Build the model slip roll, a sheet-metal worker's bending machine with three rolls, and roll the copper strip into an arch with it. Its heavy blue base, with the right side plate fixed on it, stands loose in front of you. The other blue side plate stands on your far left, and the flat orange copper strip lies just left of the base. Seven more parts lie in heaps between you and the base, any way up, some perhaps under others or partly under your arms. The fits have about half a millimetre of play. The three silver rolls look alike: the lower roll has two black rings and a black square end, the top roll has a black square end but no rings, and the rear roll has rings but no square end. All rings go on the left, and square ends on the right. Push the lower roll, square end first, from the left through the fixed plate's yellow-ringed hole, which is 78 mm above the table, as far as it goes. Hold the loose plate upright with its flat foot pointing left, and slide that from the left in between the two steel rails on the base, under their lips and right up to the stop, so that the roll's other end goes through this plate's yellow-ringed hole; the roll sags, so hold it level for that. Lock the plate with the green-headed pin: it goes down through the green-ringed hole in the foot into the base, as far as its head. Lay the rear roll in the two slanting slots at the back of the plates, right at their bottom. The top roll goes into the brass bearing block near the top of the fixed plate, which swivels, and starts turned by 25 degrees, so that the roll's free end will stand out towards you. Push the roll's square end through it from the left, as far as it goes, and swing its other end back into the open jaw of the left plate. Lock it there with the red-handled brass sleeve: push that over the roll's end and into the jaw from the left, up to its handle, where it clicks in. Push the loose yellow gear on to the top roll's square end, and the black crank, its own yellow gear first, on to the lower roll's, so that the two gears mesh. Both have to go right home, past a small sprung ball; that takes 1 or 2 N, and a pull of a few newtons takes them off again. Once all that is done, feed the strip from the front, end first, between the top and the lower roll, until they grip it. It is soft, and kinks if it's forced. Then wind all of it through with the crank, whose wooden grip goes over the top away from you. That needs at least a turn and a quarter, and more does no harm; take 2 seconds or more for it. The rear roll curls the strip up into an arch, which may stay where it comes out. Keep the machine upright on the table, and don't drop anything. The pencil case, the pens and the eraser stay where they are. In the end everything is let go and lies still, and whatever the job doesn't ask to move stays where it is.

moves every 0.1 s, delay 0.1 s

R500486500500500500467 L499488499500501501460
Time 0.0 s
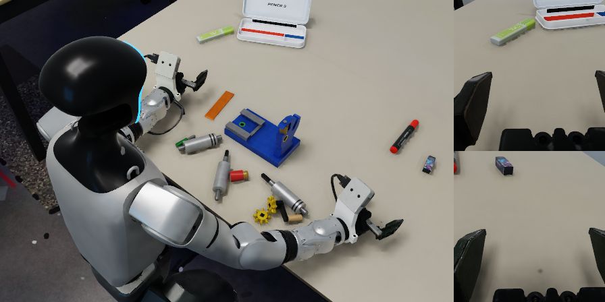C552 R588723390585514550552485416084e511697349 L477716494544505589590497456083e433705414

R500473500500500500467 L498476498499501503460
R494462504495497501480 L500459494497503505463
R489460507490495502500 L503449491494504507482
R482470509484493504500 L508459484489506509493
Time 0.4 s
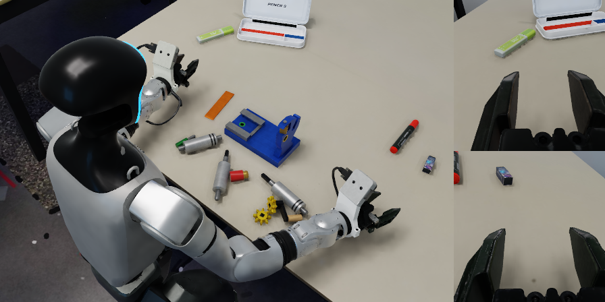C552 R587715390584517551553481418051e509698344 L476706493545508589589500454036e431705414

R479481510482492505500 L512476479484508510500
R478490508480491506500 L497485481482509511500
R478494507480491506500 L479486486482509512500
R480496505482493505500 L465486492484507511500
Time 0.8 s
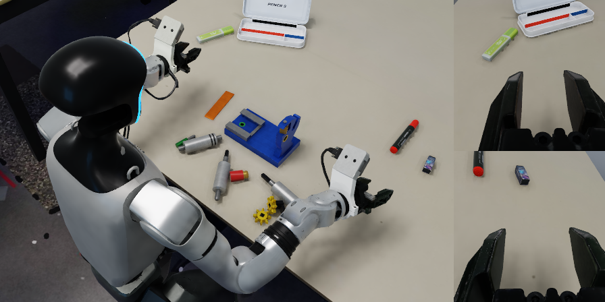C552 R580708394578532554563466430051e511696339 L478694488552527581584503446033e430701421

R482496505484494504500 L463488494485506509500
R485496503486495504500 L463490496487505507500
R486497502487495504500 L463490495488505506500
R486498502487495504500 L462490493488505506500
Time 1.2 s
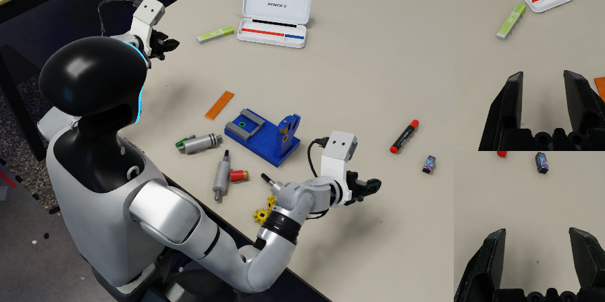C552 R574706396571546553570456444051e515692339 L465688487553544572579504439033e423692429

R486498501487495504500 L462491493488505506500
R487499501486495503500 L463495488488506505500
R487499501486495503500 L464497486488505504500
R487500501487496503500 L464495486489505503500
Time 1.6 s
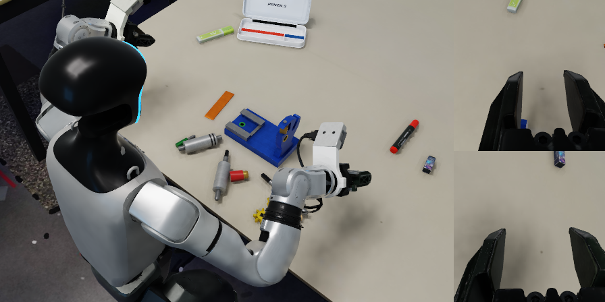C552 R568705398565557551576450458051e519687340 L452686484552558563575505434033e409681431

R487500501487496504500 L464495485490504502500
R487500501486496504500 L464494484492504501500
R488500500486496504500 L467492485494503501500
R485501501484495504500 L471492490496503501500e476477480
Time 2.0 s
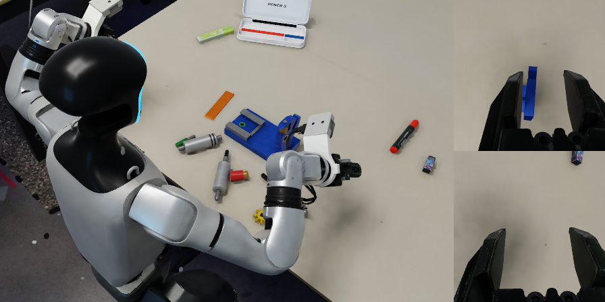C552 R563705399559567545580447473051e523681343 L438688477550571549570500429033e397673426

R483502501482494504500 L474492494498502500500e481480482
R481503501480494505500 L486490499
R481504501479494505500 L496486503503500496500
R482506499478495506500 L499487505503499497500
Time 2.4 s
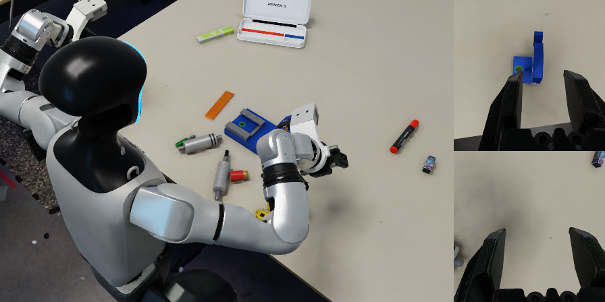C552 R555704402552578534584446497051e526670350 L431689473550574544567498426033e390667420

R482507498478495506500 L497491504
R481508499478495506500 L496493504
R481509499478495506500 L496494504
R481508500479494505500 L497495503e497492497
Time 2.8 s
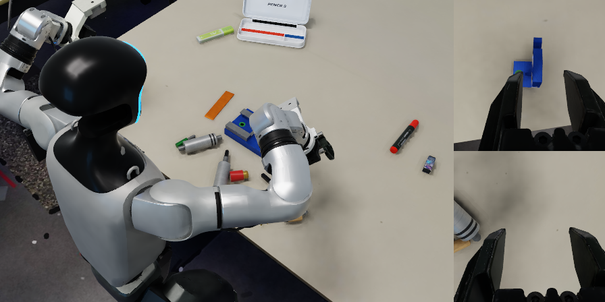C552 R547705403545588517586452520051e526659359 L431687474551573545568498427033e390666420

R482506501480494505500 L498497502e497492497
R483506503480494505500 L502497500
R484505504480495504500 L502497501
R484506504480495503500
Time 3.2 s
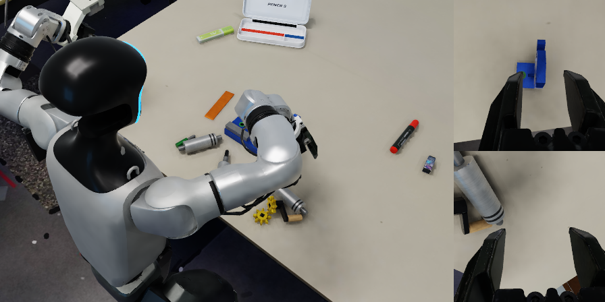C552 R540707404540592501584463539051e522652368 L430686474551573546568498427033e390665419

R485506504481495503500 L499502499
R487505505482495503500e473491530
R488504506483495502500e473495527
R493502504489498502500
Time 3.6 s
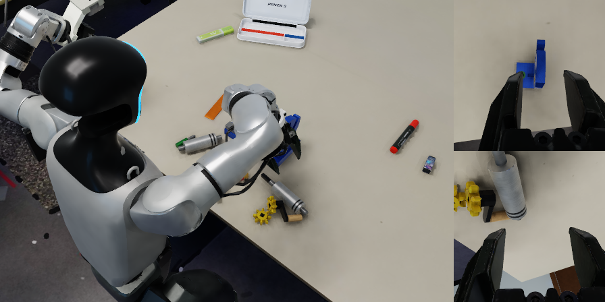C552 R533710405536591481580479556051e513649379 L430686474551573546568498427033e390665419

R496500504492499501500 Le498493497
R496498507493498500500 Le498493497
R495498509494497500500 L502498501
R498497508495498499500 L501497502
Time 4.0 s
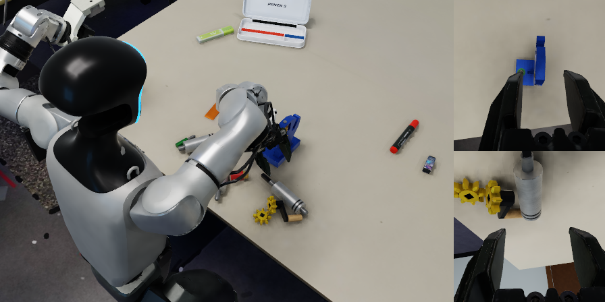C552 R528712405534589469578491562051e507650385 L430686474551573545568499427033e389663419

R501495507
R500496507498499499500 L498502499
R499497506497499499500 L499501500
R497498507496498499500
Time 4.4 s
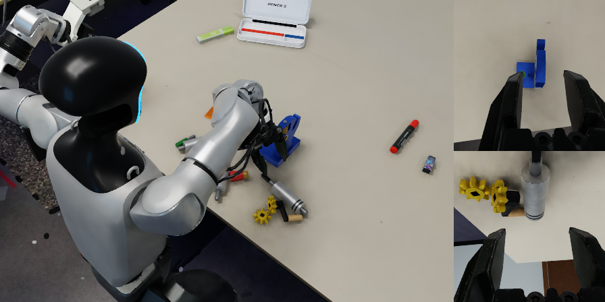C552 R526713406534587464576497565051e504652387 L430686474551573546568499427033e389663419

R499498506497499499500
R502497506
R504496505
R504496505503502498500
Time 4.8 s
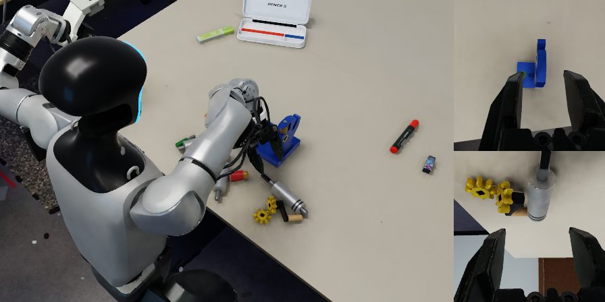C552 R525713406535585460574502567051e501654389 L430686474551573546568499427033e389663418

R504496505503501498500
R504496504503501498500
R503497503
R502497503
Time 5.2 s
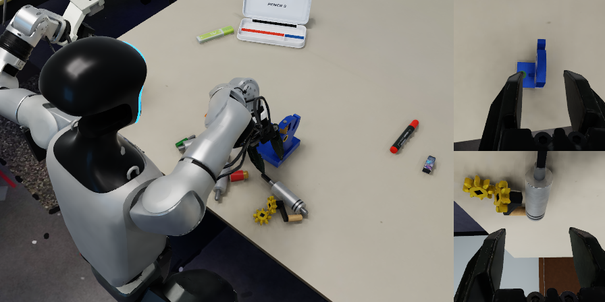C552 R525713406535585461574500567051e501654389 L430686474551573546568499427033e389663418

R501498503
R501498502
hold
hold
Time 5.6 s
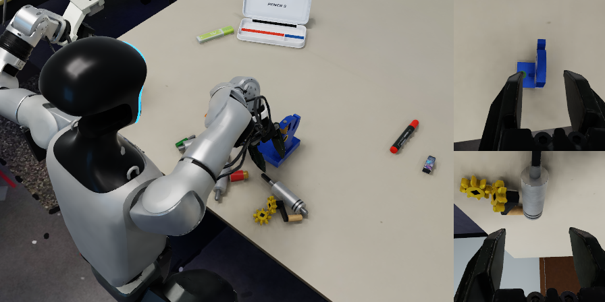C552 R526712407535585462575499567051e501654389 L430686474551573546568499427032e389663418

hold
hold
R504509495500500501486 L501515499498502504500
R508518491500500501486 L502530499495503507500
R510525487500501501493 L502541498493504510500
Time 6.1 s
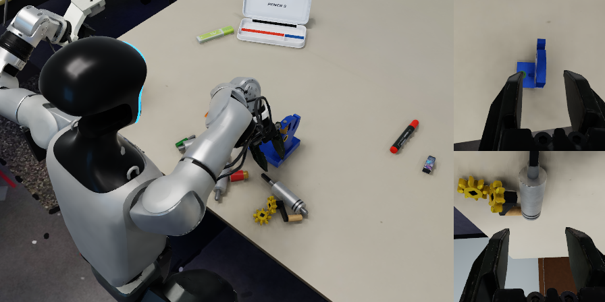C552 R527714407536586462574498567042e502654388 L431688474550574545567499426032e389663419

R508525487 L501540498493503509500
R506518490501500501500 L500530498494502507500
R505517491 L500517499497501503500
R504517492 L500508499
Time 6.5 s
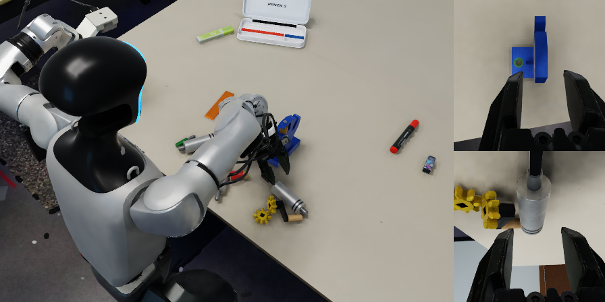C552 R531721403536586463574498567038e506658387 L431700474544582537564500423032e391662420

R502516493 L500503499
R502513494
R503511495
R503510495
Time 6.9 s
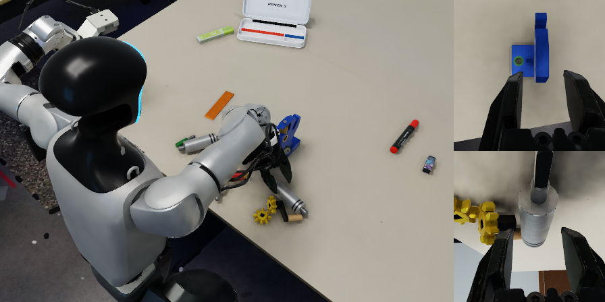C552 R532726400535586463574498567038e507661385 L431701474543582537565500424032e391662420

R502507497
R502507497
R502507497
R502509496
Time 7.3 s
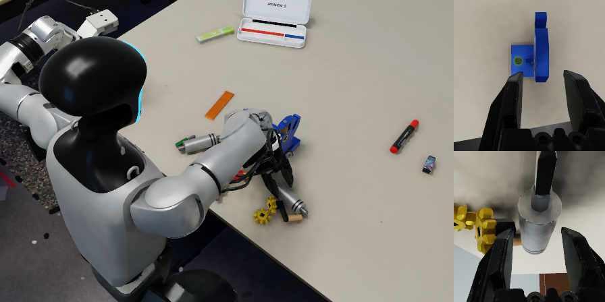C552 R533728399535586463574499567038e508663385 L431701474544582537565500424032e391662420

R502507496
R501505497
R500503498
R499503499
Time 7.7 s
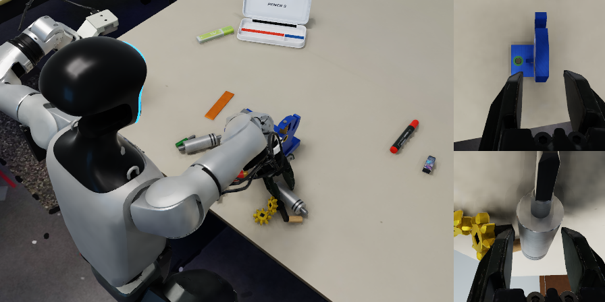C552 R534730399535586463574498567038e508664384 L431701474544582537565500424032e391662420

R499503499
R499502499
R498502499
R499502499
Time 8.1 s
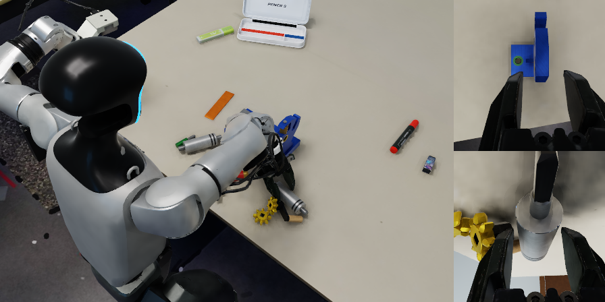C552 R534730399535586464574498567038e508664384 L431701474544582537565500424032e391662420

hold
hold
hold
hold
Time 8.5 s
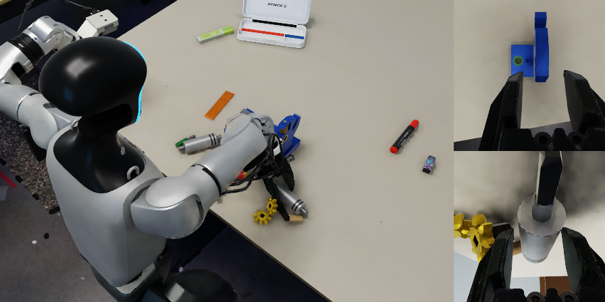C552 R533730399535586463574498567038e508664384 L431701474544582537565500424032e391662420

R500500500500500501462
R500500500500500501462
R500500500500500501472
R500500500500500500471
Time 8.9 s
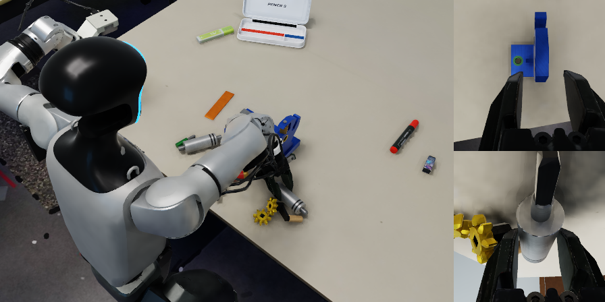C552 R533730399534586463574499567030e509664384 L431701474544582537565500424032e391662420

R500500500500500500471
R499487500 L504507504
R498475501500498500490 L508514507
R491467507503500503490 L511519508
R485466512505503506490 L509521508499500501500
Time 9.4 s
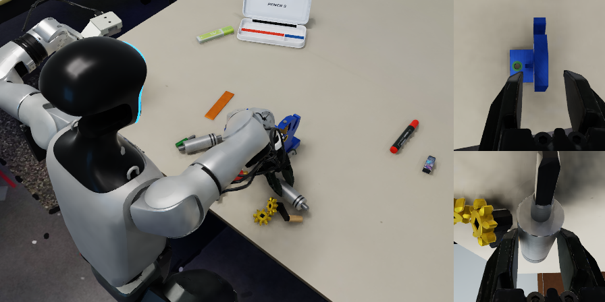C552 R533725399535587464573499568030e509660384 L433704475544582537564500423032e392662422

R487479509504503505490 L505515505
R483485513506507508490 L502513504
R478487518509511511490 L503512504
R475483526512514513490 L505511505
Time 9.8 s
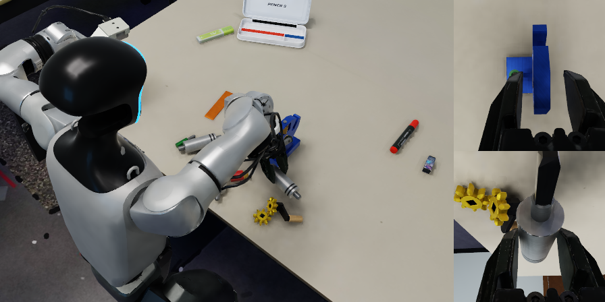C552 R528718403525591467577501564030e509654384 L436709477544582536564500423032e394662424

R473484528513514513490 L504512505
R472484528513514514490 L500509503
R472483528513515514490 L498506501
R474483527513515514490 L497503500
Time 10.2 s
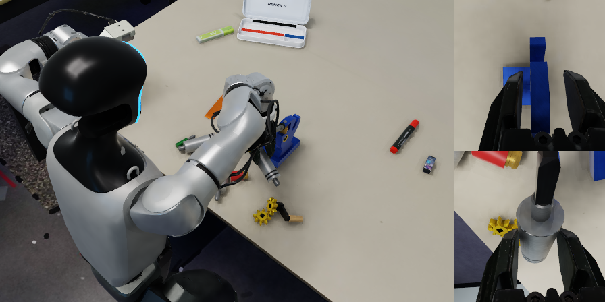C552 R519713412506597478586507551030e507652385 L438712478544582536564499423032e396663426

R475483526513515514490
R478486522514515514490
R481488519514515514490
R484490515514514514490
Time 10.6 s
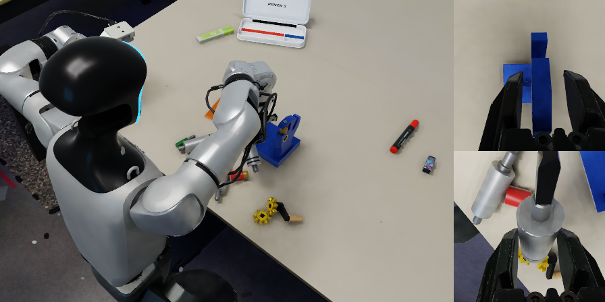C552 R511708421486599497593515534030e507652385 L438712478544583535564499423032e396663426

R484493512513514514490
R484493510513513514490
R483493509513513515490
R485492509513513515490
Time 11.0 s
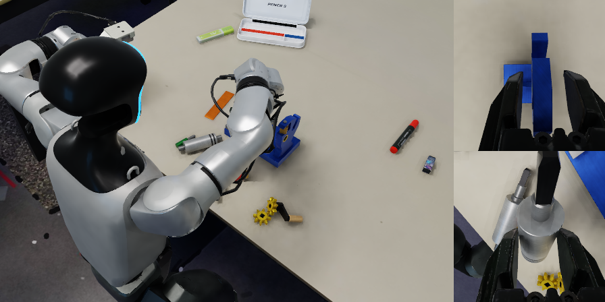C552 R509708424474596512595523520030e512653381 L438712478544583536564499423032e396663426

R484491509514512515490
R485490509515512514490
R485489508516511514490
R484486509517511514490
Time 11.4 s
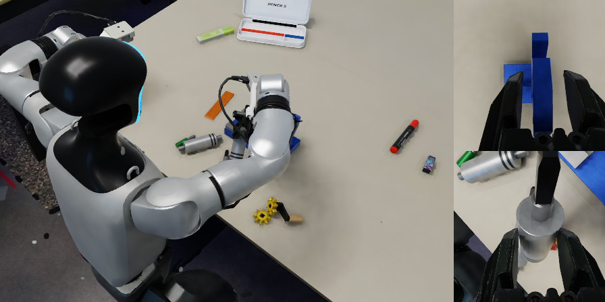C552 R507709425465588530593536505030e519659373 L438712478544583536564499423032e396663426

R485484511518511514490
R485483511519511515490
R487483511519512514490
R489482510519512514490
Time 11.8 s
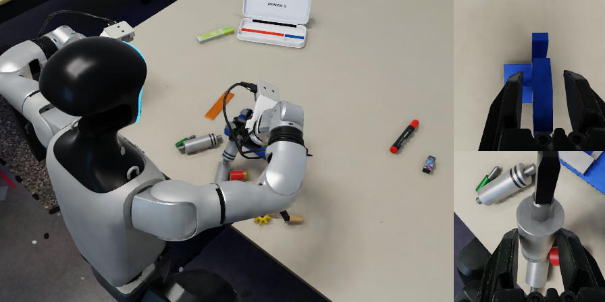C552 R505710425459575552586550495030e524669362 L438712478544583536564499423032e396663426

R489480511519512513490
R491480511519512513490e493533479
R492480511519513513490e489536481
R497480511519514512490
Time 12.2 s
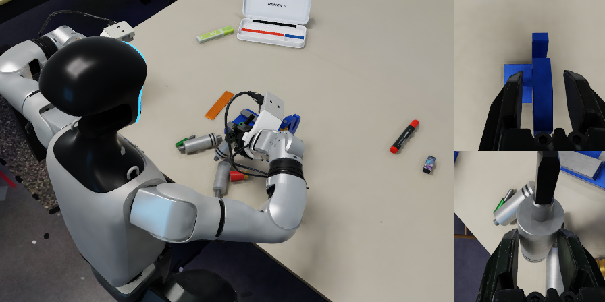C552 R503710426458562567577563490030e523678354 L438712478544583536564500423032e396663426

R502479511519515511490
R499480511519514512490
R499482511519514512490e478530489
R499481512519514512490e475530492
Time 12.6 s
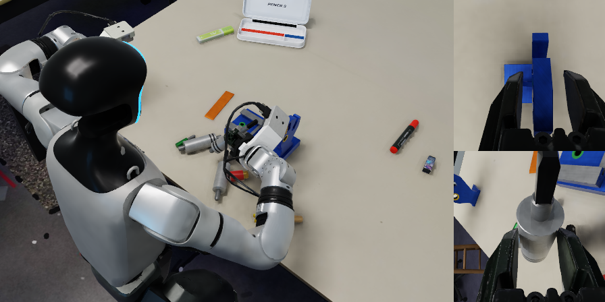C552 R503710428467543584563576486030e517690347 L438712478544583536564500423032e396663426

R503482511518514511490
R508484511516515511490
R505486512516514512490
R506489515515514514490
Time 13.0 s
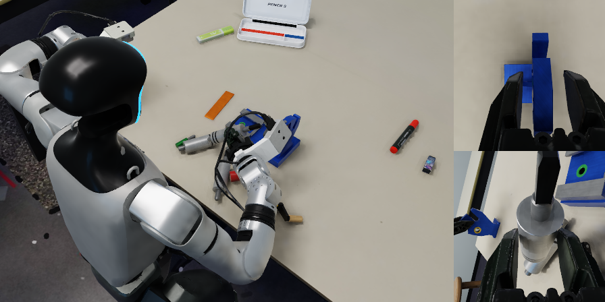C552 R504709431476528593550586487030e509698345 L438712478544583536564500423032e396663426

R510493517514515514490e475516510
R512495518513515515490e475514514
R515497518512515515490
R513497518512514515490
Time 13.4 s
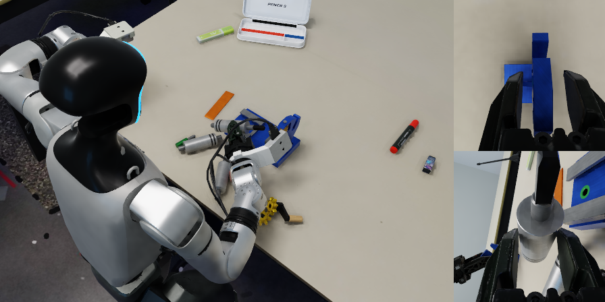C552 R507711437491513599532594490030e501703348 L438712478544583536564500423032e396663426

R513498517511514513490
R507493513509509509490
R507492510508507507490
R504490510509506507490
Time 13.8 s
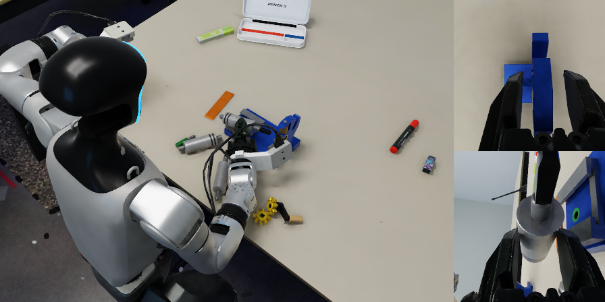C552 R512714442505507600516598492030e496705353 L438712478544583536564500423032e396663426

R503490510509506507490
R503489509508505506490
R504489507508504505490
R504488505508504505490
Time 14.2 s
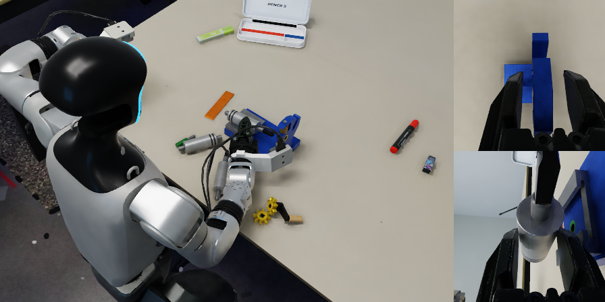C552 R515716444514504599508600495030e494705356 L438712478544583536564500423032e396662426

R504488505508503505490
R502487505507502504490
R500488504506501502490
R498488503505500501490
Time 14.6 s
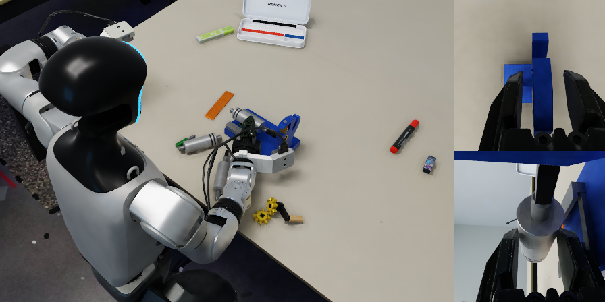C552 R517716445518501598504600498030e493704358 L438712478544583536564500423032e396662426

R496487503505499501490
R495487503505499501490
R495487503505499501490
R496488503504499500490
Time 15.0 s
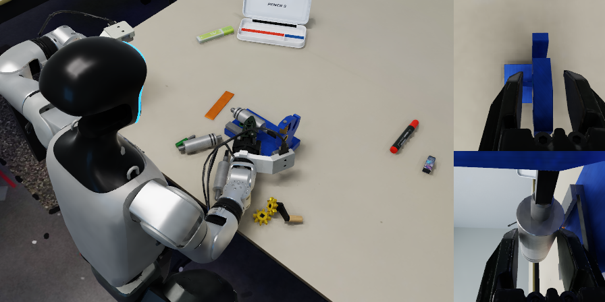C552 R517715445518500598503600499030e493704358 L438712478544583536564500423032e396662426

R497492502503499500490
R498495501
R498497501
R499498500
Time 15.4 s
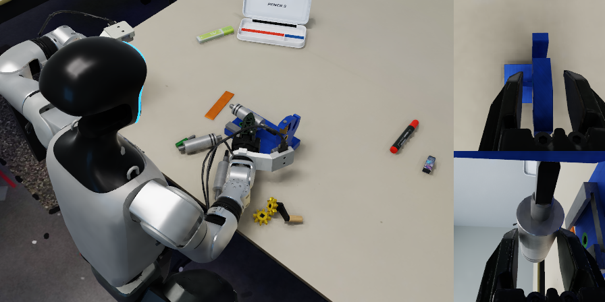C552 R516713446518498598503600502030e493704358 L438712478544583536564500423032e396662426

hold
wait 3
R501499498500499500490
R501497497501497500490
R503497496
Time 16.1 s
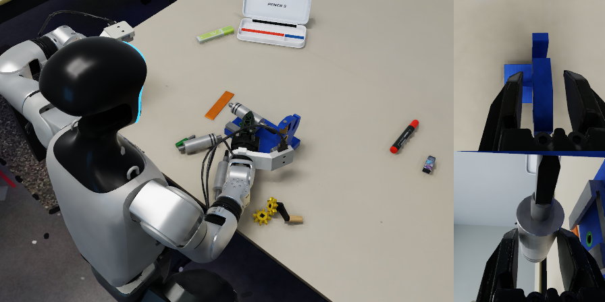C552 R516712446517497599502600503030e493704358 L438712478544583536564500423032e396662426

R505498495
R505498496
R504499498
R503500498
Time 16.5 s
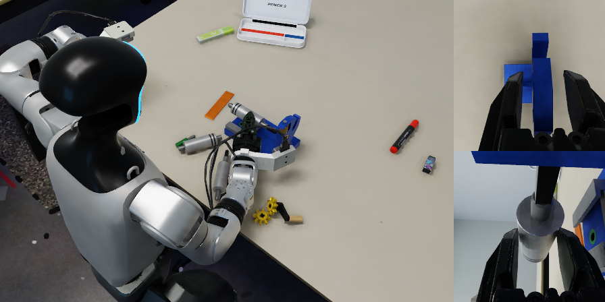C552 R516711445514496599502600504030e494704357 L438712478544583536564500423032e396662426

R503501499
R503500499
R503501499
R502501499
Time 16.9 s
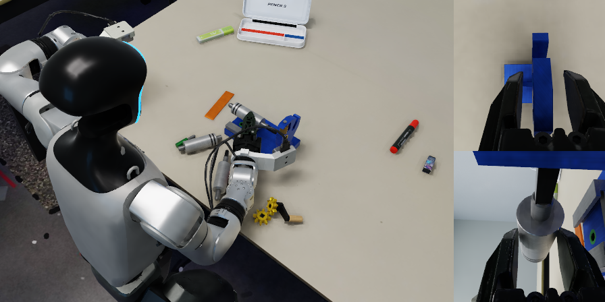C552 R516711444514496599502600504030e494704357 L438712478544583536564500423032e396662426

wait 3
R503501498
R506502496
R507502494
R507501494
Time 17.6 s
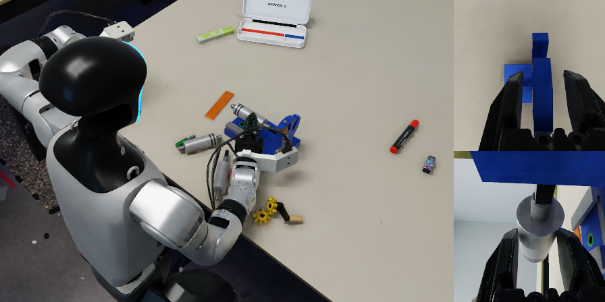C552 R518711444515496599502600504030e495704356 L438712478544583536564500423032e396662426

R508500493500501500490
R510500492
R513500491
R511500492
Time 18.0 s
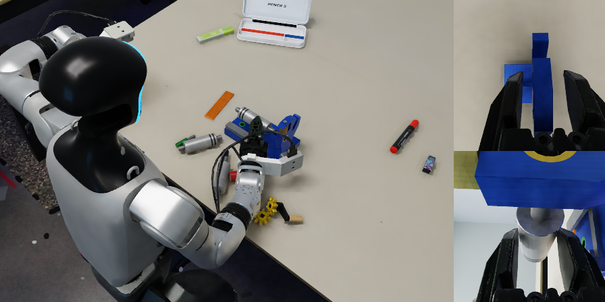C552 R521712441515496599502600503030e496704355 L438712478544583536564500423032e396662426

R509500493e499501499
R508500494e497501500
R510501493
R507501494
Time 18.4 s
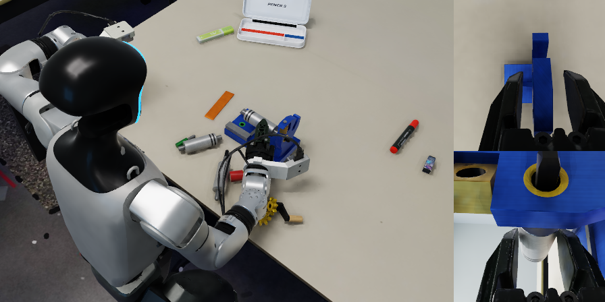C552 R524712439515496599502600504030e496704354 L438712478544583536564500423032e396662426

R507501495
R508501495
R508501495
R509501494
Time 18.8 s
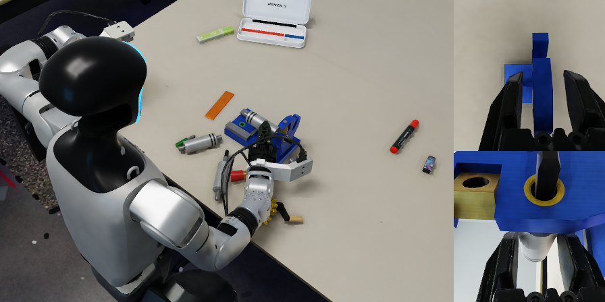C552 R525712438515496599502600504030e497704353 L438712478544583536564500423032e396662426

R507501495
R505500497
R504500498
R503501498
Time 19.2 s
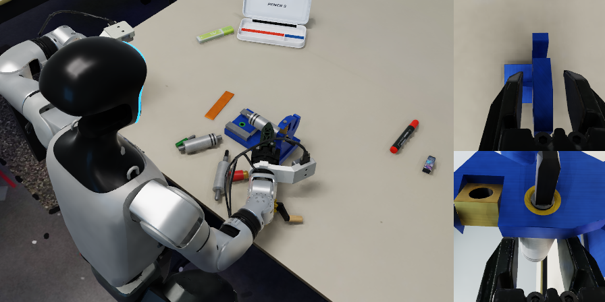C552 R526712436515496599502600504030e498704353 L438712478544583536564500423032e396662426

R503501499
R503501499
R503501499
R503500499
R503501499
R502501499
R502501499
R502500499
R502500499
R502500499
R502500499
R502500499
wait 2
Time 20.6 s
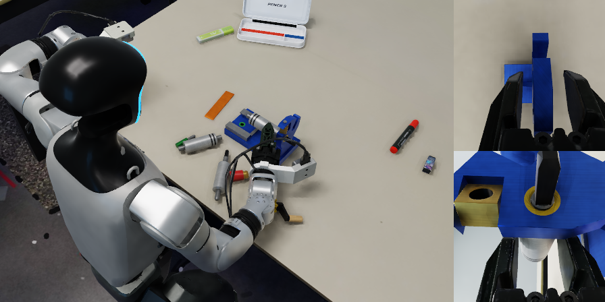C552 R526712436515496599502600504030e498704353 L438712478544583536564500423032e396662426

hold
hold
L500500500500500500468
L500500500500500500468
L500500500500500500483
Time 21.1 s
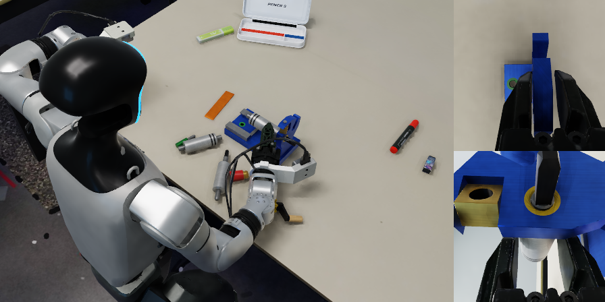C552 R526712436515496599502600504030e498704352 L437712478543583536564500423015e396662426

L500500500500500500489
L500500500500500500489
L500500500500500500489
R500500500500499500490 L505492499
R500501500500498501490 L510484498
R500501500 L524484495500498499490
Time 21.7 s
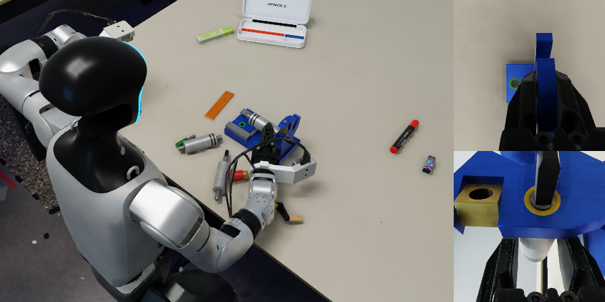C552 R526712436514496599501600504030e498704352 L437712478542583536565500424012e396662426

L536488493501497498490
L534498489
L530506485496498502490
L531505487497497503490
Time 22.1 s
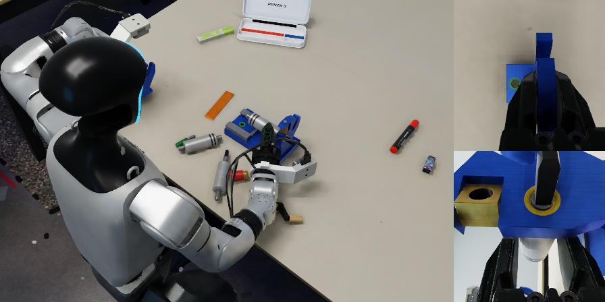C552 R526712436513496599501600504030e499704352 L450707477543581539567500426012e401666430

L534503488498497502490
L534504487498497502490
L535503488499497502490
Re496501504 L536501488499498501490
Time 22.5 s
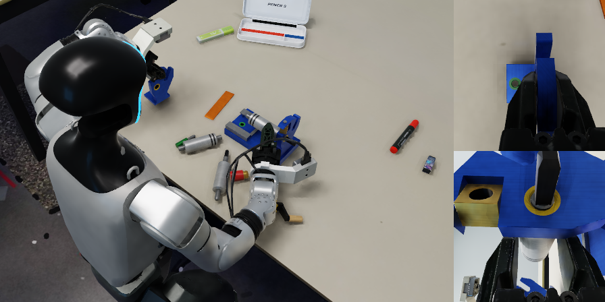C552 R526712436513496599501600504030e499704353 L464707473541582540570500429012e410672435

Re496501504 L536501488499498501490
L537500489499497501490
L538499488499497500490
L537496489500497499490
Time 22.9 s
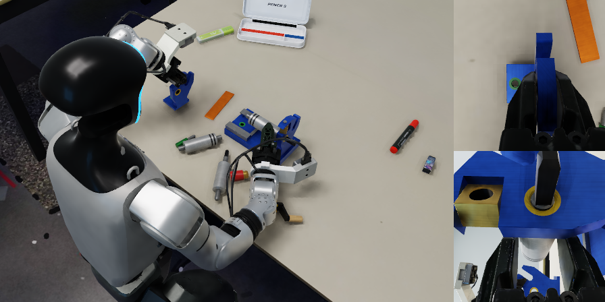C552 R526711436512496599500600504030e498704353 L478709468539584538572498430012e423678437

L534492495503496500490
L536493493502497500490
L536496491502497500490
L533498490
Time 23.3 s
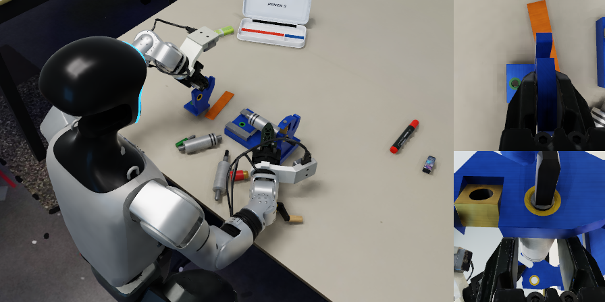C552 R526711436512496599500600504030e498704353 L489708466537584540576498435012e436683435

L529497491502499500490
L525496493502499500490
L519495494
L517494494
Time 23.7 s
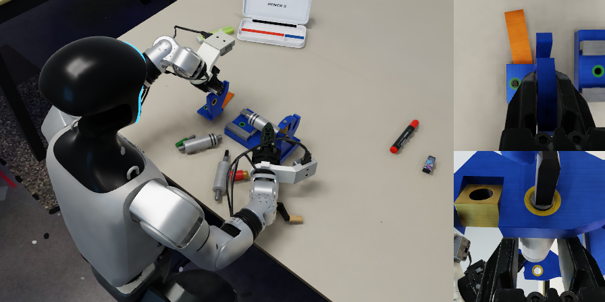C552 R526711436512496599500600504030e498704353 L497709464535585540578498437012e443683433

L516494494503501499490e516501493
L517493493503502499490e517501492
L515492494503502498490
L512491497504501500490
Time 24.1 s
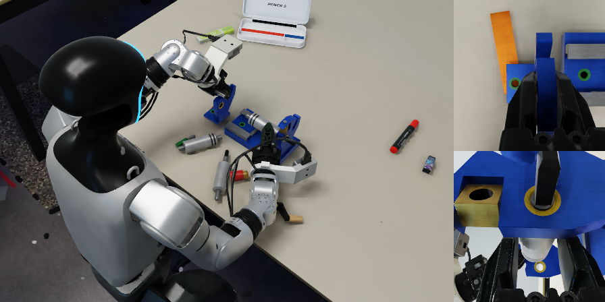C552 R526711436512496599500600504030e498704353 L500710463534585541579498438012e447684432

L514491495503502499490
L516491494502502498490
L513492494503502498490
L511492495503503499490
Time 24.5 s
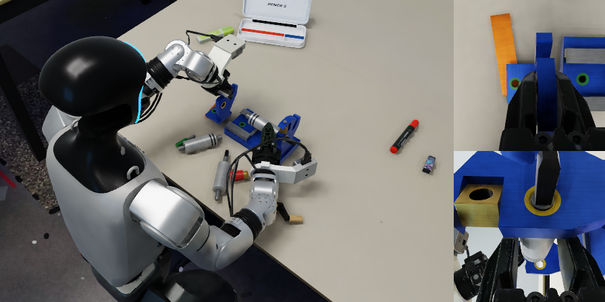C552 R526711436512496599500600504030e498704353 L501710462533585541580499440012e449683431

L509491496503503499490
L508491496503504499490
L509491496503504499490
L509491496504504499490
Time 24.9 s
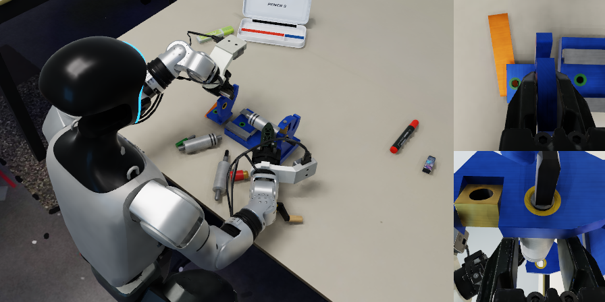C552 R526711436512496599500600504030e498704353 L502710462532585542580499440012e450683431

L506493497503502499490
L504496497
L503498498
hold
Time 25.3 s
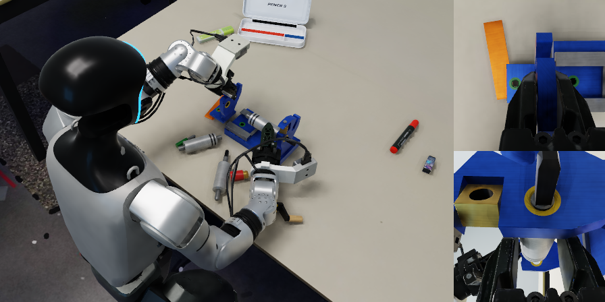C552 R526711436512496599500600504030e498704353 L504708461534584543578500438012e450683431

hold
hold
L502498498
R501501500499502499490 L504496497501500500490
L505496496502500500490
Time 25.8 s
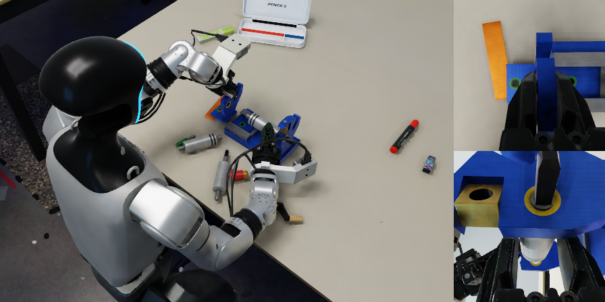C552 R526711436513496599500600504030e498704353 L504708461534583543578500438012e451683430

L504497497
L502499498
hold
hold
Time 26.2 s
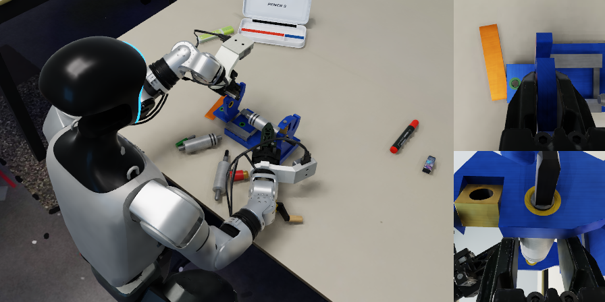C552 R526712436513496599501600504030e497704353 L506706460535583545578501438012e452682430

hold
L502501498
L503501496500500499490
L504501496
L504500496
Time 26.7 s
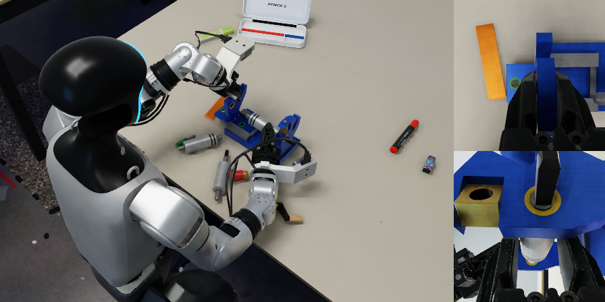C552 R526712436513496599501600504030e497704353 L507706459535582545578501438012e452683429

L504501496
L506501495
L505501495
L504500496
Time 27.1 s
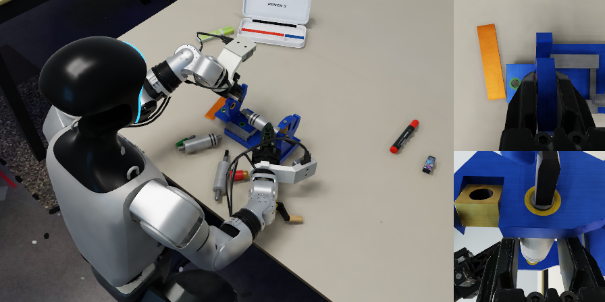C552 R526712436513496599501600504030e497704353 L507707458534582546579502439012e453683429

L503499498
L503499498
L503499498
L502499498
L502499498
L502499498
L502499498
L502499498
L502499499
L502499499
L502499499
L501499499
hold
L501499499
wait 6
L504500496
L508500493
L511500492
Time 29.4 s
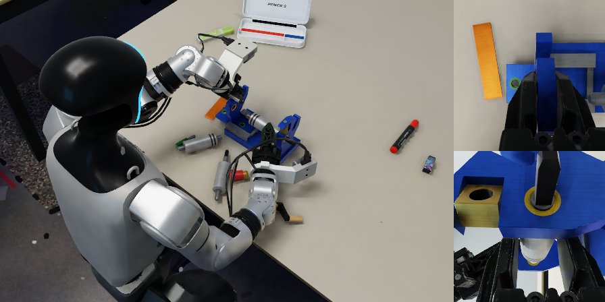C552 R527712436514496599501600504030e497704353 L508707458534582546579502438012e454683428

L513499490
L509499494
L509500495
L509499495
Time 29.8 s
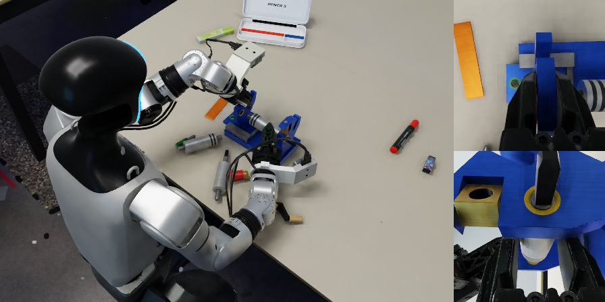C552 R527712436514496599501600504030e497704353 L513707453535583544578500438012e457682426

L509499495
L505499498
L504500499
L505500498
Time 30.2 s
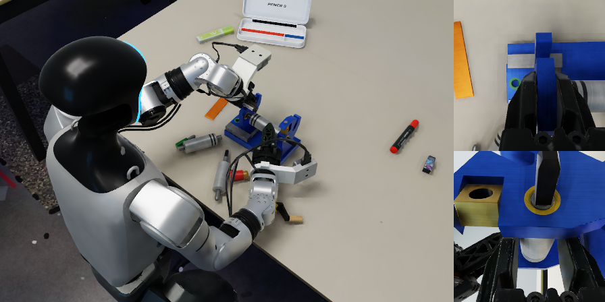C552 R527712436514496599501600504030e497704353 L515707451535583544579500438012e459681425

L507499496
L508499494501501500490
L507499495
L508499493
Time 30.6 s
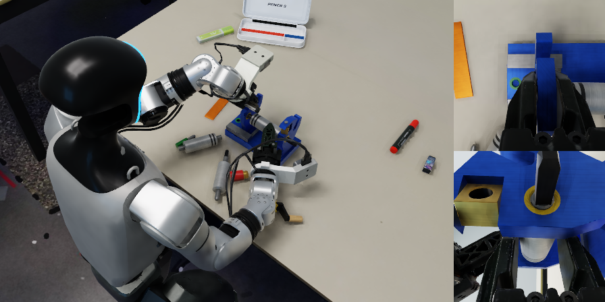C552 R527712436515496599502600504030e497704353 L516707451533583546579502439012e460681424

L510499491
R498500501 L509499491
R498500501 L508499492
R497500501 L507499492
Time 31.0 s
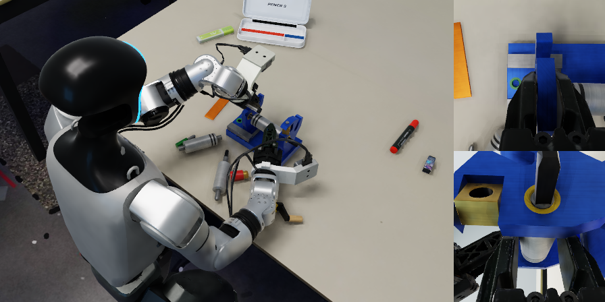C552 R528712436516496599502600503030e497704353 L517707451532583546580502440012e461680424

R497500501 L507499492
R497500501 L507499492
R497500501 L507499492
R497500501 L507499492
R498500501 L507499492
R498500501 L507499492
R498500501 L507499492
R498500501 L507499492
R498500501 L507499492
L507499492
L507499492
L504500496
L501500498499502499490
L500500500
L499500500
L501500499
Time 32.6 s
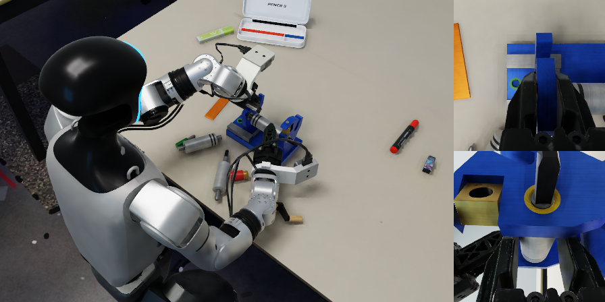C552 R528712436515496599502600504030e497704353 L517707451534583545579501439012e460680424

L502500498
L503500497500501500490
L504499496
L504499495
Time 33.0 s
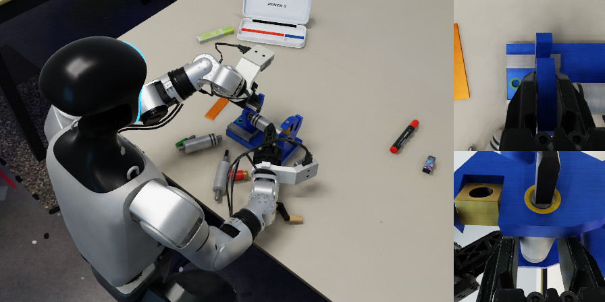C552 R528712436515496599502600504030e497704353 L517707451534583545579500439012e460680425

L505499494
L506499493
L507500493
L507499493
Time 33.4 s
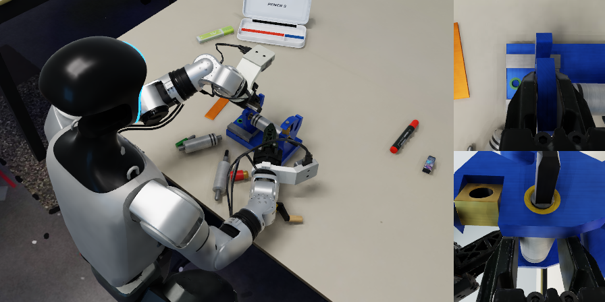C552 R528712436516496599502600504030e497704353 L517707451533583545580501440012e461680424

L506499493
L506499493
L506499493
L506499493
L506499493
L506499493
L506499493
L506499493
L506499493
L506499493
L506499493
L506499493
L503500496
L500500498
L500500499
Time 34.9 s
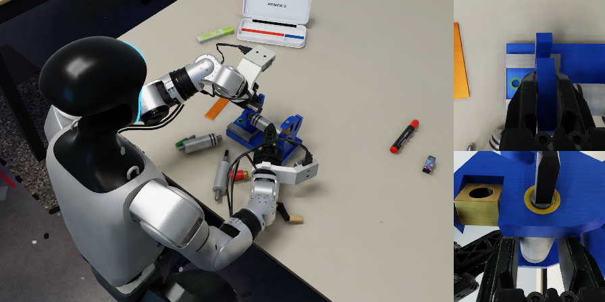C552 R528712436516496599502600504030e497704353 L517707451533583545580501439012e461680424

L502500498
L503500497
L504500496
L504499496499501500490
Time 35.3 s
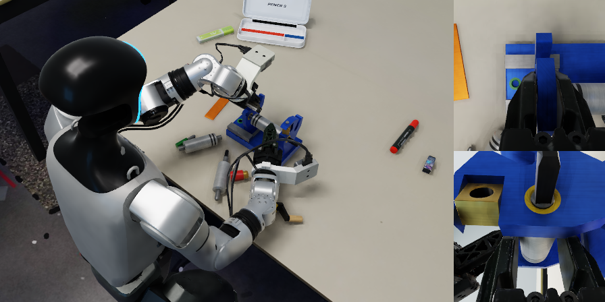C552 R528712436515496599502600504030e497704353 L517707451534583545579500439012e460680424

L505499494
L502499497
L503499497
L504499496
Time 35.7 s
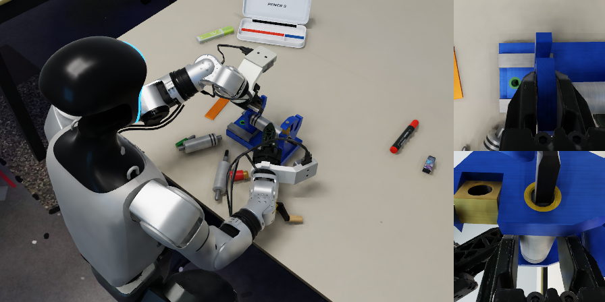C552 R527712436515496599501600504030e497704353 L518707450535583543579499438012e461680424

L503500497
L502499498
L502499498
L502499498
L502499498
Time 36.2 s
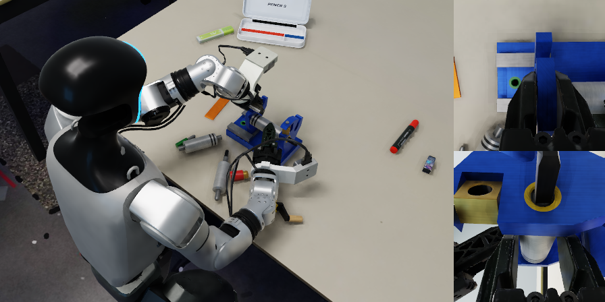C552 R527712436515496599501600504030e497704353 L519707449535583543579499438012e462680424

L501499499
hold
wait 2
R500500500500500500514 L501500500500500500514
R500501500500500500510 L500500500500500500514
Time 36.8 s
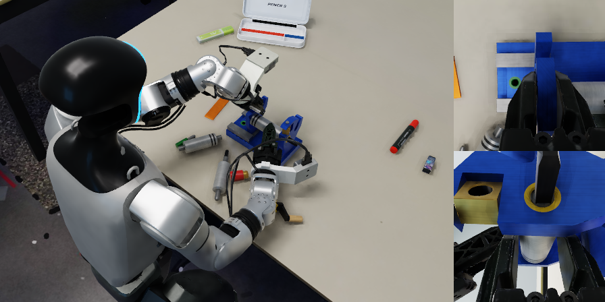C552 R528712436515496599502600503030e497704352 L519707449535583543578499438014e462679423

R498500489499499499507 L499501501500499500510
R495499477498499498500 L495505504
R490490473502498492500 L494506504500498502500
R488480475507497487500 L495506504
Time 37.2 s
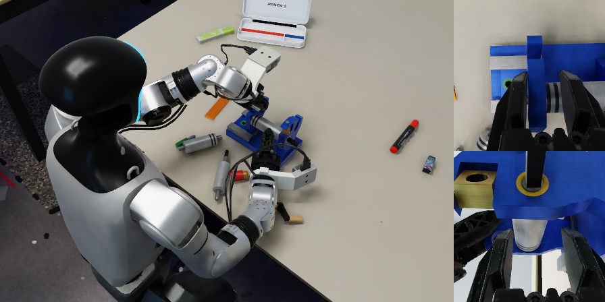C552 R526713430514498599504600501038e496705348 L521705448538582543577498437025e462680423

R486474482511496483500 L493497501502498499500
R482473486513495482500 L492488498505499496500
R482473488514496481500 L499480503509500491500
R483474488513497481500 L507478510512501488500
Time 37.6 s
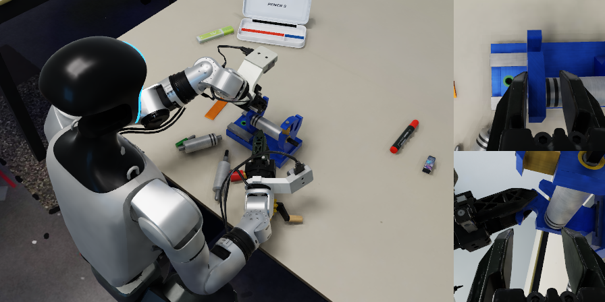C552 R521705425508484598522597514038e494706342 L520704447540580545577496437025e461681423

R483475488513497481500 L515480517515502485500
R483475487513496480500 L519482520517503484500
R483475487513496480500 L520483524518502485500
R482476487513496481500 L519484527517501485500
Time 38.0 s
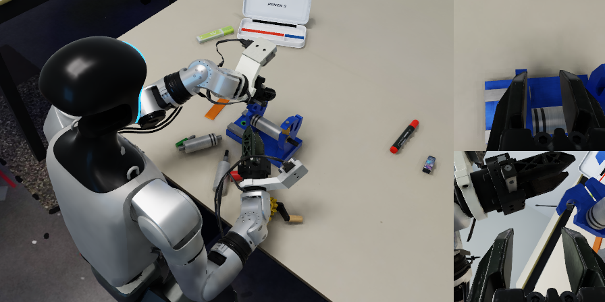C552 R515695421498467594542585531038e492706339 L526696450557562553573492432025e459683424

R482476487513497481500 L518485525517502485500
R482476486513497481500 L517484524518502485500
R483477486513497481500 L513485516519505487500
R484479486513496481500 L508489510519507490500
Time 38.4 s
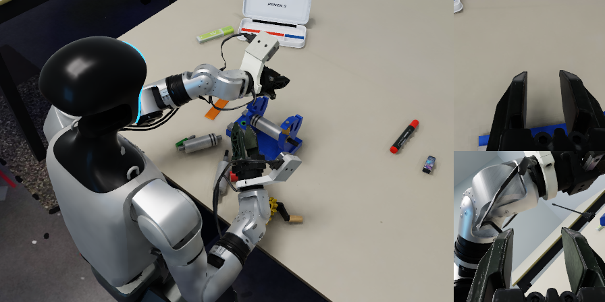C552 R508686417485453587558568546038e493706337 L534690456571539559567491426025e457683426

R487484487512496480500 L504490503519509492500
R489487487511496479500 L503490496519511492500
R492491487510496479500 L501491492519512493500
R494494488508496480500 L500491490519512494500
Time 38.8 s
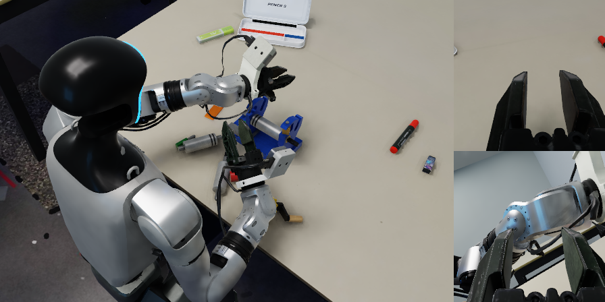C552 R503680412468446578568544559038e495705337 L536687455582519555555500417025e454685427

R497497488507496480500 L498491488519512495500
R499498488508496479500 L497492486519513495500
R500500488507496479500 L496494484519513496500
R501501488507496479500 L496494484519513496500
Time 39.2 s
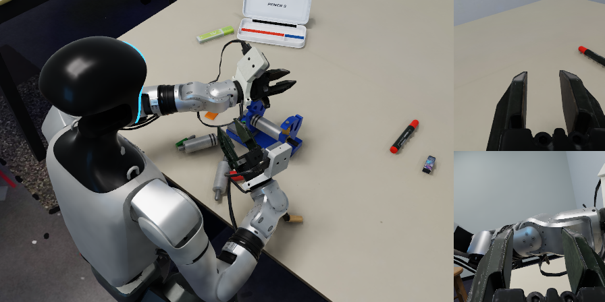C552 R500678408449449569572519567038e500703338 L537685449591503541540516410025e449687429

R502502488507497479500 L495494483519513497500
R503503489507497479500 L495495483519513497500
R504503489506497479500 L494496482518513497500
R504504489506497479500 L494497481518513497500
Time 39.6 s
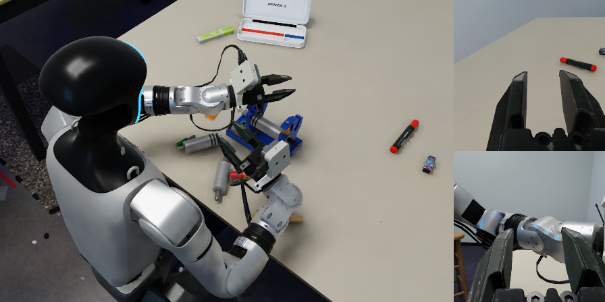C552 R499678405432458560569493572038e504701340 L536683441597493522523534409025e446687430

R504504489506497479500 L493497483518513497500
R505504489507496479500e519485497 L494497482518513497500
R505504489506496479500e520483496 L494497484518513497500
R504503488507496480500 L494496484518512497500
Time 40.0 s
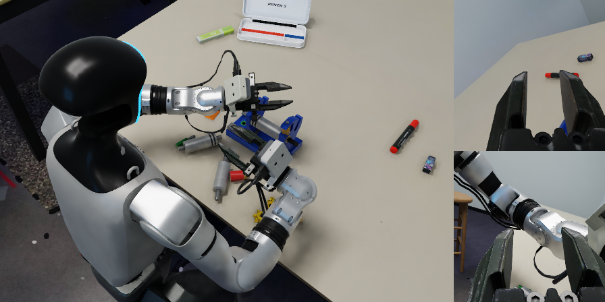C552 R499679400417476551557467575038e511696340 L535681431599487498505554416025e444686432

R503503489507496481500 L494497485518512497500
R504502489507496480500 L494497485518513498500
R504502489507496480500 L494498485518513498500
R504502490508496481500 L493498486517512498500
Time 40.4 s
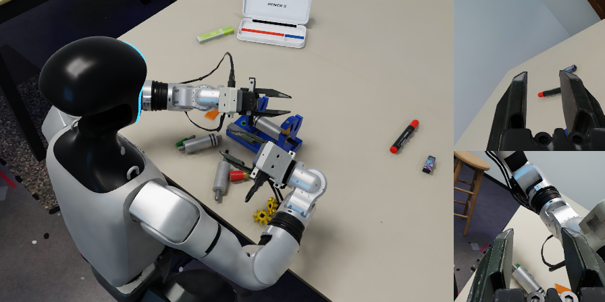C552 R499681397411493545542450575038e517689339 L533680423597487478493569428025e444684433

R504502490508496481500 L493499487517512498500
R505502490508496481500 L493499489517512498500
R505502490507496481500 L493500490518512499500
R506503491507496480500 L493501491517512499500
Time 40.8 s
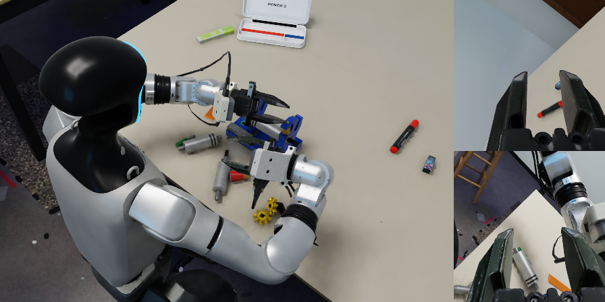C552 R499682393408512538521435573038e523680338 L531680415591492458483583447025e446681433

R507503492507496480500 L492502492517512500500e506493500
R507503492507496480500 L491503494517512500500
R508504493507496480500 L491501497517511501500
R508505493506496479500 L490500500517511501500
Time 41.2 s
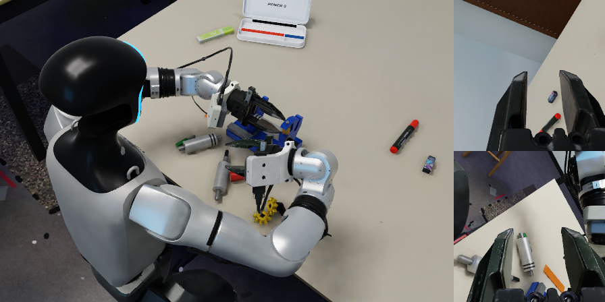C552 R500684390411531532498426567038e525672338 L528681409581505441473592471025e449677434

R508505493506495478500 L488506506517510504500
R508505494506494478500 L486511511517508506500
R509506496505493478500 L484512515517507507500
R510507496504493479500 L482512517517507508500
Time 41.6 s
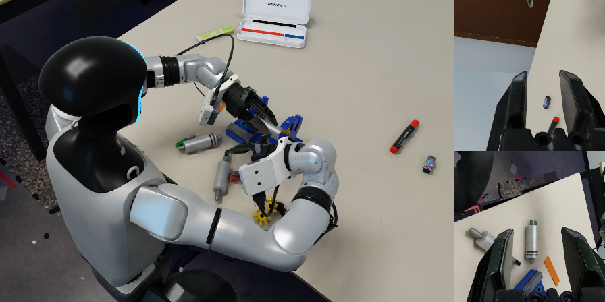C552 R502686388419552527473425561038e526667338 L523684408570524432465594497025e451672434

R512510498502493479500 L482512520517506508500
R513512499501492479500 L482512520517506508500
R515513501500491480500 L482512520517506508500
R515514501499492480500 L482512520517506508500
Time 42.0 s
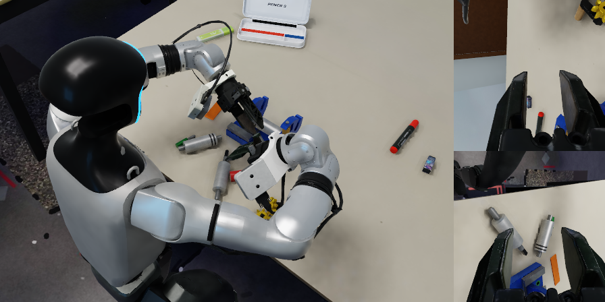C552 R504690386431570518446434553038e527662341 L516689412558547433457587523025e453668435

R515515501499492481500 L483512519517506508500
R514514502499492480500 L483512518517506508500
R514512503500491480500 L482513518517506508500
R515512503500491480500 L482513518517506508500
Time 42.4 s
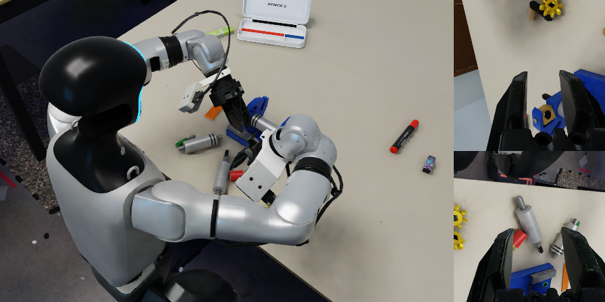C552 R508695386448585508426450545038e528659345 L510694417544567440452574548025e454664434

R514512503501491479500 L482513518517506508500
R514512504501491479500 L481513519518505509500
R514510505501491479500e500494507 L481513519518506509500
R515510505501491480500e500493508 L481514518518506509500
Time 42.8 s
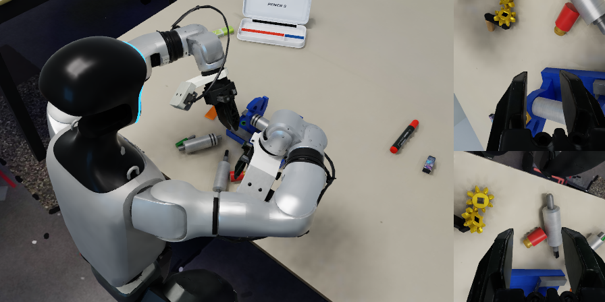C552 R512700386470595501410471532038e528659349 L503699421530583453451555568025e455661434

R515513504500491480500 L481514518518506508500
R513517504500491480500 L481513518519506508500
R511521505501494484500 L482513518519506508500
R510524505503497488500 L483512517518506508500
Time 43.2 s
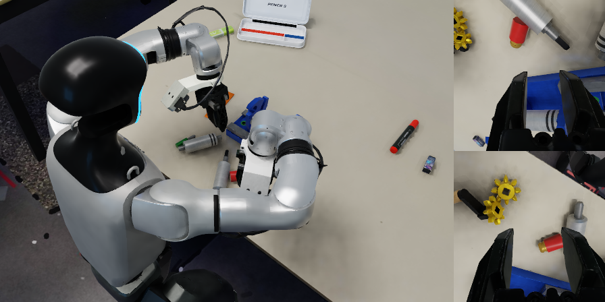C552 R515707386492600496402493518038e527659351 L496704426515595471455532583025e453659435

R508515506503500494500e500506500 L489508513512503505500
R507503506504501496500e500494500 L490509513511502505500
R507497505503502498500 L489510514511502505500
R504499502501503500500 L489511514511502504500
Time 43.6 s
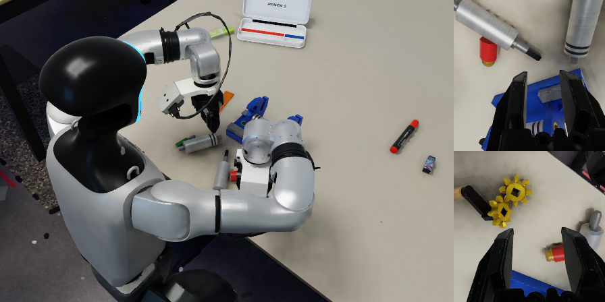C552 R517712387500600497401500513038e527662352 L491708429505599487462514591025e452659435

R504497503502503500500 L492512510507500503500
R504497504502503499500 L496511507504499501500
R503497504502503500500e500491500 L499509506502498500500
R502498502e500490500 L500508505
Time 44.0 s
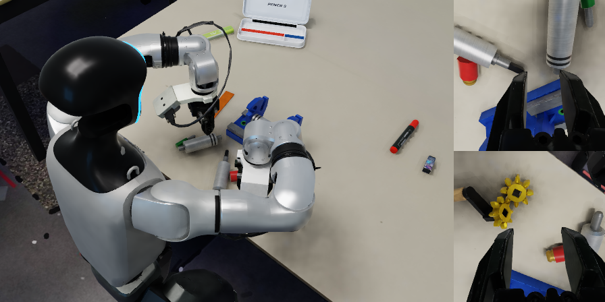C552 R517712388500600499401500515038e527661352 L488712432500600497465503594025e452660436

R502500500 L500508504501497499500
R500502499 L500508504501497499500
L500507504501498499500
L501504504
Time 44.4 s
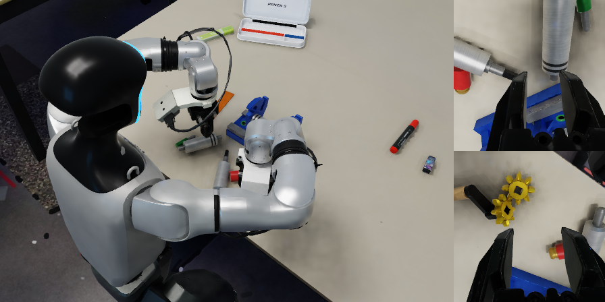C552 R517712388500600499401500516038e527659352 L487715432499600499466500594025e451662436

L501501502499497499500
L501500502499497499500
L501500502499497499500
L501500502498497499500
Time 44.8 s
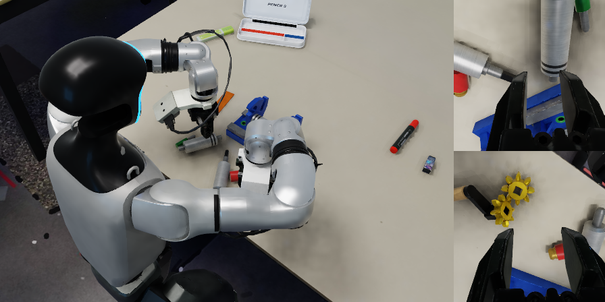C552 R517712388500600498401500516038e527659352 L487716432499600500466500594025e451663436

L501500502498497499500
L501500502499497499500
hold
hold
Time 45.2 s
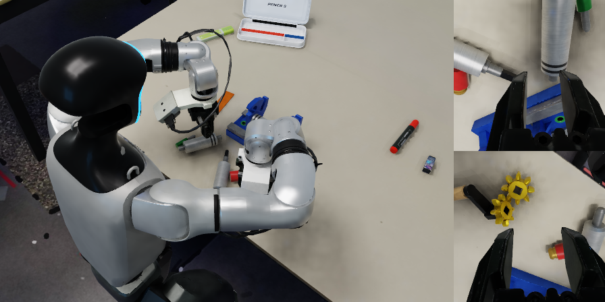C552 R517712388500600498401500516038e527659352 L488716433500600499465501594025e451663436

hold
hold
L499509505500499500525
L499517509501499500525
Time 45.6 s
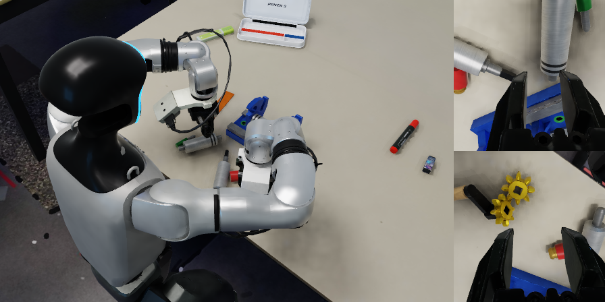C552 R517712388500600499401500516038e527659352 L488716433501600498463502593036e451664436

L499513508501500500513
L501512507
L500513506
L499514506501500500500
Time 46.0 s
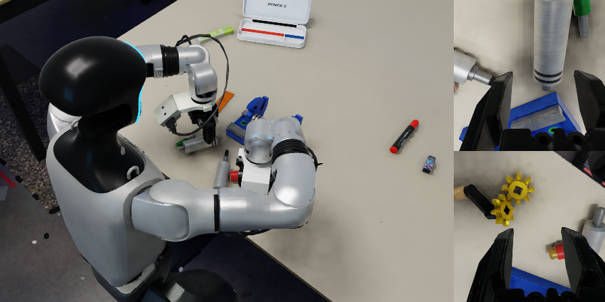C552 R517712388500600499401500516038e527659352 L487722435500600499463501593049e451667435

L500511505
L501510502
L501509501e503498499
L500506501e502495500
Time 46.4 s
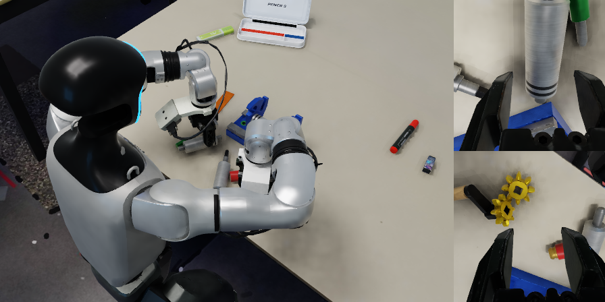C552 R517712388500600499401500516038e527659352 L487726436501600499462502592049e452670435

L499507502
L498508501
L499508501
L499507500
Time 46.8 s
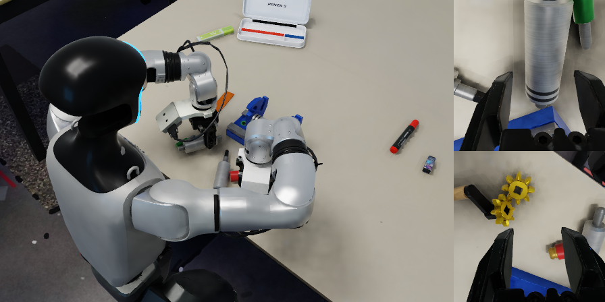C552 R517712388500600499401500516038e527659352 L487728437501600499462501592049e452669435

L500504500
L500502500
hold
hold
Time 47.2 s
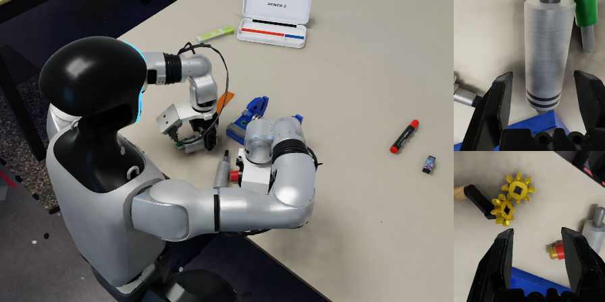C552 R517712388500600499401500516038e527659352 L487729437501600499462501593049e452670434

L499501500501501501460
L499501500501501501460
L499501500501500501465
L499500500500500501471
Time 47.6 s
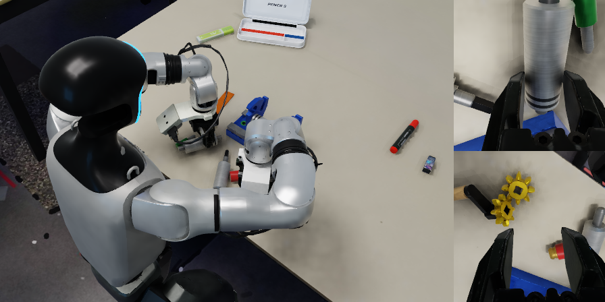C552 R517712388500600499401500516038e527659352 L487729437501600500462501593030e452670434

L500500499500500500471
L500501499500500500471
L501489499499499499490
L501478500499497499490
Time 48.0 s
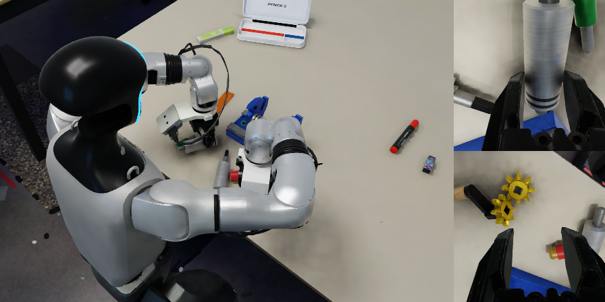C552 R517712388500600499401500516038e527659352 L487729437500600500462500593030e452669434

L507468501498491495490
L513466501498486492490
L516466501498482490490
L518466501498480490490
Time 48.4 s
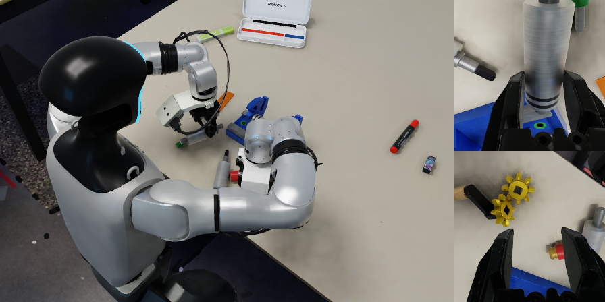C552 R517712388500600499401500516038e527659352 L489720438505600499452503587030e450665436

L519466502498479490490
L519466502497479489490
L519468502498479489490
L520469502498479488490
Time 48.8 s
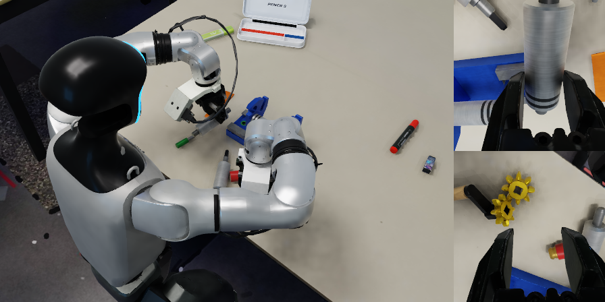C552 R517712388500600499401500516038e527659352 L495710439515599501432509573030e448660437

L521471502498479487490
L521472503498479487490
L521474504498479488490
L521475504498479487490
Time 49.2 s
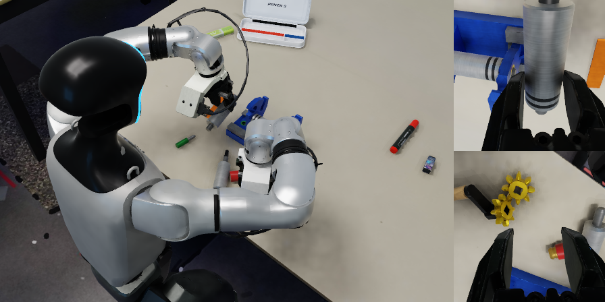C552 R517712388500600499401500516038e527659352 L501702440525597505418519554030e446658438

L520478505498478487490
L520478504498479487490e500491499
L521479505499478487490e503491498
L520482504499479487490
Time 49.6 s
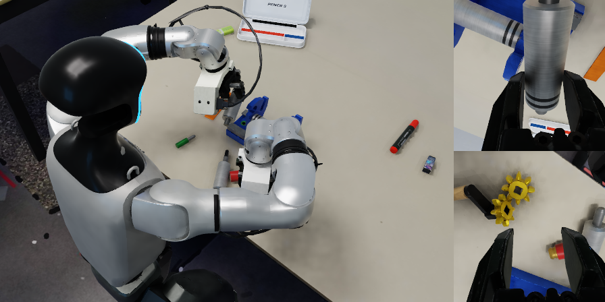C552 R517712388500600499401500516038e527659352 L507697442535593512410530531030e447657437

L519486505498478488490
L520484506499479487490
L520483506499478487490
L520482507500478486490
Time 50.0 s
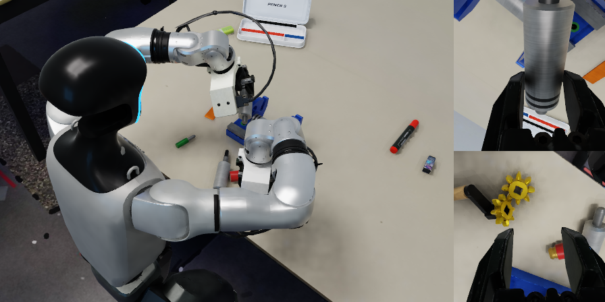C552 R517712388500600499401500516038e527659352 L513695443540590519408540507030e449656436

L520484507500478486490
L520485509500478486490
L520488509500478486490
L519489511500477486490
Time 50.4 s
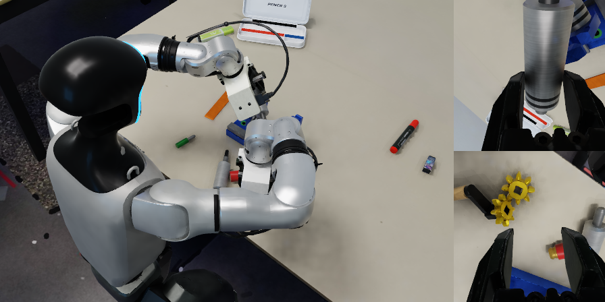C552 R517712388500600499401500516038e527659352 L519694443544585529414549485030e454658434

L518493511500477486490
L518497512500477486490
L517499513501477486490
L516499513501478487490
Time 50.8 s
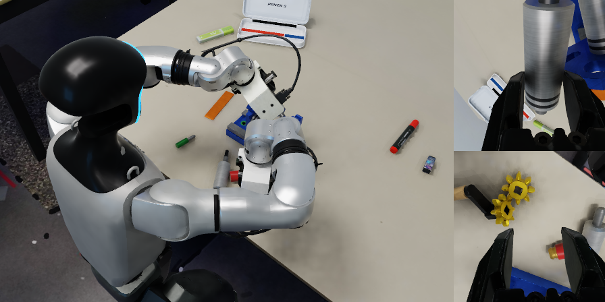C552 R517712388500600499401500516038e527659352 L526695444545580539428559463030e461661429

L510496513501484490490
L508495512502486492490
L508495510502487492490
L509497508502488492490
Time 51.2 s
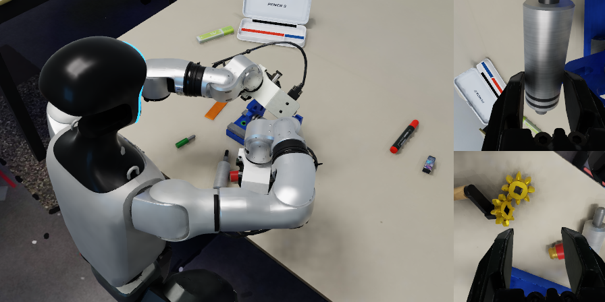C552 R517712388500600499401500516038e527659352 L529698447544576547442564450030e466664424

L506495509502491494490
L503496509502492495490
L503498506502494495490
L505499503502494495490
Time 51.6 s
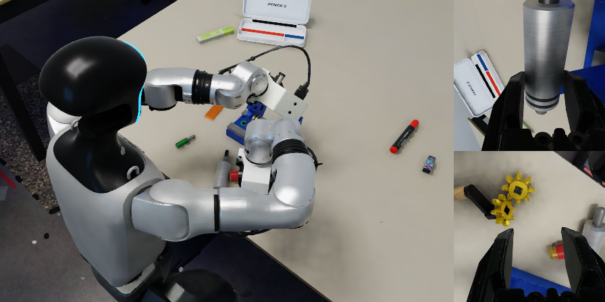C552 R517712388500600499401500516038e527659352 L531699448542575552450567444030e469665419

L504498504502494496490
L503496505502496497490
L501493506502498498490
L502492504503500498490
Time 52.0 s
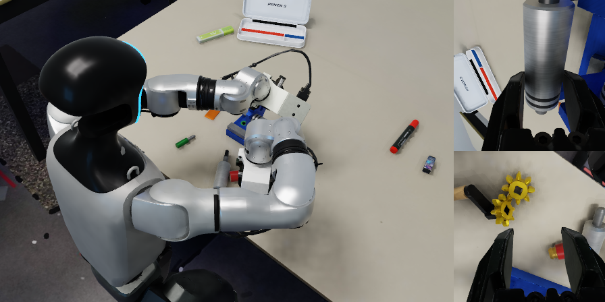C552 R517712388500600499401500516038e527659352 L531701448541574554455567441030e471666416

L503492503503501498490
L503492503503501498490
L502493503
L501494502
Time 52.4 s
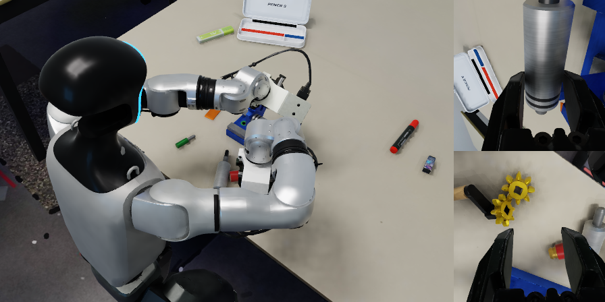C552 R517712388500600499401500516038e527659352 L532700448542573554456569442030e471666417

L501496501
L501498500
hold
hold
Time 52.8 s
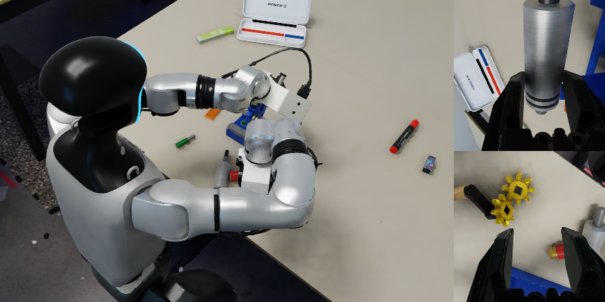C552 R517712388500600499401500516038e527659352 L532699449542572555456569443030e471666417

hold
hold
L498503498
L496506497499501499490
L495508496
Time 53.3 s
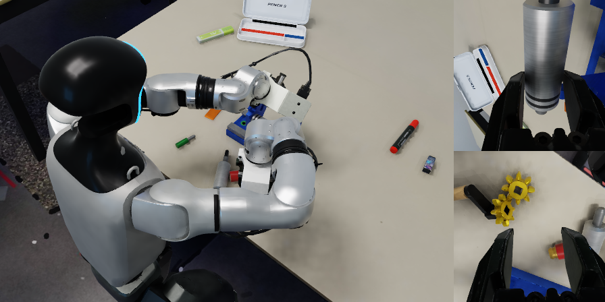C552 R517712388500600499401500516038e527659352 L532700448543572555456570443030e470666417

L496509496
L497509496
L496510497
L496511495
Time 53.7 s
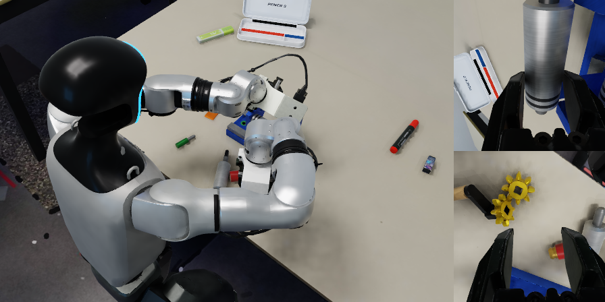C552 R517712388500600499401500516038e527659352 L531702447544571555457570443030e469669419

L497510496
L498507497
L498508497
L497509496
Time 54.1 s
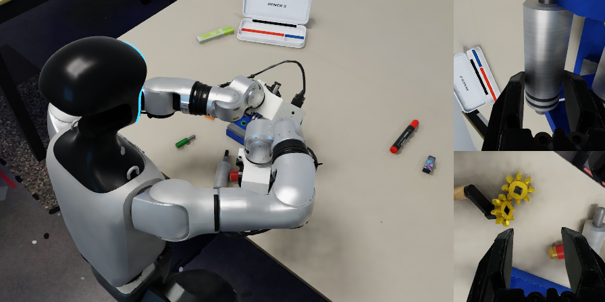C552 R517712388500600499401500516038e527659352 L530704446544571555458571443030e468671419

L496511495
L496511495
L497510495498500502490
L499506496
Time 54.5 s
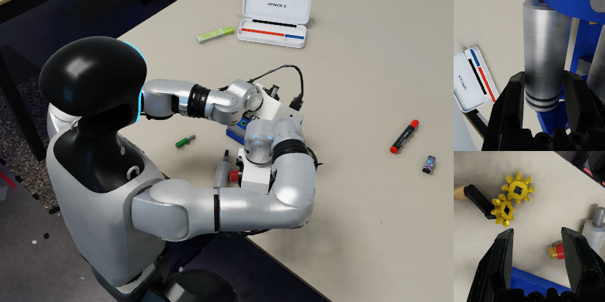C552 R517712388500600499401500516038e527659352 L529706446544571556458571443030e468672420

L499504497
L499503498
L499503498
L499503498
L499503498
L500502499
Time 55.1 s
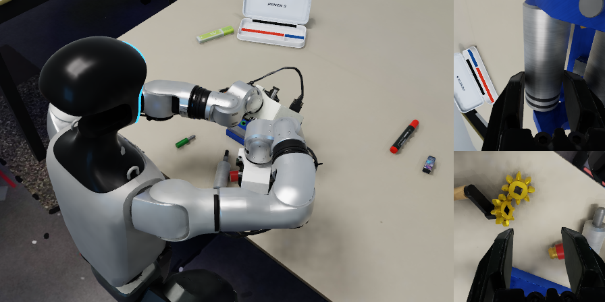C552 R517712388500600499401500516038e527659352 L529707445543571555457570443030e468672419

hold
hold
hold
hold
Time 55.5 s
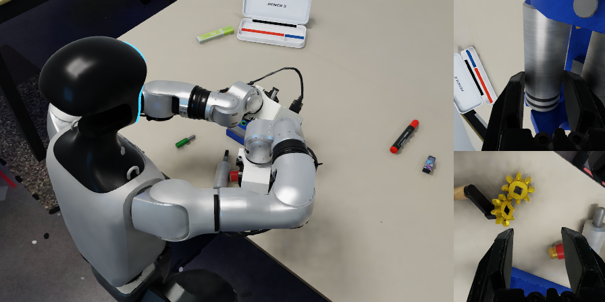C552 R517712388500600499401500516038e527659352 L529707445543572555457570443030e468672419

L500500500500500500514
L500500500500500500507
L494492494
L489485488
L483479486501506503500
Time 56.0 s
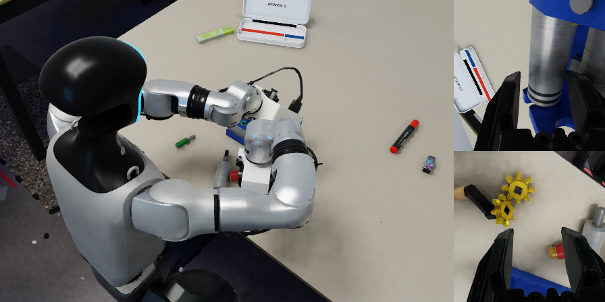C552 R517712388500600499401500516038e527659352 L528706444543572554456569442037e467671421

L479476489503511506500
L475481491503516510500
L476487489503518511500
L476489492502519512500
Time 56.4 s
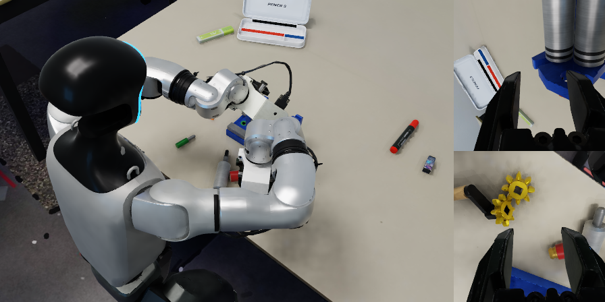C552 R517712388500600499401500516038e527659352 L521697442545573552445568452036e462664428

L477489492502520512500
L477491493502520512500
L477494492502520511500
L477497493502520511500
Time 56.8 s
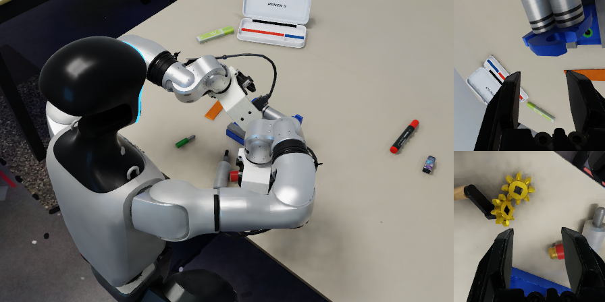C552 R517712388500600499401500516038e527659352 L512692440546577544427561470036e453657435

L478498494503520511500
L478501493503520511500
L478503494503520511500
L478505494503520511500
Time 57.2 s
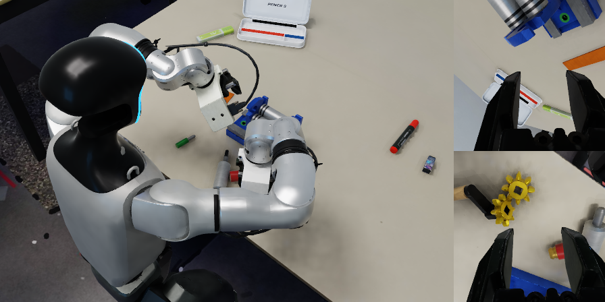C552 R517712388500600499401500516038e527659352 L503692438545582535414550495036e442653438

L478506495503520511500
L477508495502519511500
L477510495502519512500
L477513495502519512500
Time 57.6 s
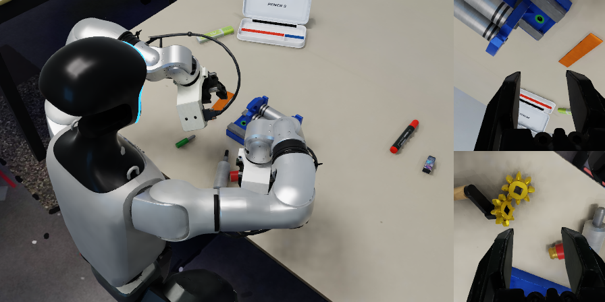C552 R517712388500600499401500516038e527659352 L496693437543585530410540515036e434652439

L476515496502519512500
L476517496503519511500
L477519497503520511500
L477523497503520511500
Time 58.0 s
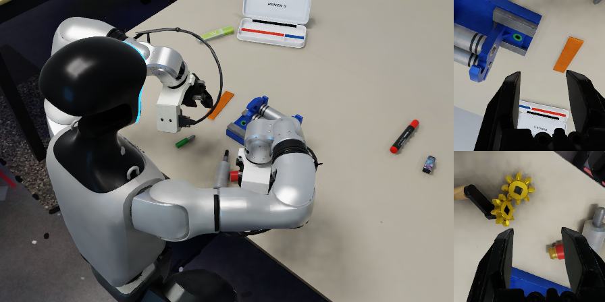C552 R517712388500600499401500516038e527659352 L487698436537590524411527538036e428651439

L476525498503519511500
L476528498503518511500
L477529498503517511500
L483522499502512508500
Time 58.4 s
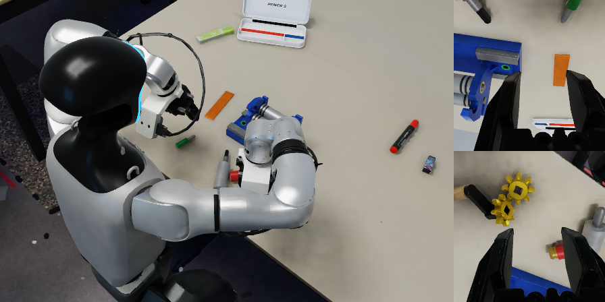C552 R517712388500600499401500516038e527659352 L479706435531593520420514559036e423653439

L485519500501510506500
L487517499501508506500
L487517499501508506500
L489515500501506505500
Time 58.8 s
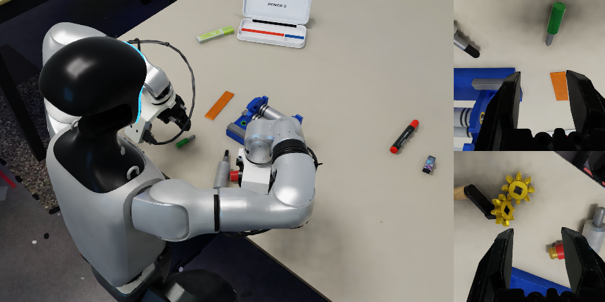C552 R517712388500600499401500516038e527659352 L475712434527595518429507570036e422654439

L491512500500504504500
L492509500500503503500
L492509500500503503500
L492510500500503503500
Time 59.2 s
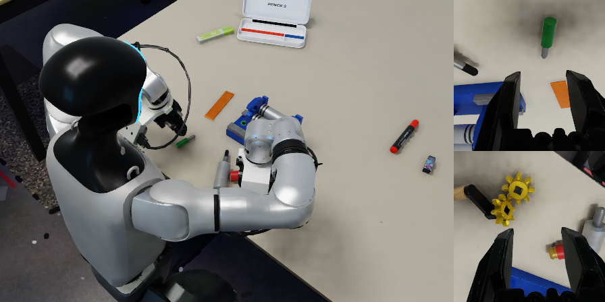C552 R517712388500600499401500516038e527659352 L472716434525595518434503575036e422655439

L492510500499502503500
L492509500499502503500
L493508500499501503500
L494505500
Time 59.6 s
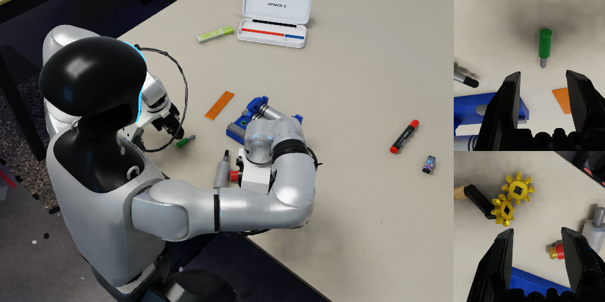C552 R517712388500600499401500516038e527659352 L470718434523596517438501579036e422656439

L496504500
L497503500
L497503500
L497503500
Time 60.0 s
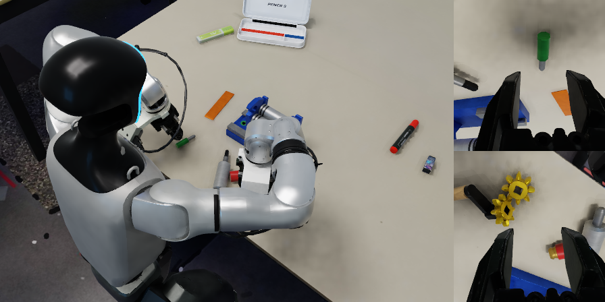C552 R517712388500600499401500516038e527659352 L470718434523596517438501579036e422656439

L498502500
hold
hold
hold
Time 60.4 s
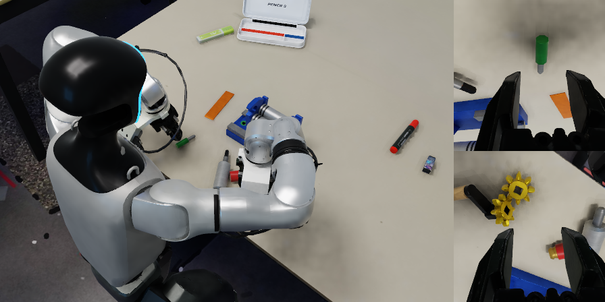C552 R517712388500600499401500516038e527659352 L470719434522596516438501578036e422657439

hold
L502508503
L505517506501500499500
L505514506
L505513507
L505513506
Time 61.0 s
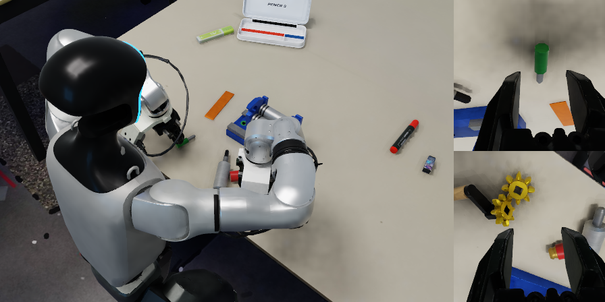C552 R517712388500600499401500516038e527659352 L470724435522596516437501578036e423659440

L505513505
L504511505
L503509504
L503509503
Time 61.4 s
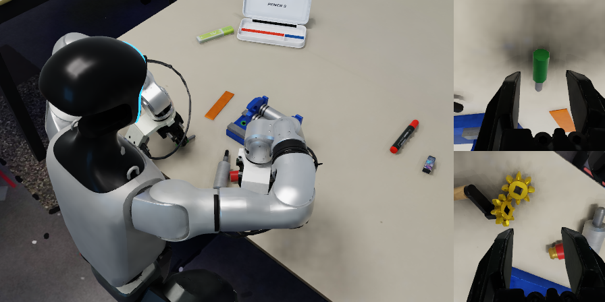C552 R517712388500600499401500516038e527659352 L472728437522596517437501578036e425661440

L503505503
L502505502
L502506502
L503508502
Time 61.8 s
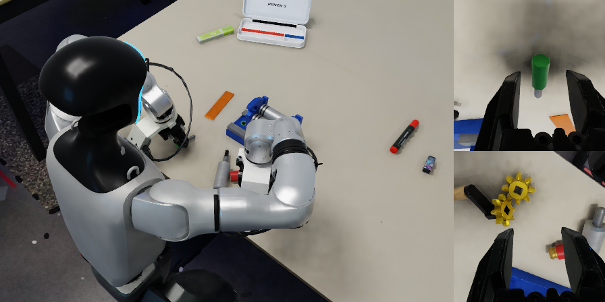C552 R517712388500600499401500516038e527659352 L472731437522596517437501577036e426663440

L502506502
L501503502
L500502499
L500502499
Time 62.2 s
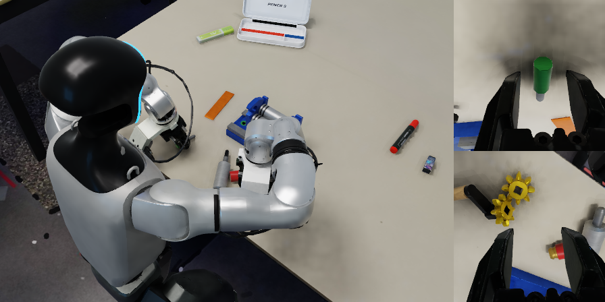C552 R517712388500600499401500516038e527659352 L473732438523596517437501578036e427663440

L499502499
L499502499
L499502499
L499502499
L499502499
L499502499
L499502499
L499502499
L499502499
L499502499
L499502499500501500464
L499502499500501500464
L500502496499502500479
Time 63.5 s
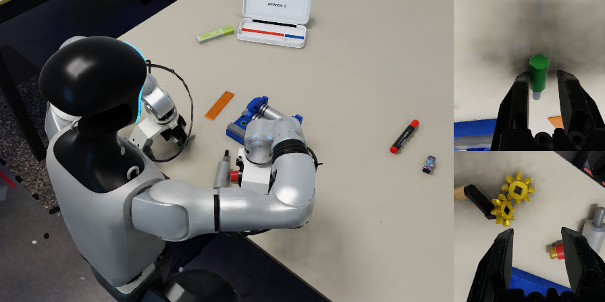C552 R517712388500600499401500516038e527659352 L473732439523595519437500577017e427663440

L499503496498502501488
L499503495498501501489
L499502496499501500489
L500492496498500500490
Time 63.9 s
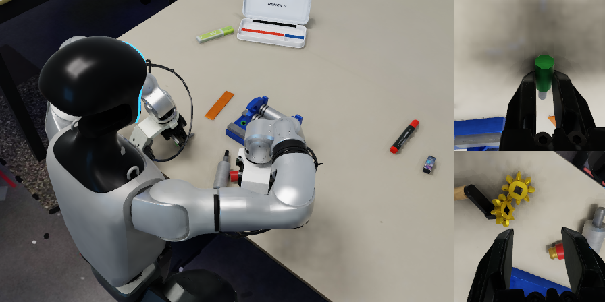C552 R517712388500600499401500516038e527659352 L473732439523595519437500578012e427663440

L500481496497499500490
L504478499492494499490
L510479501489490496490
L513482503486487495490
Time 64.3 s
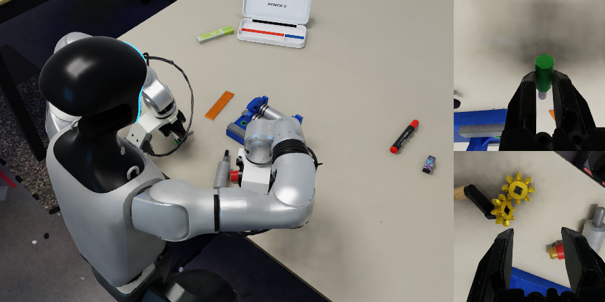C552 R517712388500600499401500516038e527659352 L473727437522597513435505575012e426661440

L514482504485485494490
L515483504484484494490
L515483504484484494490
L516482505484484494490
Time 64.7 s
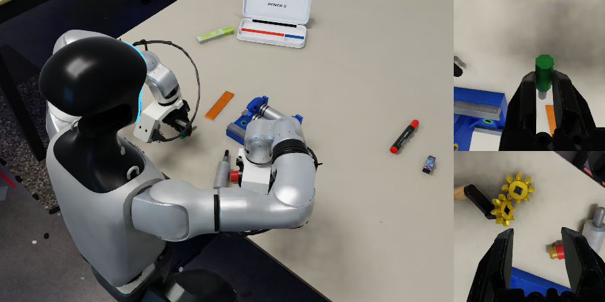C552 R517712388500600499401500516038e527659352 L477723438525597499423521560012e426659440

L517481504484485494490
L517482504484485493490
L517482504484485493490
L517483504483484493490
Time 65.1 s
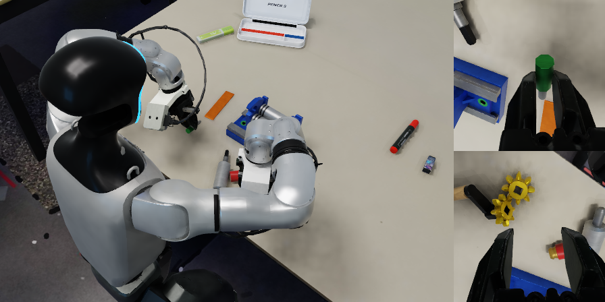C552 R517712388500600499401500516038e527659352 L482718440532593485414536537012e428660440

L517485504483484494490
L516486504483484494490
L516485504484485493490
L516485505484485493490
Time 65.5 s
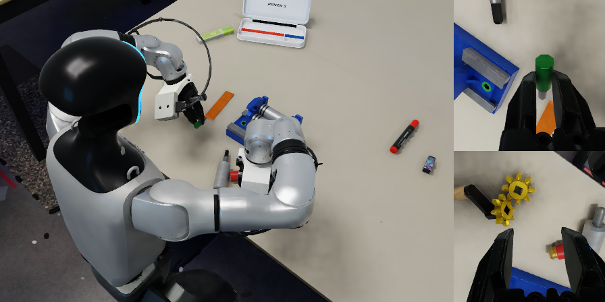C552 R517712388500600499401500516038e527659352 L486716441541587473411545511012e430661441

L517485505484485493490
L517486505484484493490
L517486505484484493490
L517486505484484493490
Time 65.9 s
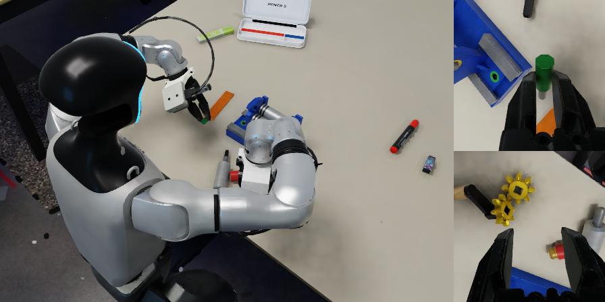C552 R517712388500600499401500516038e527659352 L490714442549580466413549489012e431664440

L517486506484484493490
L517486506484484493490
L517486506484484493490
L517486507484484493490
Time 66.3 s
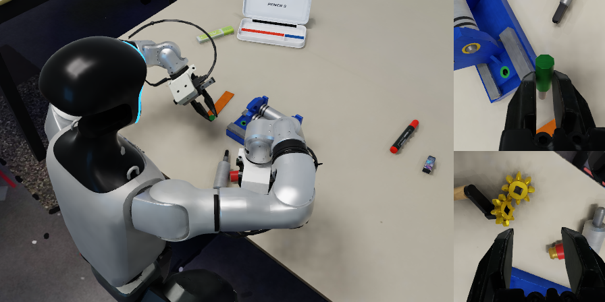C552 R517712388500600499401500516038e527659352 L494713443560570462420548464012e431667440

L516486507484484493490
L516487507483484493490
L516487507483484493490
L517487507484483493490
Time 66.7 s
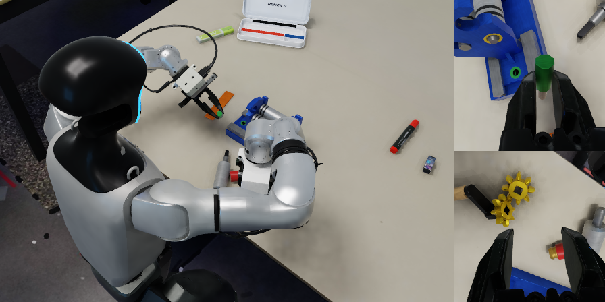C552 R517712388500600499401500516038e527659352 L499711444571558461433541438012e432671440

L517488508484483493490
L516490506484484493490
L516491507484484493490
L516491507484484493490
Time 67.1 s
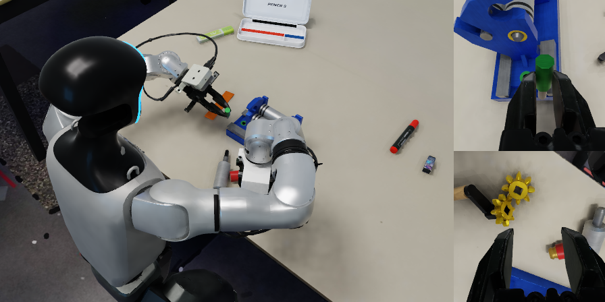C552 R517712388500600499401500516038e527659352 L503711447582547467450530419012e432674439

L517491506484485493490
L516491507484485493490
L515492507484484493490
L511491507490489495490
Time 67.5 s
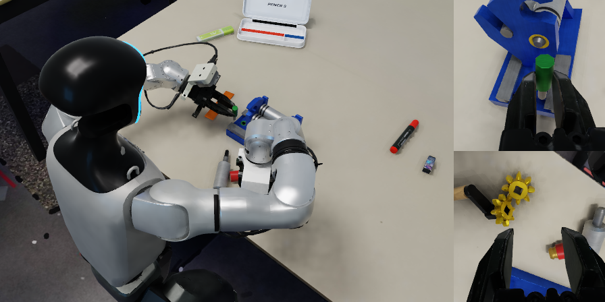C552 R517712388500600499401500516038e527659352 L507712448588538473465516408012e432677438

L510491505491491495490
L511492505491491495490
L510492504492492495490
L509493504494494496490
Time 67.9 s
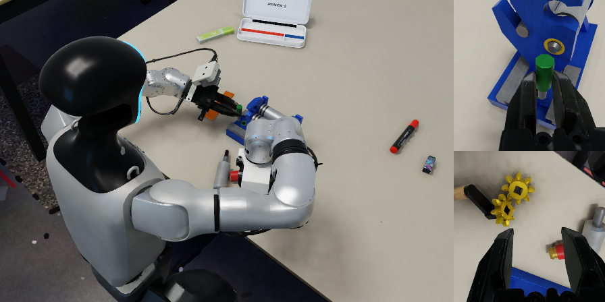C552 R517712388500600499401500516038e527659352 L509713449592533480477506403012e432679437

L507495504495495496490
L507498504495494496490
L505496505497496496490
L504492504499498497490
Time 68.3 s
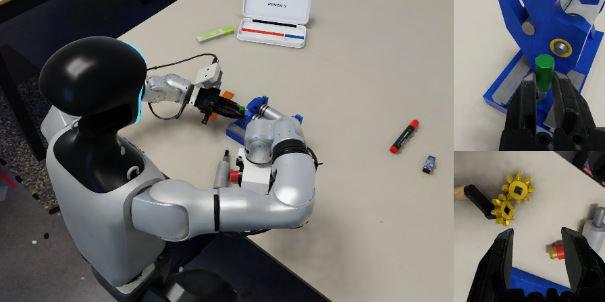C552 R517712388500600499401500516038e527659352 L511715449594530484483499401012e433681436

L503490504500499497490
L503490503
L503490503
L503491503
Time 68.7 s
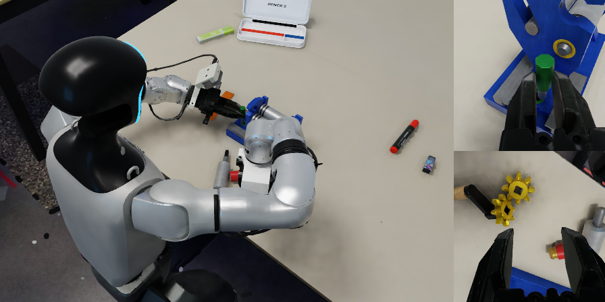C552 R517712388500600499401500516038e527659352 L511715450594529485485498401012e433682436

L502492502
L502494502
L501497500
hold
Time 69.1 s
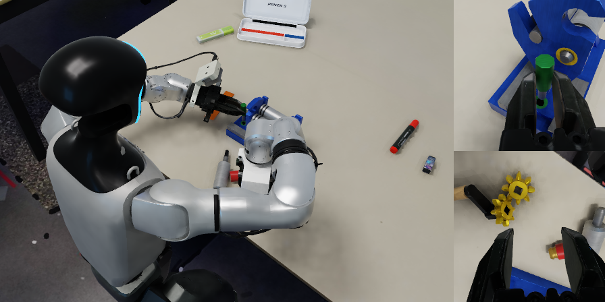C552 R517712388500600499401500516038e527659352 L512713451595527485485499401012e433681436

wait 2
L500504500501500501490
L500508500501500502490
L500509500
L500509499
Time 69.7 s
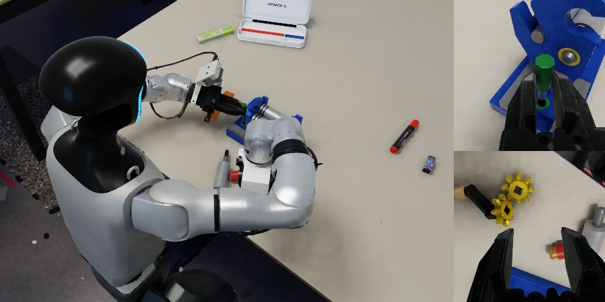C552 R517712388500600499401500516038e527659352 L512714451595528486486499401012e434682436

L499508499
L498509499
L498509499
L499509498
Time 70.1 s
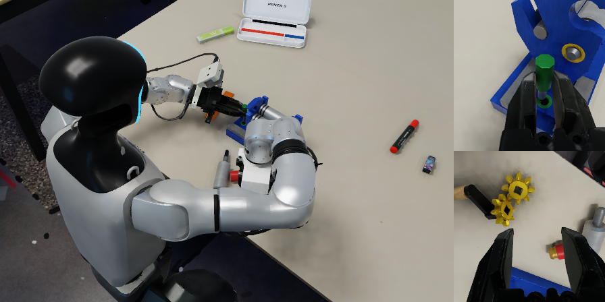C552 R517712388500600499401500516038e527659352 L513715451595528486486500401012e435683436

L499508499
L499508499
L498509499
L498511498
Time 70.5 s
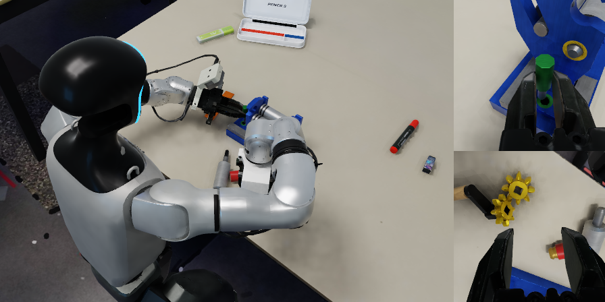C552 R517712388500600499401500516038e527659352 L513716451595527486486500401012e436684435

L497513498500500503490
L497516498500500504490
L496516497499501504490
L495518497499501504490
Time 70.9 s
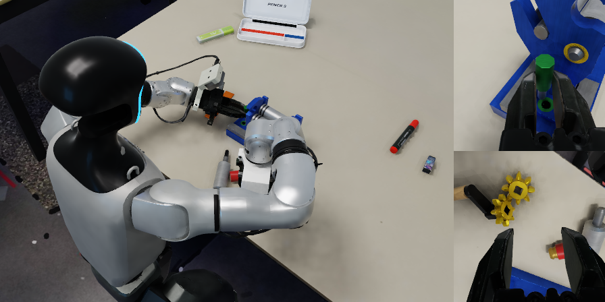C552 R517712388500600499401500516038e527659352 L514716451596525486485501401012e437685434

L494521497499500505490
L494524497499500506490
L494523496499500507490
L493522497498500507490
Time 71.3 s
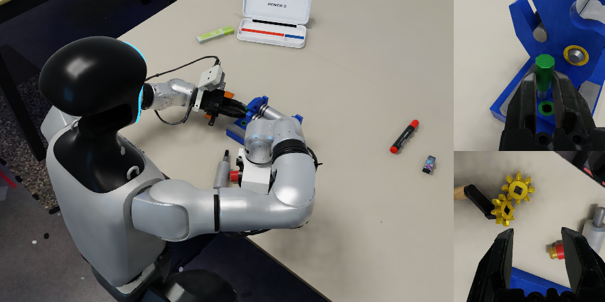C552 R517712388500600499401500516038e527659352 L515716451596523486485503401012e439686433

L492522496498500508490
L491523496498500508490
L491523496498500508490
L491522497498500508490
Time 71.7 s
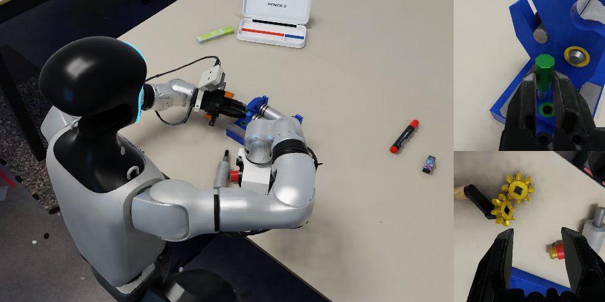C552 R517712388500600499401500516038e527659352 L515716451596522486485503401012e439686433

L491522497498500508490
L491523496498500508490
L491522496498500508490
L491522496498500508490
L491523496498500508490
L491523497498500508490
L491522497498501508490
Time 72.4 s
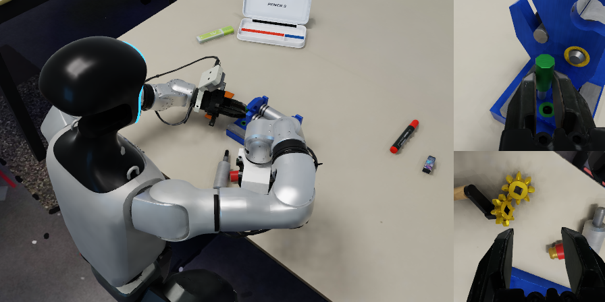C552 R517712388500600499401500516038e527659352 L515716451597522486485503401012e439686433

L500500500500500500490
hold
L499503499
L498503500
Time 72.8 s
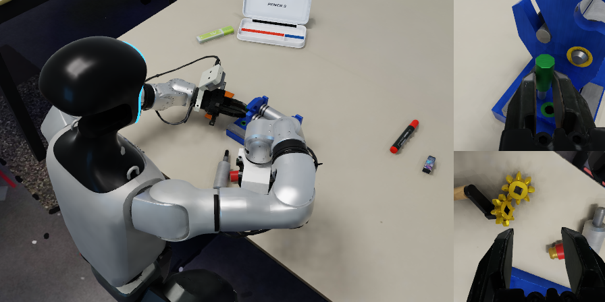C552 R517712388500600499401500516038e527659352 L515716452597522486485502401012e439686433

L498504499
L496500498
L494496497499501503490
L493496495498502504490
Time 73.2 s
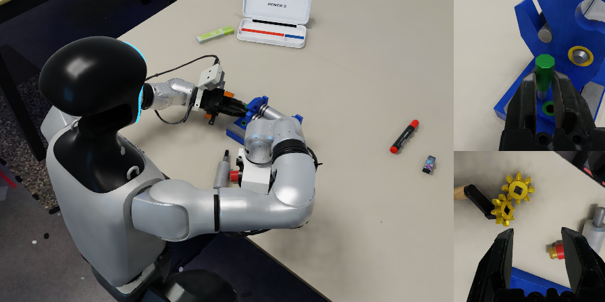C552 R517712388500600499401500516038e527659352 L514715452597523487486503401012e438685434

L494499492497502505490
L496499493498502504490
L498500495
L500501497
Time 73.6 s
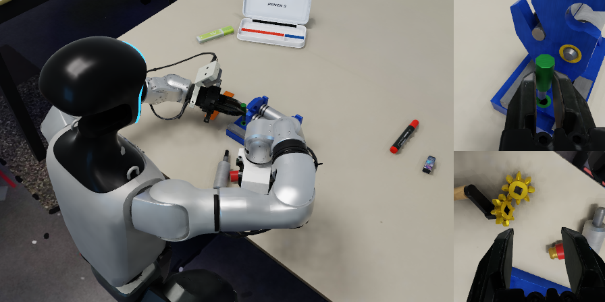C552 R517712388500600499401500516038e527659352 L512714451595527485484500401012e434683436

hold
hold
hold
L500503499500500502490
L500505499500500503490
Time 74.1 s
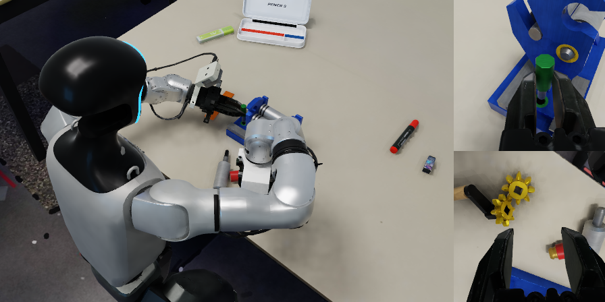C552 R517712388500600499401500516038e527659352 L512714450595528485484499401012e434682436

L500506499
L500505501
L500504501
L501504500
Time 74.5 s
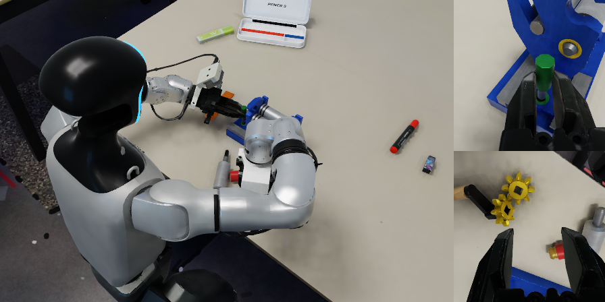C552 R517712388500600499401500516038e527659352 L512716451594530485485499401012e435683436

L500504499
L500504498
L498504499
L498505498500501501490
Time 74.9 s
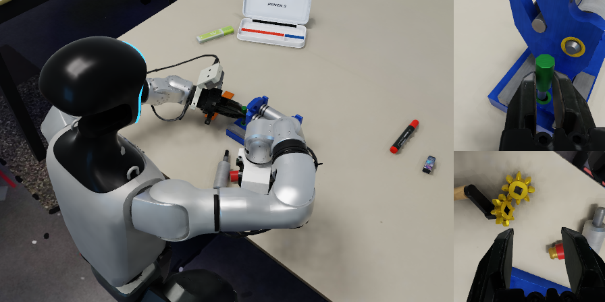C552 R517712388500600499401500516038e527659352 L512716451594529486485499401012e435683435

L499505499
L499506499
L499505499
L499503500
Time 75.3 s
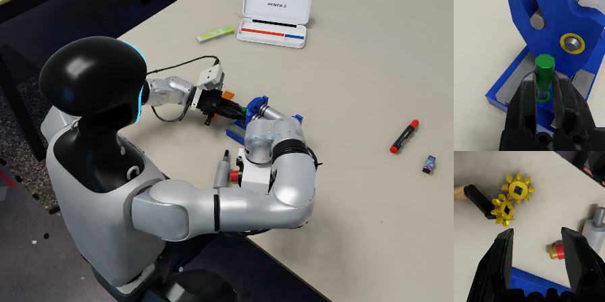C552 R517712388500600499401500516038e527659352 L512717451594530485484499401012e436683435

L499503499
L499503500
L499503500
L499502500
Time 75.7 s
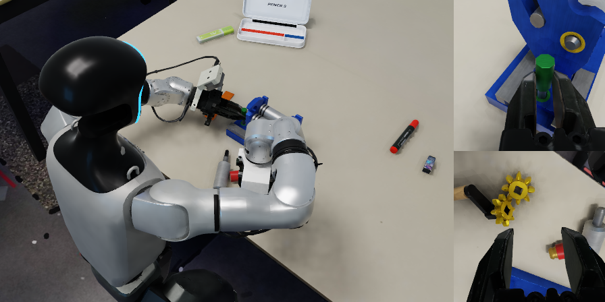C552 R517712388500600499401500516038e527659352 L512717451594530485484499401012e436684435

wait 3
L500502500
L500502500
L500503500
L500504500
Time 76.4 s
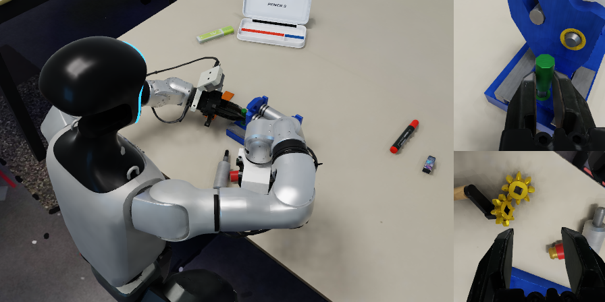C552 R517712388500600499401500516038e527659352 L512718451594530485484499401012e436684435

L500506500
L500508500
L499507500
L499506500
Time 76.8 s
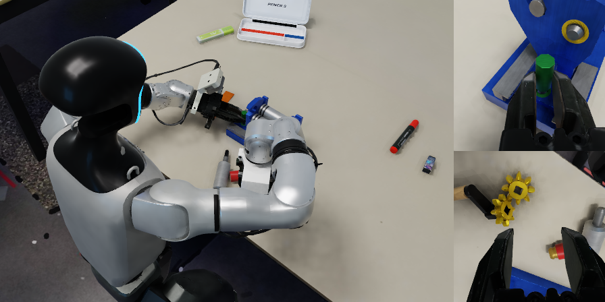C552 R517712388500600499401500516038e527659352 L512720450594530485485499401012e438685434

L499506499
L499508501
L499505500
L499503501
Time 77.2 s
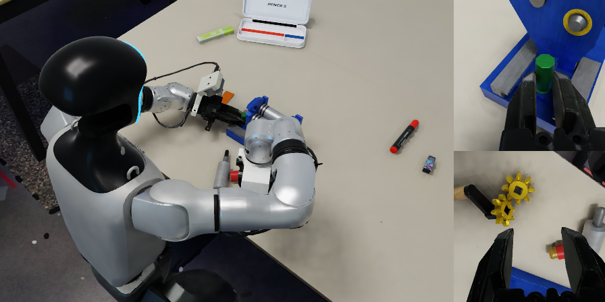C552 R517712388500600499401500516038e527659352 L512722450594529485484499401012e439687433

L499503499
L499503500
L500503499
L500503499
L500502499
L499502498
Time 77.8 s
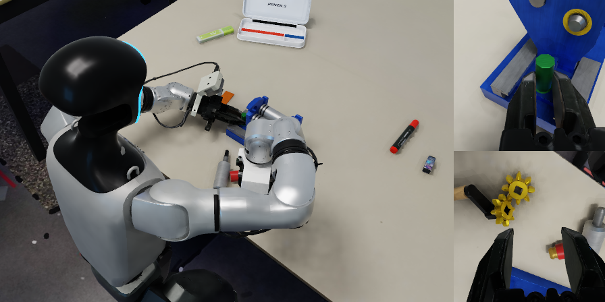C552 R517712388500600499401500516038e527659352 L512721451595529484484499401012e439687432

L499502498
L499503499
L499503500
L499502500
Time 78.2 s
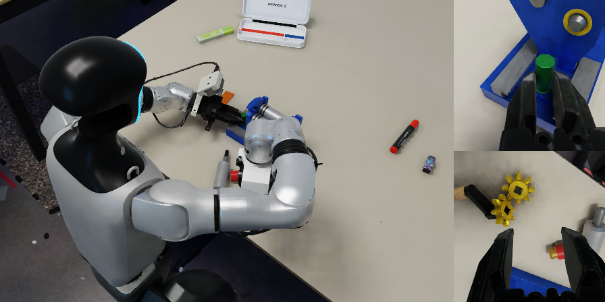C552 R517712388500600499401500516038e527659352 L512722451595529485484499401012e439687432

L500502499
L500502499
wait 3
L500500499500500500514
L500500500500500500513
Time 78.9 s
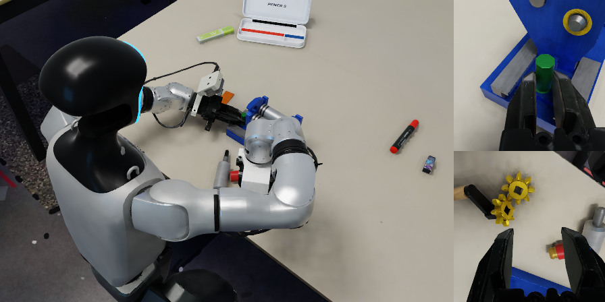C552 R517712388500600499401500516038e527659352 L512722451595529485484499401013e439687432

R494501507 L491497501500501500509
R487503515 L482495503
R479505524500501500500 L475490505
R476506527 L473484509
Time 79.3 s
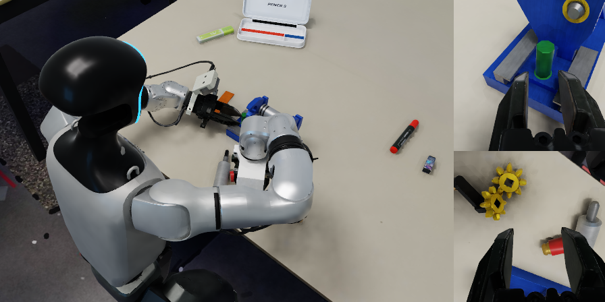C552 R513712392500600499401500515038e527660357 L506722452594532484484498401023e434685434

R480505523500503500500 L480481507501500497500
R483505520500503500500 L485476508501500495500
R485504519 L488473510501499494500
R485503518e492496519 L488473512501499494500
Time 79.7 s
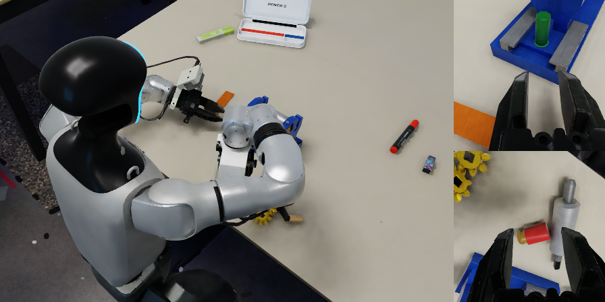C552 R506714400500600500401500516038e524661364 L498720454593534484484498401023e427683436

R489503515500502500500e493495515 L491475510501499494500
R492503510 L495478509501499494500
R494504508 L496480509501499495500
R495502508 L497480509501499495500
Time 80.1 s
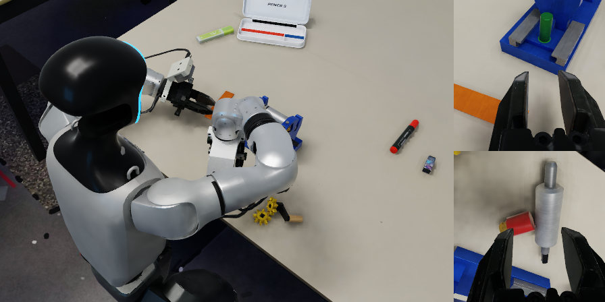C552 R502715404500600499402500518038e522660370 L494717456593534483483497401023e422680436

R495501508 L497481510502499495500
R495501508 L498481509502499494500
R495500507 L497481509502499494500
R495500507 L496481510502498495500
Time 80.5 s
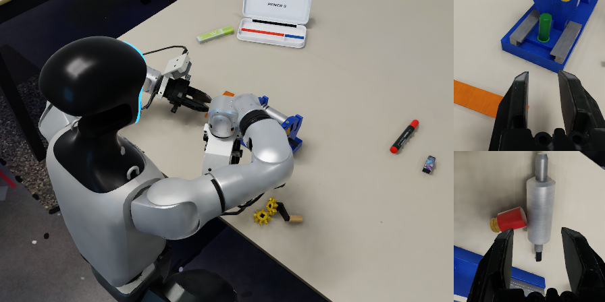C552 R500716407500600499402500518038e520661372 L491715456593533482483496402023e421679437

R497500506501501500500 L498482510502498495500
R498500503 L501484507502499495500
R499500502 L503485506502499495500
L503485507503498495500
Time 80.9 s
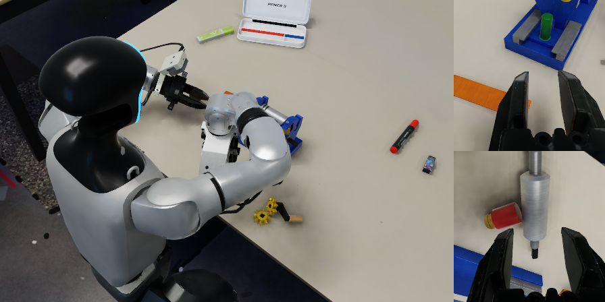C552 R499716408500600500402500519038e519661374 L490714457593533482483496402023e420678437

L503485507503498495500
L503485507503498494500
L504488505502499495500
L502492504501499497500
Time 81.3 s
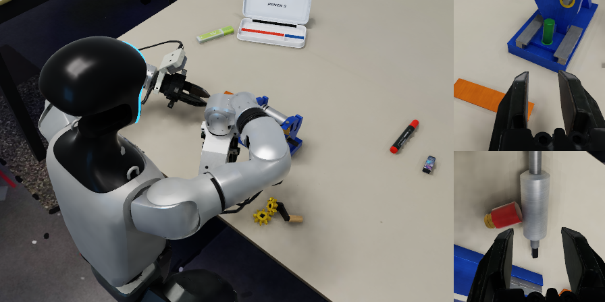C552 R499716409500600500402500519038e519661374 L490712458594531483483498401023e420678437

L501497502
hold
hold
hold
R501509500500499500512
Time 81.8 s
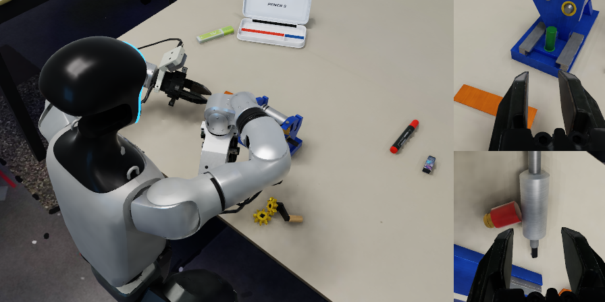C552 R499716409500600500402500519038e519661374 L490711459594530484484499401023e420677437

R501519501501498500512
R502516501501499500506
R502514502
R502514502
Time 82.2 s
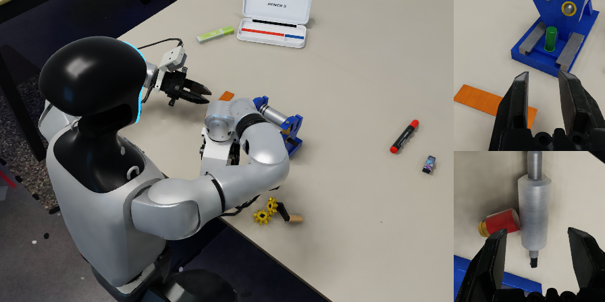C552 R499721409500600501402499518049e519665374 L491711459594529484484499401023e420677437

R502515501
R502512501
R502510500
R501509500500499500500
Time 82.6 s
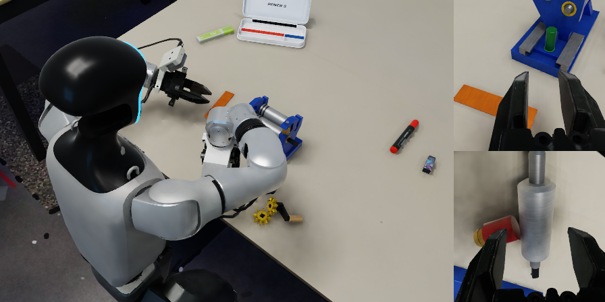C552 R499726409500600502402499518049e518668374 L491710459594529484484499401023e420677437

R501506500
R500506500
R501508499
R500509499
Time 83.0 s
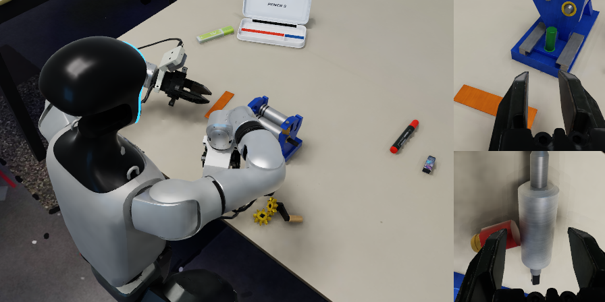C552 R499728410500600502402499517049e518669374 L491710459594529484484499401023e420677437

R501507500
R500503500
hold
hold
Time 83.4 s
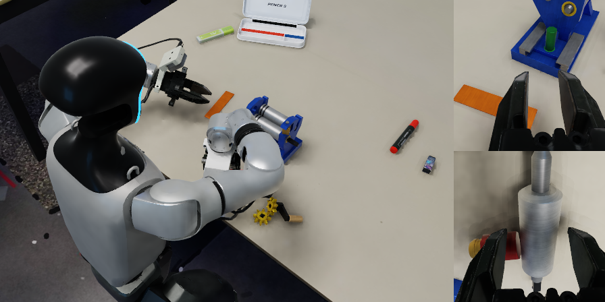C552 R500730410500600502402499518049e517670374 L491710459594529484484499401023e420677437

hold
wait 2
R500501499500500500460
R500501499500500500460
R500500499500500500465
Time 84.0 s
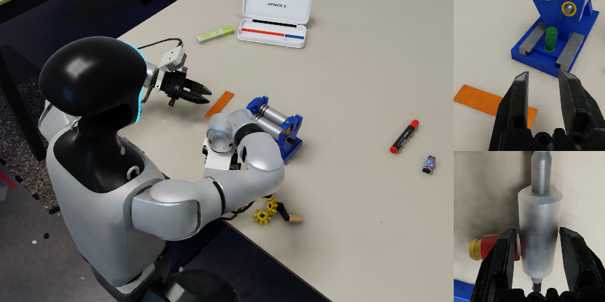C552 R499730410499600502402499518032e517670374 L491710459594529484484499401023e420677437

R501500500500500500472
R500500500500500500471
R501500500500500500471
R501489500500501500490
R501478501501502500490
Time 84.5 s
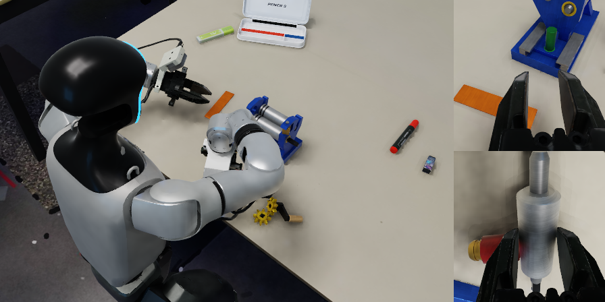C552 R500730409499600502402499518030e518670374 L491710459594529484484499401023e420677437

R500472505504508503490
R499474510507514505490
R500475513509518506490
R499475515509519507490
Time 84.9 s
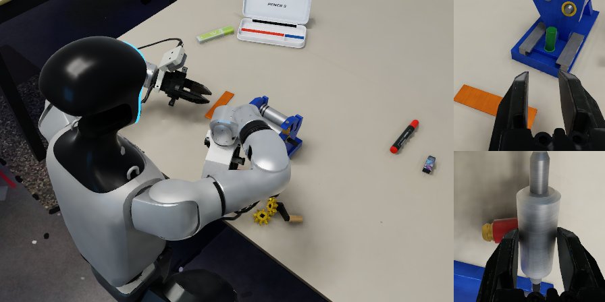C552 R501722411497600507405495531030e520666371 L491710459594529484484499401023e420677437

R500476515510520507490
R500477515510521507490
R501479515510521507490
R501480515510521507490
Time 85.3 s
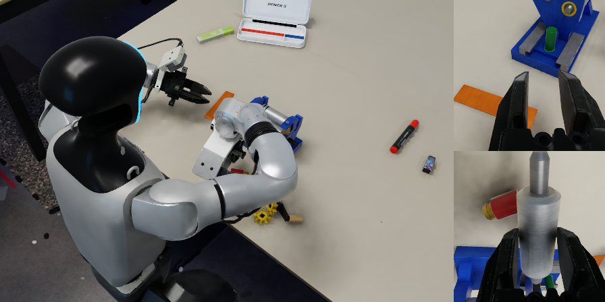C552 R502716414494598517414487550030e523665368 L491710459594529484484499401023e420677437

R502482515510521507490
R502483515510521506490
R502484515510521506490
R503484515510521506490
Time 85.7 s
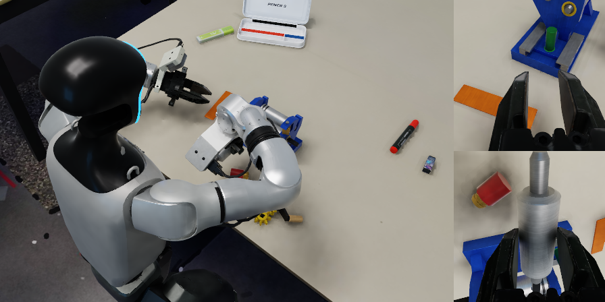C552 R502712419493596528431475568030e524666365 L491710459594529484484499401023e420677437

R504485515511521506490
R505485515511521506490
R506486515511521506490
R506486516511521506490
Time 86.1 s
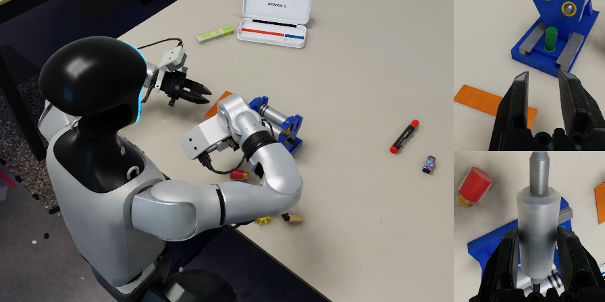C552 R503709422495592538452464580030e524668363 L491710459594529484484499401023e420677437

R505488516512521505490
R504488516512521505490
R505490516512521505490
R506490517512521505490
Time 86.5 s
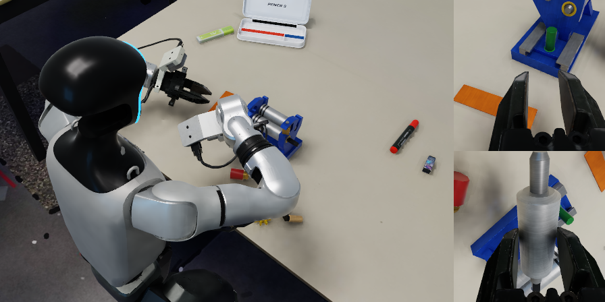C552 R504707426500588547476454586030e523671364 L491710459594529484484499401023e420677437

R506493516512521505490
R507493516512521505490
R506494512509514502490
R506494510508512501490
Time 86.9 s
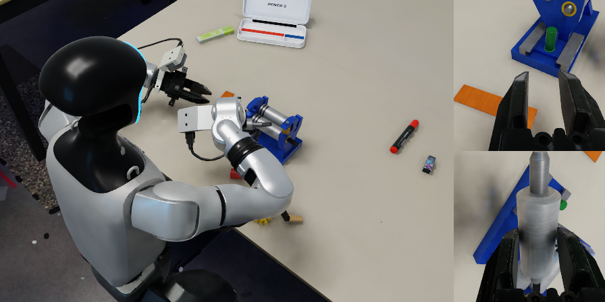C552 R505707431507583555500445584030e521675366 L491710459594529484484499401023e420677437

R506496510508513502490
R505496510508512502490
R508495508507510501490
R510495506506509500490
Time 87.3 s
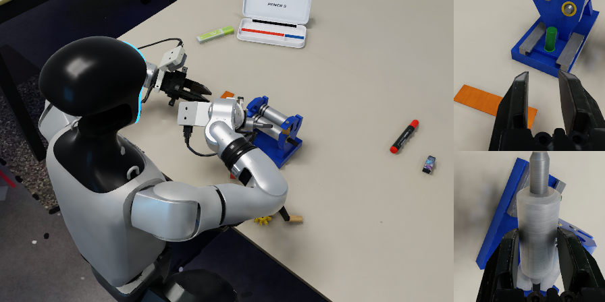C552 R506708433512581558513441579030e519677368 L491710459594529484484499401023e420677437

R509495506506508500490
R506494506505505500490
R504494505504502499490
R502493505504500499490
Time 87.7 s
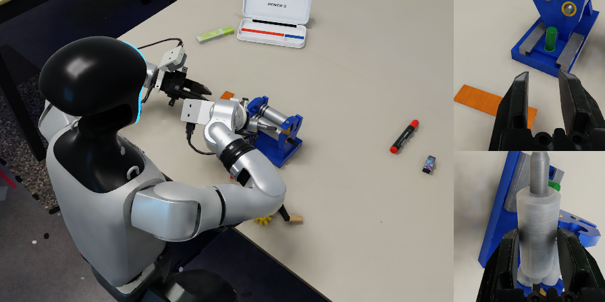C552 R508708434516579559520439577030e518678368 L491710459594529484484499401023e420677437

R501493505504500499490
R501493504503500499490
R501493504503500499490
R501494504
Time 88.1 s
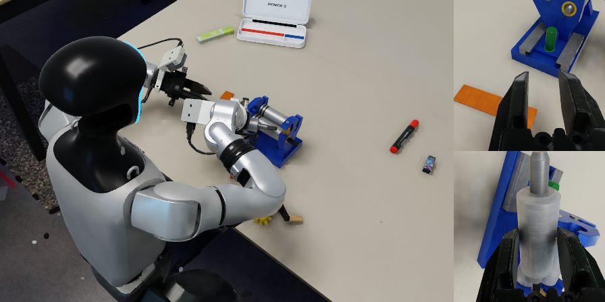C552 R509708434516579559520438576030e518678368 L491710459594529484484499401023e420677437

R501495503
R500496502
R500498501
hold
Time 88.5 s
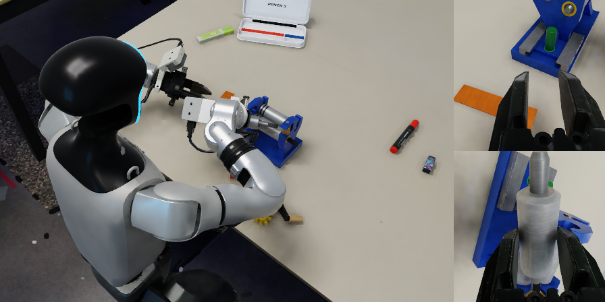C552 R509707435516578561520437575030e518678368 L491710459594529484484499401023e420677437

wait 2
R504500499
R508500499500501501490
R510501498
R509503496
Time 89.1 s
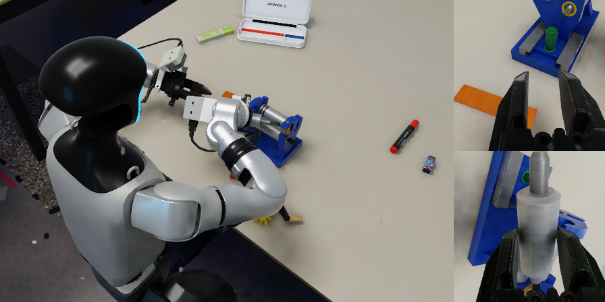C552 R510706435517577562519436574030e519678368 L491710459594529484484499401023e420677437

R509503496
R509502496
R511502496499502501490
R514502495
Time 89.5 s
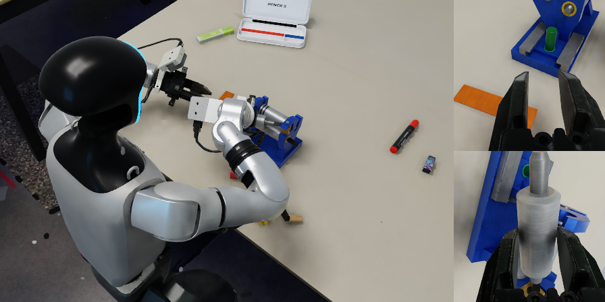C552 R512706435515577562519436575030e520677366 L491710459594529484484499401023e420677437

R516503495499504500490
R517503494499504500490
R514501496500503500490
R516500496500504499490
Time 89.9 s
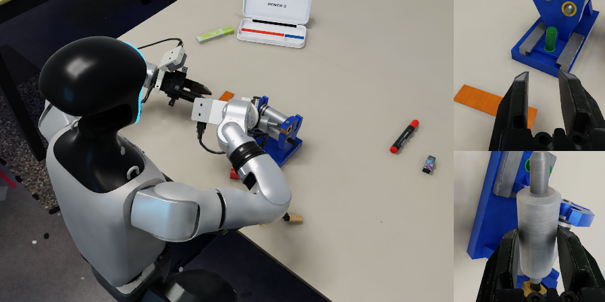C552 R514706434514577562519437575030e520677365 L491710459594529484484499401023e420677437

R518500495500504499490
R521500495500505499490
R521500495501505499490
R524499495501507499490
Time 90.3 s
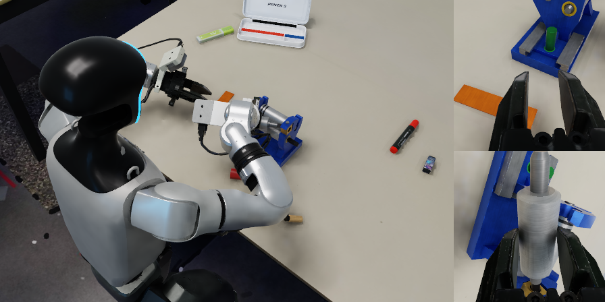C552 R514706434512578562517437576030e521677364 L491710459594529484484499401023e420677437

R527499494501507498490
R528499494500508498490
R528499494501509498490
R528498495501510498490
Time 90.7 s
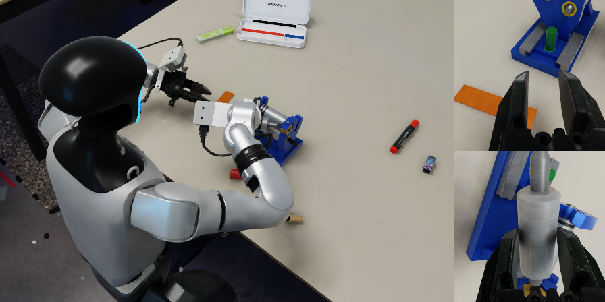C552 R514707433509578562515437577030e521677363 L491710459594529484484499401023e420677437

R528498495501510498490
R528498494500510497490
R527498494501511497490
R528498494501511497490
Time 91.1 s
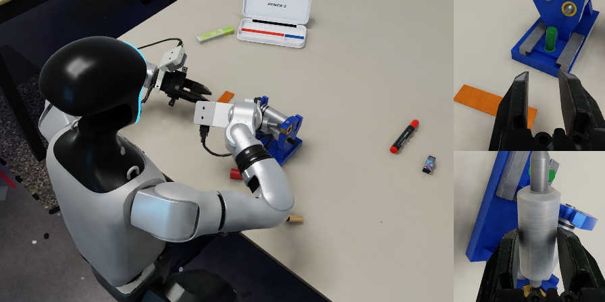C552 R514707434508578562515437577030e521678363 L491710459594529484484499401023e420677437

R528498494501511497490
R527498494500510497490
R527498494500510497490
R527498494500511497490
R527498494501511497490
R528498494501511497490
R528498494501510497490
R500500500500500500490
hold
R503500499
R504500499
R504501499
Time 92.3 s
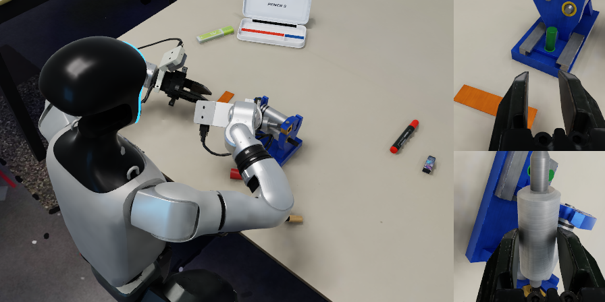C552 R514707434509578562516437576030e521678363 L491710459594529484484499401023e420677437

R501501501500503501490
R499500503500504502490
R498500503500504501490
R500501501
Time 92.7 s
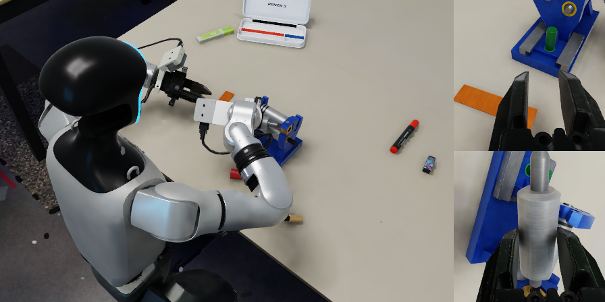C552 R514707434510577562519437575030e521678364 L491710459594529484484499401023e420677437

R502501500
R503501499
R504500498
R506500498
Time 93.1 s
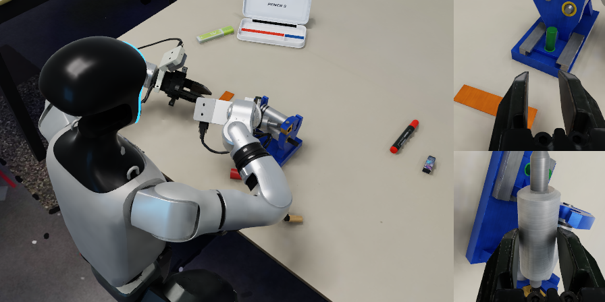C552 R514707435510578562519437576030e521678364 L491710459594529484484499401023e420677437

R506500498
R508500498
R509500498
R509500499501503500490
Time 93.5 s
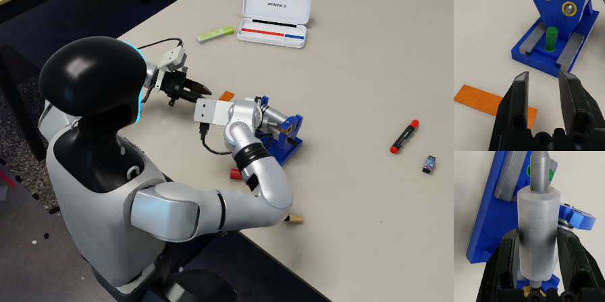C552 R514707434508578562518438576030e521677363 L491710459594529484484499401023e420677437

R508499499501504500490
R508499499501504500490
R508499499501504500490
R508499499500503500490
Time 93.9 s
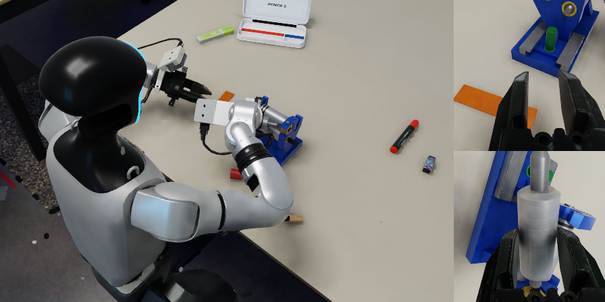C552 R514707434508578562518438576030e521677363 L491710459594529484484499401023e420677437

R508499499500503499490
R507500499500503500490
R507500499500503499490
R507499499
R507500499
R507500499
R507500499
R507499499
R503500500500502500490
R499501501
R499501501500502501490
R501501500
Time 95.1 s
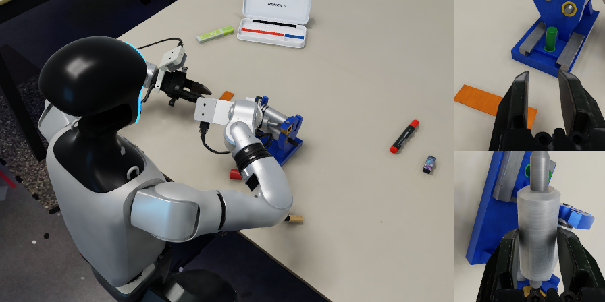C552 R514706435509578563520437575030e521678364 L491710459594529484484499401023e420677437

R502501500
R504501499
R505500499
R506499498
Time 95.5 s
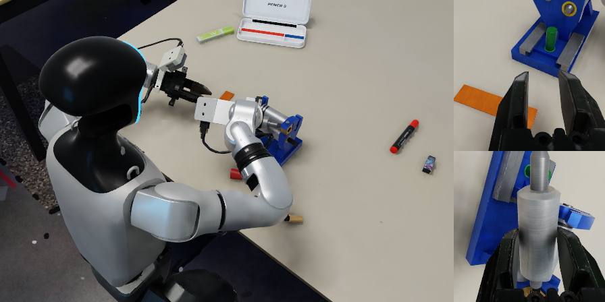C552 R514707435508578562520438576030e521678364 L491710459594529484484499401023e420677437

R507499497
R508500497500502499490
R510500498500503499490
R510500498500503499490
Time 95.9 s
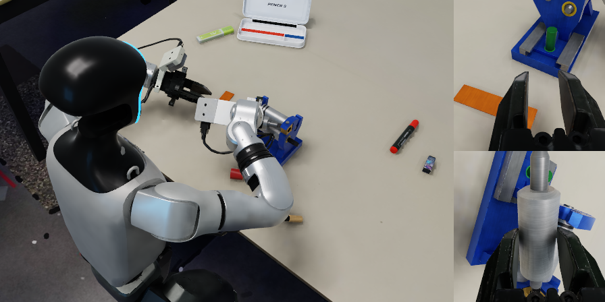C552 R514707434507578562519438576030e521678363 L491710459594529484484499401023e420677437

R510500498500503499490
R510500498500503499490
R510500498500504499490
R509500498500504499490
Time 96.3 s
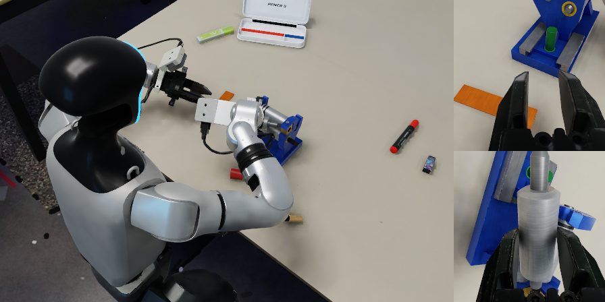C552 R514707434506578562519438576030e521678363 L491710459594529484484499401023e420677437

R510500498500504499490
R510500498500504499490
R510500498500503499490
R510500498500503499490
R509500498500504499490
R510500498500504499490
R510500498500504499490
R510499498500504499490
R505500499500502500490
R501501499500501501490
R500501500
R502501500
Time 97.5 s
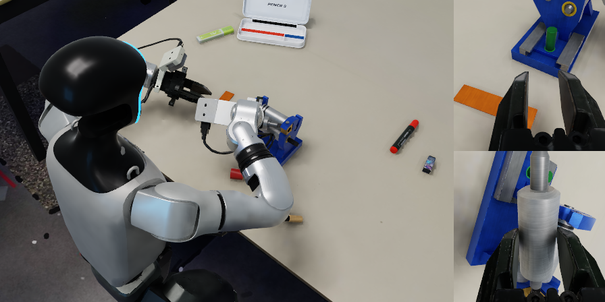C552 R514707434506578562519438576030e521678363 L491710459594529484484499401023e420677437

R504501500
R505500499
R506499499
R507499498
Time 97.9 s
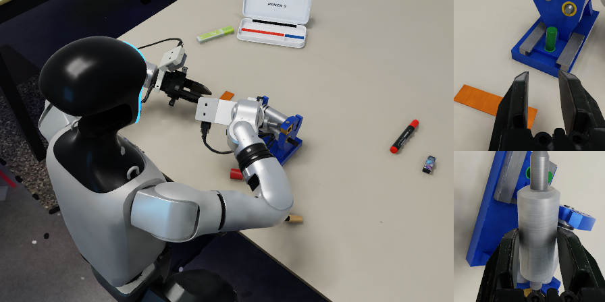C552 R514707435505578562519438576030e521678363 L491710459594529484484499401023e420677437

R508499497
R509499497500503500490
R511500498500504500490
R511500498500504499490
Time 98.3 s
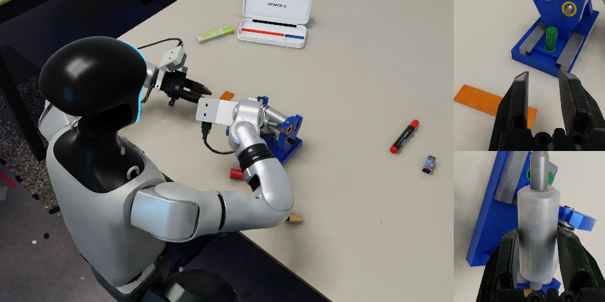C552 R514707434504578562519438576030e521677363 L491710459594529484484499401023e420677437

R510500498500504499490
R510500498500504499490
R511500498500504499490
R511500498500504499490
R510500498500504499490
R510500498500504499490
R511500498500504499490
R510500498500504499490
R510500498500503499490
R511500498500504499490
R510500498500504499490
R511500498500504499490
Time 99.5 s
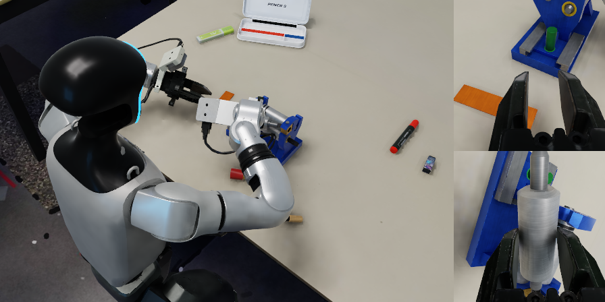C552 R514707434504578562519438577030e521677363 L491710459594529484484499401023e420677437

R506500499500503500490
R502501500500502501490
R500501500
R502501500
R504501500
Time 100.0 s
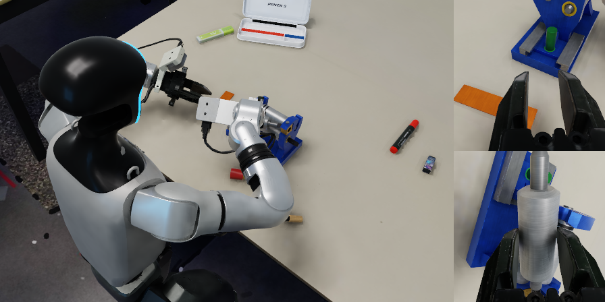C552 R514707435504578562520438576030e521678363 L491710459594529484484499401023e420677437

R505500499
R506499498
R507499497
R508499496
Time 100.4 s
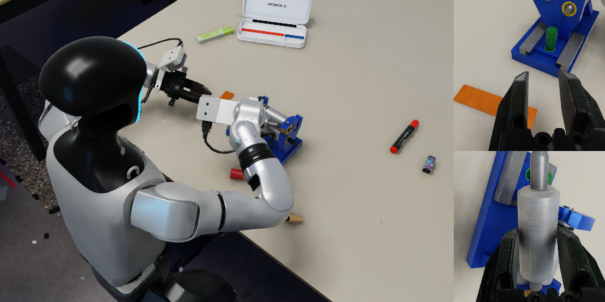C552 R514707435503578562520439576030e521678363 L491710459594529484484499401023e420677437

R510499497
R511500497500503499490
R511500498500503499490
R511500498500504499490
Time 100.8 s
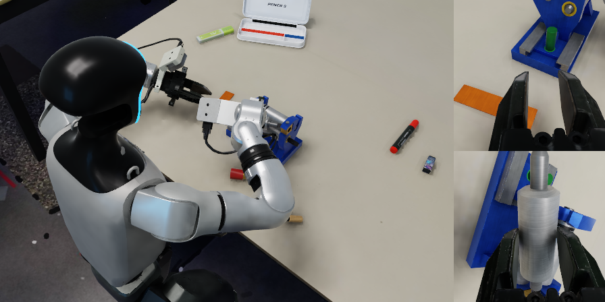C552 R514707434502578562519439577030e521677362 L491710459594529484484499401023e420677437

R511500498500504499490
R511500498500504499490
R511500498500504499490
R511500498500504499490
R511500498500504499490
R511500498500504499490
R511500498500504499490
R511500498500504499490
R511500498500504499490
R511500498500504499490
R511500498500504499490
R506500498500503500490
R503500498500502500490
R500500498500501500490
R498500499499501501490
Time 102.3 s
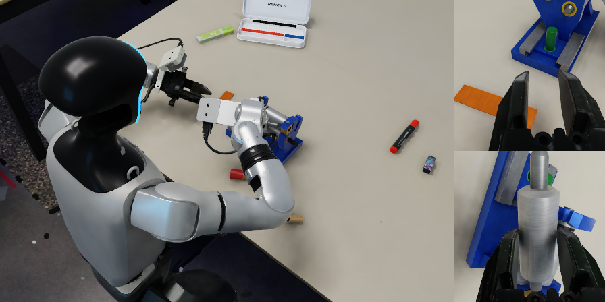C552 R514707434502578562519438576030e521678362 L491710459594529484484499401023e420677437

R496501498499500501490
R494501498
R492501497498500502490
R492501497
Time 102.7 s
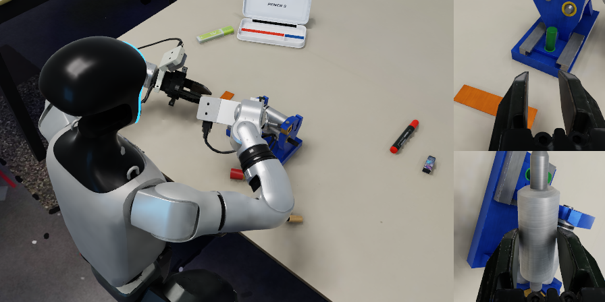C552 R514706434503578563521438576030e521678362 L491710459594529484484499401023e420677437

R490501498498497502490
R490501499499496501490
R490501499499496501490
R490501499499496501490
R491502499498497501490
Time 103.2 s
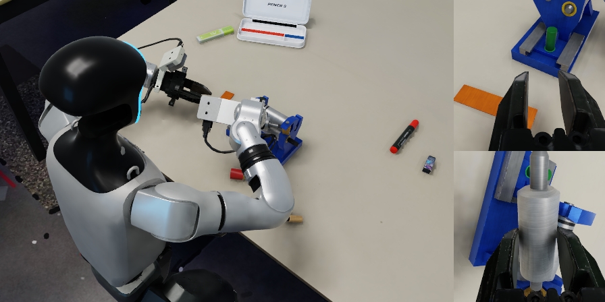C552 R514706434504578562523439576030e521678362 L491710459594529484484499401023e420677437

R493502499498497501490
R495502499
R496502500
R497501500
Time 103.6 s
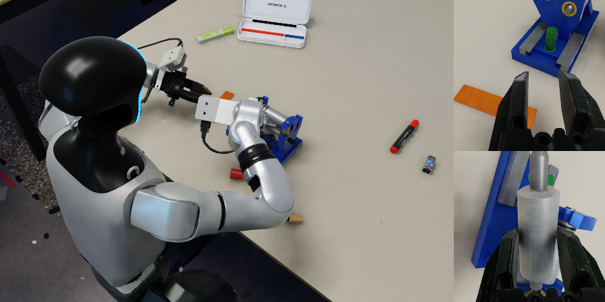C552 R513706434502579562522439577030e521678363 L491710459594529484484499401023e420677437

hold
hold
hold
hold
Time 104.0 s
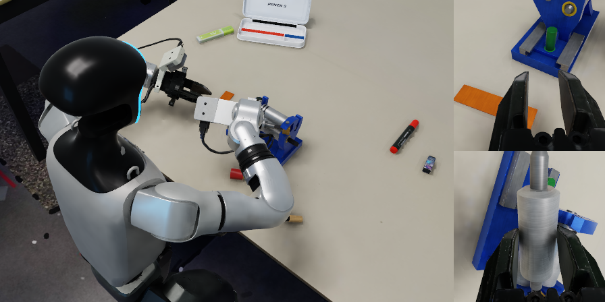C552 R512707434501579561521440577030e521678363 L491710459594529484484499401023e420677437

hold
R504500500500501499490
R506499500
R510499499
R513499498500502499490
R515499498
R516499498500504499490
R513499498
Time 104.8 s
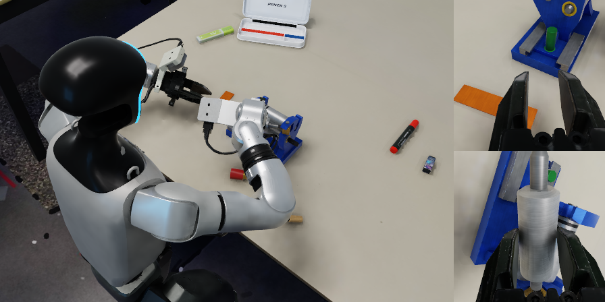C552 R516707433503580561521440577030e522677362 L491710459594529484484499401023e420677437

R510499499
R511499499
R512499498
R511499498
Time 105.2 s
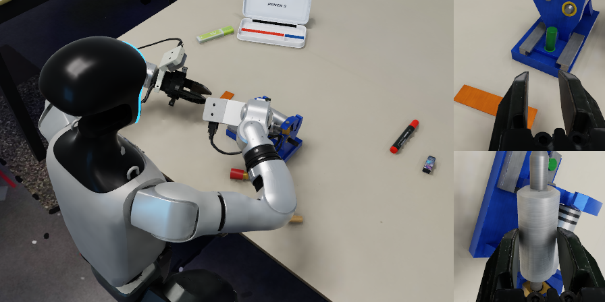C552 R517707433503580560520441578030e522676361 L491710459594529484484499401023e420677437

R512499498
R515499498501503499490
R515498498502503499490
R515498498502504499490
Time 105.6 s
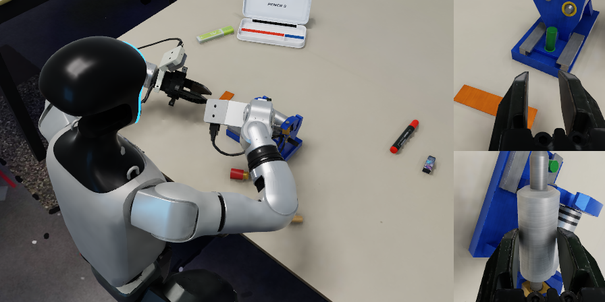C552 R517707432500580560518441579030e523676360 L491710459594529484484499401023e420677437

R515498499502504499490
R508499499
R505499499
R504499499
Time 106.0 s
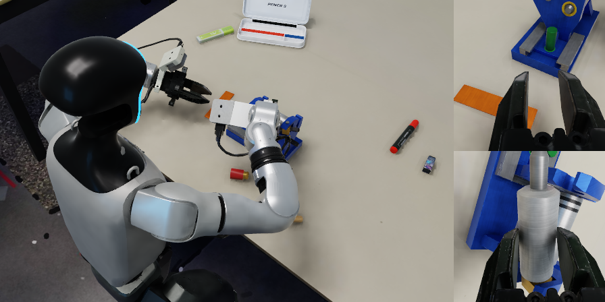C552 R521707432503579561520440577030e523676359 L491710459594529484484499401023e420677437

R504499500
R503499500
R503499500
R502499500
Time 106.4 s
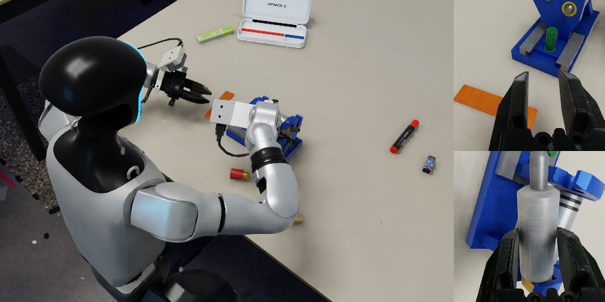C552 R521707432503579561520440577030e523676359 L491710459594529484484499401023e420677437

R502499500
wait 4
R503500502500506500490
R504500504500511499490
R505500505500515499490
R505501505500516498490
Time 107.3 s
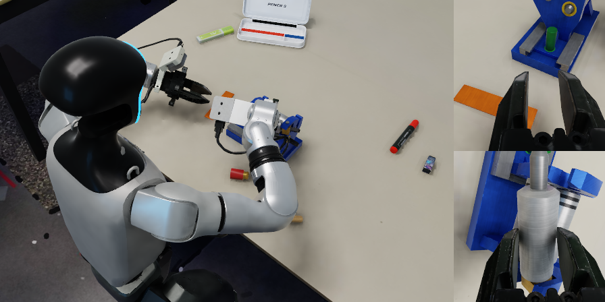C552 R521706433506579561527440575030e522676361 L491710459594529484484499401023e420677437

R506500505500516499490
R506500505500516499490
R506501505499515499490
R506501505499515498490
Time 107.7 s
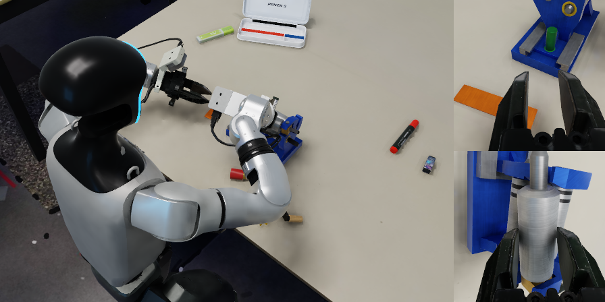C552 R523706436519579558542440568030e519677367 L491710459594529484484499401023e420677437

R507501505499515498490
R507501504500515498490
R506501502500510498490
R504500501500505498490
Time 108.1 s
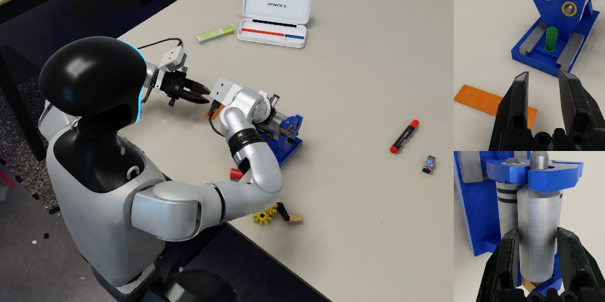C552 R524706438528579554553440560030e517677371 L491710459594529484484499401023e420677437

R502500500
hold
hold
hold
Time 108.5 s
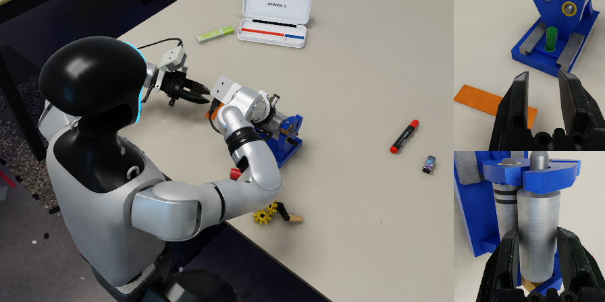C552 R524706438528579554553440560030e516677372 L491710459594529484484499401023e420677437

hold
hold
hold
hold
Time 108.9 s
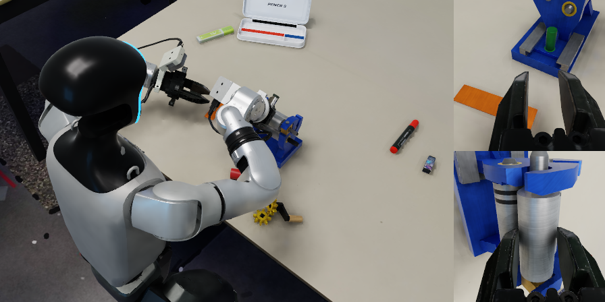C552 R524707438529579554552440560030e516677372 L491710459594529484484499401023e420677437

hold
R501500500500500500514 L500500500500500500520
R500500500500500500508 L500500500500500500520
R496492494500500500505 L502504487500498503511
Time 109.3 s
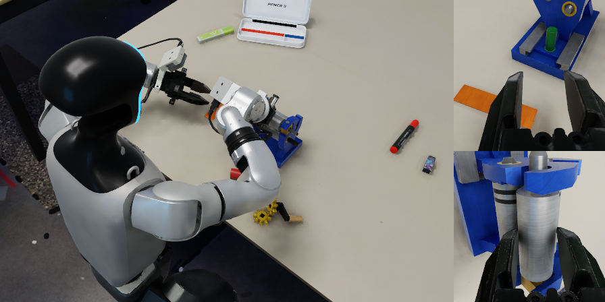C552 R526706437532578553553439559038e517676372 L491710459594529484484499401042e419676437

R487484489 L504508473500495507500
R489477486500497501500 L505512459500494510500
R492476485500497502500 L506515453499494511500
R494479483498497503500 L506515453499494512500
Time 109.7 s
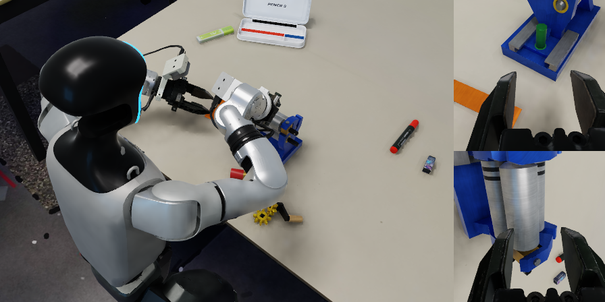C552 R526698433533577554553437557037e519672370 L492712450592538493493499400043e415673437

R493487489498497503500 L504512467499496509500
R497487487499497503500 L503511468500496509500
R502484482498497503500 L503512466500495509500
R507478477498497503500e512478477 L504513456500494510500
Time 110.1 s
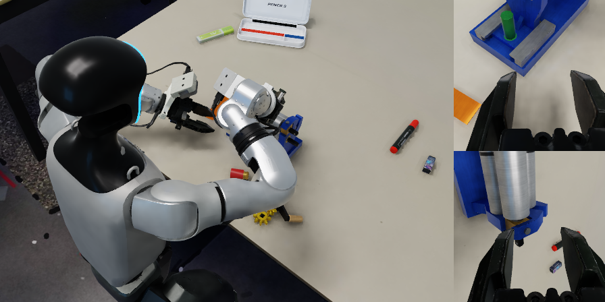C552 R528692428534577554553437557037e522668367 L494716440588547500500498400043e414672437

R500486485498496503500e508481484 L503510467499496508500
R501495483498496503500 L502509467499496508500
R504501480498496503500 L502510468500495509500
R508499478498497503500 L502510464499496509500
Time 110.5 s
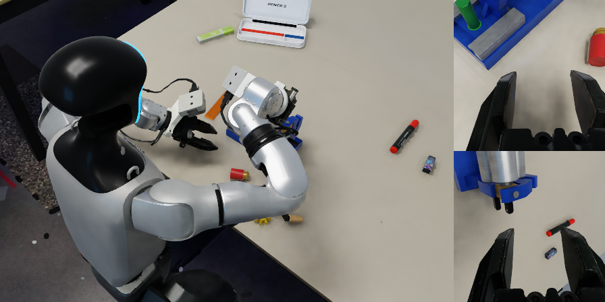C552 R533685421534577554553437557037e526662359 L496719429583555506508499400043e417674437

R504498483499496503500 L501509471500496508500
R500500489498496503500 L500507480500498506500
R499505490498496503500e501496486 L499505482500498505500
R498508491498497503500e501496487 L499505484500498504500
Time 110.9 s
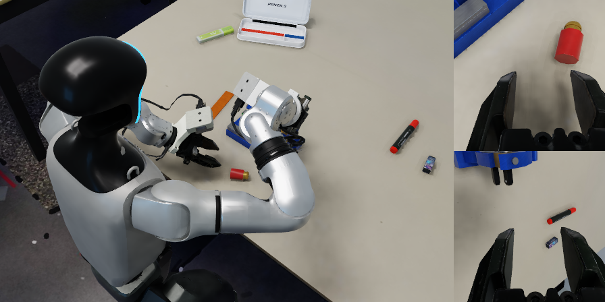C552 R537683415534577555553437557037e527661351 L497721421578562510513500401043e423678437

R499510491498498503500 L500504483499499503500
R497512494498497504500 L500503486
R498510494498497503500 L500503487500500502500
R498507495498497503500 L500503487500500503500
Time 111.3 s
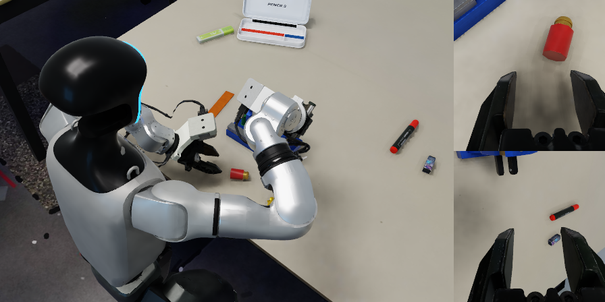C552 R539684412533577554553437557037e528660347 L497722417575565513517500401043e426681437

R498507495498498502500 L500503487
R498508495498498503500 L499502487499500502500e505509496
R497507496499498503500 L499501490
R495506498499498503500 L500499493
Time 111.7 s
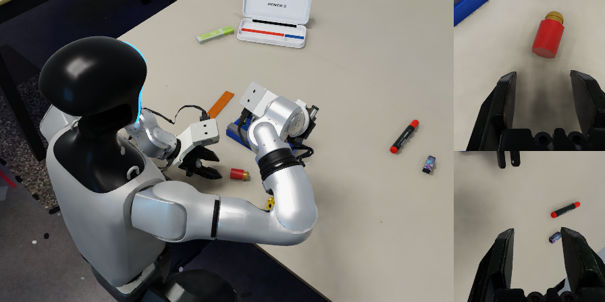C552 R540685410533577554553437557037e528661345 L497724414573567514518500402043e429683436

R494505500499498503500 L501498495
R495506500498498503500 L500499494
R495506500498498503500 L500499494
R495506500498498503500 L500499496
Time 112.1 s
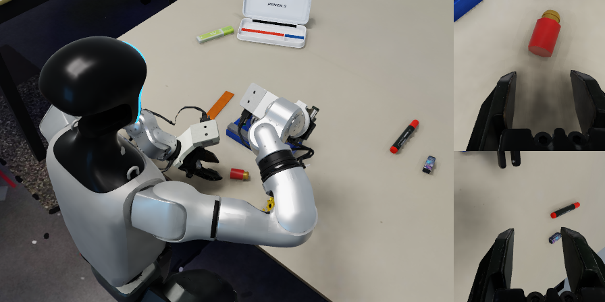C552 R540685410533577555552437557037e528661345 L497724413573567513518500402043e429683435

R496505499498499502500 L501499498
R497504499
R498503500
R499502500
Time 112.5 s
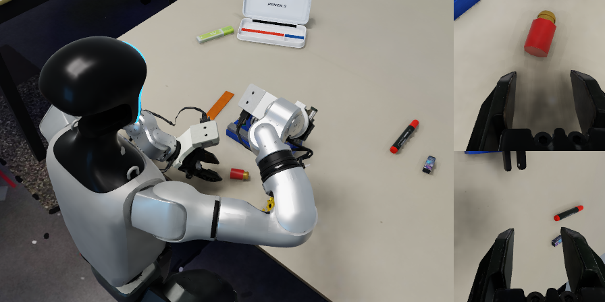C552 R539686410531578554553439559037e528661345 L497723413573567512517500401043e429684435

hold
hold
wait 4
L502502501500504500500
L505503502500508500500
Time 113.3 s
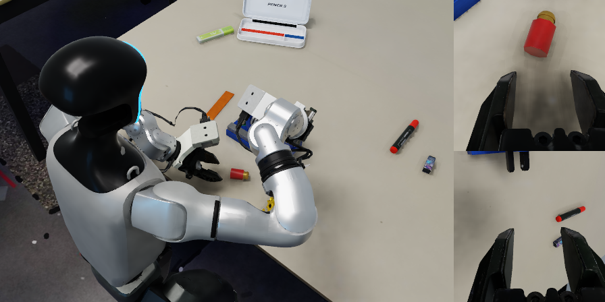C552 R539686410530579554553439559037e528661345 L498723412573567511516499401043e429683436

L508504505501511500500
L508506506501512500500
L507507506501513501500
L507508506501513501500
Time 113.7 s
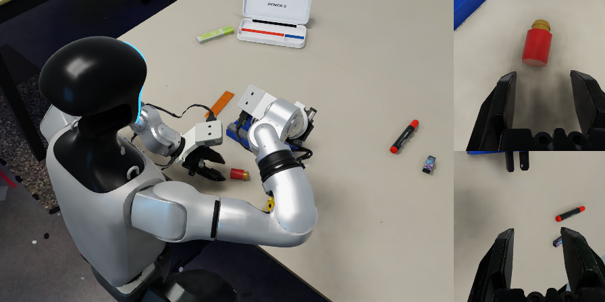C552 R539686410530579554553439559037e528661345 L501724413575566502503499400043e429681436

L509508506501512501500
L509509506501511501500
L510509504501507501500
L509509504501504501500
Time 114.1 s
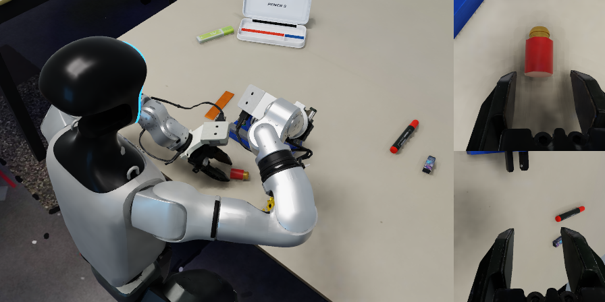C552 R539686410530579554553439559037e528661345 L504727414574566491489499401043e431680437

L508508503
L506505504
L506503503
L506503502
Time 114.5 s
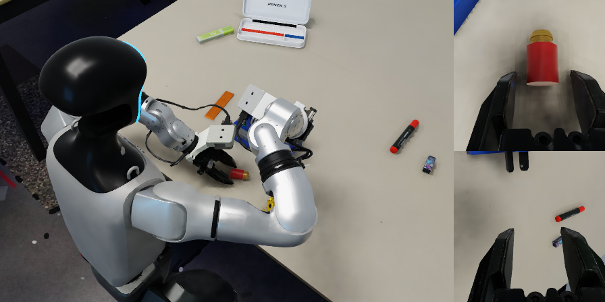C552 R539686410530579554553439559037e528661345 L506730414573567489486500401043e434681436

L507504502
L507504502
L505502503
L502501503
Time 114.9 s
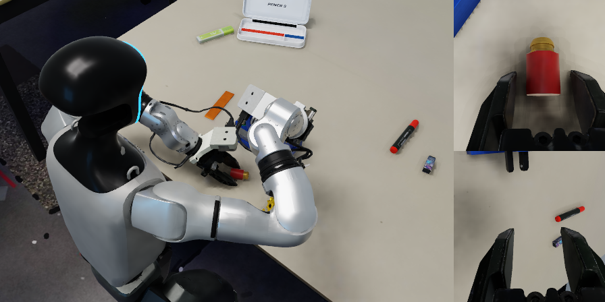C552 R539686410530579554553439559037e528661345 L508731414574567489486500401043e436682436

L500501503
L500501503
L500501503
L500501503
L499501502
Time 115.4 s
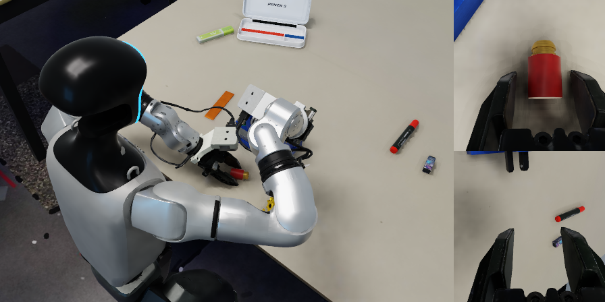C552 R539686410530579554553439559037e528661345 L509731414574566489486500401043e436682436

hold
hold
hold
L499501501500500500460
L499501500500501500460
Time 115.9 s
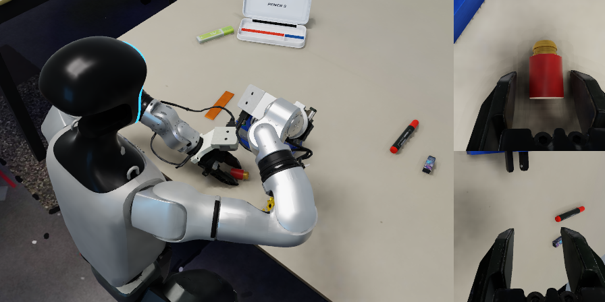C552 R539686410530579554553439559037e528661345 L509731415574567490486500401029e436682436

L500501500500500500471
L500501501500500500477
L500501501500500500477
L499501500500500500477
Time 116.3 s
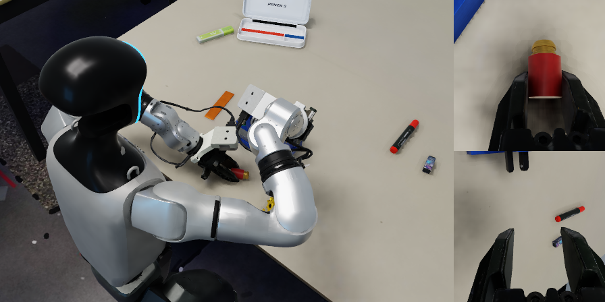C552 R539686410530579554553439559037e528661345 L509731414574566489485500401024e436682436

L499490500
L499479500501501500490
L500463507501504499490
L504450512501506496490
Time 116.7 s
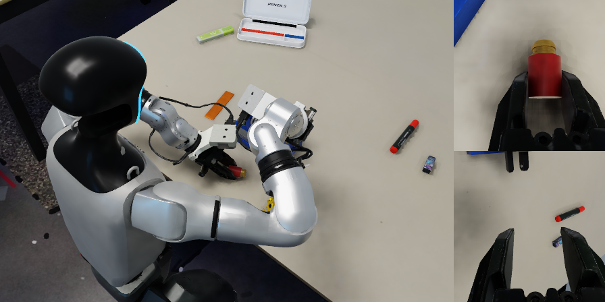C552 R539686410530579554553439559037e528661345 L507726417572568490484502401024e435677437

L502444518502509497490
L501443520503511497490
L501445528504514496490
L500450533505515496490
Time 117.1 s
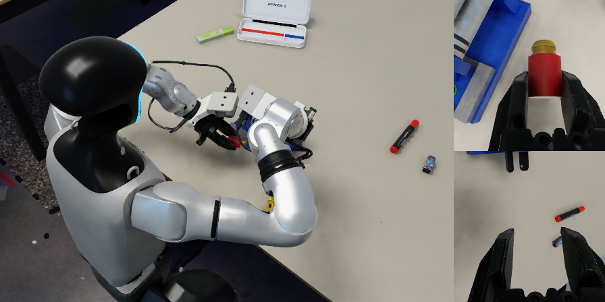C552 R539686410530579554553439559037e528661345 L507708425572568484472507404024e432666440

L501463539507515496490
L501474541508515495490
L501482535507514495490
L500494533507512496490
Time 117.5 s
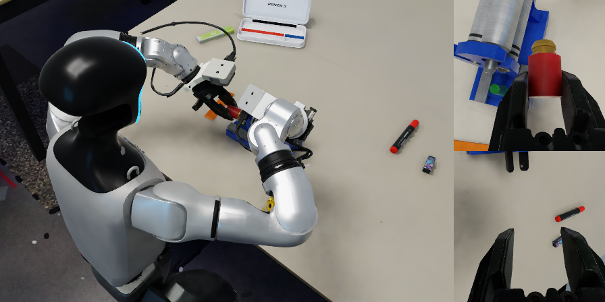C552 R539686410530579554553439559037e528661345 L506700437570567477457514411024e430660441

L502502528506510496490
L502505524505509495490
L501504521505507496490
L502501516504506496490
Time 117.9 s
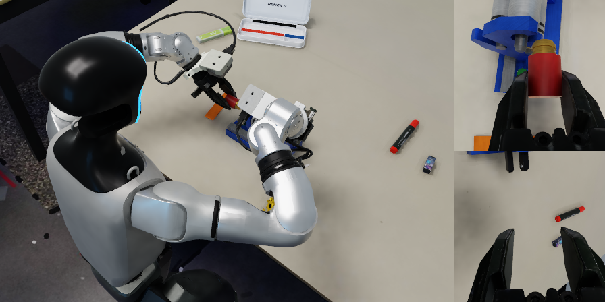C552 R539686410530579554553439559037e528661345 L505703446568568472447519417024e433663440

L504501512503505497490
L504501509503504497490
L504500508503504497490
L504500507502503497490
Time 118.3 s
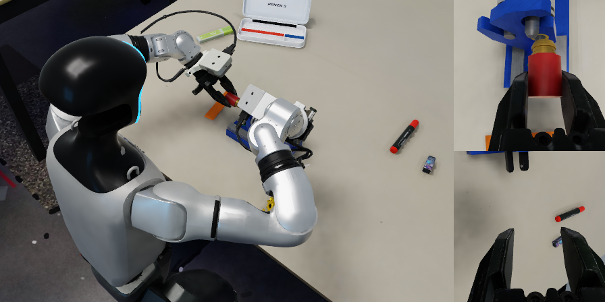C552 R539686410530579554553439559037e528661345 L505706450567568471443523421024e437666440

L505500506502503497490
L504500506502503497490
L504498505502503497490
L503496503501502497490
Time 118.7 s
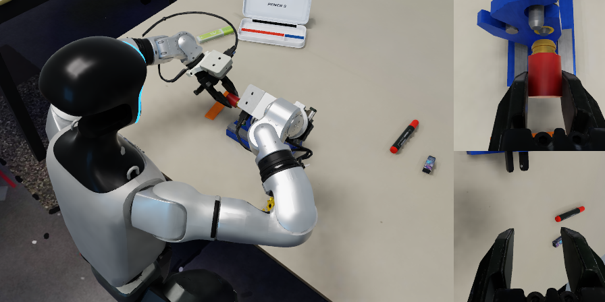C552 R539686410530579554553439559037e528661345 L506708451567568470440525424024e439668439

L503494502
L503494500
L503494500
L504493500
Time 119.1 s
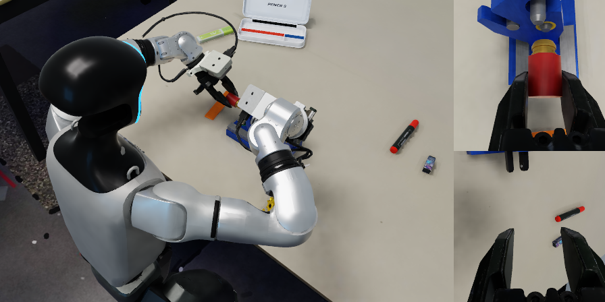C552 R539686410530579554553439559037e528661345 L506708452567568469440525424024e440668439

L503494500
L503495500
L502496500
L501497501
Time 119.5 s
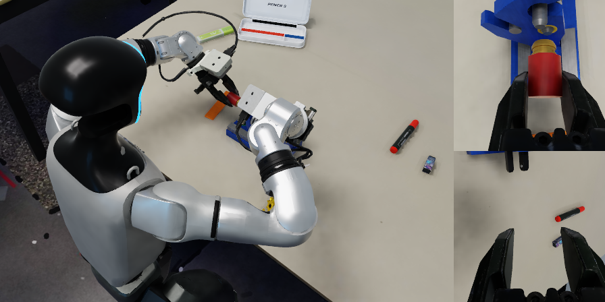C552 R539686410530579554553439559037e528661345 L507707452568567469440526424024e440668439

hold
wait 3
L503500498
L506500496501499501490
L506501497
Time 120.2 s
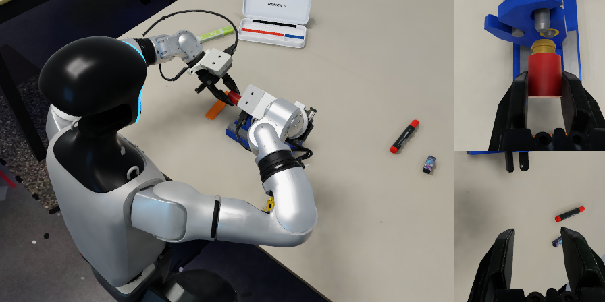C552 R539686410530579554553439559037e528661345 L507706452569566470441527424024e440668439

L504502496
L503504497
L503503496
L503502495
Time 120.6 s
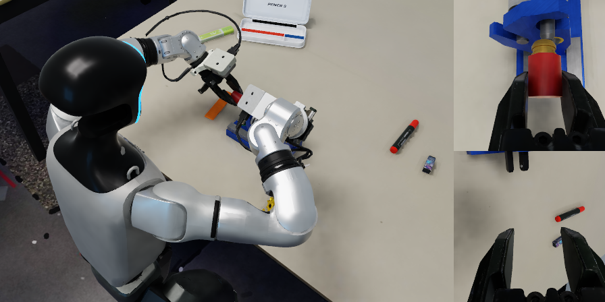C552 R539686410530579554553439559037e528661345 L509706451569566471442527423024e441667439

L503500496
L503499495
L502499496
L502500495
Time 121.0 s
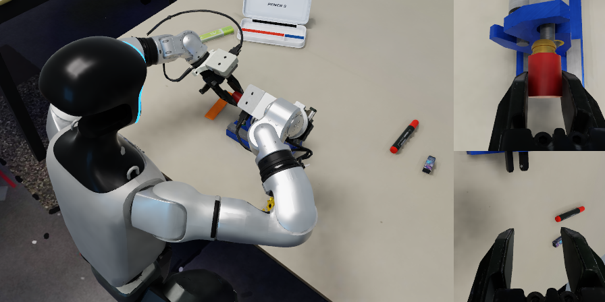C552 R539686410530579554553439559037e528661345 L509706451568567472442526423024e441667439

L503500496
L503500496
L503500496
L502500496
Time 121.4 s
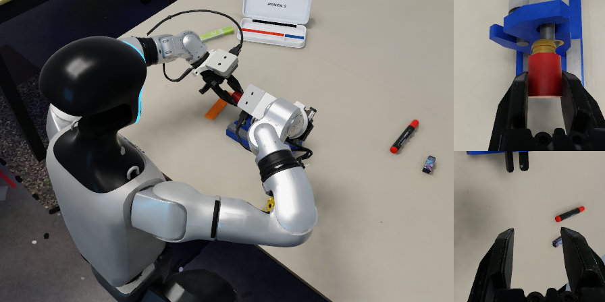C552 R539686410530579554553439559037e528661345 L509706451568568472442526423024e441667439

L502500496
L502500496
L502500496
L502500497
L501500498
L501500498
L501500498
L501500498
L501500498
L501500498
hold
L501500498
L501499498
L501500498
L499501500
L497502502
L495503503499502499490
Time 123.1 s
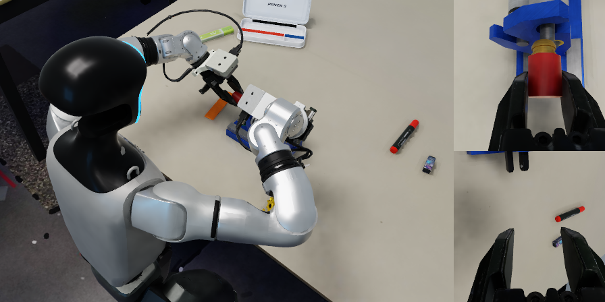C552 R539686410530579554553439559037e528661345 L509706451568568472442527423024e441667439

L493504505
L493503506
L494502506
L494502509499497501490
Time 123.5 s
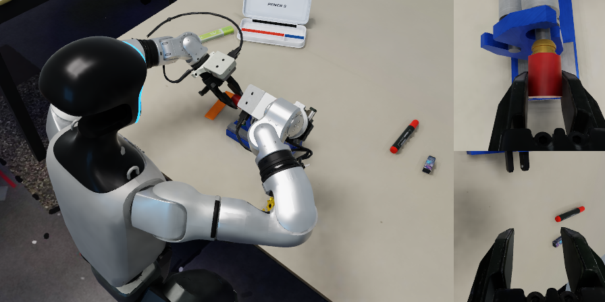C552 R539686410530579554553439559037e528661345 L509706449568566467438527427024e441668439

L494502509499496501490
L495502509500496501490
L496502506500497501490
L497502504
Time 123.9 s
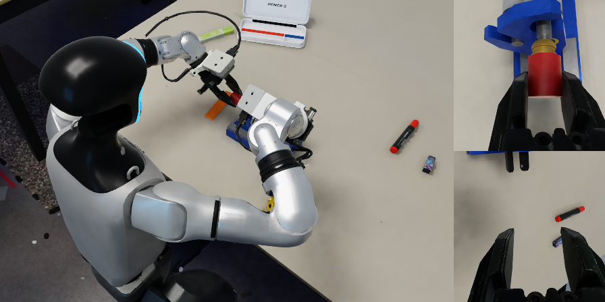C552 R539686410530579554553439559037e528661345 L508706451568566469440527425024e441668439

L498502503
L499501502
hold
hold
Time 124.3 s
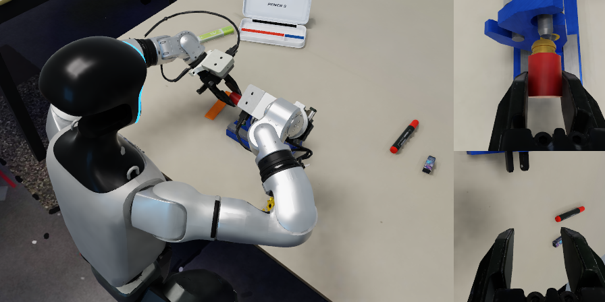C552 R539686410530579554553439559037e528661345 L508707451568566469440527424024e441668439

hold
L500500498
L501500495
L502500495
L503501496
L503501498
L503501499
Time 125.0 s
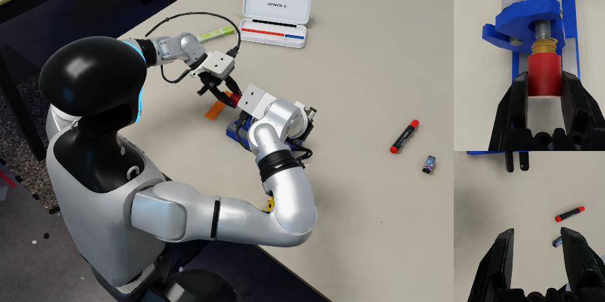C552 R539686410530579554553439559037e528661345 L508707450569566469440527424024e440668439

L503500498
L503499498
L502499498
L502499497
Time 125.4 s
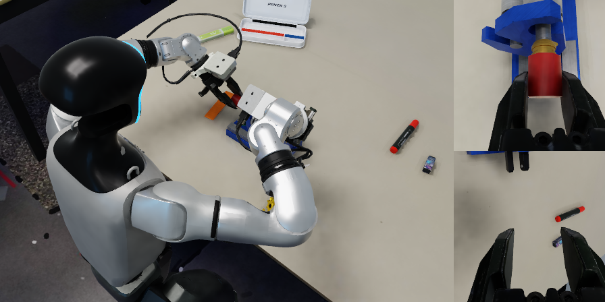C552 R539686410530579554553439559037e528661345 L509707450569566469441526424024e441668439

L503499497
L503500497
L503500497
L503500497
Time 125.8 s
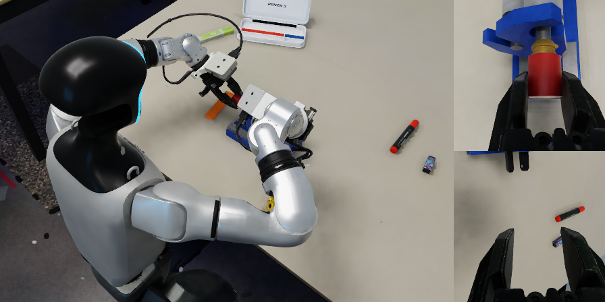C552 R539686410530579554553439559037e528661345 L509707449569566470441527424024e441668439

L502500497
L502500497
L502500497
L502500497
L502500497
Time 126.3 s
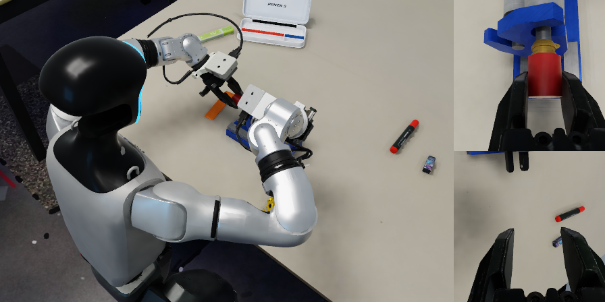C552 R539686410530579554553439559037e528661345 L510707449569566470441527424024e441667439

hold
hold
hold
hold
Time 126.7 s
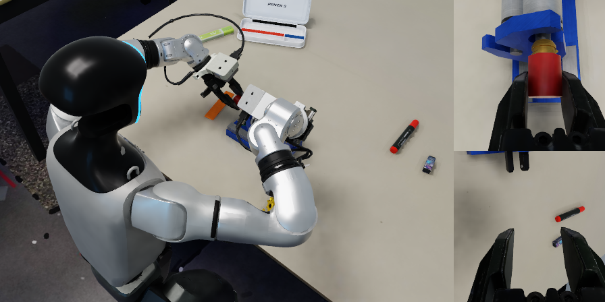C552 R539686410530579554553439559037e528661345 L510707448568566469440527425024e441667439

L501499500
L502498499
L503498498
L504497498
L505497497
L505497497500501499490
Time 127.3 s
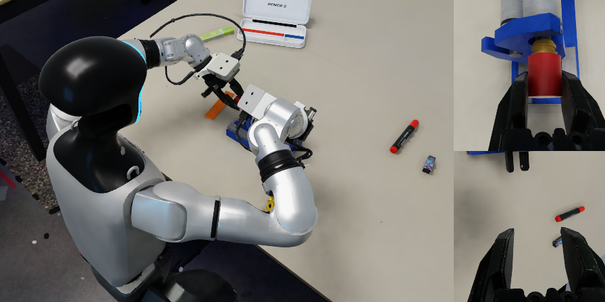C552 R539686410530579554553439559037e528661345 L511707448568567470440526424024e442667439

L506497495
L507496494
L507496492
L508496491500502498490
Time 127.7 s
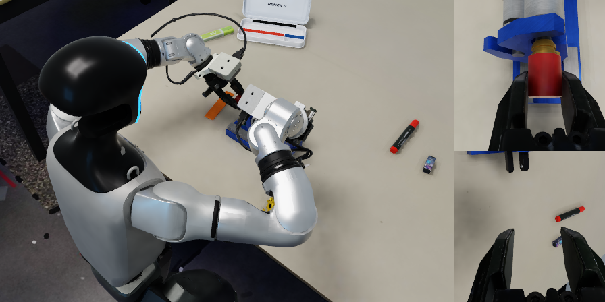C552 R539686410530579554553439559037e528661345 L511707449568567470441526424024e442667439

L509497490500503498490
L510497490500503498490
L510497490500503498490
L509497489500503497490
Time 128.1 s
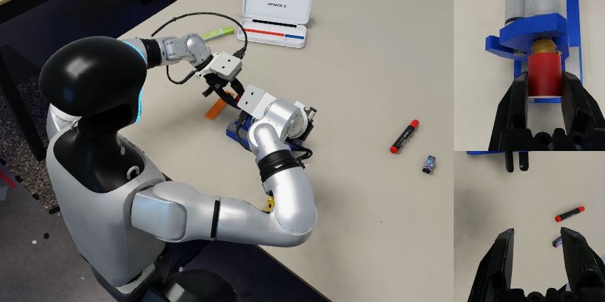C552 R539686410530579554553439559037e528661345 L511706449567568471441526423024e442667439

L509497489499503497490
L509497489499503497490
L509497489499503497490
L509497489499503497490
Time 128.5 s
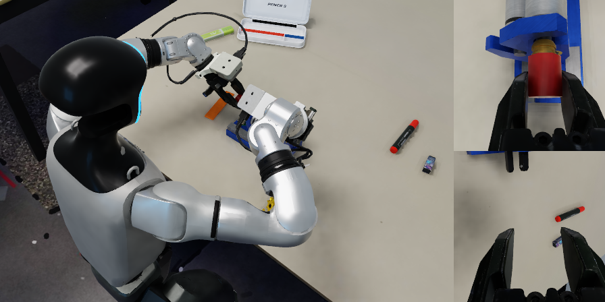C552 R539686410530579554553439559037e528661345 L511706449567568471441526423024e443667439

L509497489499503497490
L509497489499503497490
L509497489499503497490
L509497489499503497490
L509497489499503497490
L509497489499503497490
L509497489499503497490
L506497492499503498490
L504498494499502498490
L502498496
L500498498
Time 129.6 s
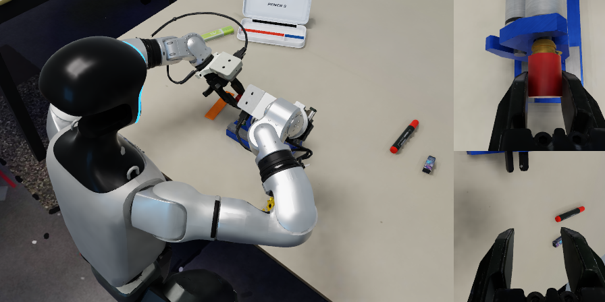C552 R539686410530579554553439559037e528661345 L511706449567568471441526424024e443667439

L499499498499502499490
L500499499
L500498500
L499497500499501498490
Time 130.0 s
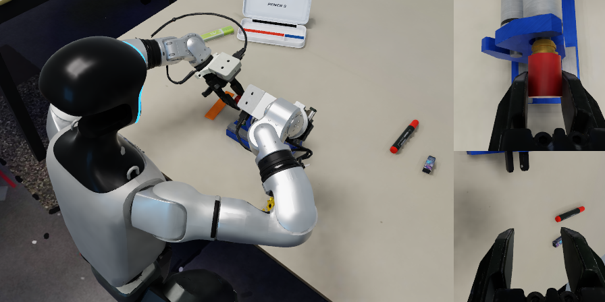C552 R539686410530579554553439559037e528661345 L511707448567568469439525425024e443667439

L499497500
L500497501
L500497501
L501498502
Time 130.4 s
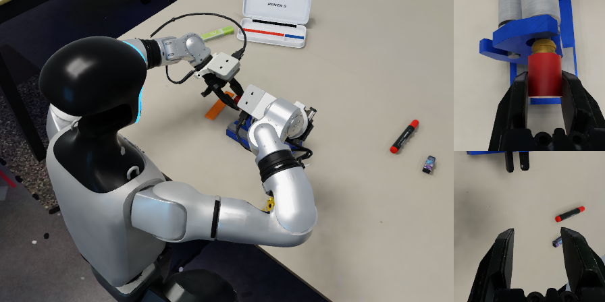C552 R539686410530579554553439559037e528661345 L511706448567567468438525425024e442667439

L501498501
L501498502
L501498501
L501498501
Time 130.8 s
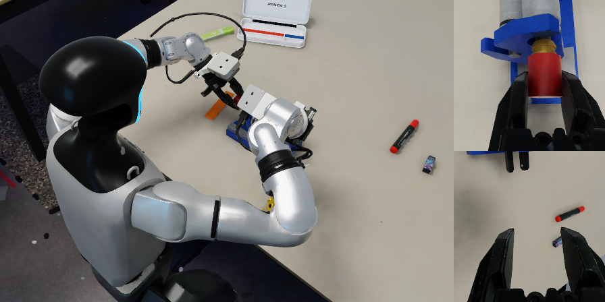C552 R539686410530579554553439559037e528661345 L511706448567567468439525425024e442667439

hold
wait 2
L501500499501499501490
L503499499
L504499498
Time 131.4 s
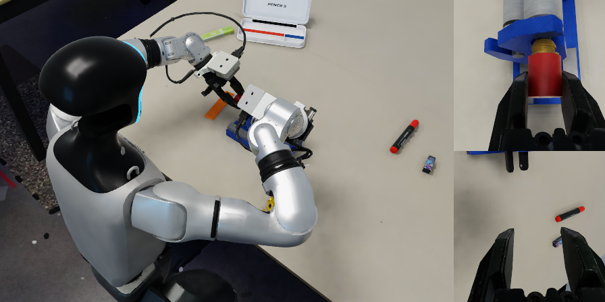C552 R539686410530579554553439559037e528661345 L511706448568567469440526424024e443667439

L504499497
L504499496
L504499495
L504499496501501500490
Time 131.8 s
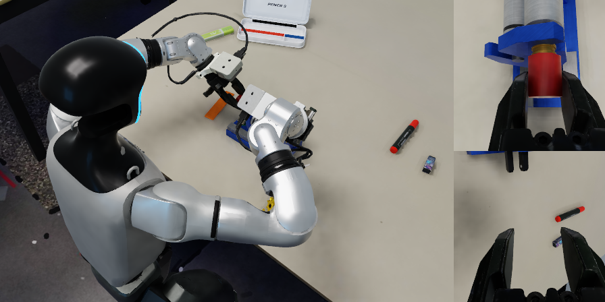C552 R539686410530579554553439559037e528661345 L512706448568567469440525424024e443667439

L505499496
L506499495
L506498495
L504499496
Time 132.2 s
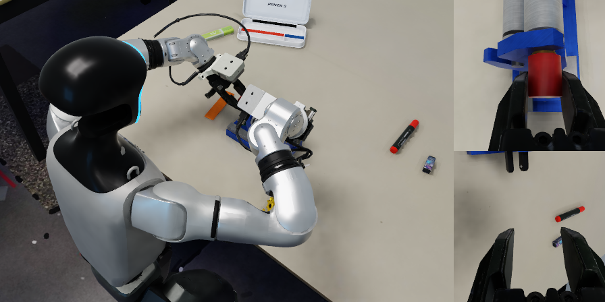C552 R539686410530579554553439559037e528661345 L513706447567567469440525424024e443667438

L504499496
L504499496
L504499496
L504499496
L504499496
L504499497
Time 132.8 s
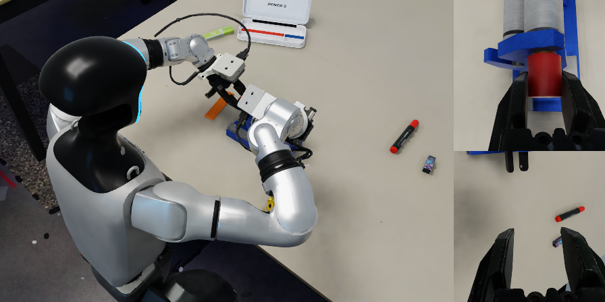C552 R539686410530579554553439559037e528661345 L513706447567567470440525424024e443666438

L503499497
L503499498
L503499498
L502498498
L503498497
L503499497
L503499497
L503498498
L502499497
L502499498
L502499498
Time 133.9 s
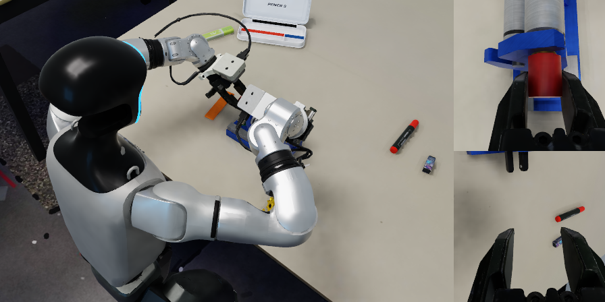C552 R539686410530579554553439559037e528661345 L513706447567568470440525424024e444666438

L501500499
L502499498
L503499497499502499490
L503499496
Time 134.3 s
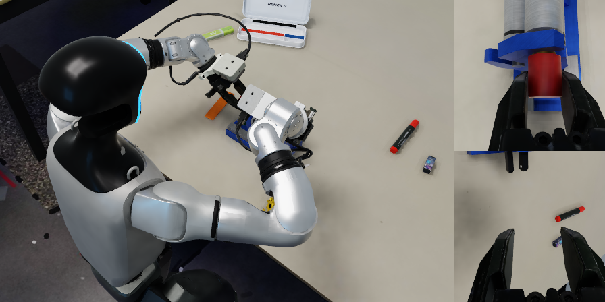C552 R539686410530579554553439559037e528661345 L513706447567568470440525424024e444666438

L503498495
L502498495
L503498495
L503498495
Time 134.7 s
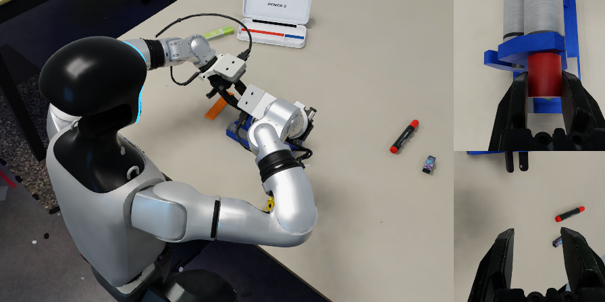C552 R539686410530579554553439559037e528661345 L514706446567568469440525424024e444667438

L502498497
L502498496
L502498496
L502498496
L502498497
L502498497
L502498497
L502498497
L502498497
L502498497
L502498497
L502498497
R500500500500500500523 L501499498500501500514
R500500500500500500523 L500500500500500500512
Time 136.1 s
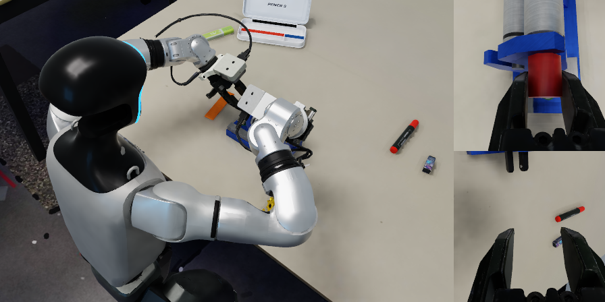C552 R539686410530579554553439559047e528661345 L514706446567567469440525424025e444666438

R500501492496499502513 L491493504500500500509
R499501485492499503500 L480487512
R497502474486498505500 L478486513506503504500
R495502468483498506500 L479490513511506506500
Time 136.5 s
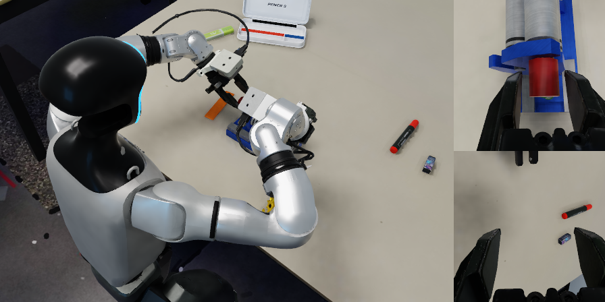C552 R538686405528583547553445565059e527659342 L511700447568566468438528426034e442664439

R494509462484499510500 L482498513515508508500
R492514461487499513500e493486473 L483503514516508508500
R491513469492500512500e492487475 L486506512513506508500
R488518476500500513500 L486506512514507508500
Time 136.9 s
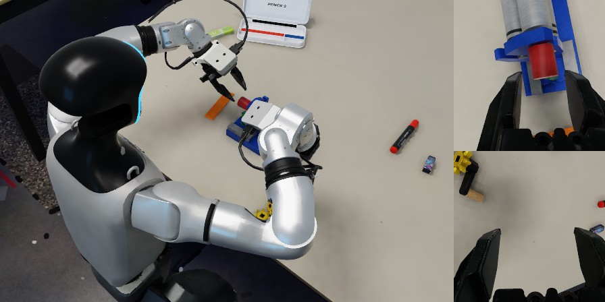C552 R538688393520592534559461571059e526655335 L509698448561574472429535439034e441660439

R485525479507501516500 L485506515516508509500
R486524483513503516500 L485507515519509509500
R486516494518503514500 L485508516519509509500
R485514500520502513500 L484510516519510509500
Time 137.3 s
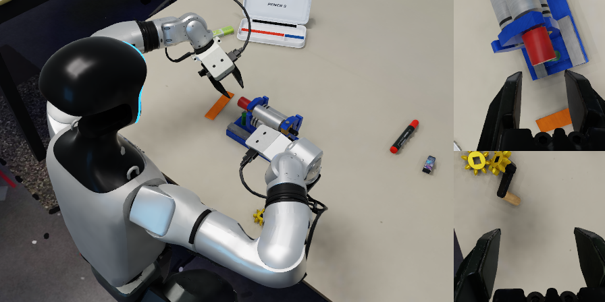C552 R535698383506592538568468566059e520651324 L506698450553582479420541456034e442657439

R486514501521503513500 L484510516520510509500
R489514500521506513500 L484511517520509509500
R490517497519509514500 L484512516520509509500
R491518495517512514500 L484513517520509509500
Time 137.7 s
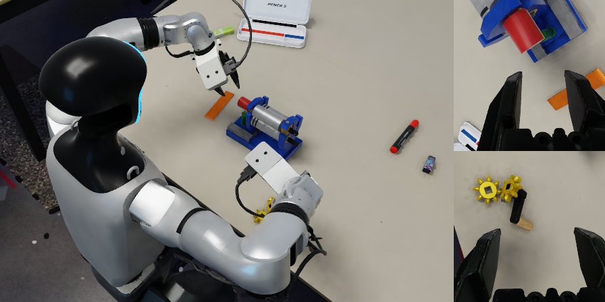C552 R530704382496581558576465555059e515645319 L504700452544589491412542479034e442655439

R491519493515514513500 L484513517520509509500
R492519491513516513500 L484514518520509509500
R492520491511516513500 L484514518520509508500
R492519491510517513500 L484515519520509508500
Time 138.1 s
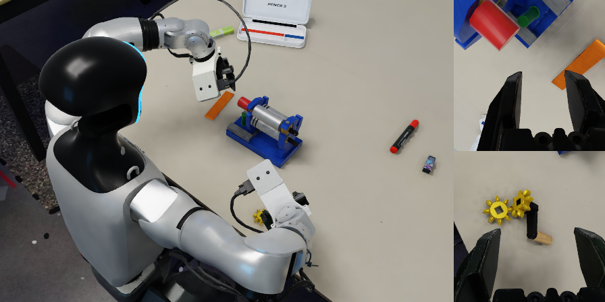C552 R527710381495567574589469534059e515646318 L501704454537593508407536505034e442654439

R492519491509518513500 L484515519520509508500
R491519490508519513500 L484516519521509508500e494506502
R491519491508519513500 L484517519521508508500e493507503
R491519490507519512500 L486517519521508507500
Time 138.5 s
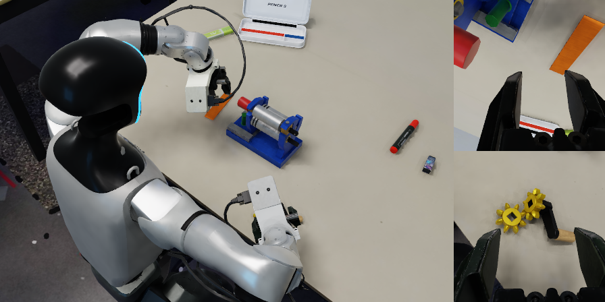C552 R524715380502559581596478514059e516651317 L498709457532592520407527524034e441654439

R492518490506519512500 L488515518521508506500
R494514491503513508500 L488514516515505505500
R495512492502511507500 L488513515513503505500
R494512491502510507500 L488512515512502505500
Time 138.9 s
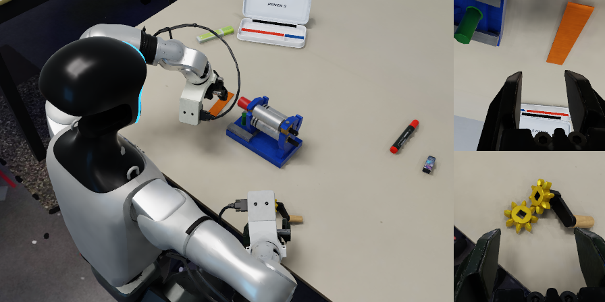C552 R522719379511552584599487495059e516657316 L496713459531589534410517540034e440655439

R493513491501510508500 L489512514511503504500
R494512491501509507500 L489511513510502504500
R495509492500506505500 L490508512508500503500
R495509492500506505500 L490508512508500503500
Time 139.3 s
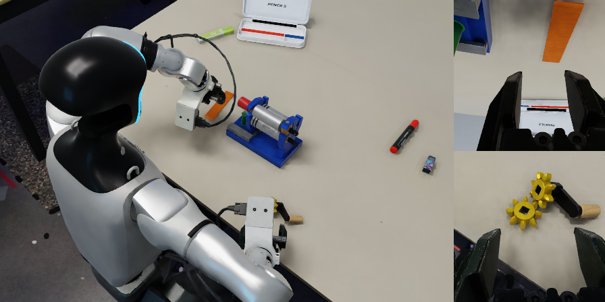C552 R521722378516550585599494485059e515661315 L495716460531586541412510547034e440657439

R494510492500507506500 L490508512508501503500
R492511492500508507500 L490510512509502504500
R494509492499505505500 L491507511507501503500
R495507493498503504500 L492505510505499502500
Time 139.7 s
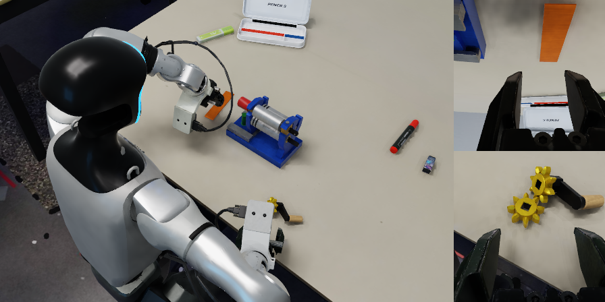C552 R520723378520548585598498478059e515663314 L494719461531584545414504551034e440657439

R496506493498502503500 L492503510503497501500
R495506493498501503500 L491503510503497501500
R495505494498501503500 L491503510503497502500
R495505493498501503500 L492503510503497502500
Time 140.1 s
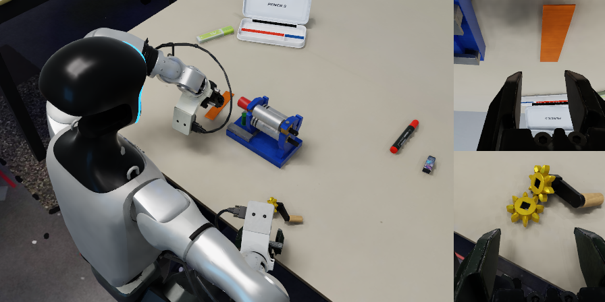C552 R520724377521548585597498477059e515664314 L494719461531583546415503552034e440658439

R496504495 L494501508502497501500
R497502497 L496501505
L498500502
hold
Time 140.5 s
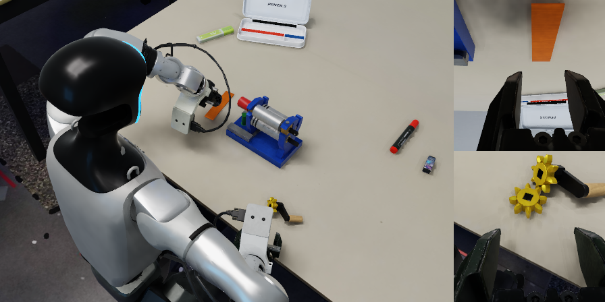C552 R519725376520550584597500477059e515664314 L492720463530582548414502551034e440658440

hold
hold
hold
R501504509
R501509517499500499500
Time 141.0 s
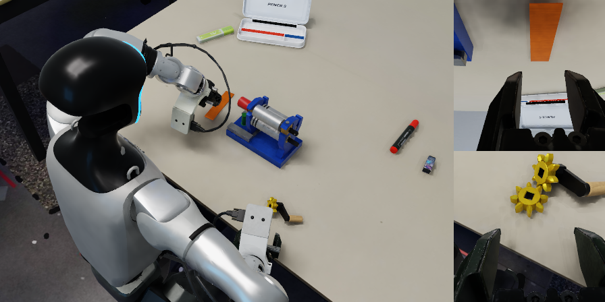C552 R519725376520550584597501477059e515664314 L492720463530582548414502550034e440658440

R502511521
R503510517
R504508513
R505507510
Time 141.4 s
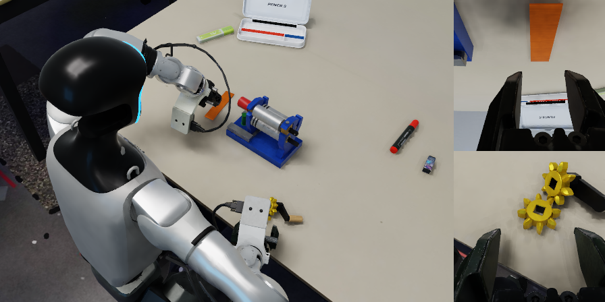C552 R518728383519550584597501477059e515669315 L492720463530582548414502550034e440658440

R506506509
R506505509499501499500
R505502507
R504502507
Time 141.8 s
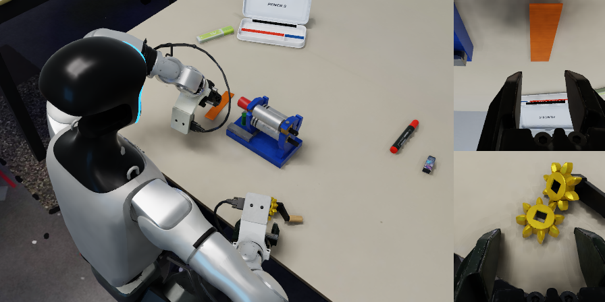C552 R519731385520551584597500477059e516672317 L492720463530582548414502550034e440658440

R504502507
R505502509
R505502507
R504502504
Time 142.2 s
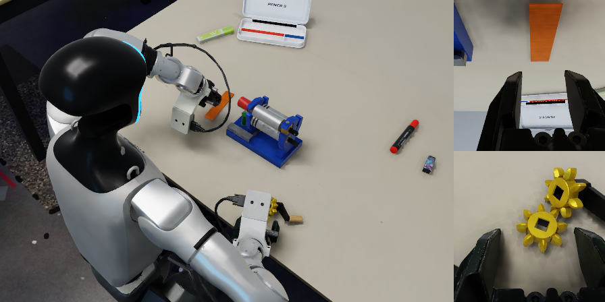C552 R519731388520551584597500477059e516674318 L492720463530582548414502550034e440658440

R504501501
R503501500
R503502500
R503501500
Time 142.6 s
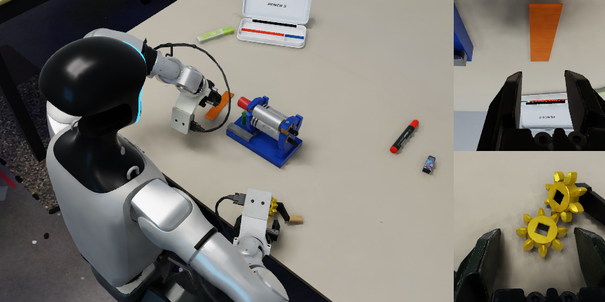C552 R520731388520550584597500477059e516675318 L492720463530582548414502550034e440658440

R503501500
R501501499
hold
hold
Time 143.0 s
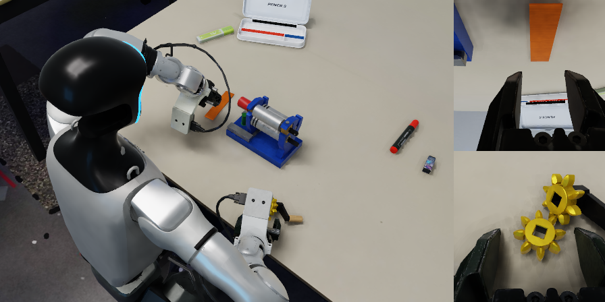C552 R520731389520550584597500477059e516675318 L492720463530582548414502550034e440658440

hold
R500501499499500499460
R501501499500500499460
R500501499500500500460
R500501500500500500462
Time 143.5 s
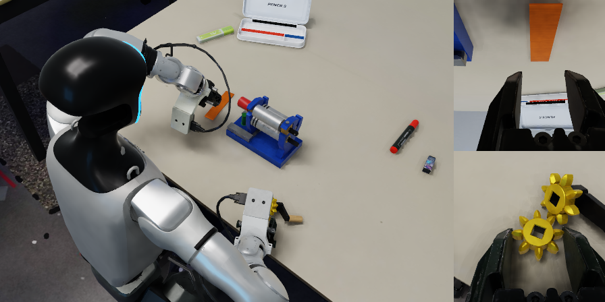C552 R520731389521550584597499476039e516675318 L492720463530582548414502550034e440658440

R499501500500500500462
R499501500500500500462
R498489499501499499490
R496477498502499498490
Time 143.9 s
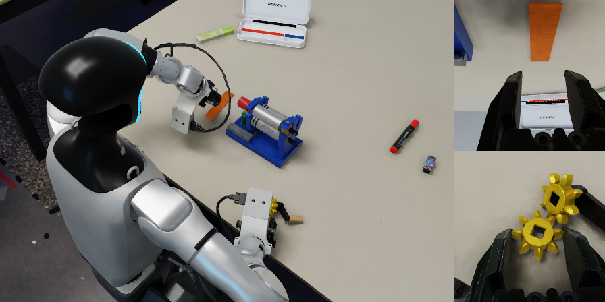C552 R521731388521550584597499476039e516674318 L492720463530582548414502550034e440658440

R496467506508500503490
R496458519517502508490
R500458524521504512490
R501460525523504513490
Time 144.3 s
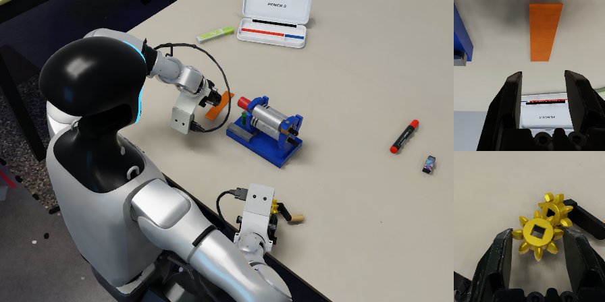C552 R520724389521547586597503474039e516670317 L492720463530582548414502550034e440658440

R503461525523504514490
R503461525523505514490
R506464523520507516490
R506466523519507517490
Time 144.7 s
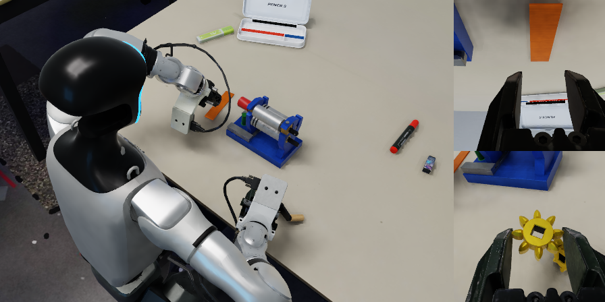C552 R521714395521531593592526471039e516671317 L492720463530582548414502550034e440658440

R509472521515508519490
R511477519511509520490
R511483517508509521490
R511487515506509521490
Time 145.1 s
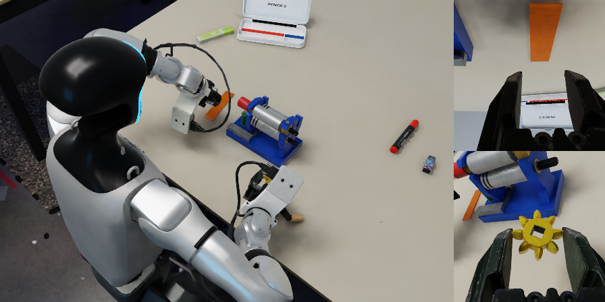C552 R525708401525526593580549465039e517673319 L492720463530582548414502550034e440658440

R512489514504509521490
R512490514503509521490
R512493513501509521490
R513494512500509521490
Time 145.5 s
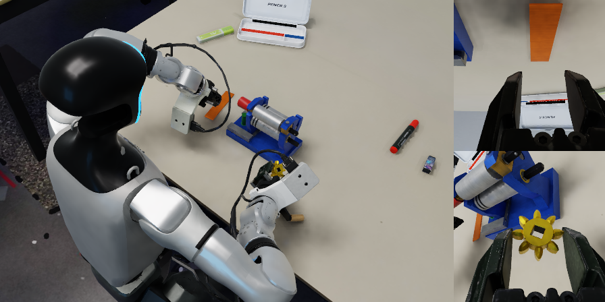C552 R529709405528535589556569455039e517677322 L492720463530582548414502550034e440658440

R515494512500509520490
R521489511501509517490
R527484510501509514490
R526490506499508516490e469549554
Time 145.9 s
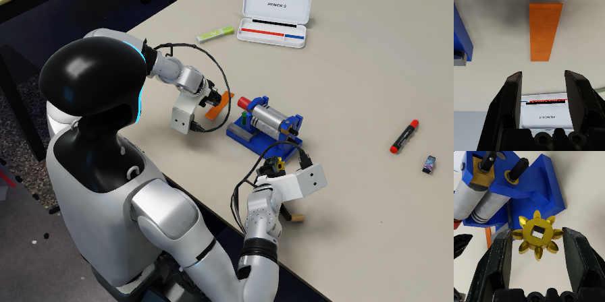C552 R531711410524545586529581449039e508693329 L492720463530582548414502550034e440658440

R524492505499508517490e474536569
R522495504498508518490
R521497503499508519490
R518496506501507520490
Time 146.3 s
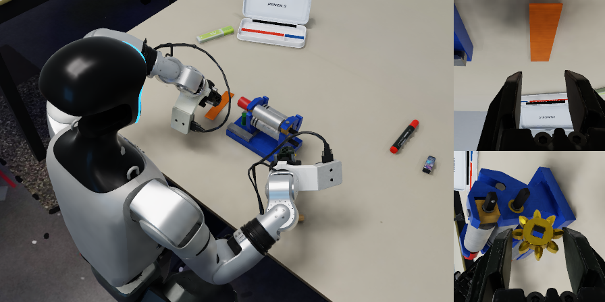C552 R538709414520552583504584446039e500702350 L492720463530582548414502550034e440658440

R516493509503506521490
R514491511504505520490
R509492510504503514490
R506492510504503511490
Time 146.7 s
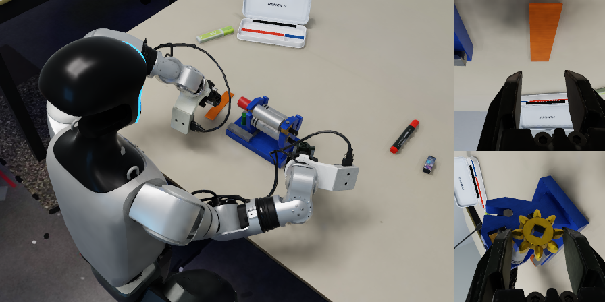C552 R543709416513555583479583448039e502698364 L492720463530582548414502550034e440658440

R506487513505502509490
R507485514506502509490
R505486513505501507490
R503486513504501505490e503489514
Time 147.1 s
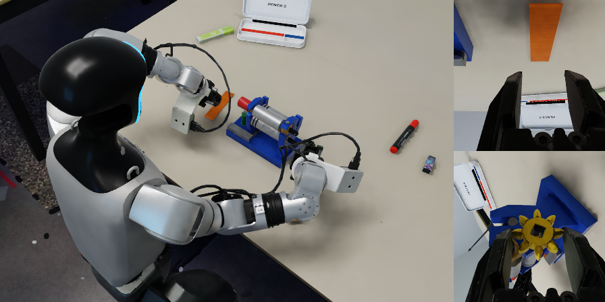C552 R545709418509554583468581451039e503696366 L492720463530582548414502550034e440658440

R502485514504501504490e501489516
R501487514504501504490
R500490512503501504490
R500489510503500502490
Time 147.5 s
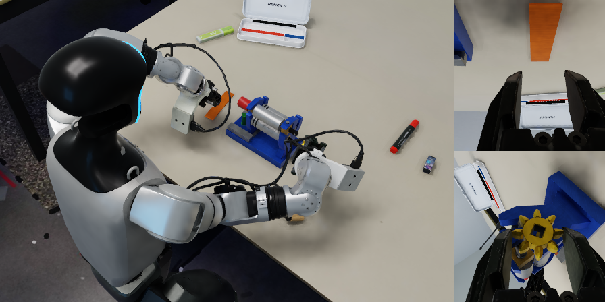C552 R546708420507553584461579453039e504694369 L492720463530582548414502550034e440658440

R500487509503500499490
R500487508503499498490
R501486508503500497490
R501486508503500497490
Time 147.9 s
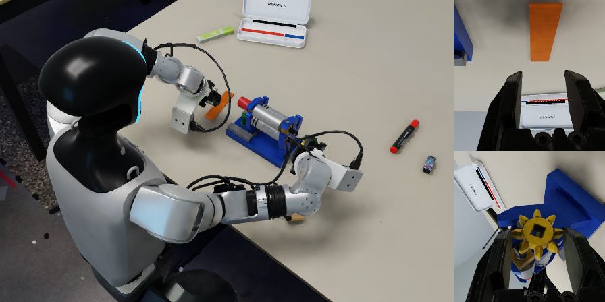C552 R545708421506553585459578454039e504694370 L492720463530582548414502550034e440658440

R501488506502500497490
R500492504
R499496502
R499498501
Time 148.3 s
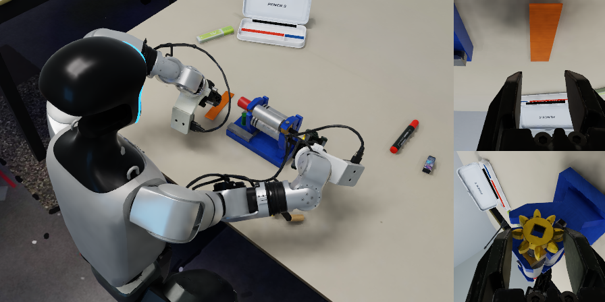C552 R546706422507552585461580455039e504693371 L492720463530582548414502550034e440658440

hold
hold
hold
R500500501498499502490
R499500501496499503490
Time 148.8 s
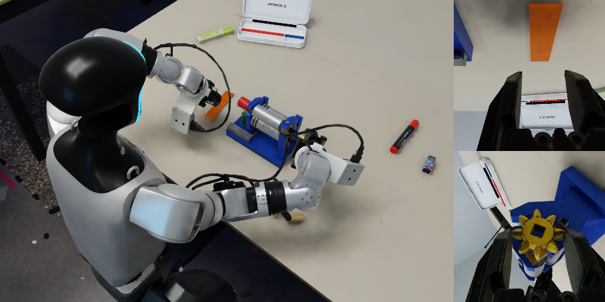C552 R546705422507551585461580455039e504693371 L492720463530582548414502550034e440658440

R498501502495499505490
R498503501494500505490
R498503501494499505490
R498504500493499505490e502489510
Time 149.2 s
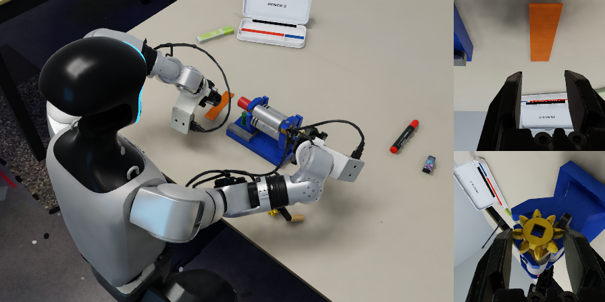C552 R545704423504555583458576451039e505691372 L492720463530582548414502550034e440658440

R498504501493499505490e502488510
R499505499493500506490
R497508499494499505490
R495505502495499504490
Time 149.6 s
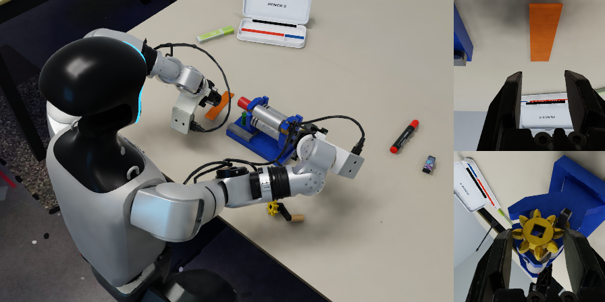C552 R544705424499562579454570445039e506688375 L492720463530582548414502550034e440658440

R497503502497500502490
R498502501
R499502499
R500502499
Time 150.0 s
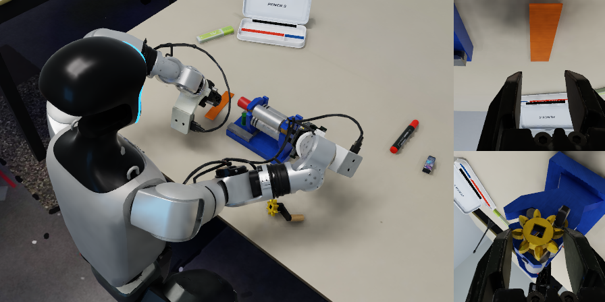C552 R543705425498563578453568443039e506688375 L492720463530582548414502550034e440658440

R500502499
R500502499
R500502499
R500502499
hold
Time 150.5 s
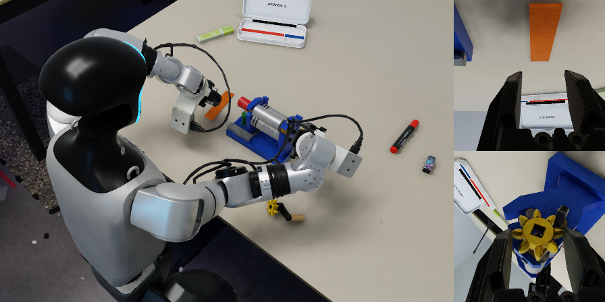C552 R543705425498563577453568443039e505688375 L492720463530582548414502550034e440658440

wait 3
R499500501
R498500502
R497500503
R496500504
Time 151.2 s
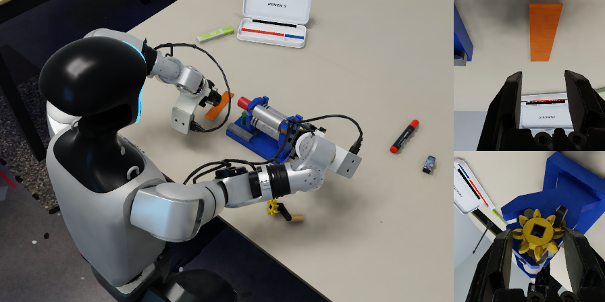C552 R543705425497564577453567443039e505688375 L492720463530582548414502550034e440658440

R497500503
R497500503
R495500505e494496508
R493500506e492496509
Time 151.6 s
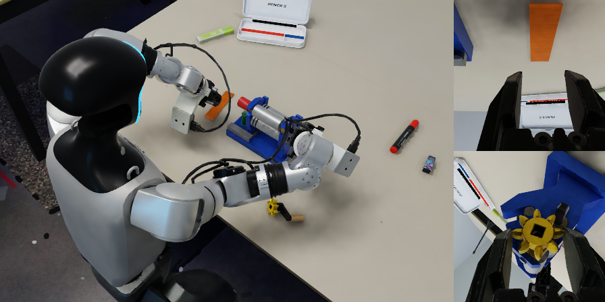C552 R542705425498564577453567443039e504688376 L492720463530582548414502550034e440658440

R492501507
R490500508
R492500508
R490500509
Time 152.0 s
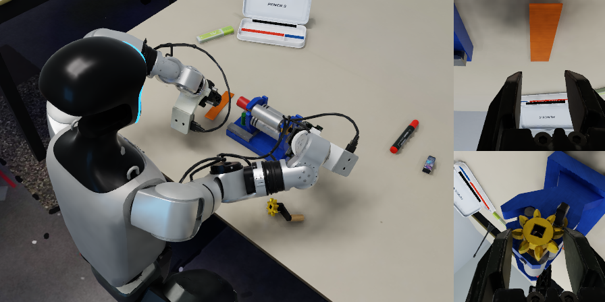C552 R542705426500564577453567443039e503687378 L492720463530582548414502550034e440658440

R488500511
R488500511
R488500511501497501490
R488500510501496501490
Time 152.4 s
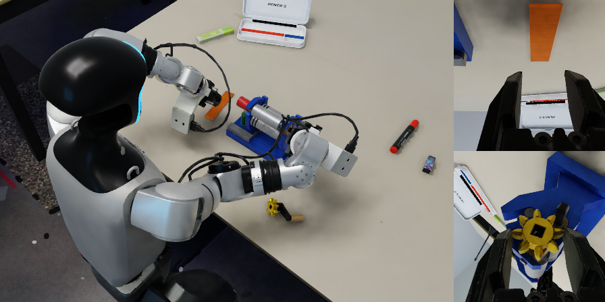C552 R542705426502565576452567444039e502688378 L492720463530582548414502550034e440658440

R488500510501496501490
R489499510501496501490
R489499510501496501490
R489499510501496501490
R489499510501496501490
R489499510501496501490
R489499510501496501490
R489499510502496501490
R489499510502496500490
R489499510502496500490
R489499510501496501490
R493499506501497501490
R497499503501497501490
R500499501501497500490
R499500501501497501490
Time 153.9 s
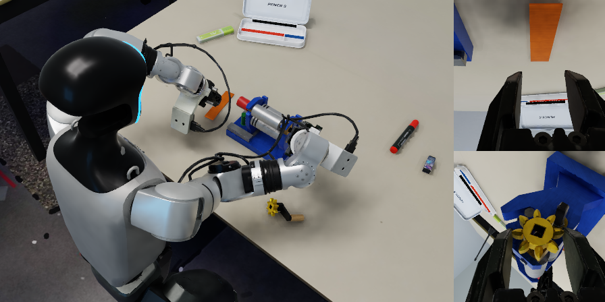C552 R542705426501565576452567443039e502688378 L492720463530582548414502550034e440658440

R500500500
R501500499
R503500498
R504500497501498500490
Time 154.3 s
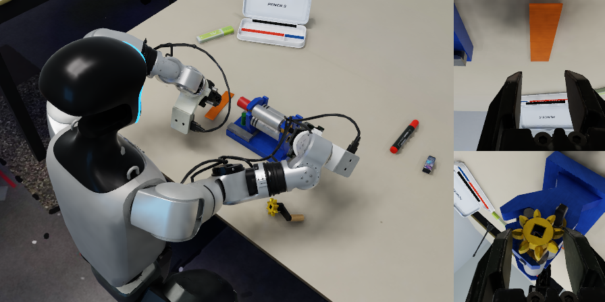C552 R542706425499565576452567443039e504688376 L492720463530582548414502550034e440658440

R504499497
hold
hold
hold
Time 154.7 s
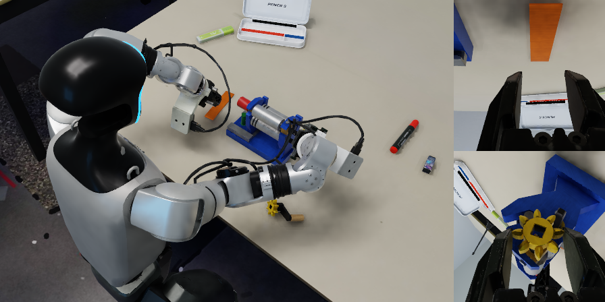C552 R544706424498564577453567443039e506688375 L492720463530582548414502550034e440658440

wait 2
R498500502
R496501504500501499490
R496500504
R497500502
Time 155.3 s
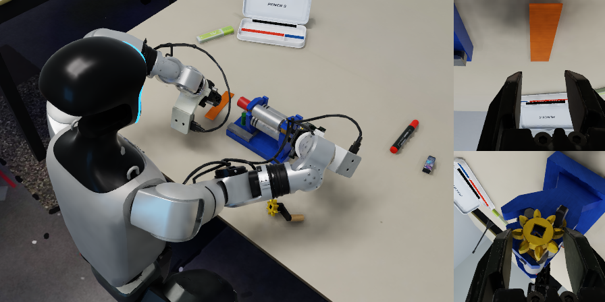C552 R542705425498564577453568443039e505688376 L492720463530582548414502550034e440658440

R498500502
R498500502
R498500503
R497501503e496496507
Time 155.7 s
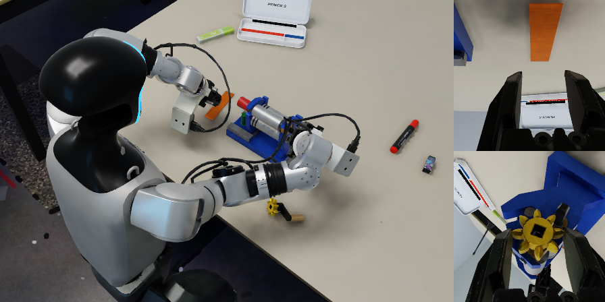C552 R542705425499564577453568443039e504688376 L492720463530582548414502550034e440658440

R496500504e495496507
R495501504
R495500504
R495500504
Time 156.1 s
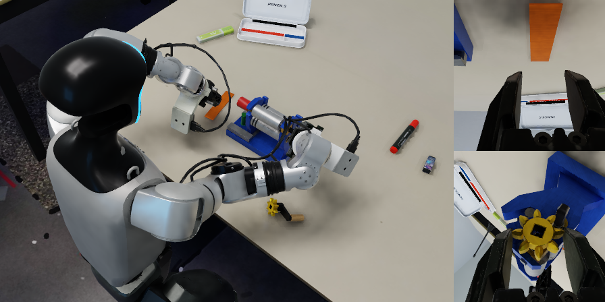C552 R542705425500564577453568443039e503687377 L492720463530582548414502550034e440658440

R495500504
R495500504
R495500504
R496500503
R498500502
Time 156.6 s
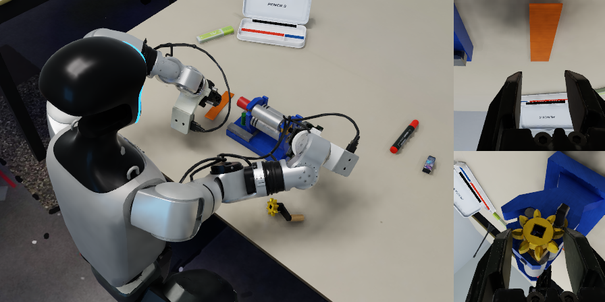C552 R542705426500564577453568443039e503687377 L492720463530582548414502550034e440658440

R499500502
R499500501
R499500501
hold
R501500499
R504500497
R503500497
R504500496500499502490
R506500494
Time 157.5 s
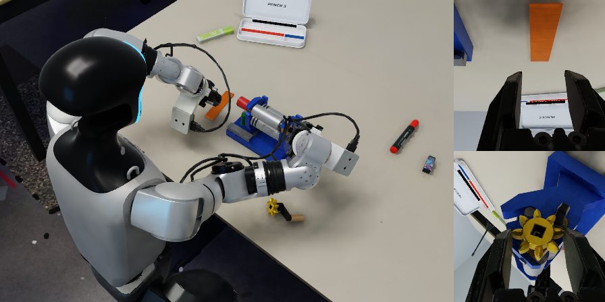C552 R542705426499564577454568443039e504687377 L492720463530582548414502550034e440658440

R505500495
R505499496
R505500495
R505500495
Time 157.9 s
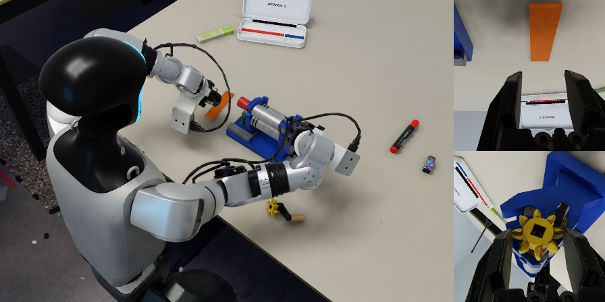C552 R542705426496564577453567442039e505688375 L492720463530582548414502550034e440658440

R505500495
R506500495
R505500496
R503500497
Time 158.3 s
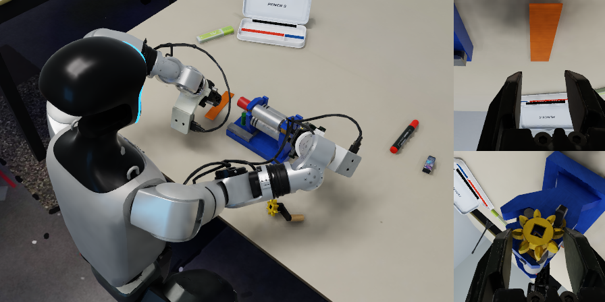C552 R543705425497564577453567442039e506688375 L492720463530582548414502550034e440658440

hold
hold
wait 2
R498500502
R496501504500501499490
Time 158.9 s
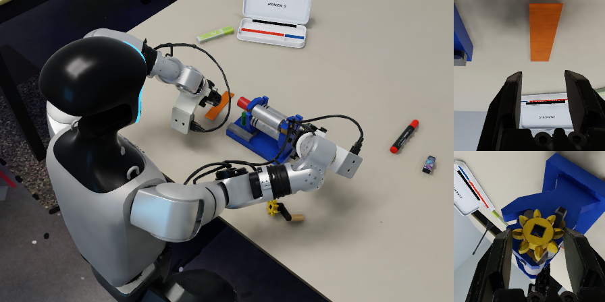C552 R543705424498564577453567443039e506688375 L492720463530582548414502550034e440658440

R496501503
R496500502
R498499503
R497500504
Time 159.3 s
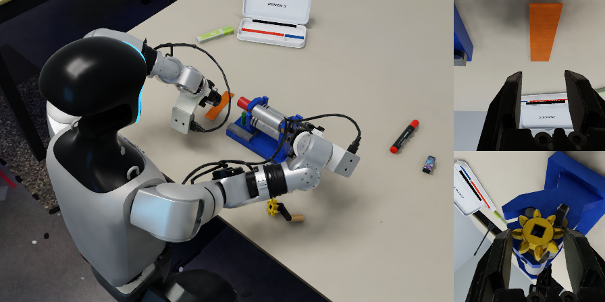C552 R542705425499564577453568444039e504689375 L492720463530582548414502550034e440658440

R497501504
R497501505
R496500504e496495508
R495500504e495495508
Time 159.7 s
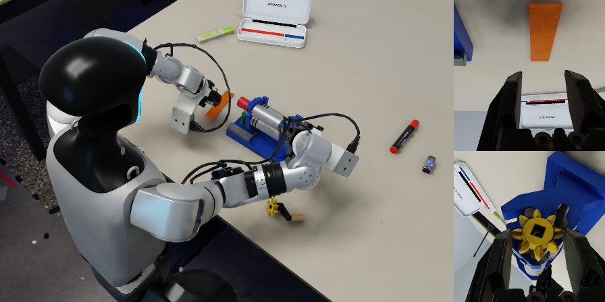C552 R542705425500564576453567443039e504689376 L492720463530582548414502550034e440658440

R495500503
R496500503
R496500504
R496500504
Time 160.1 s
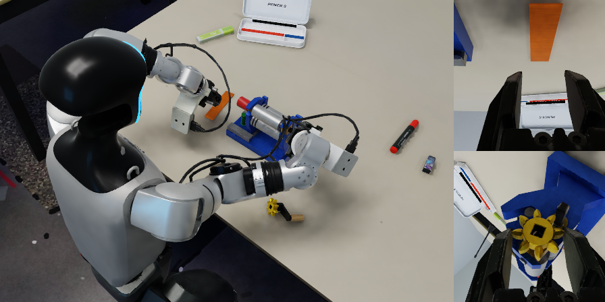C552 R542705426500564577452567444039e503688377 L492720463530582548414502550034e440658440

R496500504
R496500504
R497500503
R497500503
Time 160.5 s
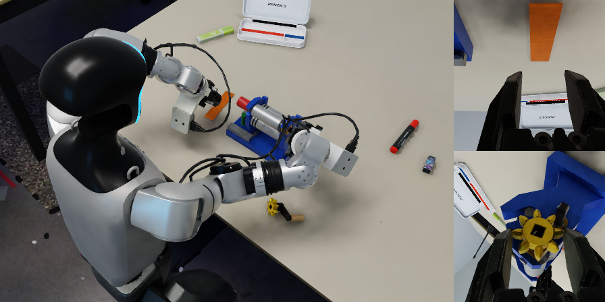C552 R542705426500565576453567443039e503688377 L492720463530582548414502550034e440658440

R498500502
hold
hold
R499500502
R499500502
R499500502
R499500502
R499500502
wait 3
R498500502501499501490
R497500503
R495500505
R494500505502499501490
R492500507
R490500508
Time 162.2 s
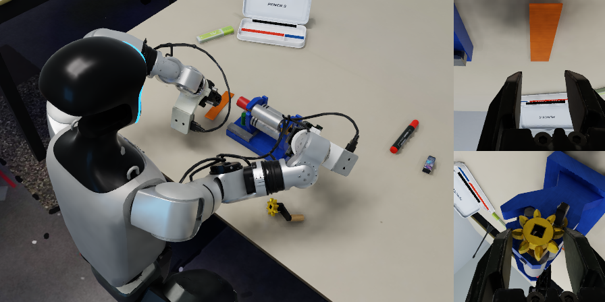C552 R542705426500565576453567443039e503688378 L492720463530582548414502550034e440658440

R488500510
R486500511502497501490
R487499511502497501490
R488499511502496501490e494497506
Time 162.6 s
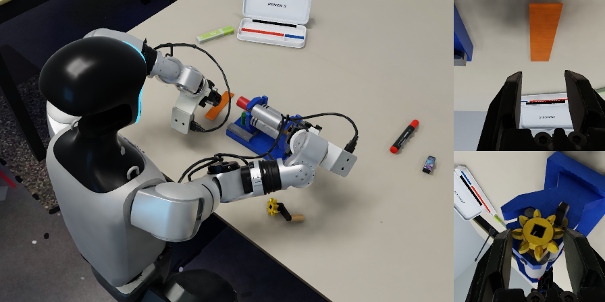C552 R542705426502565576451567444039e502688378 L492720463530582548414502550034e440658440

R488500511502496501490
R488500511502496502490
R488500511502496502490
R487500511502496502490
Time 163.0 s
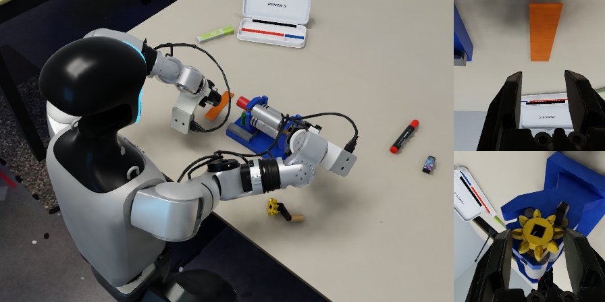C552 R542705426503565576451567444039e501687379 L492720463530582548414502550034e440658440

R487500511502496502490
R488499510502496501490
R487499511502496501490
R487500510502496501490
R487499511503495502490
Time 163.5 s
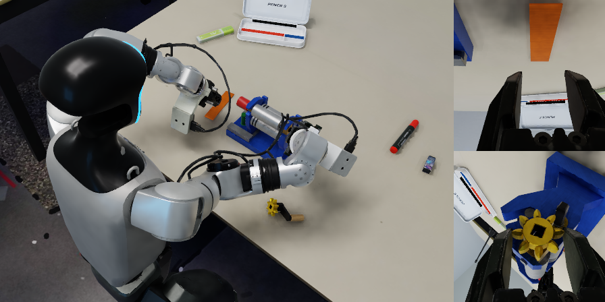C552 R542705426503566575451567444039e501687379 L492720463530582548414502550034e440658440

R487499511503495502490
R487500511503495502490
R487500511502495501490
R488499511502495501490
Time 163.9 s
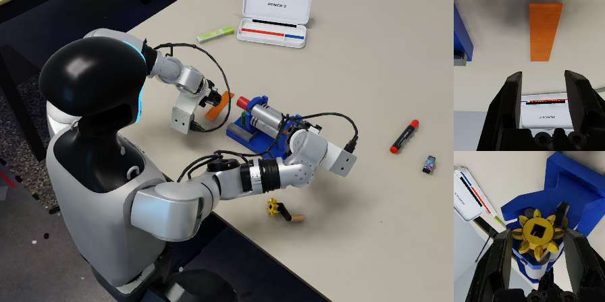C552 R542705426503565576451567444039e501687379 L492720463530582548414502550034e440658440

R493499506502496501490
R497499503502497501490
R499499501502498501490
R502499499
R504499497
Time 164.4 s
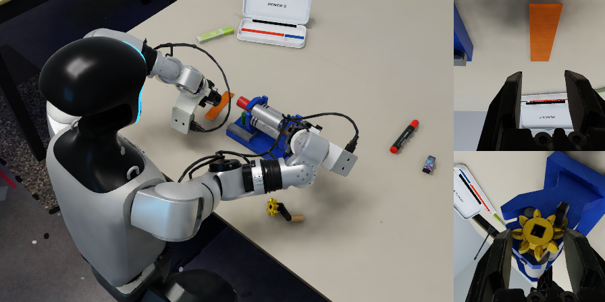C552 R542705426501565576452567444039e502687378 L492720463530582548414502550034e440658440

R503500498500499500490
R503500497
R506500495500499500490
R507499494
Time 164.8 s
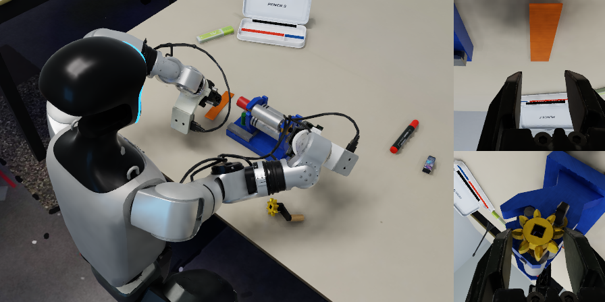C552 R542705426498564576453567442039e504687377 L492720463530582548414502550034e440658440

R506500495
R504500495
R505500495
R505500495
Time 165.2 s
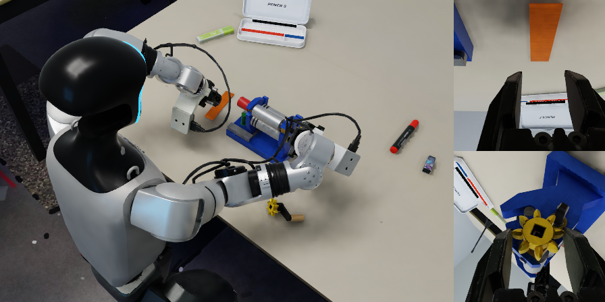C552 R542705426496564577453567442039e505688375 L492720463530582548414502550034e440658440

R506500495
R505500495
R504500497
R503500498
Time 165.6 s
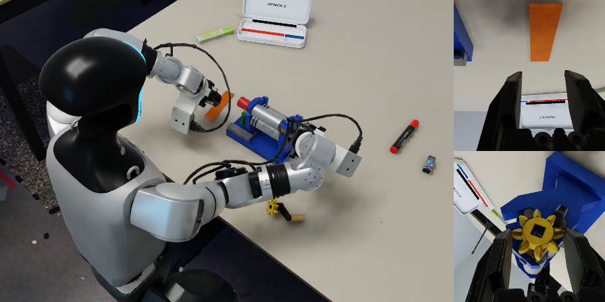C552 R543705425497564577453567442039e506688375 L492720463530582548414502550034e440658440

R502500499
hold
hold
hold
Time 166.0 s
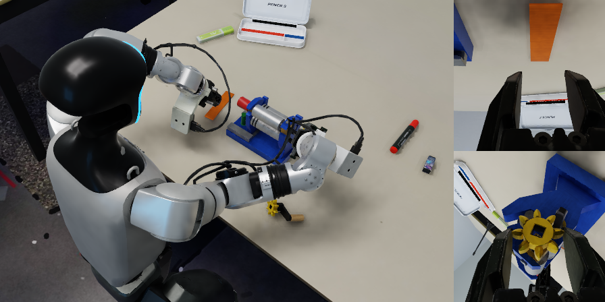C552 R544705424498564577453567443039e505688375 L492720463530582548414502550034e440658440

hold
R498501501
R496502503501501500490
R495501503
R495499503
R497498502
R497499503
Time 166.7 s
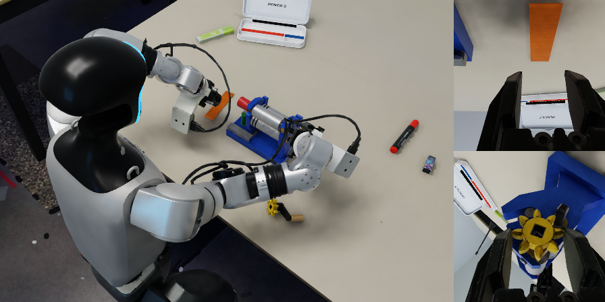C552 R542705425499563578452568444039e504689376 L492720463530582548414502550034e440658440

R498501503e497495507
R497501504e497494507
R497501503
R495500504
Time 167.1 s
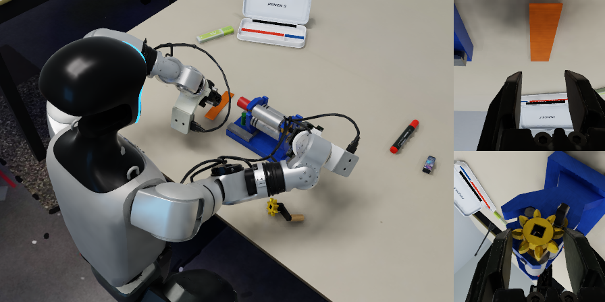C552 R542705426500564577452568444039e503688377 L492720463530582548414502550034e440658440

R495500504
R495500504
R495500504
R495500504
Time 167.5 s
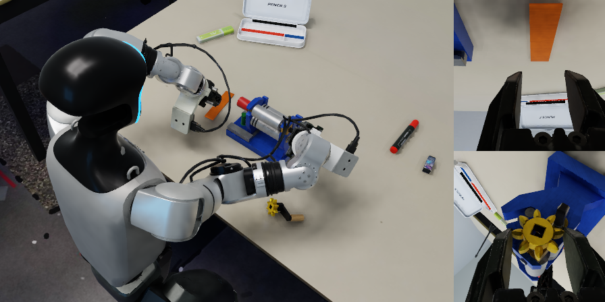C552 R542705426500564577452568444039e503688377 L492720463530582548414502550034e440658440

R495500504
R495500504
R496500503
R497500502
R498500502
hold
R498500502
R496500503500499501490
R495500504
R493500505501498501490
R491500507
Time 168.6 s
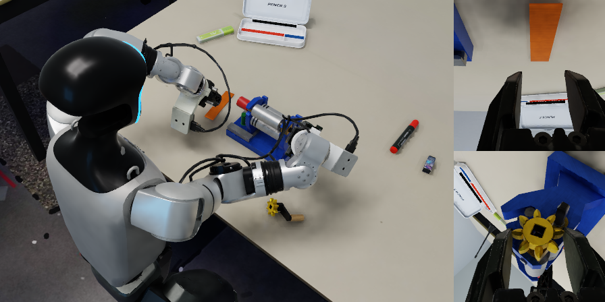C552 R542705426500564577452567444039e503688378 L492720463530582548414502550034e440658440

R489500509
R488500510
R486500511501497501490
R487500511502497501490
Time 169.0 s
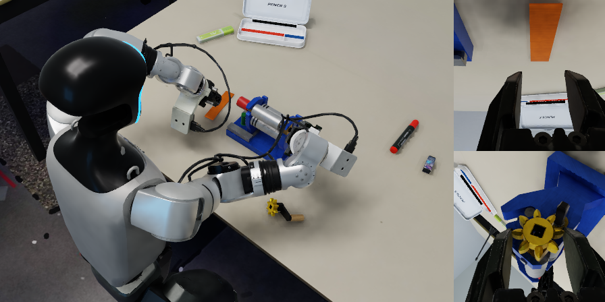C552 R542705426502565576451567444039e502688378 L492720463530582548414502550034e440658440

R487499511502496501490
R487499511502495501490
R487500511502495501490
R487499511502495501490
R487499511502495501490
R487500511502495501490
R487500511502495501490
R487500511502495501490
R487500510502495501490
R487499511502495501490
R487499511502495501490
R487500511502495501490
R492500506502496501490
R497499503501497501490
R499499501501497501490
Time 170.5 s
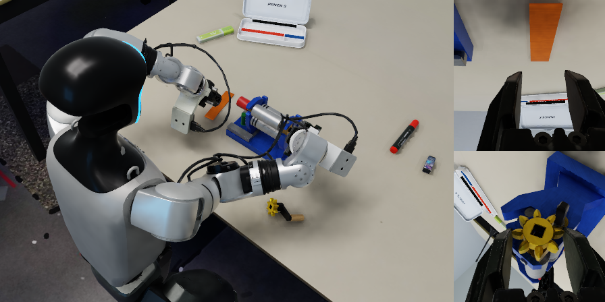C552 R542705426502565576451567444039e502688378 L492720463530582548414502550034e440658440

R502500499
R504499497
R503500497500500500490
R504500497500500500490
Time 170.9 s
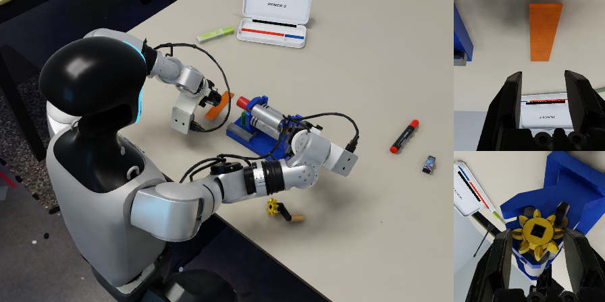C552 R542705426499564576452567443039e503688377 L492720463530582548414502550034e440658440

R506500495500499500490
R508500494
R507500494
R505500495
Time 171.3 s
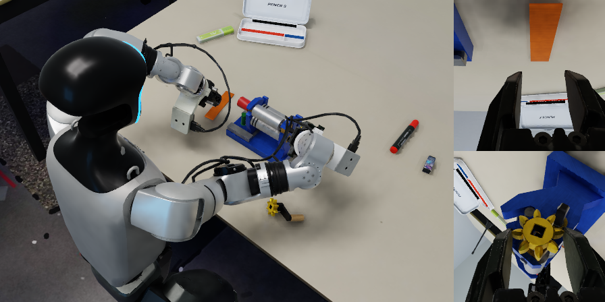C552 R542705426497564577453567442039e505687376 L492720463530582548414502550034e440658440

R505500495
R506500495
R506500495
R506500495
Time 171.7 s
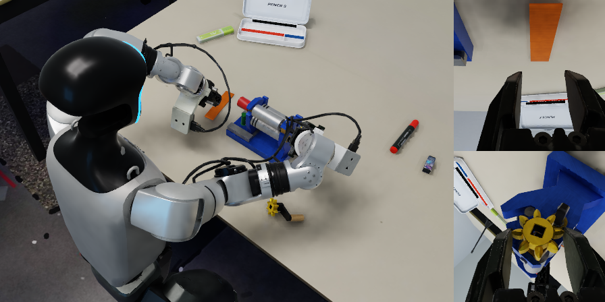C552 R542705425497564577453567442039e505687376 L492720463530582548414502550034e440658440

R504500496
R502500498
hold
hold
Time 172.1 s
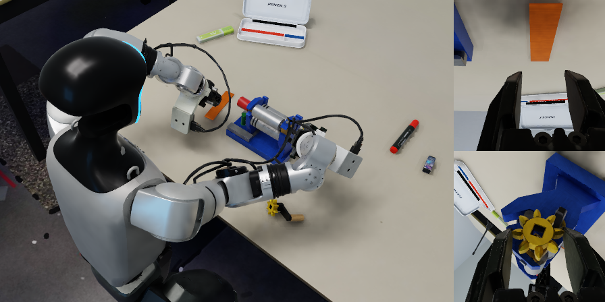C552 R543705425498564577453567443039e506688375 L492720463530582548414502550034e440658440

hold
R498501501
R496501503501501499490
R496501503
R497500502
R497499501
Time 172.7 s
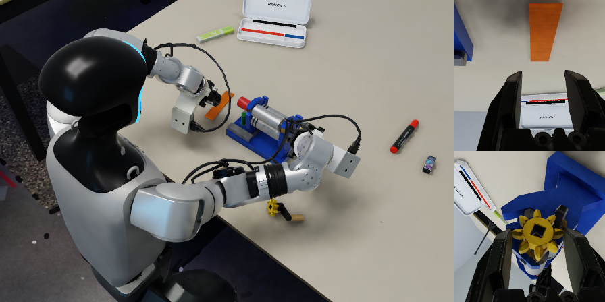C552 R543705425499563577453568444039e504688376 L492720463530582548414502550034e440658440

R497500502
R497501503
R498501504
R497502505e497495506
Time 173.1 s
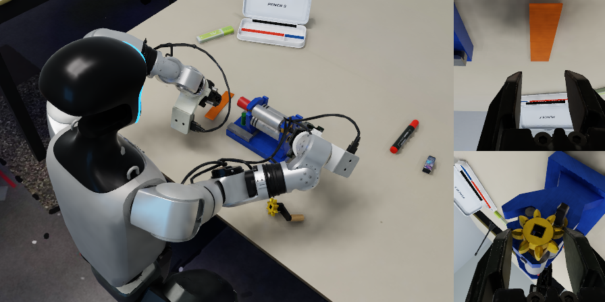C552 R542705425500563577452568444039e504688376 L492720463530582548414502550034e440658440

R496501504e496495507
R495501503
R495500503
R496500503
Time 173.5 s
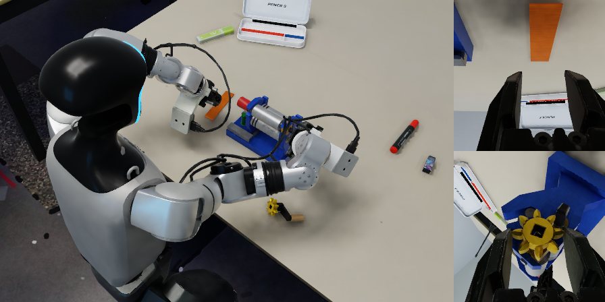C552 R542705426500564577452568444039e503688377 L492720463530582548414502550034e440658440

R496500503
R496500503
R496500503
R497500503
R497500503
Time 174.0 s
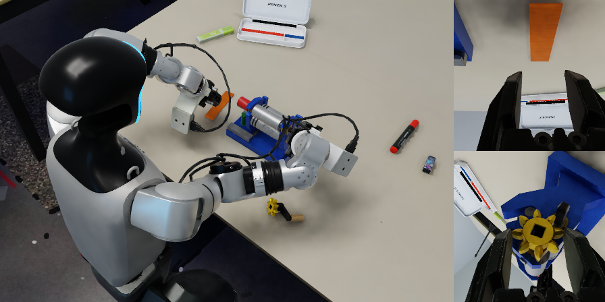C552 R542705426500564577452568444039e503687378 L492720463530582548414502550034e440658440

R497500502
R498500502
R499500502
R498500502
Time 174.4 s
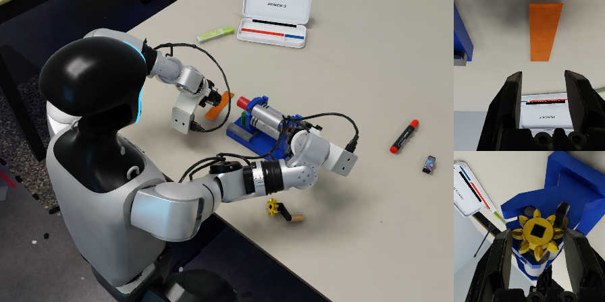C552 R541705426500564577453568444039e502687378 L492720463530582548414502550034e440658440

R497500502
R499500501
R499500501500500500490
R498500501
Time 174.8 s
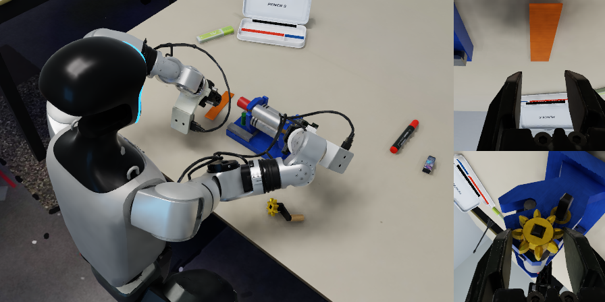C552 R539705428498563577453568443039e501687379 L492720463530582548414502550034e440658440

R497500502
R496500503
R496500503
R498500502
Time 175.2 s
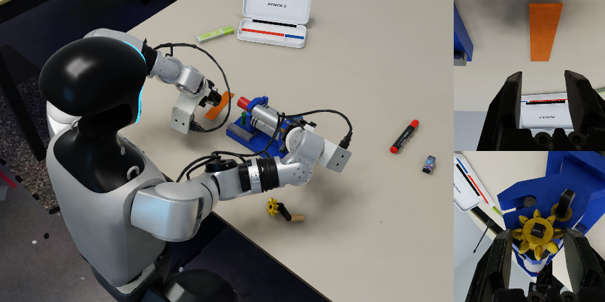C552 R538705428498563577453568443039e501688379 L492720463530582548414502550034e440658440

hold
hold
hold
R500500500500500500514
R500500500500500500506
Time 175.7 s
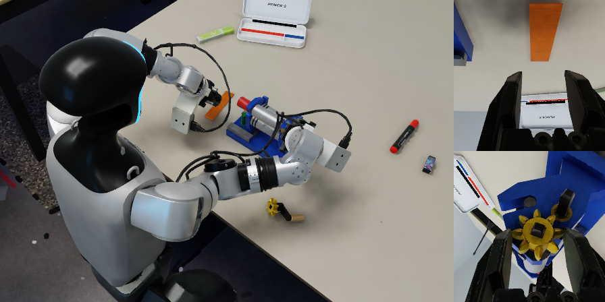C552 R538705428499564577453568443040e500688379 L492720463530582548414502550034e440658440

R501497495501500496500
R503495489501500492500
R509495486500499486500
R514495487498498483500
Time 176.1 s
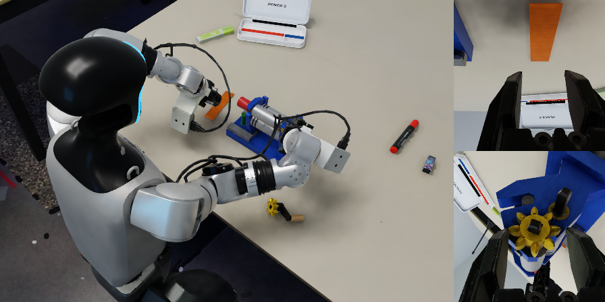C552 R538705427502562578458572444045e500690377 L492720463530582548414502550034e440658440

R521496486496499479500
R524498484495499478500
R525500483494499477500
R526501483494499477500
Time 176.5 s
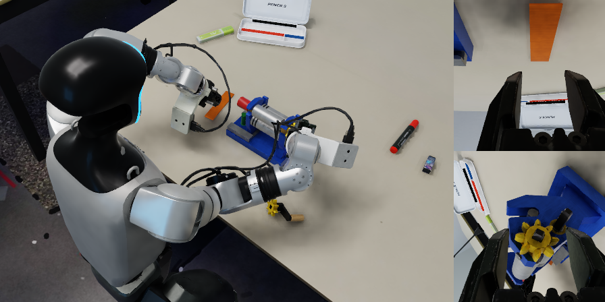C552 R543703424513563577477577441045e502692374 L492720463530582548414502550034e440658440

R523499485495496478500
R520496485496493479500
R515494487497490482500
R511493487497488483500
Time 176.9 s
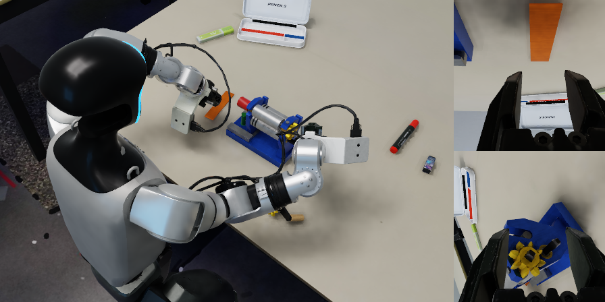C552 R550701420524559577506578438045e508692368 L492720463530582548414502550034e440658440

R509491488498486485500
R507490489499484486500
R504488491499483488500
R503487491499483488500
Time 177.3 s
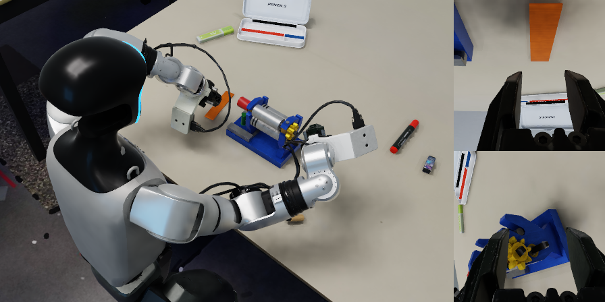C552 R551698418519557580530574440045e514689363 L492720463530582548414502550034e440658440

R503487491499483489500e522481476
R503488490499483490500e522478473
R501489491498483491500
R501491492498483491500
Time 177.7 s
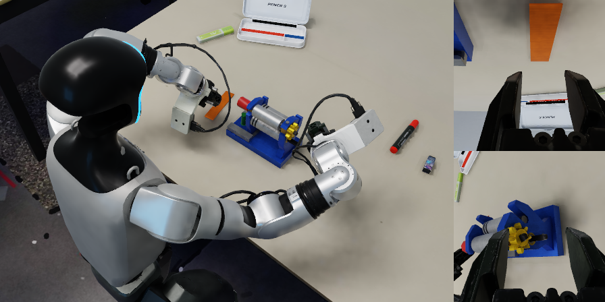C552 R550694417506556583554568450045e521681356 L492720463530582548414502550034e440658440

R502490490498483490500
R504491488498484490500
R503494488498484490500
R503496487497484490500
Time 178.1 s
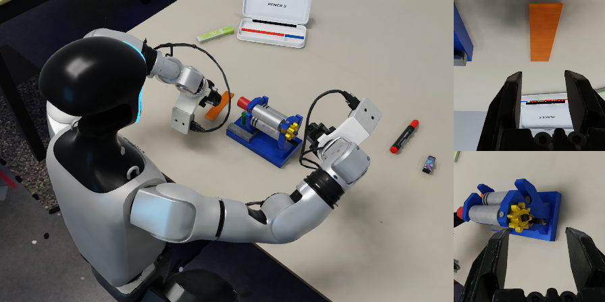C552 R547691414490559580573559466045e526671350 L492720463530582548414502550034e440658440

R501500485495484490500
R501502483495484490500
R499509480493485490500
R498512479492485489500
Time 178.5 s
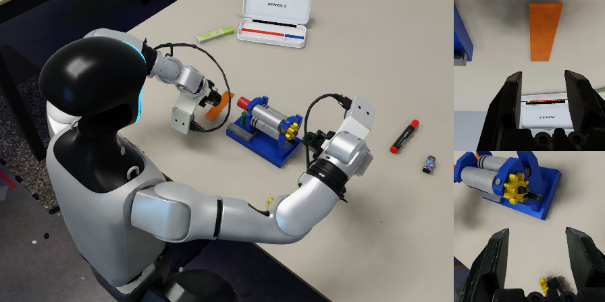C552 R545694409479566572583552477045e527665348 L492720463530582548414502550034e440658440

R496513478492485490500
R497516477491485490500
R497516477491485490500
R497516478491485489500
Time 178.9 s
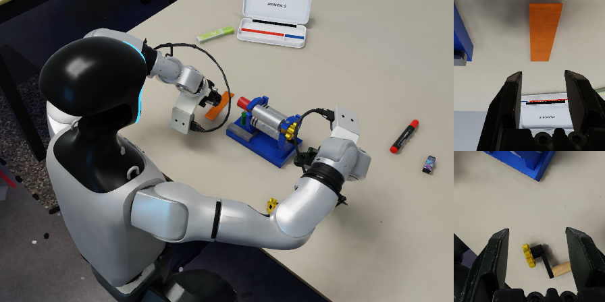C552 R541702401470577557590542490045e527664345 L492720463530582548414502550034e440658440

R498516478491485489500
R499514480492486489500
R503507487496491491500
R504504490497493492500
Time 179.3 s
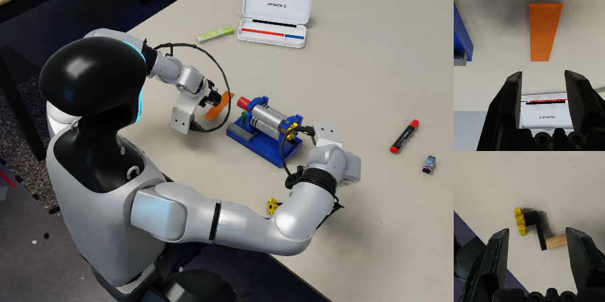C552 R536710393467586539594534504045e527664342 L492720463530582548414502550034e440658440

R505503491498494493500
R505503491498495492500
R506501492499496493500
R508498496500498493500
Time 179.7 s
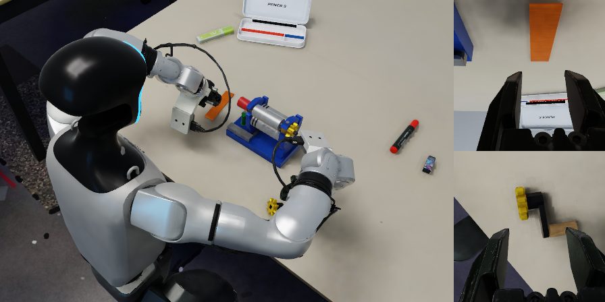C552 R534715388466589529594532512045e527664341 L492720463530582548414502550034e440658440

R509497498501499494500
R509497498501499494500
R509497498501498494500
R508498497501498494500
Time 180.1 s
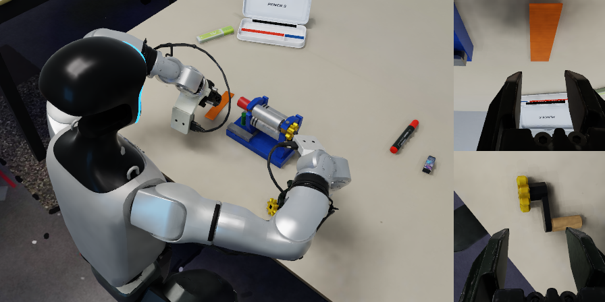C552 R533717386467591524594530515045e527664341 L492720463530582548414502550034e440658440

R509497497501498494500
R510495500502500495500
R511493502503502495500
R511492504504502495500
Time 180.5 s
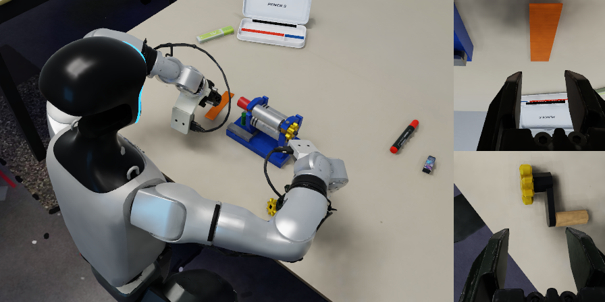C552 R532718384467592520594529519045e527664340 L492720463530582548414502550034e440658440

R511491504505502495500
R512491504505503495500
R512491504505503496500
R509492505504502497500
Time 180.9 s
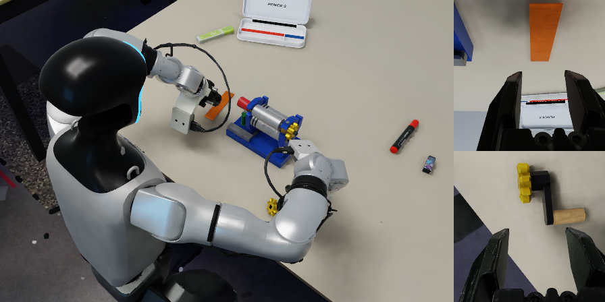C552 R533718385469593521594527518045e527664340 L492720463530582548414502550034e440658440

R506496502502501498500
R504498501
R502499500
hold
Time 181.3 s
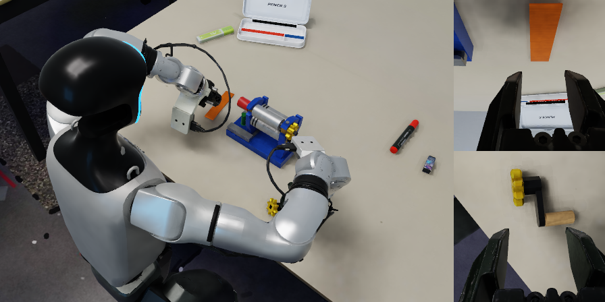C552 R535716385471593524595525519045e527664340 L492720463530582548414502550034e440658440

hold
hold
hold
R499506502498498502468
R499512503496495505468
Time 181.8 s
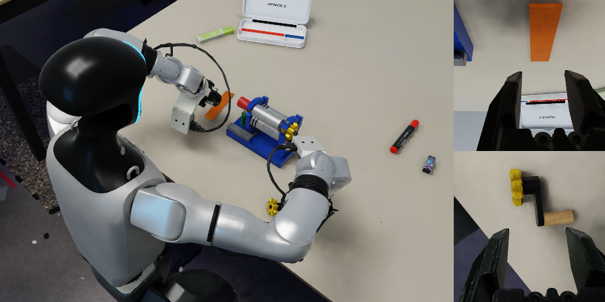C552 R535716386471593524595525519039e527664340 L492720463530582548414502550034e440658440

R500518504495494506482
R499519503495494506500
R500514502496496503500
R499511501497498501500
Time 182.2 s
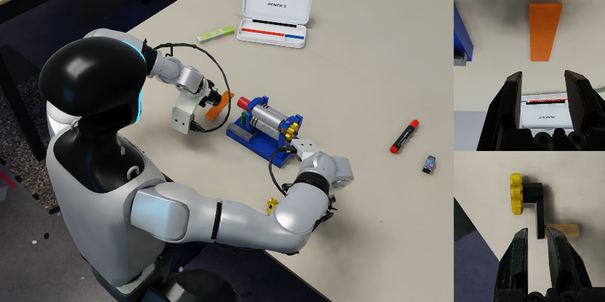C552 R534722387463591518591533523015e527667346 L492720463530582548414502550034e440658440

R498509501
R496509502499498501500
R497508501
R497508501
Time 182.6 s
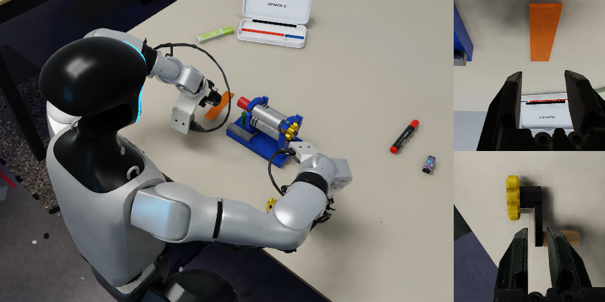C552 R533725388461591516591534524015e527669348 L492720463530582548414502550034e440658440

R497509501
R496510502
R497508501e500499503
R498505501e500497503
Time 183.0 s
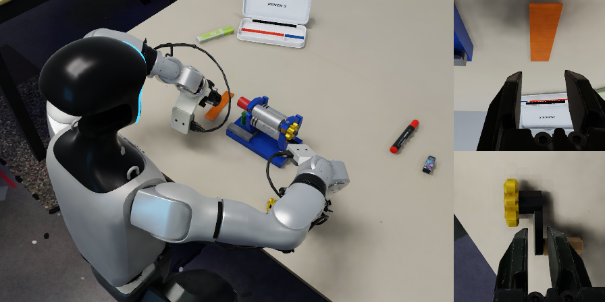C552 R532727388462591515591534525015e527670348 L492720463530582548414502550034e440658440

R497503500
R499502500
R499500501
hold
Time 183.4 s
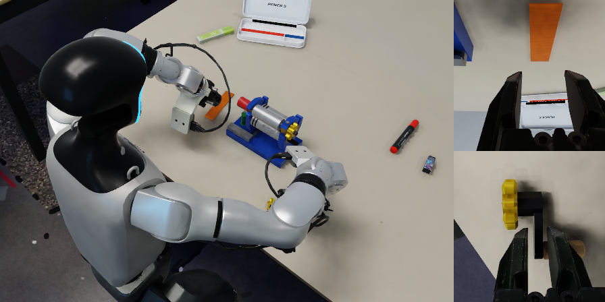C552 R532728388461591515591534525015e527670349 L492720463530582548414502550034e440658440

hold
hold
R500500501500500500486
R500500501500500500486
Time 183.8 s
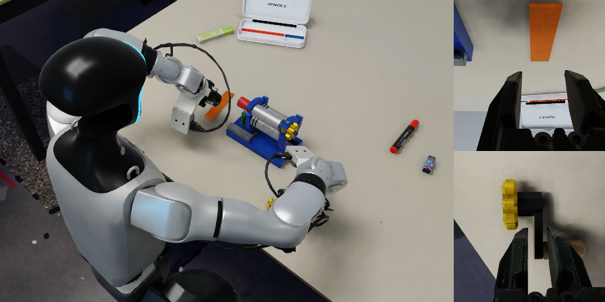C552 R532728388461591515591534525006e527670349 L492720463530582548414502550034e440658440

R500500500500500500495
R499500500500500500495
R499500501500500500495
R500489501
R501479501501502499495
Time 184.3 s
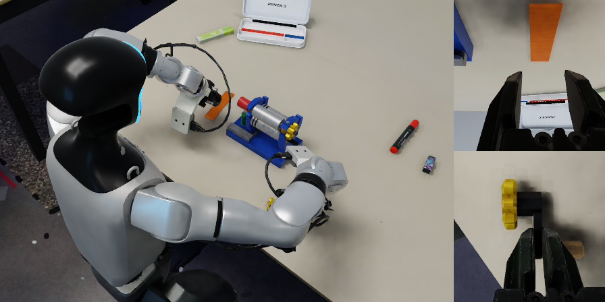C552 R532728388462591515591534524006e527669349 L492720463530582548414502550034e440658440

R502473506503507497495
R503474511506513495495
R506475516508517493495
R507476517508519493495
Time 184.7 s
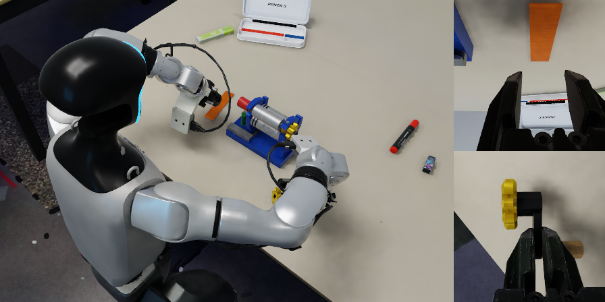C552 R534720391469592522595528515006e527666347 L492720463530582548414502550034e440658440

R507480517508519493495
R508483516508519493495
R508485516508519492495
R507486518508519492495
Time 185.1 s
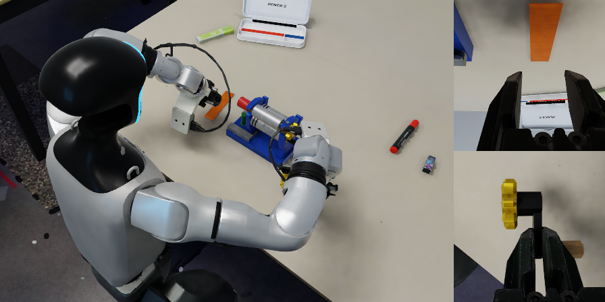C552 R537714396485592535598518494006e527666345 L492720463530582548414502550034e440658440

R508489517508519492495
R510489517509519491495
R512491515509519491495e494521508
R512491515509519491495
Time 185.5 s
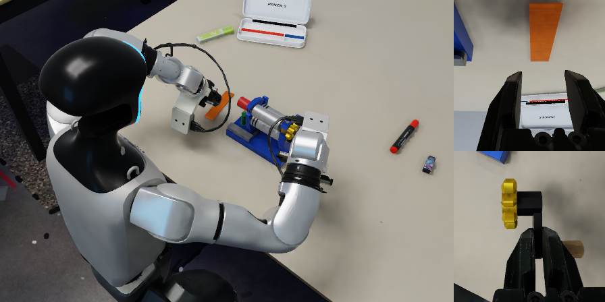C552 R540712404506589545595508471006e525675349 L492720463530582548414502550034e440658440

R511496516509519492495
R509499516509519492495
R509498509506513494495
R509498507506511494495e499504495
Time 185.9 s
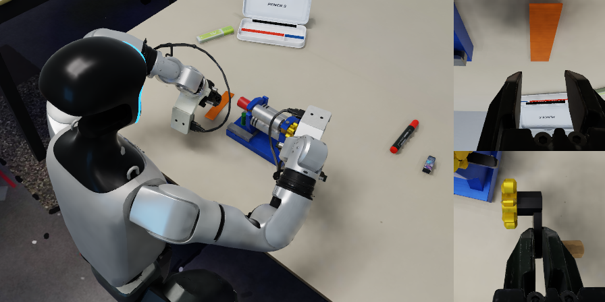C552 R543713409523584550588504452006e522682352 L492720463530582548414502550034e440658440

R509500507505510493495e501501491
R503504510505509495495
R499503511504506497495
R499501509503505497495
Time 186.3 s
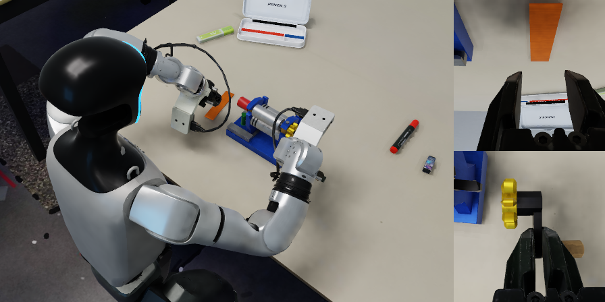C552 R546713411533580550582501443006e521684352 L492720463530582548414502550034e440658440

R499501508503505497495
R498501508503505496495e498503501
R498501508502504496495e498503501
R497500506502502498495
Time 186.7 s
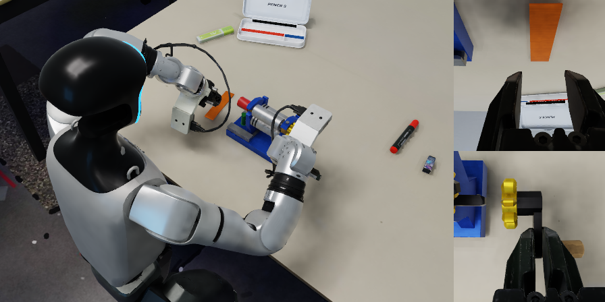C552 R546714414539578549578500438006e520686353 L492720463530582548414502550034e440658440

R497500504
R499499502
R498499501
R498499501
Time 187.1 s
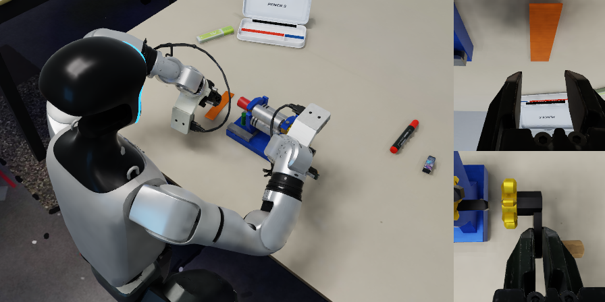C552 R546714415541577549577500436006e519686353 L492720463530582548414502550034e440658440

R498499501
R499499501
hold
hold
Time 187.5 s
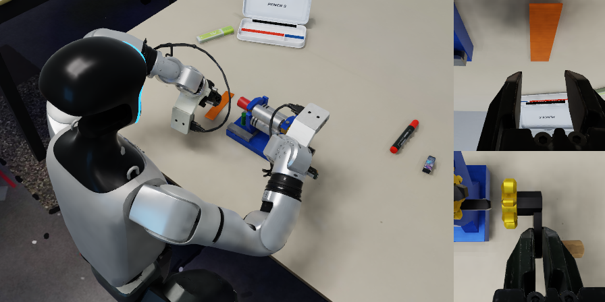C552 R545714415541576550577500437006e519686353 L492720463530582548414502550034e440658440

hold
R497499502498500499495
R495499504497501498495
R493499505
R494499504
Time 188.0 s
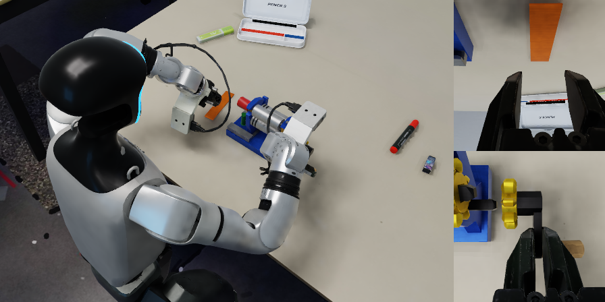C552 R544714416542577548577497436006e519687355 L492720463530582548414502550034e440658440

R496499504
R495499505
R495499505501499500495
R494499505
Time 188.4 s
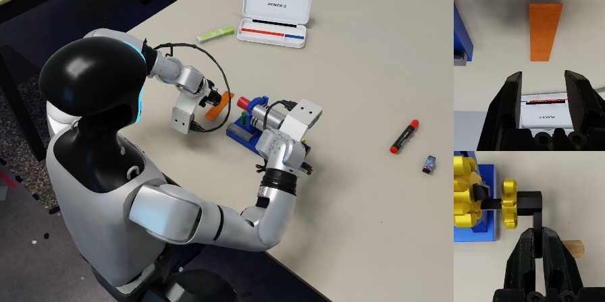C552 R543714417543577547576497436006e518687356 L492720463530582548414502550034e440658440

R495500505505499497495
R496502505509499494495
R495502506513498490495
R494502507514498489495
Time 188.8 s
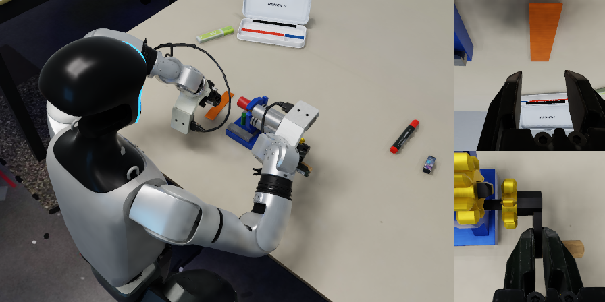C552 R543714417548571552576496435006e517690353 L492720463530582548414502550034e440658440

R493502508512498491495
R493502508510497493495
R491501510506497497495
R488501511503496500495
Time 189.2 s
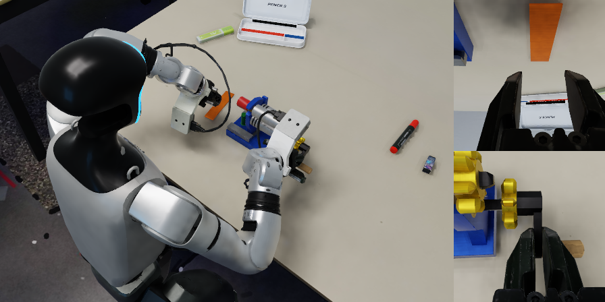C552 R543715417557557559574495433006e514694348 L492720463530582548414502550034e440658440

R489501510502497502495
R487501511502497502495
R485500513502496502495
R485500513502495503495
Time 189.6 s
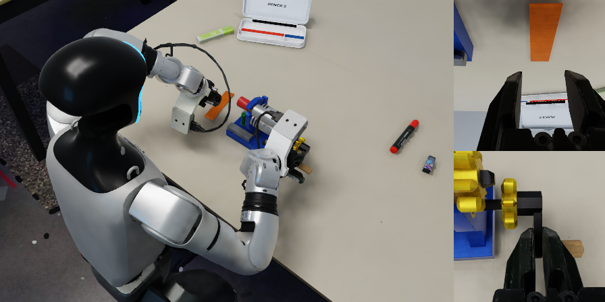C552 R543715417559556558573493432006e513695348 L492720463530582548414502550034e440658440

R486500513502494503495
R486500513503494504495
R486500513503494504495
R487500513503494504495
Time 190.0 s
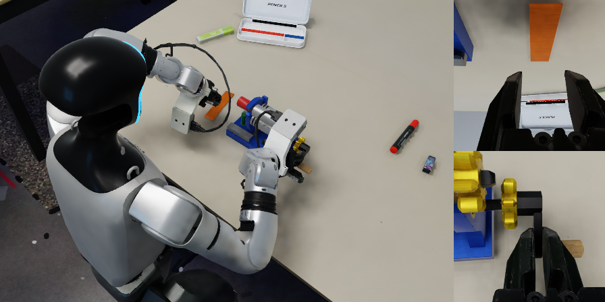C552 R543715417560556557572492431006e513695348 L492720463530582548414502550034e440658440

R486500513503494504495
R486500513503494504495
R486500512503494504495
R486500512503494504495
R486500513503494504495
R486500513503494504495
R486500512503494504495
R486500512503494504495
R486500513503494504495
R492500508501496504495
R496500503500498503495
R499500501499499503495
R500500500
R499500501498498504495
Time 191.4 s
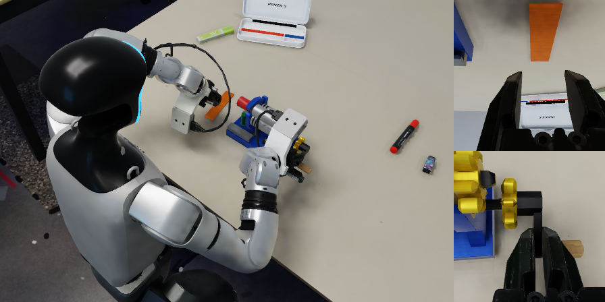C552 R543715417559558556573493432006e513694349 L492720463530582548414502550034e440658440

R499500501498498505495
R500500501497498505495
R500500500497498505495
R501500499497498505495
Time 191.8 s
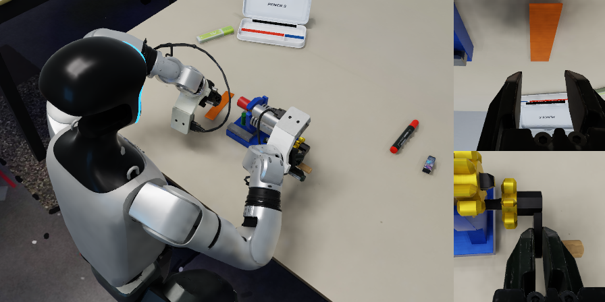C552 R543715417556562556574494433006e514693350 L492720463530582548414502550034e440658440

R501500499498499505495
R502500498497499505495
R503500498497499505495
R503500498497499505495
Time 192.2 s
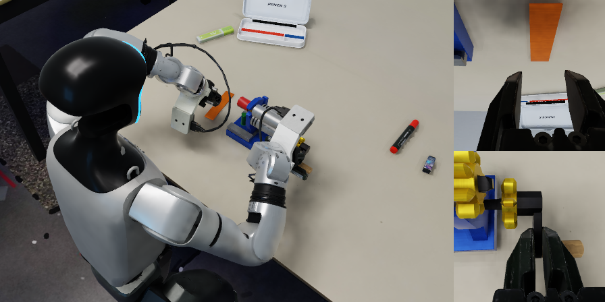C552 R543715417550567554576496435006e516691351 L492720463530582548414502550034e440658440

R503500497497499505495
R503499497497499505495
R503499497497499505495
R503499497497500505495
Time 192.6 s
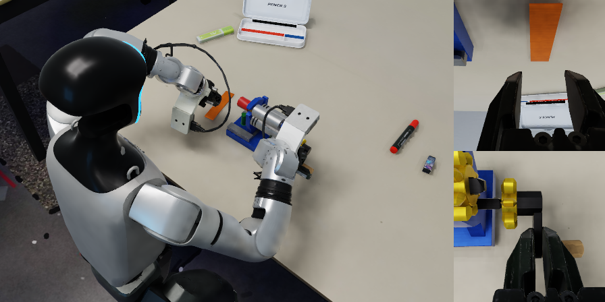C552 R543715416546572553577498436006e517690352 L492720463530582548414502550034e440658440

R503499497497500504495
R504499497497500504495
R504499497497499504495
R503499498498500503495
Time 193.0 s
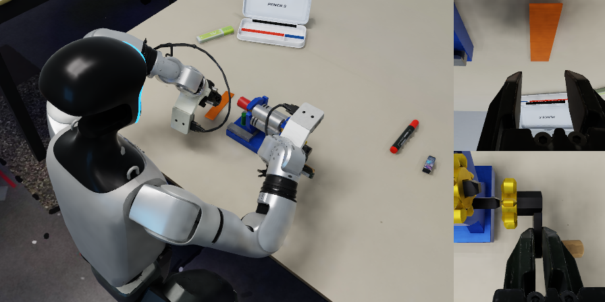C552 R544715416543575551577499437006e518688353 L492720463530582548414502550034e440658440

R501499499
hold
hold
hold
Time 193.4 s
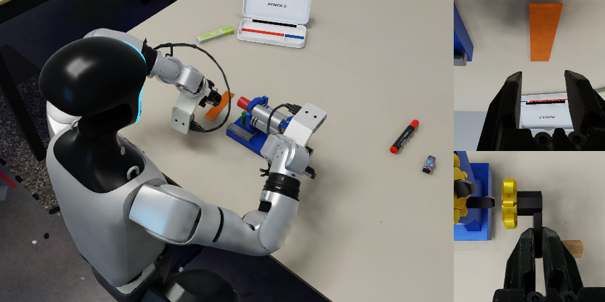C552 R544715415541576550577499437006e519687354 L492720463530582548414502550034e440658440

hold
hold
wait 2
R499499501498500500495
R498498502495501499495
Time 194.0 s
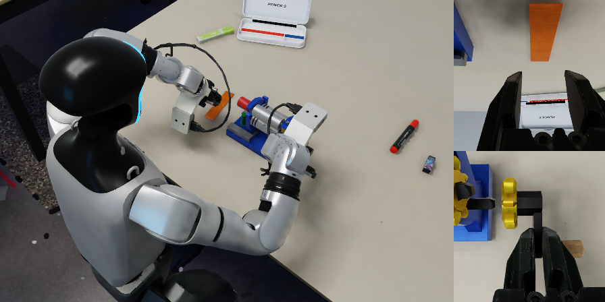C552 R545714415541577549577500436006e519687354 L492720463530582548414502550034e440658440

R497499502495500499495
R496502501497500500495
R496503500
R496501501
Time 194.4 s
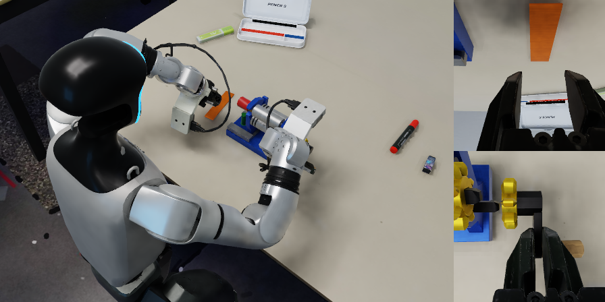C552 R544713416542578546577496436006e519686356 L492720463530582548414502550034e440658440

R496501502
R496500503
R497500503
R497501503
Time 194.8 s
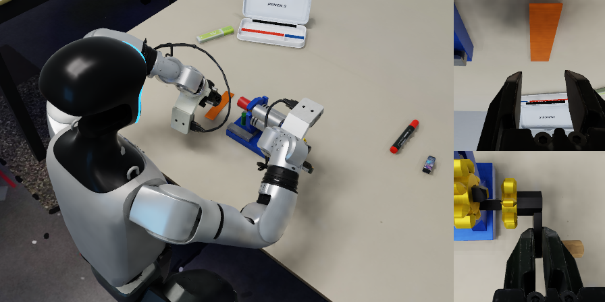C552 R543714416542578546576496436006e518686357 L492720463530582548414502550034e440658440

R496501503
R496500503
R497500503
R497500502
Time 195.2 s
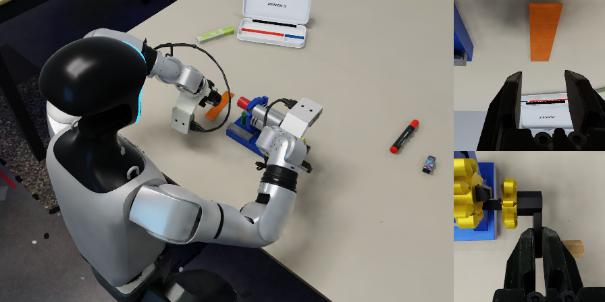C552 R543714417542578545576496435006e518687358 L492720463530582548414502550034e440658440

R497500502
R497500502
R497500502
R498500502
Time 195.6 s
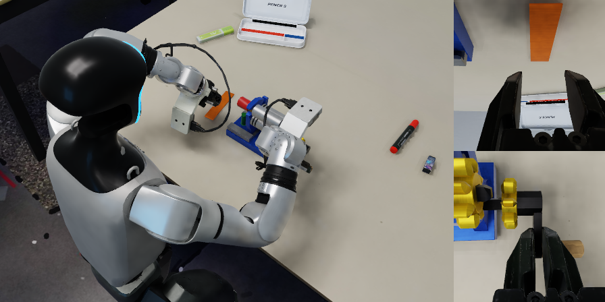C552 R543714417543578545576495435006e518687358 L492720463530582548414502550034e440658440

R498500502
R498500502
R498500502
R498500502
R499500501
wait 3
R497500503501498501495
R495501504
R495502505506498498495
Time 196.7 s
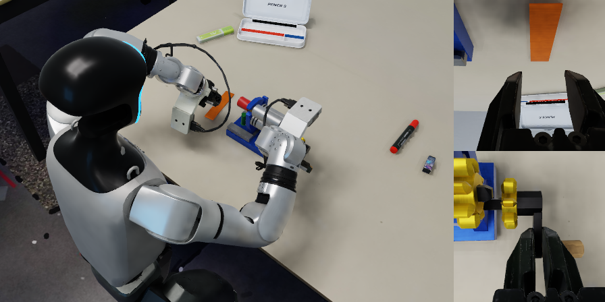C552 R543714417543578545576495436006e518687357 L492720463530582548414502550034e440658440

R496503505510499494495
R496503505513500491495
R497502505514500489495
R496502506512499491495
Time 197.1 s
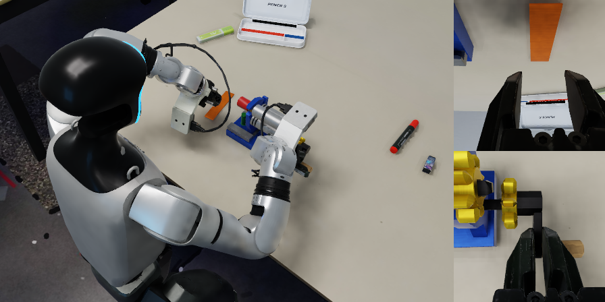C552 R543714417550569553575495435006e516691353 L492720463530582548414502550034e440658440

R495501506510498493495
R492501508506498497495
R490501509504498500495
R490501509502498502495
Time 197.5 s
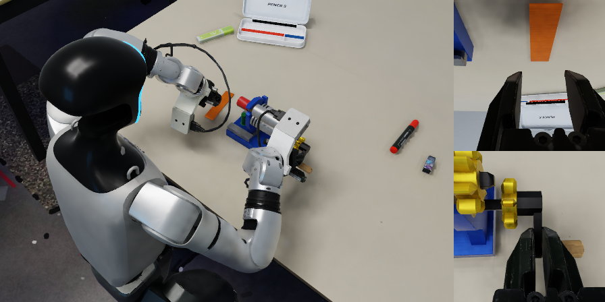C552 R543715417556559558574494434006e514694349 L492720463530582548414502550034e440658440

R488501510502497502495
R486501512502497503495
R486500512503496503495
R487500511503496503495
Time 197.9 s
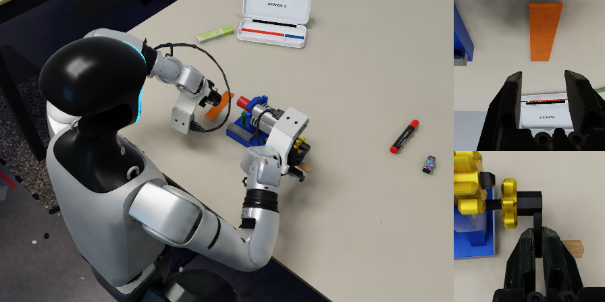C552 R543715418559558556572493431006e513694350 L492720463530582548414502550034e440658440

R487500511503495503495
R487500511503495503495
R487500510503495504495
R488500510502495503495
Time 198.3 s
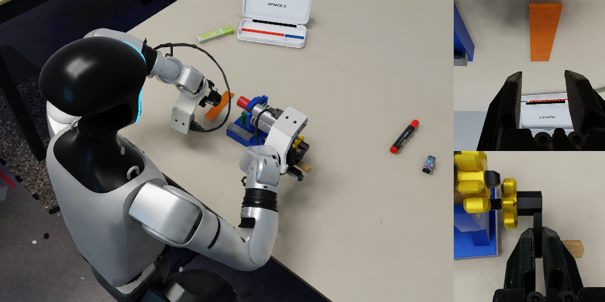C552 R540715420556558559575495434006e513695350 L492720463530582548414502550034e440658440

R498501500
R498501500
R498501500
hold
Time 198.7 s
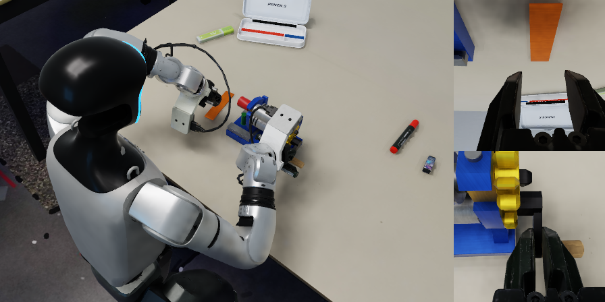C552 R539715421554559561576497435006e512695351 L492720463530582548414502550034e440658440

R500500500500500500514 L500500500500500500512
R500500500500500500506 L500500500500500500512
R495493493 L502509506500500500506
R490487484 L505518512
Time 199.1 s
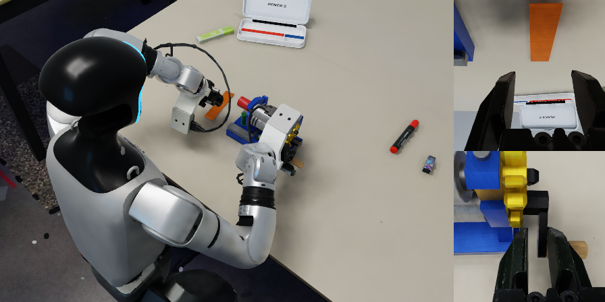C552 R537715421553559561577497436013e512695350 L492720464530582548413502550045e441659439

R490485483499495496500 L506522516501499501500
R495488484497490492500 L505521517
R509494483494489486500 L504517515
R511499486494487485500 L502515515
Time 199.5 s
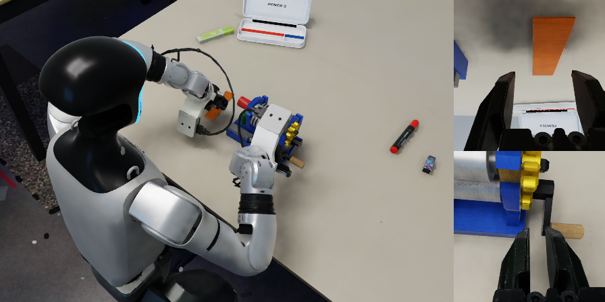C552 R533710417548558566584494445012e514694346 L495727467529583548413502550045e445663438

R513501488494487484500 L501512511
R514501489494487484500 L500511509
R515499490495487484500 L498506507
R516499490495487484500 L498503504
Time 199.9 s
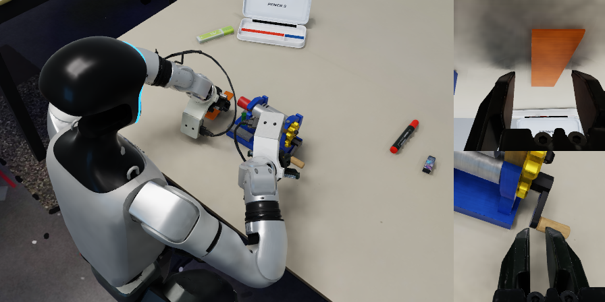C552 R534711414540555573591475468012e518687338 L496732470529582548413502549045e448667437

R516498490496487483500 L497502502
R516498491496487483500 L498502501
R516497491496486483500 L498502501
R517496491496486483500 L498501501
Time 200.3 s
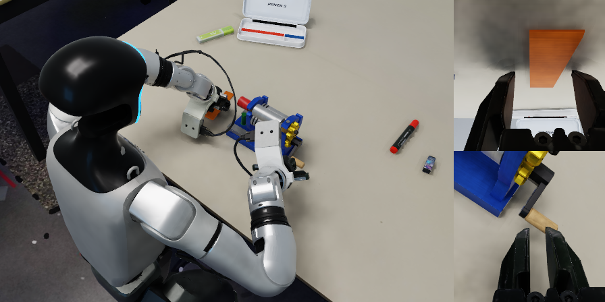C552 R535712411533554578591460489012e521681332 L496732471529582549413502549045e448667437

R519497490496487482500 L498501501
R518497490496486482500
R518497490496486482500
R518497490496486482500
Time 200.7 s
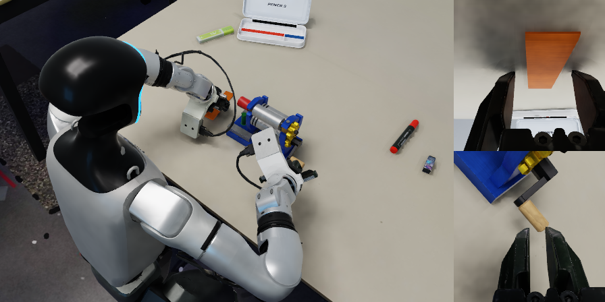C552 R538712409526553581585447508012e521675328 L496732471529582549413501549045e448667437

R518497490496486482500
R518497490495485482500
R517496490495485482500
R517496490496485482500
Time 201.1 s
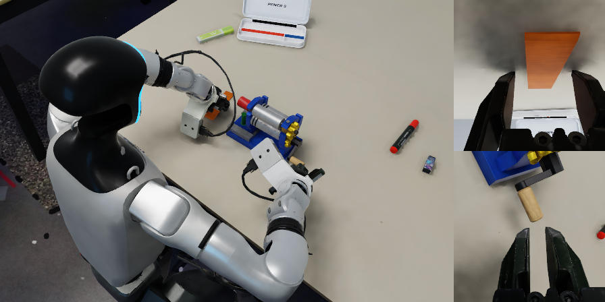C552 R540713406517554582572436527012e522672326 L496732471529582549413501550045e448667437

R516495492498491486500
R516496492497491487500
R516496491497490486500
R516496492498492487500
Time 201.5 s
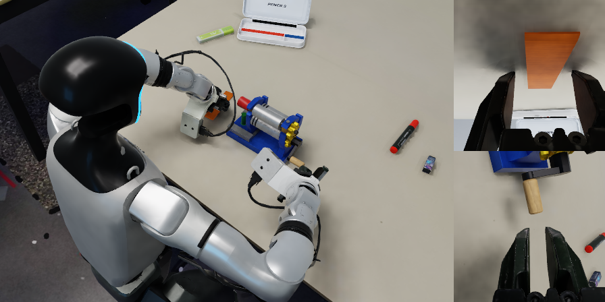C552 R541713404510555583557429541012e522670326 L496732471529582549413501550045e448667437

R515496492498494488500
R515495492498494489500
R514495493498496491500
R513496494499499494500
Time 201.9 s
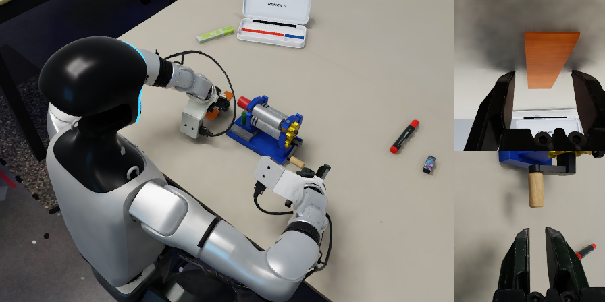C552 R542713403506557582545425549012e522669326 L496732471529582549413501550045e448667437

R513496495500502496500
R513495495501503496500
R512495496501503496500
R512495496501503496500
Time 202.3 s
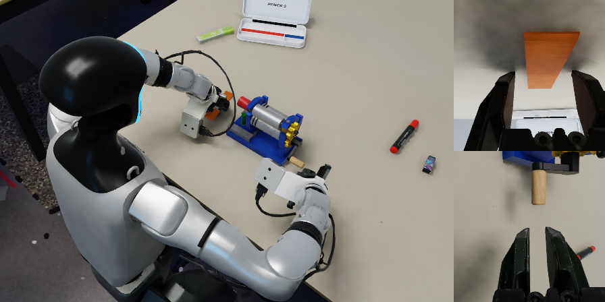C552 R543713402505558581542425551012e522669326 L496732471529582549413501550045e448667437

R510496497501502497500
R507497498
R504498499
hold
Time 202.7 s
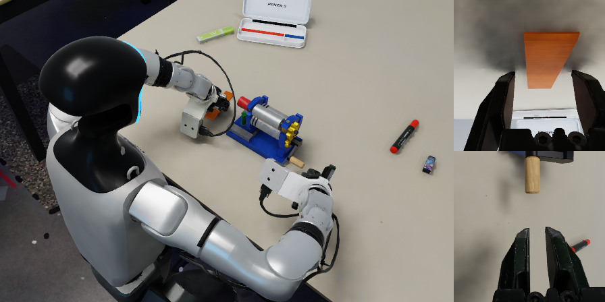C552 R545712402508557582541424549012e522668326 L496732471529582549413501549045e448667437

hold
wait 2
L500500500501500500460
L500500500501500500460
L501500499500501500469
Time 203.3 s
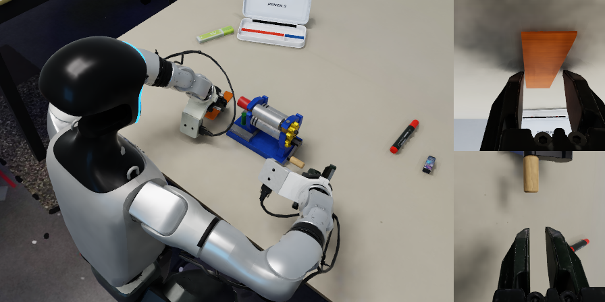C552 R546712402508557582541423549012e522668326 L496732471528582550413500549028e448667437

L501500499500501500476
L501500499500501500476
L501500499500500500476
L500490497
L500480495
L499471479499501499490
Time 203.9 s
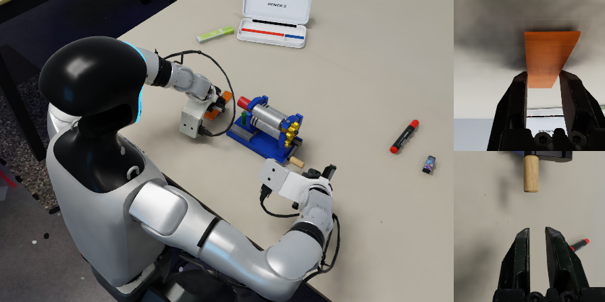C552 R546712402508557582541423549012e522668326 L495729471528582550414499550025e446665437

L498469463
L500473454499503499490
L502476454499503499490
L502478458
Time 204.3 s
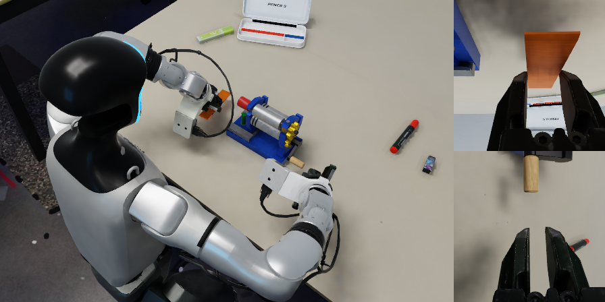C552 R546712402508557582541423549012e522668326 L493721460529582549415499552025e442659439

L502484473
L504485473499501497490
L505483470500501498490
L507480462500502498490
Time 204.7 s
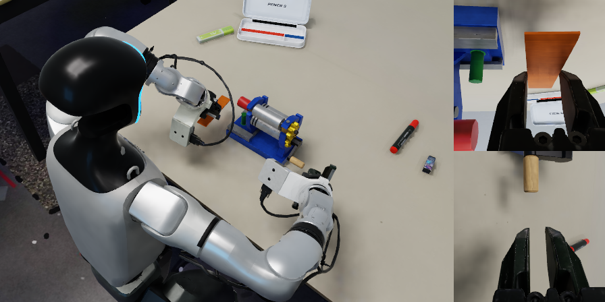C552 R546712402508557582541423549012e522668326 L493716450529582549415499553025e442657439

L506486474
L508487473499501498490
L511487469499502498490
L514484461499503498490
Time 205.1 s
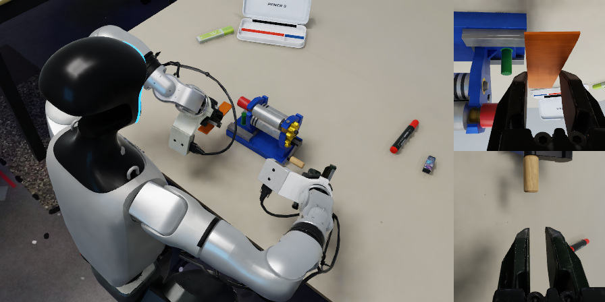C552 R546712402508557582541423549012e522668326 L495711440530582548416499555025e445655438

L509488475
L513492478
L517495479500501498490
L521495476500502498490
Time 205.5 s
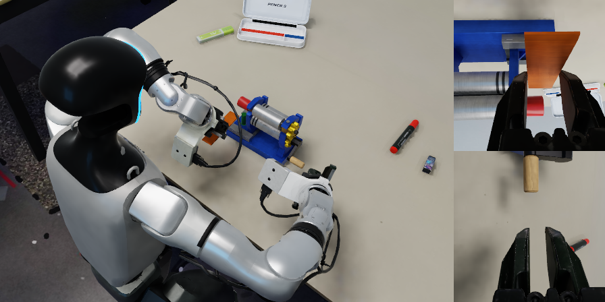C552 R546712402508557582541423549012e522668326 L499709429532582547419498558025e451655435

L517495483e519493486
L513496487e514490488
L510498494499499499490
L509501496
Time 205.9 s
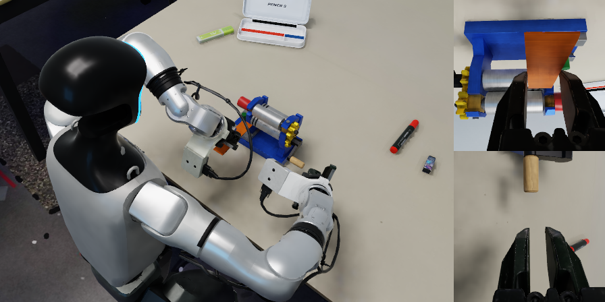C552 R546712402508557582541423549012e522668326 L505708423534582547420499560025e459653430

L510500497
L510499496
L510499497
L510499496499501498490e506494493
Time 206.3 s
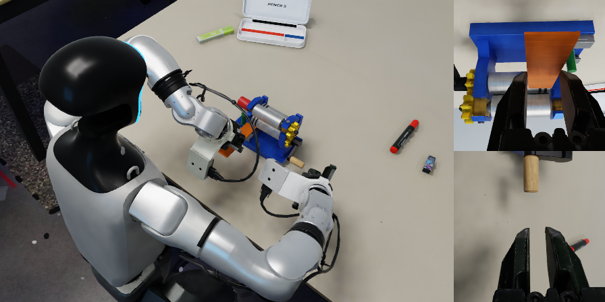C552 R546712402508557582541423549012e522668326 L508709422533582547420498560025e461653428

L510498496e506493492
L506499498
L503500499
L502499500
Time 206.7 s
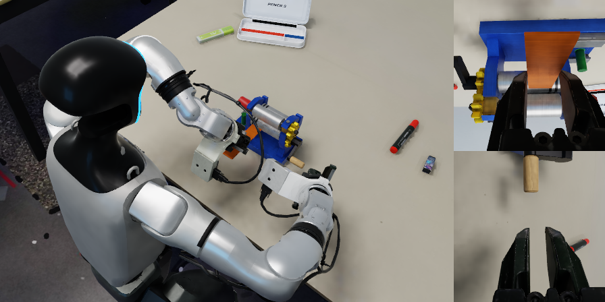C552 R546712402508557582541423549012e522668326 L510709421535582546421500561025e463652427

L502498499
L502498499
L501498499
hold
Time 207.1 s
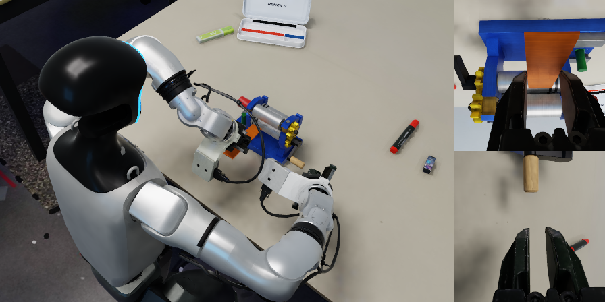C552 R546712402508557582541423549012e522668326 L510709421535582546420500560025e463652426

hold
hold
hold
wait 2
R497504508500500500523
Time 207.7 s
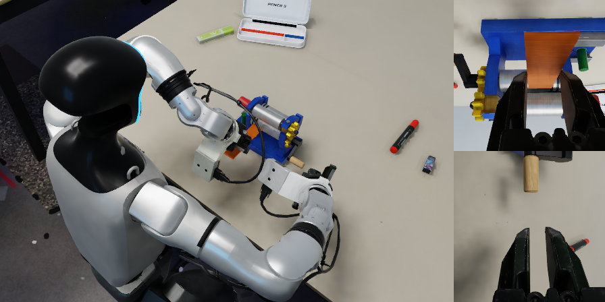C552 R546712402508557582541423549012e522669326 L510709421535582545420500561025e463652426

R493509515500500500523
R491513521500500500513
R489513521
R491511517
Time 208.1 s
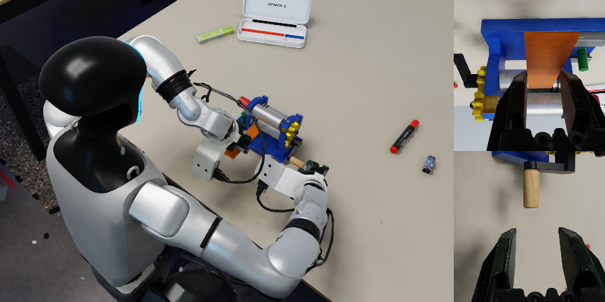C552 R544714407508556582541423548034e523672329 L510709421535582545420501561025e463652426

R494510513
R495508512
R497507511
R497507509
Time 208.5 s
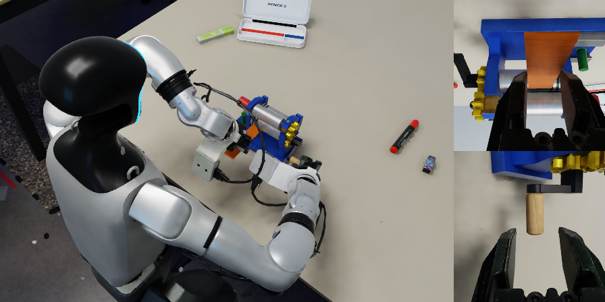C552 R542717412509556582541423549034e523675333 L510709421535582545420501560025e463652426

R497505505
R498504505
R498504507
R498505509
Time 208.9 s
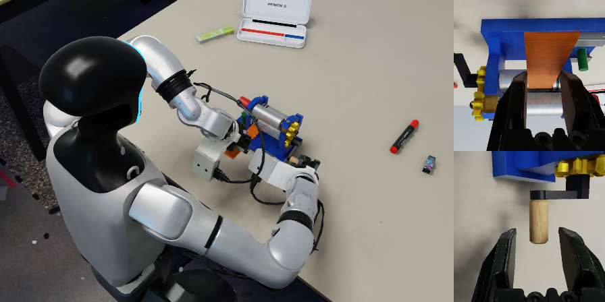C552 R542719413509557582542423549034e523677335 L510709421535582545420501560025e463652426

R498505508
R498503506
R498501504
R497500503
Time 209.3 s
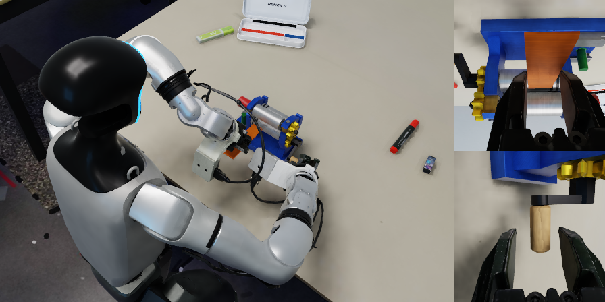C552 R542720415509557582542423549034e523678337 L510709421535582545420501560025e463652426

R496499503
R496499503
R496499503
R497499503
R497500502
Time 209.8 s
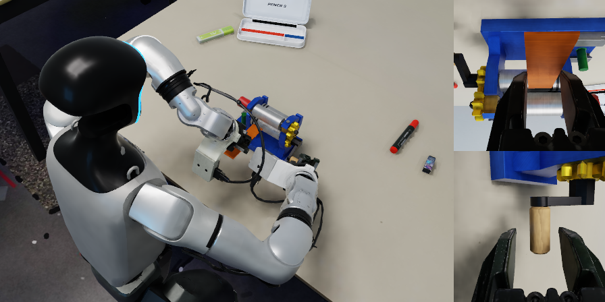C552 R541720416509557582541423549034e523678337 L510709421535582545420501560025e463652426

R498500501
hold
hold
hold
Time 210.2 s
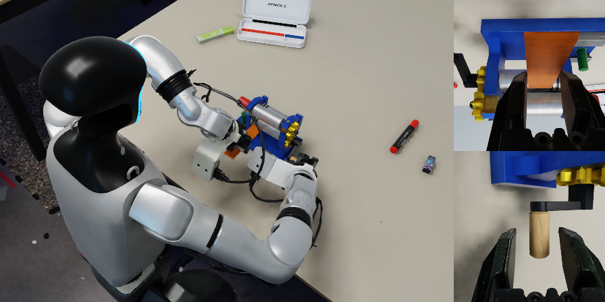C552 R541720416508557582541423549034e523678337 L510709421535582545420501560025e463652426

hold
R500500500500500500475 L503501503
R501499500499500500475 L505501505500500501490
R501499500499500500487 L507501507
L507501507
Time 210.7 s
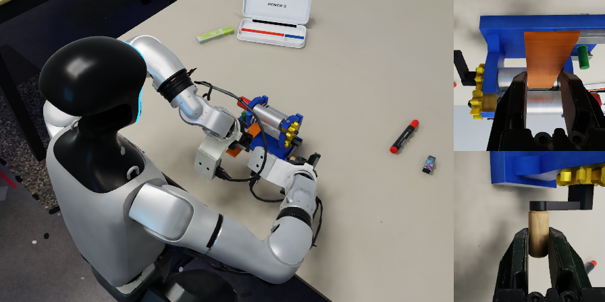C552 R541720416508557582541423550014e523678337 L512708422535582546420500560025e463652426

R499497500 L506501506
R498495499 L505501506
R497490499501500500505 L504502505
R496486499 L504502504
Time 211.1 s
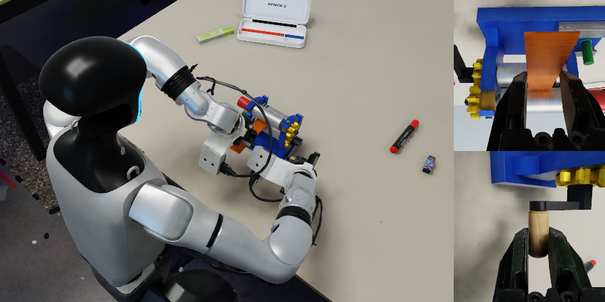C552 R541719416509558581540424550014e523677337 L514708425535582546420500560025e463652426

R497484500 L503502504
R498485502 L503502504
R499488502 L502502503
R500488503 L501502503
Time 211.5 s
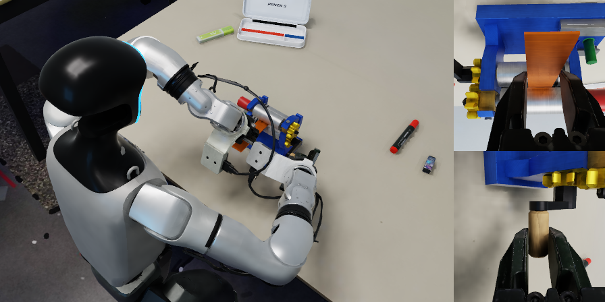C552 R540716415509558581541424550014e524675335 L515708426535582545420500560025e463652426

R500488504 L501502503
R500489504 L501502503
R501488505 L501501503
R502487506 L501501503
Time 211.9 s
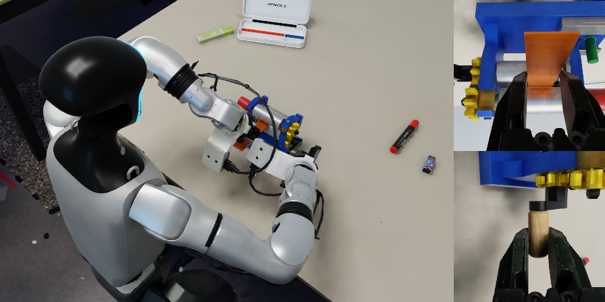C552 R541713415509559580541424551014e524674335 L516708426535582545420501561025e463652426

R502488505 L501502503
R501491505 L501502502
R500492504 L500502502
R500494504 L499502501
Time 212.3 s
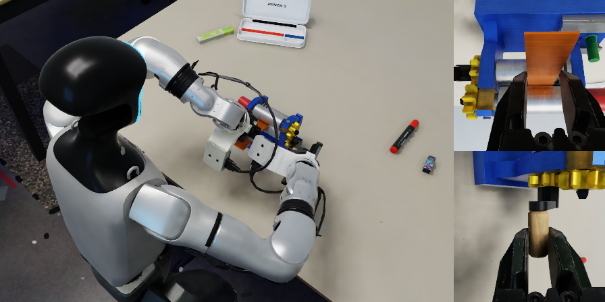C552 R541712416508559580541425551014e524673336 L516708427535582545420500560025e463652426

R500494504 L499502501
R500494504 L499502501
R500494504 L499502501
R500495503
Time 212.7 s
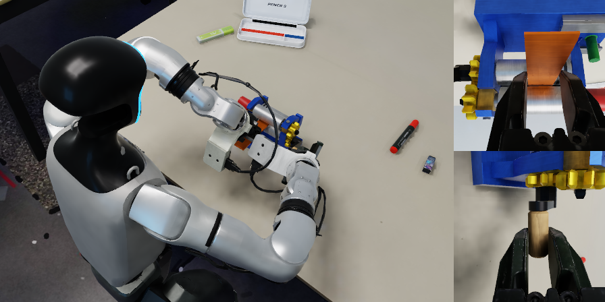C552 R541712416509559580541424551014e525673336 L516708427535582545420501560025e463652426

R500496503
R499497503
R499497502
R499497502
R499497502
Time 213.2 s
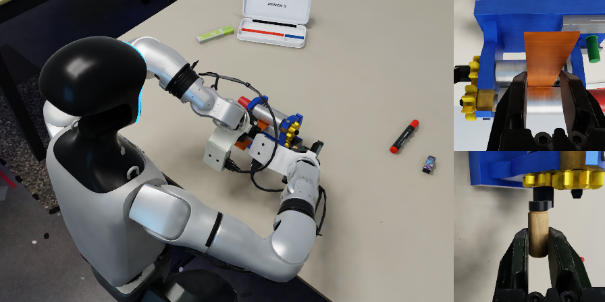C552 R541711416509558581541424550014e525673336 L516709427535582545420501561025e463652426

R499498502
R499498502
R499499502
R499499501
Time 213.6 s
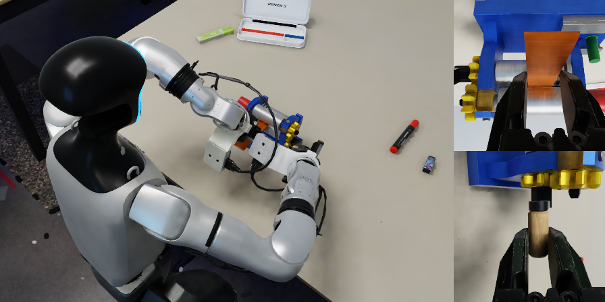C552 R542711416509557581541423550014e525673336 L516709427535582545420501561025e463653426

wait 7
L500500500500500500516
L500500500500500500516
R499497502 L494489497500499500513
R500495504 L489477494
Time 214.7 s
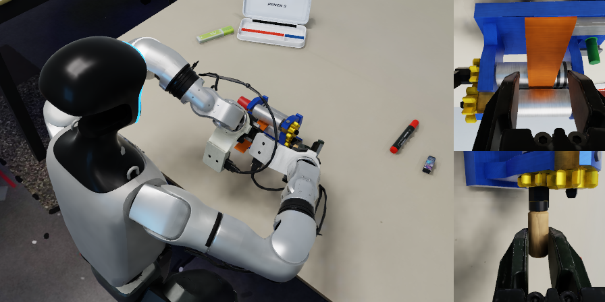C552 R542710417509557582541423549014e525673336 L515709427534582546421499561040e462651427

R502492506 L482477505503501500500
R503491507 L478484518506505502500
R502493506 L482492518506505503500
R505494509 L482486510504505502500
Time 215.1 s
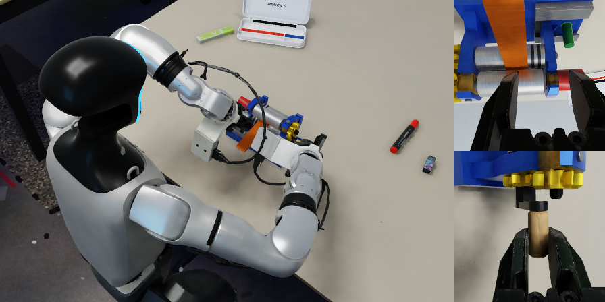C552 R543708419510557581541423549014e525673338 L509703430533581548421496562040e457647429

R508493514 L480476505501503500500
R512497518 L481469495496499497500
R514501520 L487470481492496496500
R514508521 L494481483493496497500
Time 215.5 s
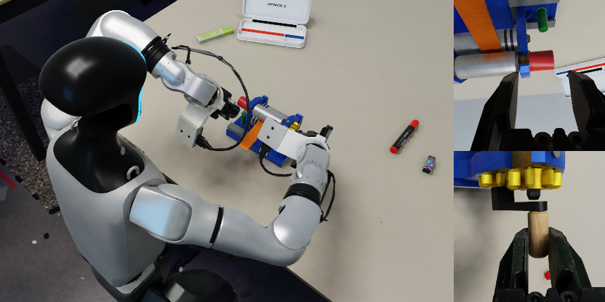C552 R547706423509558581542424549014e526673343 L502695432534581548422495563040e450642432

R512513519 L498491492496497498500
R510519515 L500497498
R508523511 L501497500e499493496
R503526505 L501497500e499492496
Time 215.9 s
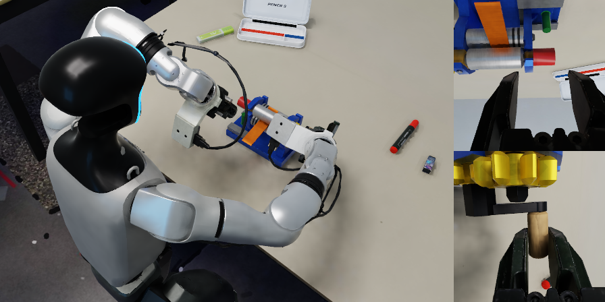C552 R551711430509557581542423549014e525675353 L501691429534582545421499561040e449640432

R500529501
R494529495
R492531488497500499500
R485526484497498500500
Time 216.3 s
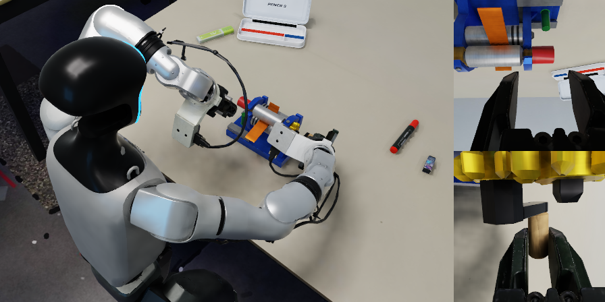C552 R552718431511554583541421546014e523678356 L501691429534582546420499560040e449638431

R480526479495497500500
R475521476494496501500
R473515476495496501500
R477499480498498500500
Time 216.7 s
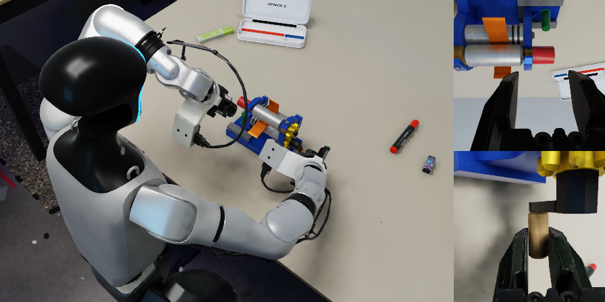C552 R547725423510556582541423548014e523681348 L501691429534582546420500560040e449638431

R480491482
R483483486 Le500495497
R486477489 Le500494496
R491473495e500492485
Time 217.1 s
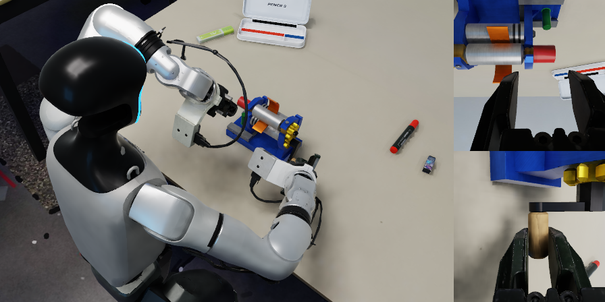C552 R541722416509558581541424550014e523678338 L501691429534582546420500560040e449638430

R495470499e500492490
R501468505
R505466510
R510469517503500499500
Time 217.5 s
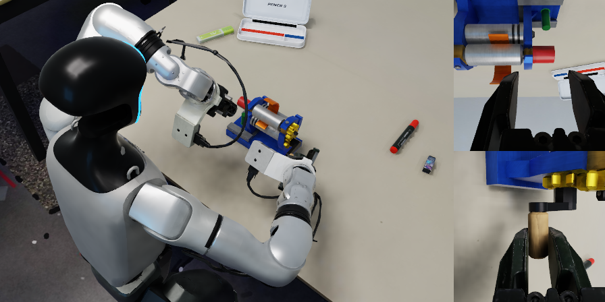C552 R540715414508561579542426553014e524676336 L501691429534582546420500560040e449637430

R514469522505500498500
R517478525505500499500
R514493521
R514503520
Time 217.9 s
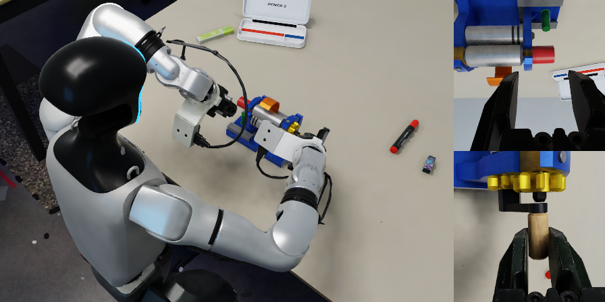C552 R546706423509557581542423549014e525674343 L501691429534582546420500560040e449637430

R514508520
R512515518
R511520515
R506524509
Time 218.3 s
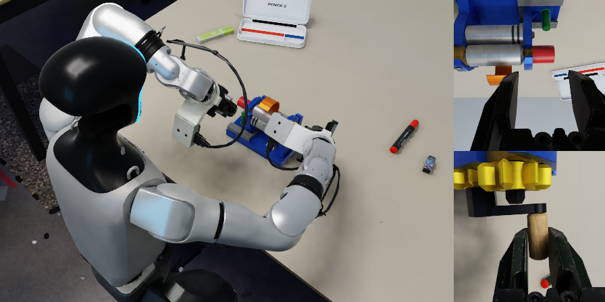C552 R551710430509557582542423549014e525676352 L501691429534582546420500560040e449637430

R504527505
R498527500
R495528495
R494520495
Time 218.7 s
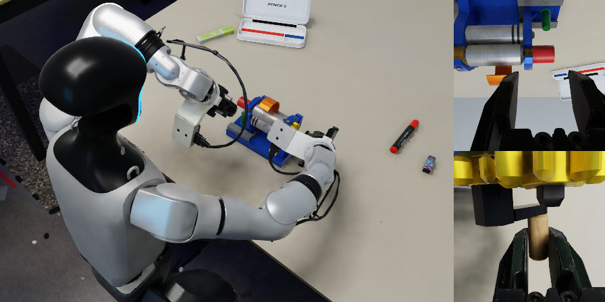C552 R552717431510555583541422547014e523678357 L501691429534582546420500560040e449637430

R491520492496498500500
R490518490496498500500
R489517490496498500500
R490513491497498500500
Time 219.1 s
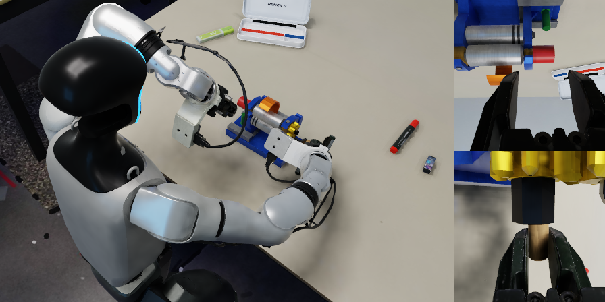C552 R550722429510556582542423548014e522680355 L501691429534582546420500560040e449637430

R492509494
R492506495
R492504494
R491504493
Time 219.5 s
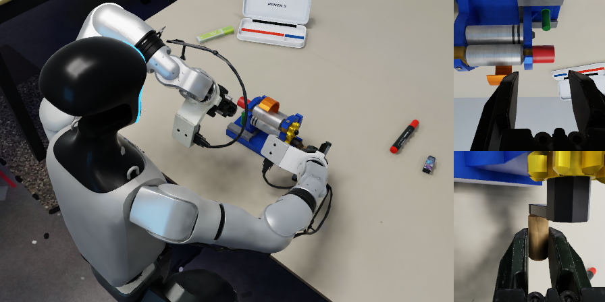C552 R548724426509557582542423549014e522682352 L501691429534582546420500560040e449637430

R492503494
R494501497
R496500499
R497500500
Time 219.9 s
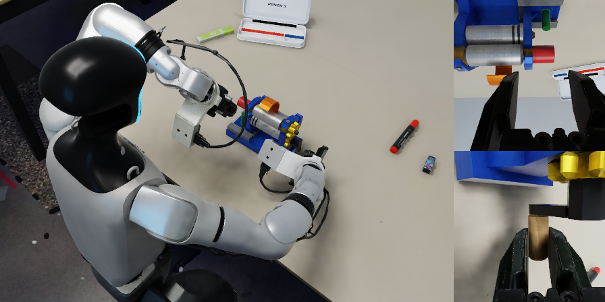C552 R547725425509558581541424550014e522682349 L501691429534582546420500560040e449637430

R497500501
R497500500
R497500500
R497500501
R498500501
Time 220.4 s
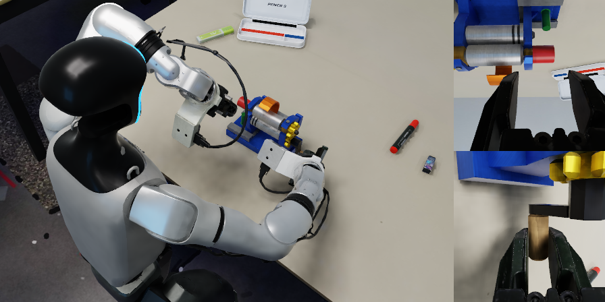C552 R547725424509558581541424550014e522682349 L501691429534582546420500560040e449637430

R498500501
R498500501
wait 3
R499500500500500500520
R500500500500500500520
R507498490499504499512
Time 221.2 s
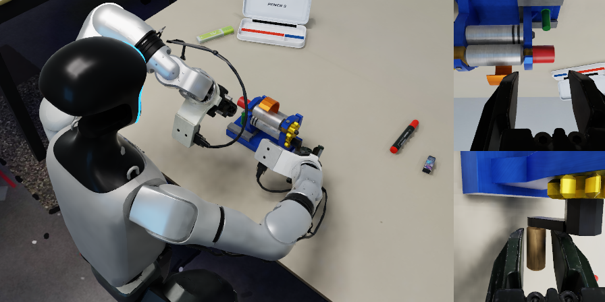C552 R544724426506557582540423550026e522682349 L501691429534582546420500560040e449637430

R509494480498504499500
R507488474499503500500
R507484471499503500500
R507483472499503500500
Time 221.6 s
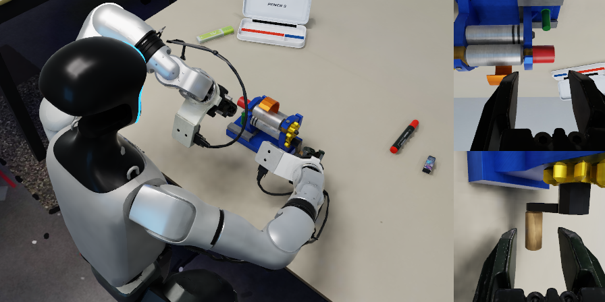C552 R545721420507557582540423550033e523680343 L501691429534582546420500560040e449637430

R507483475
R507490484
R507497490
R507502494499503500500
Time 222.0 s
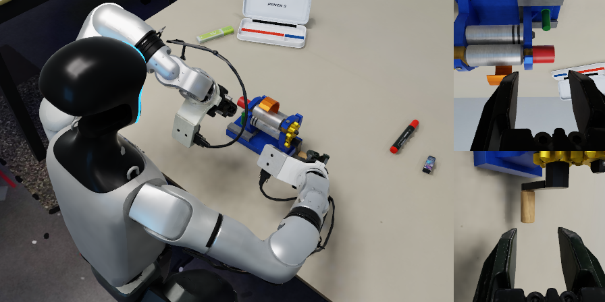C552 R545715414506556583540423549033e524676336 L501691429534582546420500560040e449637430

R508503493498503499500
R509503492498503499500
R509503492498504499500
R508503494498503499500
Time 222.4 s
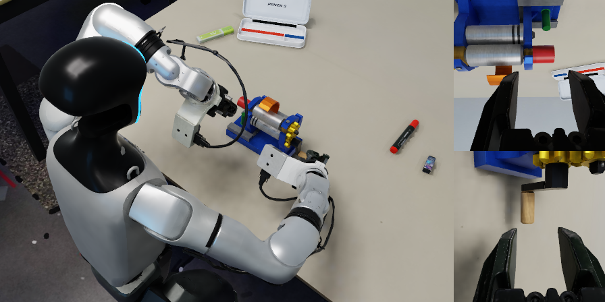C552 R546715414507556582540423549033e524676336 L501691429534582546420500560040e449637430

R506502496
R502501498
hold
hold
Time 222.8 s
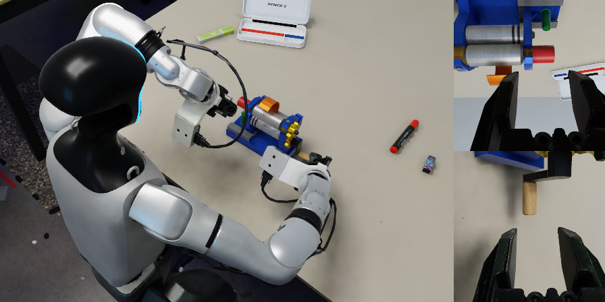C552 R547716413509557582541423549033e524676336 L501691429534582546420500560040e449637430

hold
hold
hold
hold
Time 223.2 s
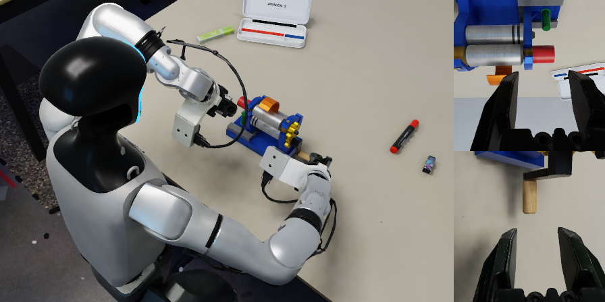C552 R547716413509557581541423550033e524676336 L501691429534582546420500560040e449637430

hold
hold
hold
hold
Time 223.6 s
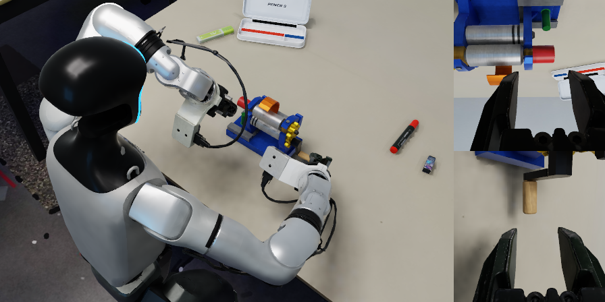C552 R547716413509557581541423550033e524676336 L501691429534582546420500560040e449637430

hold
hold
hold
hold
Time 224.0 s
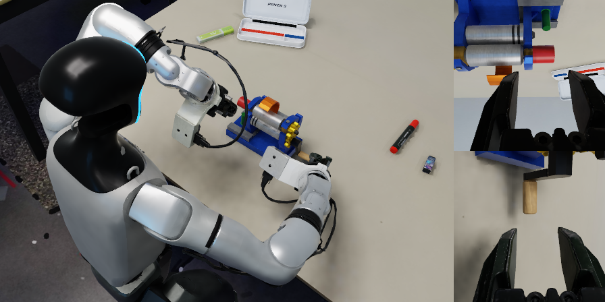C552 R547716413509557581541423550033e524676336 L501691429534582546420500560040e449637430

done
